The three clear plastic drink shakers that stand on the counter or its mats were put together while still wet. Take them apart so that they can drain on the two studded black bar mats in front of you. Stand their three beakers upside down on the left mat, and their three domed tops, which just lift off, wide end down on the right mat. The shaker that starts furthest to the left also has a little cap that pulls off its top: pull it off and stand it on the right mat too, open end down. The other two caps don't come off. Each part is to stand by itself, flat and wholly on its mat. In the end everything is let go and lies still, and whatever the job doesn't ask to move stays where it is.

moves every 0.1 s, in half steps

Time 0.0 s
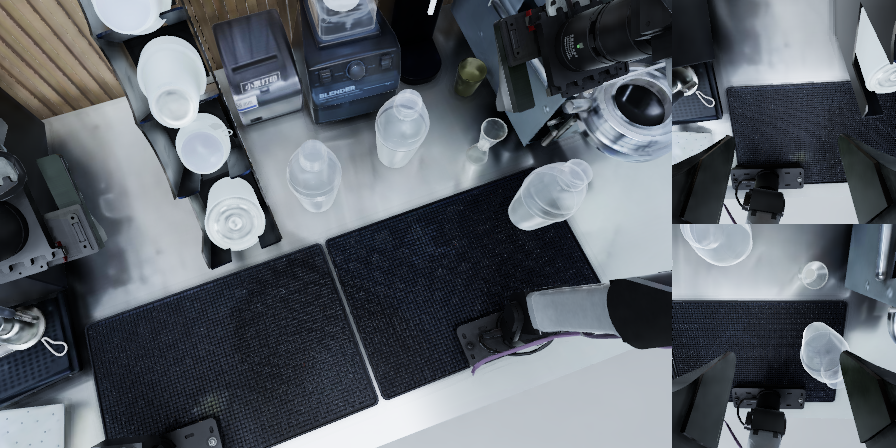C571 R560618339482587546594500535087 L418618289484587546595500532087

R490504498502496501485 L500500496502500501500
R480506497503494503485 L497500490504500501500
R455514494506486507490 L497502484507502503500
R433516490511478511500 L497496480512502502500
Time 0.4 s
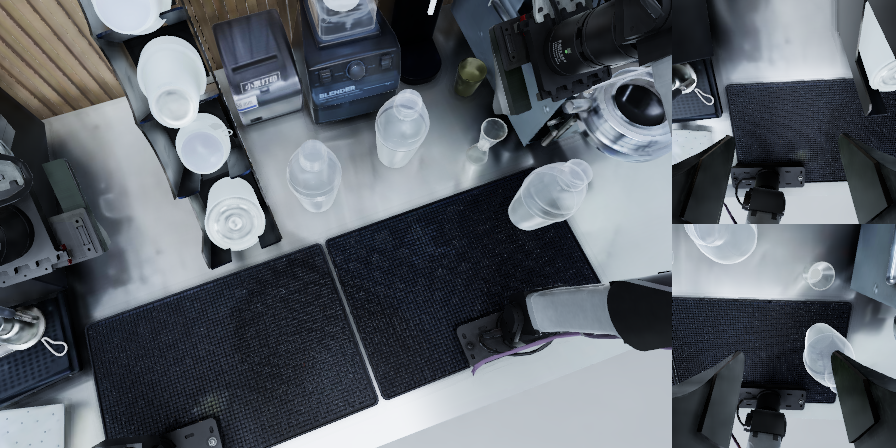C571 R557622339480588544592501540072 L418620288485588545595500532087

R416514485518472515500 L497488473518504505500
R407508486523472519500 L495484473521504506500
R411500492522474521500 L494486476519504505500
R410500496522474521500 L492488476521504506500
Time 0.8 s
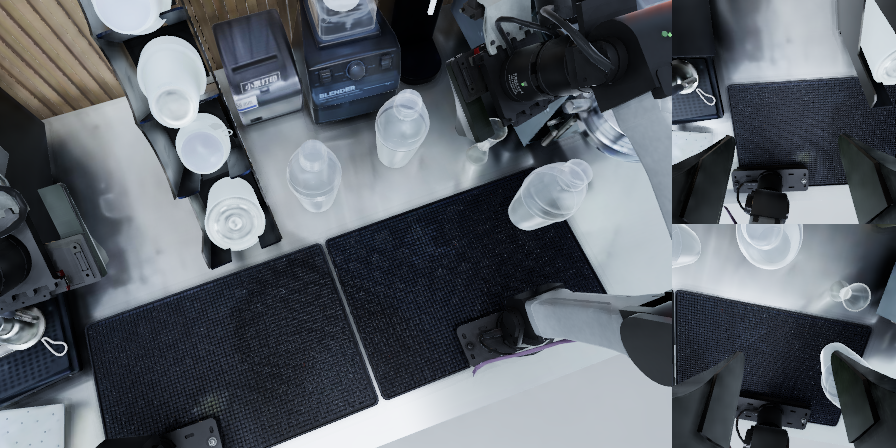C571 R545626336470585544585502553072 L418620283484585551595500531087

R407504497521474523500 L491490477521504506500
R408506493519474522500 L492492476521504506500
R406502494521474525500 L491488473523504507500
R403498495522472526500 L492488471525504507500
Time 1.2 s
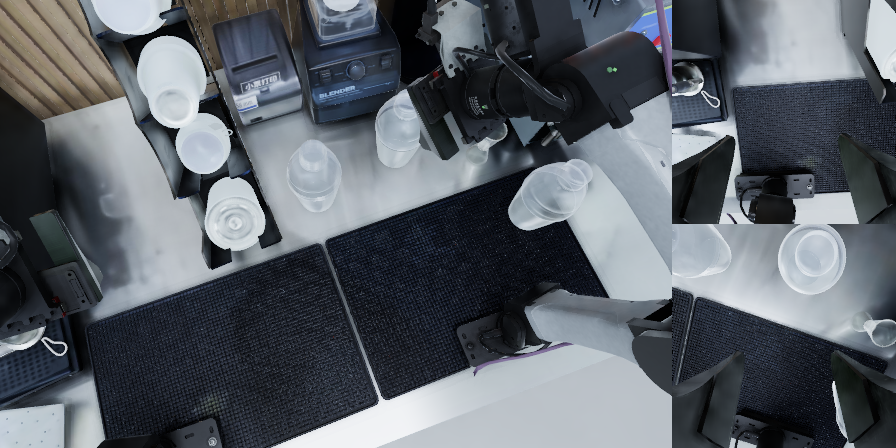C571 R532631334459580544576503565072 L417621277482580557595500531087

R406498494521474525500 L492490471525506507500
R405496492521472525500 L493488474525506507500
R402496493522472527500 L495488479525508507500
R407494492520472527500 L498490482523508507500
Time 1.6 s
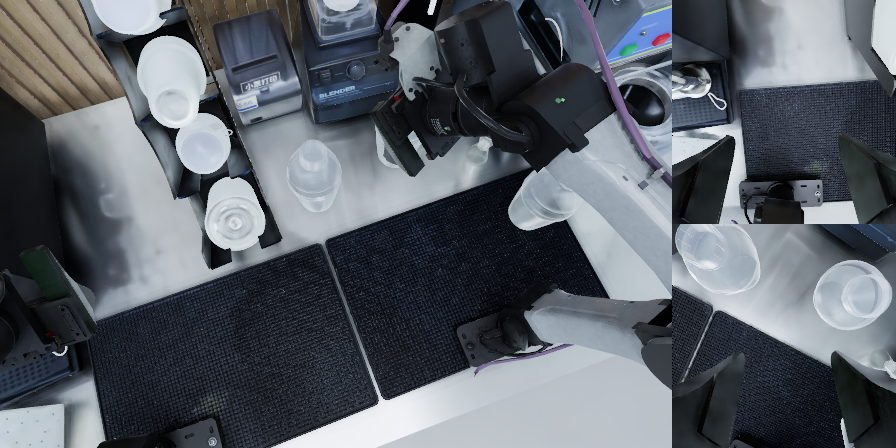C571 R519636332448575542565503576072 L415621271480574564595500530087

R403494491520472527500 L498490482521508506500
R405490492520472527500 L497488484522508504500
R409494491518472526500 L499488487520506503500
R430492497516478521500 L500488494516508504500
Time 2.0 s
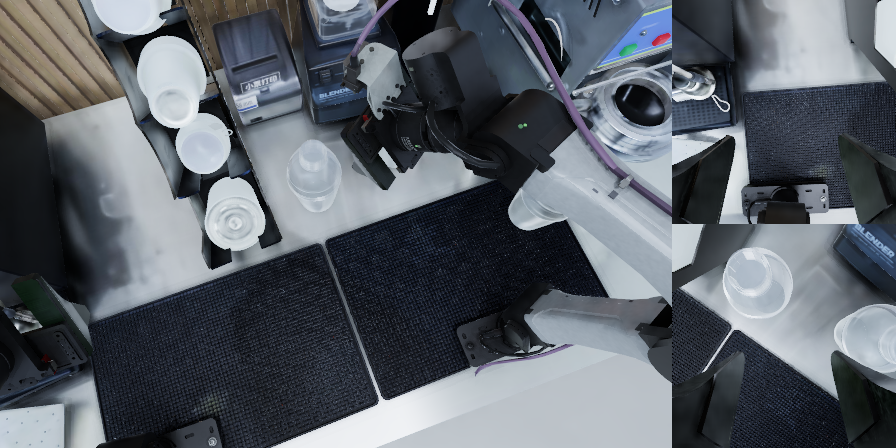C571 R509638330439568539556503583072 L414621267479570569596500530087

R438492500513480518500 L503488499514508503500
R442496500511482515500 L502490501514506503500
R446502495510480514500 L502492501512506502500
R453504493508482512500 L503488499512506502500
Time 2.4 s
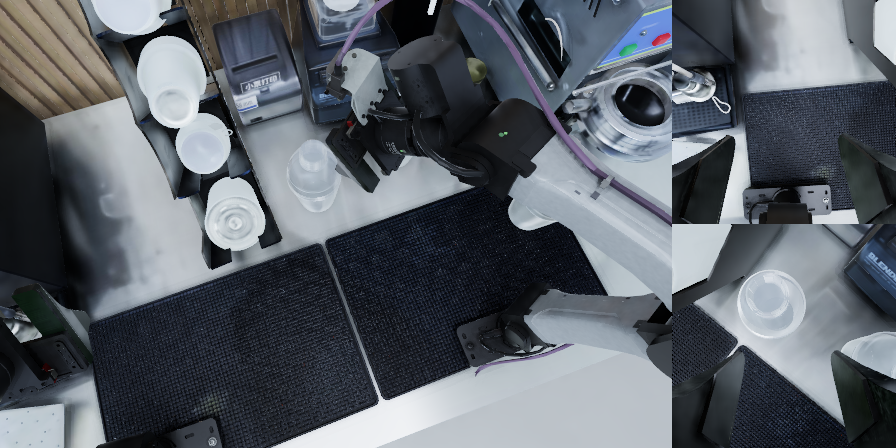C571 R502639330433563538551502586072 L414622266479568571596500528087

R457500494508484512500 L501486503512506502500
R461496496507486511500 L503488503512506502500
R464496495507486509500 L504490501512506502500
R466498494505486508500 L503490499512504502500
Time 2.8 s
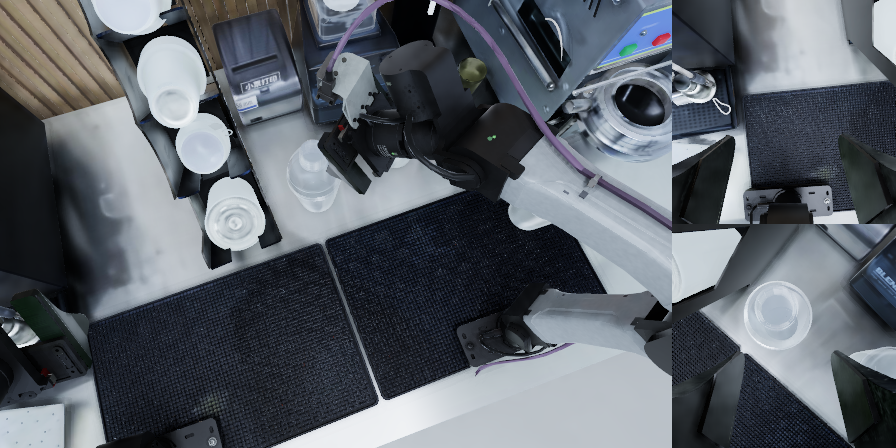C571 R498640330429561537547501588072 L414622265480566572596500527087

R466500494505486508500 L501488498514504503500
R469502492505486508500 L500488500512504502500
R475500493504488506500 L501488503511506504500
R479498494504490506500 L503488508509506504500
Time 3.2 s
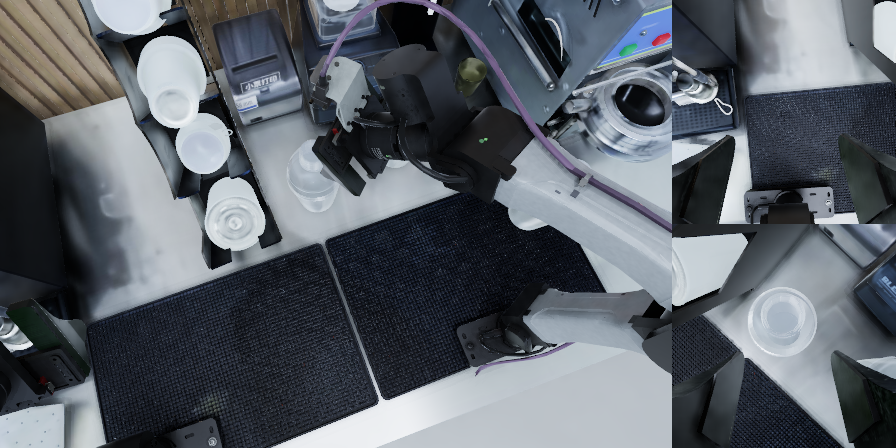C571 R496640329428560535545501589072 L414621264479564574596500528087

R482496495504492506500 L503488508509506504500
R482494495504492506500 L503488508508504501500
R483496494502492505500 L502490507508504501500
R485496494502492505500 L503490508508504501500
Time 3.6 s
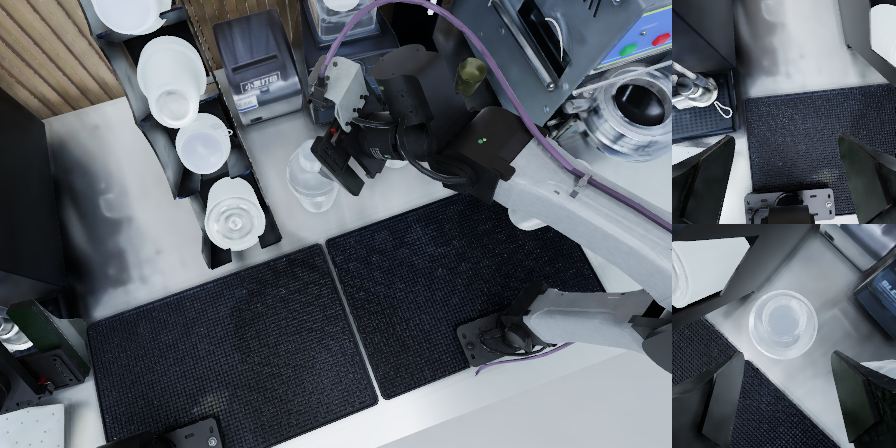C571 R495640329427559535544500590072 L414621264480563575597500526087

R487498495502494505500 L502492505506502502500
R493500497 L501494503
R494500498
hold
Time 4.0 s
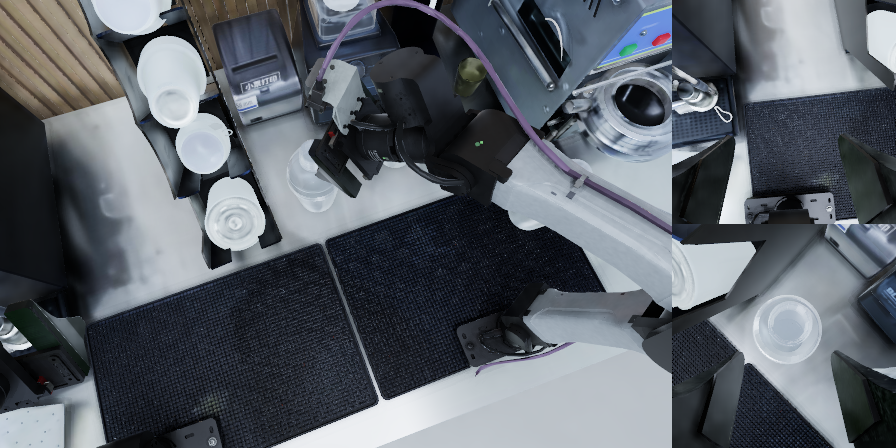C571 R494640329425557534542501591072 L414620265480561576597500526087

hold
hold
hold
hold
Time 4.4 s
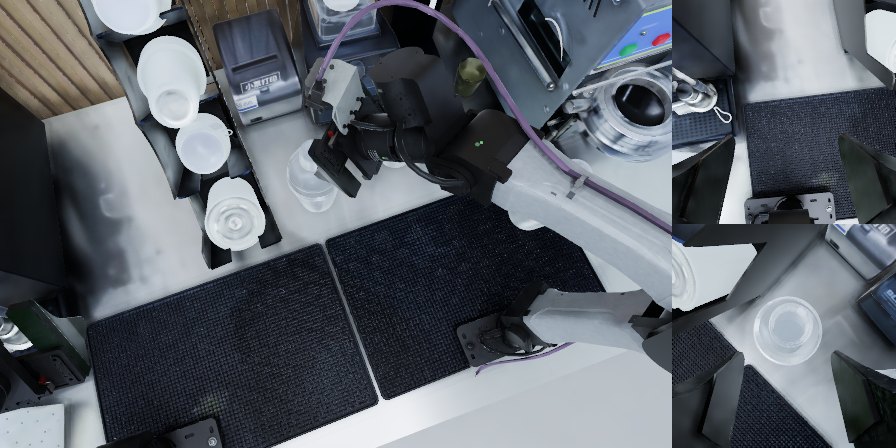C571 R494640329425557534541501591072 L415620265480561577597500525087

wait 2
R497506503
R492512505
R481526512
R473536515
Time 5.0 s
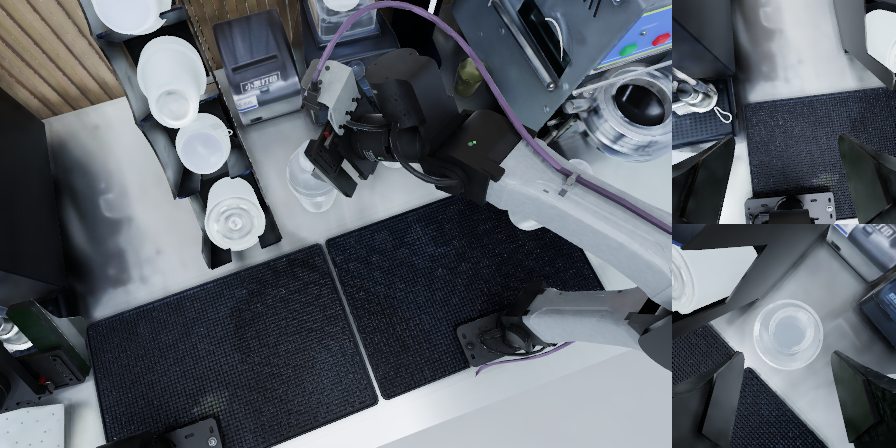C571 R492641329425557534541500591072 L415620265480561576597500525087

R477532515
R479526516
R481516516
R484514515
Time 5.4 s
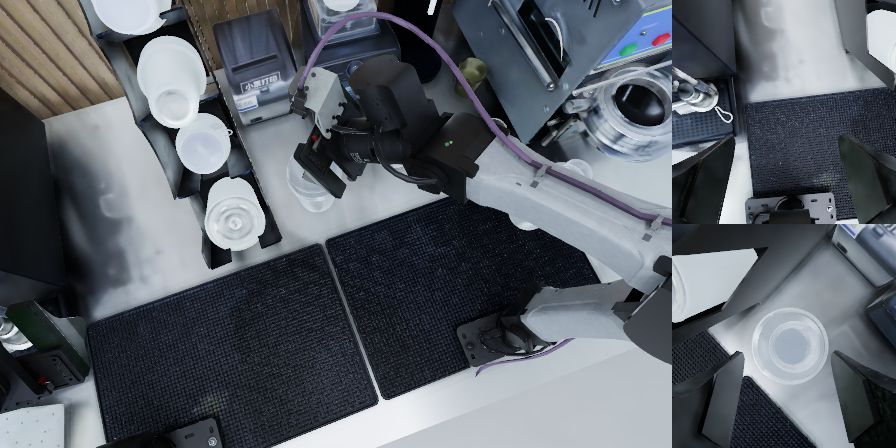C571 R488647331425557532539501592072 L414620265480561576597500526087

R486516514
R491516514
R493512512
R493514512
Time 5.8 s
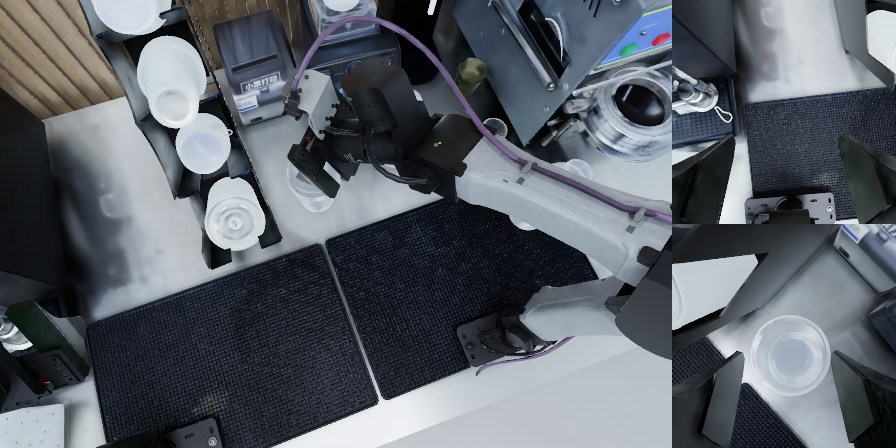C571 R486648331424557532539500592072 L414620265480561576597500526087

R493516512
R493516512498506499500
R498514510499506497500
R501508509498506499500
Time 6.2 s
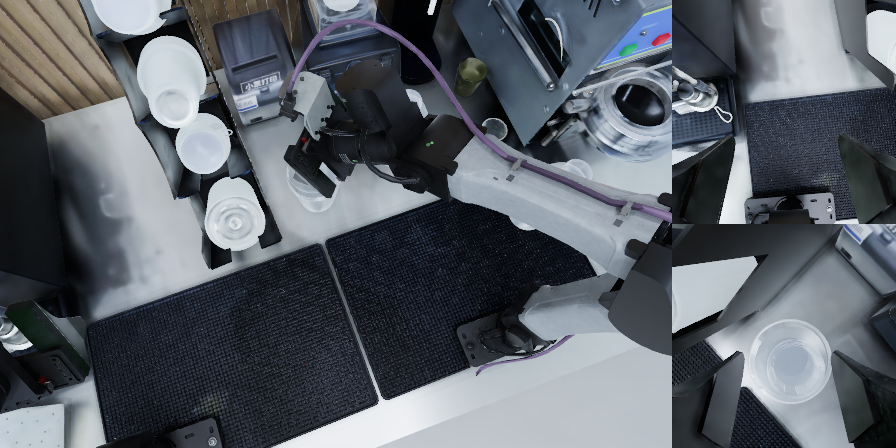C571 R485650332424557531539501592072 L414620265480561576597500526087

R503504508500506500500
R503502508500506500500
R503504508500506500500
R503504508498506499500
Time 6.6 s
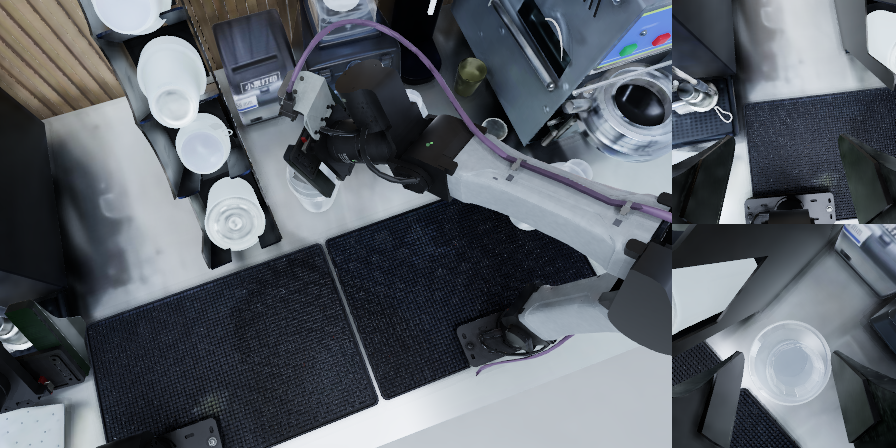C571 R485650332424557532539500592072 L414620265480561576597500526087

R504504506499506497460
R504504506499506497460
R502504505499504497469
R503502503498504499484
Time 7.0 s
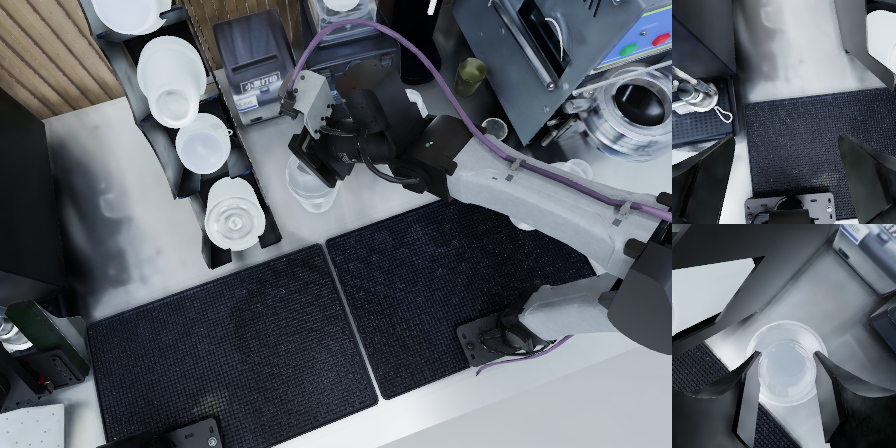C571 R485650333424557533540501592042 L414620265480561576597500526087

R501502503500502500484
R502502501501502498484
hold
hold
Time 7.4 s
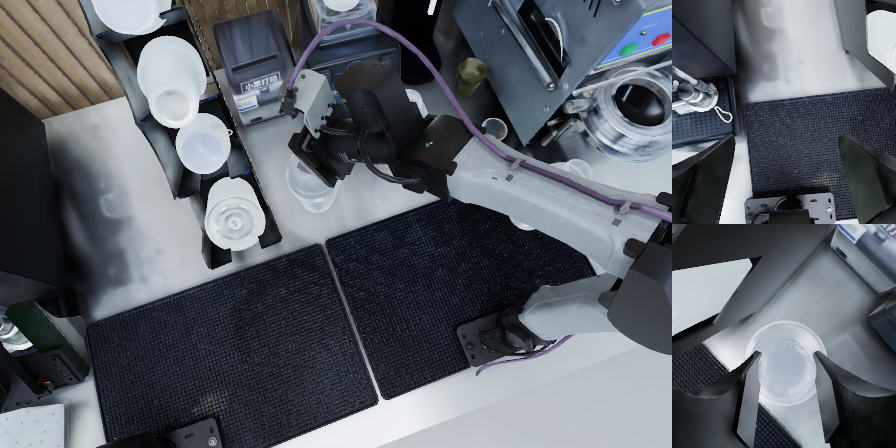C571 R485650333425557534541501591042 L414620265480561576597500526087

hold
hold
R501494498 L510506502503502499500
R501486498 L521510501504504500500
R506476489500492500490 L545526506509506499500
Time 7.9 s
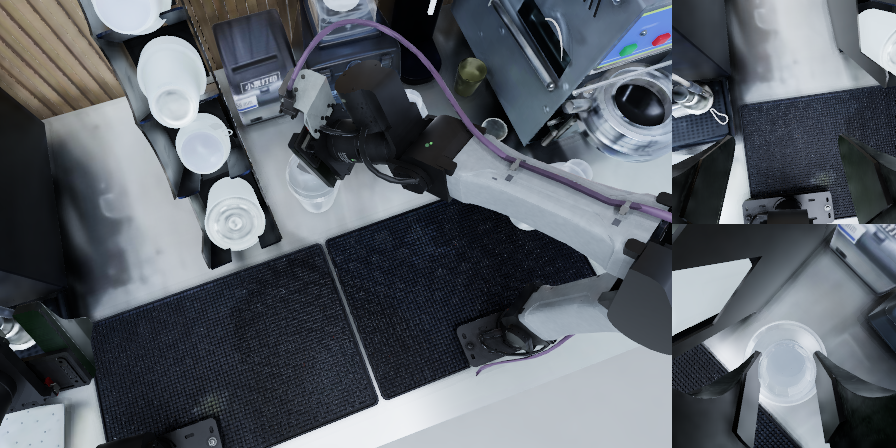C571 R485650333425557534541501591042 L416620265482561577597500523087

R510466480500488500490 L558542511511504500500
R510466478500488500490 L540536513509498499500
R516462468500480500490 L530528518515488499500
R523460455502474501490 L529528524517482500500
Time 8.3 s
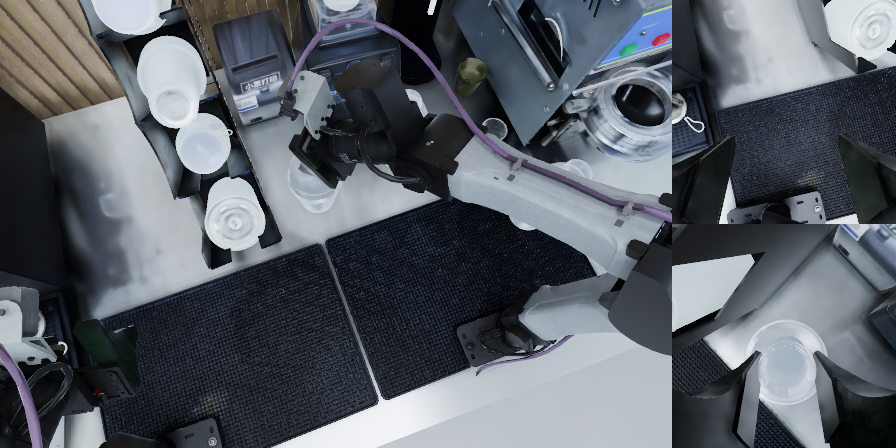C571 R486650332425558531539500592042 L429626264492558581599499511087

R528456444501468503490 L555538523522490500500
R520456452500472504490 L528524521518484498500
R522460448502470505490 L521522523520478497500
R526468443502466505490 L529522526522478498500
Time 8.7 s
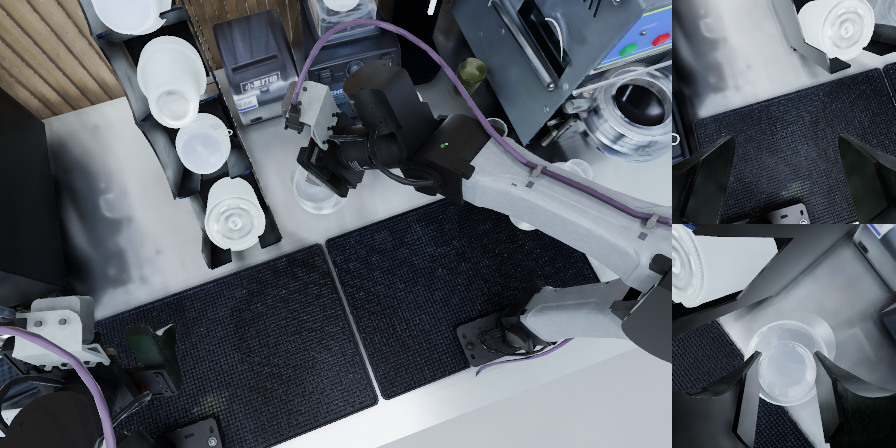C571 R488648326423560523529500596042 L438630266495552585600497507087

R533470436502462505490 L560538523522492500500
R529472447502468507490 L539530521517488500500
R529478445500466506490 L538530525517486500500
R533484442500464506490 L546530526520488499500
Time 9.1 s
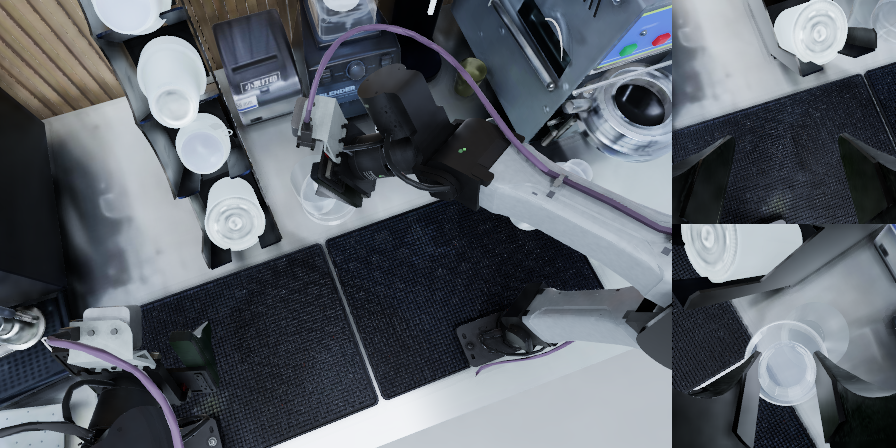C571 R491647321421559515518499598042 L446634267497547588600496505087

R538490433500460504490 L566542523521496501500
R530484443500466506490 L548534520516496502500
R530486443502464507490 L548530520520496499500
R533492442502462507490 L552528520520496497500
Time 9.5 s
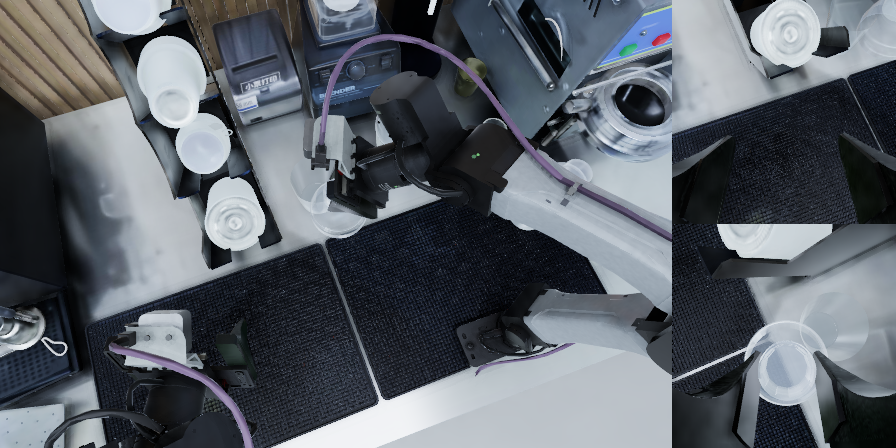C571 R495648314420560503503499600042 L457640269501540592600495501087

R542500435500460506490 L570540518522502500500
R533492446499466508490 L549534517516498502500
R533494446499466508490 L550532519519498501500
R535498443499462508490 L557530519520500499500
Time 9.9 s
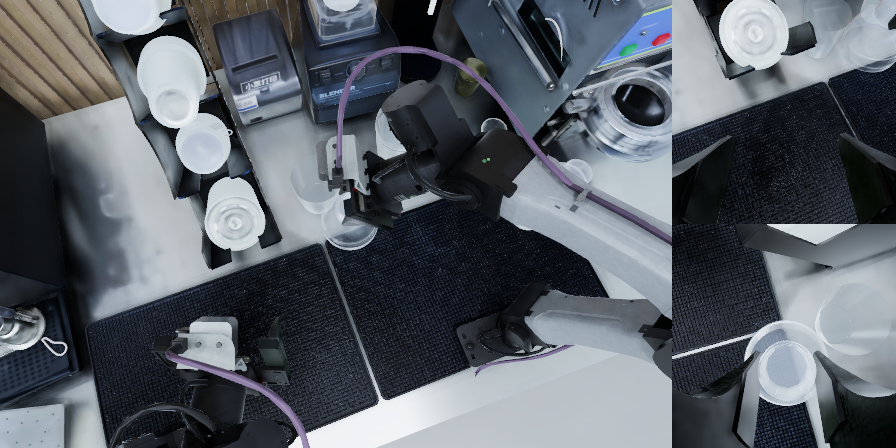C571 R499651309421561493490499600042 L467645270504534594600494498087

R542506435497458507490 L570538518521504501500
R534498444496466509490 L548530514518502505500
R534498444496464509490 L550530515518502503500
R535500441496462509490 L554526516521502501500
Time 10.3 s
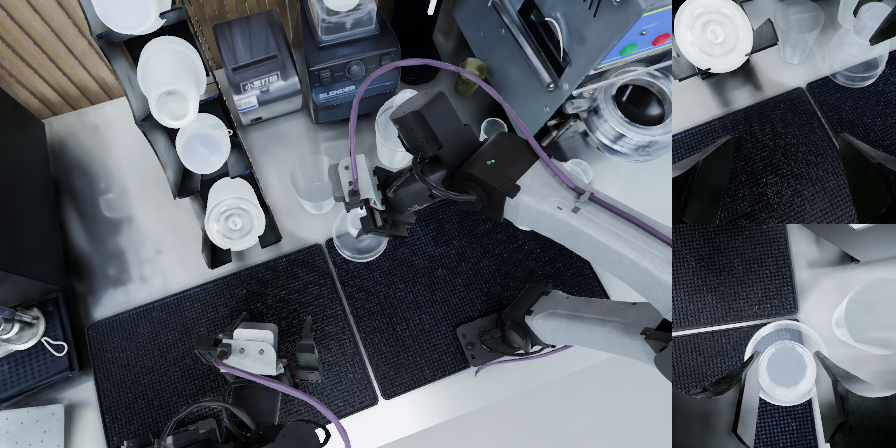C571 R503654305423562484479499598042 L476650271508529595600494494087

R542506435496458509490 L569538515522504504500
R535500441495466509490 L547532511517502506500
R533500440494468511490 L548524514519504501500
R533502440494466511490 L554524516520504499500
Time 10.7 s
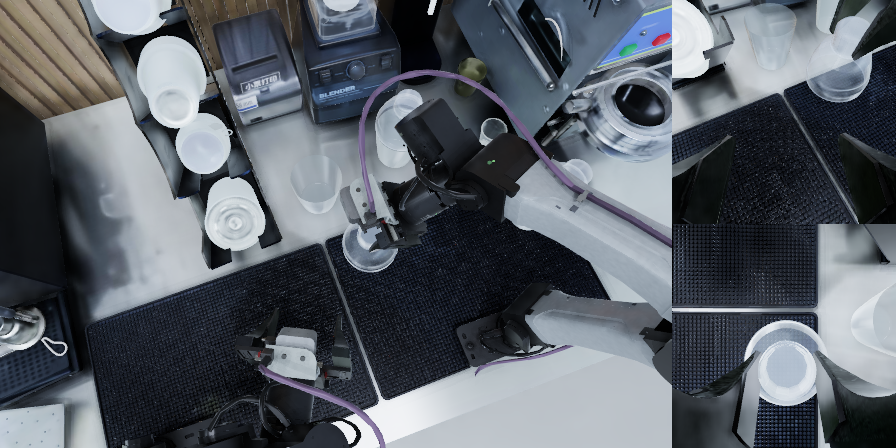C571 R508658301426562474465498594042 L487655273512522597599495489087

R540510434492464510490 L565540514520506503500
R532500444492470510490 L546530509516504504500
R529504447490474509490 L546522509517504500500
R526508448490476509490 L551520511520504499500
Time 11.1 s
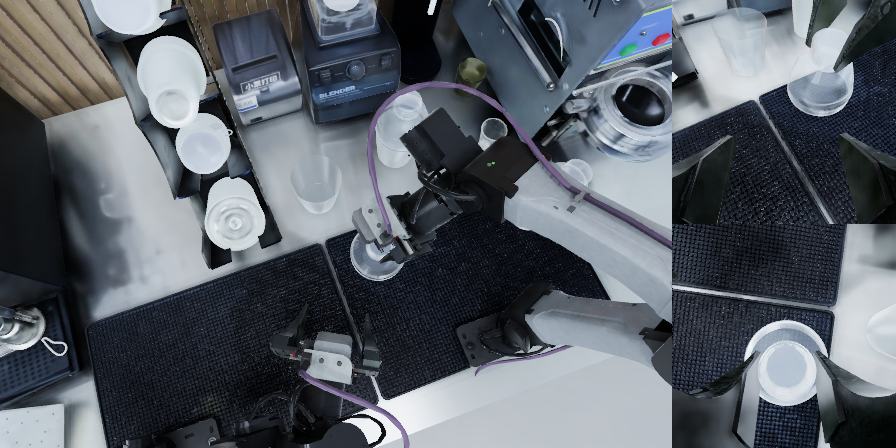C571 R512662296430563465452495587042 L499661274516514598599496484087

R528516449488476508490 L558536511520506503500
R522510453486480508490 L543524510516504502500
R517506460486484508490 L541504509515504495500
R512506464484488509490 L543494510514504492500
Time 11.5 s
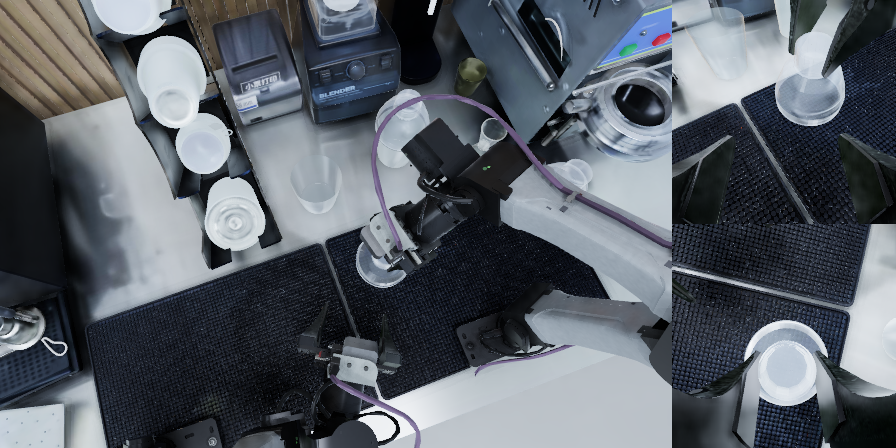C571 R514666294433564461445494583042 L505667275519509598598500481087

R512508464485490507490 L542504507512504496500
R511506466485492507490 L535512505510504502500
R508500469484494509490 L526510504508504501500
R504494474486496510490 L522508504507504503500
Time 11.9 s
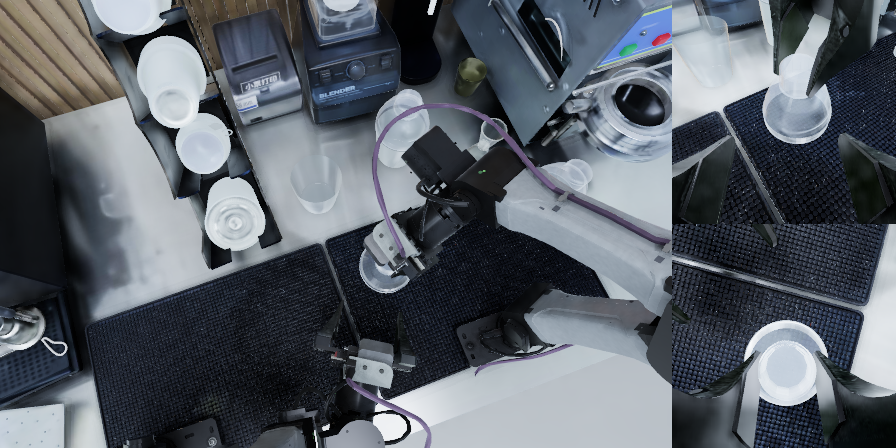C571 R516669292435564458442495582042 L511667276520504598598498480087

R501494475486496510490 L518512503505504504500
R500494478488498510490 L518516503504504506500
R500496478488498510490 L518518503504506506500
R499496480488498510490 L519520501506506507500
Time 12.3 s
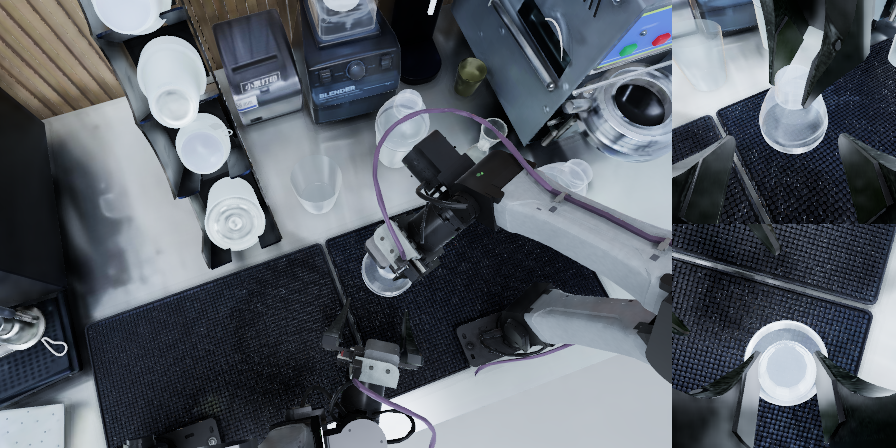C571 R517671291436564457442497581042 L513667277521501598598497479087

R496492481488498510490 L513518501504506506500
R496488483488498510490 L509514499503504508500
R496486481488498510490 L506510500502504505500
R496486481488498510490 L506512500502504507500
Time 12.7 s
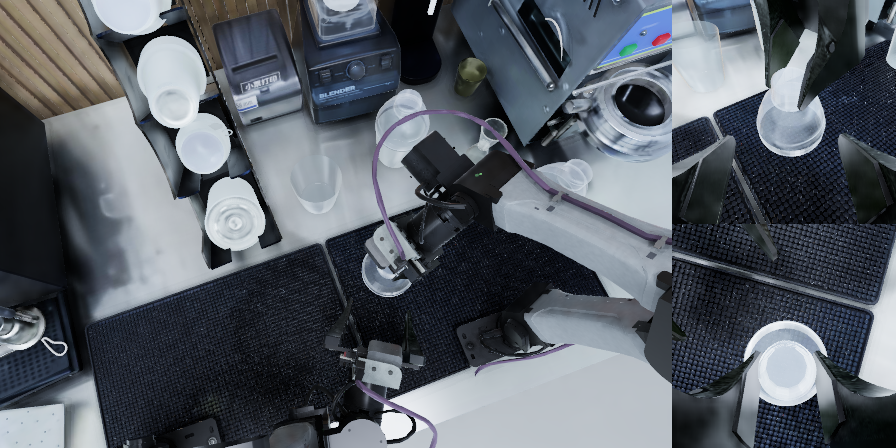C571 R517672291436564457442497581042 L514668277521500598598497479087

R498486482488498510490 L504514500502504507500
R498486482488498510490 L504516500501504509500
R498486482488498508490 L503514499502504507500
R497488484491498507490 L504508500500504504500
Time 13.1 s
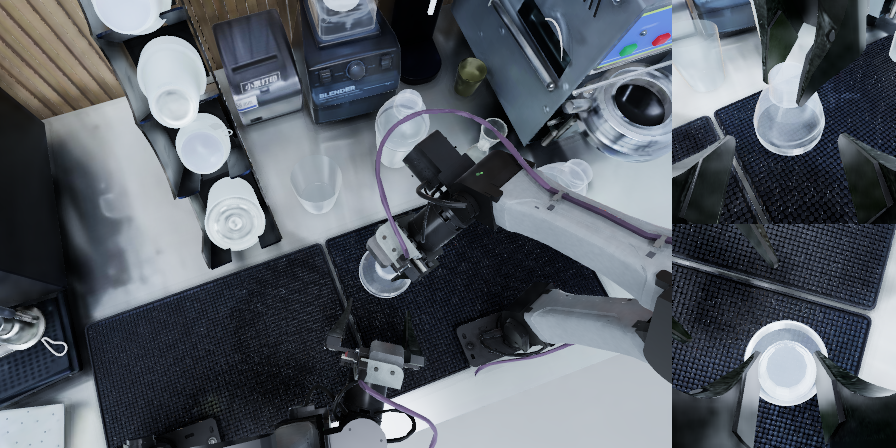C571 R516671291434561456442496581042 L514669277521500598598500479087

R499492487492500505490 L504502500
R502496490
R505496493
R503496497
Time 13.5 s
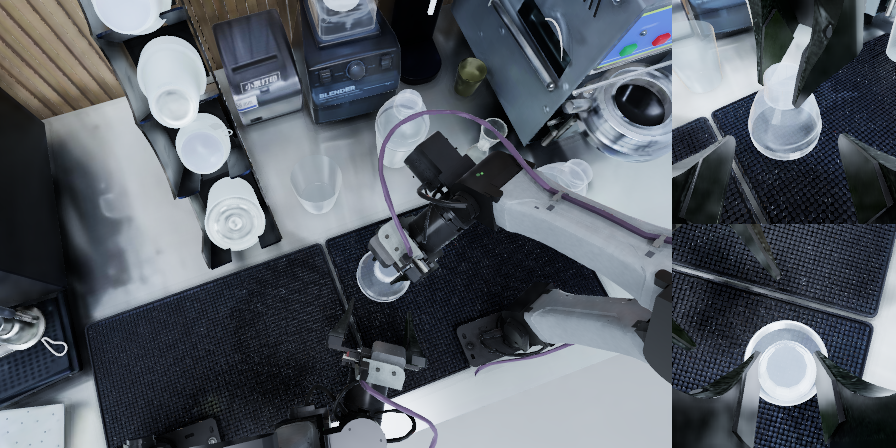C571 R516670289433558453442498581042 L515670277523500597597500477087

R503498497
hold
hold
hold
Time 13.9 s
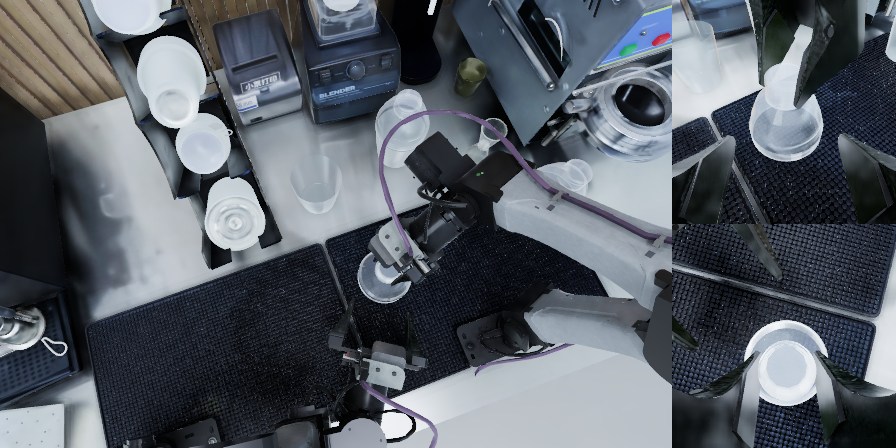C571 R516670289433558453442498581042 L515670277523500597597500477087

hold
hold
hold
hold
hold
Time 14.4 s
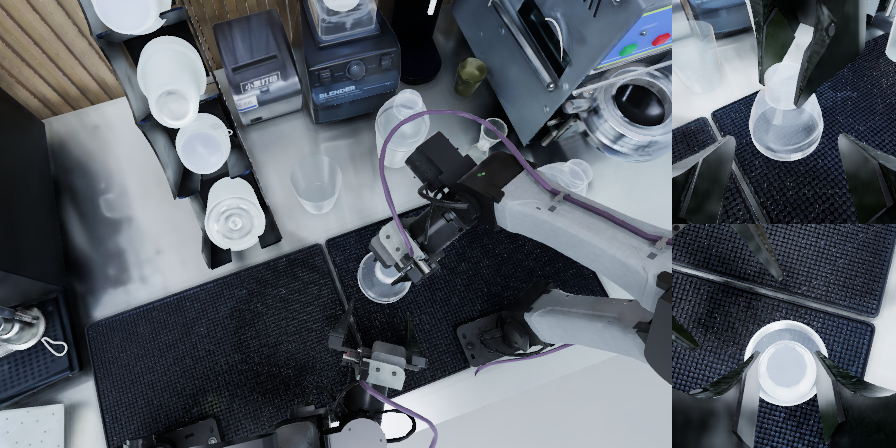C571 R516670289433558453442498581042 L515670277523500597597500477087

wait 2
R500504500 L500508506
R500506500 L502514511
R502508501 L506526528
R499508502 L510538542
R499508504 L512540564
R499510504 L517534575
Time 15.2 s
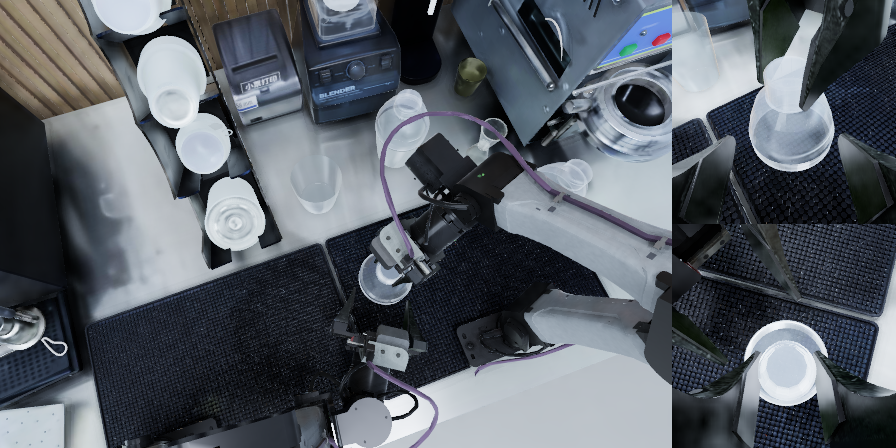C571 R516670288433558453442499581042 L516675282522502598597504478087

R499510504 L522520572500502494500
R496508505 L523510564503504493500
R495504509 L519502546502506494500
R495504509 L513506535
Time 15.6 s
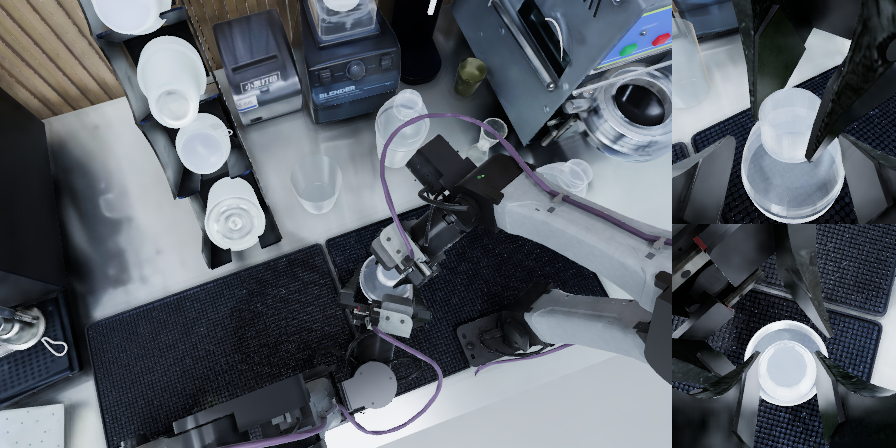C571 R517671288434558453442499581042 L519677293522501598598501478087

R495504509 L508504518
R495504509 L505506510
R495504509 L502510505
R495504507 L500510506
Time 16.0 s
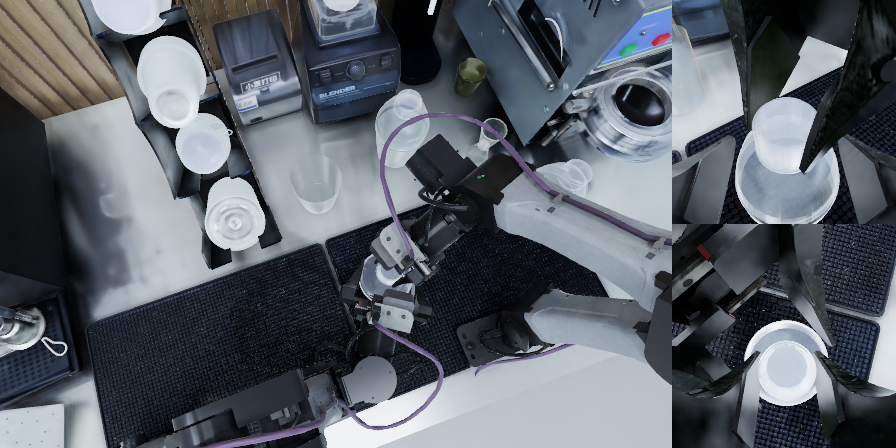C571 R516671288433558453442498581042 L520677294523500597597500477087

R498504506 L498510506499500502465
R499504504 L498510506500500500465
R499506502 L498508506500498500478
L499506504500500500483
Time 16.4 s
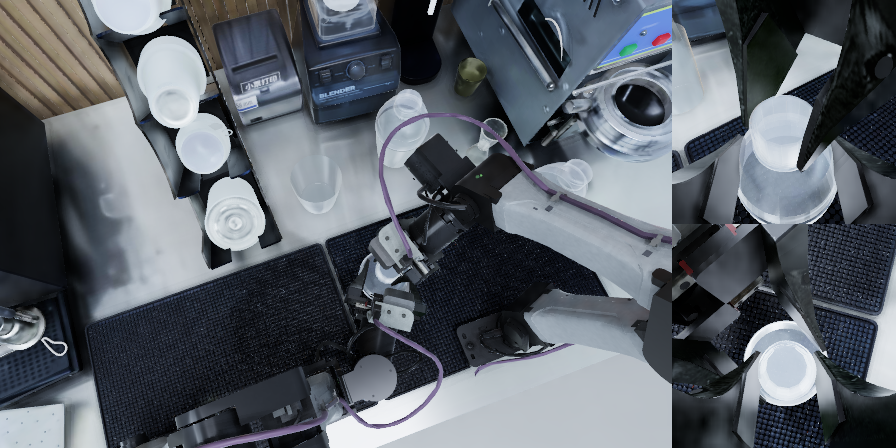C571 R516672289433558454442498581042 L520678295523500597597501477070

L497504501500500500483
L497500501500500500483
L491530496494500515490
L481560493487500529490
L481560493487500529490
R501490498 L472578489483500540490
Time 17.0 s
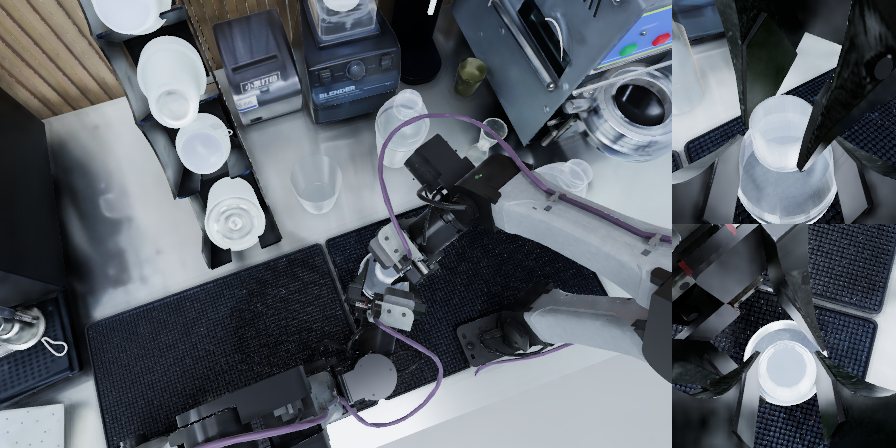C571 R516672289433559454442498581042 L520678295523501597597501477070

R501482498 L464596487479500550490
R501482498 L464596487479500550490
R501468498 L463598486479500550490
R501454498 L461602485478500552490
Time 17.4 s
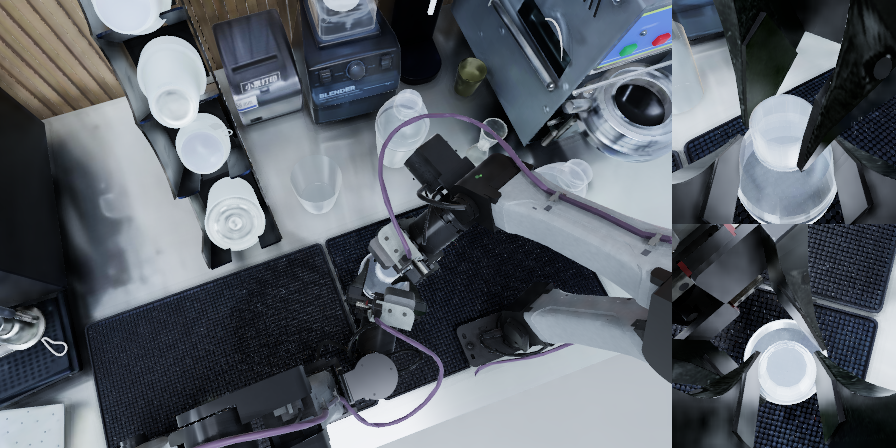C571 R516672289434559454442498581042 L520678295523501597597502477070

R500454500 L461600485478500552490
R503448503 L459602484478500552490
R502442507 L455604483478498554490
R500438511502498507490 L451604483479496554490
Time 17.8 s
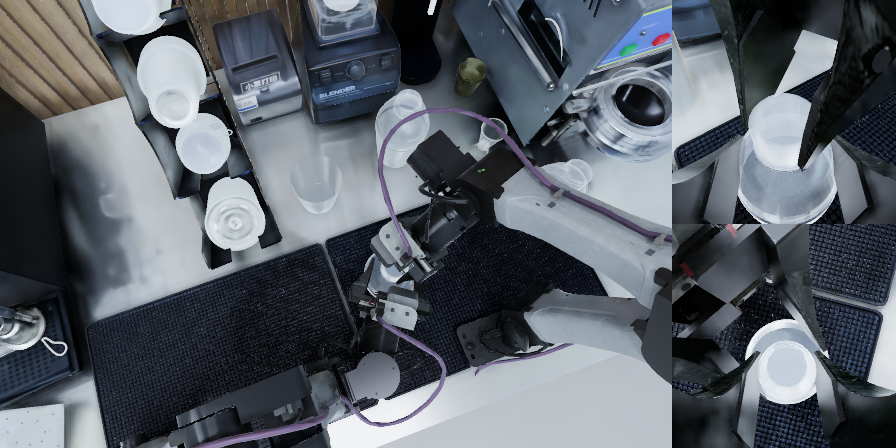C571 R519671290436561454442501582042 L522677295526500597597499474070

R496438509501498509490 L446608484479496556490
R494438511500498511490 L441612482478494558490
R499454513503498510490 L445602481479494554490
R501462515505498508490 L445600481481494555490
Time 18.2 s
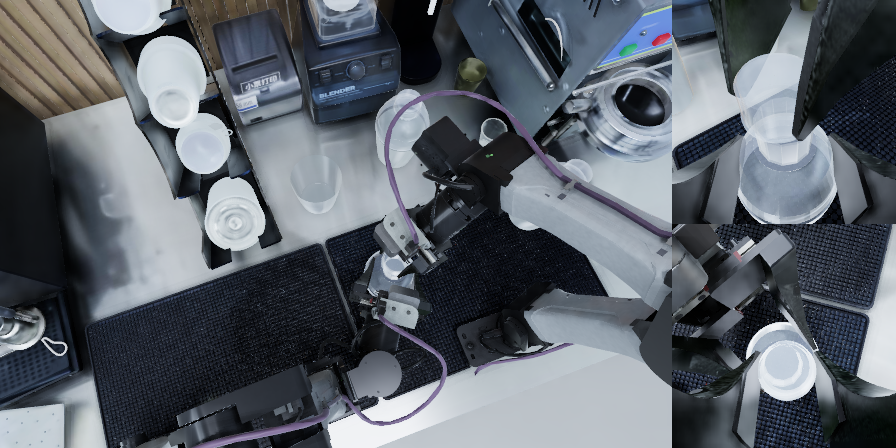C571 R518664292434559454443500582042 L522678295526501597597500474069

R505466510505496504490 L445600481481494555490
R506474500 L445600481481494555490
R507480498 L445600481481494555490
R506486496 L445600481481494555490
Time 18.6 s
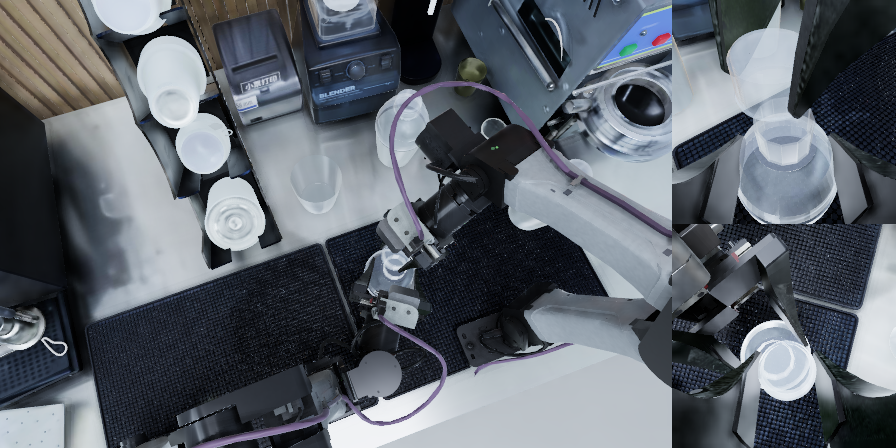C571 R518662293433559454442497581042 L522678295526501597597500474069

R505486498 L445600481481494555490
R503486497 L445600481481494555490
R503486499 L445600481481494555490
R503490499 L445600481481494555490
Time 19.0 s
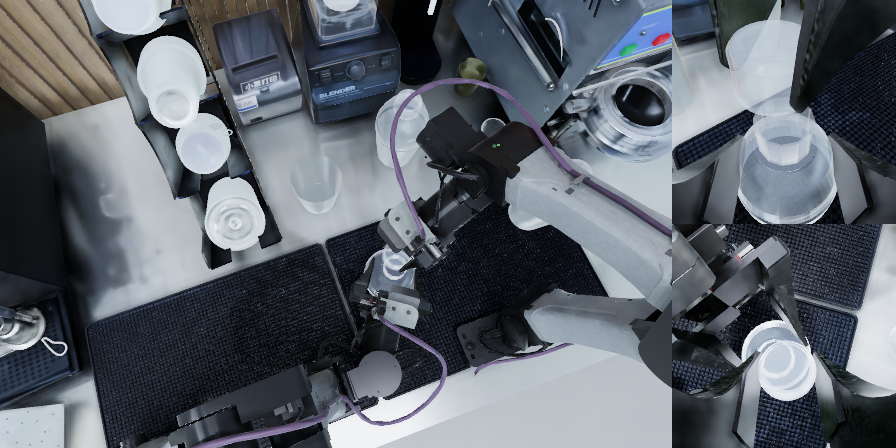C571 R518661293433559454441497581042 L522678295526501597597500474069

R503496497 L445600481481494555490
R503500497 L445600481481494555490
L445600481481494555490
L445600481481494555490
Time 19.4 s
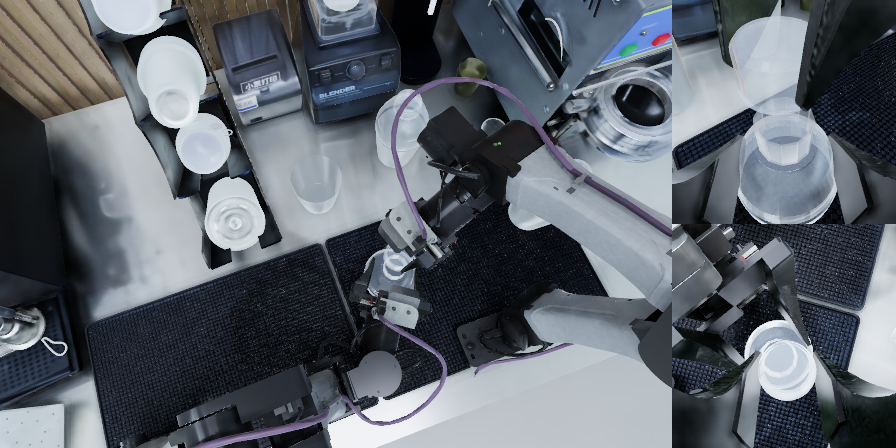C571 R519661292434559453441498581042 L522678295526501597597500474069

L445600481481494555490
L445600481481494555490
R500500504500502500490 L456584486486494544490
R503502508500504500490 L467566490490494533490
R505504510 L479548494493494523490
R505504510500506500490 L491532496497494514490
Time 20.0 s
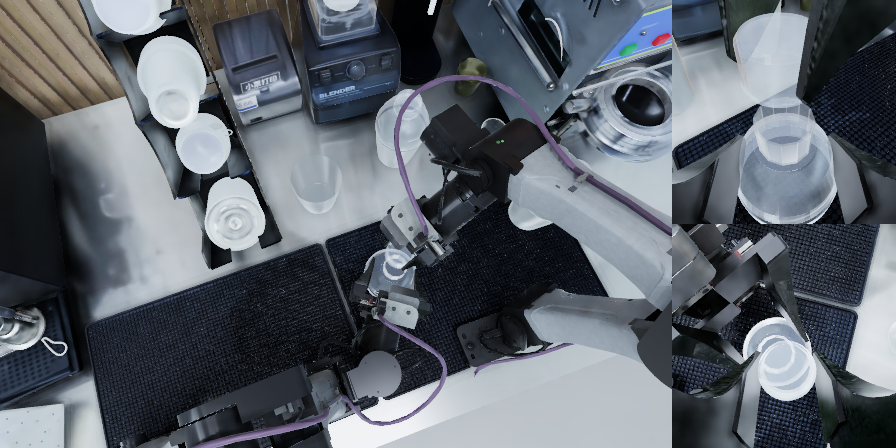C571 R519661293433559455443498582042 L522678296526501597597500474069

R511510517500510500490 L494516500500494506490
R517514528500514500490 L496502500501496498490
R524524539500522500490 L494502498
R529534543500524500490 L494500498
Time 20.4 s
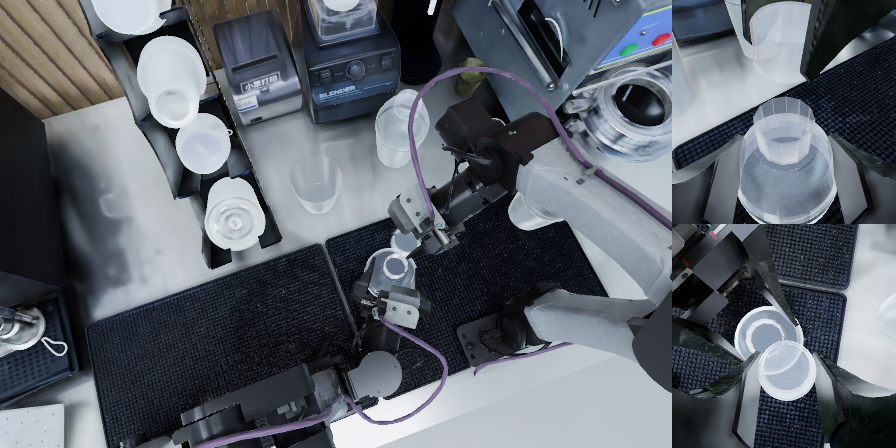C571 R522661299429559462451498587042 L523678296525500597597500475069

R530548546498528499490 L494498498499496502518
R528556551500530500490 L494494498499496502518
R524566550504532501490 L493488495499496502515
R518572548504534501490 L494482493
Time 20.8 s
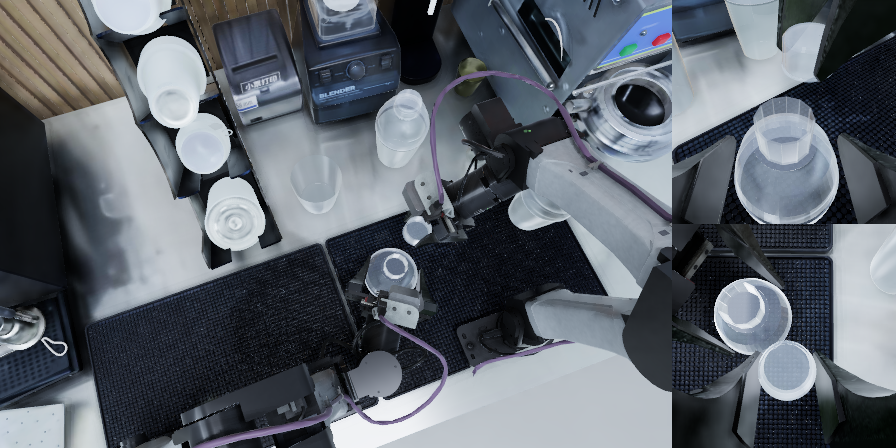C571 R528669305424559473466500594042 L523678296525500597597500475086

R511578538504532501490 L489464479498500499500
R505578536506528502490 L487444465499504497500
R501572532506522502490 L482424446496510494500
R499562530507518503490 L484414430495516490500
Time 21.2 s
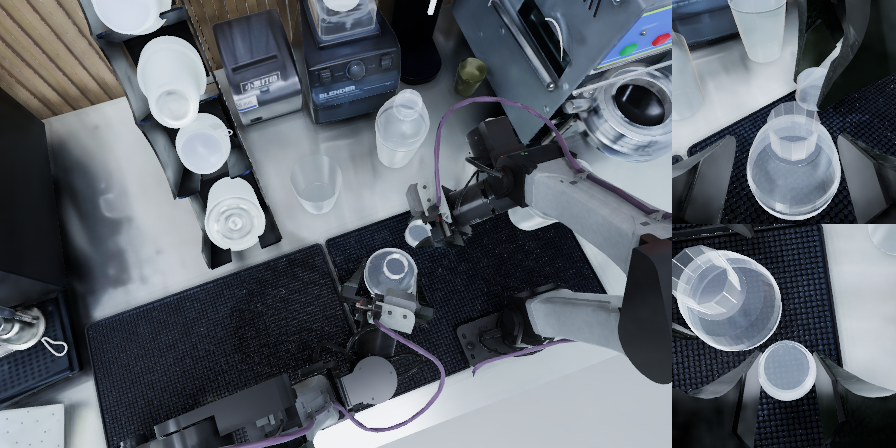C571 R530680308421559482478501598042 L520672292527501596596500473086

R498550527507514503490 L487428427493518489500
R498538523508512501490 L489446434492518493500
R497532518506508500490 L489464444493516495500
R498528512506506500490 L489470449493514497500
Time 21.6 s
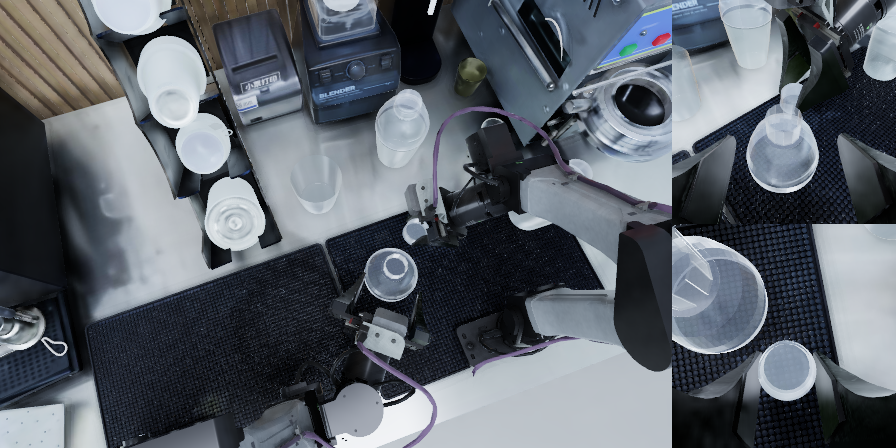C571 R530684310420558486482499598042 L519663284535501594594495465086

R499526508504506500490 L492474454494514498500
R500524504 L491476460494512498500
R500522504 L491478467496510499500
R501522503 L491482469496508499500
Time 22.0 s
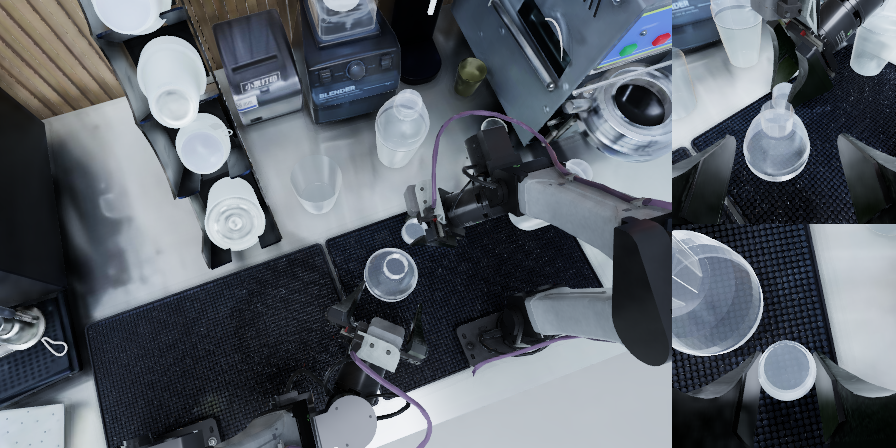C571 R530686311419558487483498599042 L518661281539503592592494461086

R502522501 L491482469497508497500
R503522499 L491480469497508497500
R503522499 L491478469497508497500
R503520499 L491480473497506497500
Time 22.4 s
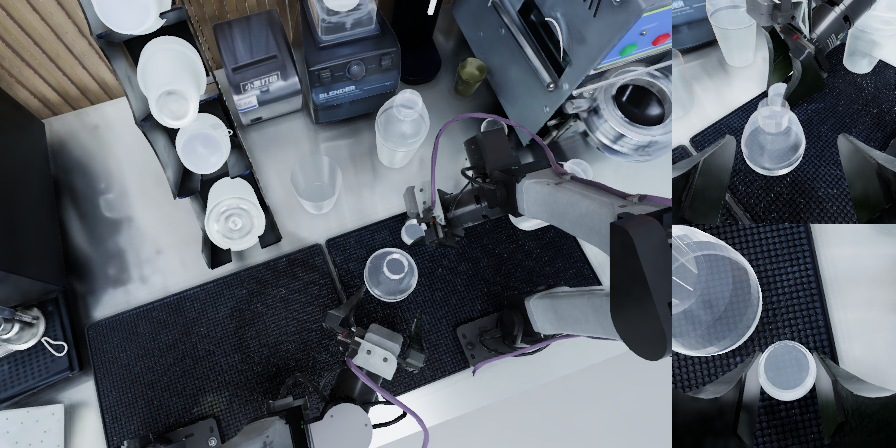C571 R530687311419558487483498599042 L518659278542503591591493459086

R503518499 L491486477497504497500
R503516499 L492492482
R503516499 L491492484
R503516497 L491492484
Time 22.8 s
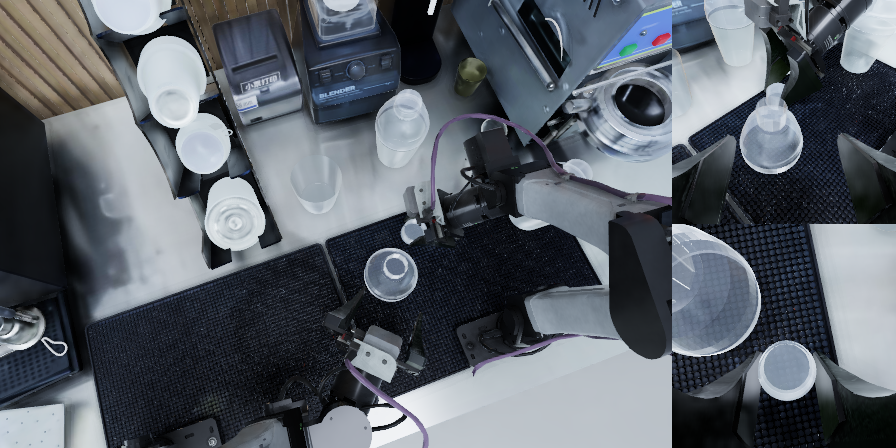C571 R530688311419558488483498599042 L518659277542503591590492458086

R503514497 L491490484
R503512499 L494490487
R501506503 L496494494
R500504504 L496500499
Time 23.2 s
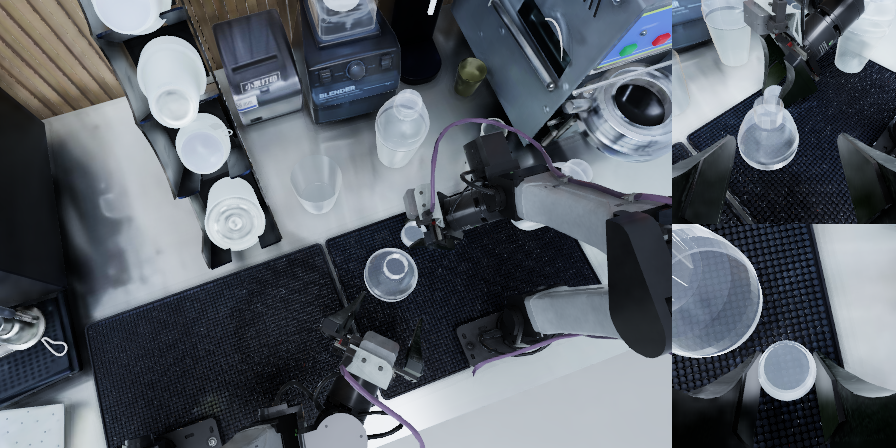C571 R530689311419558488485498599042 L518657275544503590590491457086

L496502500
hold
hold
hold
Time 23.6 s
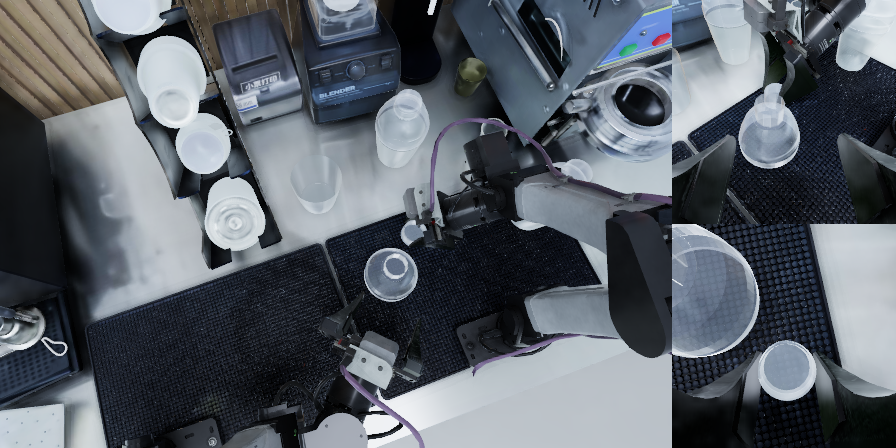C571 R530689311419558489485498599042 L517658275544504590590491457086

hold
hold
hold
R501500498498500499527 L496496500500502500500
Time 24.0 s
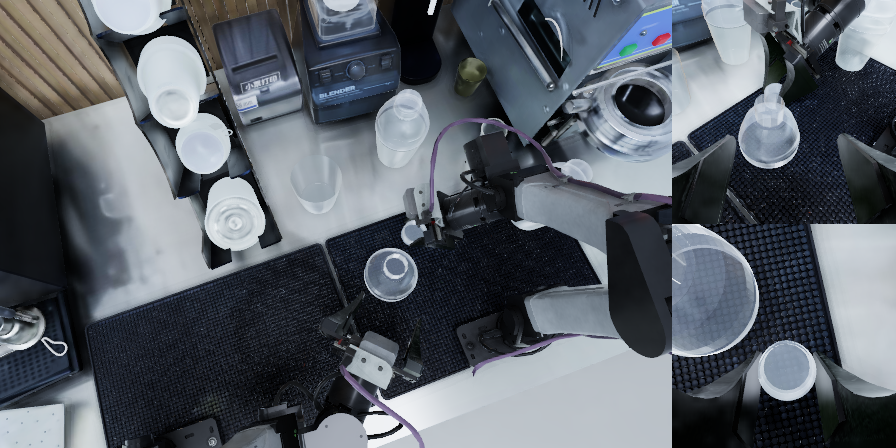C571 R530689311420558489485498599044 L517658275544504590590491457086

R501500498498500499527 L494494500
R501490498500500500521 L491494501498504499500
R500478500 L491496501498506499500
R504458500500504500500 L489496502498508499500
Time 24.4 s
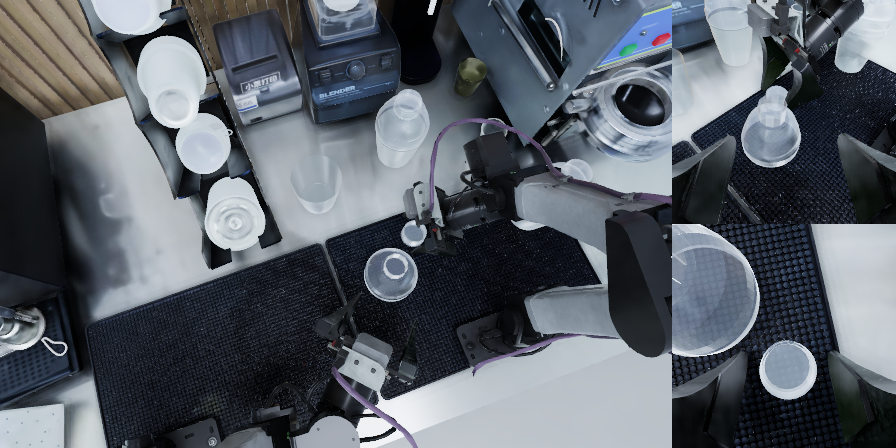C571 R530689311420559489485498599067 L516656274545503589589490456086

R507438498498510499500 L491496501498510499500
R515424499498520499500 L486492503496512499500
R523420502496532499500 L481488504497512497500
R534428496491542496500 L478488502495514496500
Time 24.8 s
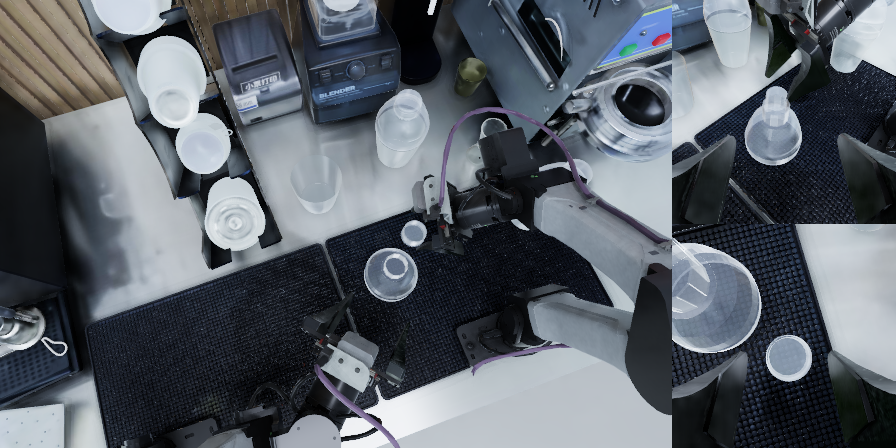C571 R532680311419558498495496600067 L512653274549503587587488452086

R540438490487550495500 L480488501495516496500
R544448485483554494500 L480490501494518498500
R546456481481556495500 L479490499494520498500
R547462477479556494500 L477488498494522498500
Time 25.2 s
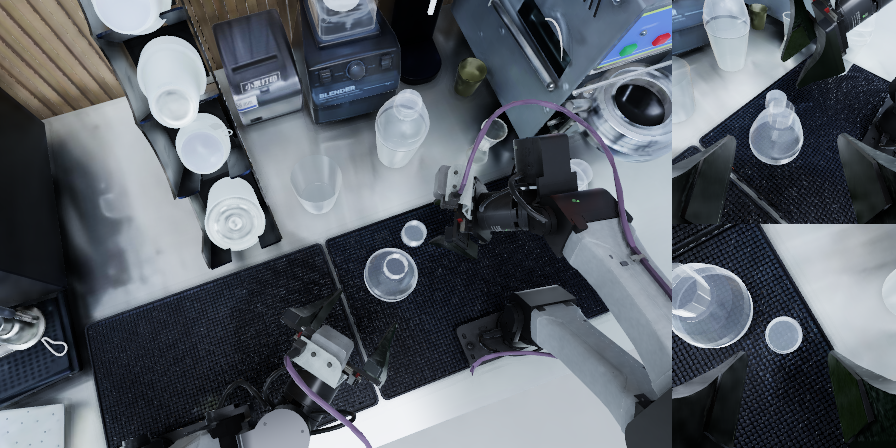C571 R538670311422559518521498598067 L507649274554503584583484447086

R549466478479556494500 L476488495492524499500
R549464478481558495500 L474488495492524499500
R549458482482558495500 L475490493492526499500
R548450486487558495500 L476496491491526501500
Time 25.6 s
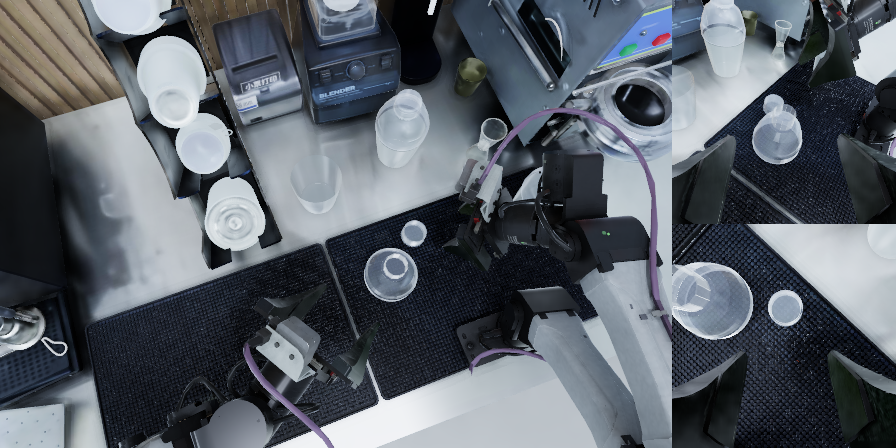C571 R544667308429563531544505590067 L502644275560501580578480441086

R549444489489558496500 L478500490491528501500
R549444489489558494500 L479498488489528500500
R550446487489558494500 L479498488489528500500
R550448487489558494500 L480496486489528500500
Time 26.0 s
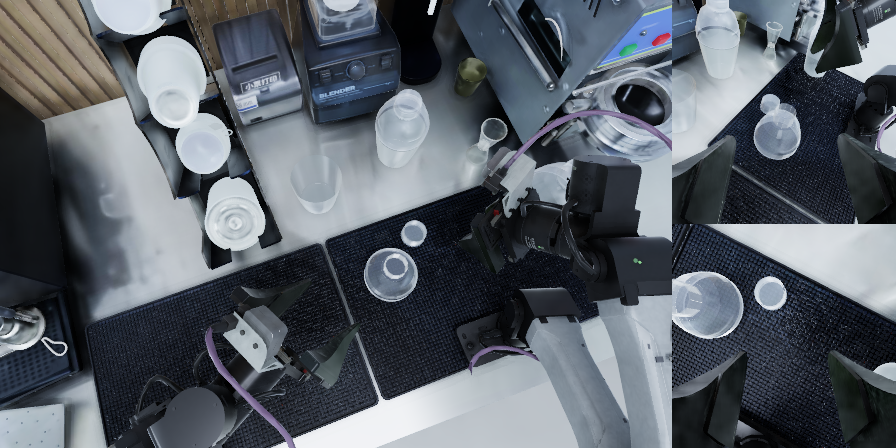C571 R551660306441566546566507575067 L496641275567501574572476435086

R552446486492560493500 L480496484489530500500
R555446491494562493500 L479496483489530500500
R556446493496562494500 L479492483490530498500
R559450503497562492500 L481486482491532496500
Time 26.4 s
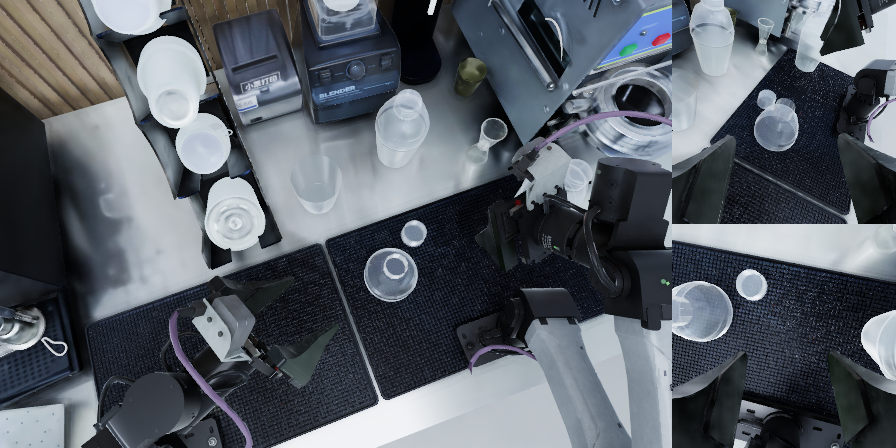C571 R558653305459571557586509550067 L489638275574502567565472429086

R560452512497562492500 L482480480491532496500
R559452520497562492500 L484474479491532495500
R562456528497562492500 L486466480494532493500
R563456532497564490500 L490456481497530492500
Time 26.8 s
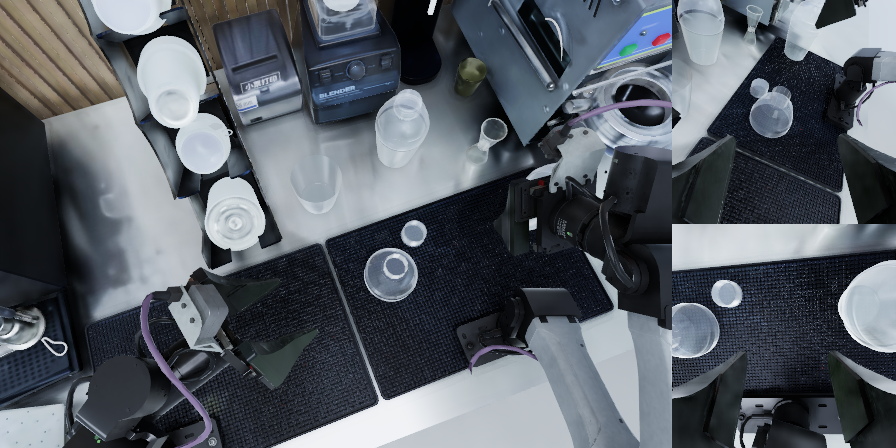C571 R564649307475575562596509528067 L484639274579505561559468426086

R564456533499564491500 L489452483499530491500
R564452535502564490500 L489450483501528492500
R564450535502562490500 L487450484501526492500
R548458525504546491500 L495456485503522493500
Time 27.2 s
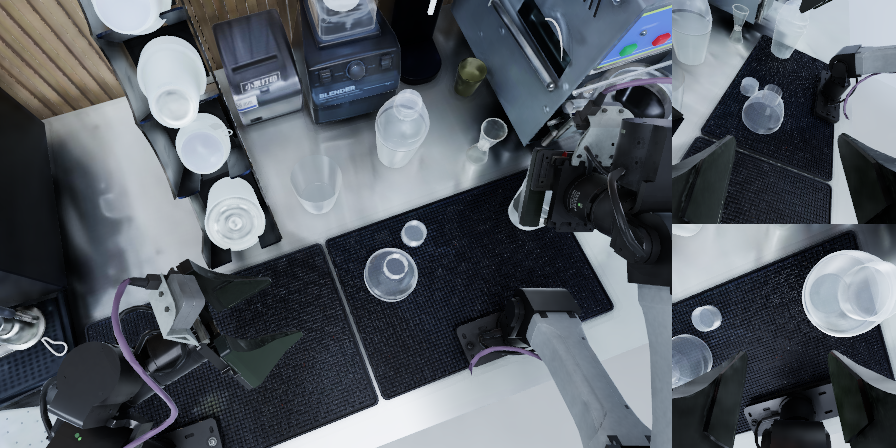C571 R572645312495579562600507500067 L480636274584504554552464422086

R547460522505544491500 L499460487502520494500
R544462519505540491500 L500464489504516495500
R543458521505540491500 L496464494504512495500
R537462516507532492500 L497466497503510497500
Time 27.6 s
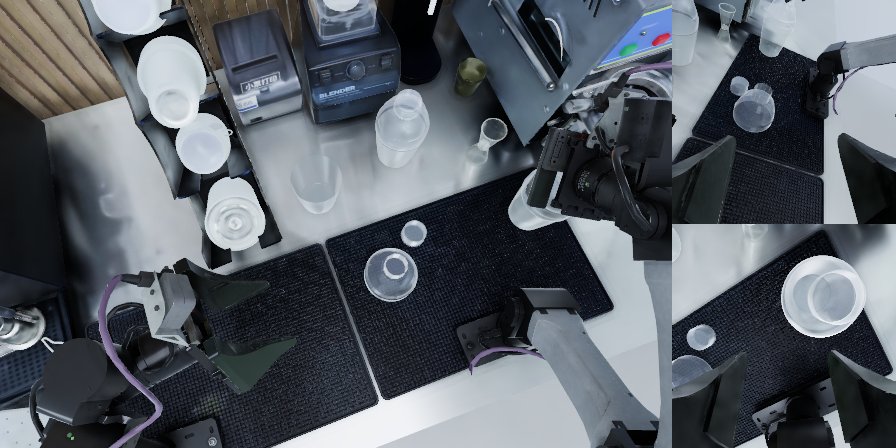C571 R576643315507580559598504483067 L480634272587503549546462420086

R534466513507528492500 L498468499505508498500
R531466509507526492500 L498466499505508498500
R532462512507526492500 L497470503505506498500
R532464512507526492500 L497470503503506497500
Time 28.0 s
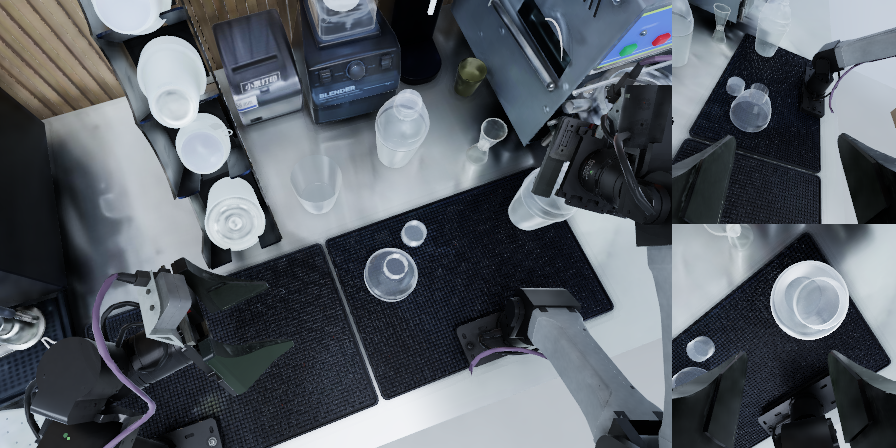C571 R579641317515581557596503471067 L479633271589502546544461419086

R529468509507522492500 L499472504503506497500
R528468506507520492500 L496470505503506497500
R527466508507520492500 L493468506503506497500
R525466507509516493500 L493468506505506498500
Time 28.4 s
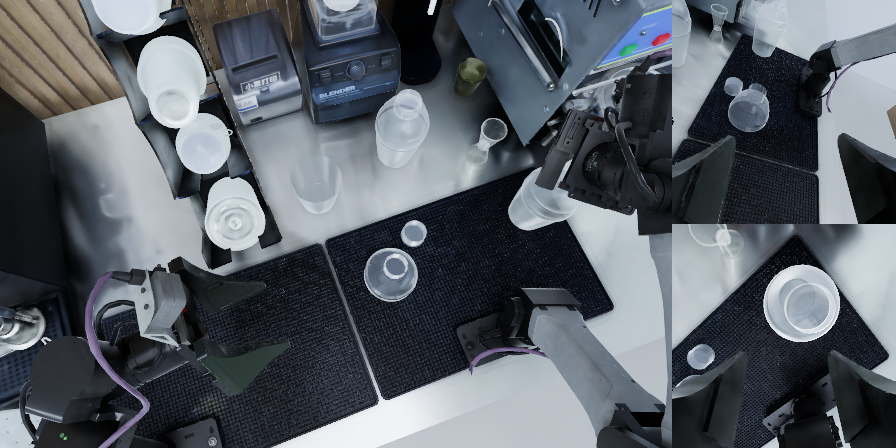C571 R581640318519581555594501466067 L478632271589502545542461418086

R522470504508514495500 L496472505505506498500
R519472501508510495500 L500476504505504498500
R516472502508508495500 L500476504505504498500
R514472503509506493500 L500476506505502498500
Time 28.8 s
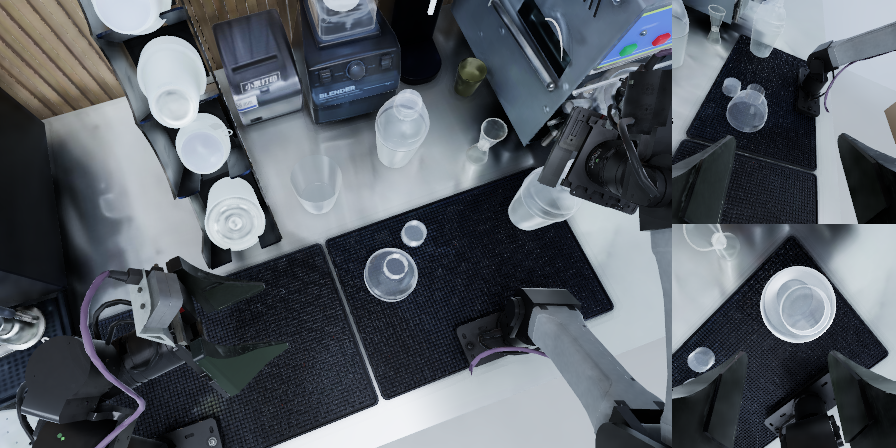C571 R582640318521582554593501463067 L478631271590501544541461418086

R514472503509506493500 L500476506
R512476502508506495500 L500476506507502498500
R508486501503504497500 L500482506
R504494500 L500490504
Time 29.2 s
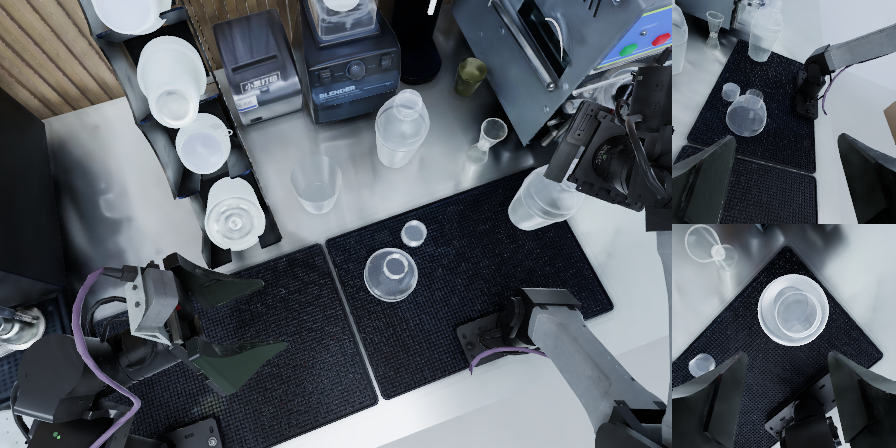C571 R583637319524579556592500460067 L478629271590500543540462417086

L499496502
L499496502
hold
hold
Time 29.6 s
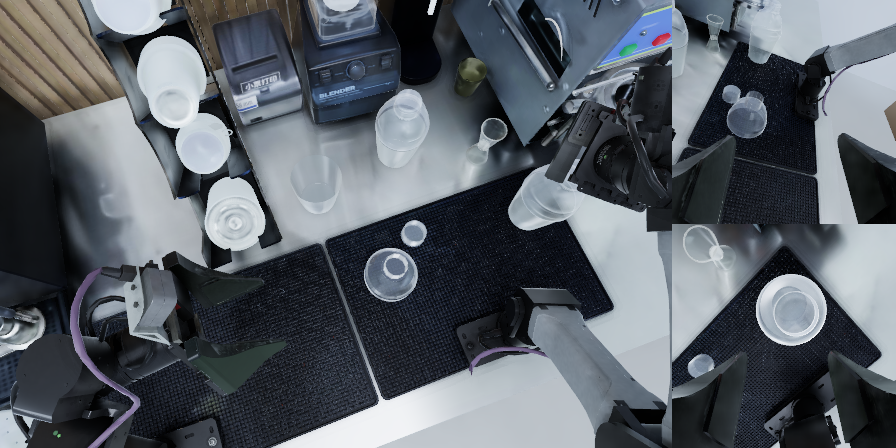C571 R584637318524580556592500460067 L478628271590499543540463416086

hold
hold
hold
R505504504
R510508508
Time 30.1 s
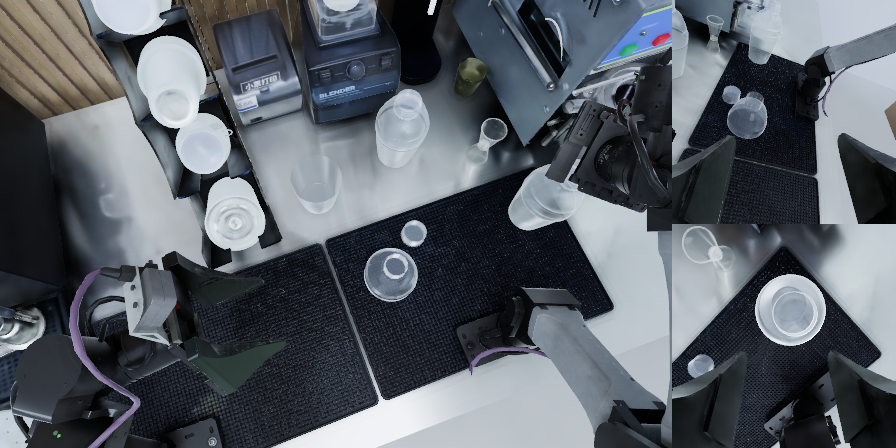C571 R584637318525579555591500459067 L478628271590499543540463416086

R516524519
R515538527
R509540531502490501500
R502542535502488501500
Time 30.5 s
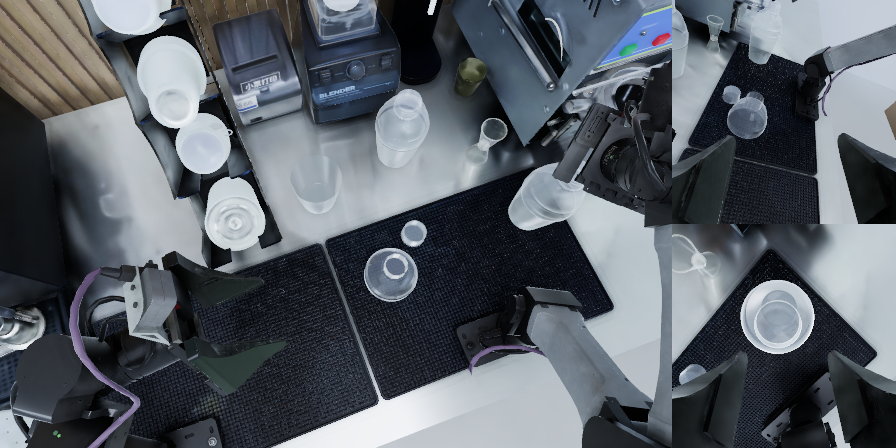C571 R588640319528580553589498455067 L478628271590499543540463416086

R499536536506488502500
R498534533506488502500
R499532532506490502500
R497528531506490502500
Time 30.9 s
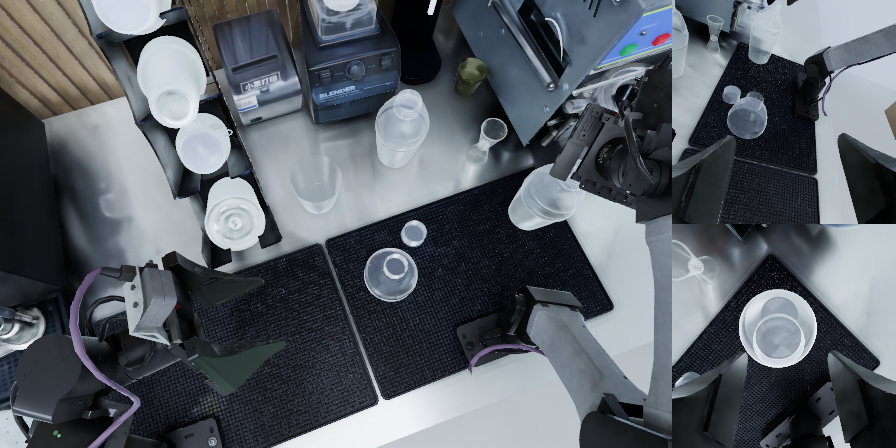C571 R589644321528580553590498456067 L478628271590499543540463416086

R495524526504490501500
R495524524504490501500
R495526524504490501500
R496530522503490503500
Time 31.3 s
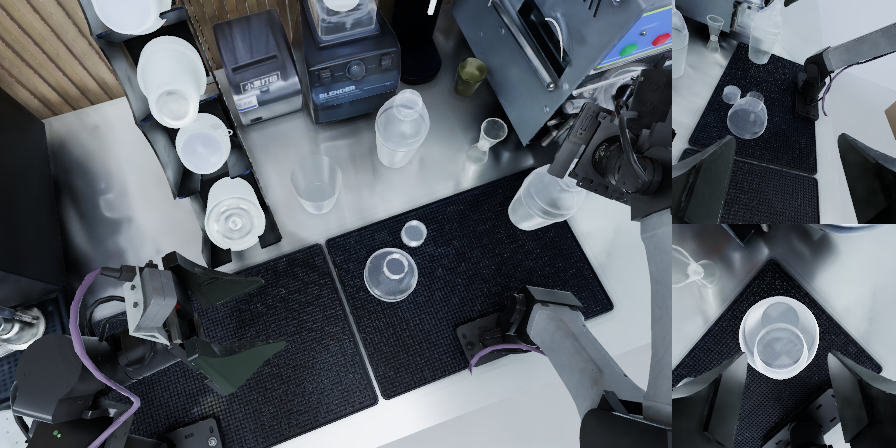C571 R590646323528580554590498456067 L478628271590499543540463416086

R495526519503490503500
R493518519503490503500
R491514518504490501500
R492514516502492501500
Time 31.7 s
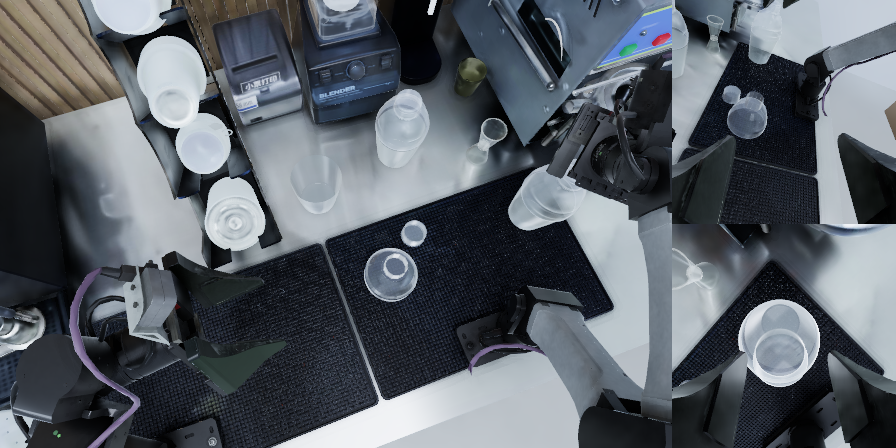C571 R590647324527580554590499456067 L478628271590499543540463416086

R491514514502492501500
R491516514501492503500
R492512510501492503460
R493508508502494501460
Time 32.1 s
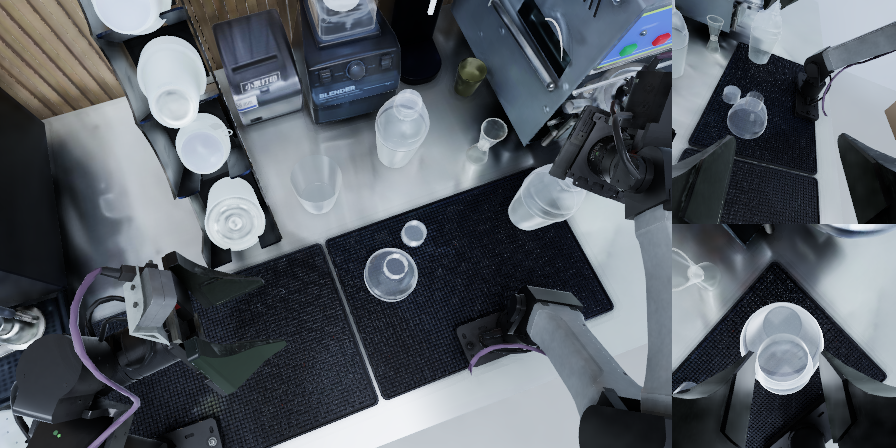C571 R590649325526580555591499458048 L478628271590499543540463416086

R496502505502496501473
R497502501500498500483
R498502499500498500483
R498502499500498500483
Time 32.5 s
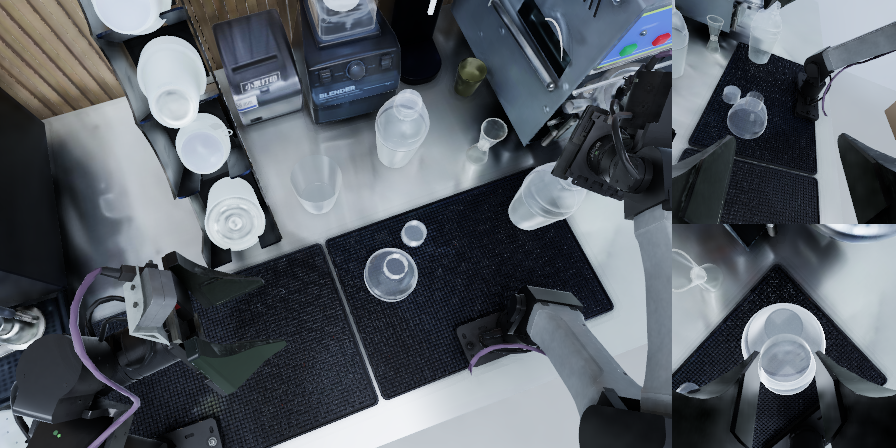C571 R590649326526579555591499459044 L478628271590499543540463416086

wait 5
R499494497
R497486497
R488470487499498502490
R479454475502494501490
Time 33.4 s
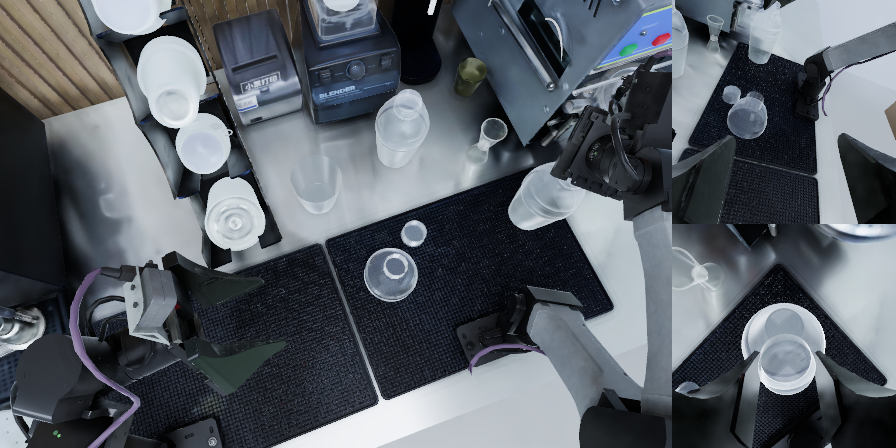C571 R589649325524579556592499460044 L478628271590499543540463416086

R466442455504490501490
R459432438508490501490
R463438435508492501490
R459448427506494500490
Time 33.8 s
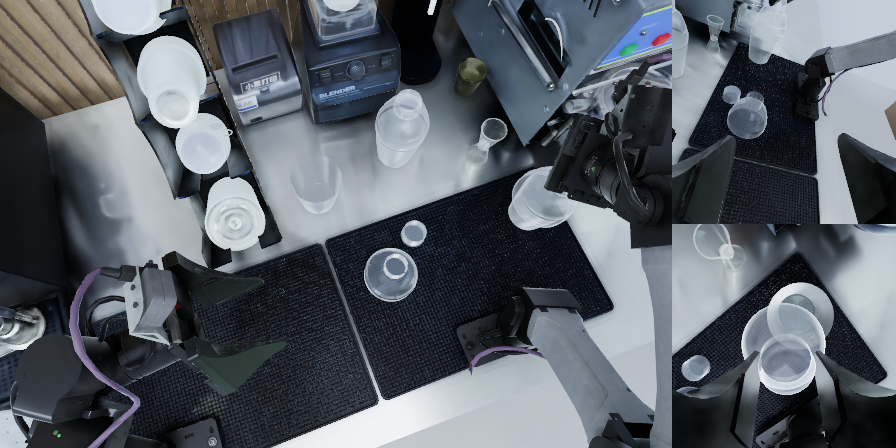C571 R582642320518577561595501470044 L478628271590499543540463416086

R458460424504494501490
R463466424504496500490
R471484431507500498490
R473502441510500497490
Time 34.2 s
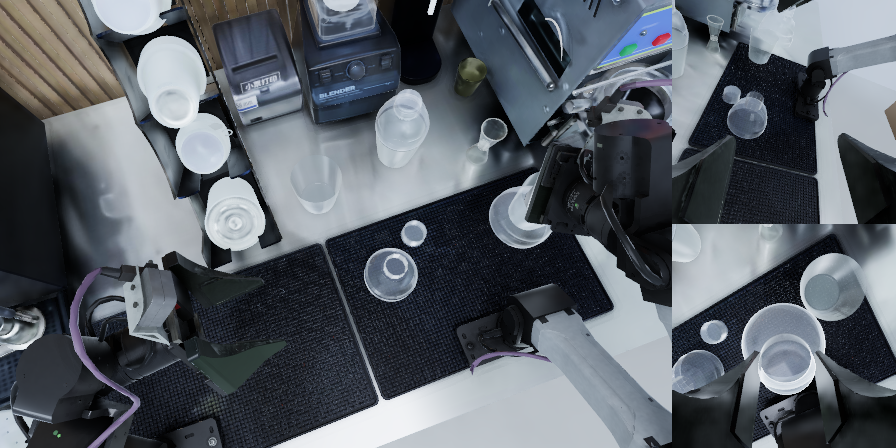C571 R569639309505574567599505487044 L478628271590499543540463416086

R483532466511504498490
R496562488508508495490
R511562506510516495490
R502552524518510498490
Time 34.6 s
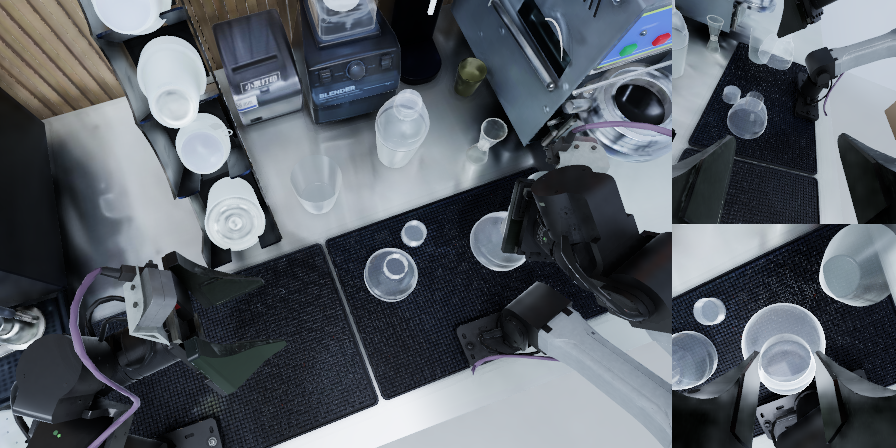C571 R565651304502576566600503494044 L478628271590499543540463416086

R492544538523504502490
R489546541523502502490
R492540533519500501490
R496530528515498499490
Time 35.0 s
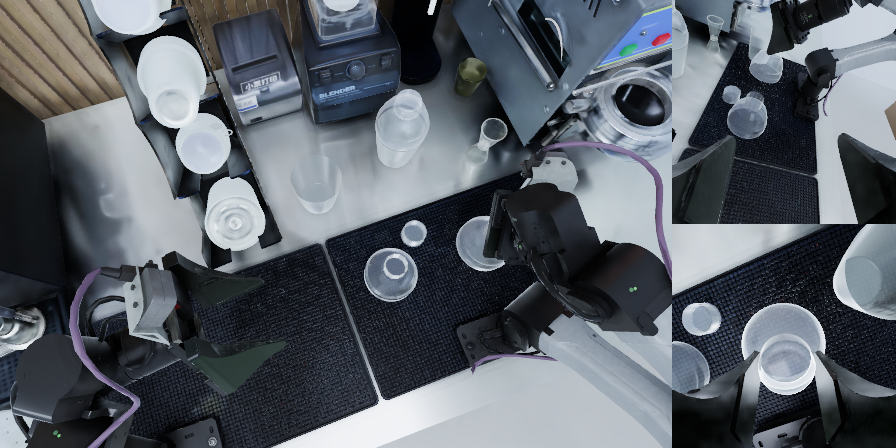C571 R563664307500574567600503497044 L478628271590499543540463416086

R500522523514498497490
R501510520511500498490
R505506510508500497490
R511500506506502496490
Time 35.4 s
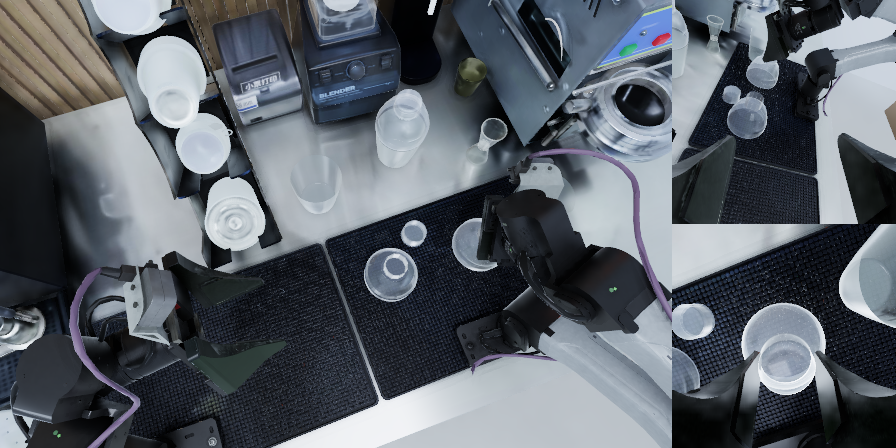C571 R563669307499573568600501500044 L478628271590499543540463416086

R512500502504502495490
R513502501504504495490
R513502501501504496490
R512496502503504497490
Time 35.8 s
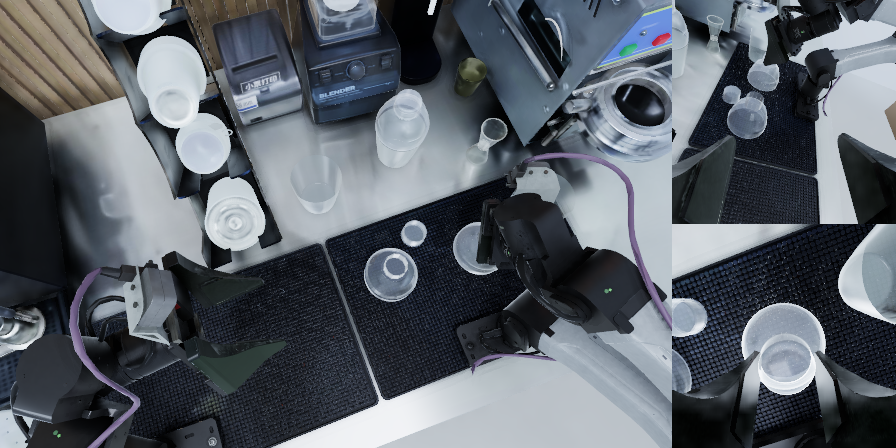C571 R563671306500574567600499501044 L478628271590499543540463416086

R513494501503504497490
R513496499501504496490
R514498497500504496490
R514498497500504496490
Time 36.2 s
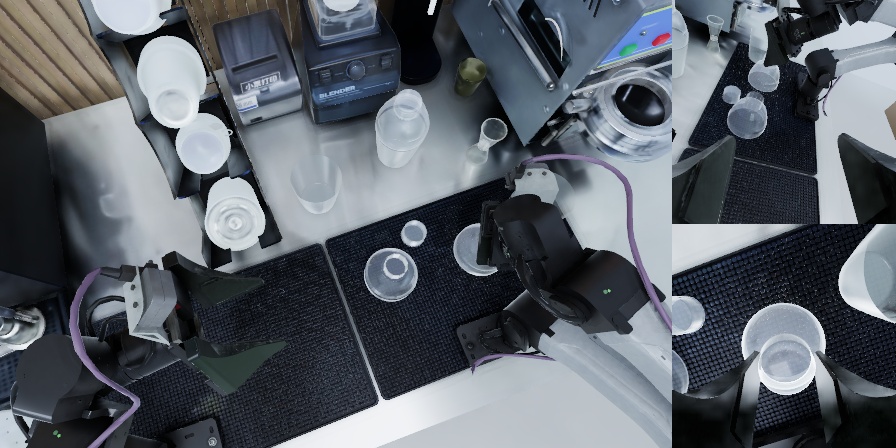C571 R563672306500575567600498502044 L478628271590499543540463416086

R513496499501506496490
R513494499501506496490
R513494499501506496490
R515494499501506496490
R515494499501506496490
R513494499501506496490
R511494498501504496490
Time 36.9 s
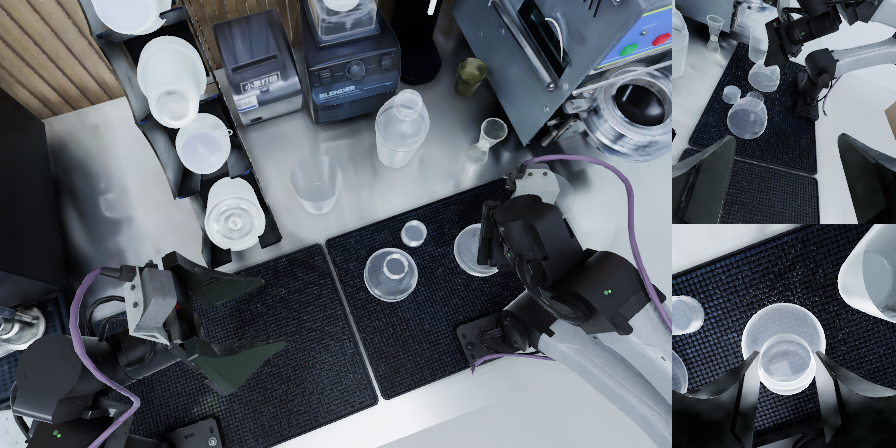C571 R564672306500575567600498501044 L478628271590499543540463416086

R511494500501504496490
R511494500
R508494501
R506494500
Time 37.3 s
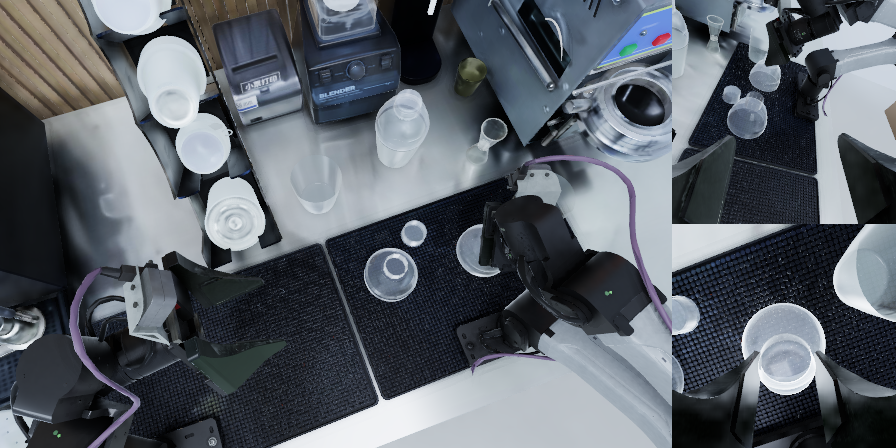C571 R565672306502575567600497500044 L478628271590499543540463416086

R504494501
R502494501
R499494502
R497494501
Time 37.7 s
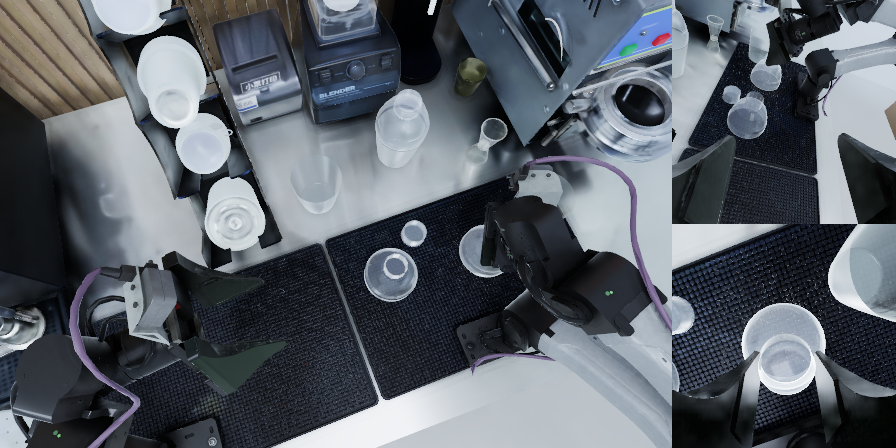C571 R566672306504575566600496499044 L478628271590499543540463416086

R495494502
R494496504
R494498504
R495498502
R495498502
R495498502
R495498502
R495498502
R495498502
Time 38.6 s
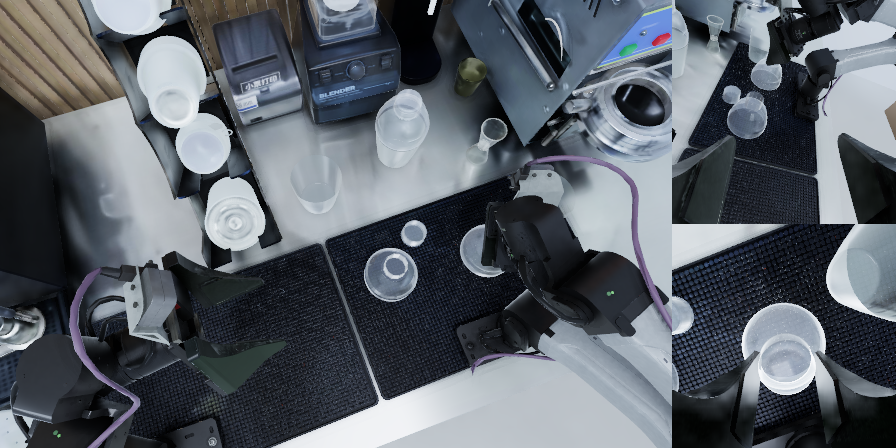C571 R566672306504574567600495499044 L478628271590499543540463416086

R495498502501500503529
R495498502501500503529
R495488502501500503523
R497480503
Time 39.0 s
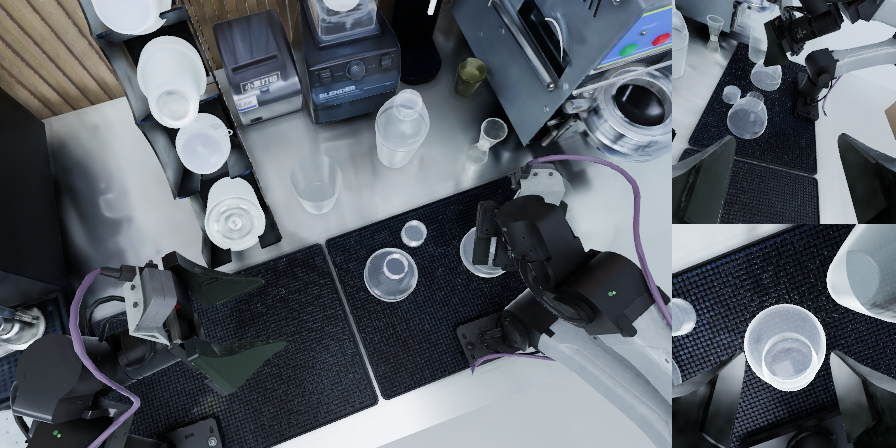C571 R566671306504574567600496499071 L478628271590499543540463416086

R487460512499496502500
R480448520494492498500
R461444541491482496500
R446448559488474493500
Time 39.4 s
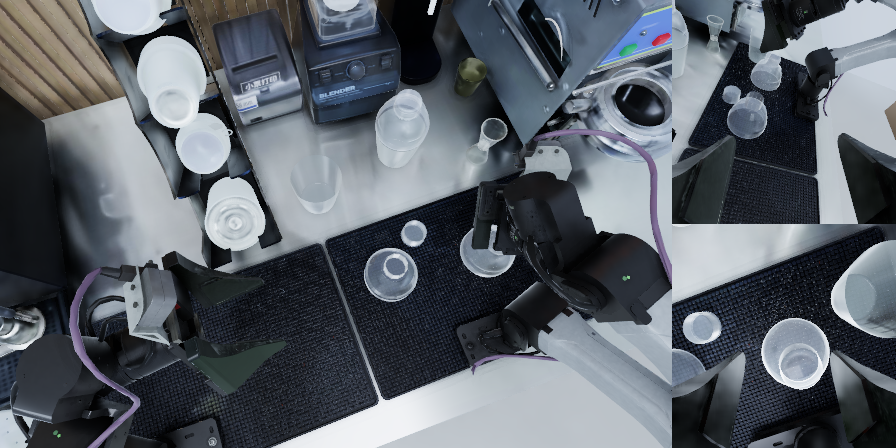C571 R562660311501573568600498501071 L478628271590499543540463416086

R437460566489468496500
R431466568492466499500
R435472565496466500500
R449478549497472501500
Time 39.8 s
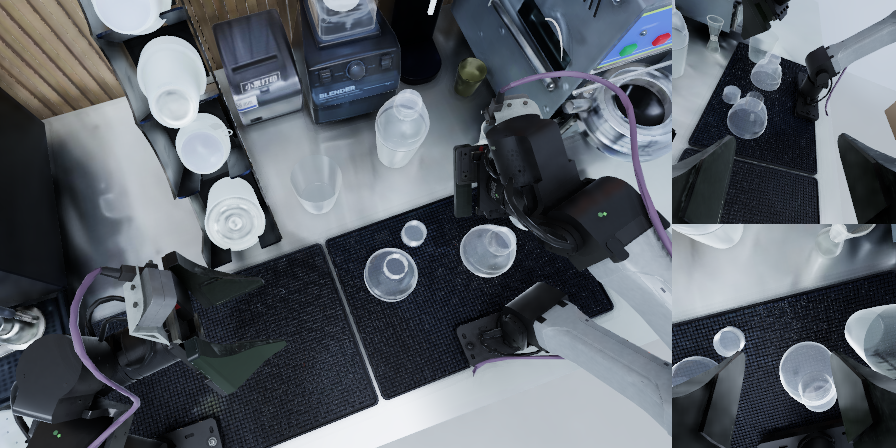C571 R554654321495576564599497512071 L478628271590499543540463416086

R447478549497472501500
R446478552496472500500
R440472563497470501500
R451482550497474501500
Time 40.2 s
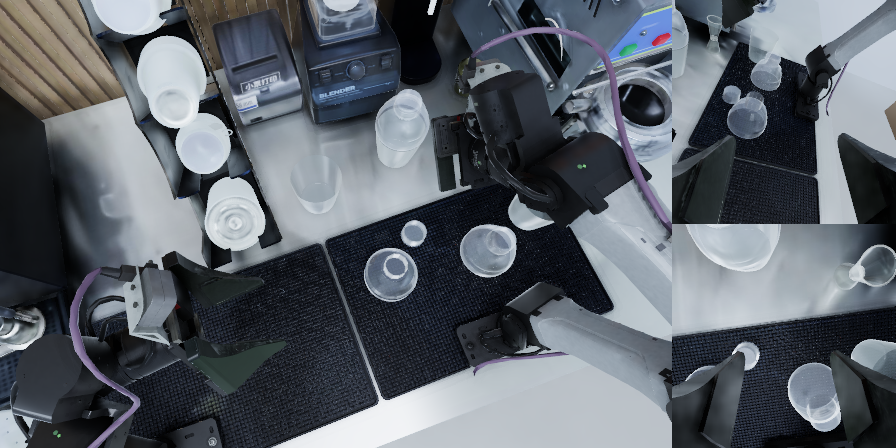C571 R545648331487577562597497524071 L478628271590499543540463416086

R452484548496474500500
R449482549494472500500
R442478557494470500500
R453488544494474500500
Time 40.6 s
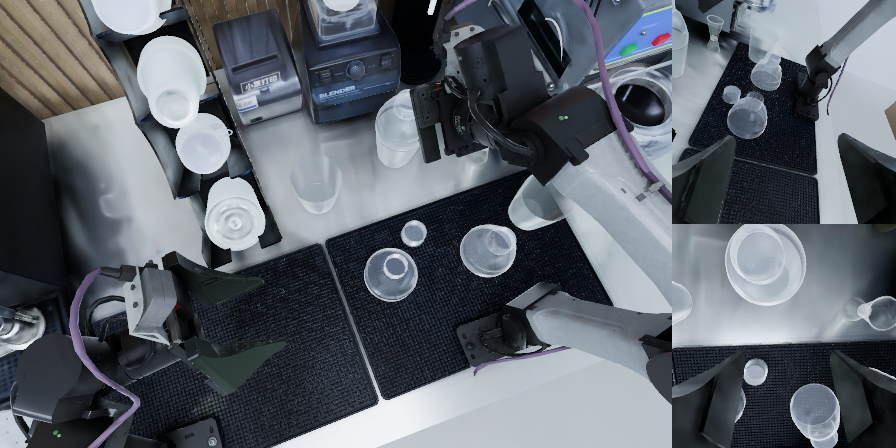C571 R537643340480577560594498534071 L478628271590499543540463416086

R459494534492476499500
R465498530492478499500
R466500528492480499500
R474506518491482496500
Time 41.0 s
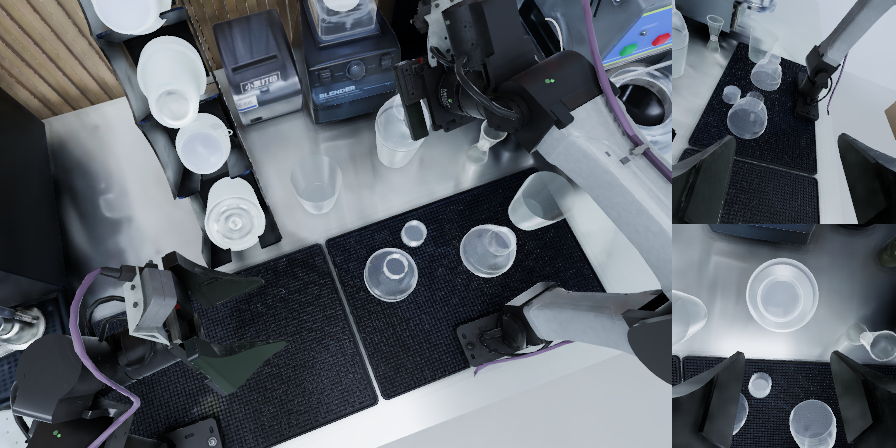C571 R531639346474576560591499541071 L478628271590499543540463416086

R479512509489484496500
R485514505489486496500
R489518502487486495500
R489520500487488495500
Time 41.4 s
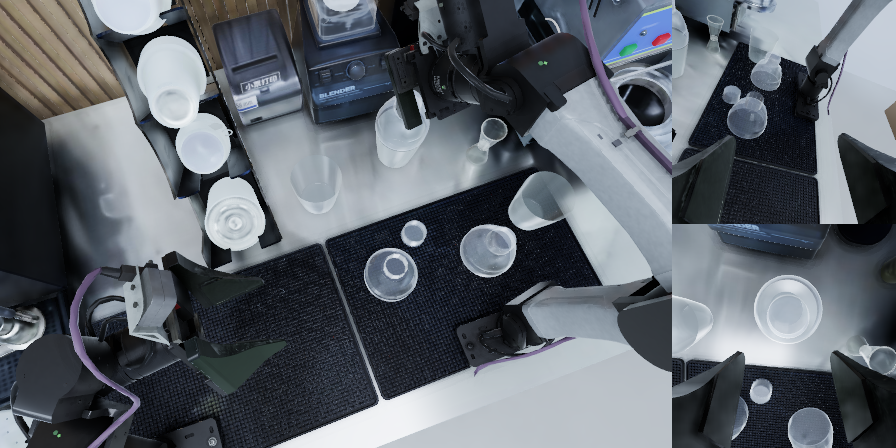C571 R529637349472576559590499544071 L478628271590499543540463416086

R491520501487488495500
R492522499487488495500
R493522497487488495500
R496526494487490495500
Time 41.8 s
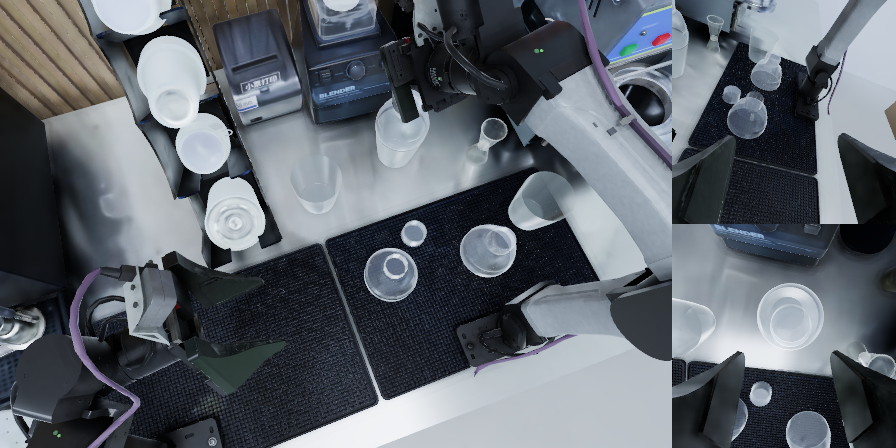C571 R527636351470576558588499547071 L478628271590499543540463416086

R499526491487492495500
R501528487487494495500
R502528490488494493500
R502528490488494493500
R500526489487494495500
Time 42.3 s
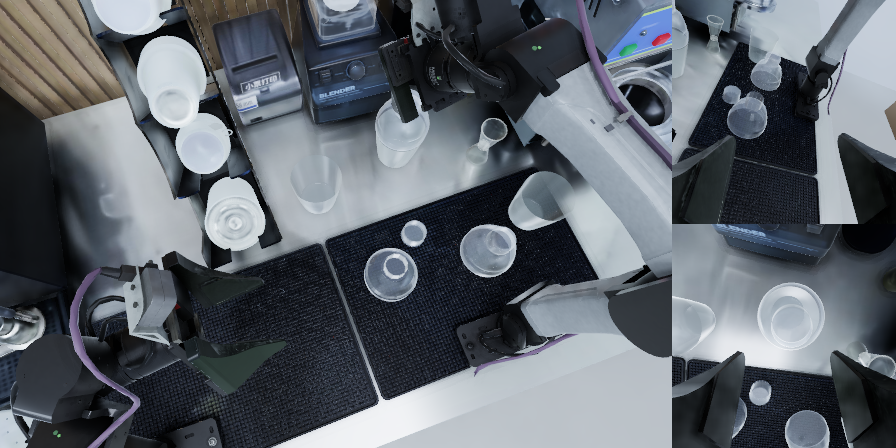C571 R527637351470577556588499548071 L478628271590499543540463416086

R500524489489494496500
R501514492493496497500
R501506496
hold
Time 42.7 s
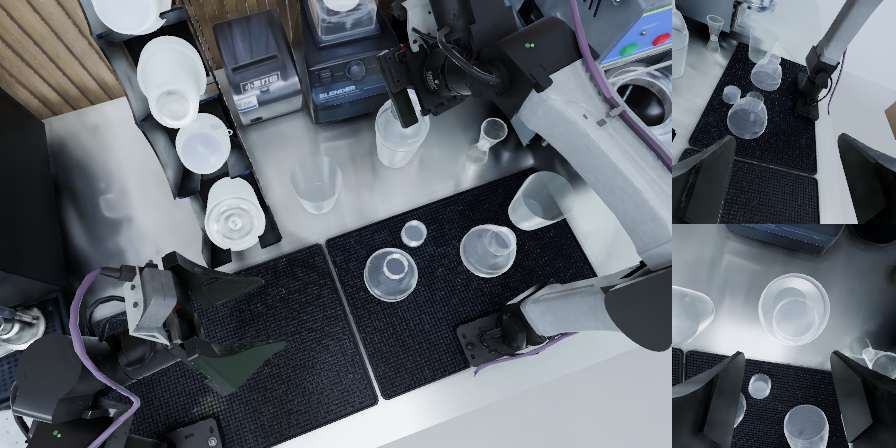C571 R527639350470580552587500550071 L478628271590499543540463416086

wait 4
R498506506
R496512509
R495528518
R493536525
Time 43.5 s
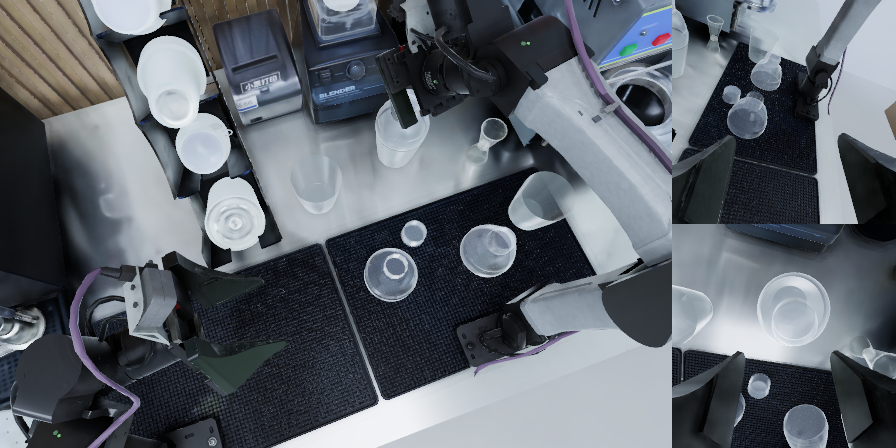C571 R527641351470581551587500550071 L478628271590499543540463416086

R491536524
R491540522
R490536520
R491534522
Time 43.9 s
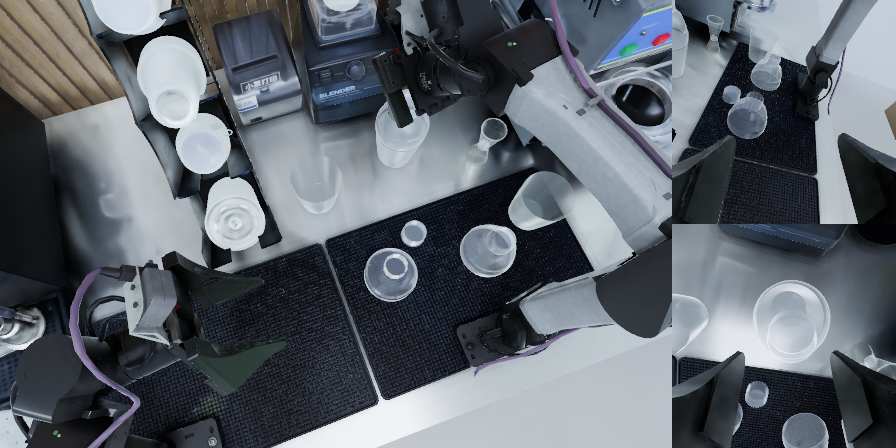C571 R526645353471581551587500550071 L478628271590499543540463416086

R492532521
R493530519
R493524512
R493524512
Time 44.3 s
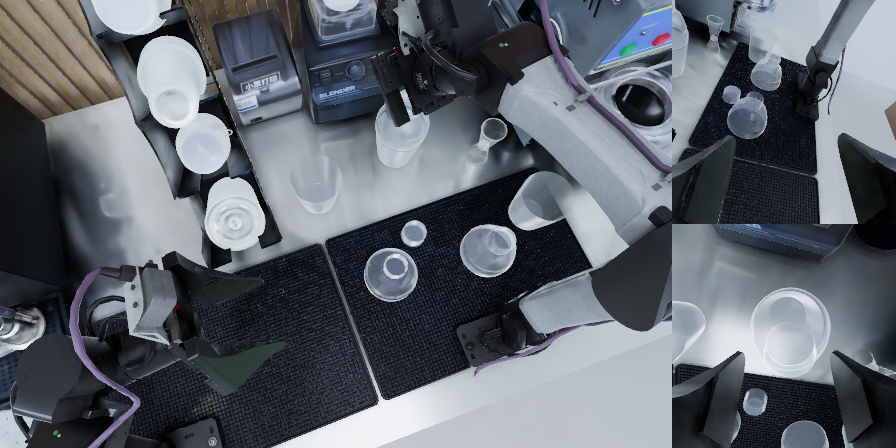C571 R526648355471581551587500550071 L478628271590499543540463416086

R493526512
R493528512
R496526511
R497520507
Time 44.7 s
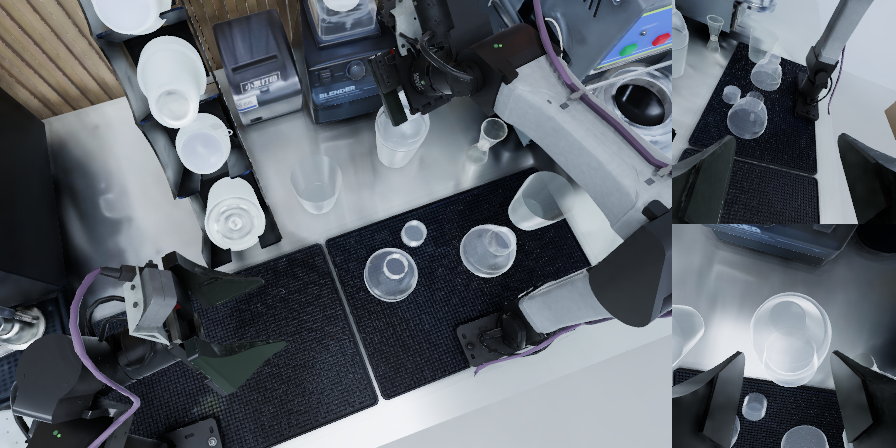C571 R525649356470580552587500550071 L478628271590499543540463416086

R498516506
R497516503
R497516503
R497516503
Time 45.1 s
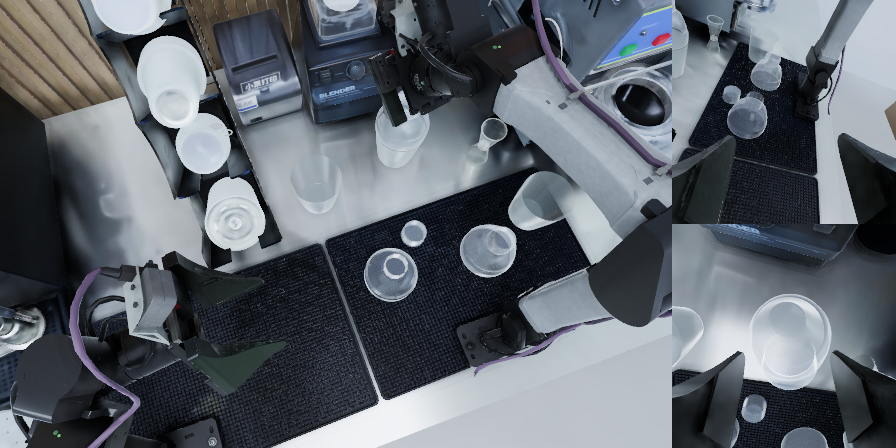C571 R525650356470580552587500550071 L478628271590499543540463416086

R499512504502500501460
R497504503502500501460
R497502503502500501469
R499500502502500501483
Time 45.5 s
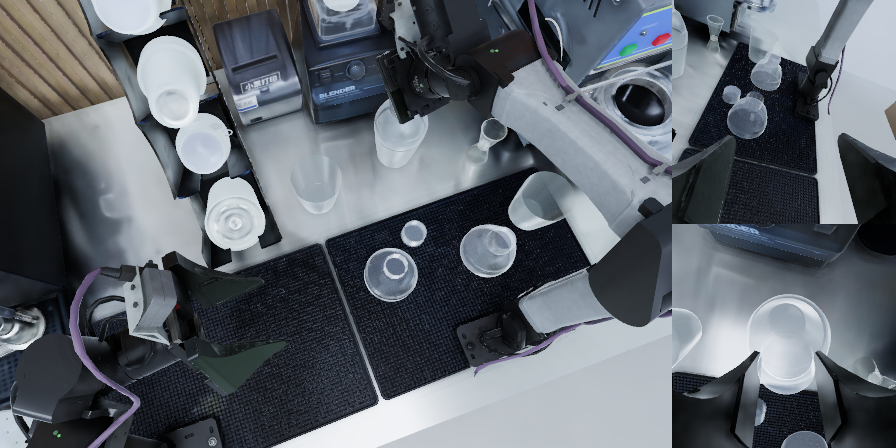C571 R525651357470580552587500550044 L478628271590499543540463416086

R500500500500500500483
R501500498500500500483
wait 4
R501492496
R501484496
R500470478500496500490
R500456460499492502490
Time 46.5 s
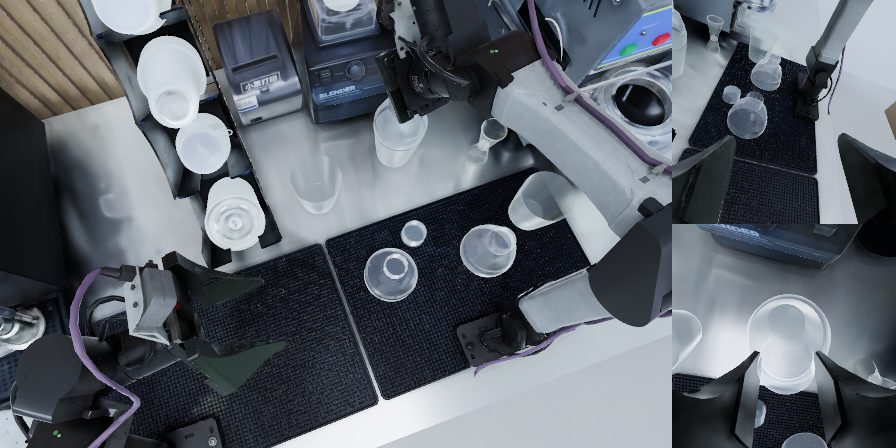C571 R525651357470580553587500550044 L478628271590499543540463416086

R500450432499486502490
R501444408500482504490
R499448401500480504490
R500462393499478504490
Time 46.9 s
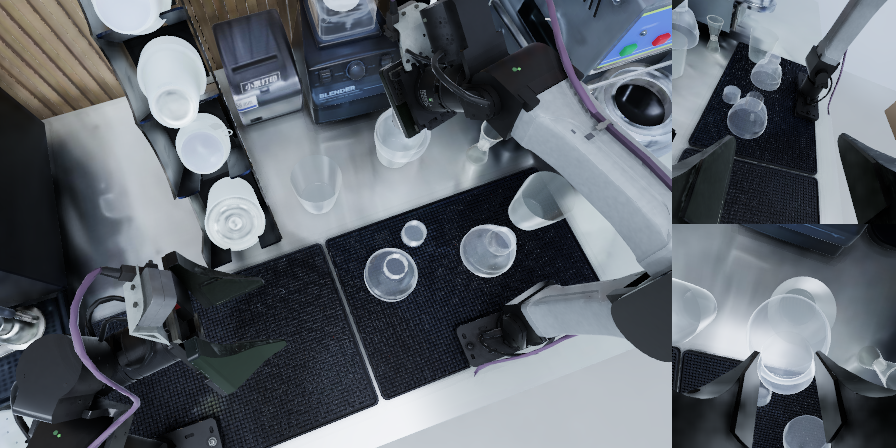C571 R525645348465578551584501555044 L478628271590499543540463416086

R502476394497478501490
R501484389496476500490
R503482413496482500490
R504480416497482501490
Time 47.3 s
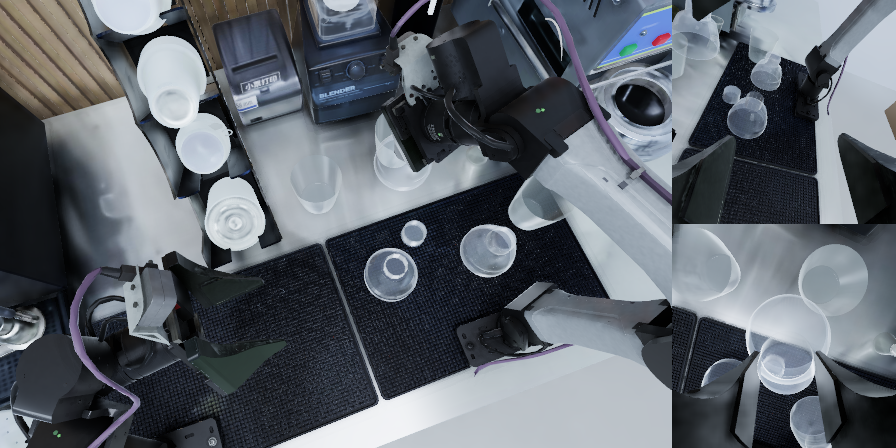C571 R524643334459578547577502563044 L478628271590499543540463416086

R504482410497482501490
R504484393497478501490
R505482412497482501490
R508482416497484501490
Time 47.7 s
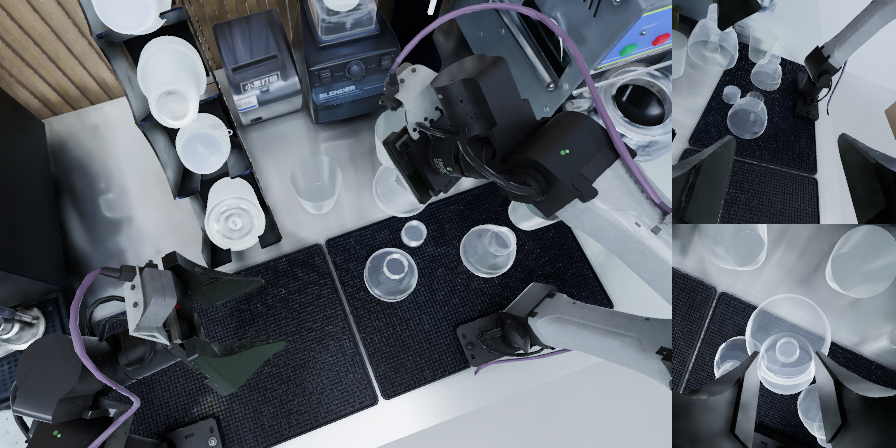C571 R523641322454577543570503571044 L478628271590499543540463416086

R510486412497484501490
R509490397496482500490
R512488417497488501490
R515486420497492501490
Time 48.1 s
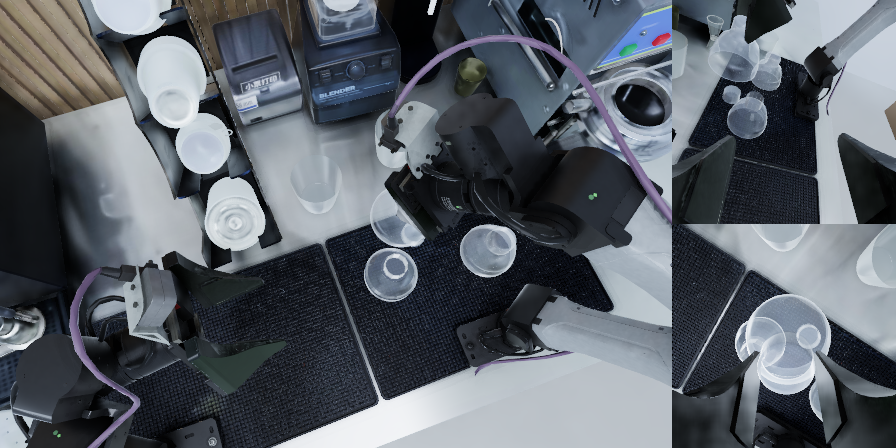C571 R522639309447576537560504580044 L478628271590499543540463416086

R516490418496492500490
R516490406496490499490
R521490429
R523490434498498499490
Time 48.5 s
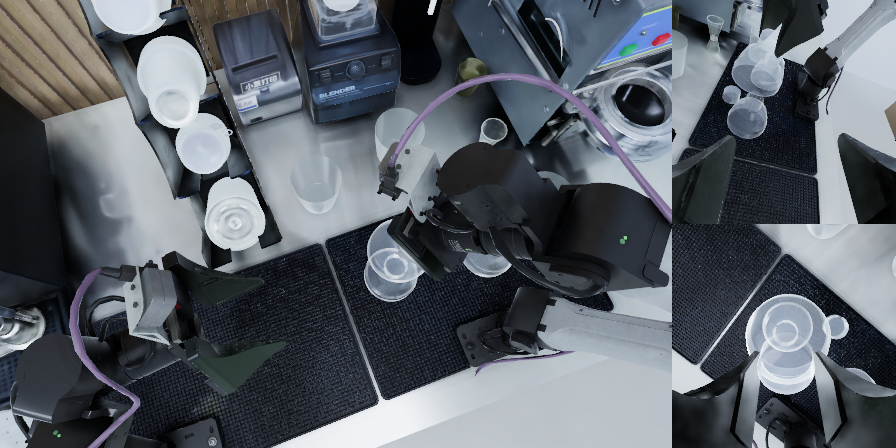C571 R521638294441576529550506586044 L478628271590499543540463416086

R524492432499500497490
R523492417501494498490
R523492438
R524500447500502500490
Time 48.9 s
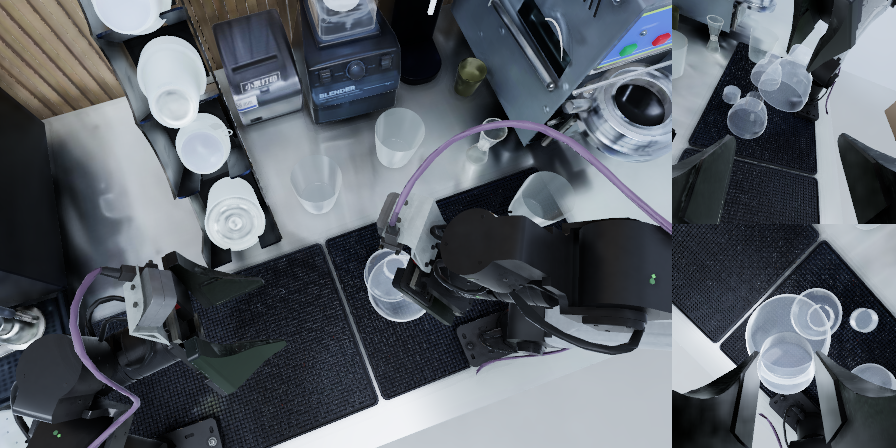C571 R521637281438576521540507591044 L478628271590499543540463416086

R520510448502500501490
R517514444502498501490
R511532453503496503490
R505548470502498505490
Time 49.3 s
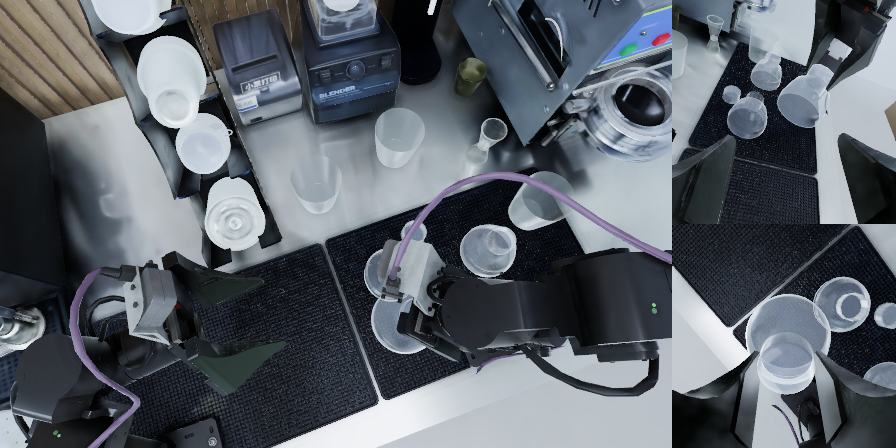C571 R521641270438577515532507594044 L478628271590499543540463416086

R499550480503498508490
R484548485502496511490
R473546487502494518490
R471554487502490518490
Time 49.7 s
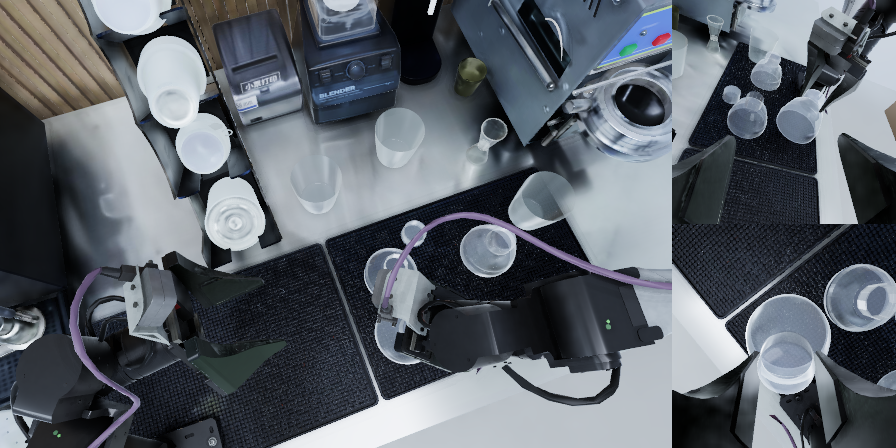C571 R523656266440579512527505596044 L478628271590499543540463416086

R474528490500492517490
R478520490501490515490
R483518489499490513490
R491530490500488506490
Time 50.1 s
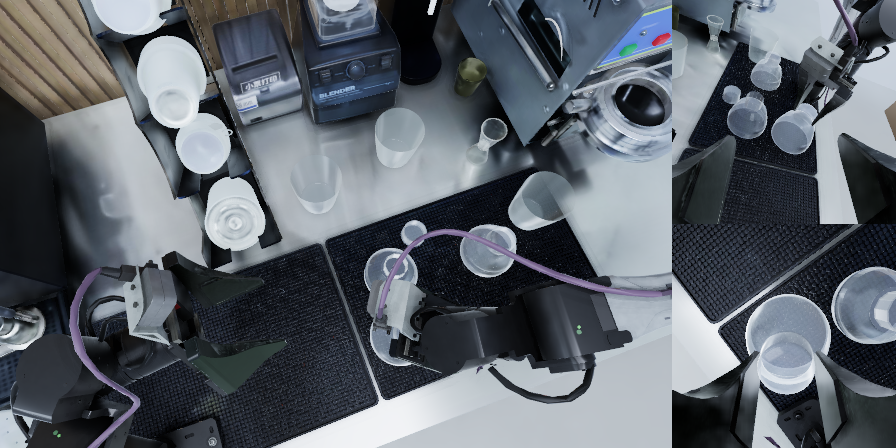C571 R522665266439579511523505597044 L478628271590499543540463416086

R495522492500490504490
R497510492500492504490
R501504496501496503490
R505504498502496501490
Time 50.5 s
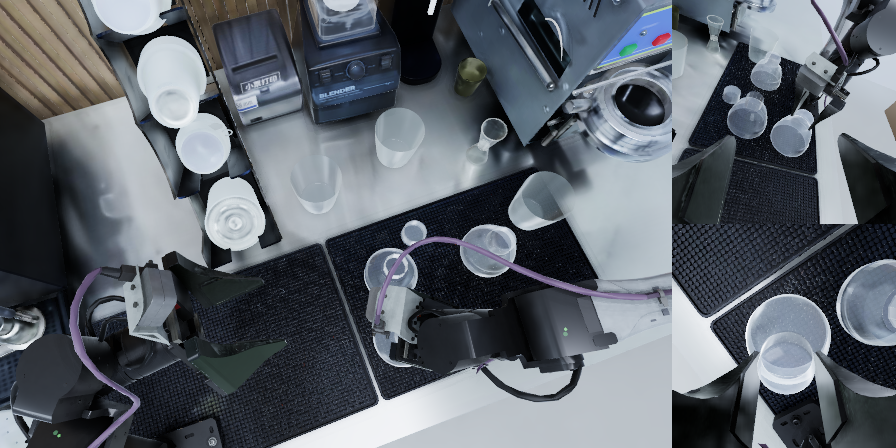C571 R523669265441580509521504598044 L478628271590499543540463416086

R507504498
R507504498502496501490
R505500498
R505498498500496500490
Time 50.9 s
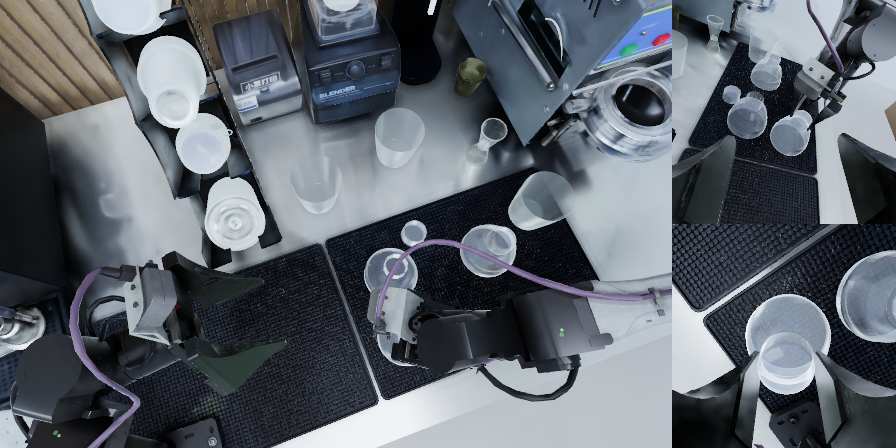C571 R525672265443581509520503598044 L478628271590499543540463416086

R509500499501498498490
R511500500
R510500502
R508498501
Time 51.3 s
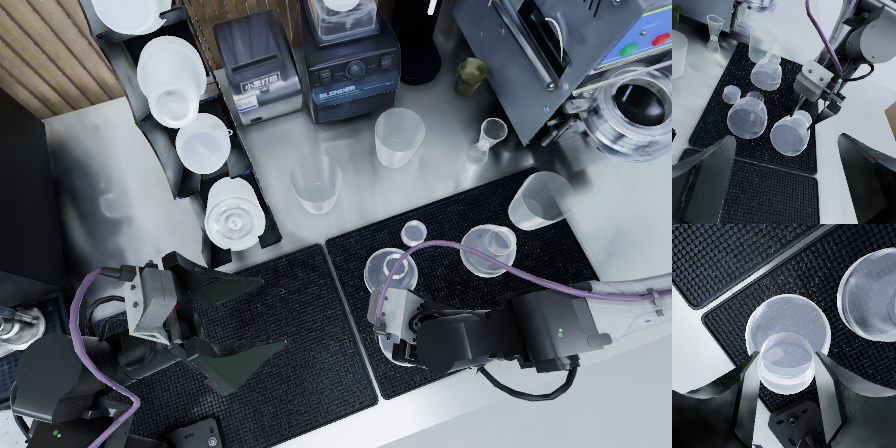C571 R525673265443582509520503598044 L478628271590499543540463416086

R506496500
R506496500
R506496500
R506496500
R506496500
R506498500
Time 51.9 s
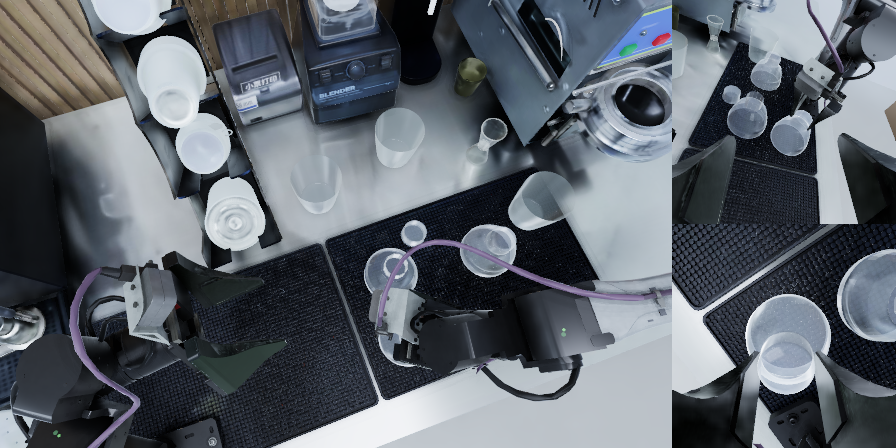C571 R525672265442581509519503598044 L478628271590499543540463416086

R506500500
R506500500
hold
hold
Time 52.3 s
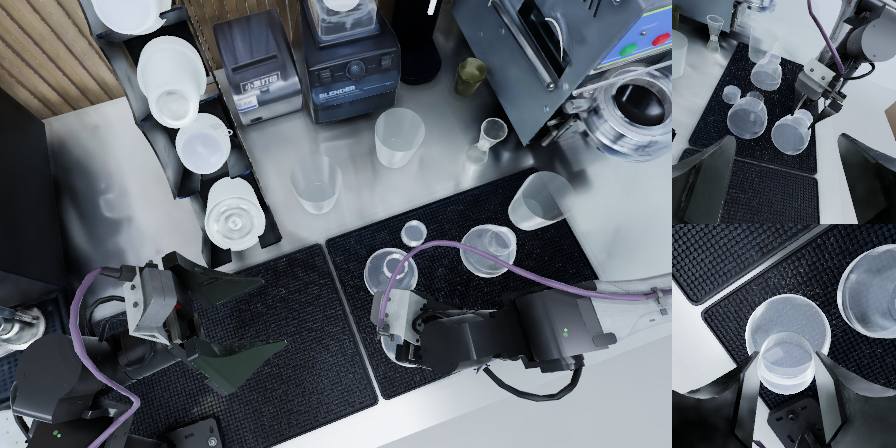C571 R526672265443582509519503598044 L478628271590499543540463416086

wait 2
R497496501
R497496501
R497496501
R497496501
R497498501
R497496501
R497498501
R498498499
R498498499
hold
R497498501
R497496501500500500529
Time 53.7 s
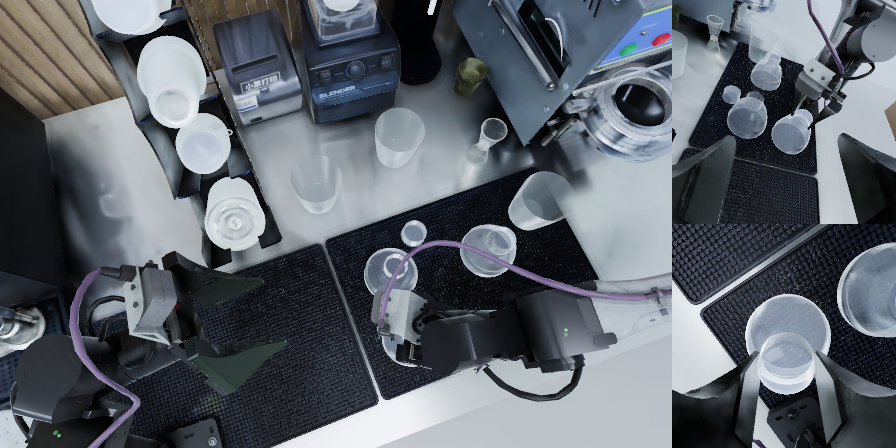C571 R527672265444582509519502598046 L478628271590499543540463416086

R498496499500500500529
R498486499500500500523
R498478499
R504464506501504498476
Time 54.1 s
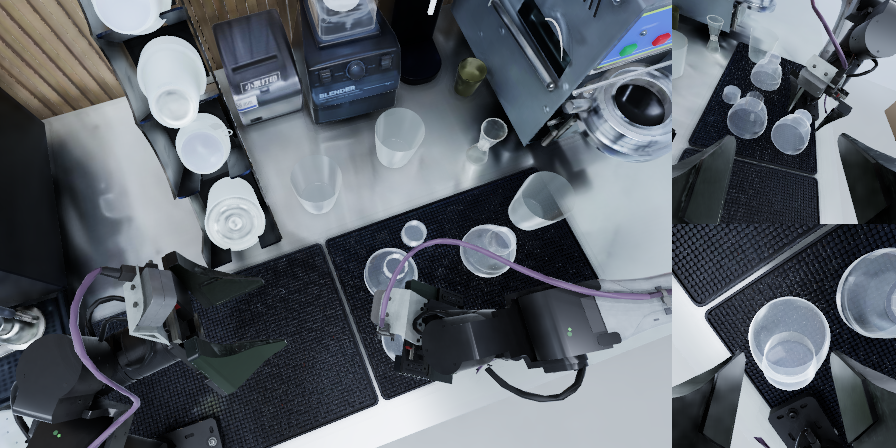C571 R526670265442581509519503598067 L478628271590499543540463416086

R514458514500510496476
R532462529499520491485
R546468543499530487500
R563486558497542484500
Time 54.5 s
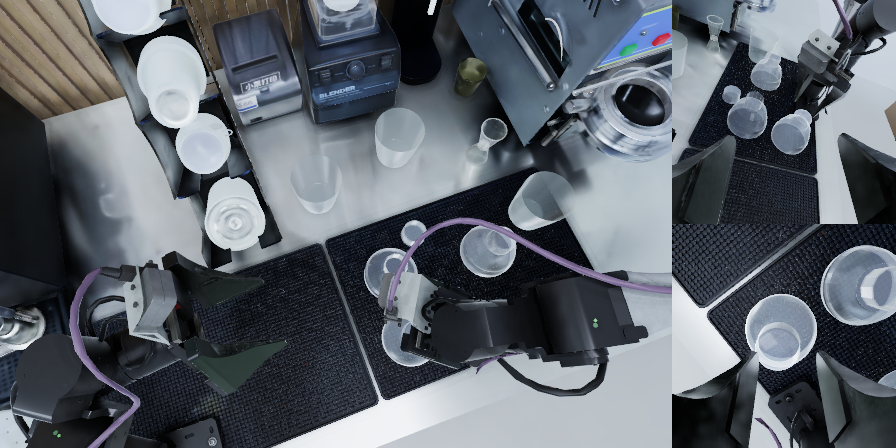C571 R528662269443581513528504596048 L478628271590499543540463416086

R572496564498548482500
R580504565496552481500
R579504562494552481500
R577502561494550483500
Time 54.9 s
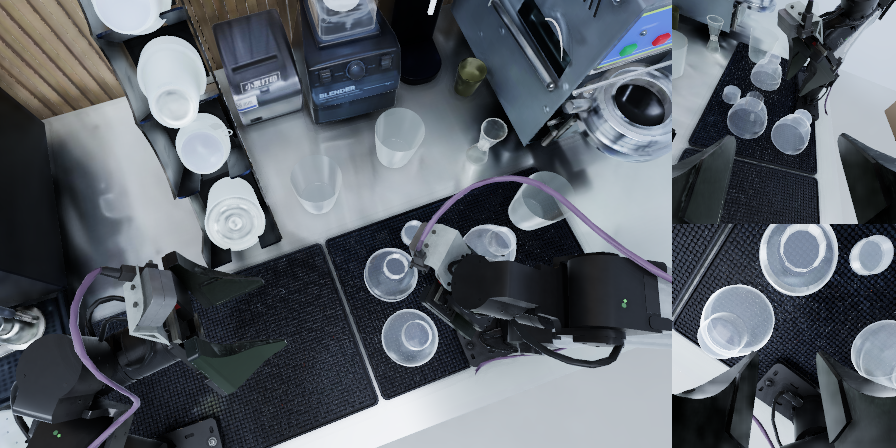C571 R538661281454584528556502583048 L478628271590499543540463416086

R575502556494546483500
R573504551491540484500
R570502548491536484500
R566500546490536486500
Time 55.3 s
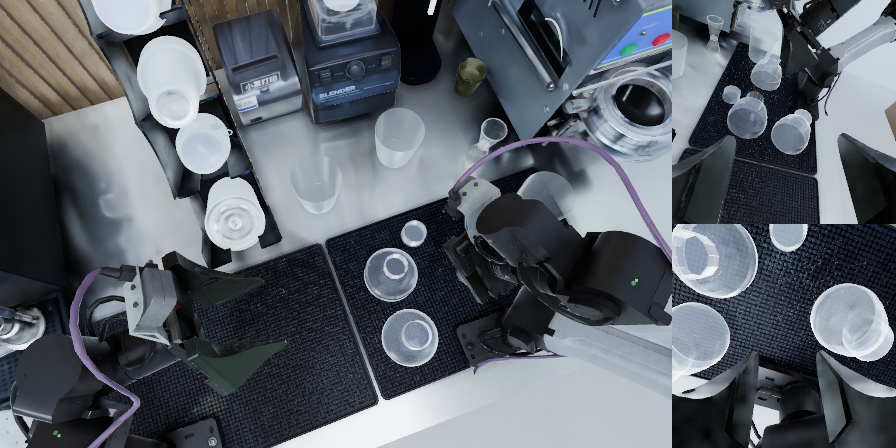C571 R549661292469587539577500563048 L478628271590499543540463416086

R560500544490532486500
R558502545488532487500
R557504547488532487500
R556502551489534489500
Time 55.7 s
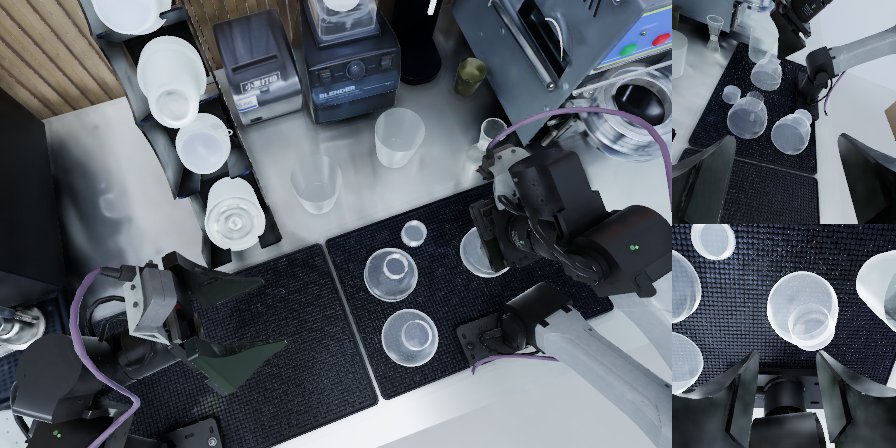C571 R560660300486590542591495541048 L478628271590499543540463416086

R552498556491534490500
R529498543495520496500
R525496546500518496500
R525496546501520496500
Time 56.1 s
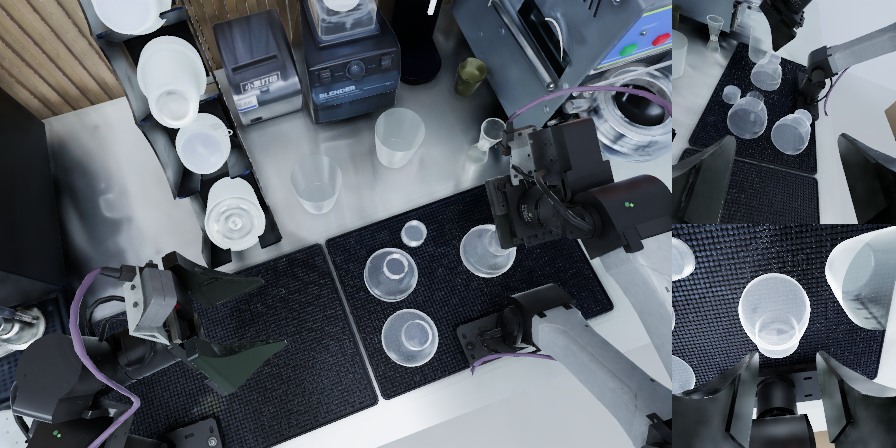C571 R567661306497593538597493525048 L478628271590499543540463416086

R530494550501524496500
R523496541503518497500
R521500536502516494500
R522498532502514494500
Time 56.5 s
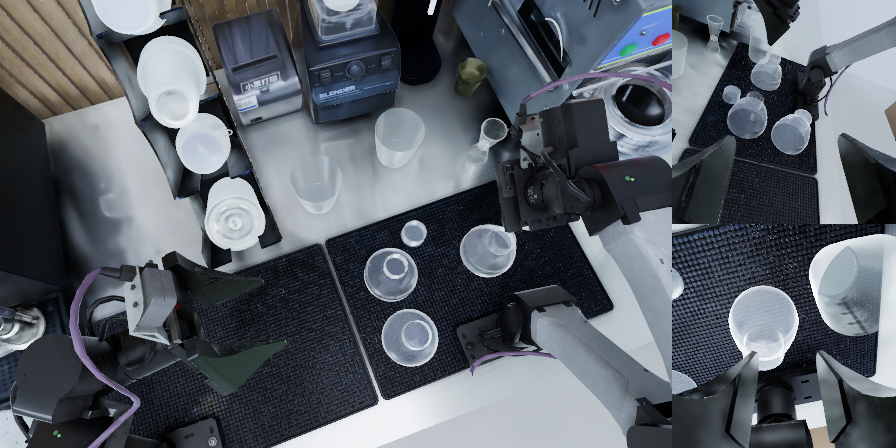C571 R570660311502593537599492514048 L478628271590499543540463416086

R524496533502516494500
R523496530504516495500
R520500527502516494500
R517500522504514495500
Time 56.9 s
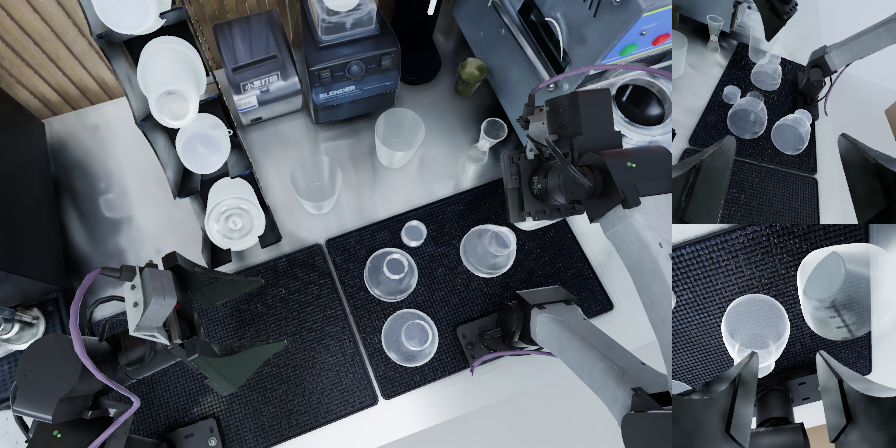C571 R573660314506593536599490509048 L478628271590499543540463416086

R517498523503514497500
R519498524503514497500
R517498523501514496500
R514500520501512496500
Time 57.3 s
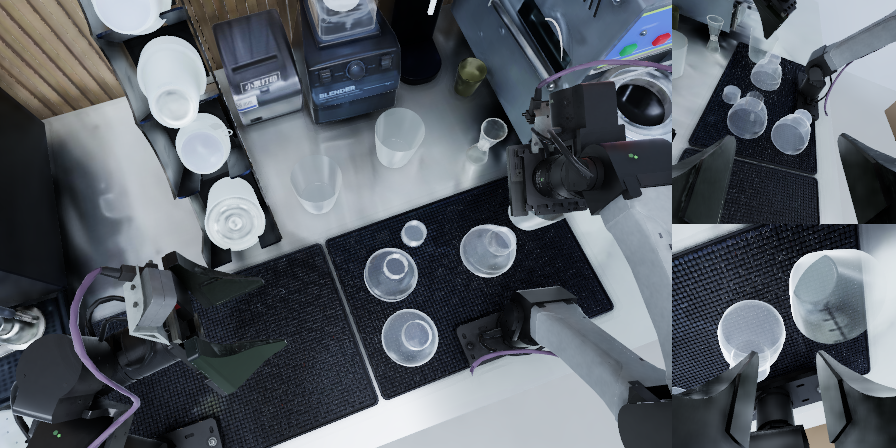C571 R575660316508593536599489505048 L478628271590499543540463416086

R509500516501510496500
R508500514503508497500
R508500512503506499500
R507500511503506499500
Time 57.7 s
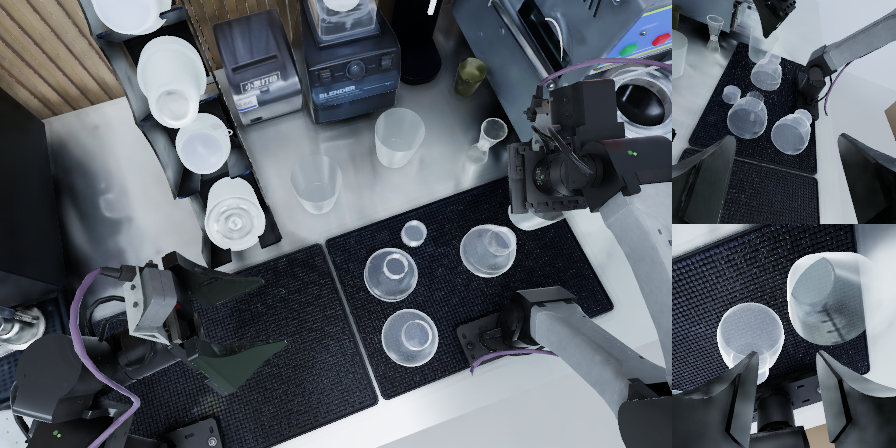C571 R575660316509593536599489503048 L478628271590499543540463416086

R507500511
R503500508
R502500505
hold
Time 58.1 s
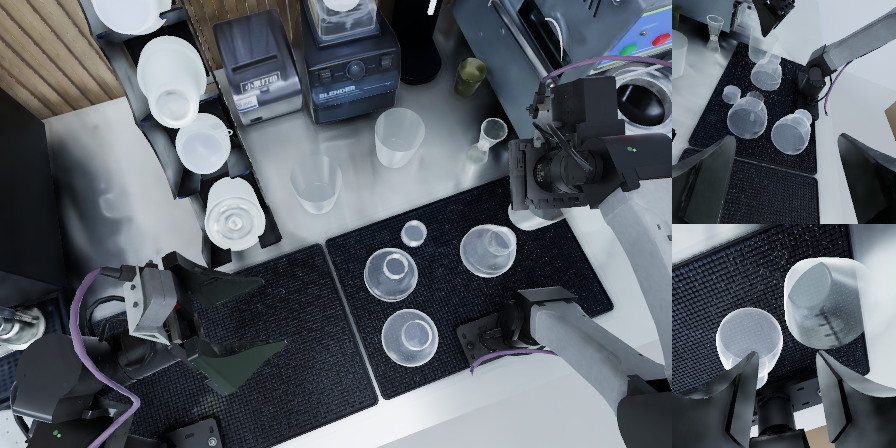C571 R576660318511592537599488501048 L478628271590499543540463416086

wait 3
R499508502
R500518504
R502538511
R503554514
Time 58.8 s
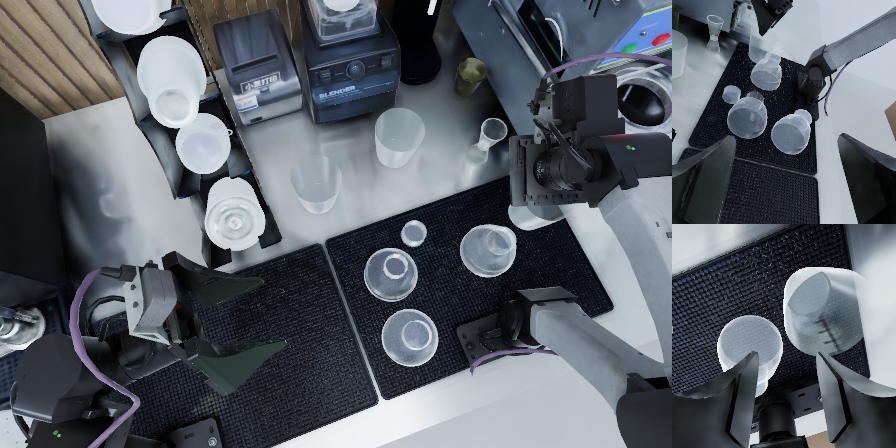C571 R576661320511592538599488500048 L478628271590499543540463416086

R503558508
R502554507
R501546509
R500544506
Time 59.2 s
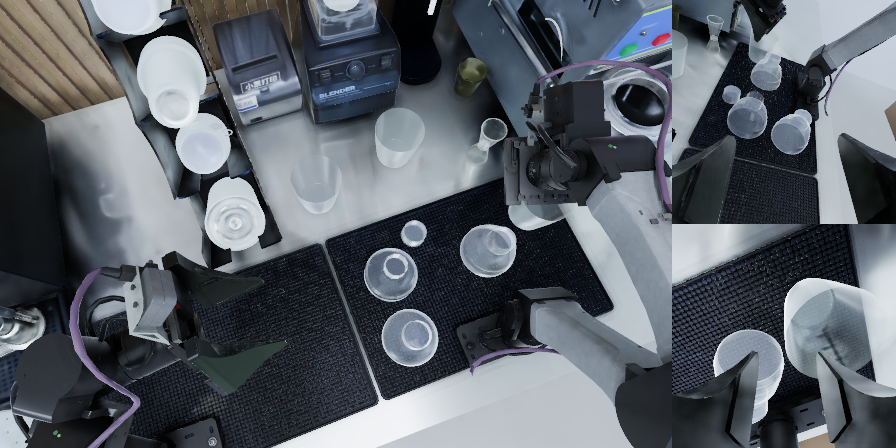C571 R576667322511592538599488499048 L478628271590499543540463416086

R499542502
R500538500496496499500
R500534496496494499500
R500534494494494500500
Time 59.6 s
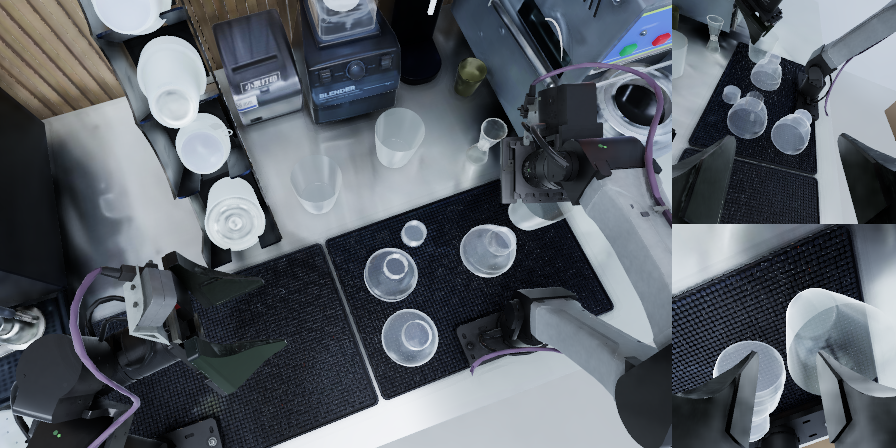C571 R576670324511591539599488498048 L478628271590499543540463416086

R501536492494494500500
R501538492494494500500
R500534489494494500500
R498526489494494500500
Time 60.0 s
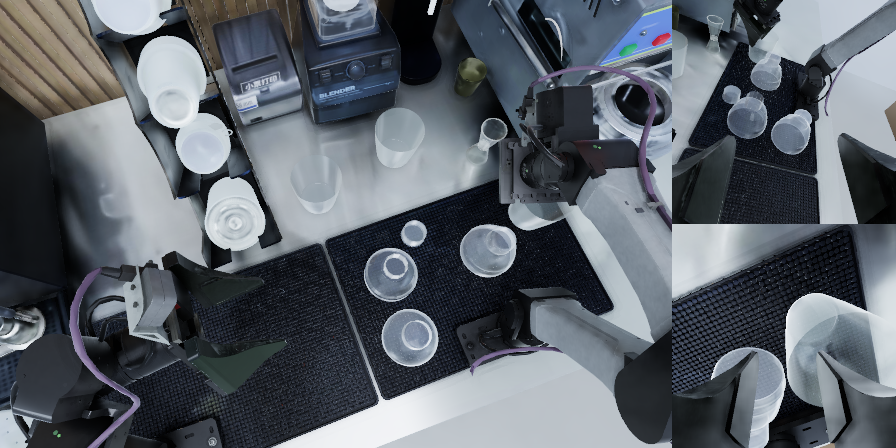C571 R577673325512591539599488498048 L478628271590499543540463416086

R499520487494494500500
R497520484494494500500
R497520484492494499460
R497520484492494499460
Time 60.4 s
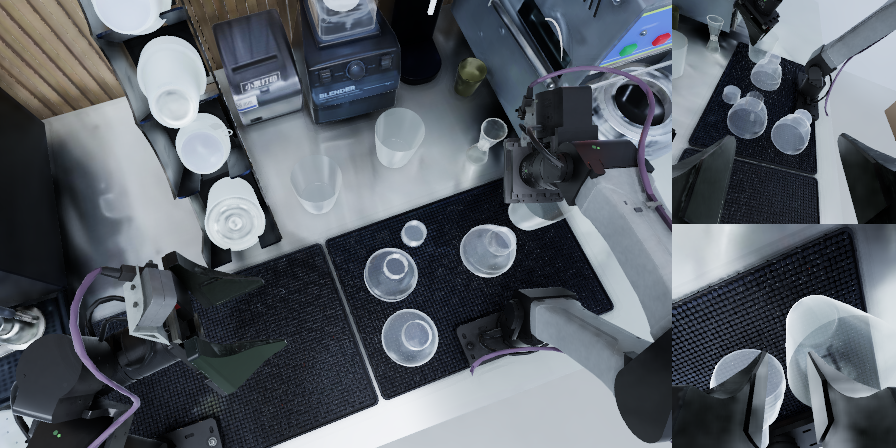C571 R577673325512591539599488498020 L478628271590499543540463416086

R497518484494494500468
R498512489496496500492
R497508492496496500495
R497508492496496500495
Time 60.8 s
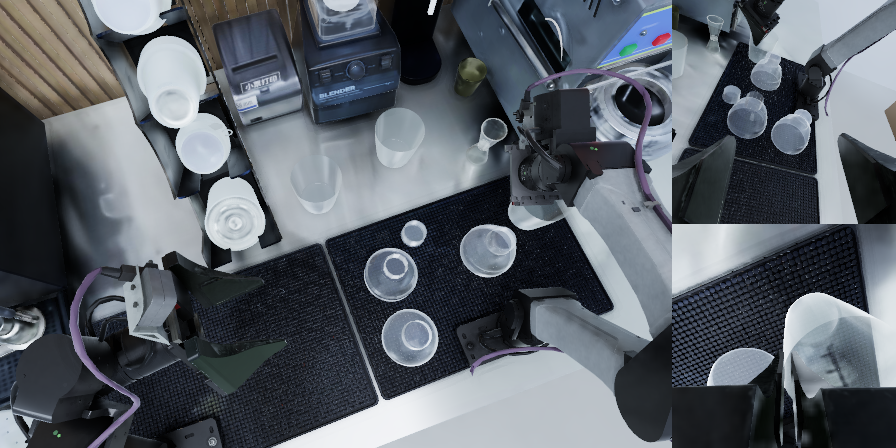C571 R577674325512592538599488499005 L478628271590499543540463416086

R497508492496498500495
R499508491
R499508491
R499508491
R499508491
R499508491
R499508491
R498508493
R499508491
R499496491
R498486493
R489462496495498507495
R479438499494496511495
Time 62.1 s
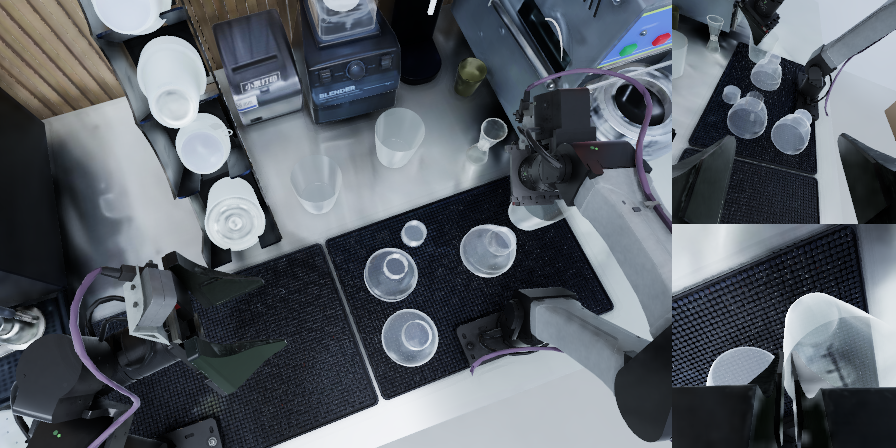C571 R577673324511592537599488500005 L478628271590499543540463416086

R459412508493494523495
R440400516494492534495
R420404513487490544495
R408412506482490553495
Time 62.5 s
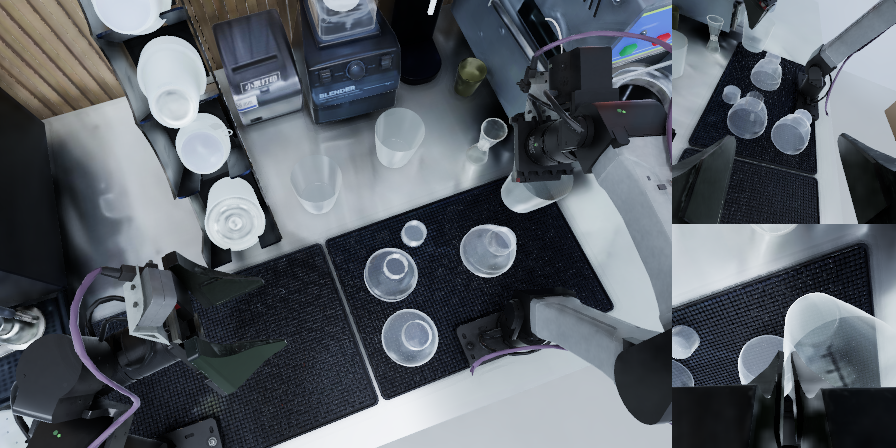C571 R570660329497593536600501505005 L478628271590499543540463416086

R400418492480490559495
R394418481479490561495
R395424462479490561495
R395428450480490559495
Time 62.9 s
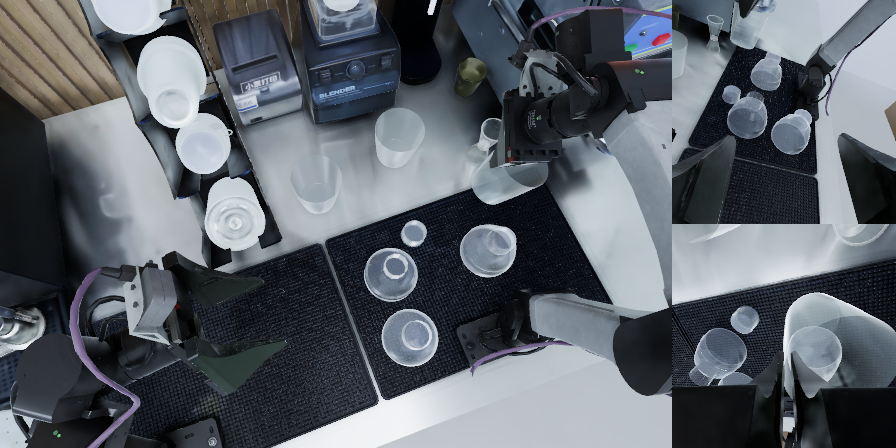C571 R559651330475592531597523510005 L478628271590499543540463416086

R412442450482494549495
R417442443482494549495
R416436438485494550495
R421434442489496547495
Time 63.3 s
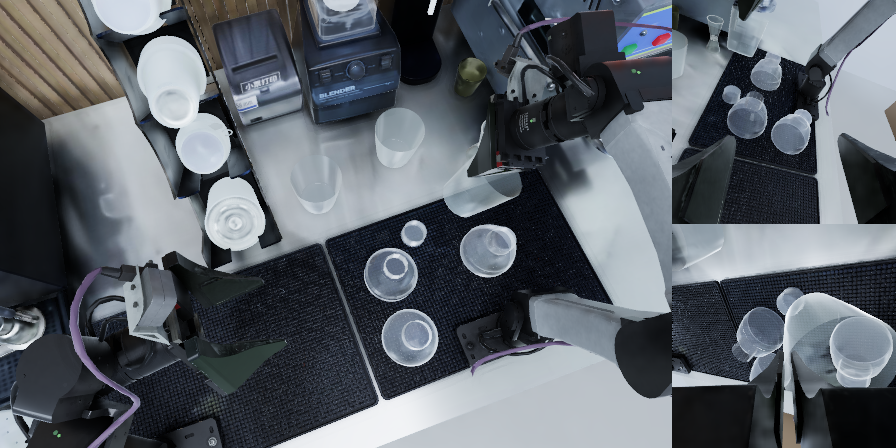C571 R549648325456587522590542512005 L478628271590499543540463416086

R418430435490494548495
R416434428485494550495
R424444429482494547495
R424444429482494549495
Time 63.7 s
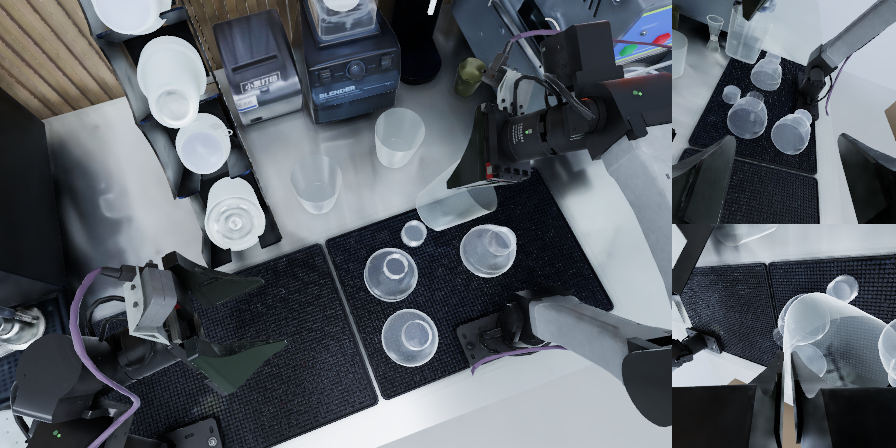C571 R538641316439577517579560514005 L478628271590499543540463416086

R421440427481494550495
R426440436484494547495
R424432441487494551495
R421430444488494553495
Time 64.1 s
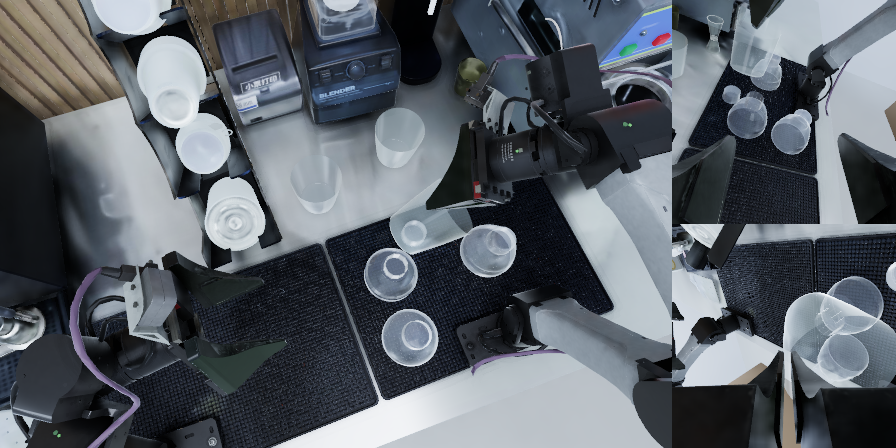C571 R529638307426566509567573512005 L478628271590499543540463416086

R427434449490494550495
R426428446489494551495
R426422448488494553495
R430426452490492550495
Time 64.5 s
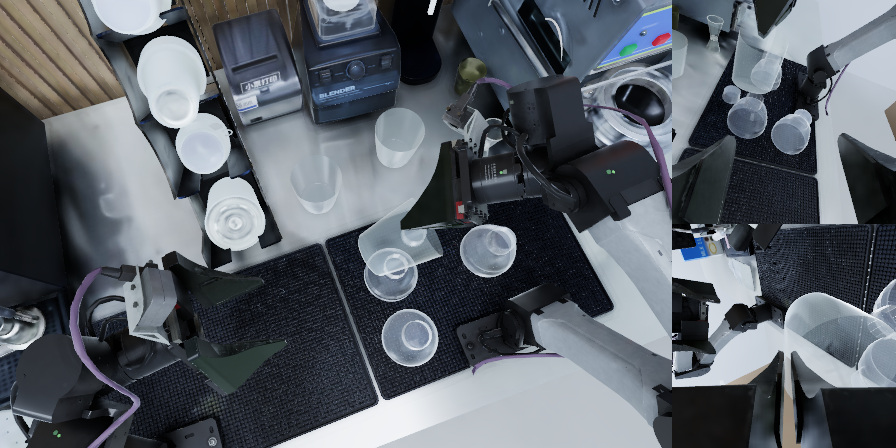C571 R519634299415552504552585510005 L478628271590499543540463416086

R430420452489492551495
R433418457490492550495
R435420456490492548495
R454424470495494541495
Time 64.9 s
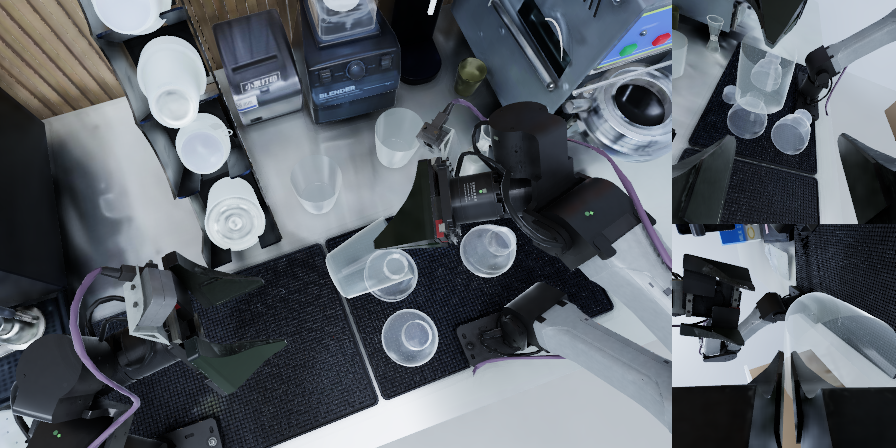C571 R509630292407537498537593506005 L478628271590499543540463416086

R462426477497496537495
R467430481498498533495
R469436475499496532495
R474440479500498528495
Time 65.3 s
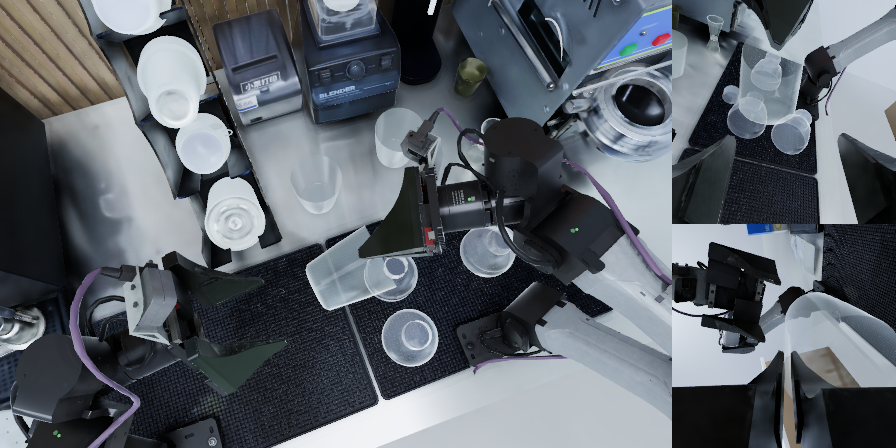C571 R505627288404527495527596504005 L478628271590499543540463416086

R479442488501500526495
R482444491504500523495
R485446490504500523495
R485448488503500520495
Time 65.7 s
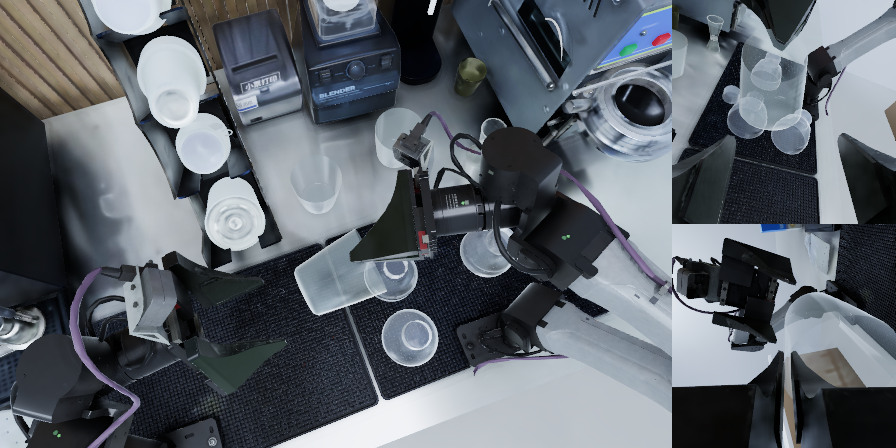C571 R502625287402521494521598503005 L478628271590499543540463416086

R485450488503500520495
R489452489503500520495
R492454493504502519495
R495458496503502514495
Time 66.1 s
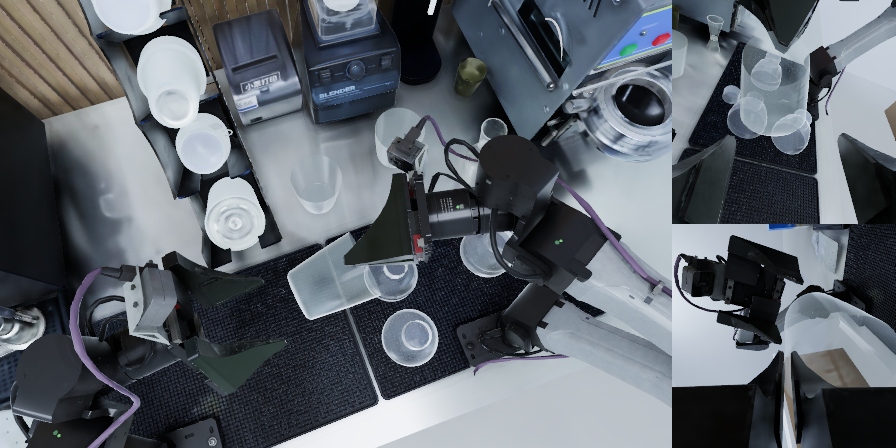C571 R500624286402518493518598502005 L478628271590499543540463416086

R498456495505502515495
R500458496506500513495
R500458496506500513495
R500458496504500512495
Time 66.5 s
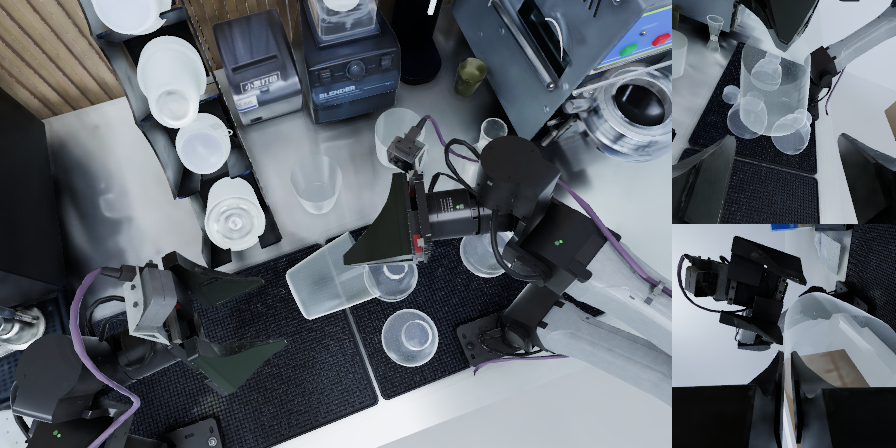C571 R500623286402517494517599502005 L478628271590499543540463416086

R500462496504500512495
R500468496505500510495
R501476498504500506495
R500486500
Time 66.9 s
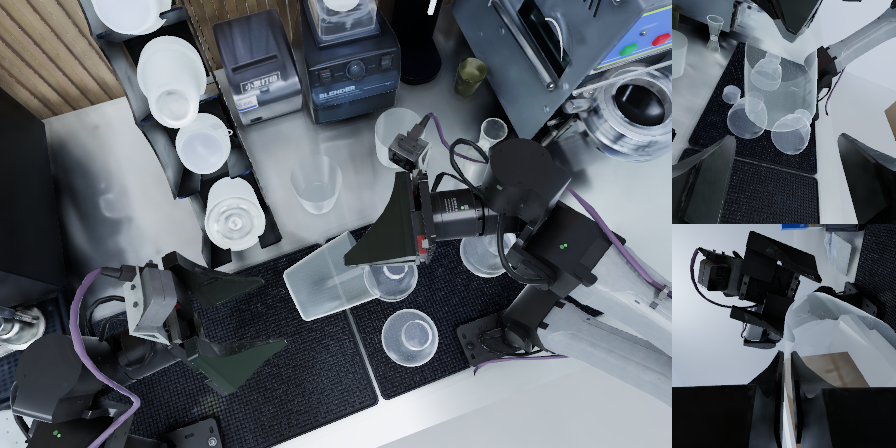C571 R500620285401513494513599503005 L478628271590499543540463416086

R499490502
R499492502
hold
hold
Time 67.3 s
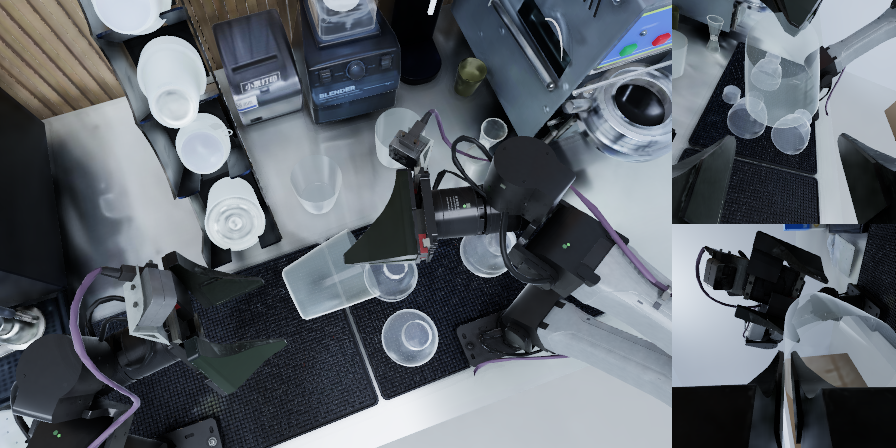C571 R500618285401512494511599504005 L478628271590499543540463416086

R499504502
R499506502
R499506502
R499504502
R500504500
R500504500
R500506500
R500504500
R500504500
R500504500
R500504500
hold
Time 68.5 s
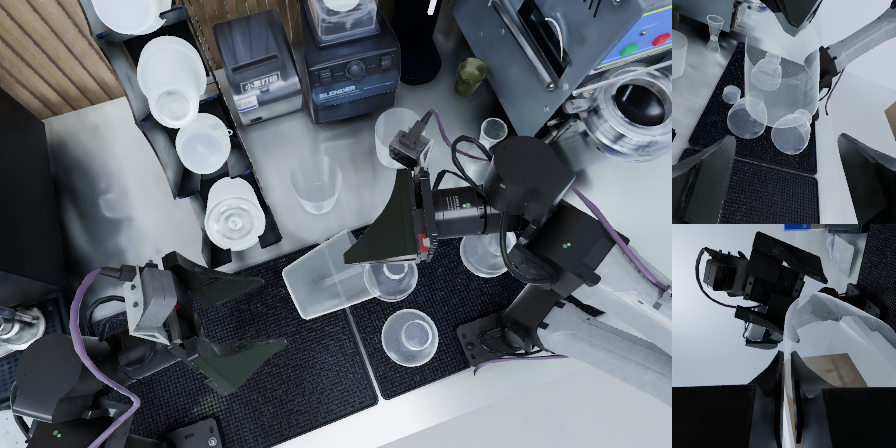C571 R500618285401512494512599504005 L478628271590499543540463416086

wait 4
L507500505
L514500509
L529500520
L539496526
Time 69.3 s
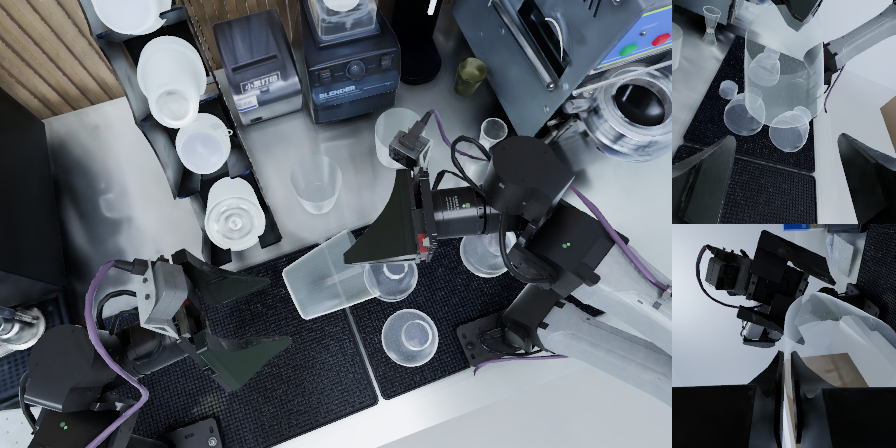C571 R500618285401512494512599504005 L480631272591502541539459417086

L535484526507496498500
L529470530511494498500
L525460531517492496500
L525456529517494494500
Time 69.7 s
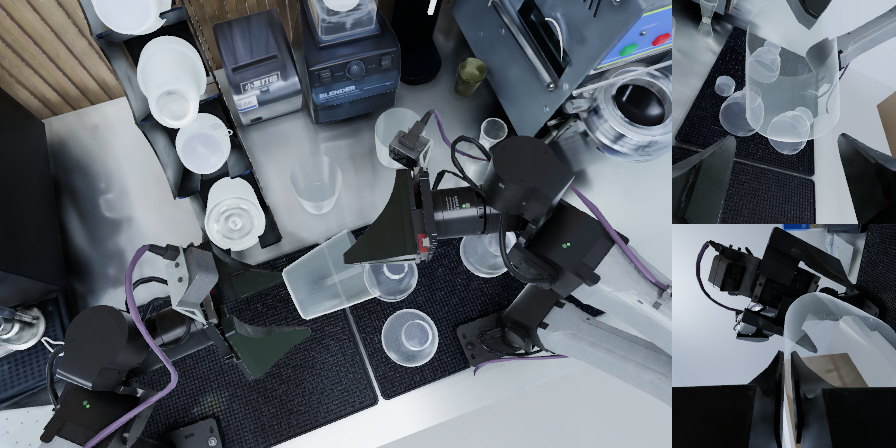C571 R500618285401512494512599504005 L485634275591505541539457419086

L522462526517496496500
L519462522515496495500
L516460519515496495500
L517460517515496495500
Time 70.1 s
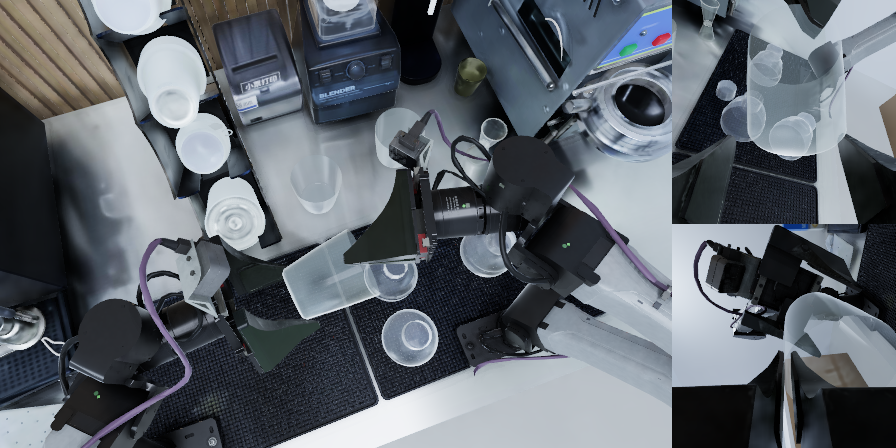C571 R500618285401512494512599504005 L487634277591506542540457419086

L519462518515496495500
L519462518515498495500
L513464516515498495500
L510462514515498493500
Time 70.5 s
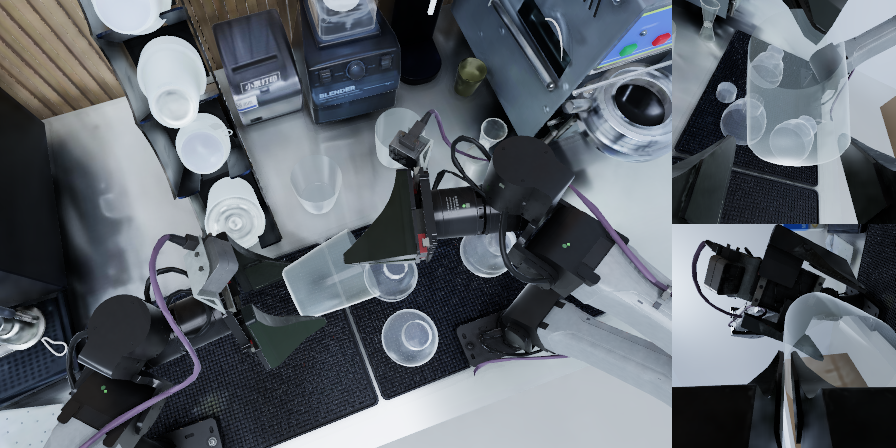C571 R500619285401512494512599504005 L489634278590506542540457419086

L508462512515498493500
L507462509515498495500
L507464509513498494500
L507466509513498494500
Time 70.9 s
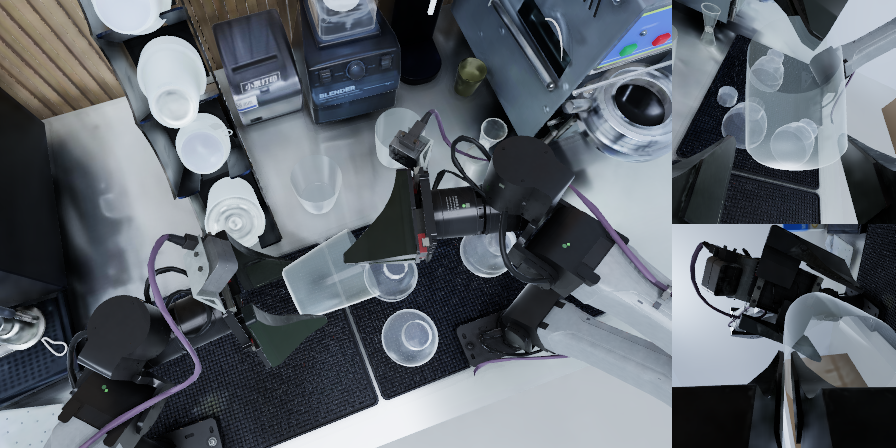C571 R500619285401512494512599504005 L489633278590505542540458419086

L505470508512498496463
L502480505508498497463
L500488504504498500477
R501500496 L500490506503498499479
R501500496 L500490506503498499479
R501500496 L500490504503498499479
R500500496 L499490504
R500500496 L499490504
R500500496 L499492504
R500500496 L499492504
R500500496 L499492504
R500500496 L499492504
R500502496 L499492504
R500502496 L499492504
R501502496497498501529 L499492504
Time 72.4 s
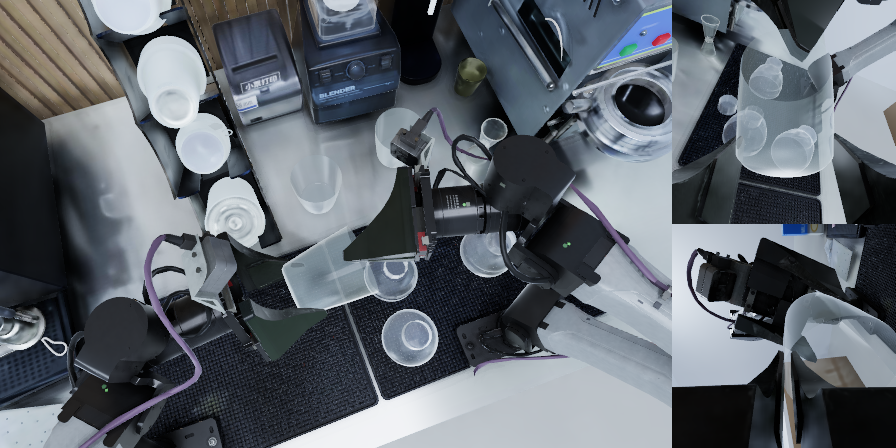C571 R500618286401512496512599505008 L490630279590502543540461417072

R501502496497498501529 L499492504
R511502500498498499523 L492494499
R518502505 L485506490
R532506516501498498500 L465514478495504509490
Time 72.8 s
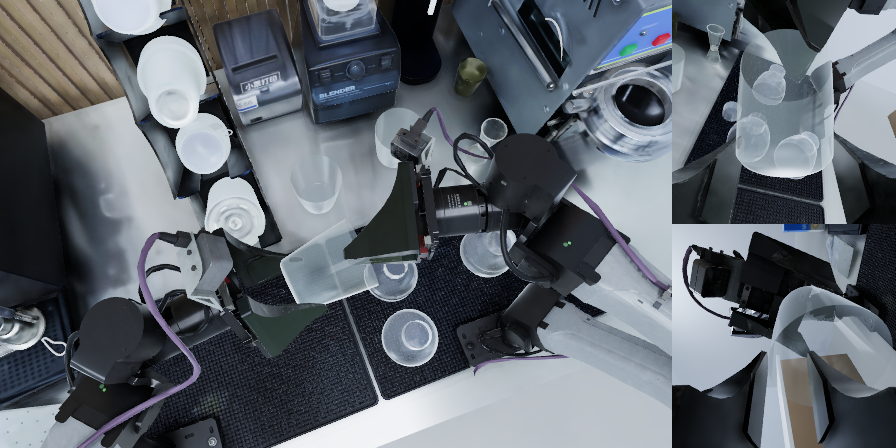C571 R501618286401512495512599504033 L489628280589500545542462417072

R546510526502498494500 L448520468492504514490
R550518532508496486515 L432532455486508527490
R548526531511492476515 L427542445480514537490
R537538533515490467509 L425558439472518547490
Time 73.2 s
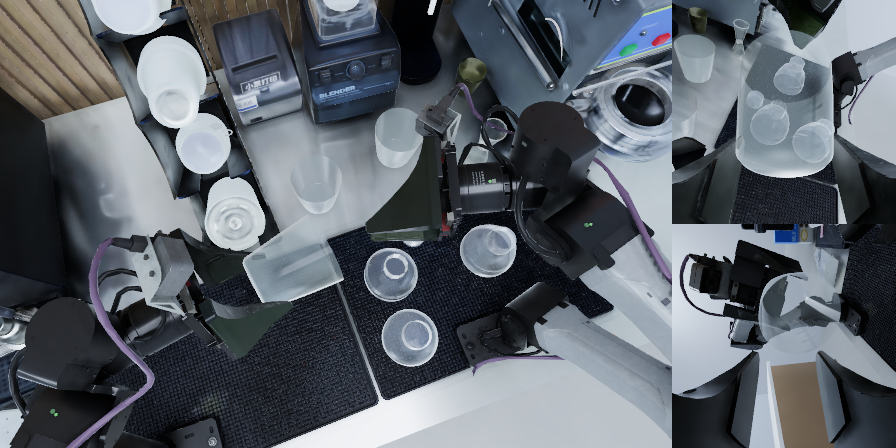C571 R508618294401517498517598510047 L478625280586508550550469419072

R530556539513490460500 L426576429461520552490
R524574537513490454500 L430590420454522553490
R524576537517492451500 L432594414450522552490
R526574538520494448500 L433596411449522551490
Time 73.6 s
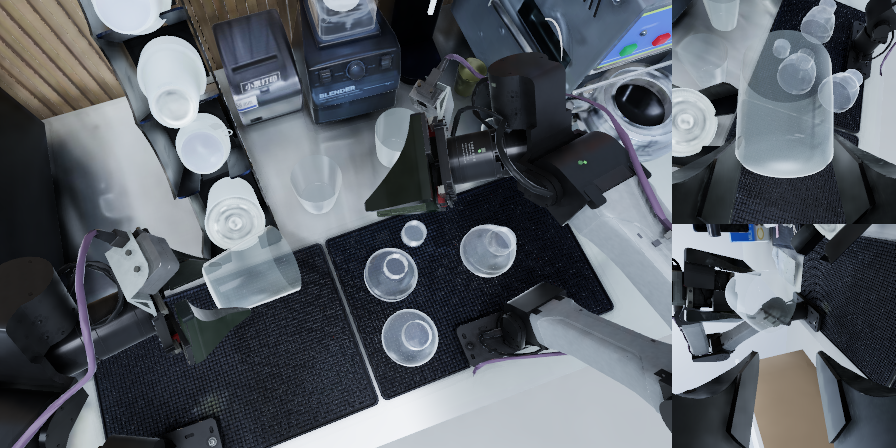C571 R509625303407536497535592518047 L465630278580536549558478422072

R528572545522496446500 L435590407449522549490
R530576550523498445500 L434586409452518548490
R531580553521500444500 L432576408454516547490
R532578551522500442500 L433572412454512547490
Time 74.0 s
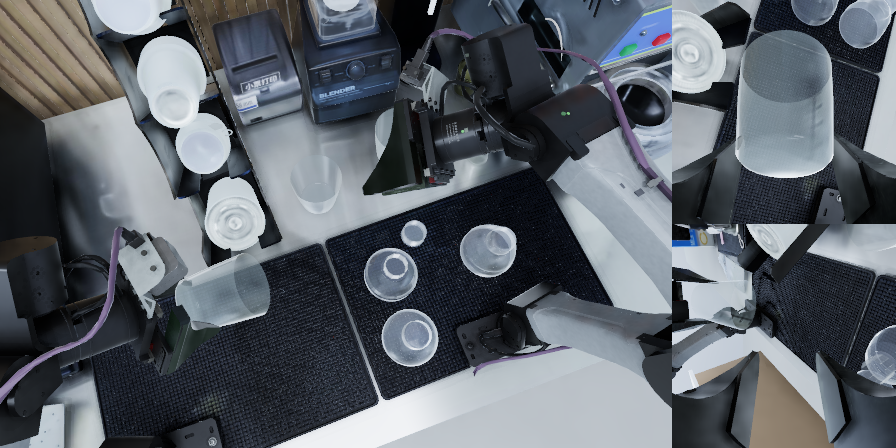C571 R510632312417556502554579530047 L454639273567563539561483422072

R533574553522500442500 L434570415454512547490
R531570553522498442500 L438568416454510547490
R531570553522498442500 L437566418454508547490
R534570551522498442500 L436564420456506548490
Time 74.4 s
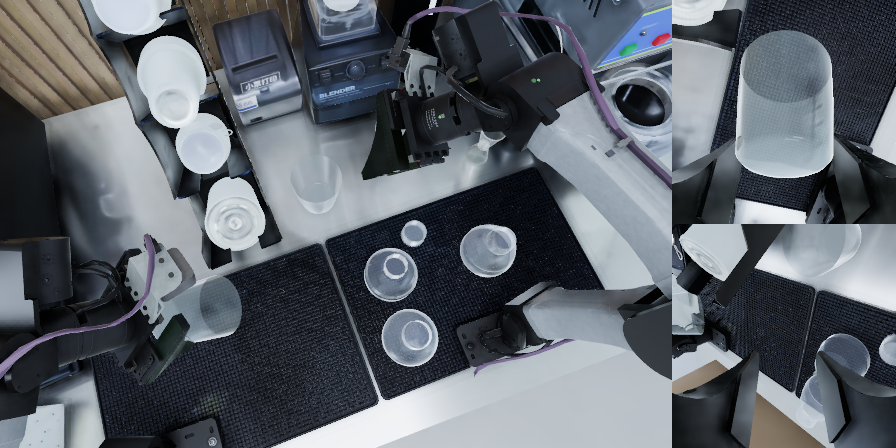C571 R511639321430571509569562538047 L445646270551580531563490423072

R536570552522500442500 L437564423456504548490
R537568555522500442500 L440566422456506548490
R538564557522500442500 L441570418454504549490
R539562560523500440500 L440580415452504548490
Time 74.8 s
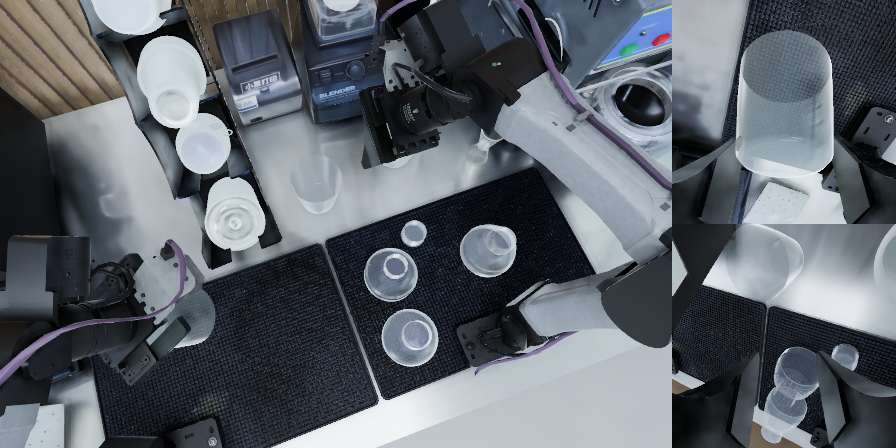C571 R513649331451585519581537545047 L434653267526594524564502423072

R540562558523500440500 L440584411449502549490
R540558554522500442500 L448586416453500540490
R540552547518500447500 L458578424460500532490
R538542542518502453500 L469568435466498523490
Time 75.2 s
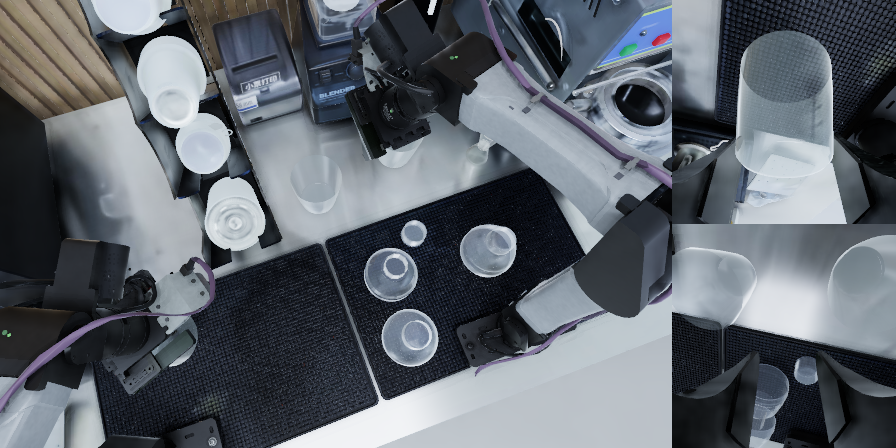C571 R514656338468591527586516549047 L428662262508599512562505422072

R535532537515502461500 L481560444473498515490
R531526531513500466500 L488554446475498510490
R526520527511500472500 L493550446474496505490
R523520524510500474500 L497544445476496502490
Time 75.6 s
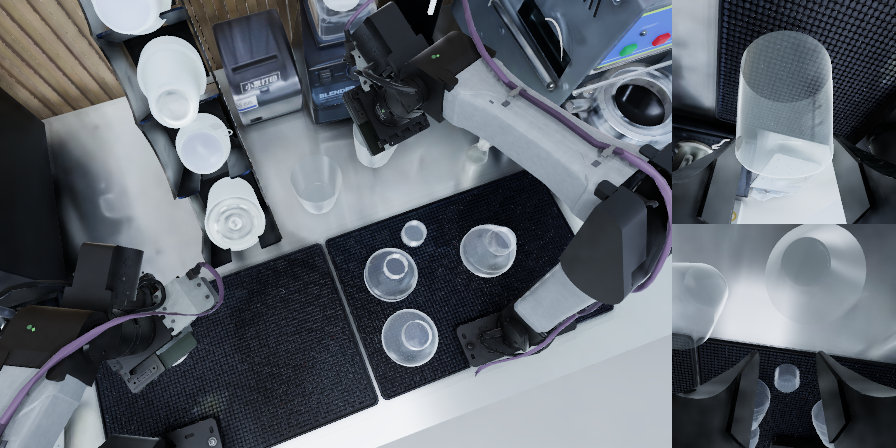C571 R516659343479592532587503549047 L425668262501599511562508422072

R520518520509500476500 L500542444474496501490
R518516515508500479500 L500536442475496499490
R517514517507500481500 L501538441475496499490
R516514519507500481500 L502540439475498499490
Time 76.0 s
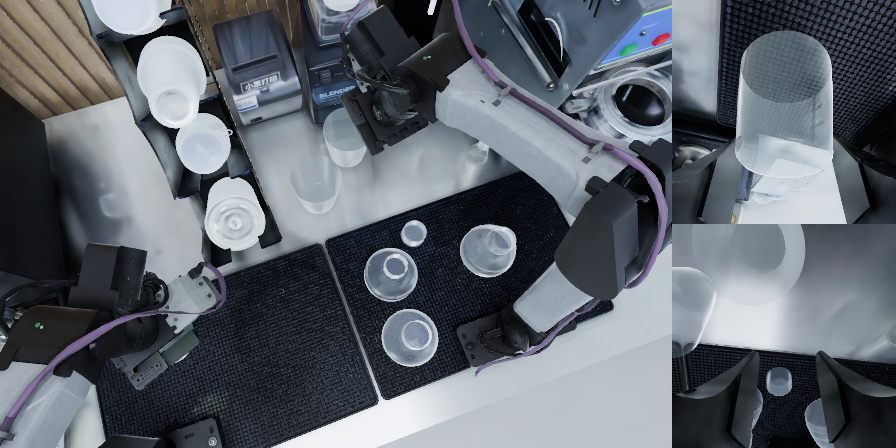C571 R517660344485593535587496549047 L425671263500599511562509422072

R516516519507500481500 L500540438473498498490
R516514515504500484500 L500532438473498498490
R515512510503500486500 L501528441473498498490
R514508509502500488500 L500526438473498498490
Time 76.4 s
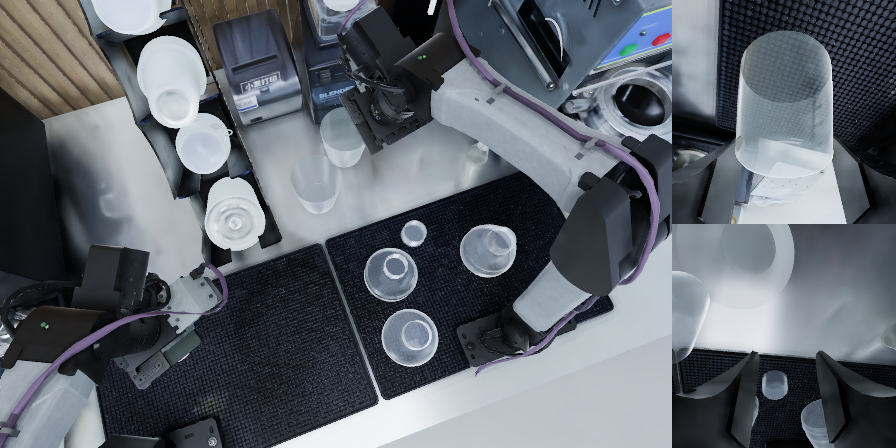C571 R517661346487593536587493549047 L425672263500599512562509422072

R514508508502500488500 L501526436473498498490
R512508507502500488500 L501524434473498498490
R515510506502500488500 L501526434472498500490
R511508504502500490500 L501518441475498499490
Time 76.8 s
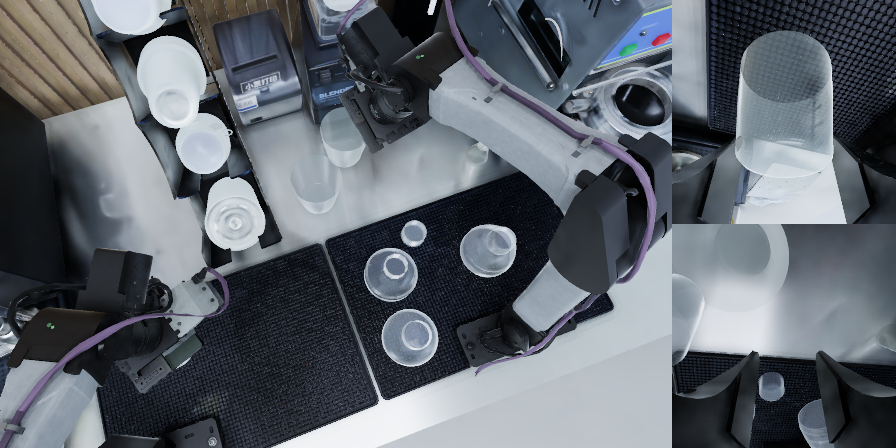C571 R518662347489592537587490549047 L425674261500600508562507422072

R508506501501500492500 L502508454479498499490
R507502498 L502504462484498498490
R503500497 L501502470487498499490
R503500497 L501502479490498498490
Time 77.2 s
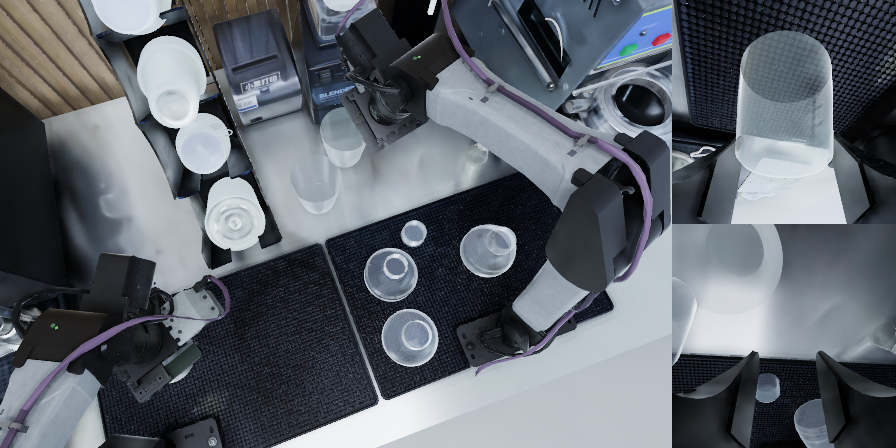C571 R519662347492592538586488549047 L424675257499600503562503422072

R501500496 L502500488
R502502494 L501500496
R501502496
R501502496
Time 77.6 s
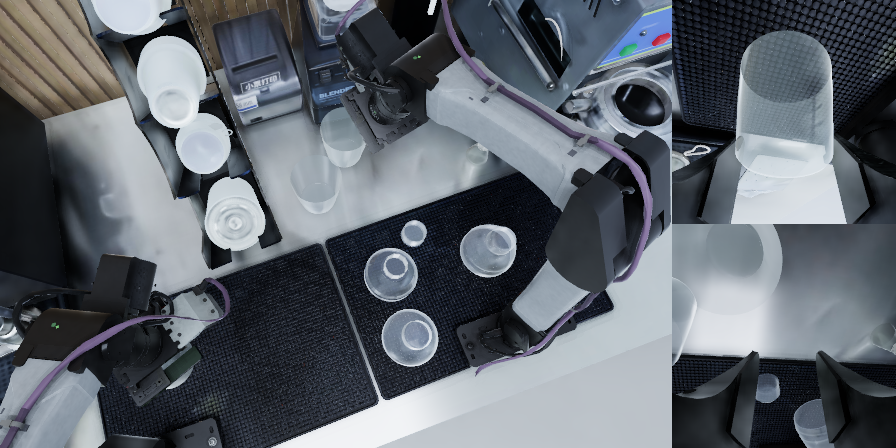C571 R519662347492592538586488549047 L424675255499600500563500422072

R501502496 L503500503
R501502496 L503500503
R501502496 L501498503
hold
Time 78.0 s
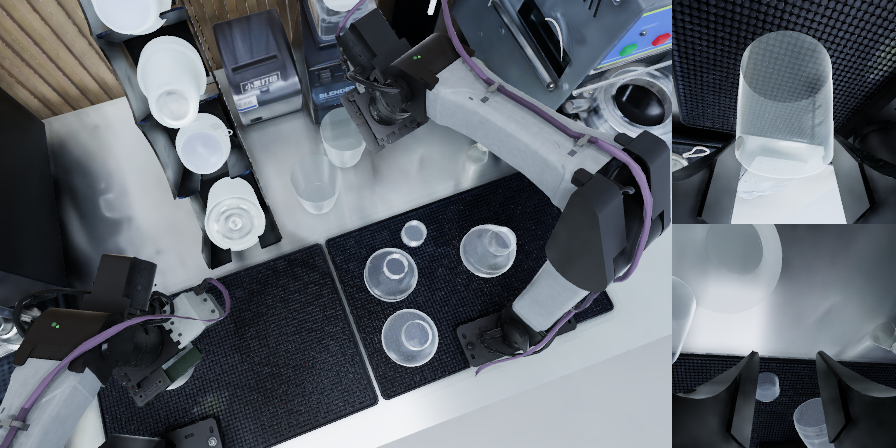C571 R519662347492592537586487549047 L425675255500600499563500422072

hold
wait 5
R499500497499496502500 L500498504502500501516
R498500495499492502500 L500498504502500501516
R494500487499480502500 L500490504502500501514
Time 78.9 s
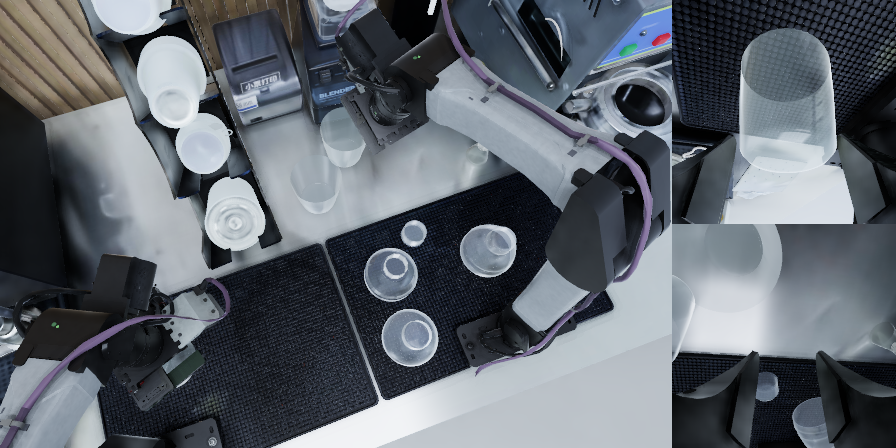C571 R519662347492592537585487550047 L425675255500600499563500422086

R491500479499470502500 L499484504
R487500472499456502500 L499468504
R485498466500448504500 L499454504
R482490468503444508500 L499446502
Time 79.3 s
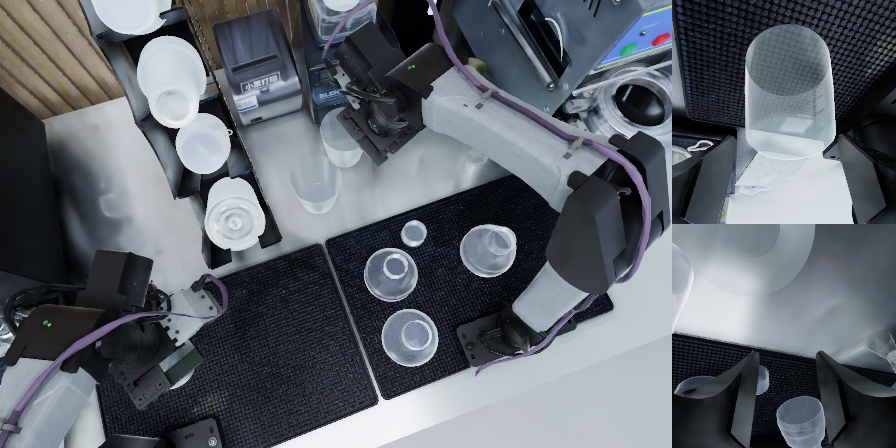C571 R519665343491594532576486563047 L425672256500600500563500422086

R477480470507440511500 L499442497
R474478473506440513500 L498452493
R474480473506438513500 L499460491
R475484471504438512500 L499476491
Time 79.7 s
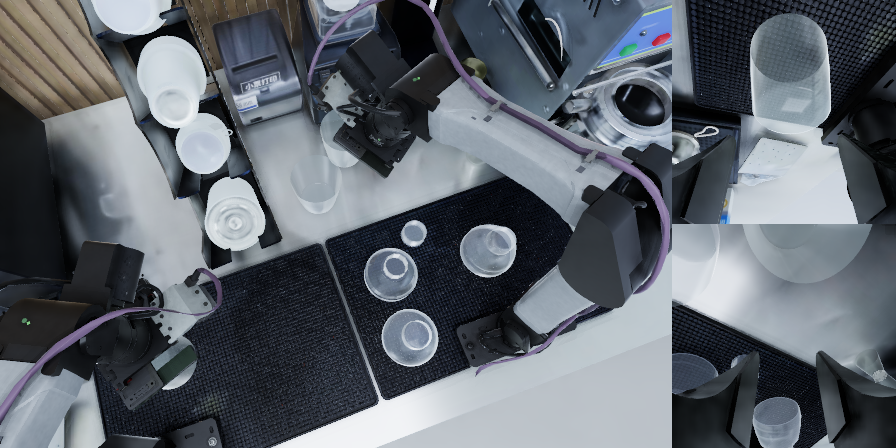C571 R517664338481595526554488584047 L425665257500600500563500422086

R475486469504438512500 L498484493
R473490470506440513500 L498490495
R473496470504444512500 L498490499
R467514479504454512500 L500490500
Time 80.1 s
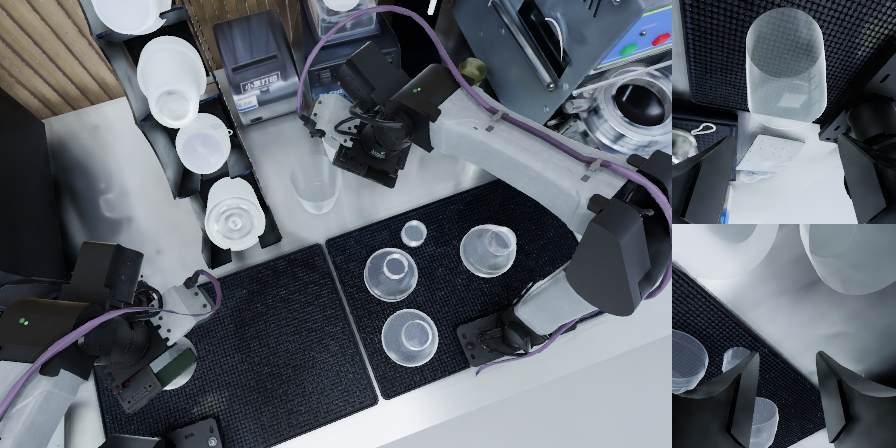C571 R515665334474595519530489595047 L425664256500600498563499422086

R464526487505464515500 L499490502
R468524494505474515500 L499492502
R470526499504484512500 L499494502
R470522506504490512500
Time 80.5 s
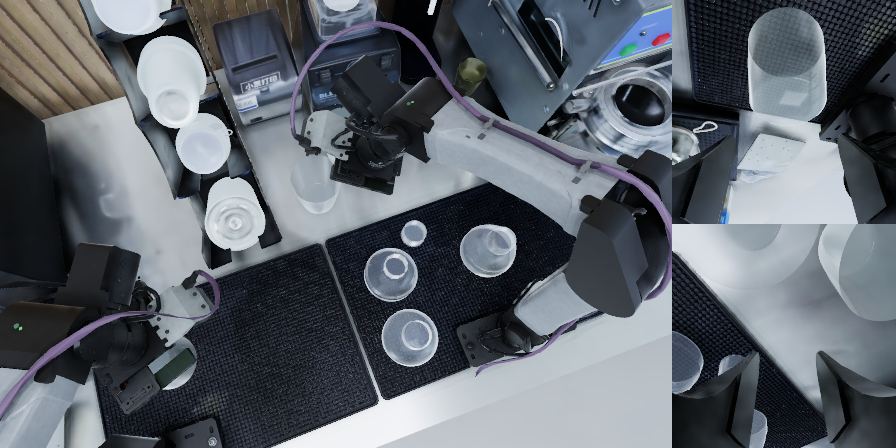C571 R512669333471594517519488597047 L425663256500600500563500422086

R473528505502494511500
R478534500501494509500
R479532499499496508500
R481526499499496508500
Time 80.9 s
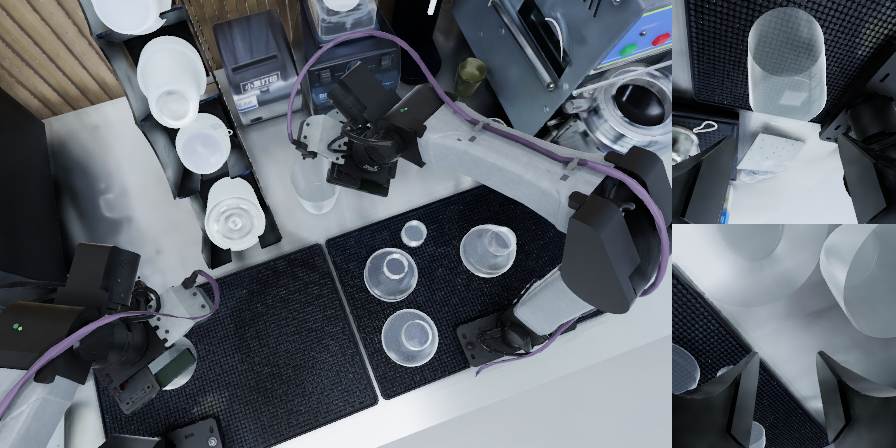C571 R510672333470594517518488598047 L425663256500600500563500422086

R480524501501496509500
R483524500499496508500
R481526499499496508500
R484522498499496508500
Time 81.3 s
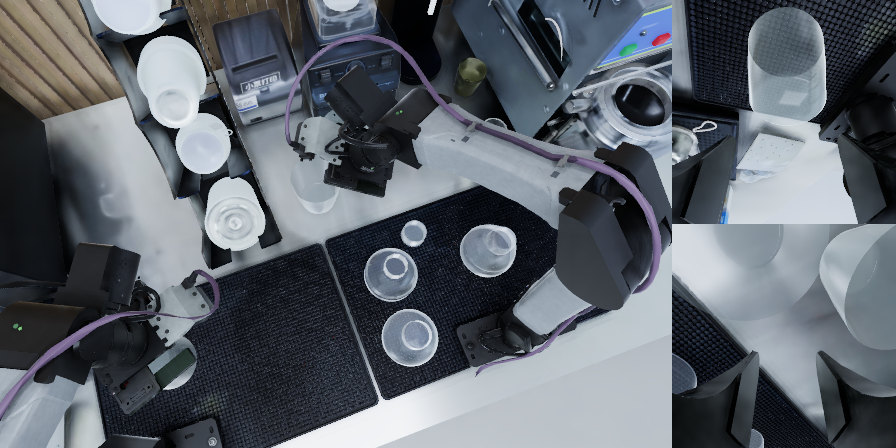C571 R509675334469593518518487598047 L425663256500600500563500422086

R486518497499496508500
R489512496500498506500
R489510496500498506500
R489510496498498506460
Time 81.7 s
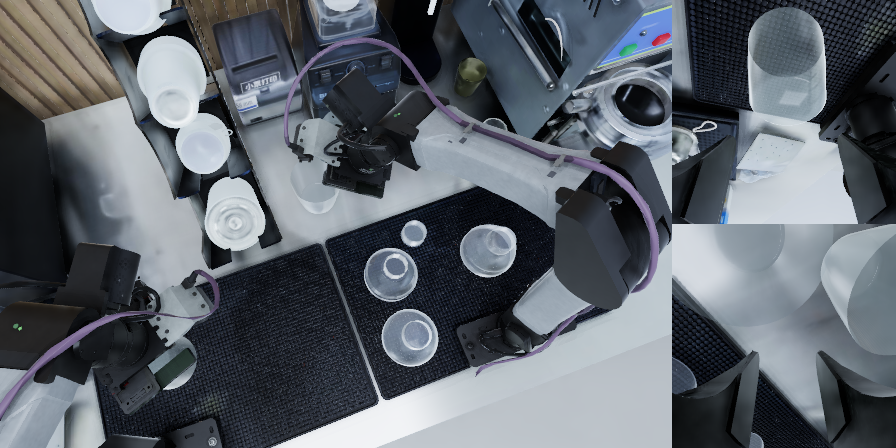C571 R509675334469593518517487598039 L425663256500600500563500422086

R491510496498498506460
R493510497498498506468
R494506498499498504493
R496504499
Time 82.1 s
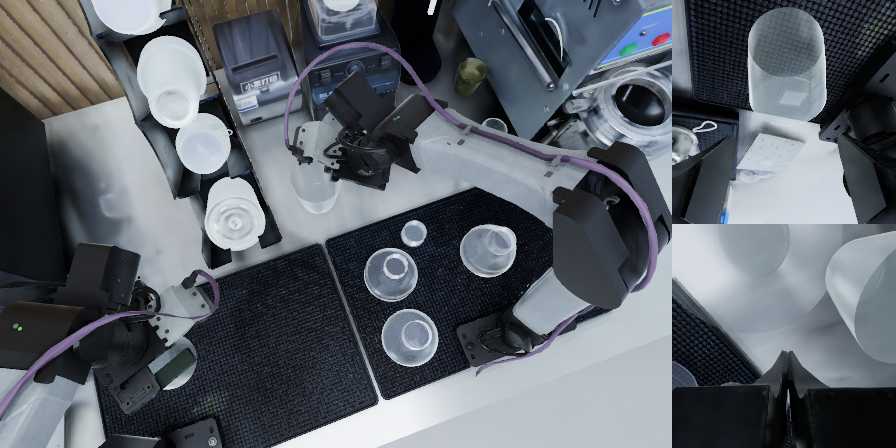C571 R508676333467593517517488598000 L425663256500600500563500422086

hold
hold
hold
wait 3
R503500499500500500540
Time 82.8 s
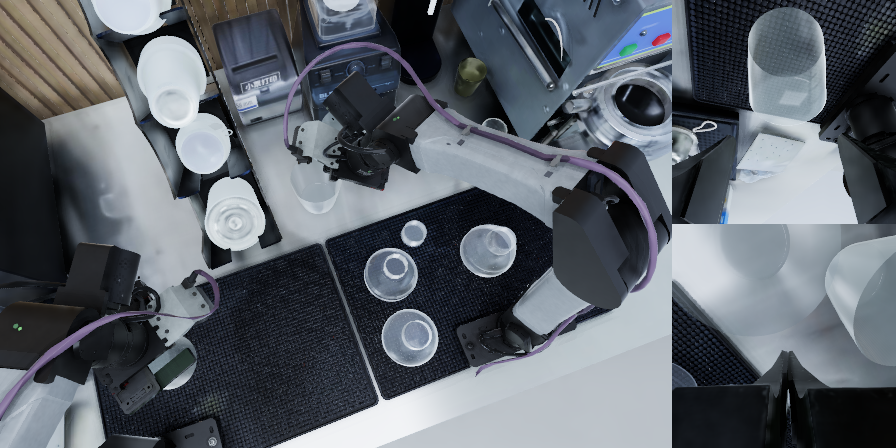C571 R507676333466593517517488598000 L425663256500600500563500422086

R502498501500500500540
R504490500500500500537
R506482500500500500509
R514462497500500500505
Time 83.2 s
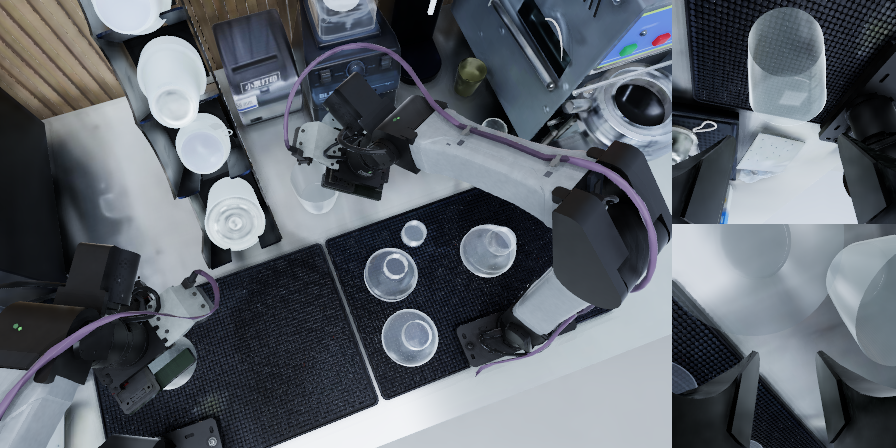C571 R508677333466593517516488598047 L425663256500600500563500422086

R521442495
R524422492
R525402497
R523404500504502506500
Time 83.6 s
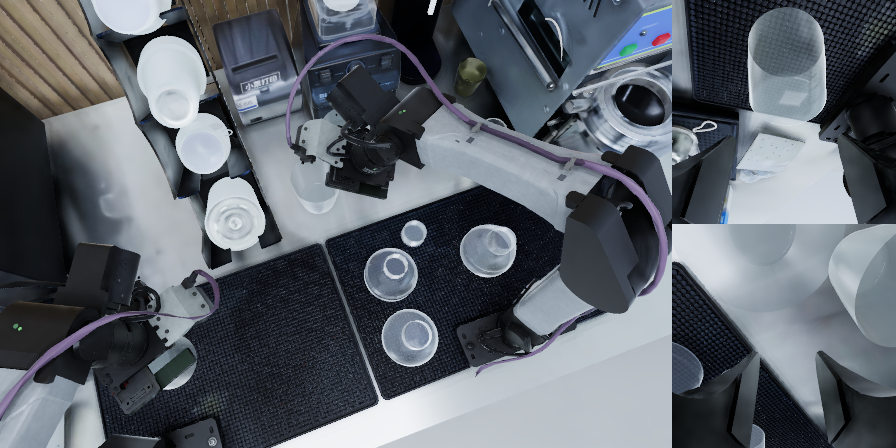C571 R510673332468594514515490598047 L425663256500600500563500422086

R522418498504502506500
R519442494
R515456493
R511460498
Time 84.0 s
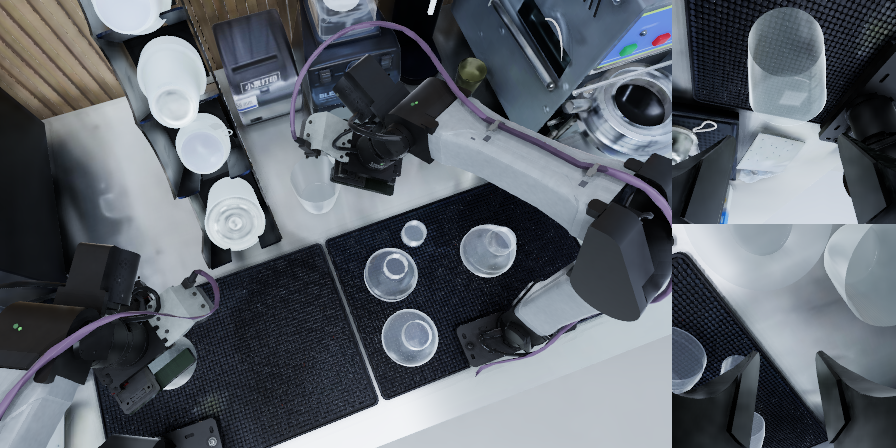C571 R512668331468593514515490598047 L425663256500600500563500422086

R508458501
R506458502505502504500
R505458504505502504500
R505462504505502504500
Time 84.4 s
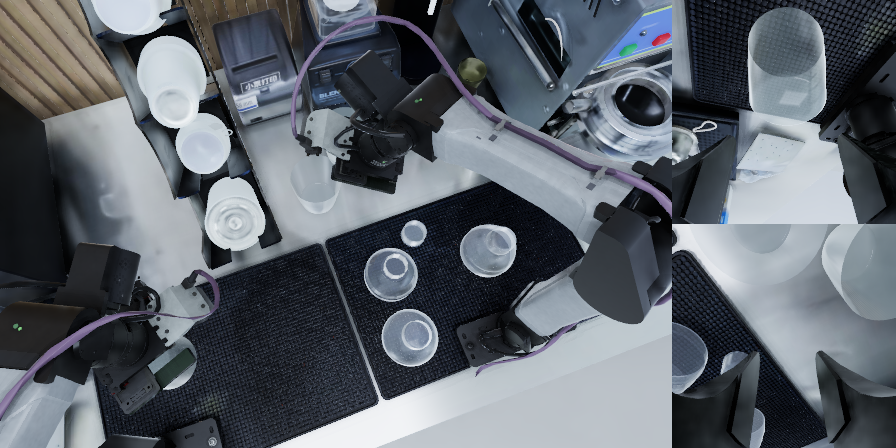C571 R512664331467593516516489598047 L425663256500600500563500422086

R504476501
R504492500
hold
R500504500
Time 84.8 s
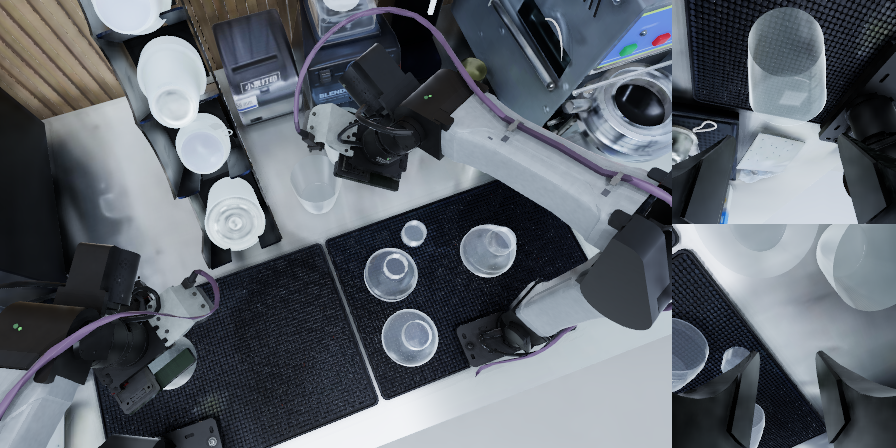C571 R513662331466593516516489598047 L425663256500600500563500422086

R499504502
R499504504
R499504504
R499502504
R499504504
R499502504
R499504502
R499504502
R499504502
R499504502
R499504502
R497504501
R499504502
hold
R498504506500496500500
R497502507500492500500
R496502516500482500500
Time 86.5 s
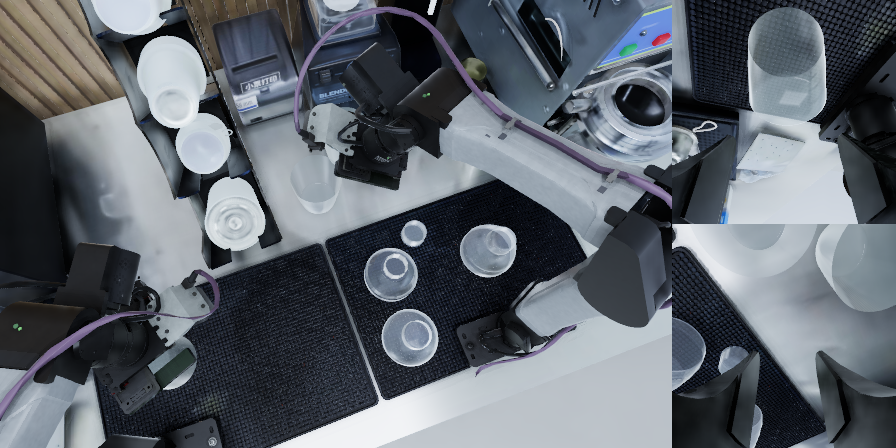C571 R513663332467593516515488598047 L425663256500600500563500422086

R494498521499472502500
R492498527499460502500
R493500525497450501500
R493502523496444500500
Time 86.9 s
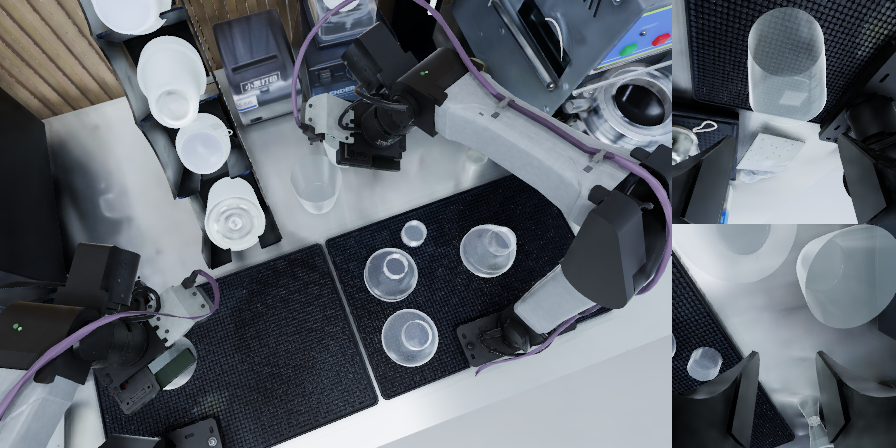C571 R511662340463592513499486599047 L425663256500600500563500422086

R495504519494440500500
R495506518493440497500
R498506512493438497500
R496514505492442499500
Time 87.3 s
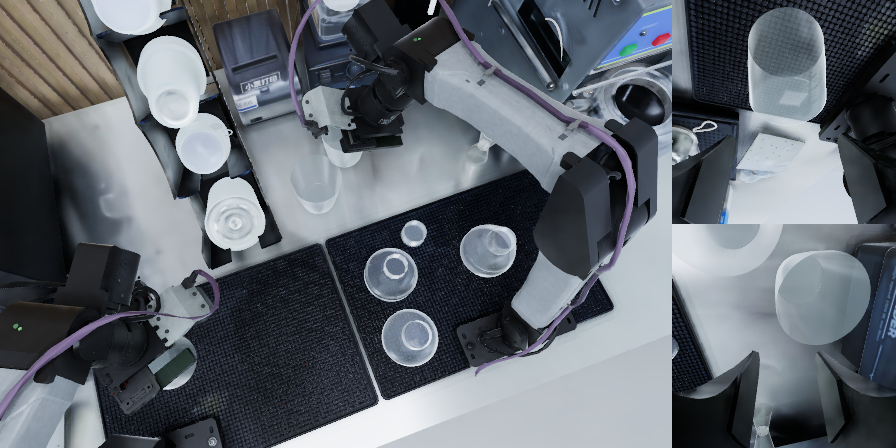C571 R510662347461592504473484595047 L425663256500600500563500422086

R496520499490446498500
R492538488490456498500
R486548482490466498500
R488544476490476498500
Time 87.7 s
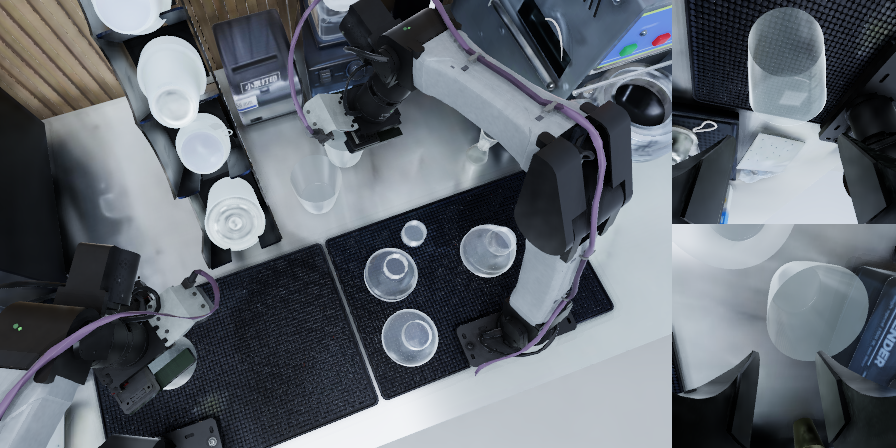C571 R509667350462593497455485588047 L425663256500600500563500422086

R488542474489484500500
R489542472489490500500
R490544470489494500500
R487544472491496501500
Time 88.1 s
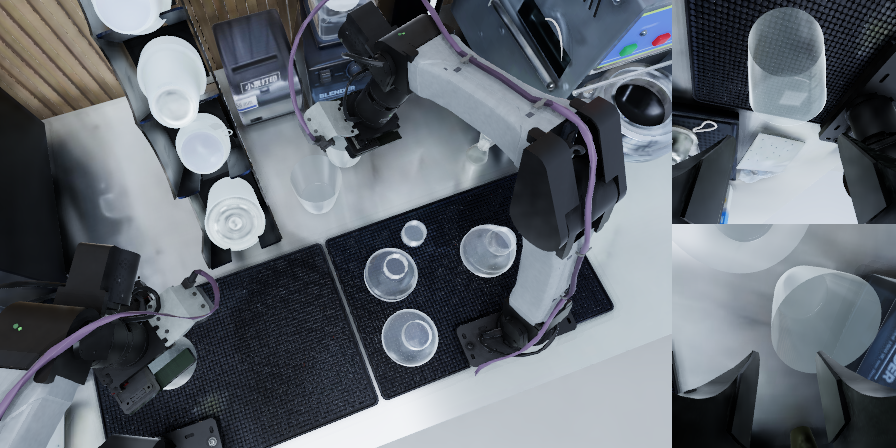C571 R508670349463593494452486587047 L425663256500600500563500422086

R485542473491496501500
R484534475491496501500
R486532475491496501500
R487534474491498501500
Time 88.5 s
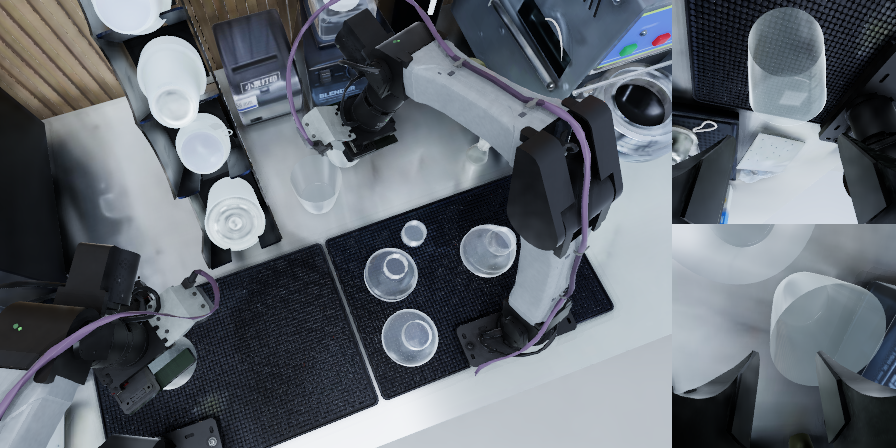C571 R507673350463593495452486586047 L425663256500600500563500422086

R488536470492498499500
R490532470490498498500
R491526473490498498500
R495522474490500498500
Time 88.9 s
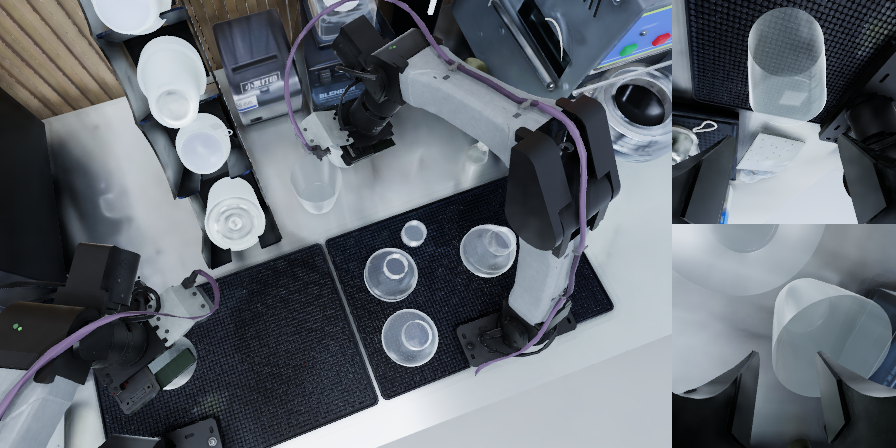C571 R506675349463593494451486586047 L425663256500600500563500422086

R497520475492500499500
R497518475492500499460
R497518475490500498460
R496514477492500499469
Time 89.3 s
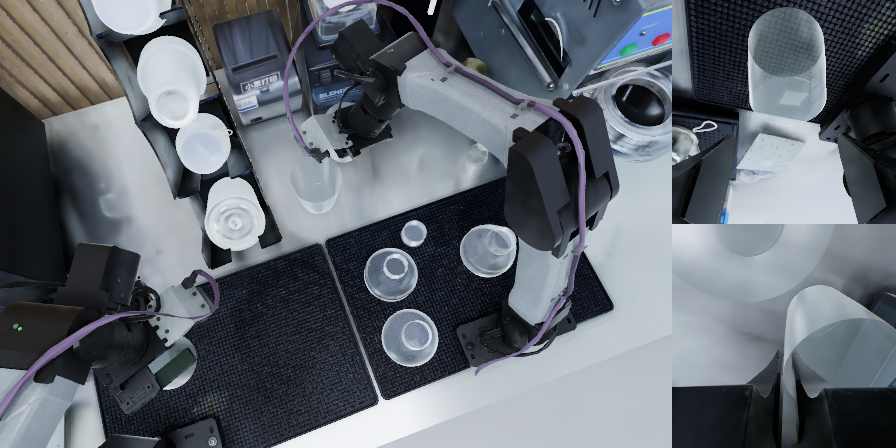C571 R506676348463593493450487586006 L425663256500600500563500422086

R497510484494500500493
R499510485494500500495
R501510485494500500495
R501510485494500500495
R501510485494500500495
R501510485494500500495
R501510485494500500495
R501510485494500500495
R501510485494500500495
R501510485494500500495
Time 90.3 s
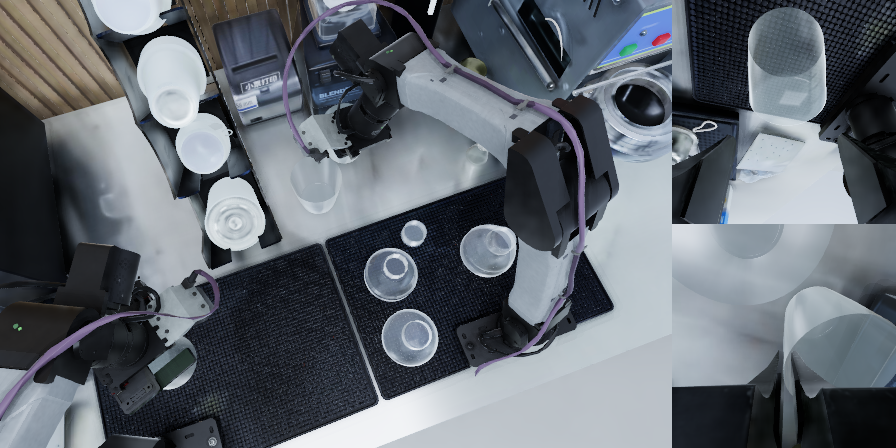C571 R506676348463593493451487586006 L425663256500600500563500422086

R501510485494500500495
R501510485494498500495
R501500485494498500495 L504498501501500498500
R501488485494498500495 L506496502502500494500
R501460487 L511494504504500491500
R498430489 L515490506505500487500
R500402489 L523488507506498483500
R500386496 L528486506506500479500
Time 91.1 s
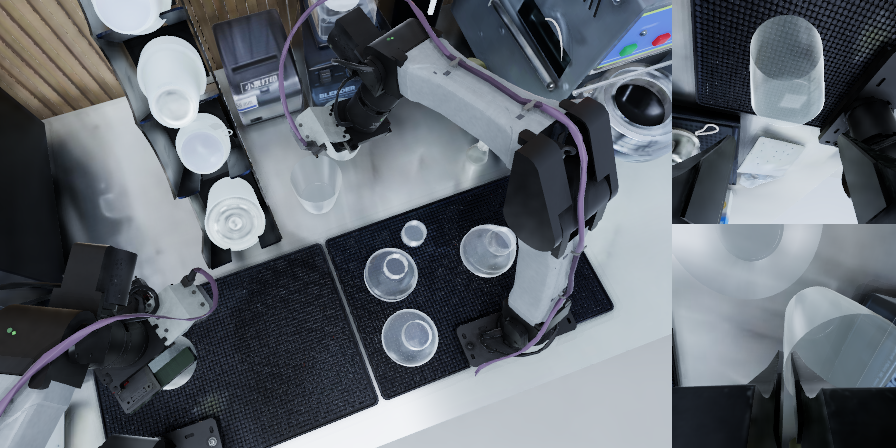C571 R505668347462592492450487586006 L426662257503600503563500422086

R505396493 L526488504506500479500
R508398484496506500495 L530486505505498474500
R509398478491510501495 L534482506506498472500
R509420478491510501495 L530484505505498476500
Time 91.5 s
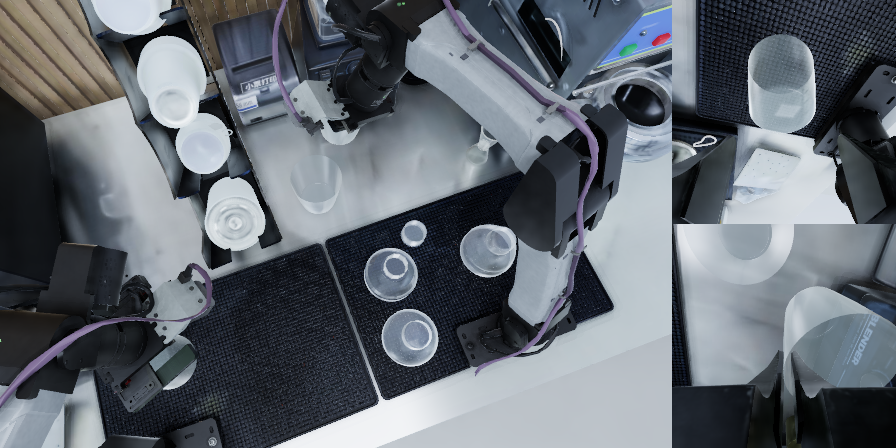C571 R504654348460591493453486587006 L430660258512599507564498423086

R505424470490520505495 L536482505506500472500
R504430461484528509495 L539480504508500469500
R499420457484538515495 L544476508510498463500
R492402459488544521495 L548474510510498461500
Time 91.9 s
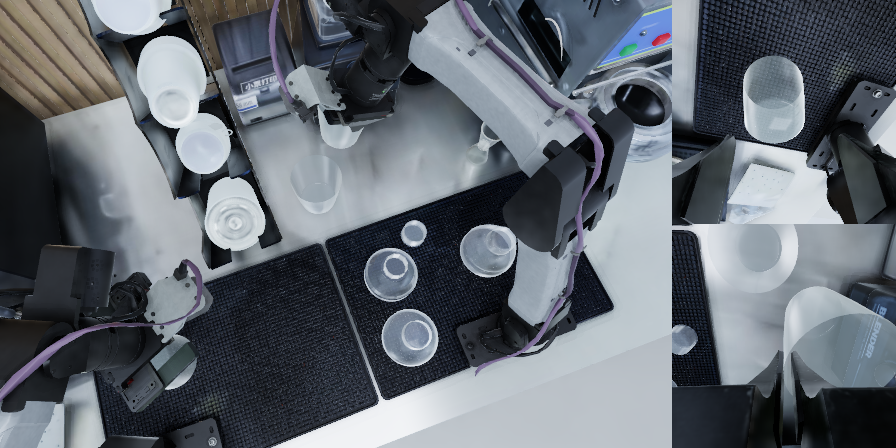C571 R503651344458590490463494593006 L433658259522597511564494423086

R491390456490548526495 L551474511511500459500
R490380453493550529495 L553472512511500459500
R487382455492550531495 L552470515514500458500
R487396455489550530495 L553468518516498459500
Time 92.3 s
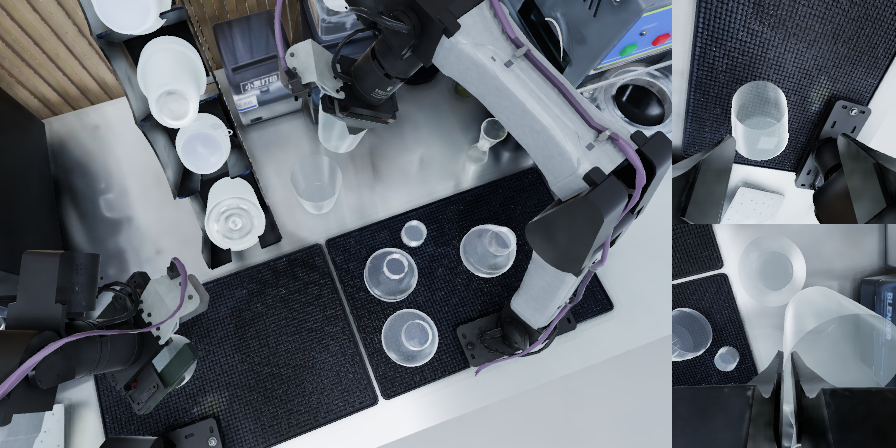C571 R502638336448585494489500599006 L440654259538591515563486424086

R484412458486548531495 L552466520516498457500
R483422459484548532495 L554466522518498458500
R484426458482546536495 L555466525516498457500
R480424458481544538495 L555466525516496457500
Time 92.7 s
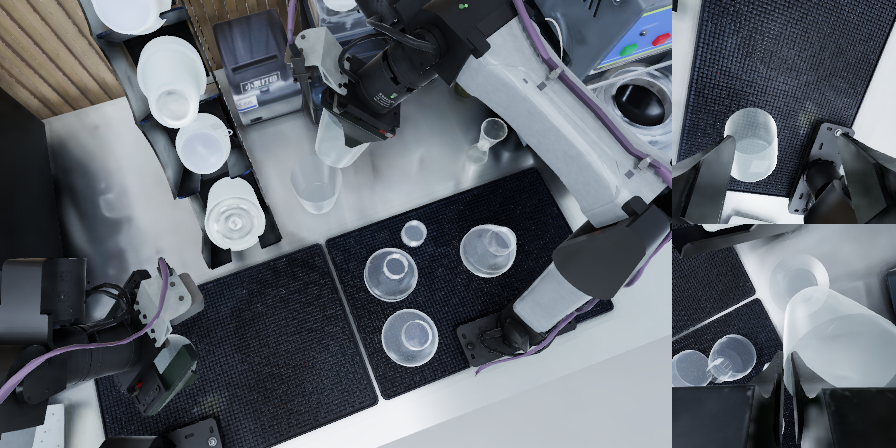C571 R501633329439579496512514598006 L446650261552583521561482422086

R478422457483542540495 L555468525514496456500
R475422458482542542495 L553468524514496456500
R477424459482540542495 L552472522514496456500
R476422461482540542495 L552474520513496456500
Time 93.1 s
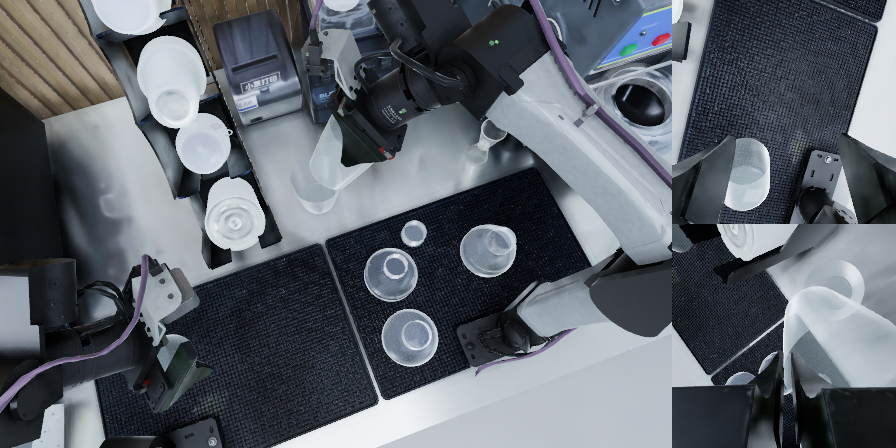C571 R499630320430571498530532590006 L452645263564571528559478422086

R476420461481536544495 L552474520513496456500
R479418460479534545495 L552472522513496456500
R481418459477530545495 L552470522513498456500
R484416458474528546495 L552468522513500454500
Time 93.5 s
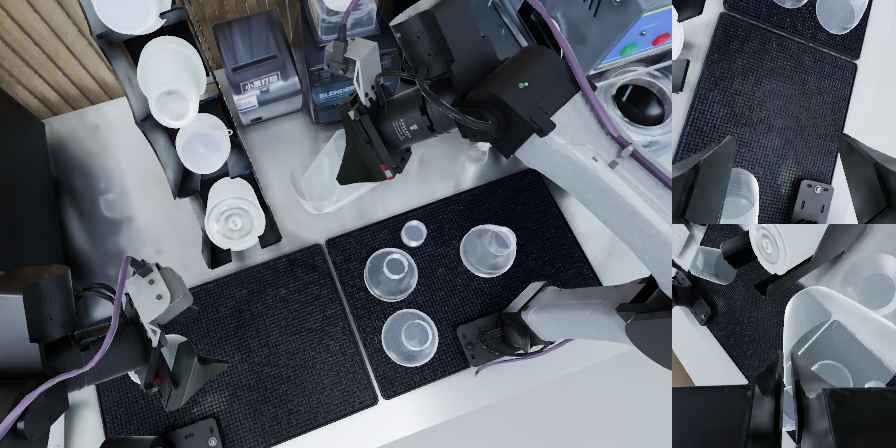C571 R498626312421562500540551576006 L458642265574558535557473423086

R485416454472526545495 L551466524515500454500
R488418453472526545495 L552464522514500456500
R489418451472524545495 L554462521516502457500
R491420452472522547495 L552458522516502457500
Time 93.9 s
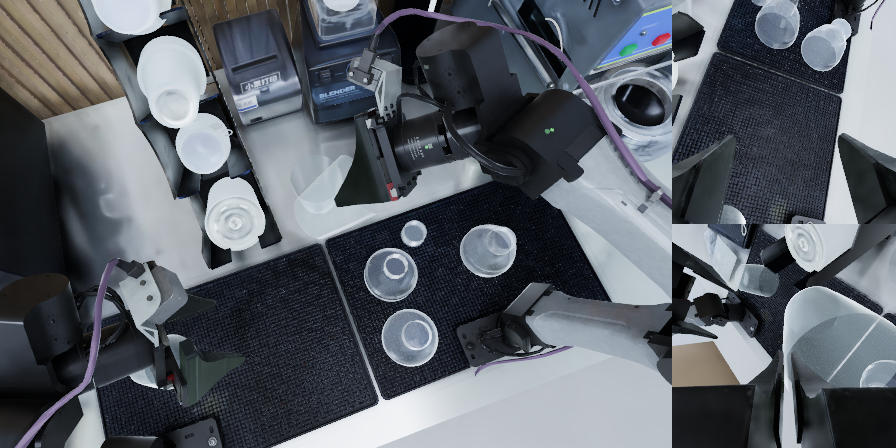C571 R498623304414551499542571557006 L464639267581543539554468422086

R494428453470520546495 L550458521516502457500
R498436454468516546495 L549456523516502457500
R502446454467512543495 L547454522518502458500
R505452453467510543495 L545454521520502458500
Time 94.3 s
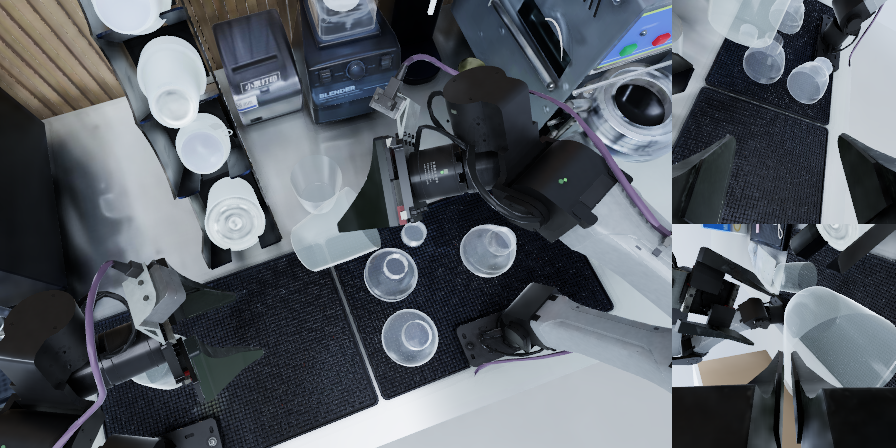C571 R499623296409541498537585537006 L469637269586528542550463422086

R505452453469508542495 L538454519520502465500
R506450457476506542495 L532456516518502468500
R504444467483504540495 L524458516518500475500
R500440483494504534495 L515470512515500482500
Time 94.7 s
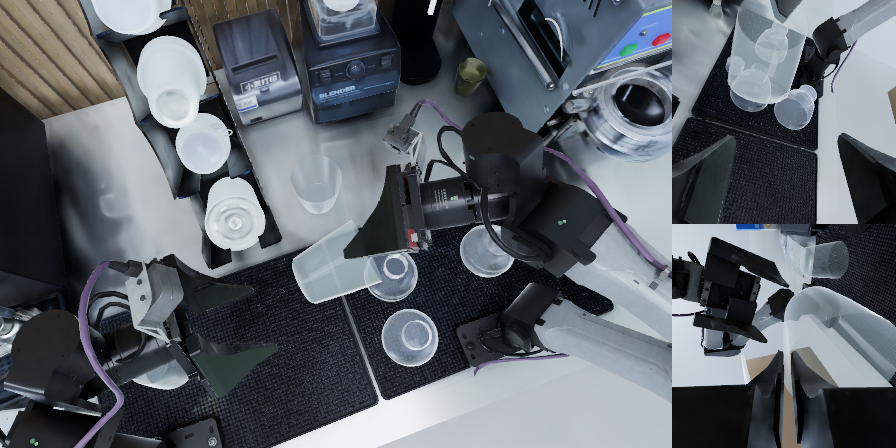C571 R500627289405531494530594515006 L475633270590513542544460419086

R501438487499504532495 L510476512514498486500
R501442485502502529495 L508482512512498490500
R506450483503502527495 L509488510510498491500
R506452483503502527495 L507492511510498491500
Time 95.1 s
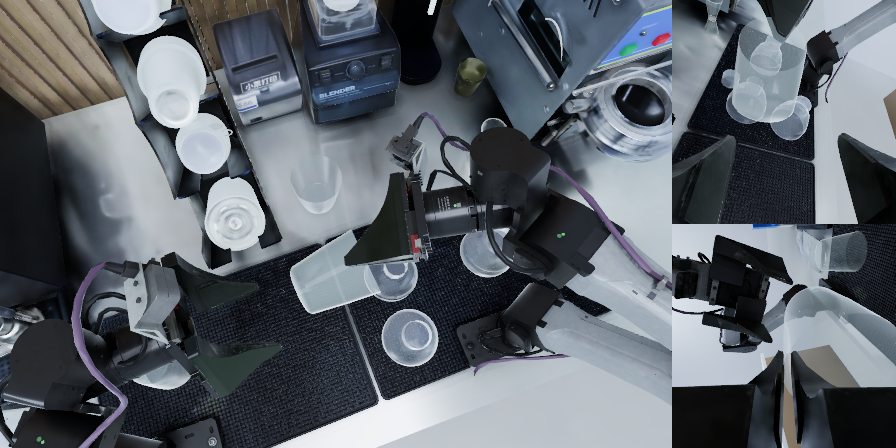C571 R501626286403525493525597506006 L476630270591507541541461418086

R505452487505504526495 L504494512507496492500
R504452489505504526495 L504496512508496490500
R506452489505504526495 L508494512508496490500
R504452495509504523495 L507496511507496492500
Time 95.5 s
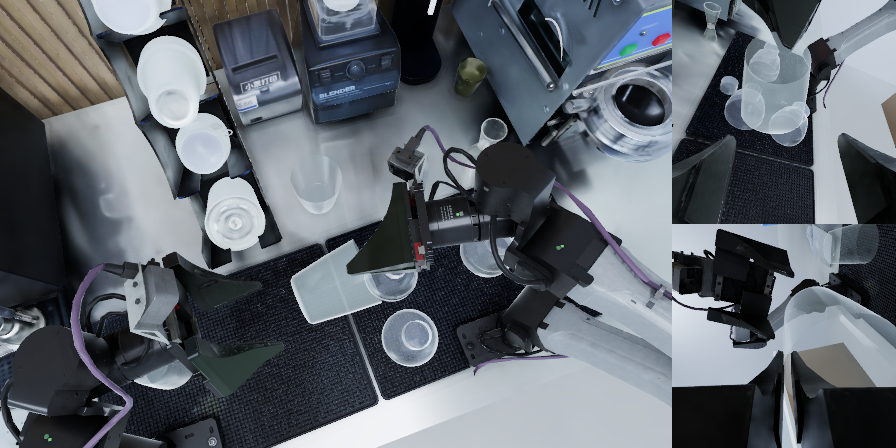C571 R501627283403521492521598499006 L478629270591504542540461417086

R503450499511504521495 L503496510507496494500
R502448501514504520495 L499498513506496496500
R501450503516504519495 L498502510506496496500
R504454501516504519495 L498504510503496497500
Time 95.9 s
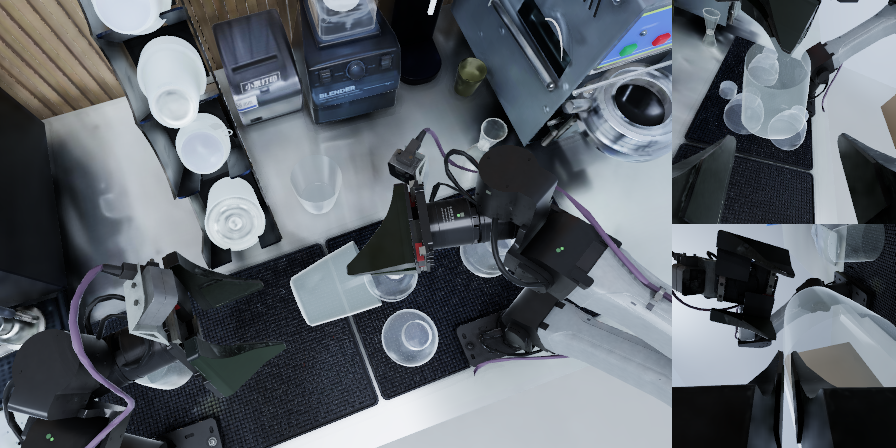C571 R501626283402519492519598497006 L478628270591502542539461417086

R504454501517504517495 L498504510
R503460503515504516495 L498502510
R500472504511504511495 L499498508
R497484507506504507495 L499498504
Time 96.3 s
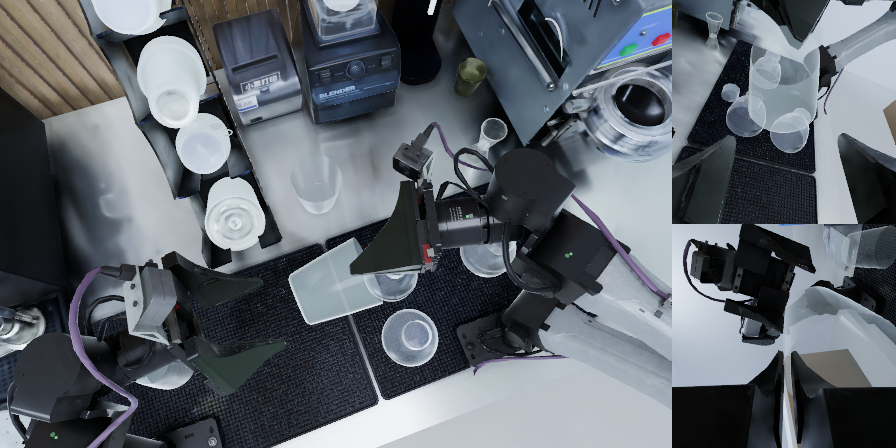C571 R502622282401513493513599502006 L478628271590500543540462417086

R497492507
R498494506
R499498504
hold
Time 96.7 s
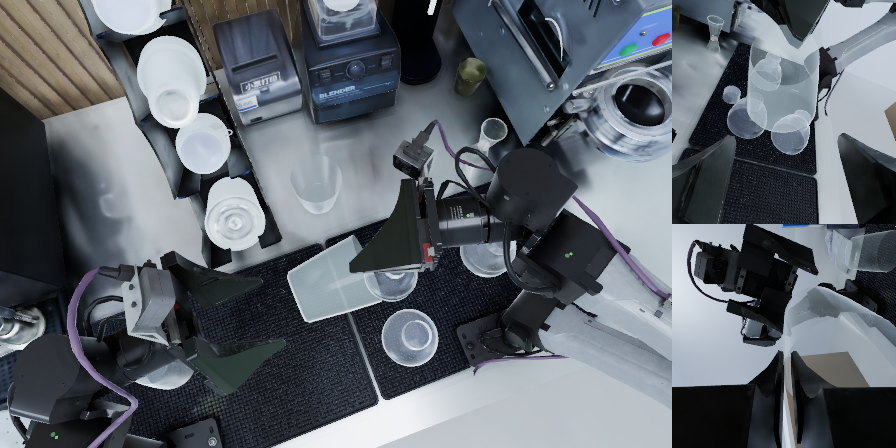C571 R502621283401512494512599504006 L478628271590500543540463416086

hold
hold
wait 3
L507506503499502502500
L514510508
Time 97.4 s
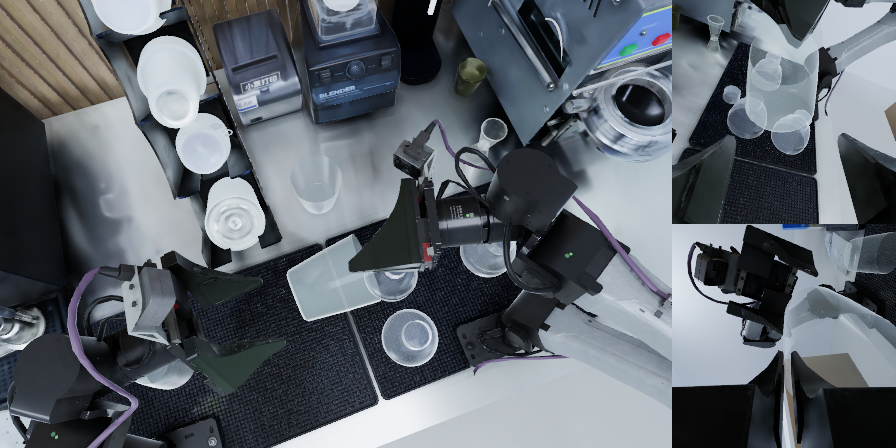C571 R502621283401512494512599503006 L478628271590500543540462416086

L532514516499506502500
L543512521501506503500
L537504520504504501500
L531490520508502501500
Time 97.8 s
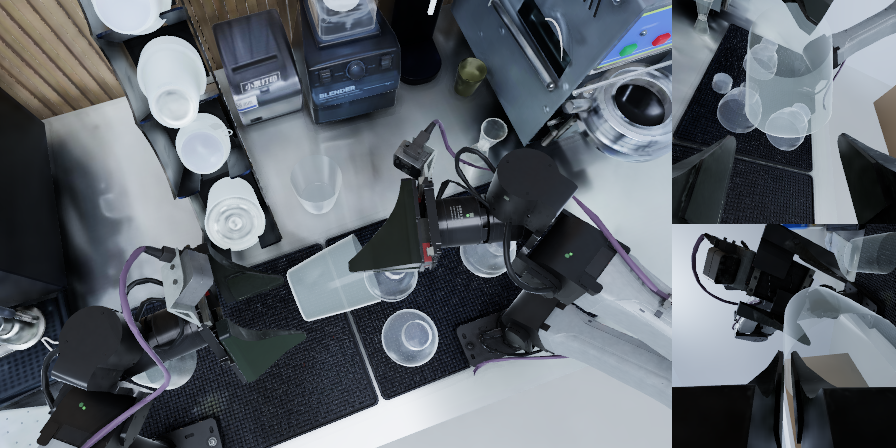C571 R502621283401512494512599503006 L484634274592506540538456418086

L526476521515500499500
L529472520516502497500
L526468521516500497500
L523462519519500496500
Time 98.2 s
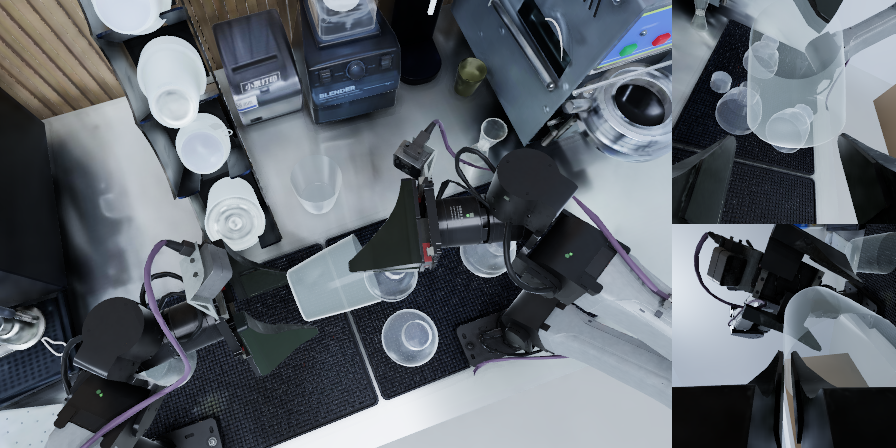C571 R502621283401512494512599504006 L487637275592507539538456419086

L519458518519500496500
L520458516519500496500
L520458516517500496500
L521458517516502497500
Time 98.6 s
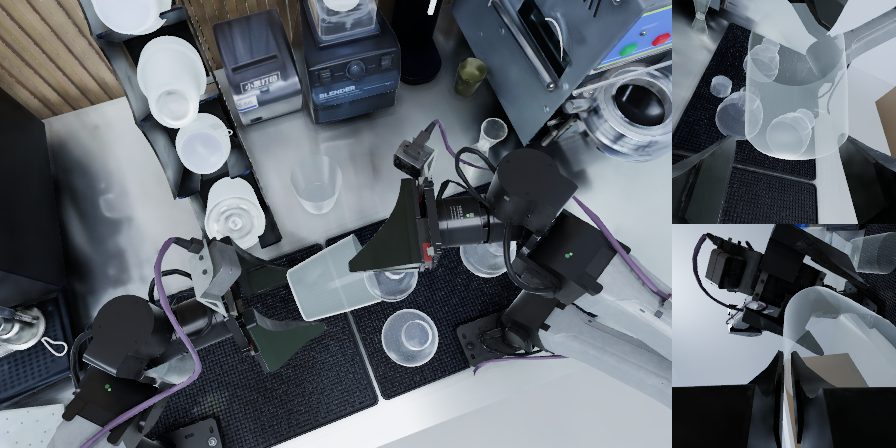C571 R502621283401512494512599504006 L490637276592507539538456418086

L516460515516502497500
L512460513516500497500
L507462509517500496500
L508462507517502496500
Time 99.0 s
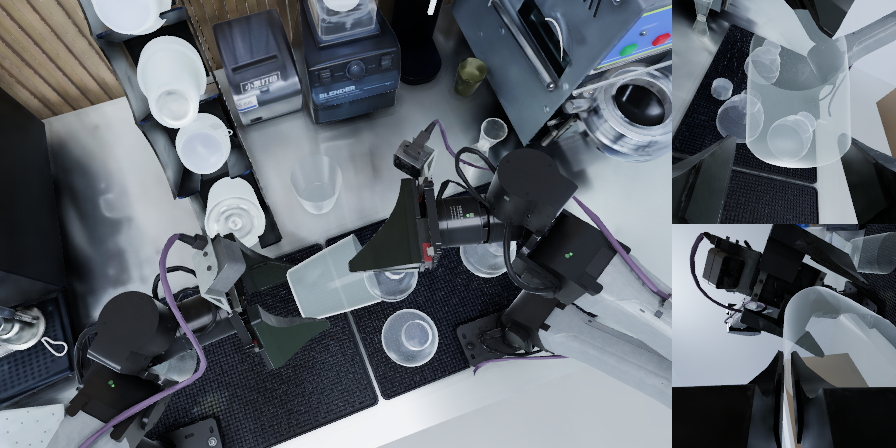C571 R502621283401512494512599504006 L490636277592507540538457418086

L508462507516502497500
L508464507514502497500
L507470505511502498463
L503482503507502498463
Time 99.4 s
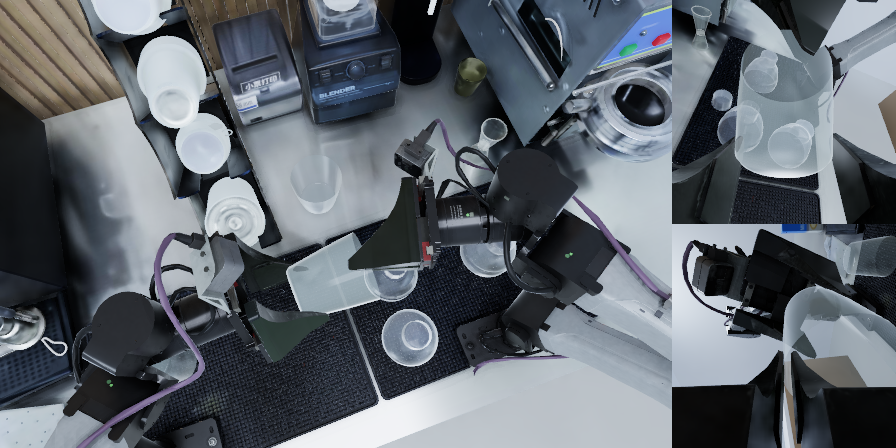C571 R501621284401512496512599504006 L491632278592504539537460416072

L501492503504500500478
L500494504504500500479
L500494504504500500479
L501494503
L501494503
L501494503
L501494503
L501494503
L501494503
L501494503
L501494503
L501494503
R501500498501496498529 L501494503
R503500499501496498529 L501494503
R506502500499496497522 L492496499
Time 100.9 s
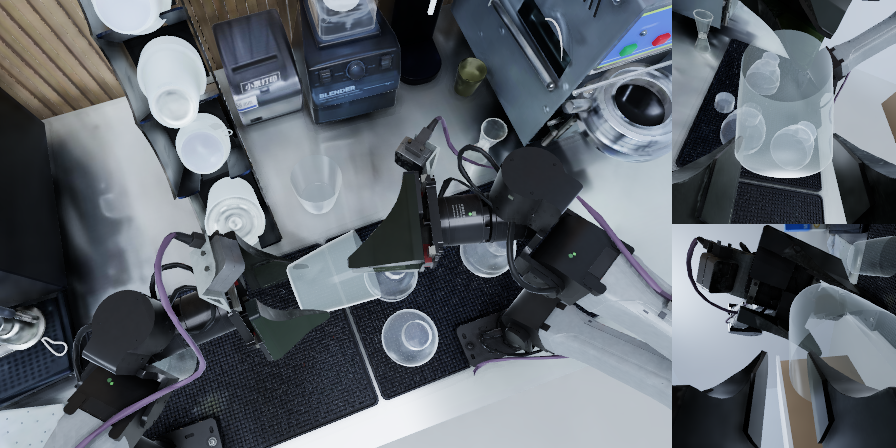C571 R502619283401511495510599505033 L491632278592503539537462415072

R509512504 L486498492
R511516506 L469502486496500505490
R514516509 L455506477494502511490
R518514509 L444516468488504525490
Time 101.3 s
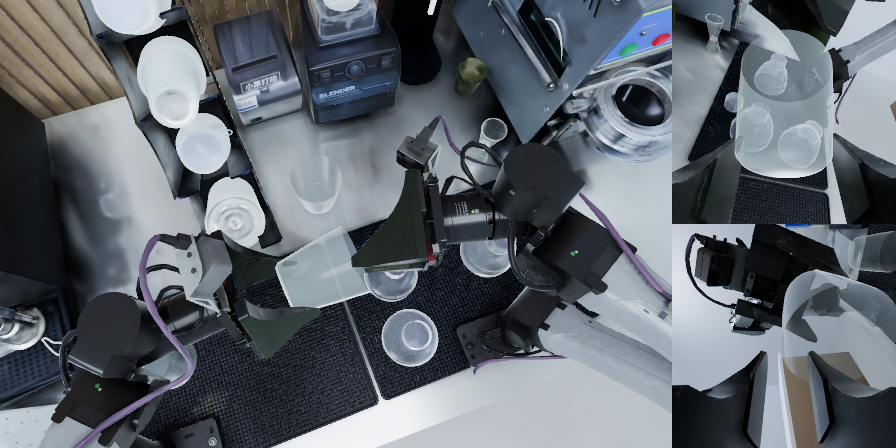C571 R503619283401511494511599503033 L488631279591503542540464416072

R521514508501500496500 L443528457480508535490
R524514509504500495500 L444544451472512545490
R528514511506498496500 L444564445464512550490
R530514511507498494500 L445578441458512555490
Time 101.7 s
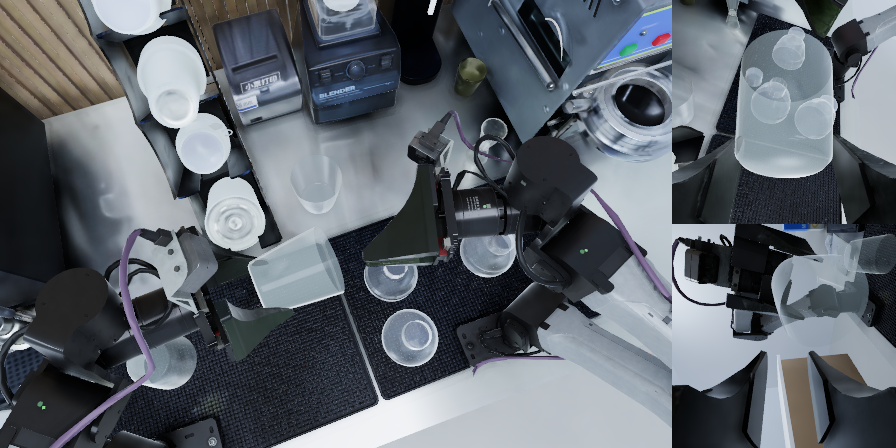C571 R506619285401512495511599504033 L480629279588519543547472417072

R531514509507498494500 L447584437456512554490
R529516507508496490511 L444588438455508556490
R529516507511496489511 L442586439455504558490
R529518509511496487508 L441580441456504558490
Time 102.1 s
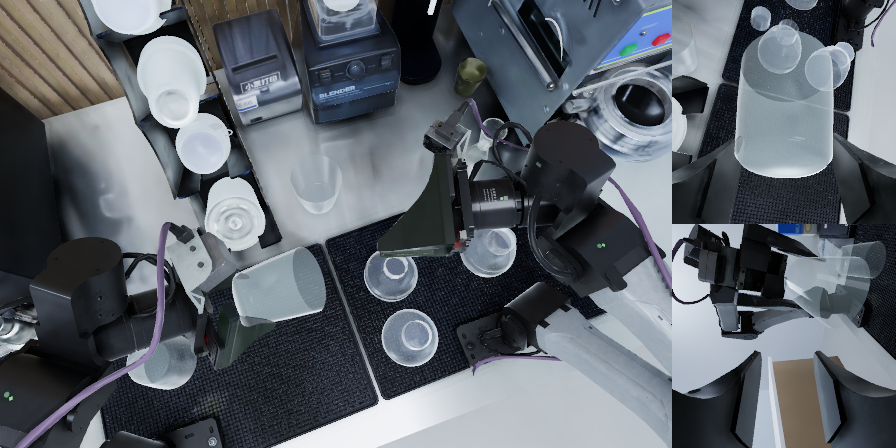C571 R511618288401514497514599510044 L473636275579549537553476418072

R531524509511494487500 L441576441459504557490
R529526509510494485500 L444574440459504557490
R527528508510494485500 L447572437459504557490
R525530507509494482500 L448568440461502558490
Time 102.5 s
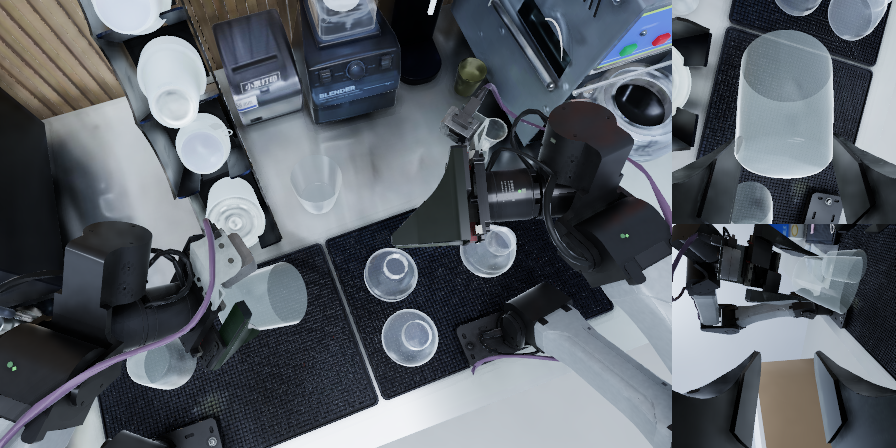C571 R515617290402519498518597519044 L467644273563572529558482420072

R523532507512496481500 L446566439461500558490
R523530507512496481500 L444566440463498559490
R523530507512496481500 L443564442463498559490
R522530509509498482500 L442564444463498559490
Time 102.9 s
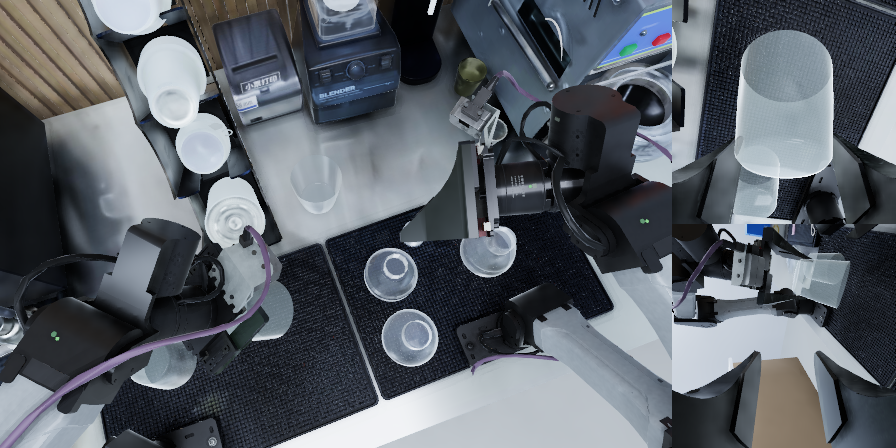C571 R517617291403525500524593527044 L463651271544587522560489421072

R521530508508498484500 L441562446465496559490
R521530508508498484500 L441562446465496559490
R520528510508498484500 L440562443465494559490
R518528509506500485500 L444564445468492552490
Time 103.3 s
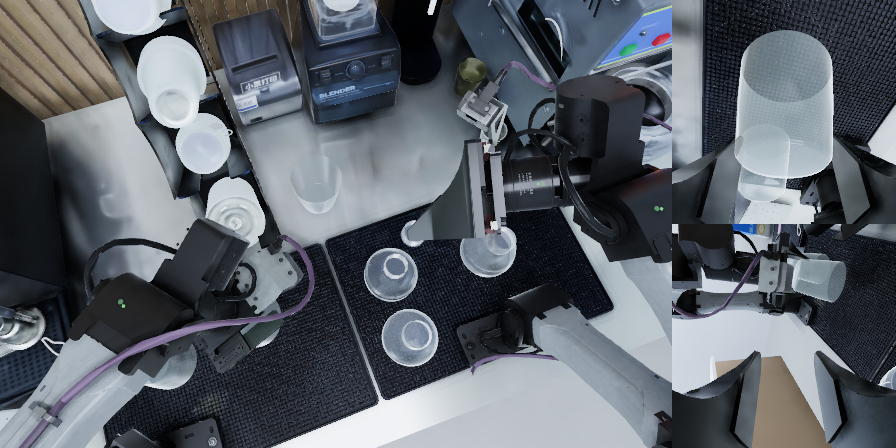C571 R520617293405530501528589535044 L459661269520597513559498419072

R516528508503500486500 L447562443470490544490
R514530508501502487500 L451556443472490534490
R512526509498502489500 L455554444475490527490
R510526508497502490500 L462548449477490521490
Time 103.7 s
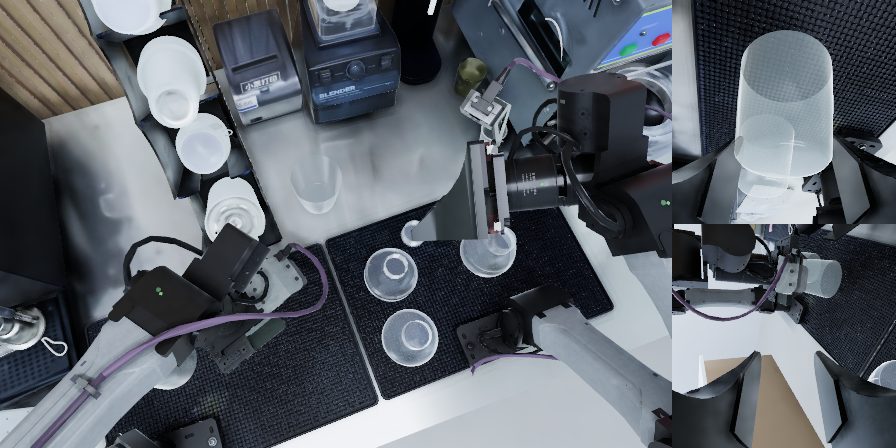C571 R521618293405533501531587538044 L456667268507599508560502420072

R508524507497502490500 L467544451480492518490
R508522507497504492500 L473540453479492516490
R508520507497504492500 L473538453480492514490
R508520507495504492500 L473532453481492512490
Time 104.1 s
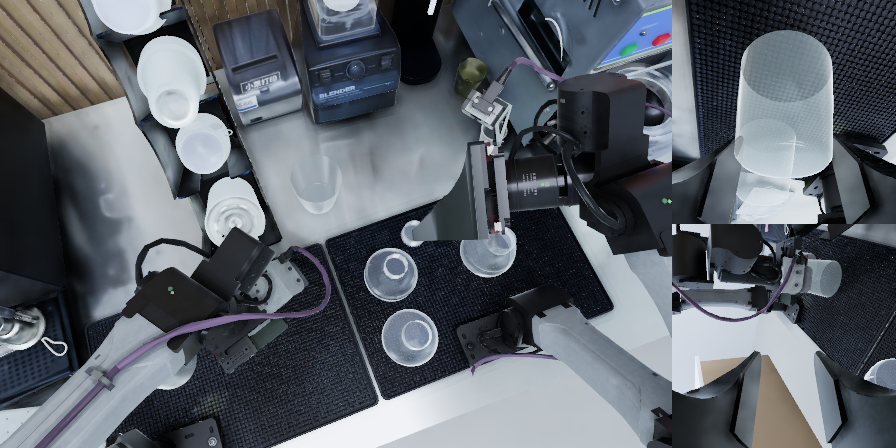C571 R521619293406534502532586539044 L456671268506600508560503420072

R508518507497502492500 L472532451481492512490
R506514507498500493500 L472532451481492512490
R505506504 L470532450480492514490
L472528451480492514490
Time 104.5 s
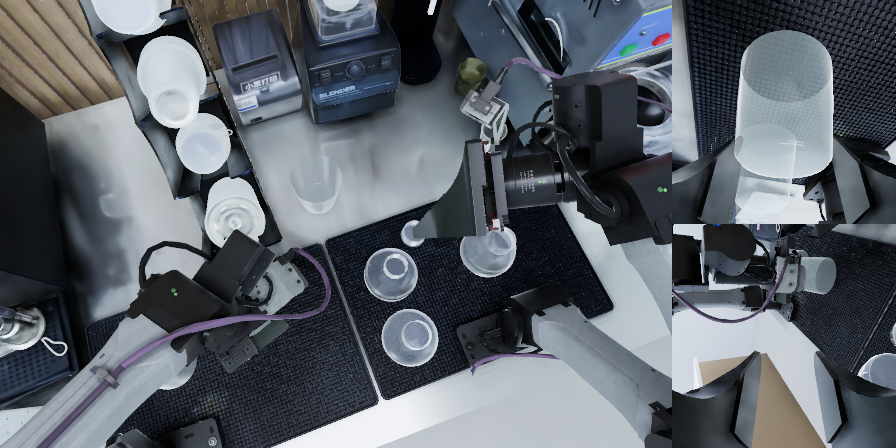C571 R522621294407537502535586538044 L456673268506599508560503420072

L472524451480492514490
L470520448478492513490
L469520447478492513490
L469520447478492513490
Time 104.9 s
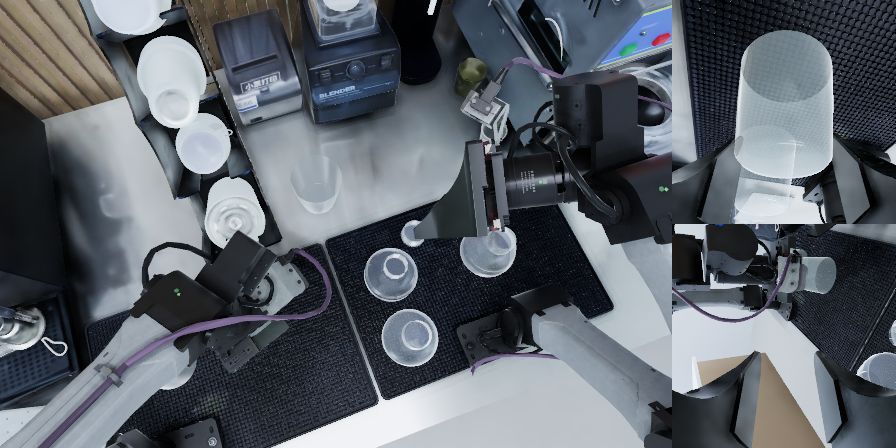C571 R522621294407538502535585538044 L455674267505600508561503421072

L473514453481492512490
L477506464484494509490
L483500472487496506490
L487500478490498505490
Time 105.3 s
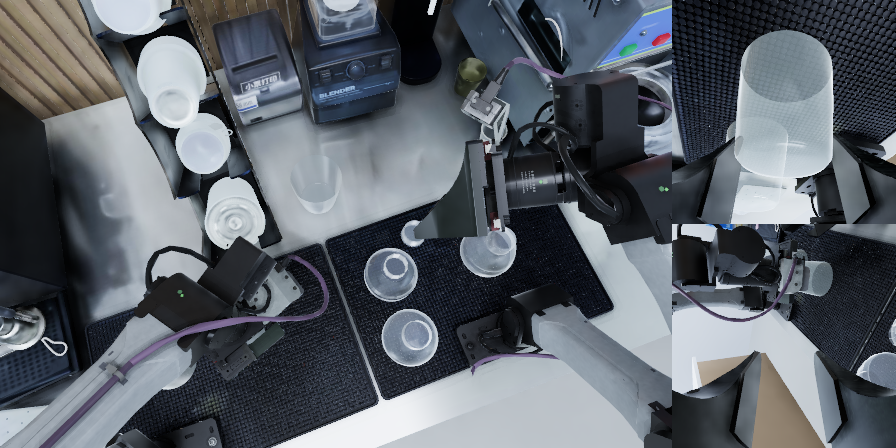C571 R522621294407538502536585538044 L453676264501600502563501422072

L491500484492500503490
L495500492
L497500497
hold
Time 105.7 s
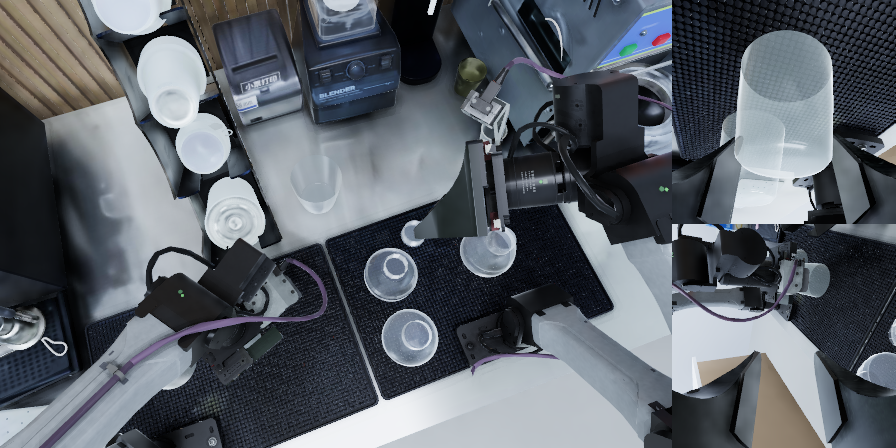C571 R522621294407538502536585538044 L452676262500600500563500422072

hold
hold
hold
R497504501504498500500 L502500501503502499516
R494508504507496498500 L502498501503502499516
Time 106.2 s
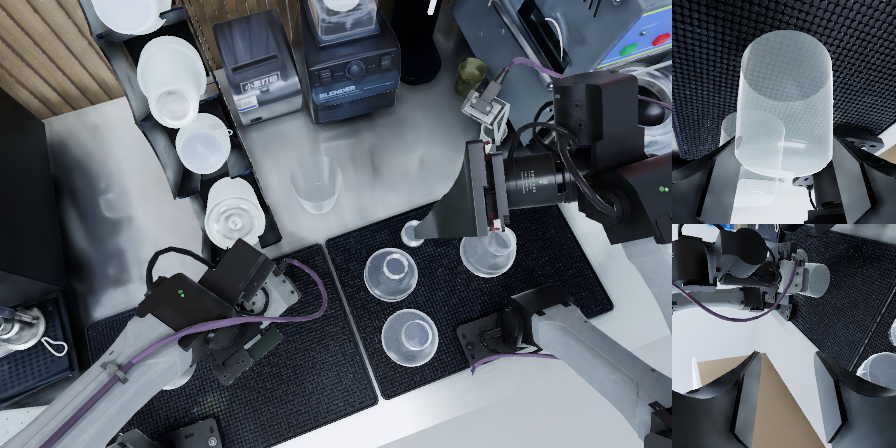C571 R522621294407538502536585538044 L452676262500600500563500422073

R489516511514488497500 L501488503503500499514
R482526519521482495500 L501476503
R475534527530474494500 L499452504
R471538532541470494500 L500426506508496497500
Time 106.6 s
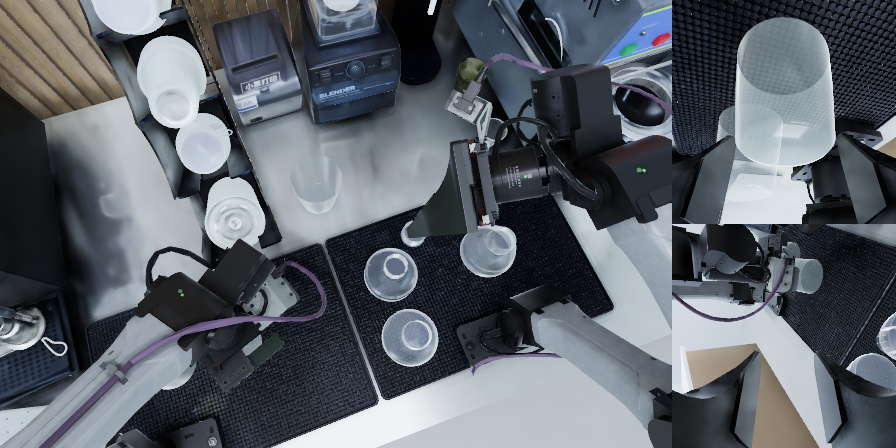C571 R521625296409540497535583543044 L451675261498600497563499422086

R469538535549466495500 L493406512517488494500
R469538537553464496500 L483400511523480490500
R468536539555464497500 L466406506530470490500
R467538541553464496500 L457416505534462489500
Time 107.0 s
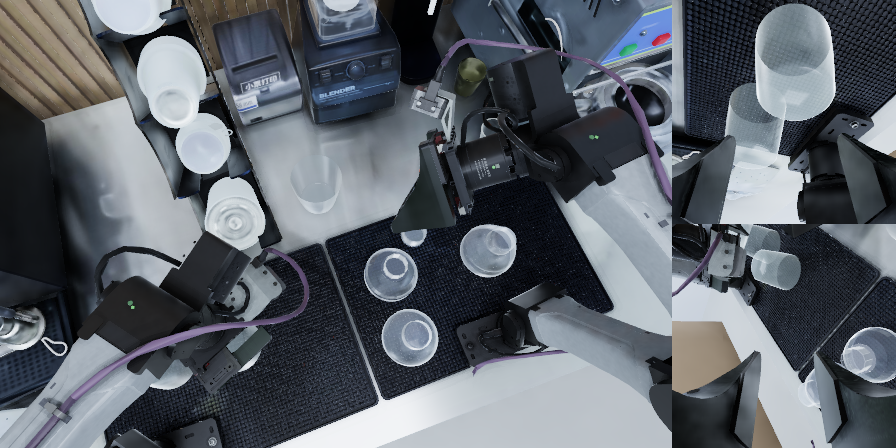C571 R516632301412546488529571564044 L449662262503600507569503428086

R468540539553462496500 L452422508536458490500
R465540540553462496500 L453424512540456490500
R466542539553462496500 L453426516540456490500
R466544539553462496500 L455424517543456488500
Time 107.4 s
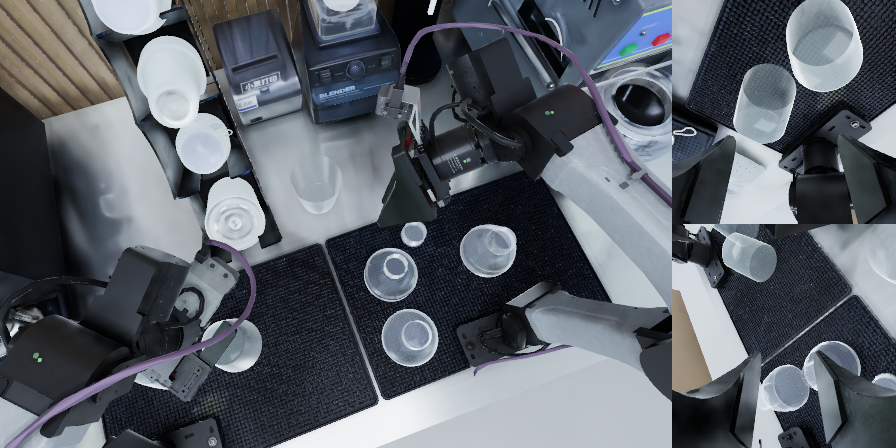C571 R512639306417552482518556581044 L441653261505597523583509445086

R468544539553462496500 L454422519545454489500
R467544541551462496500 L454420521547454488500
R465544540551462496500 L454420521547454488500
R465544540549460495500 L454418521547454488500
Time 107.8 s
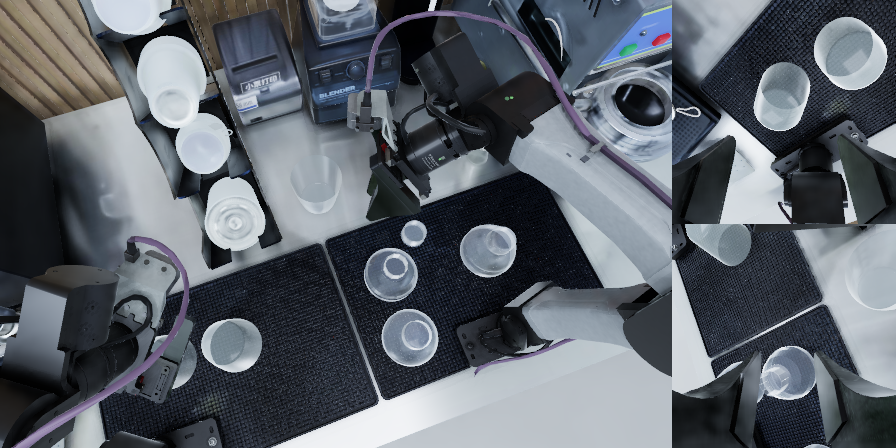C571 R508646311422559479504538593044 L433644261503592540594512467086

R465544540549460495500 L454418521547456488500
R465546540549460495500 L453416523549456489500
R466548539549462495500 L451414522551456489500
R466548539547462494500 L454410525554458488500
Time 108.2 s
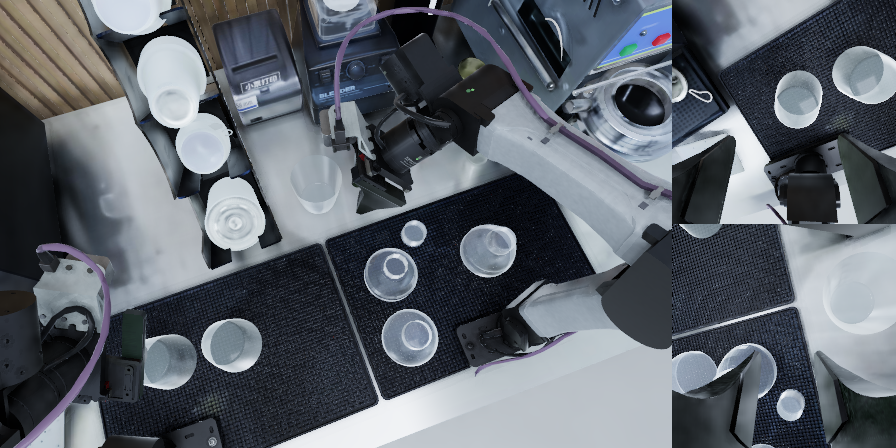C571 R504651315428566477489521597044 L426638261497586552599511488086

R466542539544464495500 L457410529554460488500
R469538537540468496500 L466412532551466489500
R473532532536472496500 L475418538550474491500
R479522522526480499500 L488428538543486493500
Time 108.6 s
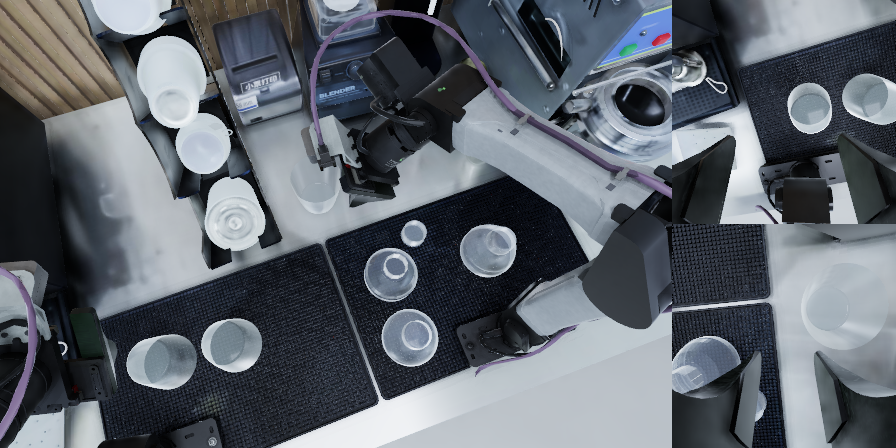C571 R501657319434572478474505596044 L419631260487579560599509510086

R480518518523482500500 L490430537543488495500
R481518516520484499500 L490428537542490497500
R479518516518486498500 L490428539544490497500
R478520513516486497500 L488428536544490497500
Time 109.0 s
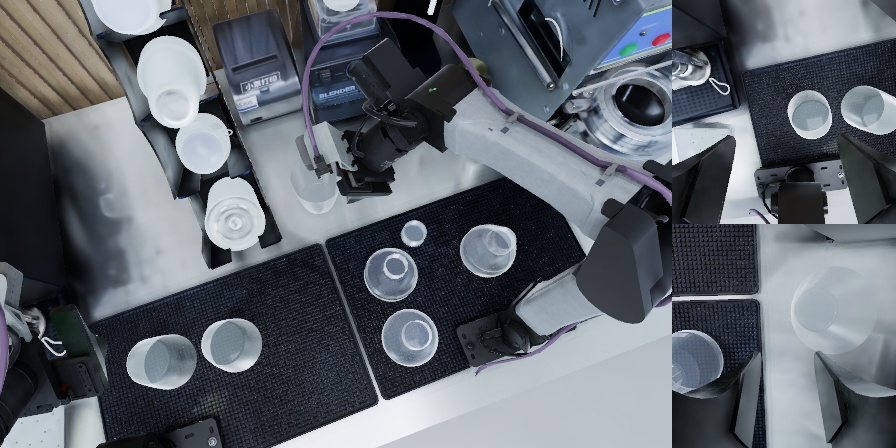C571 R499659321436575480467497594044 L416629260484576563598506518086

R481518512515488499500 L490428537543490499500
R481516512515488499500 L488426536541490499500
R481518512515488499500 L488426536543490499500
R483516511511490500500 L489430534540492500500
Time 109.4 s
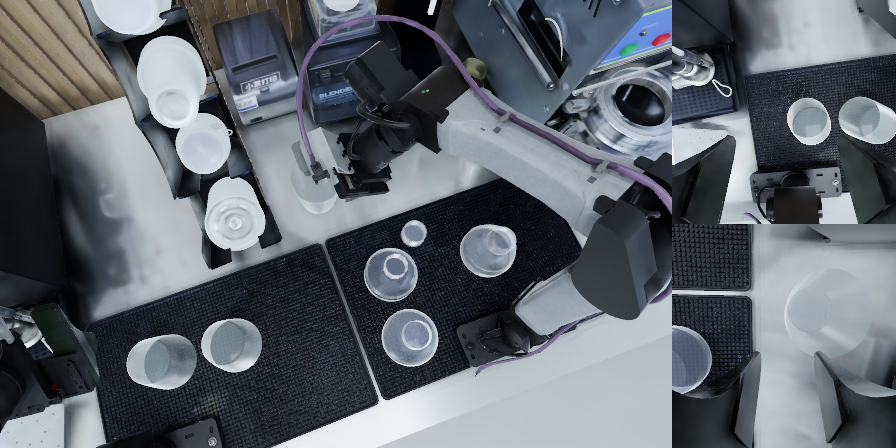C571 R499661323438576481463493593044 L415627261481574565597503524086

R485512507509492499500 L496434533538498502500
R485508505506494500500 L500438534535500503500
R486506503506496500500 L499440532533500504500
R487508501 L499440532533500504500
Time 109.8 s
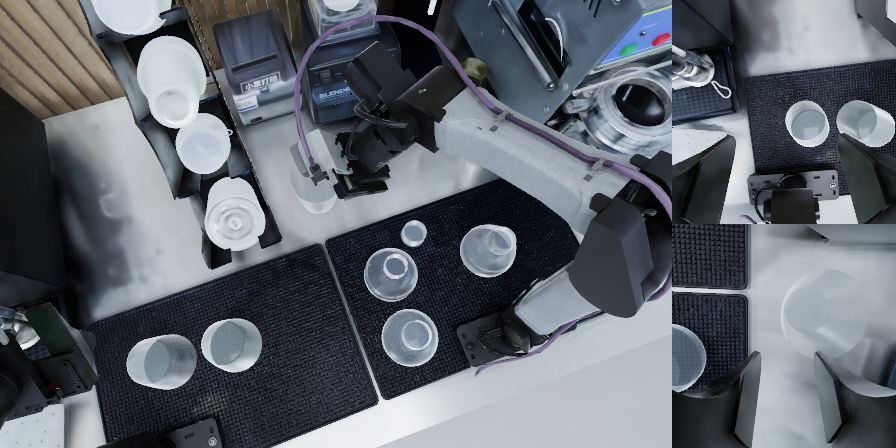C571 R498661323438577481461491592044 L414627261481572566597502526086

R487508501 L497440531533500504500
R490508503 L497446531530502505500
R495506502 L497460525522502504500
R497504503 L497476520514500503500
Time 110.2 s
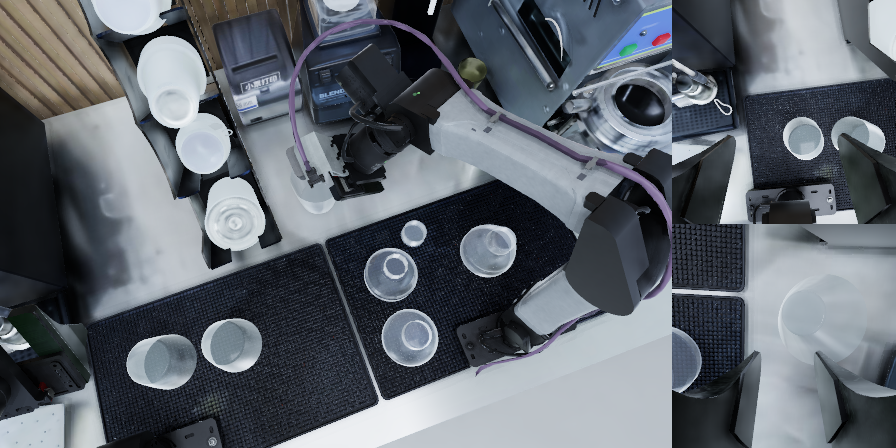C571 R497662324439577482460490591044 L415620263480563575597500525086

L497486514508500501500
L497494507
L499500504
hold
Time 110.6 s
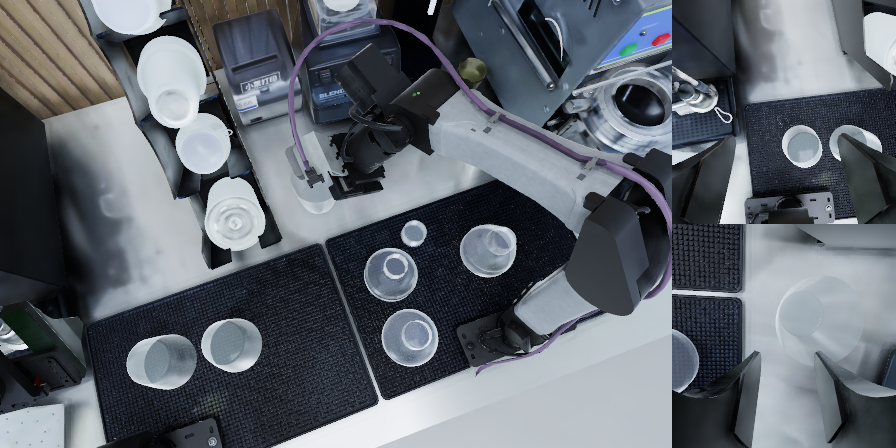C571 R496662324438577482460489591044 L414618264480561577597500525086

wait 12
R500508496
R496516494
R489536489
R487550489
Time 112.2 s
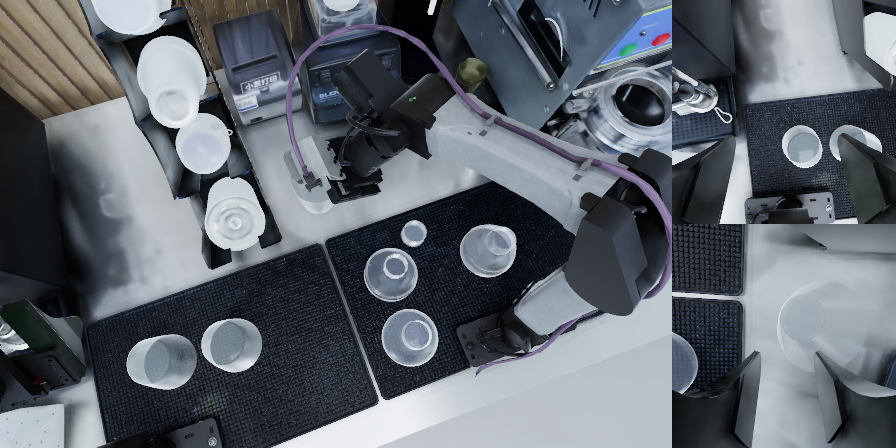C571 R495664323439577482459489590044 L414618265480561577597500525086

R488548491
R488538498
R487530501
R487528499
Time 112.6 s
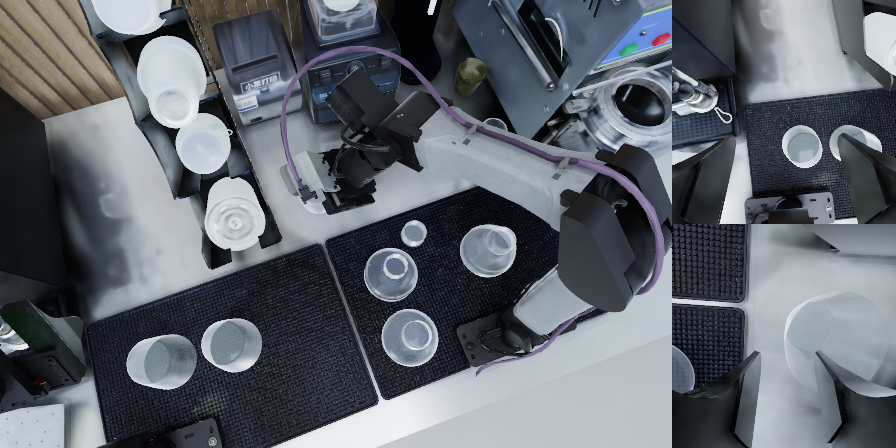C571 R494670321439577481458489590044 L414618265480561577597500525086

R490528498
R493524497
R496518500
R496518499
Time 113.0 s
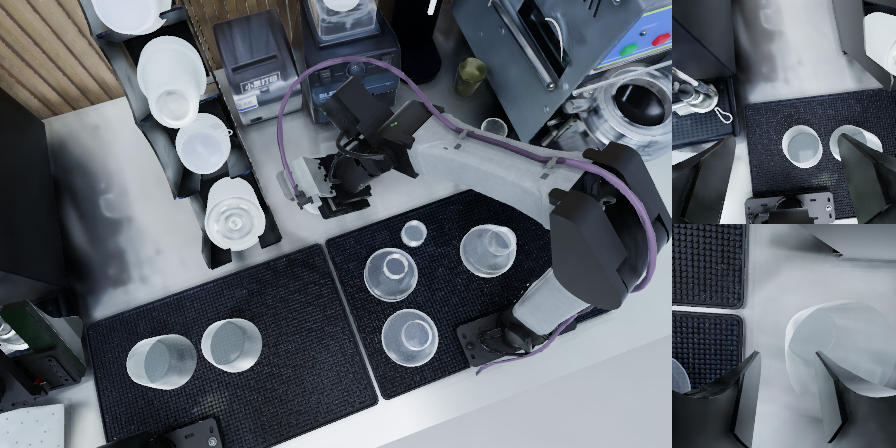C571 R492673321439577481458488590044 L414618265480561577597500525086

R496520499
R497524497
R499518497
R501512498
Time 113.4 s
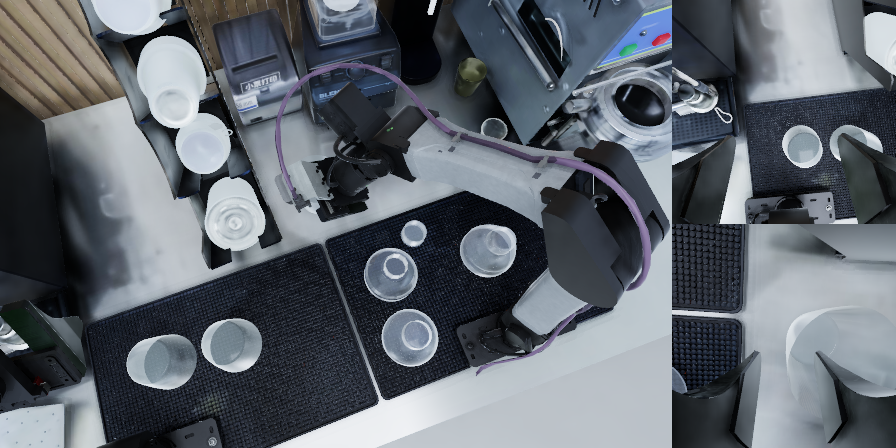C571 R491675320439577481458488590044 L414618265480561577597500525086

R503508499
R503508499
R505508498498504499460
R503506499498504499460
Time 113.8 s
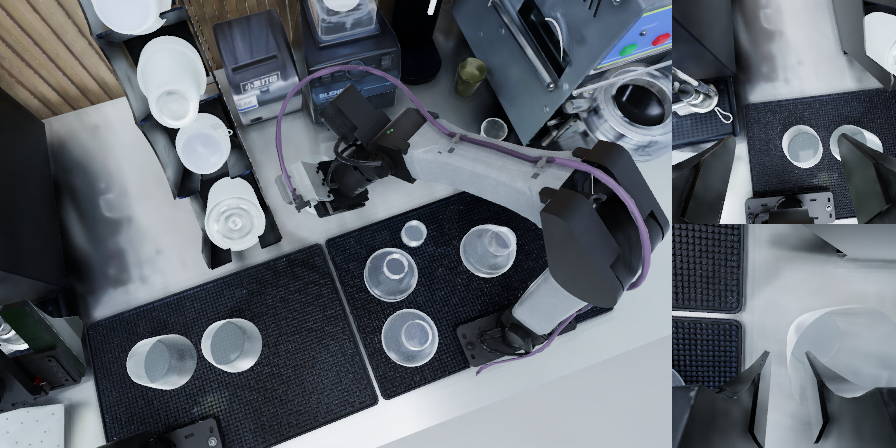C571 R491676320439577482459489591017 L414618265480561577597500525086

R502502501498502499472
R503500499498502499494
R503500499498500499494
R503500499498500499494
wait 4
R503490499 L504500501501502498500
R503480499 L508502501503504499500
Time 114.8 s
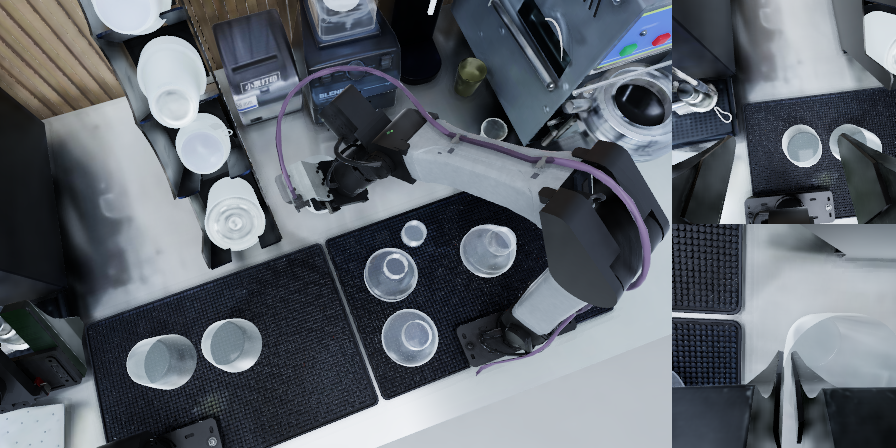C571 R491676320438577482460489591006 L415619265480561577597500525086

R503462493496502500494 L516504502504508495500
R502444490492506503494 L525504503505512493500
R503430480486512508494 L533506504507518492500
R504416474480516514494 L539504504510520491500
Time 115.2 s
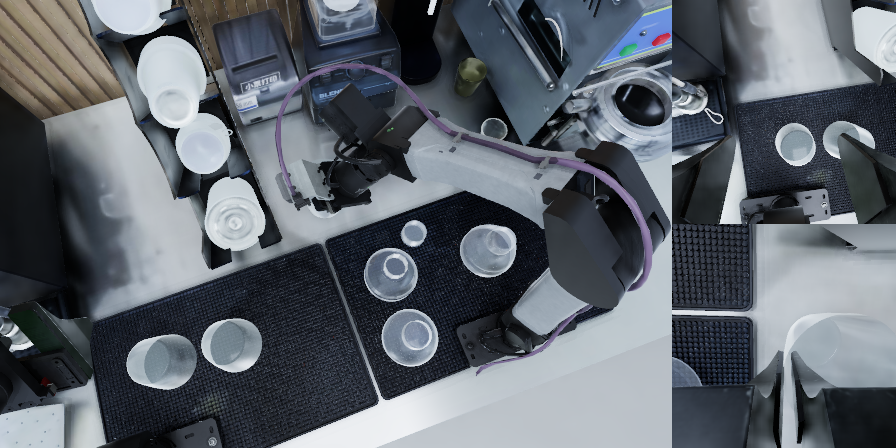C571 R493675318440578480463496593006 L417620265486562577598496520086

R504410461473522522494 L547504507513524488500
R503414452467526526494 L554500510516530485500
R510428446462530526494 L561498514521532484500
R509438443458530525494 L564494518523534485500
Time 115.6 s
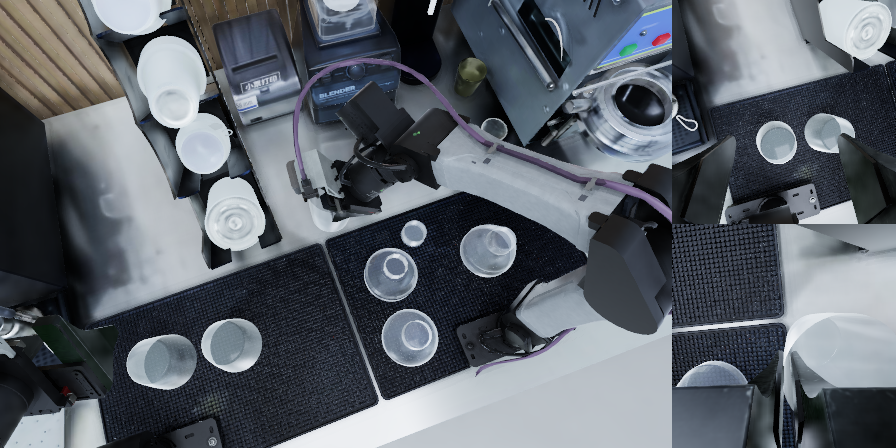C571 R496667311433571477477510597006 L424623264501560580599488508086

R502438449460530527494 L563492520525534484500
R498432454463530531494 L563488520525534484500
R495430456465532531494 L563488520524534481500
R495428456465532531494 L565486520524534481500
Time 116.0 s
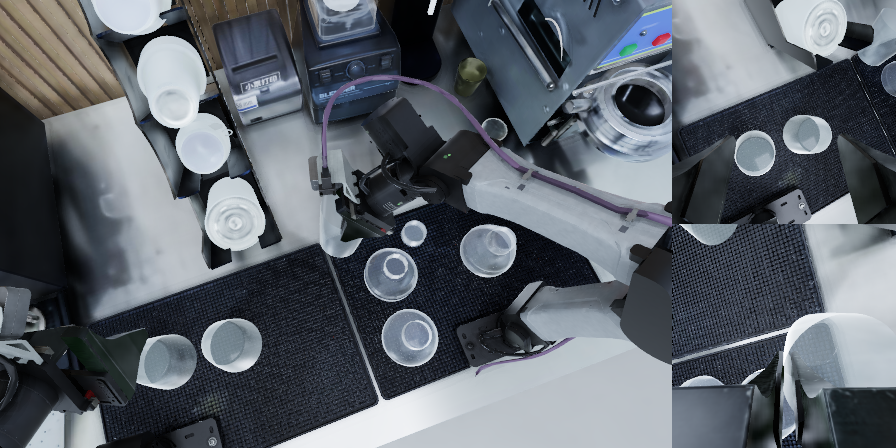C571 R499664302425562476493529595006 L432625266518555582598480492086

R495428457464532533494 L566486518525534479500
R494428459464530533494 L566484517525534479500
R496428460464530533494 L565482516525532479500
R496426460464530533494 L565482516525534479500
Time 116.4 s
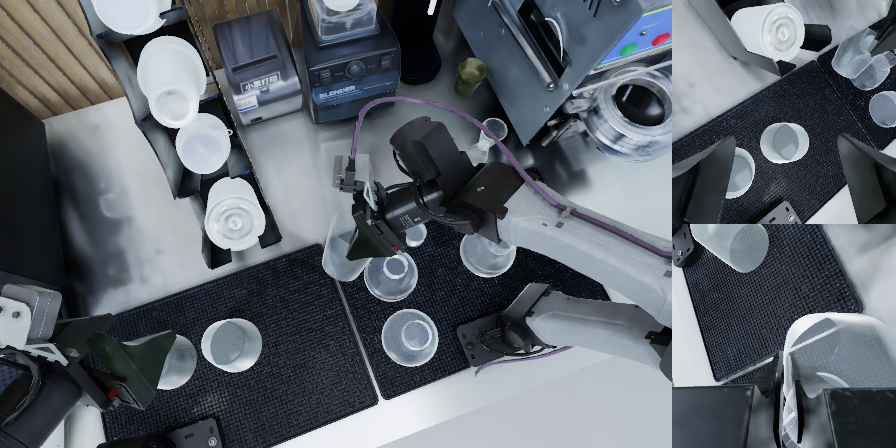C571 R502659294417551479507548588006 L441626267535548580593473475086

R498426461464530533494 L565482514526532478500
R499426459465530531494 L565482514526532478500
R495422464466530532494 L566480512526532478500
R493420467466530532494 L563478513526532478500
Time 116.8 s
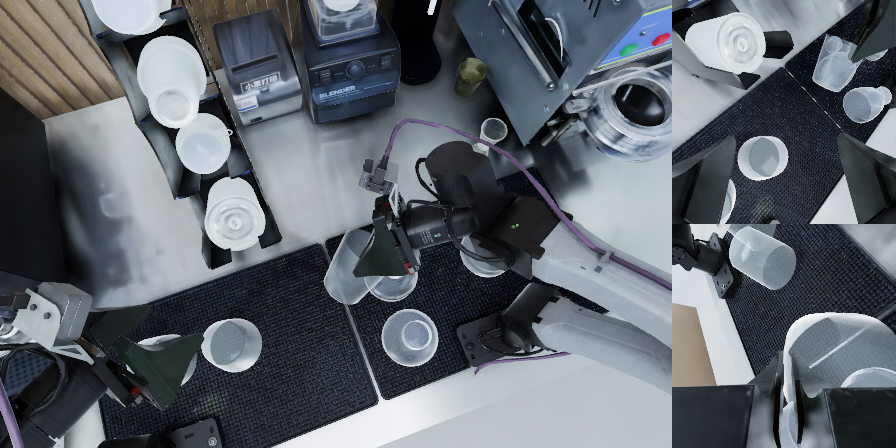C571 R504654287409539485516566574006 L450628268552539576585467459086

R489416479467532530494 L563478513526532478500
R487414489466534528494 L564476511526532478500
R485408501466536528494 L565474510526532478500
R483406506466536528494 L564474507526532476500
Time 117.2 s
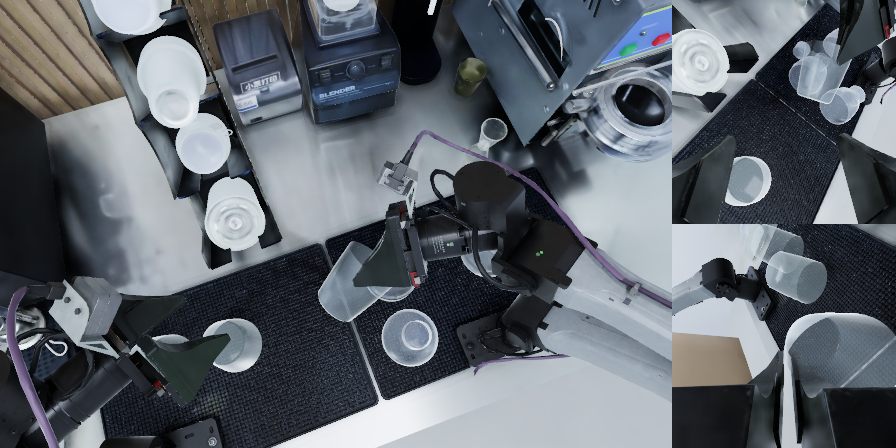C571 R503646284405530492521580556006 L458630270566529569574462445086

R484406509466536528494 L562474506526532476500
R486406510468538528494 L562474506526532476500
R487404512468538528494 L562472506526532476500
R487402512468540528494 L562474506524532477500
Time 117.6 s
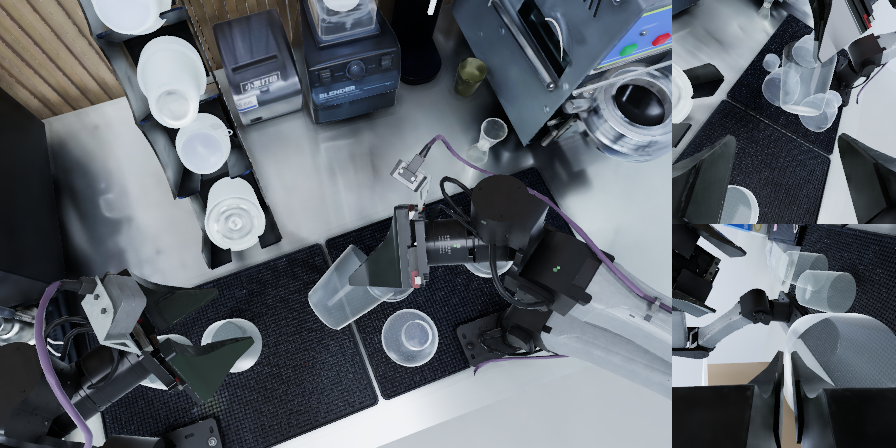C571 R502638283403524500523590537006 L466630270577519561563461433086

R490416515480532525494 L545474506520524482500
R492414516482530525494 L539472504517520483500
R493410519486530527494 L533472502518516486500
R494404515487528527494 L532478499516516487500
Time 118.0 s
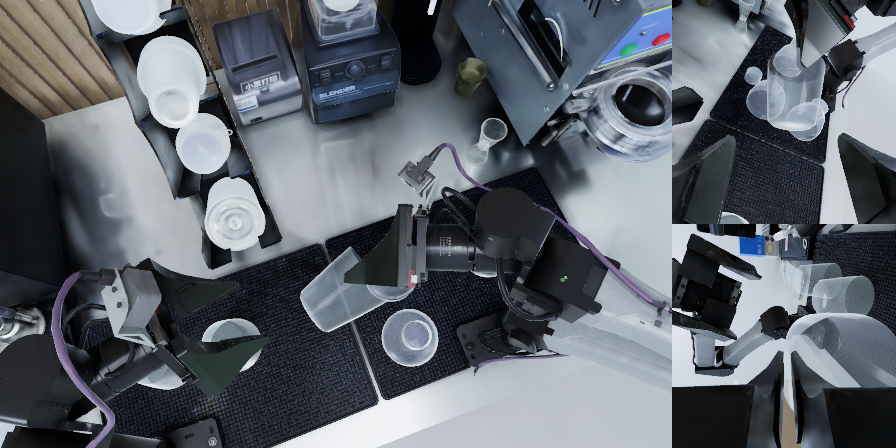C571 R501634283403523510524595518006 L472630272584510553552461424086

R497408514495522526495 L524484498511512489500
R499410515495522526494 L520484499511512489500
R501416513495520524494 L520484497510510491500
R501416509495518524494 L521488495508512490500
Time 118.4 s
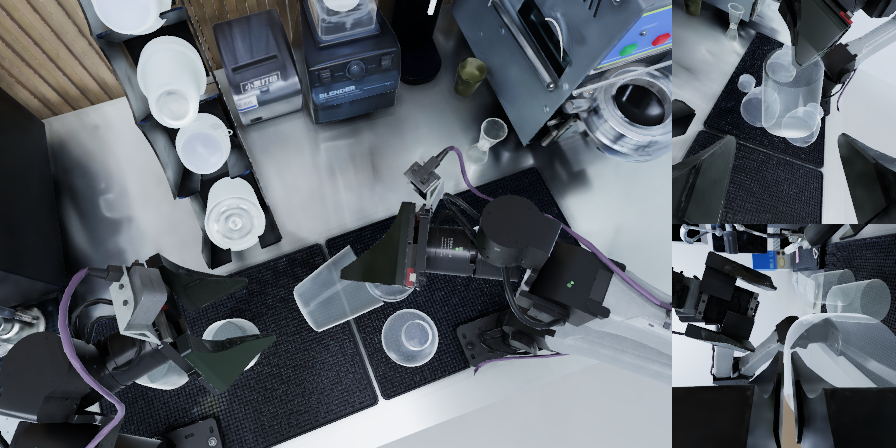C571 R500631283404521516523597509006 L474629272587506550548462421086

R503414510497518525494 L521490495507512492500
R503416510500516523494 L517490496507508492500
R505418508500514523494 L517490494507508492500
R505418508500514523494 L519490494507510492500
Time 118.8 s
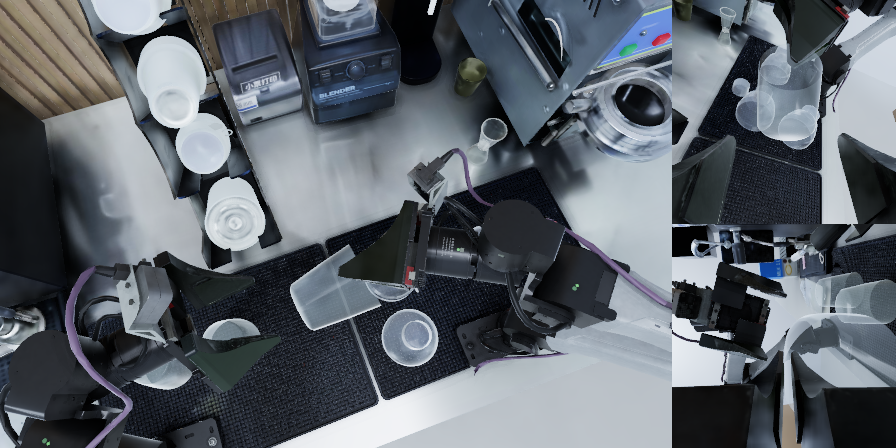C571 R499629283404521520522598504006 L475629272588504547545462419086

R506420507504512523494 L517490496505508493500
R506424507507510522495 L512492496505506493500
R506428507509508523494 L509490493504504495500
R506428507509508521494 L507492492504504495500
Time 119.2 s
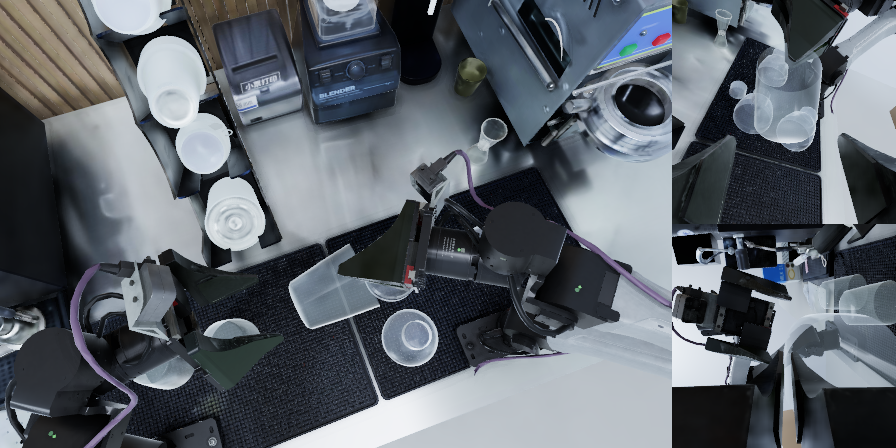C571 R499628284405521522521598501006 L477629273589502546543462418086

R507428505509506521495 L507492492502504494500
R507428503509506521494 L507492494502504494500
R506436502509504521494 L507494494
R504460501506502513495 L503494497
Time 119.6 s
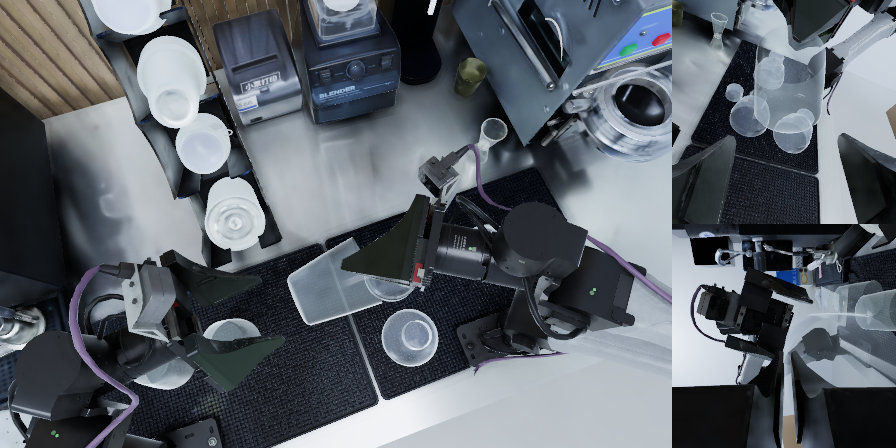C571 R500622284404514524516599503006 L477629272590501544541462417086

R499480504503502508495 L503496499
R497488503
R497488501
R498490499
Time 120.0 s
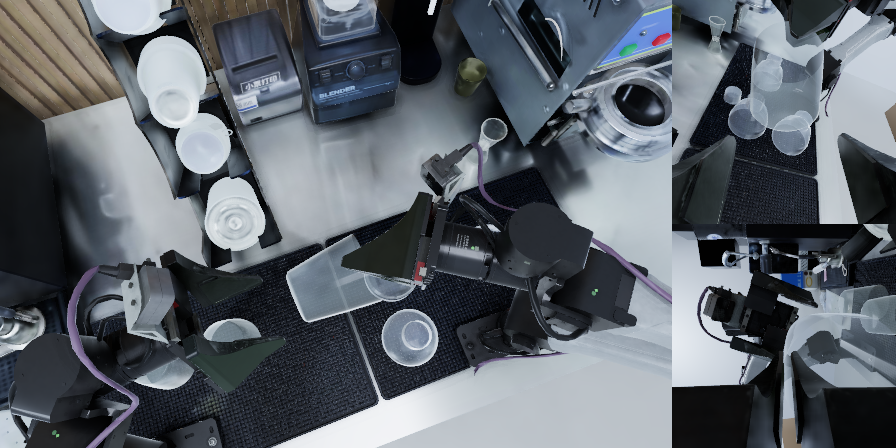C571 R500619284404511525513599504006 L478628272590499544540462417086

R498494499
hold
hold
hold
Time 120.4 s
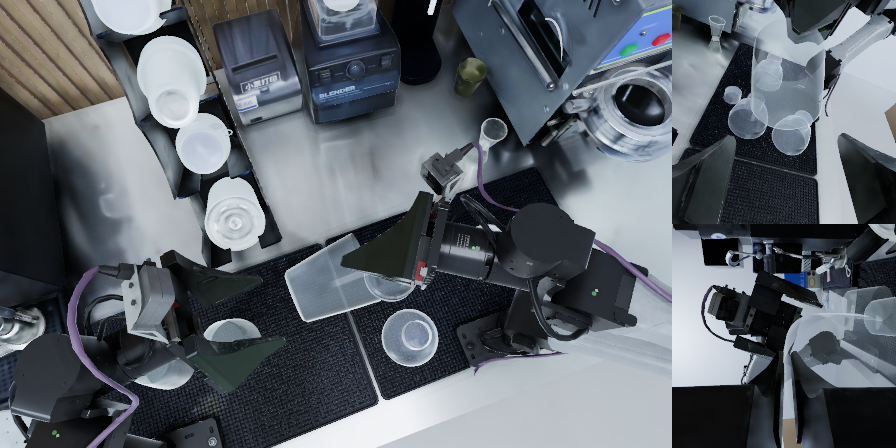C571 R500619284404510525512599504006 L478628272590499544540462417086

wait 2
L507504503500502500500
L515506506
L531506514502504501500
L538504523503504499500
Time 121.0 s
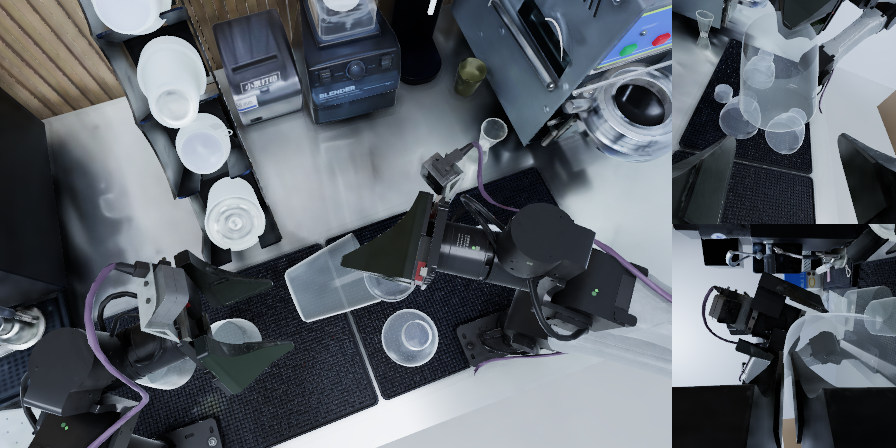C571 R500619284404510525512599505006 L481630271592501538536461415086

L532498527
L525488531508494497500
L521478529510492495500
L521474529510492495500
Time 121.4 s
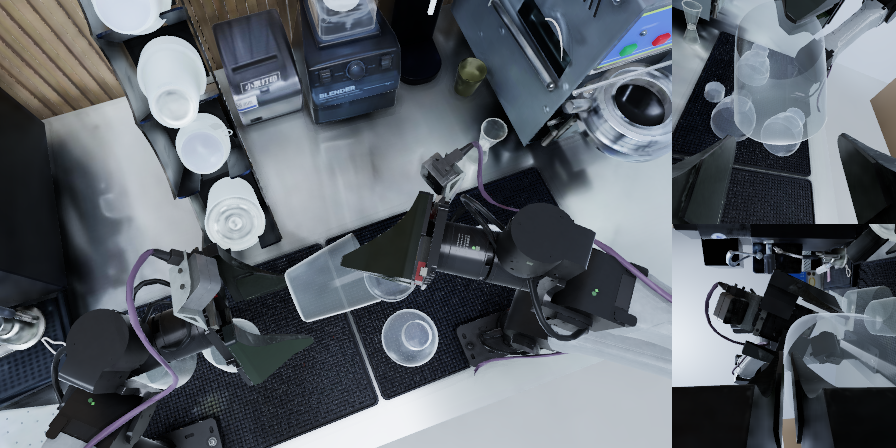C571 R500619284404510525512599505006 L486633273593502536533459415086

L517474530510492495500
L515470529510492495500
L509466527510492495500
L512464526510492495500
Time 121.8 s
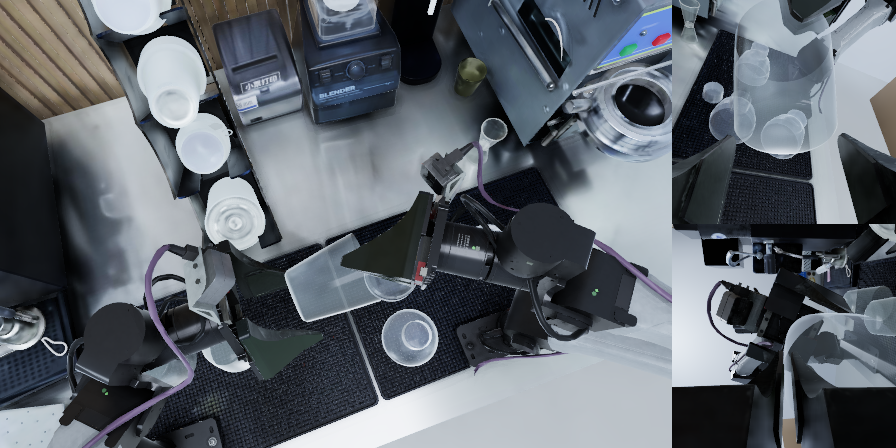C571 R500618284404510525512599505006 L489635274594503535533459415086

L513462526510492495500
L515460527510492495500
L509462527510492495500
L503462525510490495500
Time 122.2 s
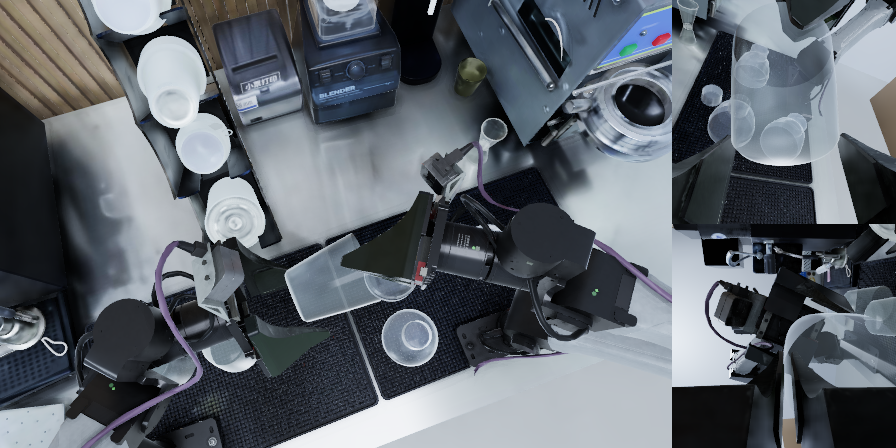C571 R500618284404510525512599505006 L491634275594503535533459415086

L500462523510490495500
L500462522510492495500
L499462519510492495500
L499462519510494495500
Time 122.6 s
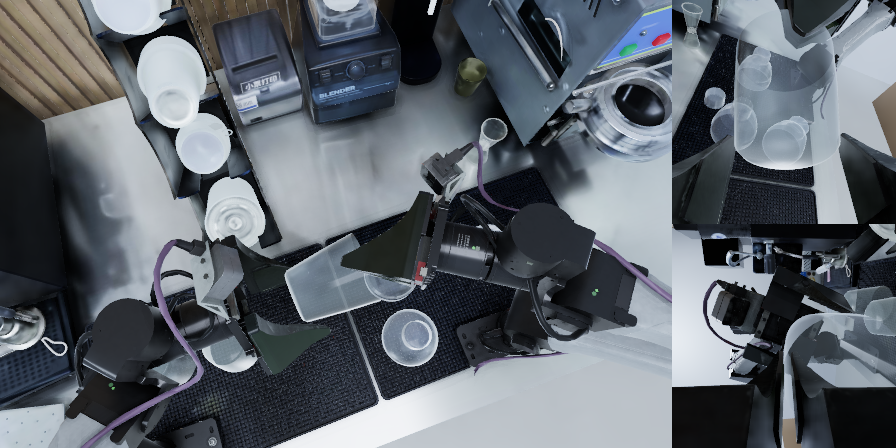C571 R500618284404510525512599505006 L491633276593502537534460415086

L500470517508494495463
L498482510506496496463
L498494506503498499478
L498494506503498499479
L498494506503498499479
L500496506
L500496504
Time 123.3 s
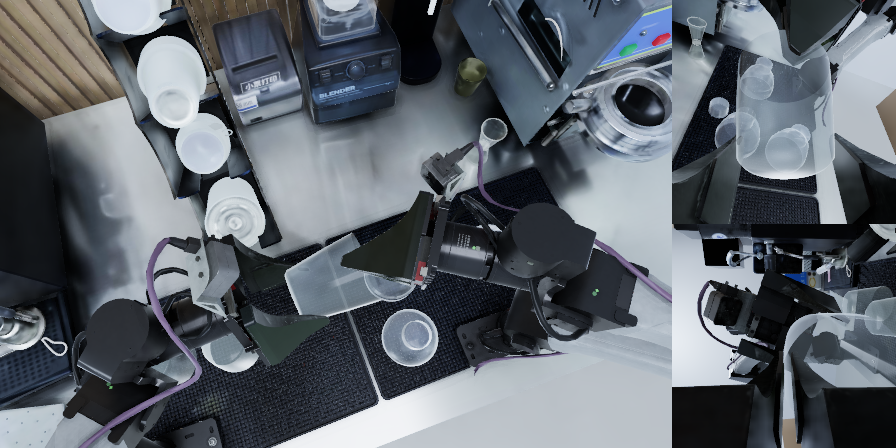C571 R500618284404510526511599505006 L491630277593500537534462414072

L500496504
L499496504
L499496504
L499496504
L499496502
L499496502
hold
L499496502
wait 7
R500502500500498500529
R502502501500498500529
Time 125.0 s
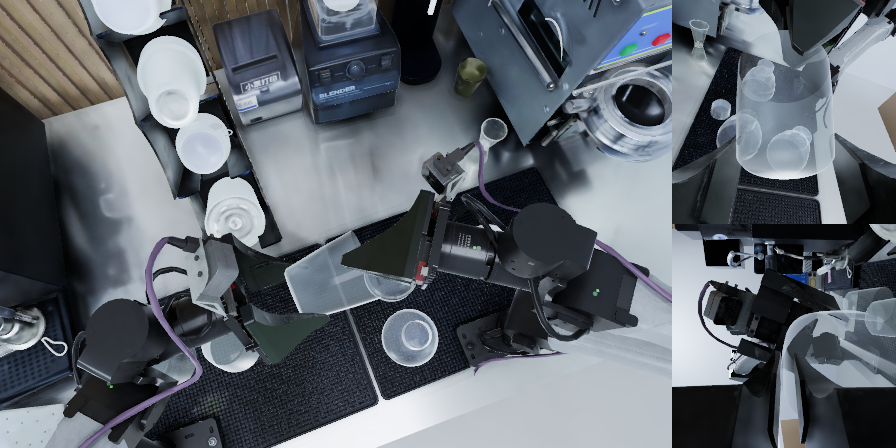C571 R500618284404510526511599505011 L491630277592499538535462414072

R506502500500498500522 L493500497
R508502501 L489510485497504503490
R511504504 L477518476492506510490
R512506502 L467522468490508515490
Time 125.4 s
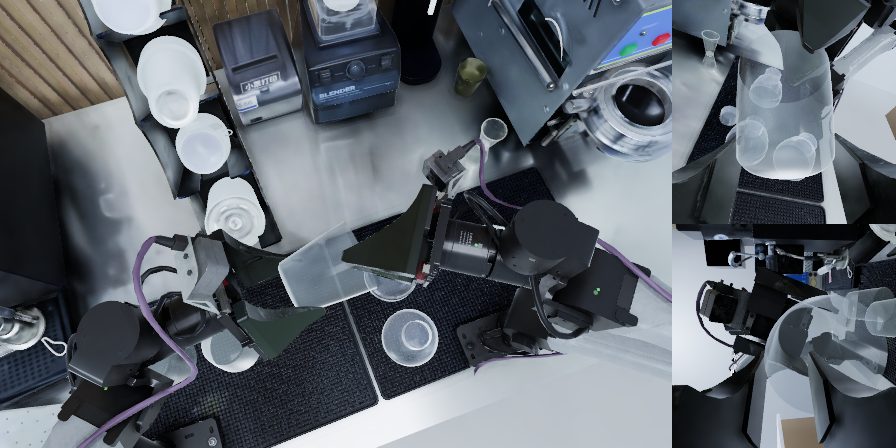C571 R501618285404509526510599505033 L489627279590497543539464415072

R516508502 L465536463482510530490
R518512503500498494500 L469550458478514541490
R524516505501498492500 L475564454470518551490
R526520505500496489500 L476580450465518557490
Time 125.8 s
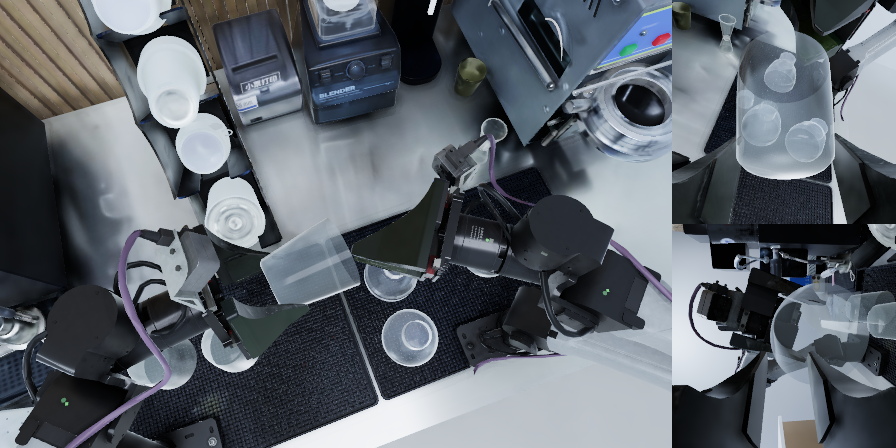C571 R504616287404508527509599505033 L484625279589511545546469417072

R528520504502494488500 L477592447460518560490
R529518502502492488500 L477602447457516563490
R529514498508490486511 L477606447456514565490
R527516497508490484511 L478602445456514565490
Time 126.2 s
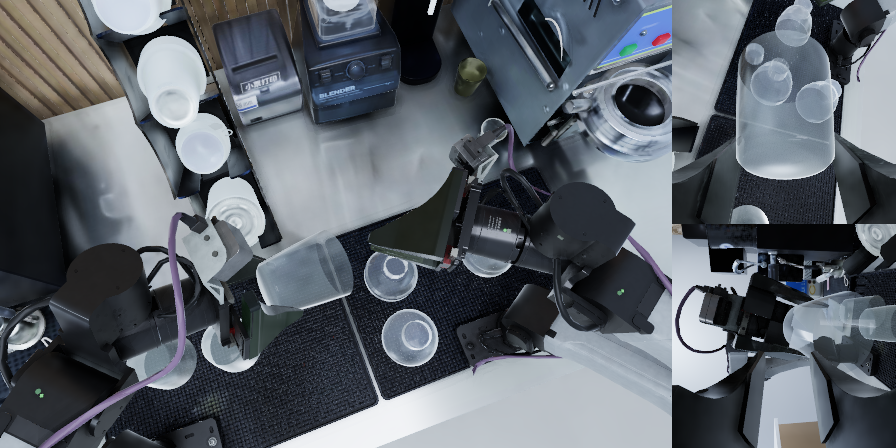C571 R508616290404509528511599507040 L482632278583539540552472419072

R527516497512488481507 L477594447459512564490
R527520497512488481500 L475590448461510562490
R527520497510488478500 L476588446461510562490
R524524494510488478500 L473584447461510562490
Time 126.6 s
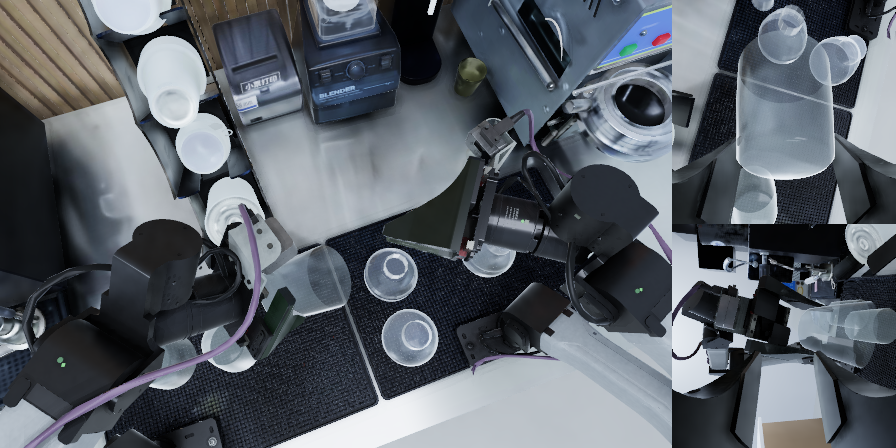C571 R512615292405511528516598513044 L482639277571561535558478421072

R521526495509488476500 L473582447461510562490
R518530498510488474500 L472580449461508562490
R516532502510488474500 L471580446461508564490
R516532502510488474500 L471578446461508564490
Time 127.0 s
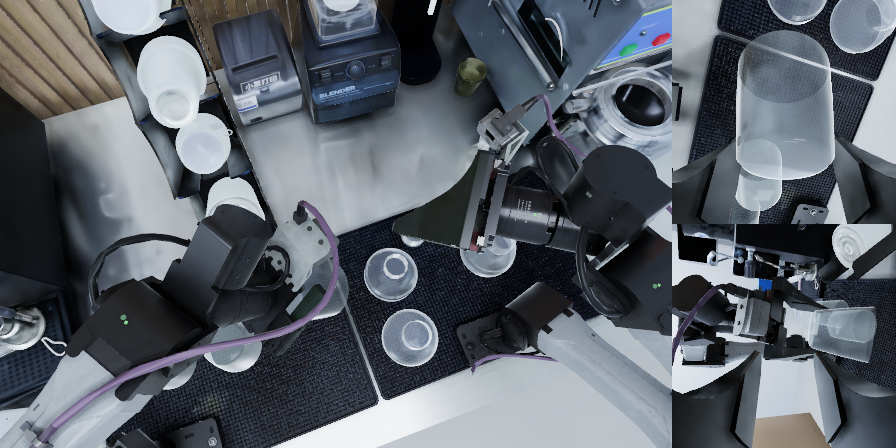C571 R516614293406517528524594522044 L483648277549583526562487423072

R517532500509488476500 L467578445461506564490
R518528498507490477500 L466578444461506564490
R516528497506490479500 L464576443459504564490
R516528497506490479500 L464576443459502564490
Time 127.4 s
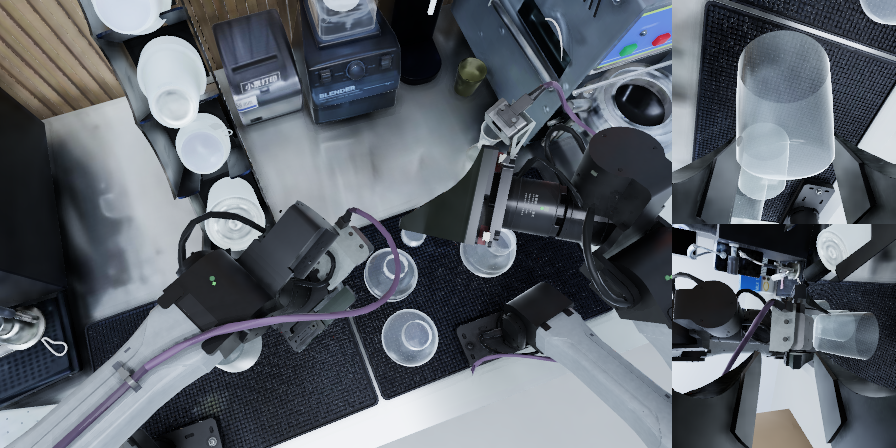C571 R518615295407523528531590530044 L485657277527595517562496422072

R514528497503490480500 L462576443462500556490
R512526496502492484500 L458570441464500549490
R511524493499492487500 L456558441468500539490
R509524493498492489500 L457548443471500532490
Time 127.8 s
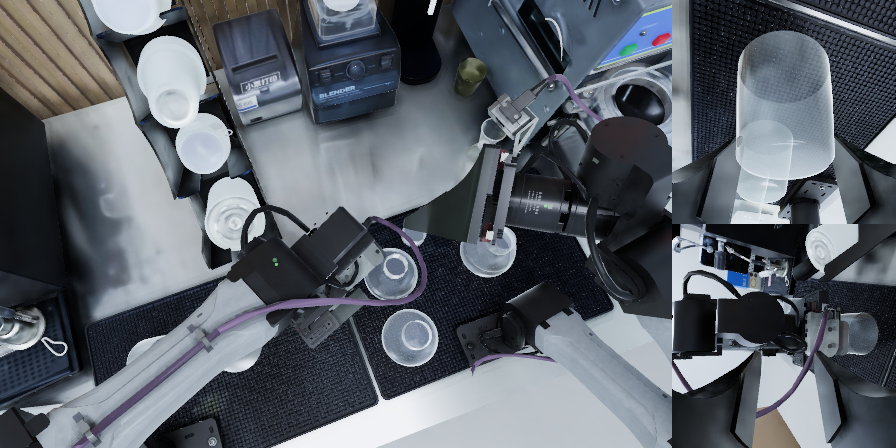C571 R519616296408527528535587534044 L485667276511599512563502422072

R507522494495494490500 L461542445473500526490
R505520493495494492500 L461540445473502522490
R505520493495494492500 L462542443473502520490
R504518495494496493500 L462544443473502520490
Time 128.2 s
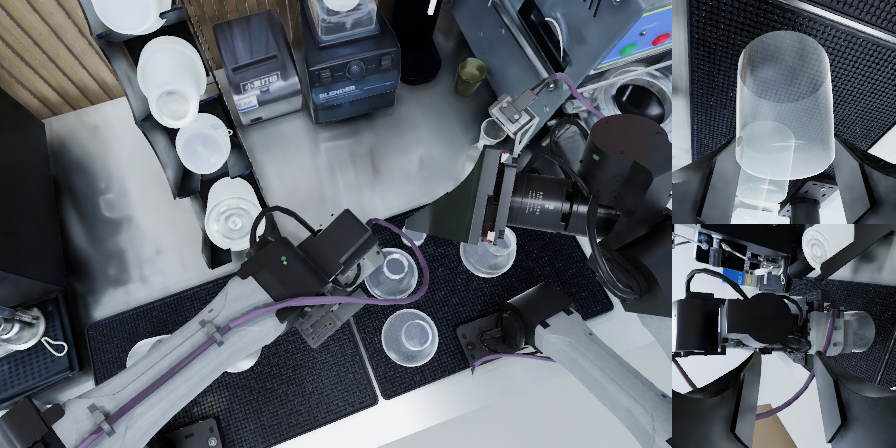C571 R520616295408528527537586535044 L484669276508599511563504423072

R502518494494496493500 L461544440473502520490
R504514495496496494500 L464544443473502520490
R503510497498496495500 L464546442474502518490
R504504500 L464544443474502518490
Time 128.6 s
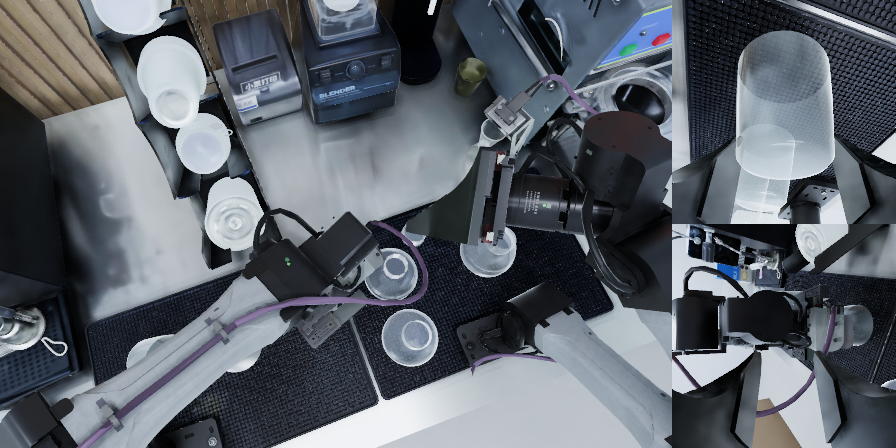C571 R520618295408531525538586534044 L484671276507599511563504423072

L463540441472502517490
L464534443474502518490
L463532441474502518490
L463530441472502517490
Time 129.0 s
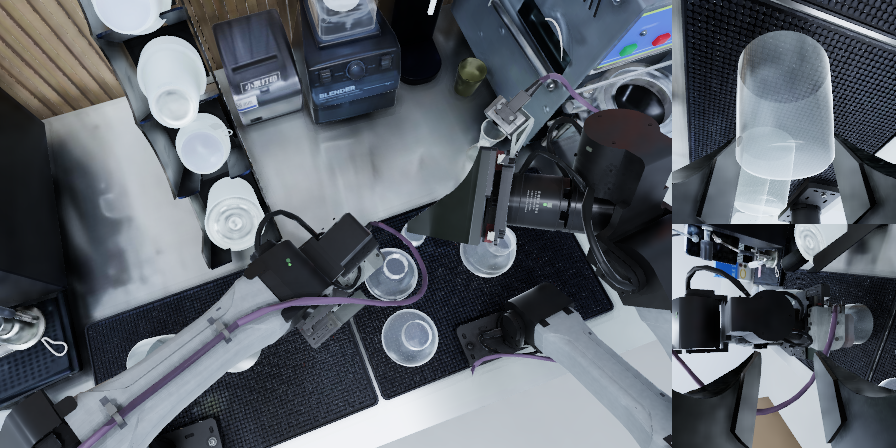C571 R521618295408532524539585535044 L484672276507599511563504423072

L461530440472502517490
L467524447475502516490
L472512455478502513490
L479502464484500509490
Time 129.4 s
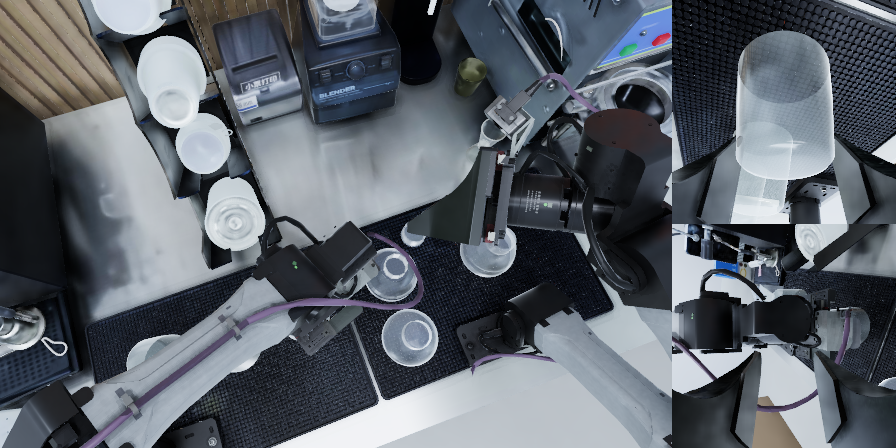C571 R521618295408532524539586535044 L481676273502600505563503422072

L483498472487500506490
L486498480490500505490
L492496486495500502490
L498496495
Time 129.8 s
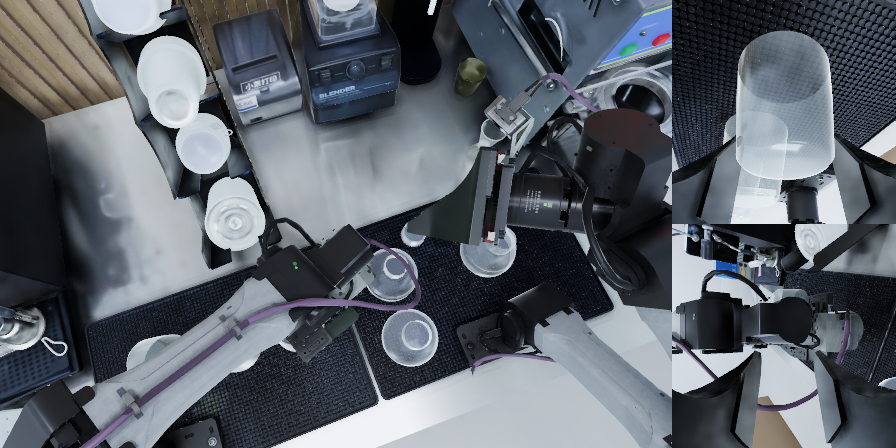C571 R521618295408532524539586535044 L480676270500600500563501422072

hold
hold
hold
hold
L501498503501500498515
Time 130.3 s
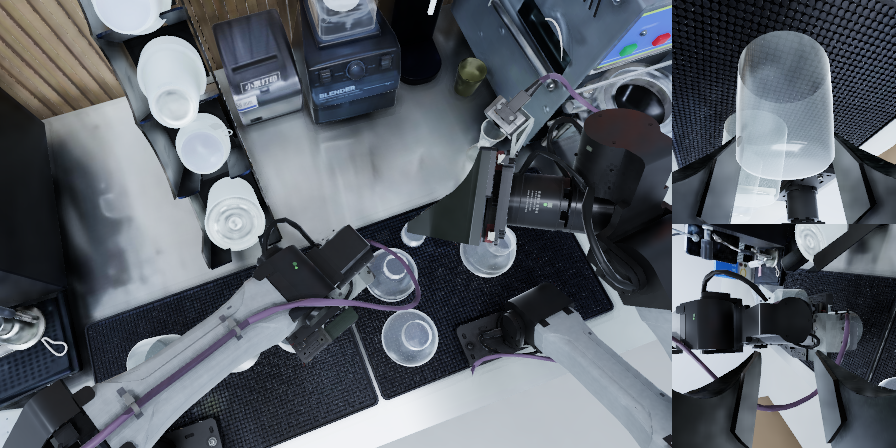C571 R521618295408532524539586535044 L479676269499600500563500422072

L501496503501500498515
L501486503501500498513
L501476503
L503444503504500495500
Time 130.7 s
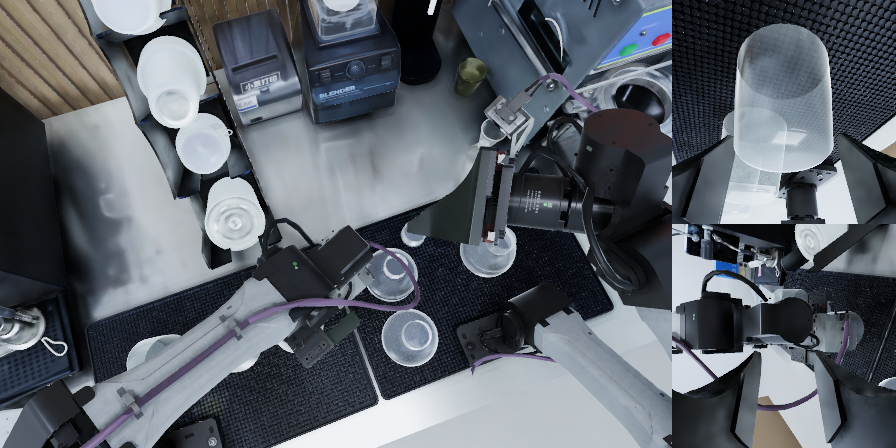C571 R521618295408532524539586535044 L479675269498600499563500422086

L506414507507498492500
L509386510515498484500
L508372507519498479500
L501394503518496481500
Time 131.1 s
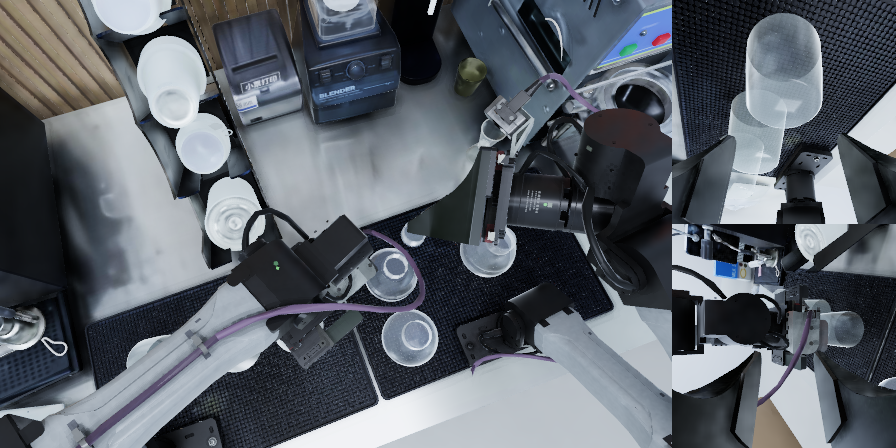C571 R521618295408532524539586535044 L480661270505600505563501422086

L499418502515496484500
L499452502508498490500
L502470505505498493500
L505478508505498493500
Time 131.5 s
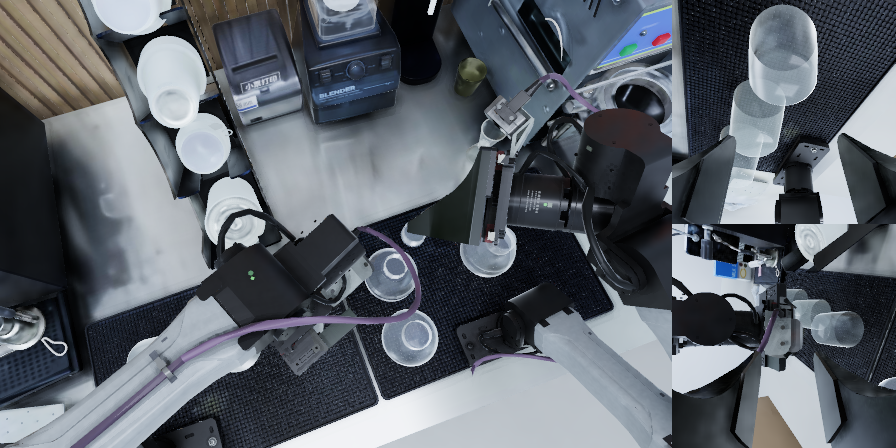C571 R521618295408532524539586535044 L479656268507600506564501423086

L508478512507498492500
L508478512507498492500
L510478512507498492500
L508480512507498492500
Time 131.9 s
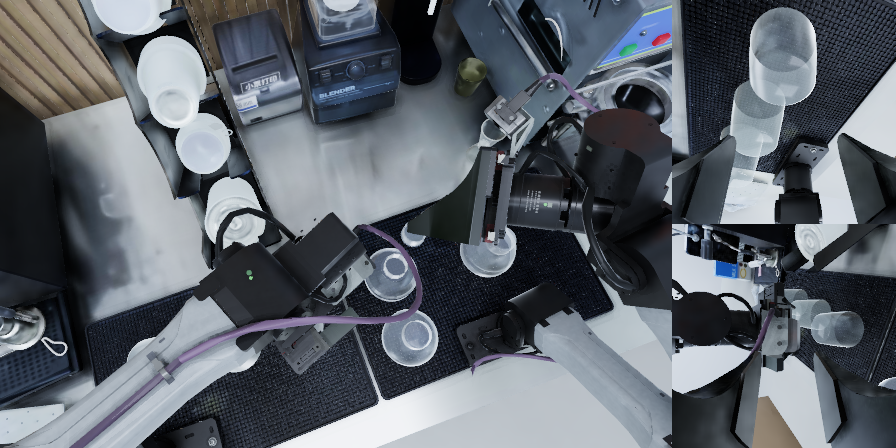C571 R521618295408532524539586535044 L480655269508599508564501423086

L503486508506500496500
L503492503
L503498503
hold
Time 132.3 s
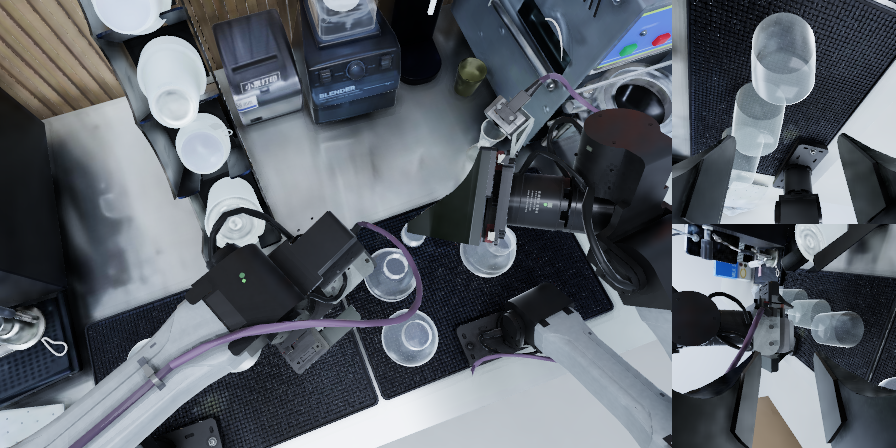C571 R521618295408532524539586535044 L480653269510599509564501423086

hold
hold
hold
hold
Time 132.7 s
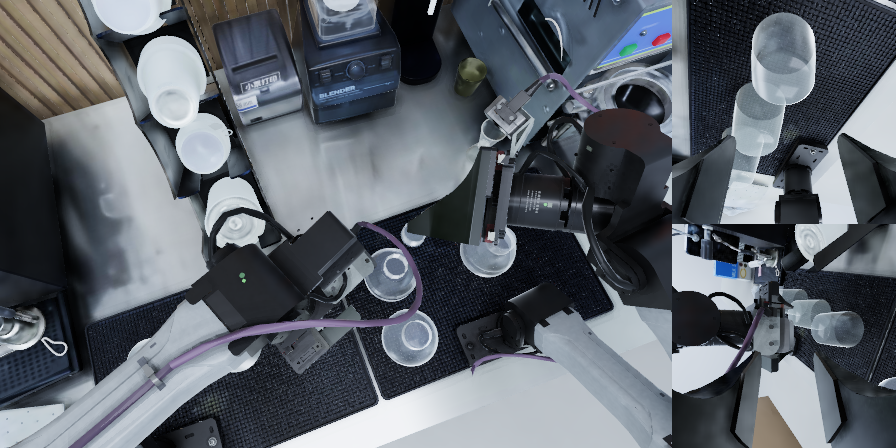C571 R521618295408532524539586535044 L480653269510599509564501423086

hold
hold
hold
hold
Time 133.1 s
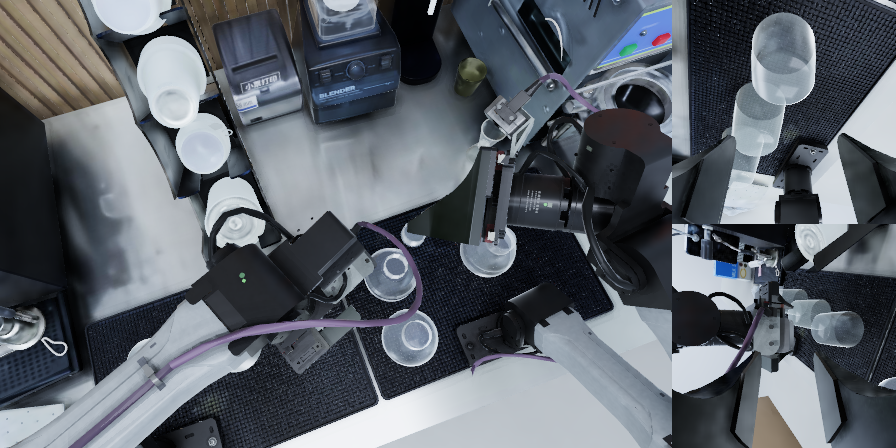C571 R521618295408532524539586535044 L480653269510599509564501423086

hold
hold
hold
hold
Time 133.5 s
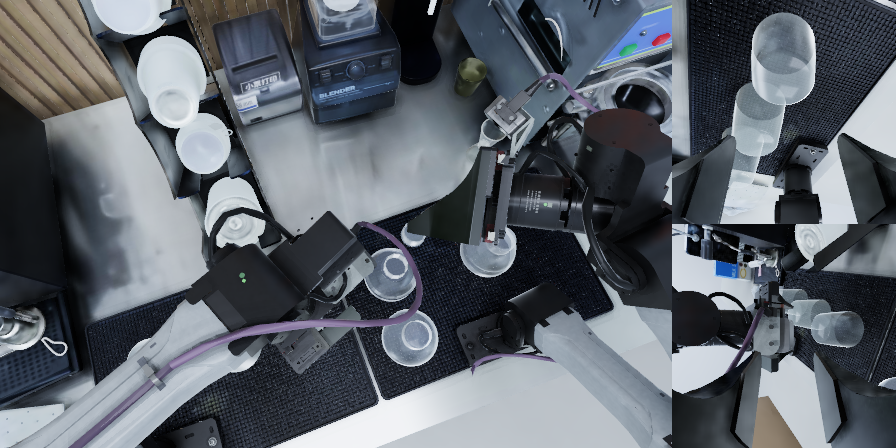C571 R521618295408532524539586535044 L480653269510599509564501423086

done
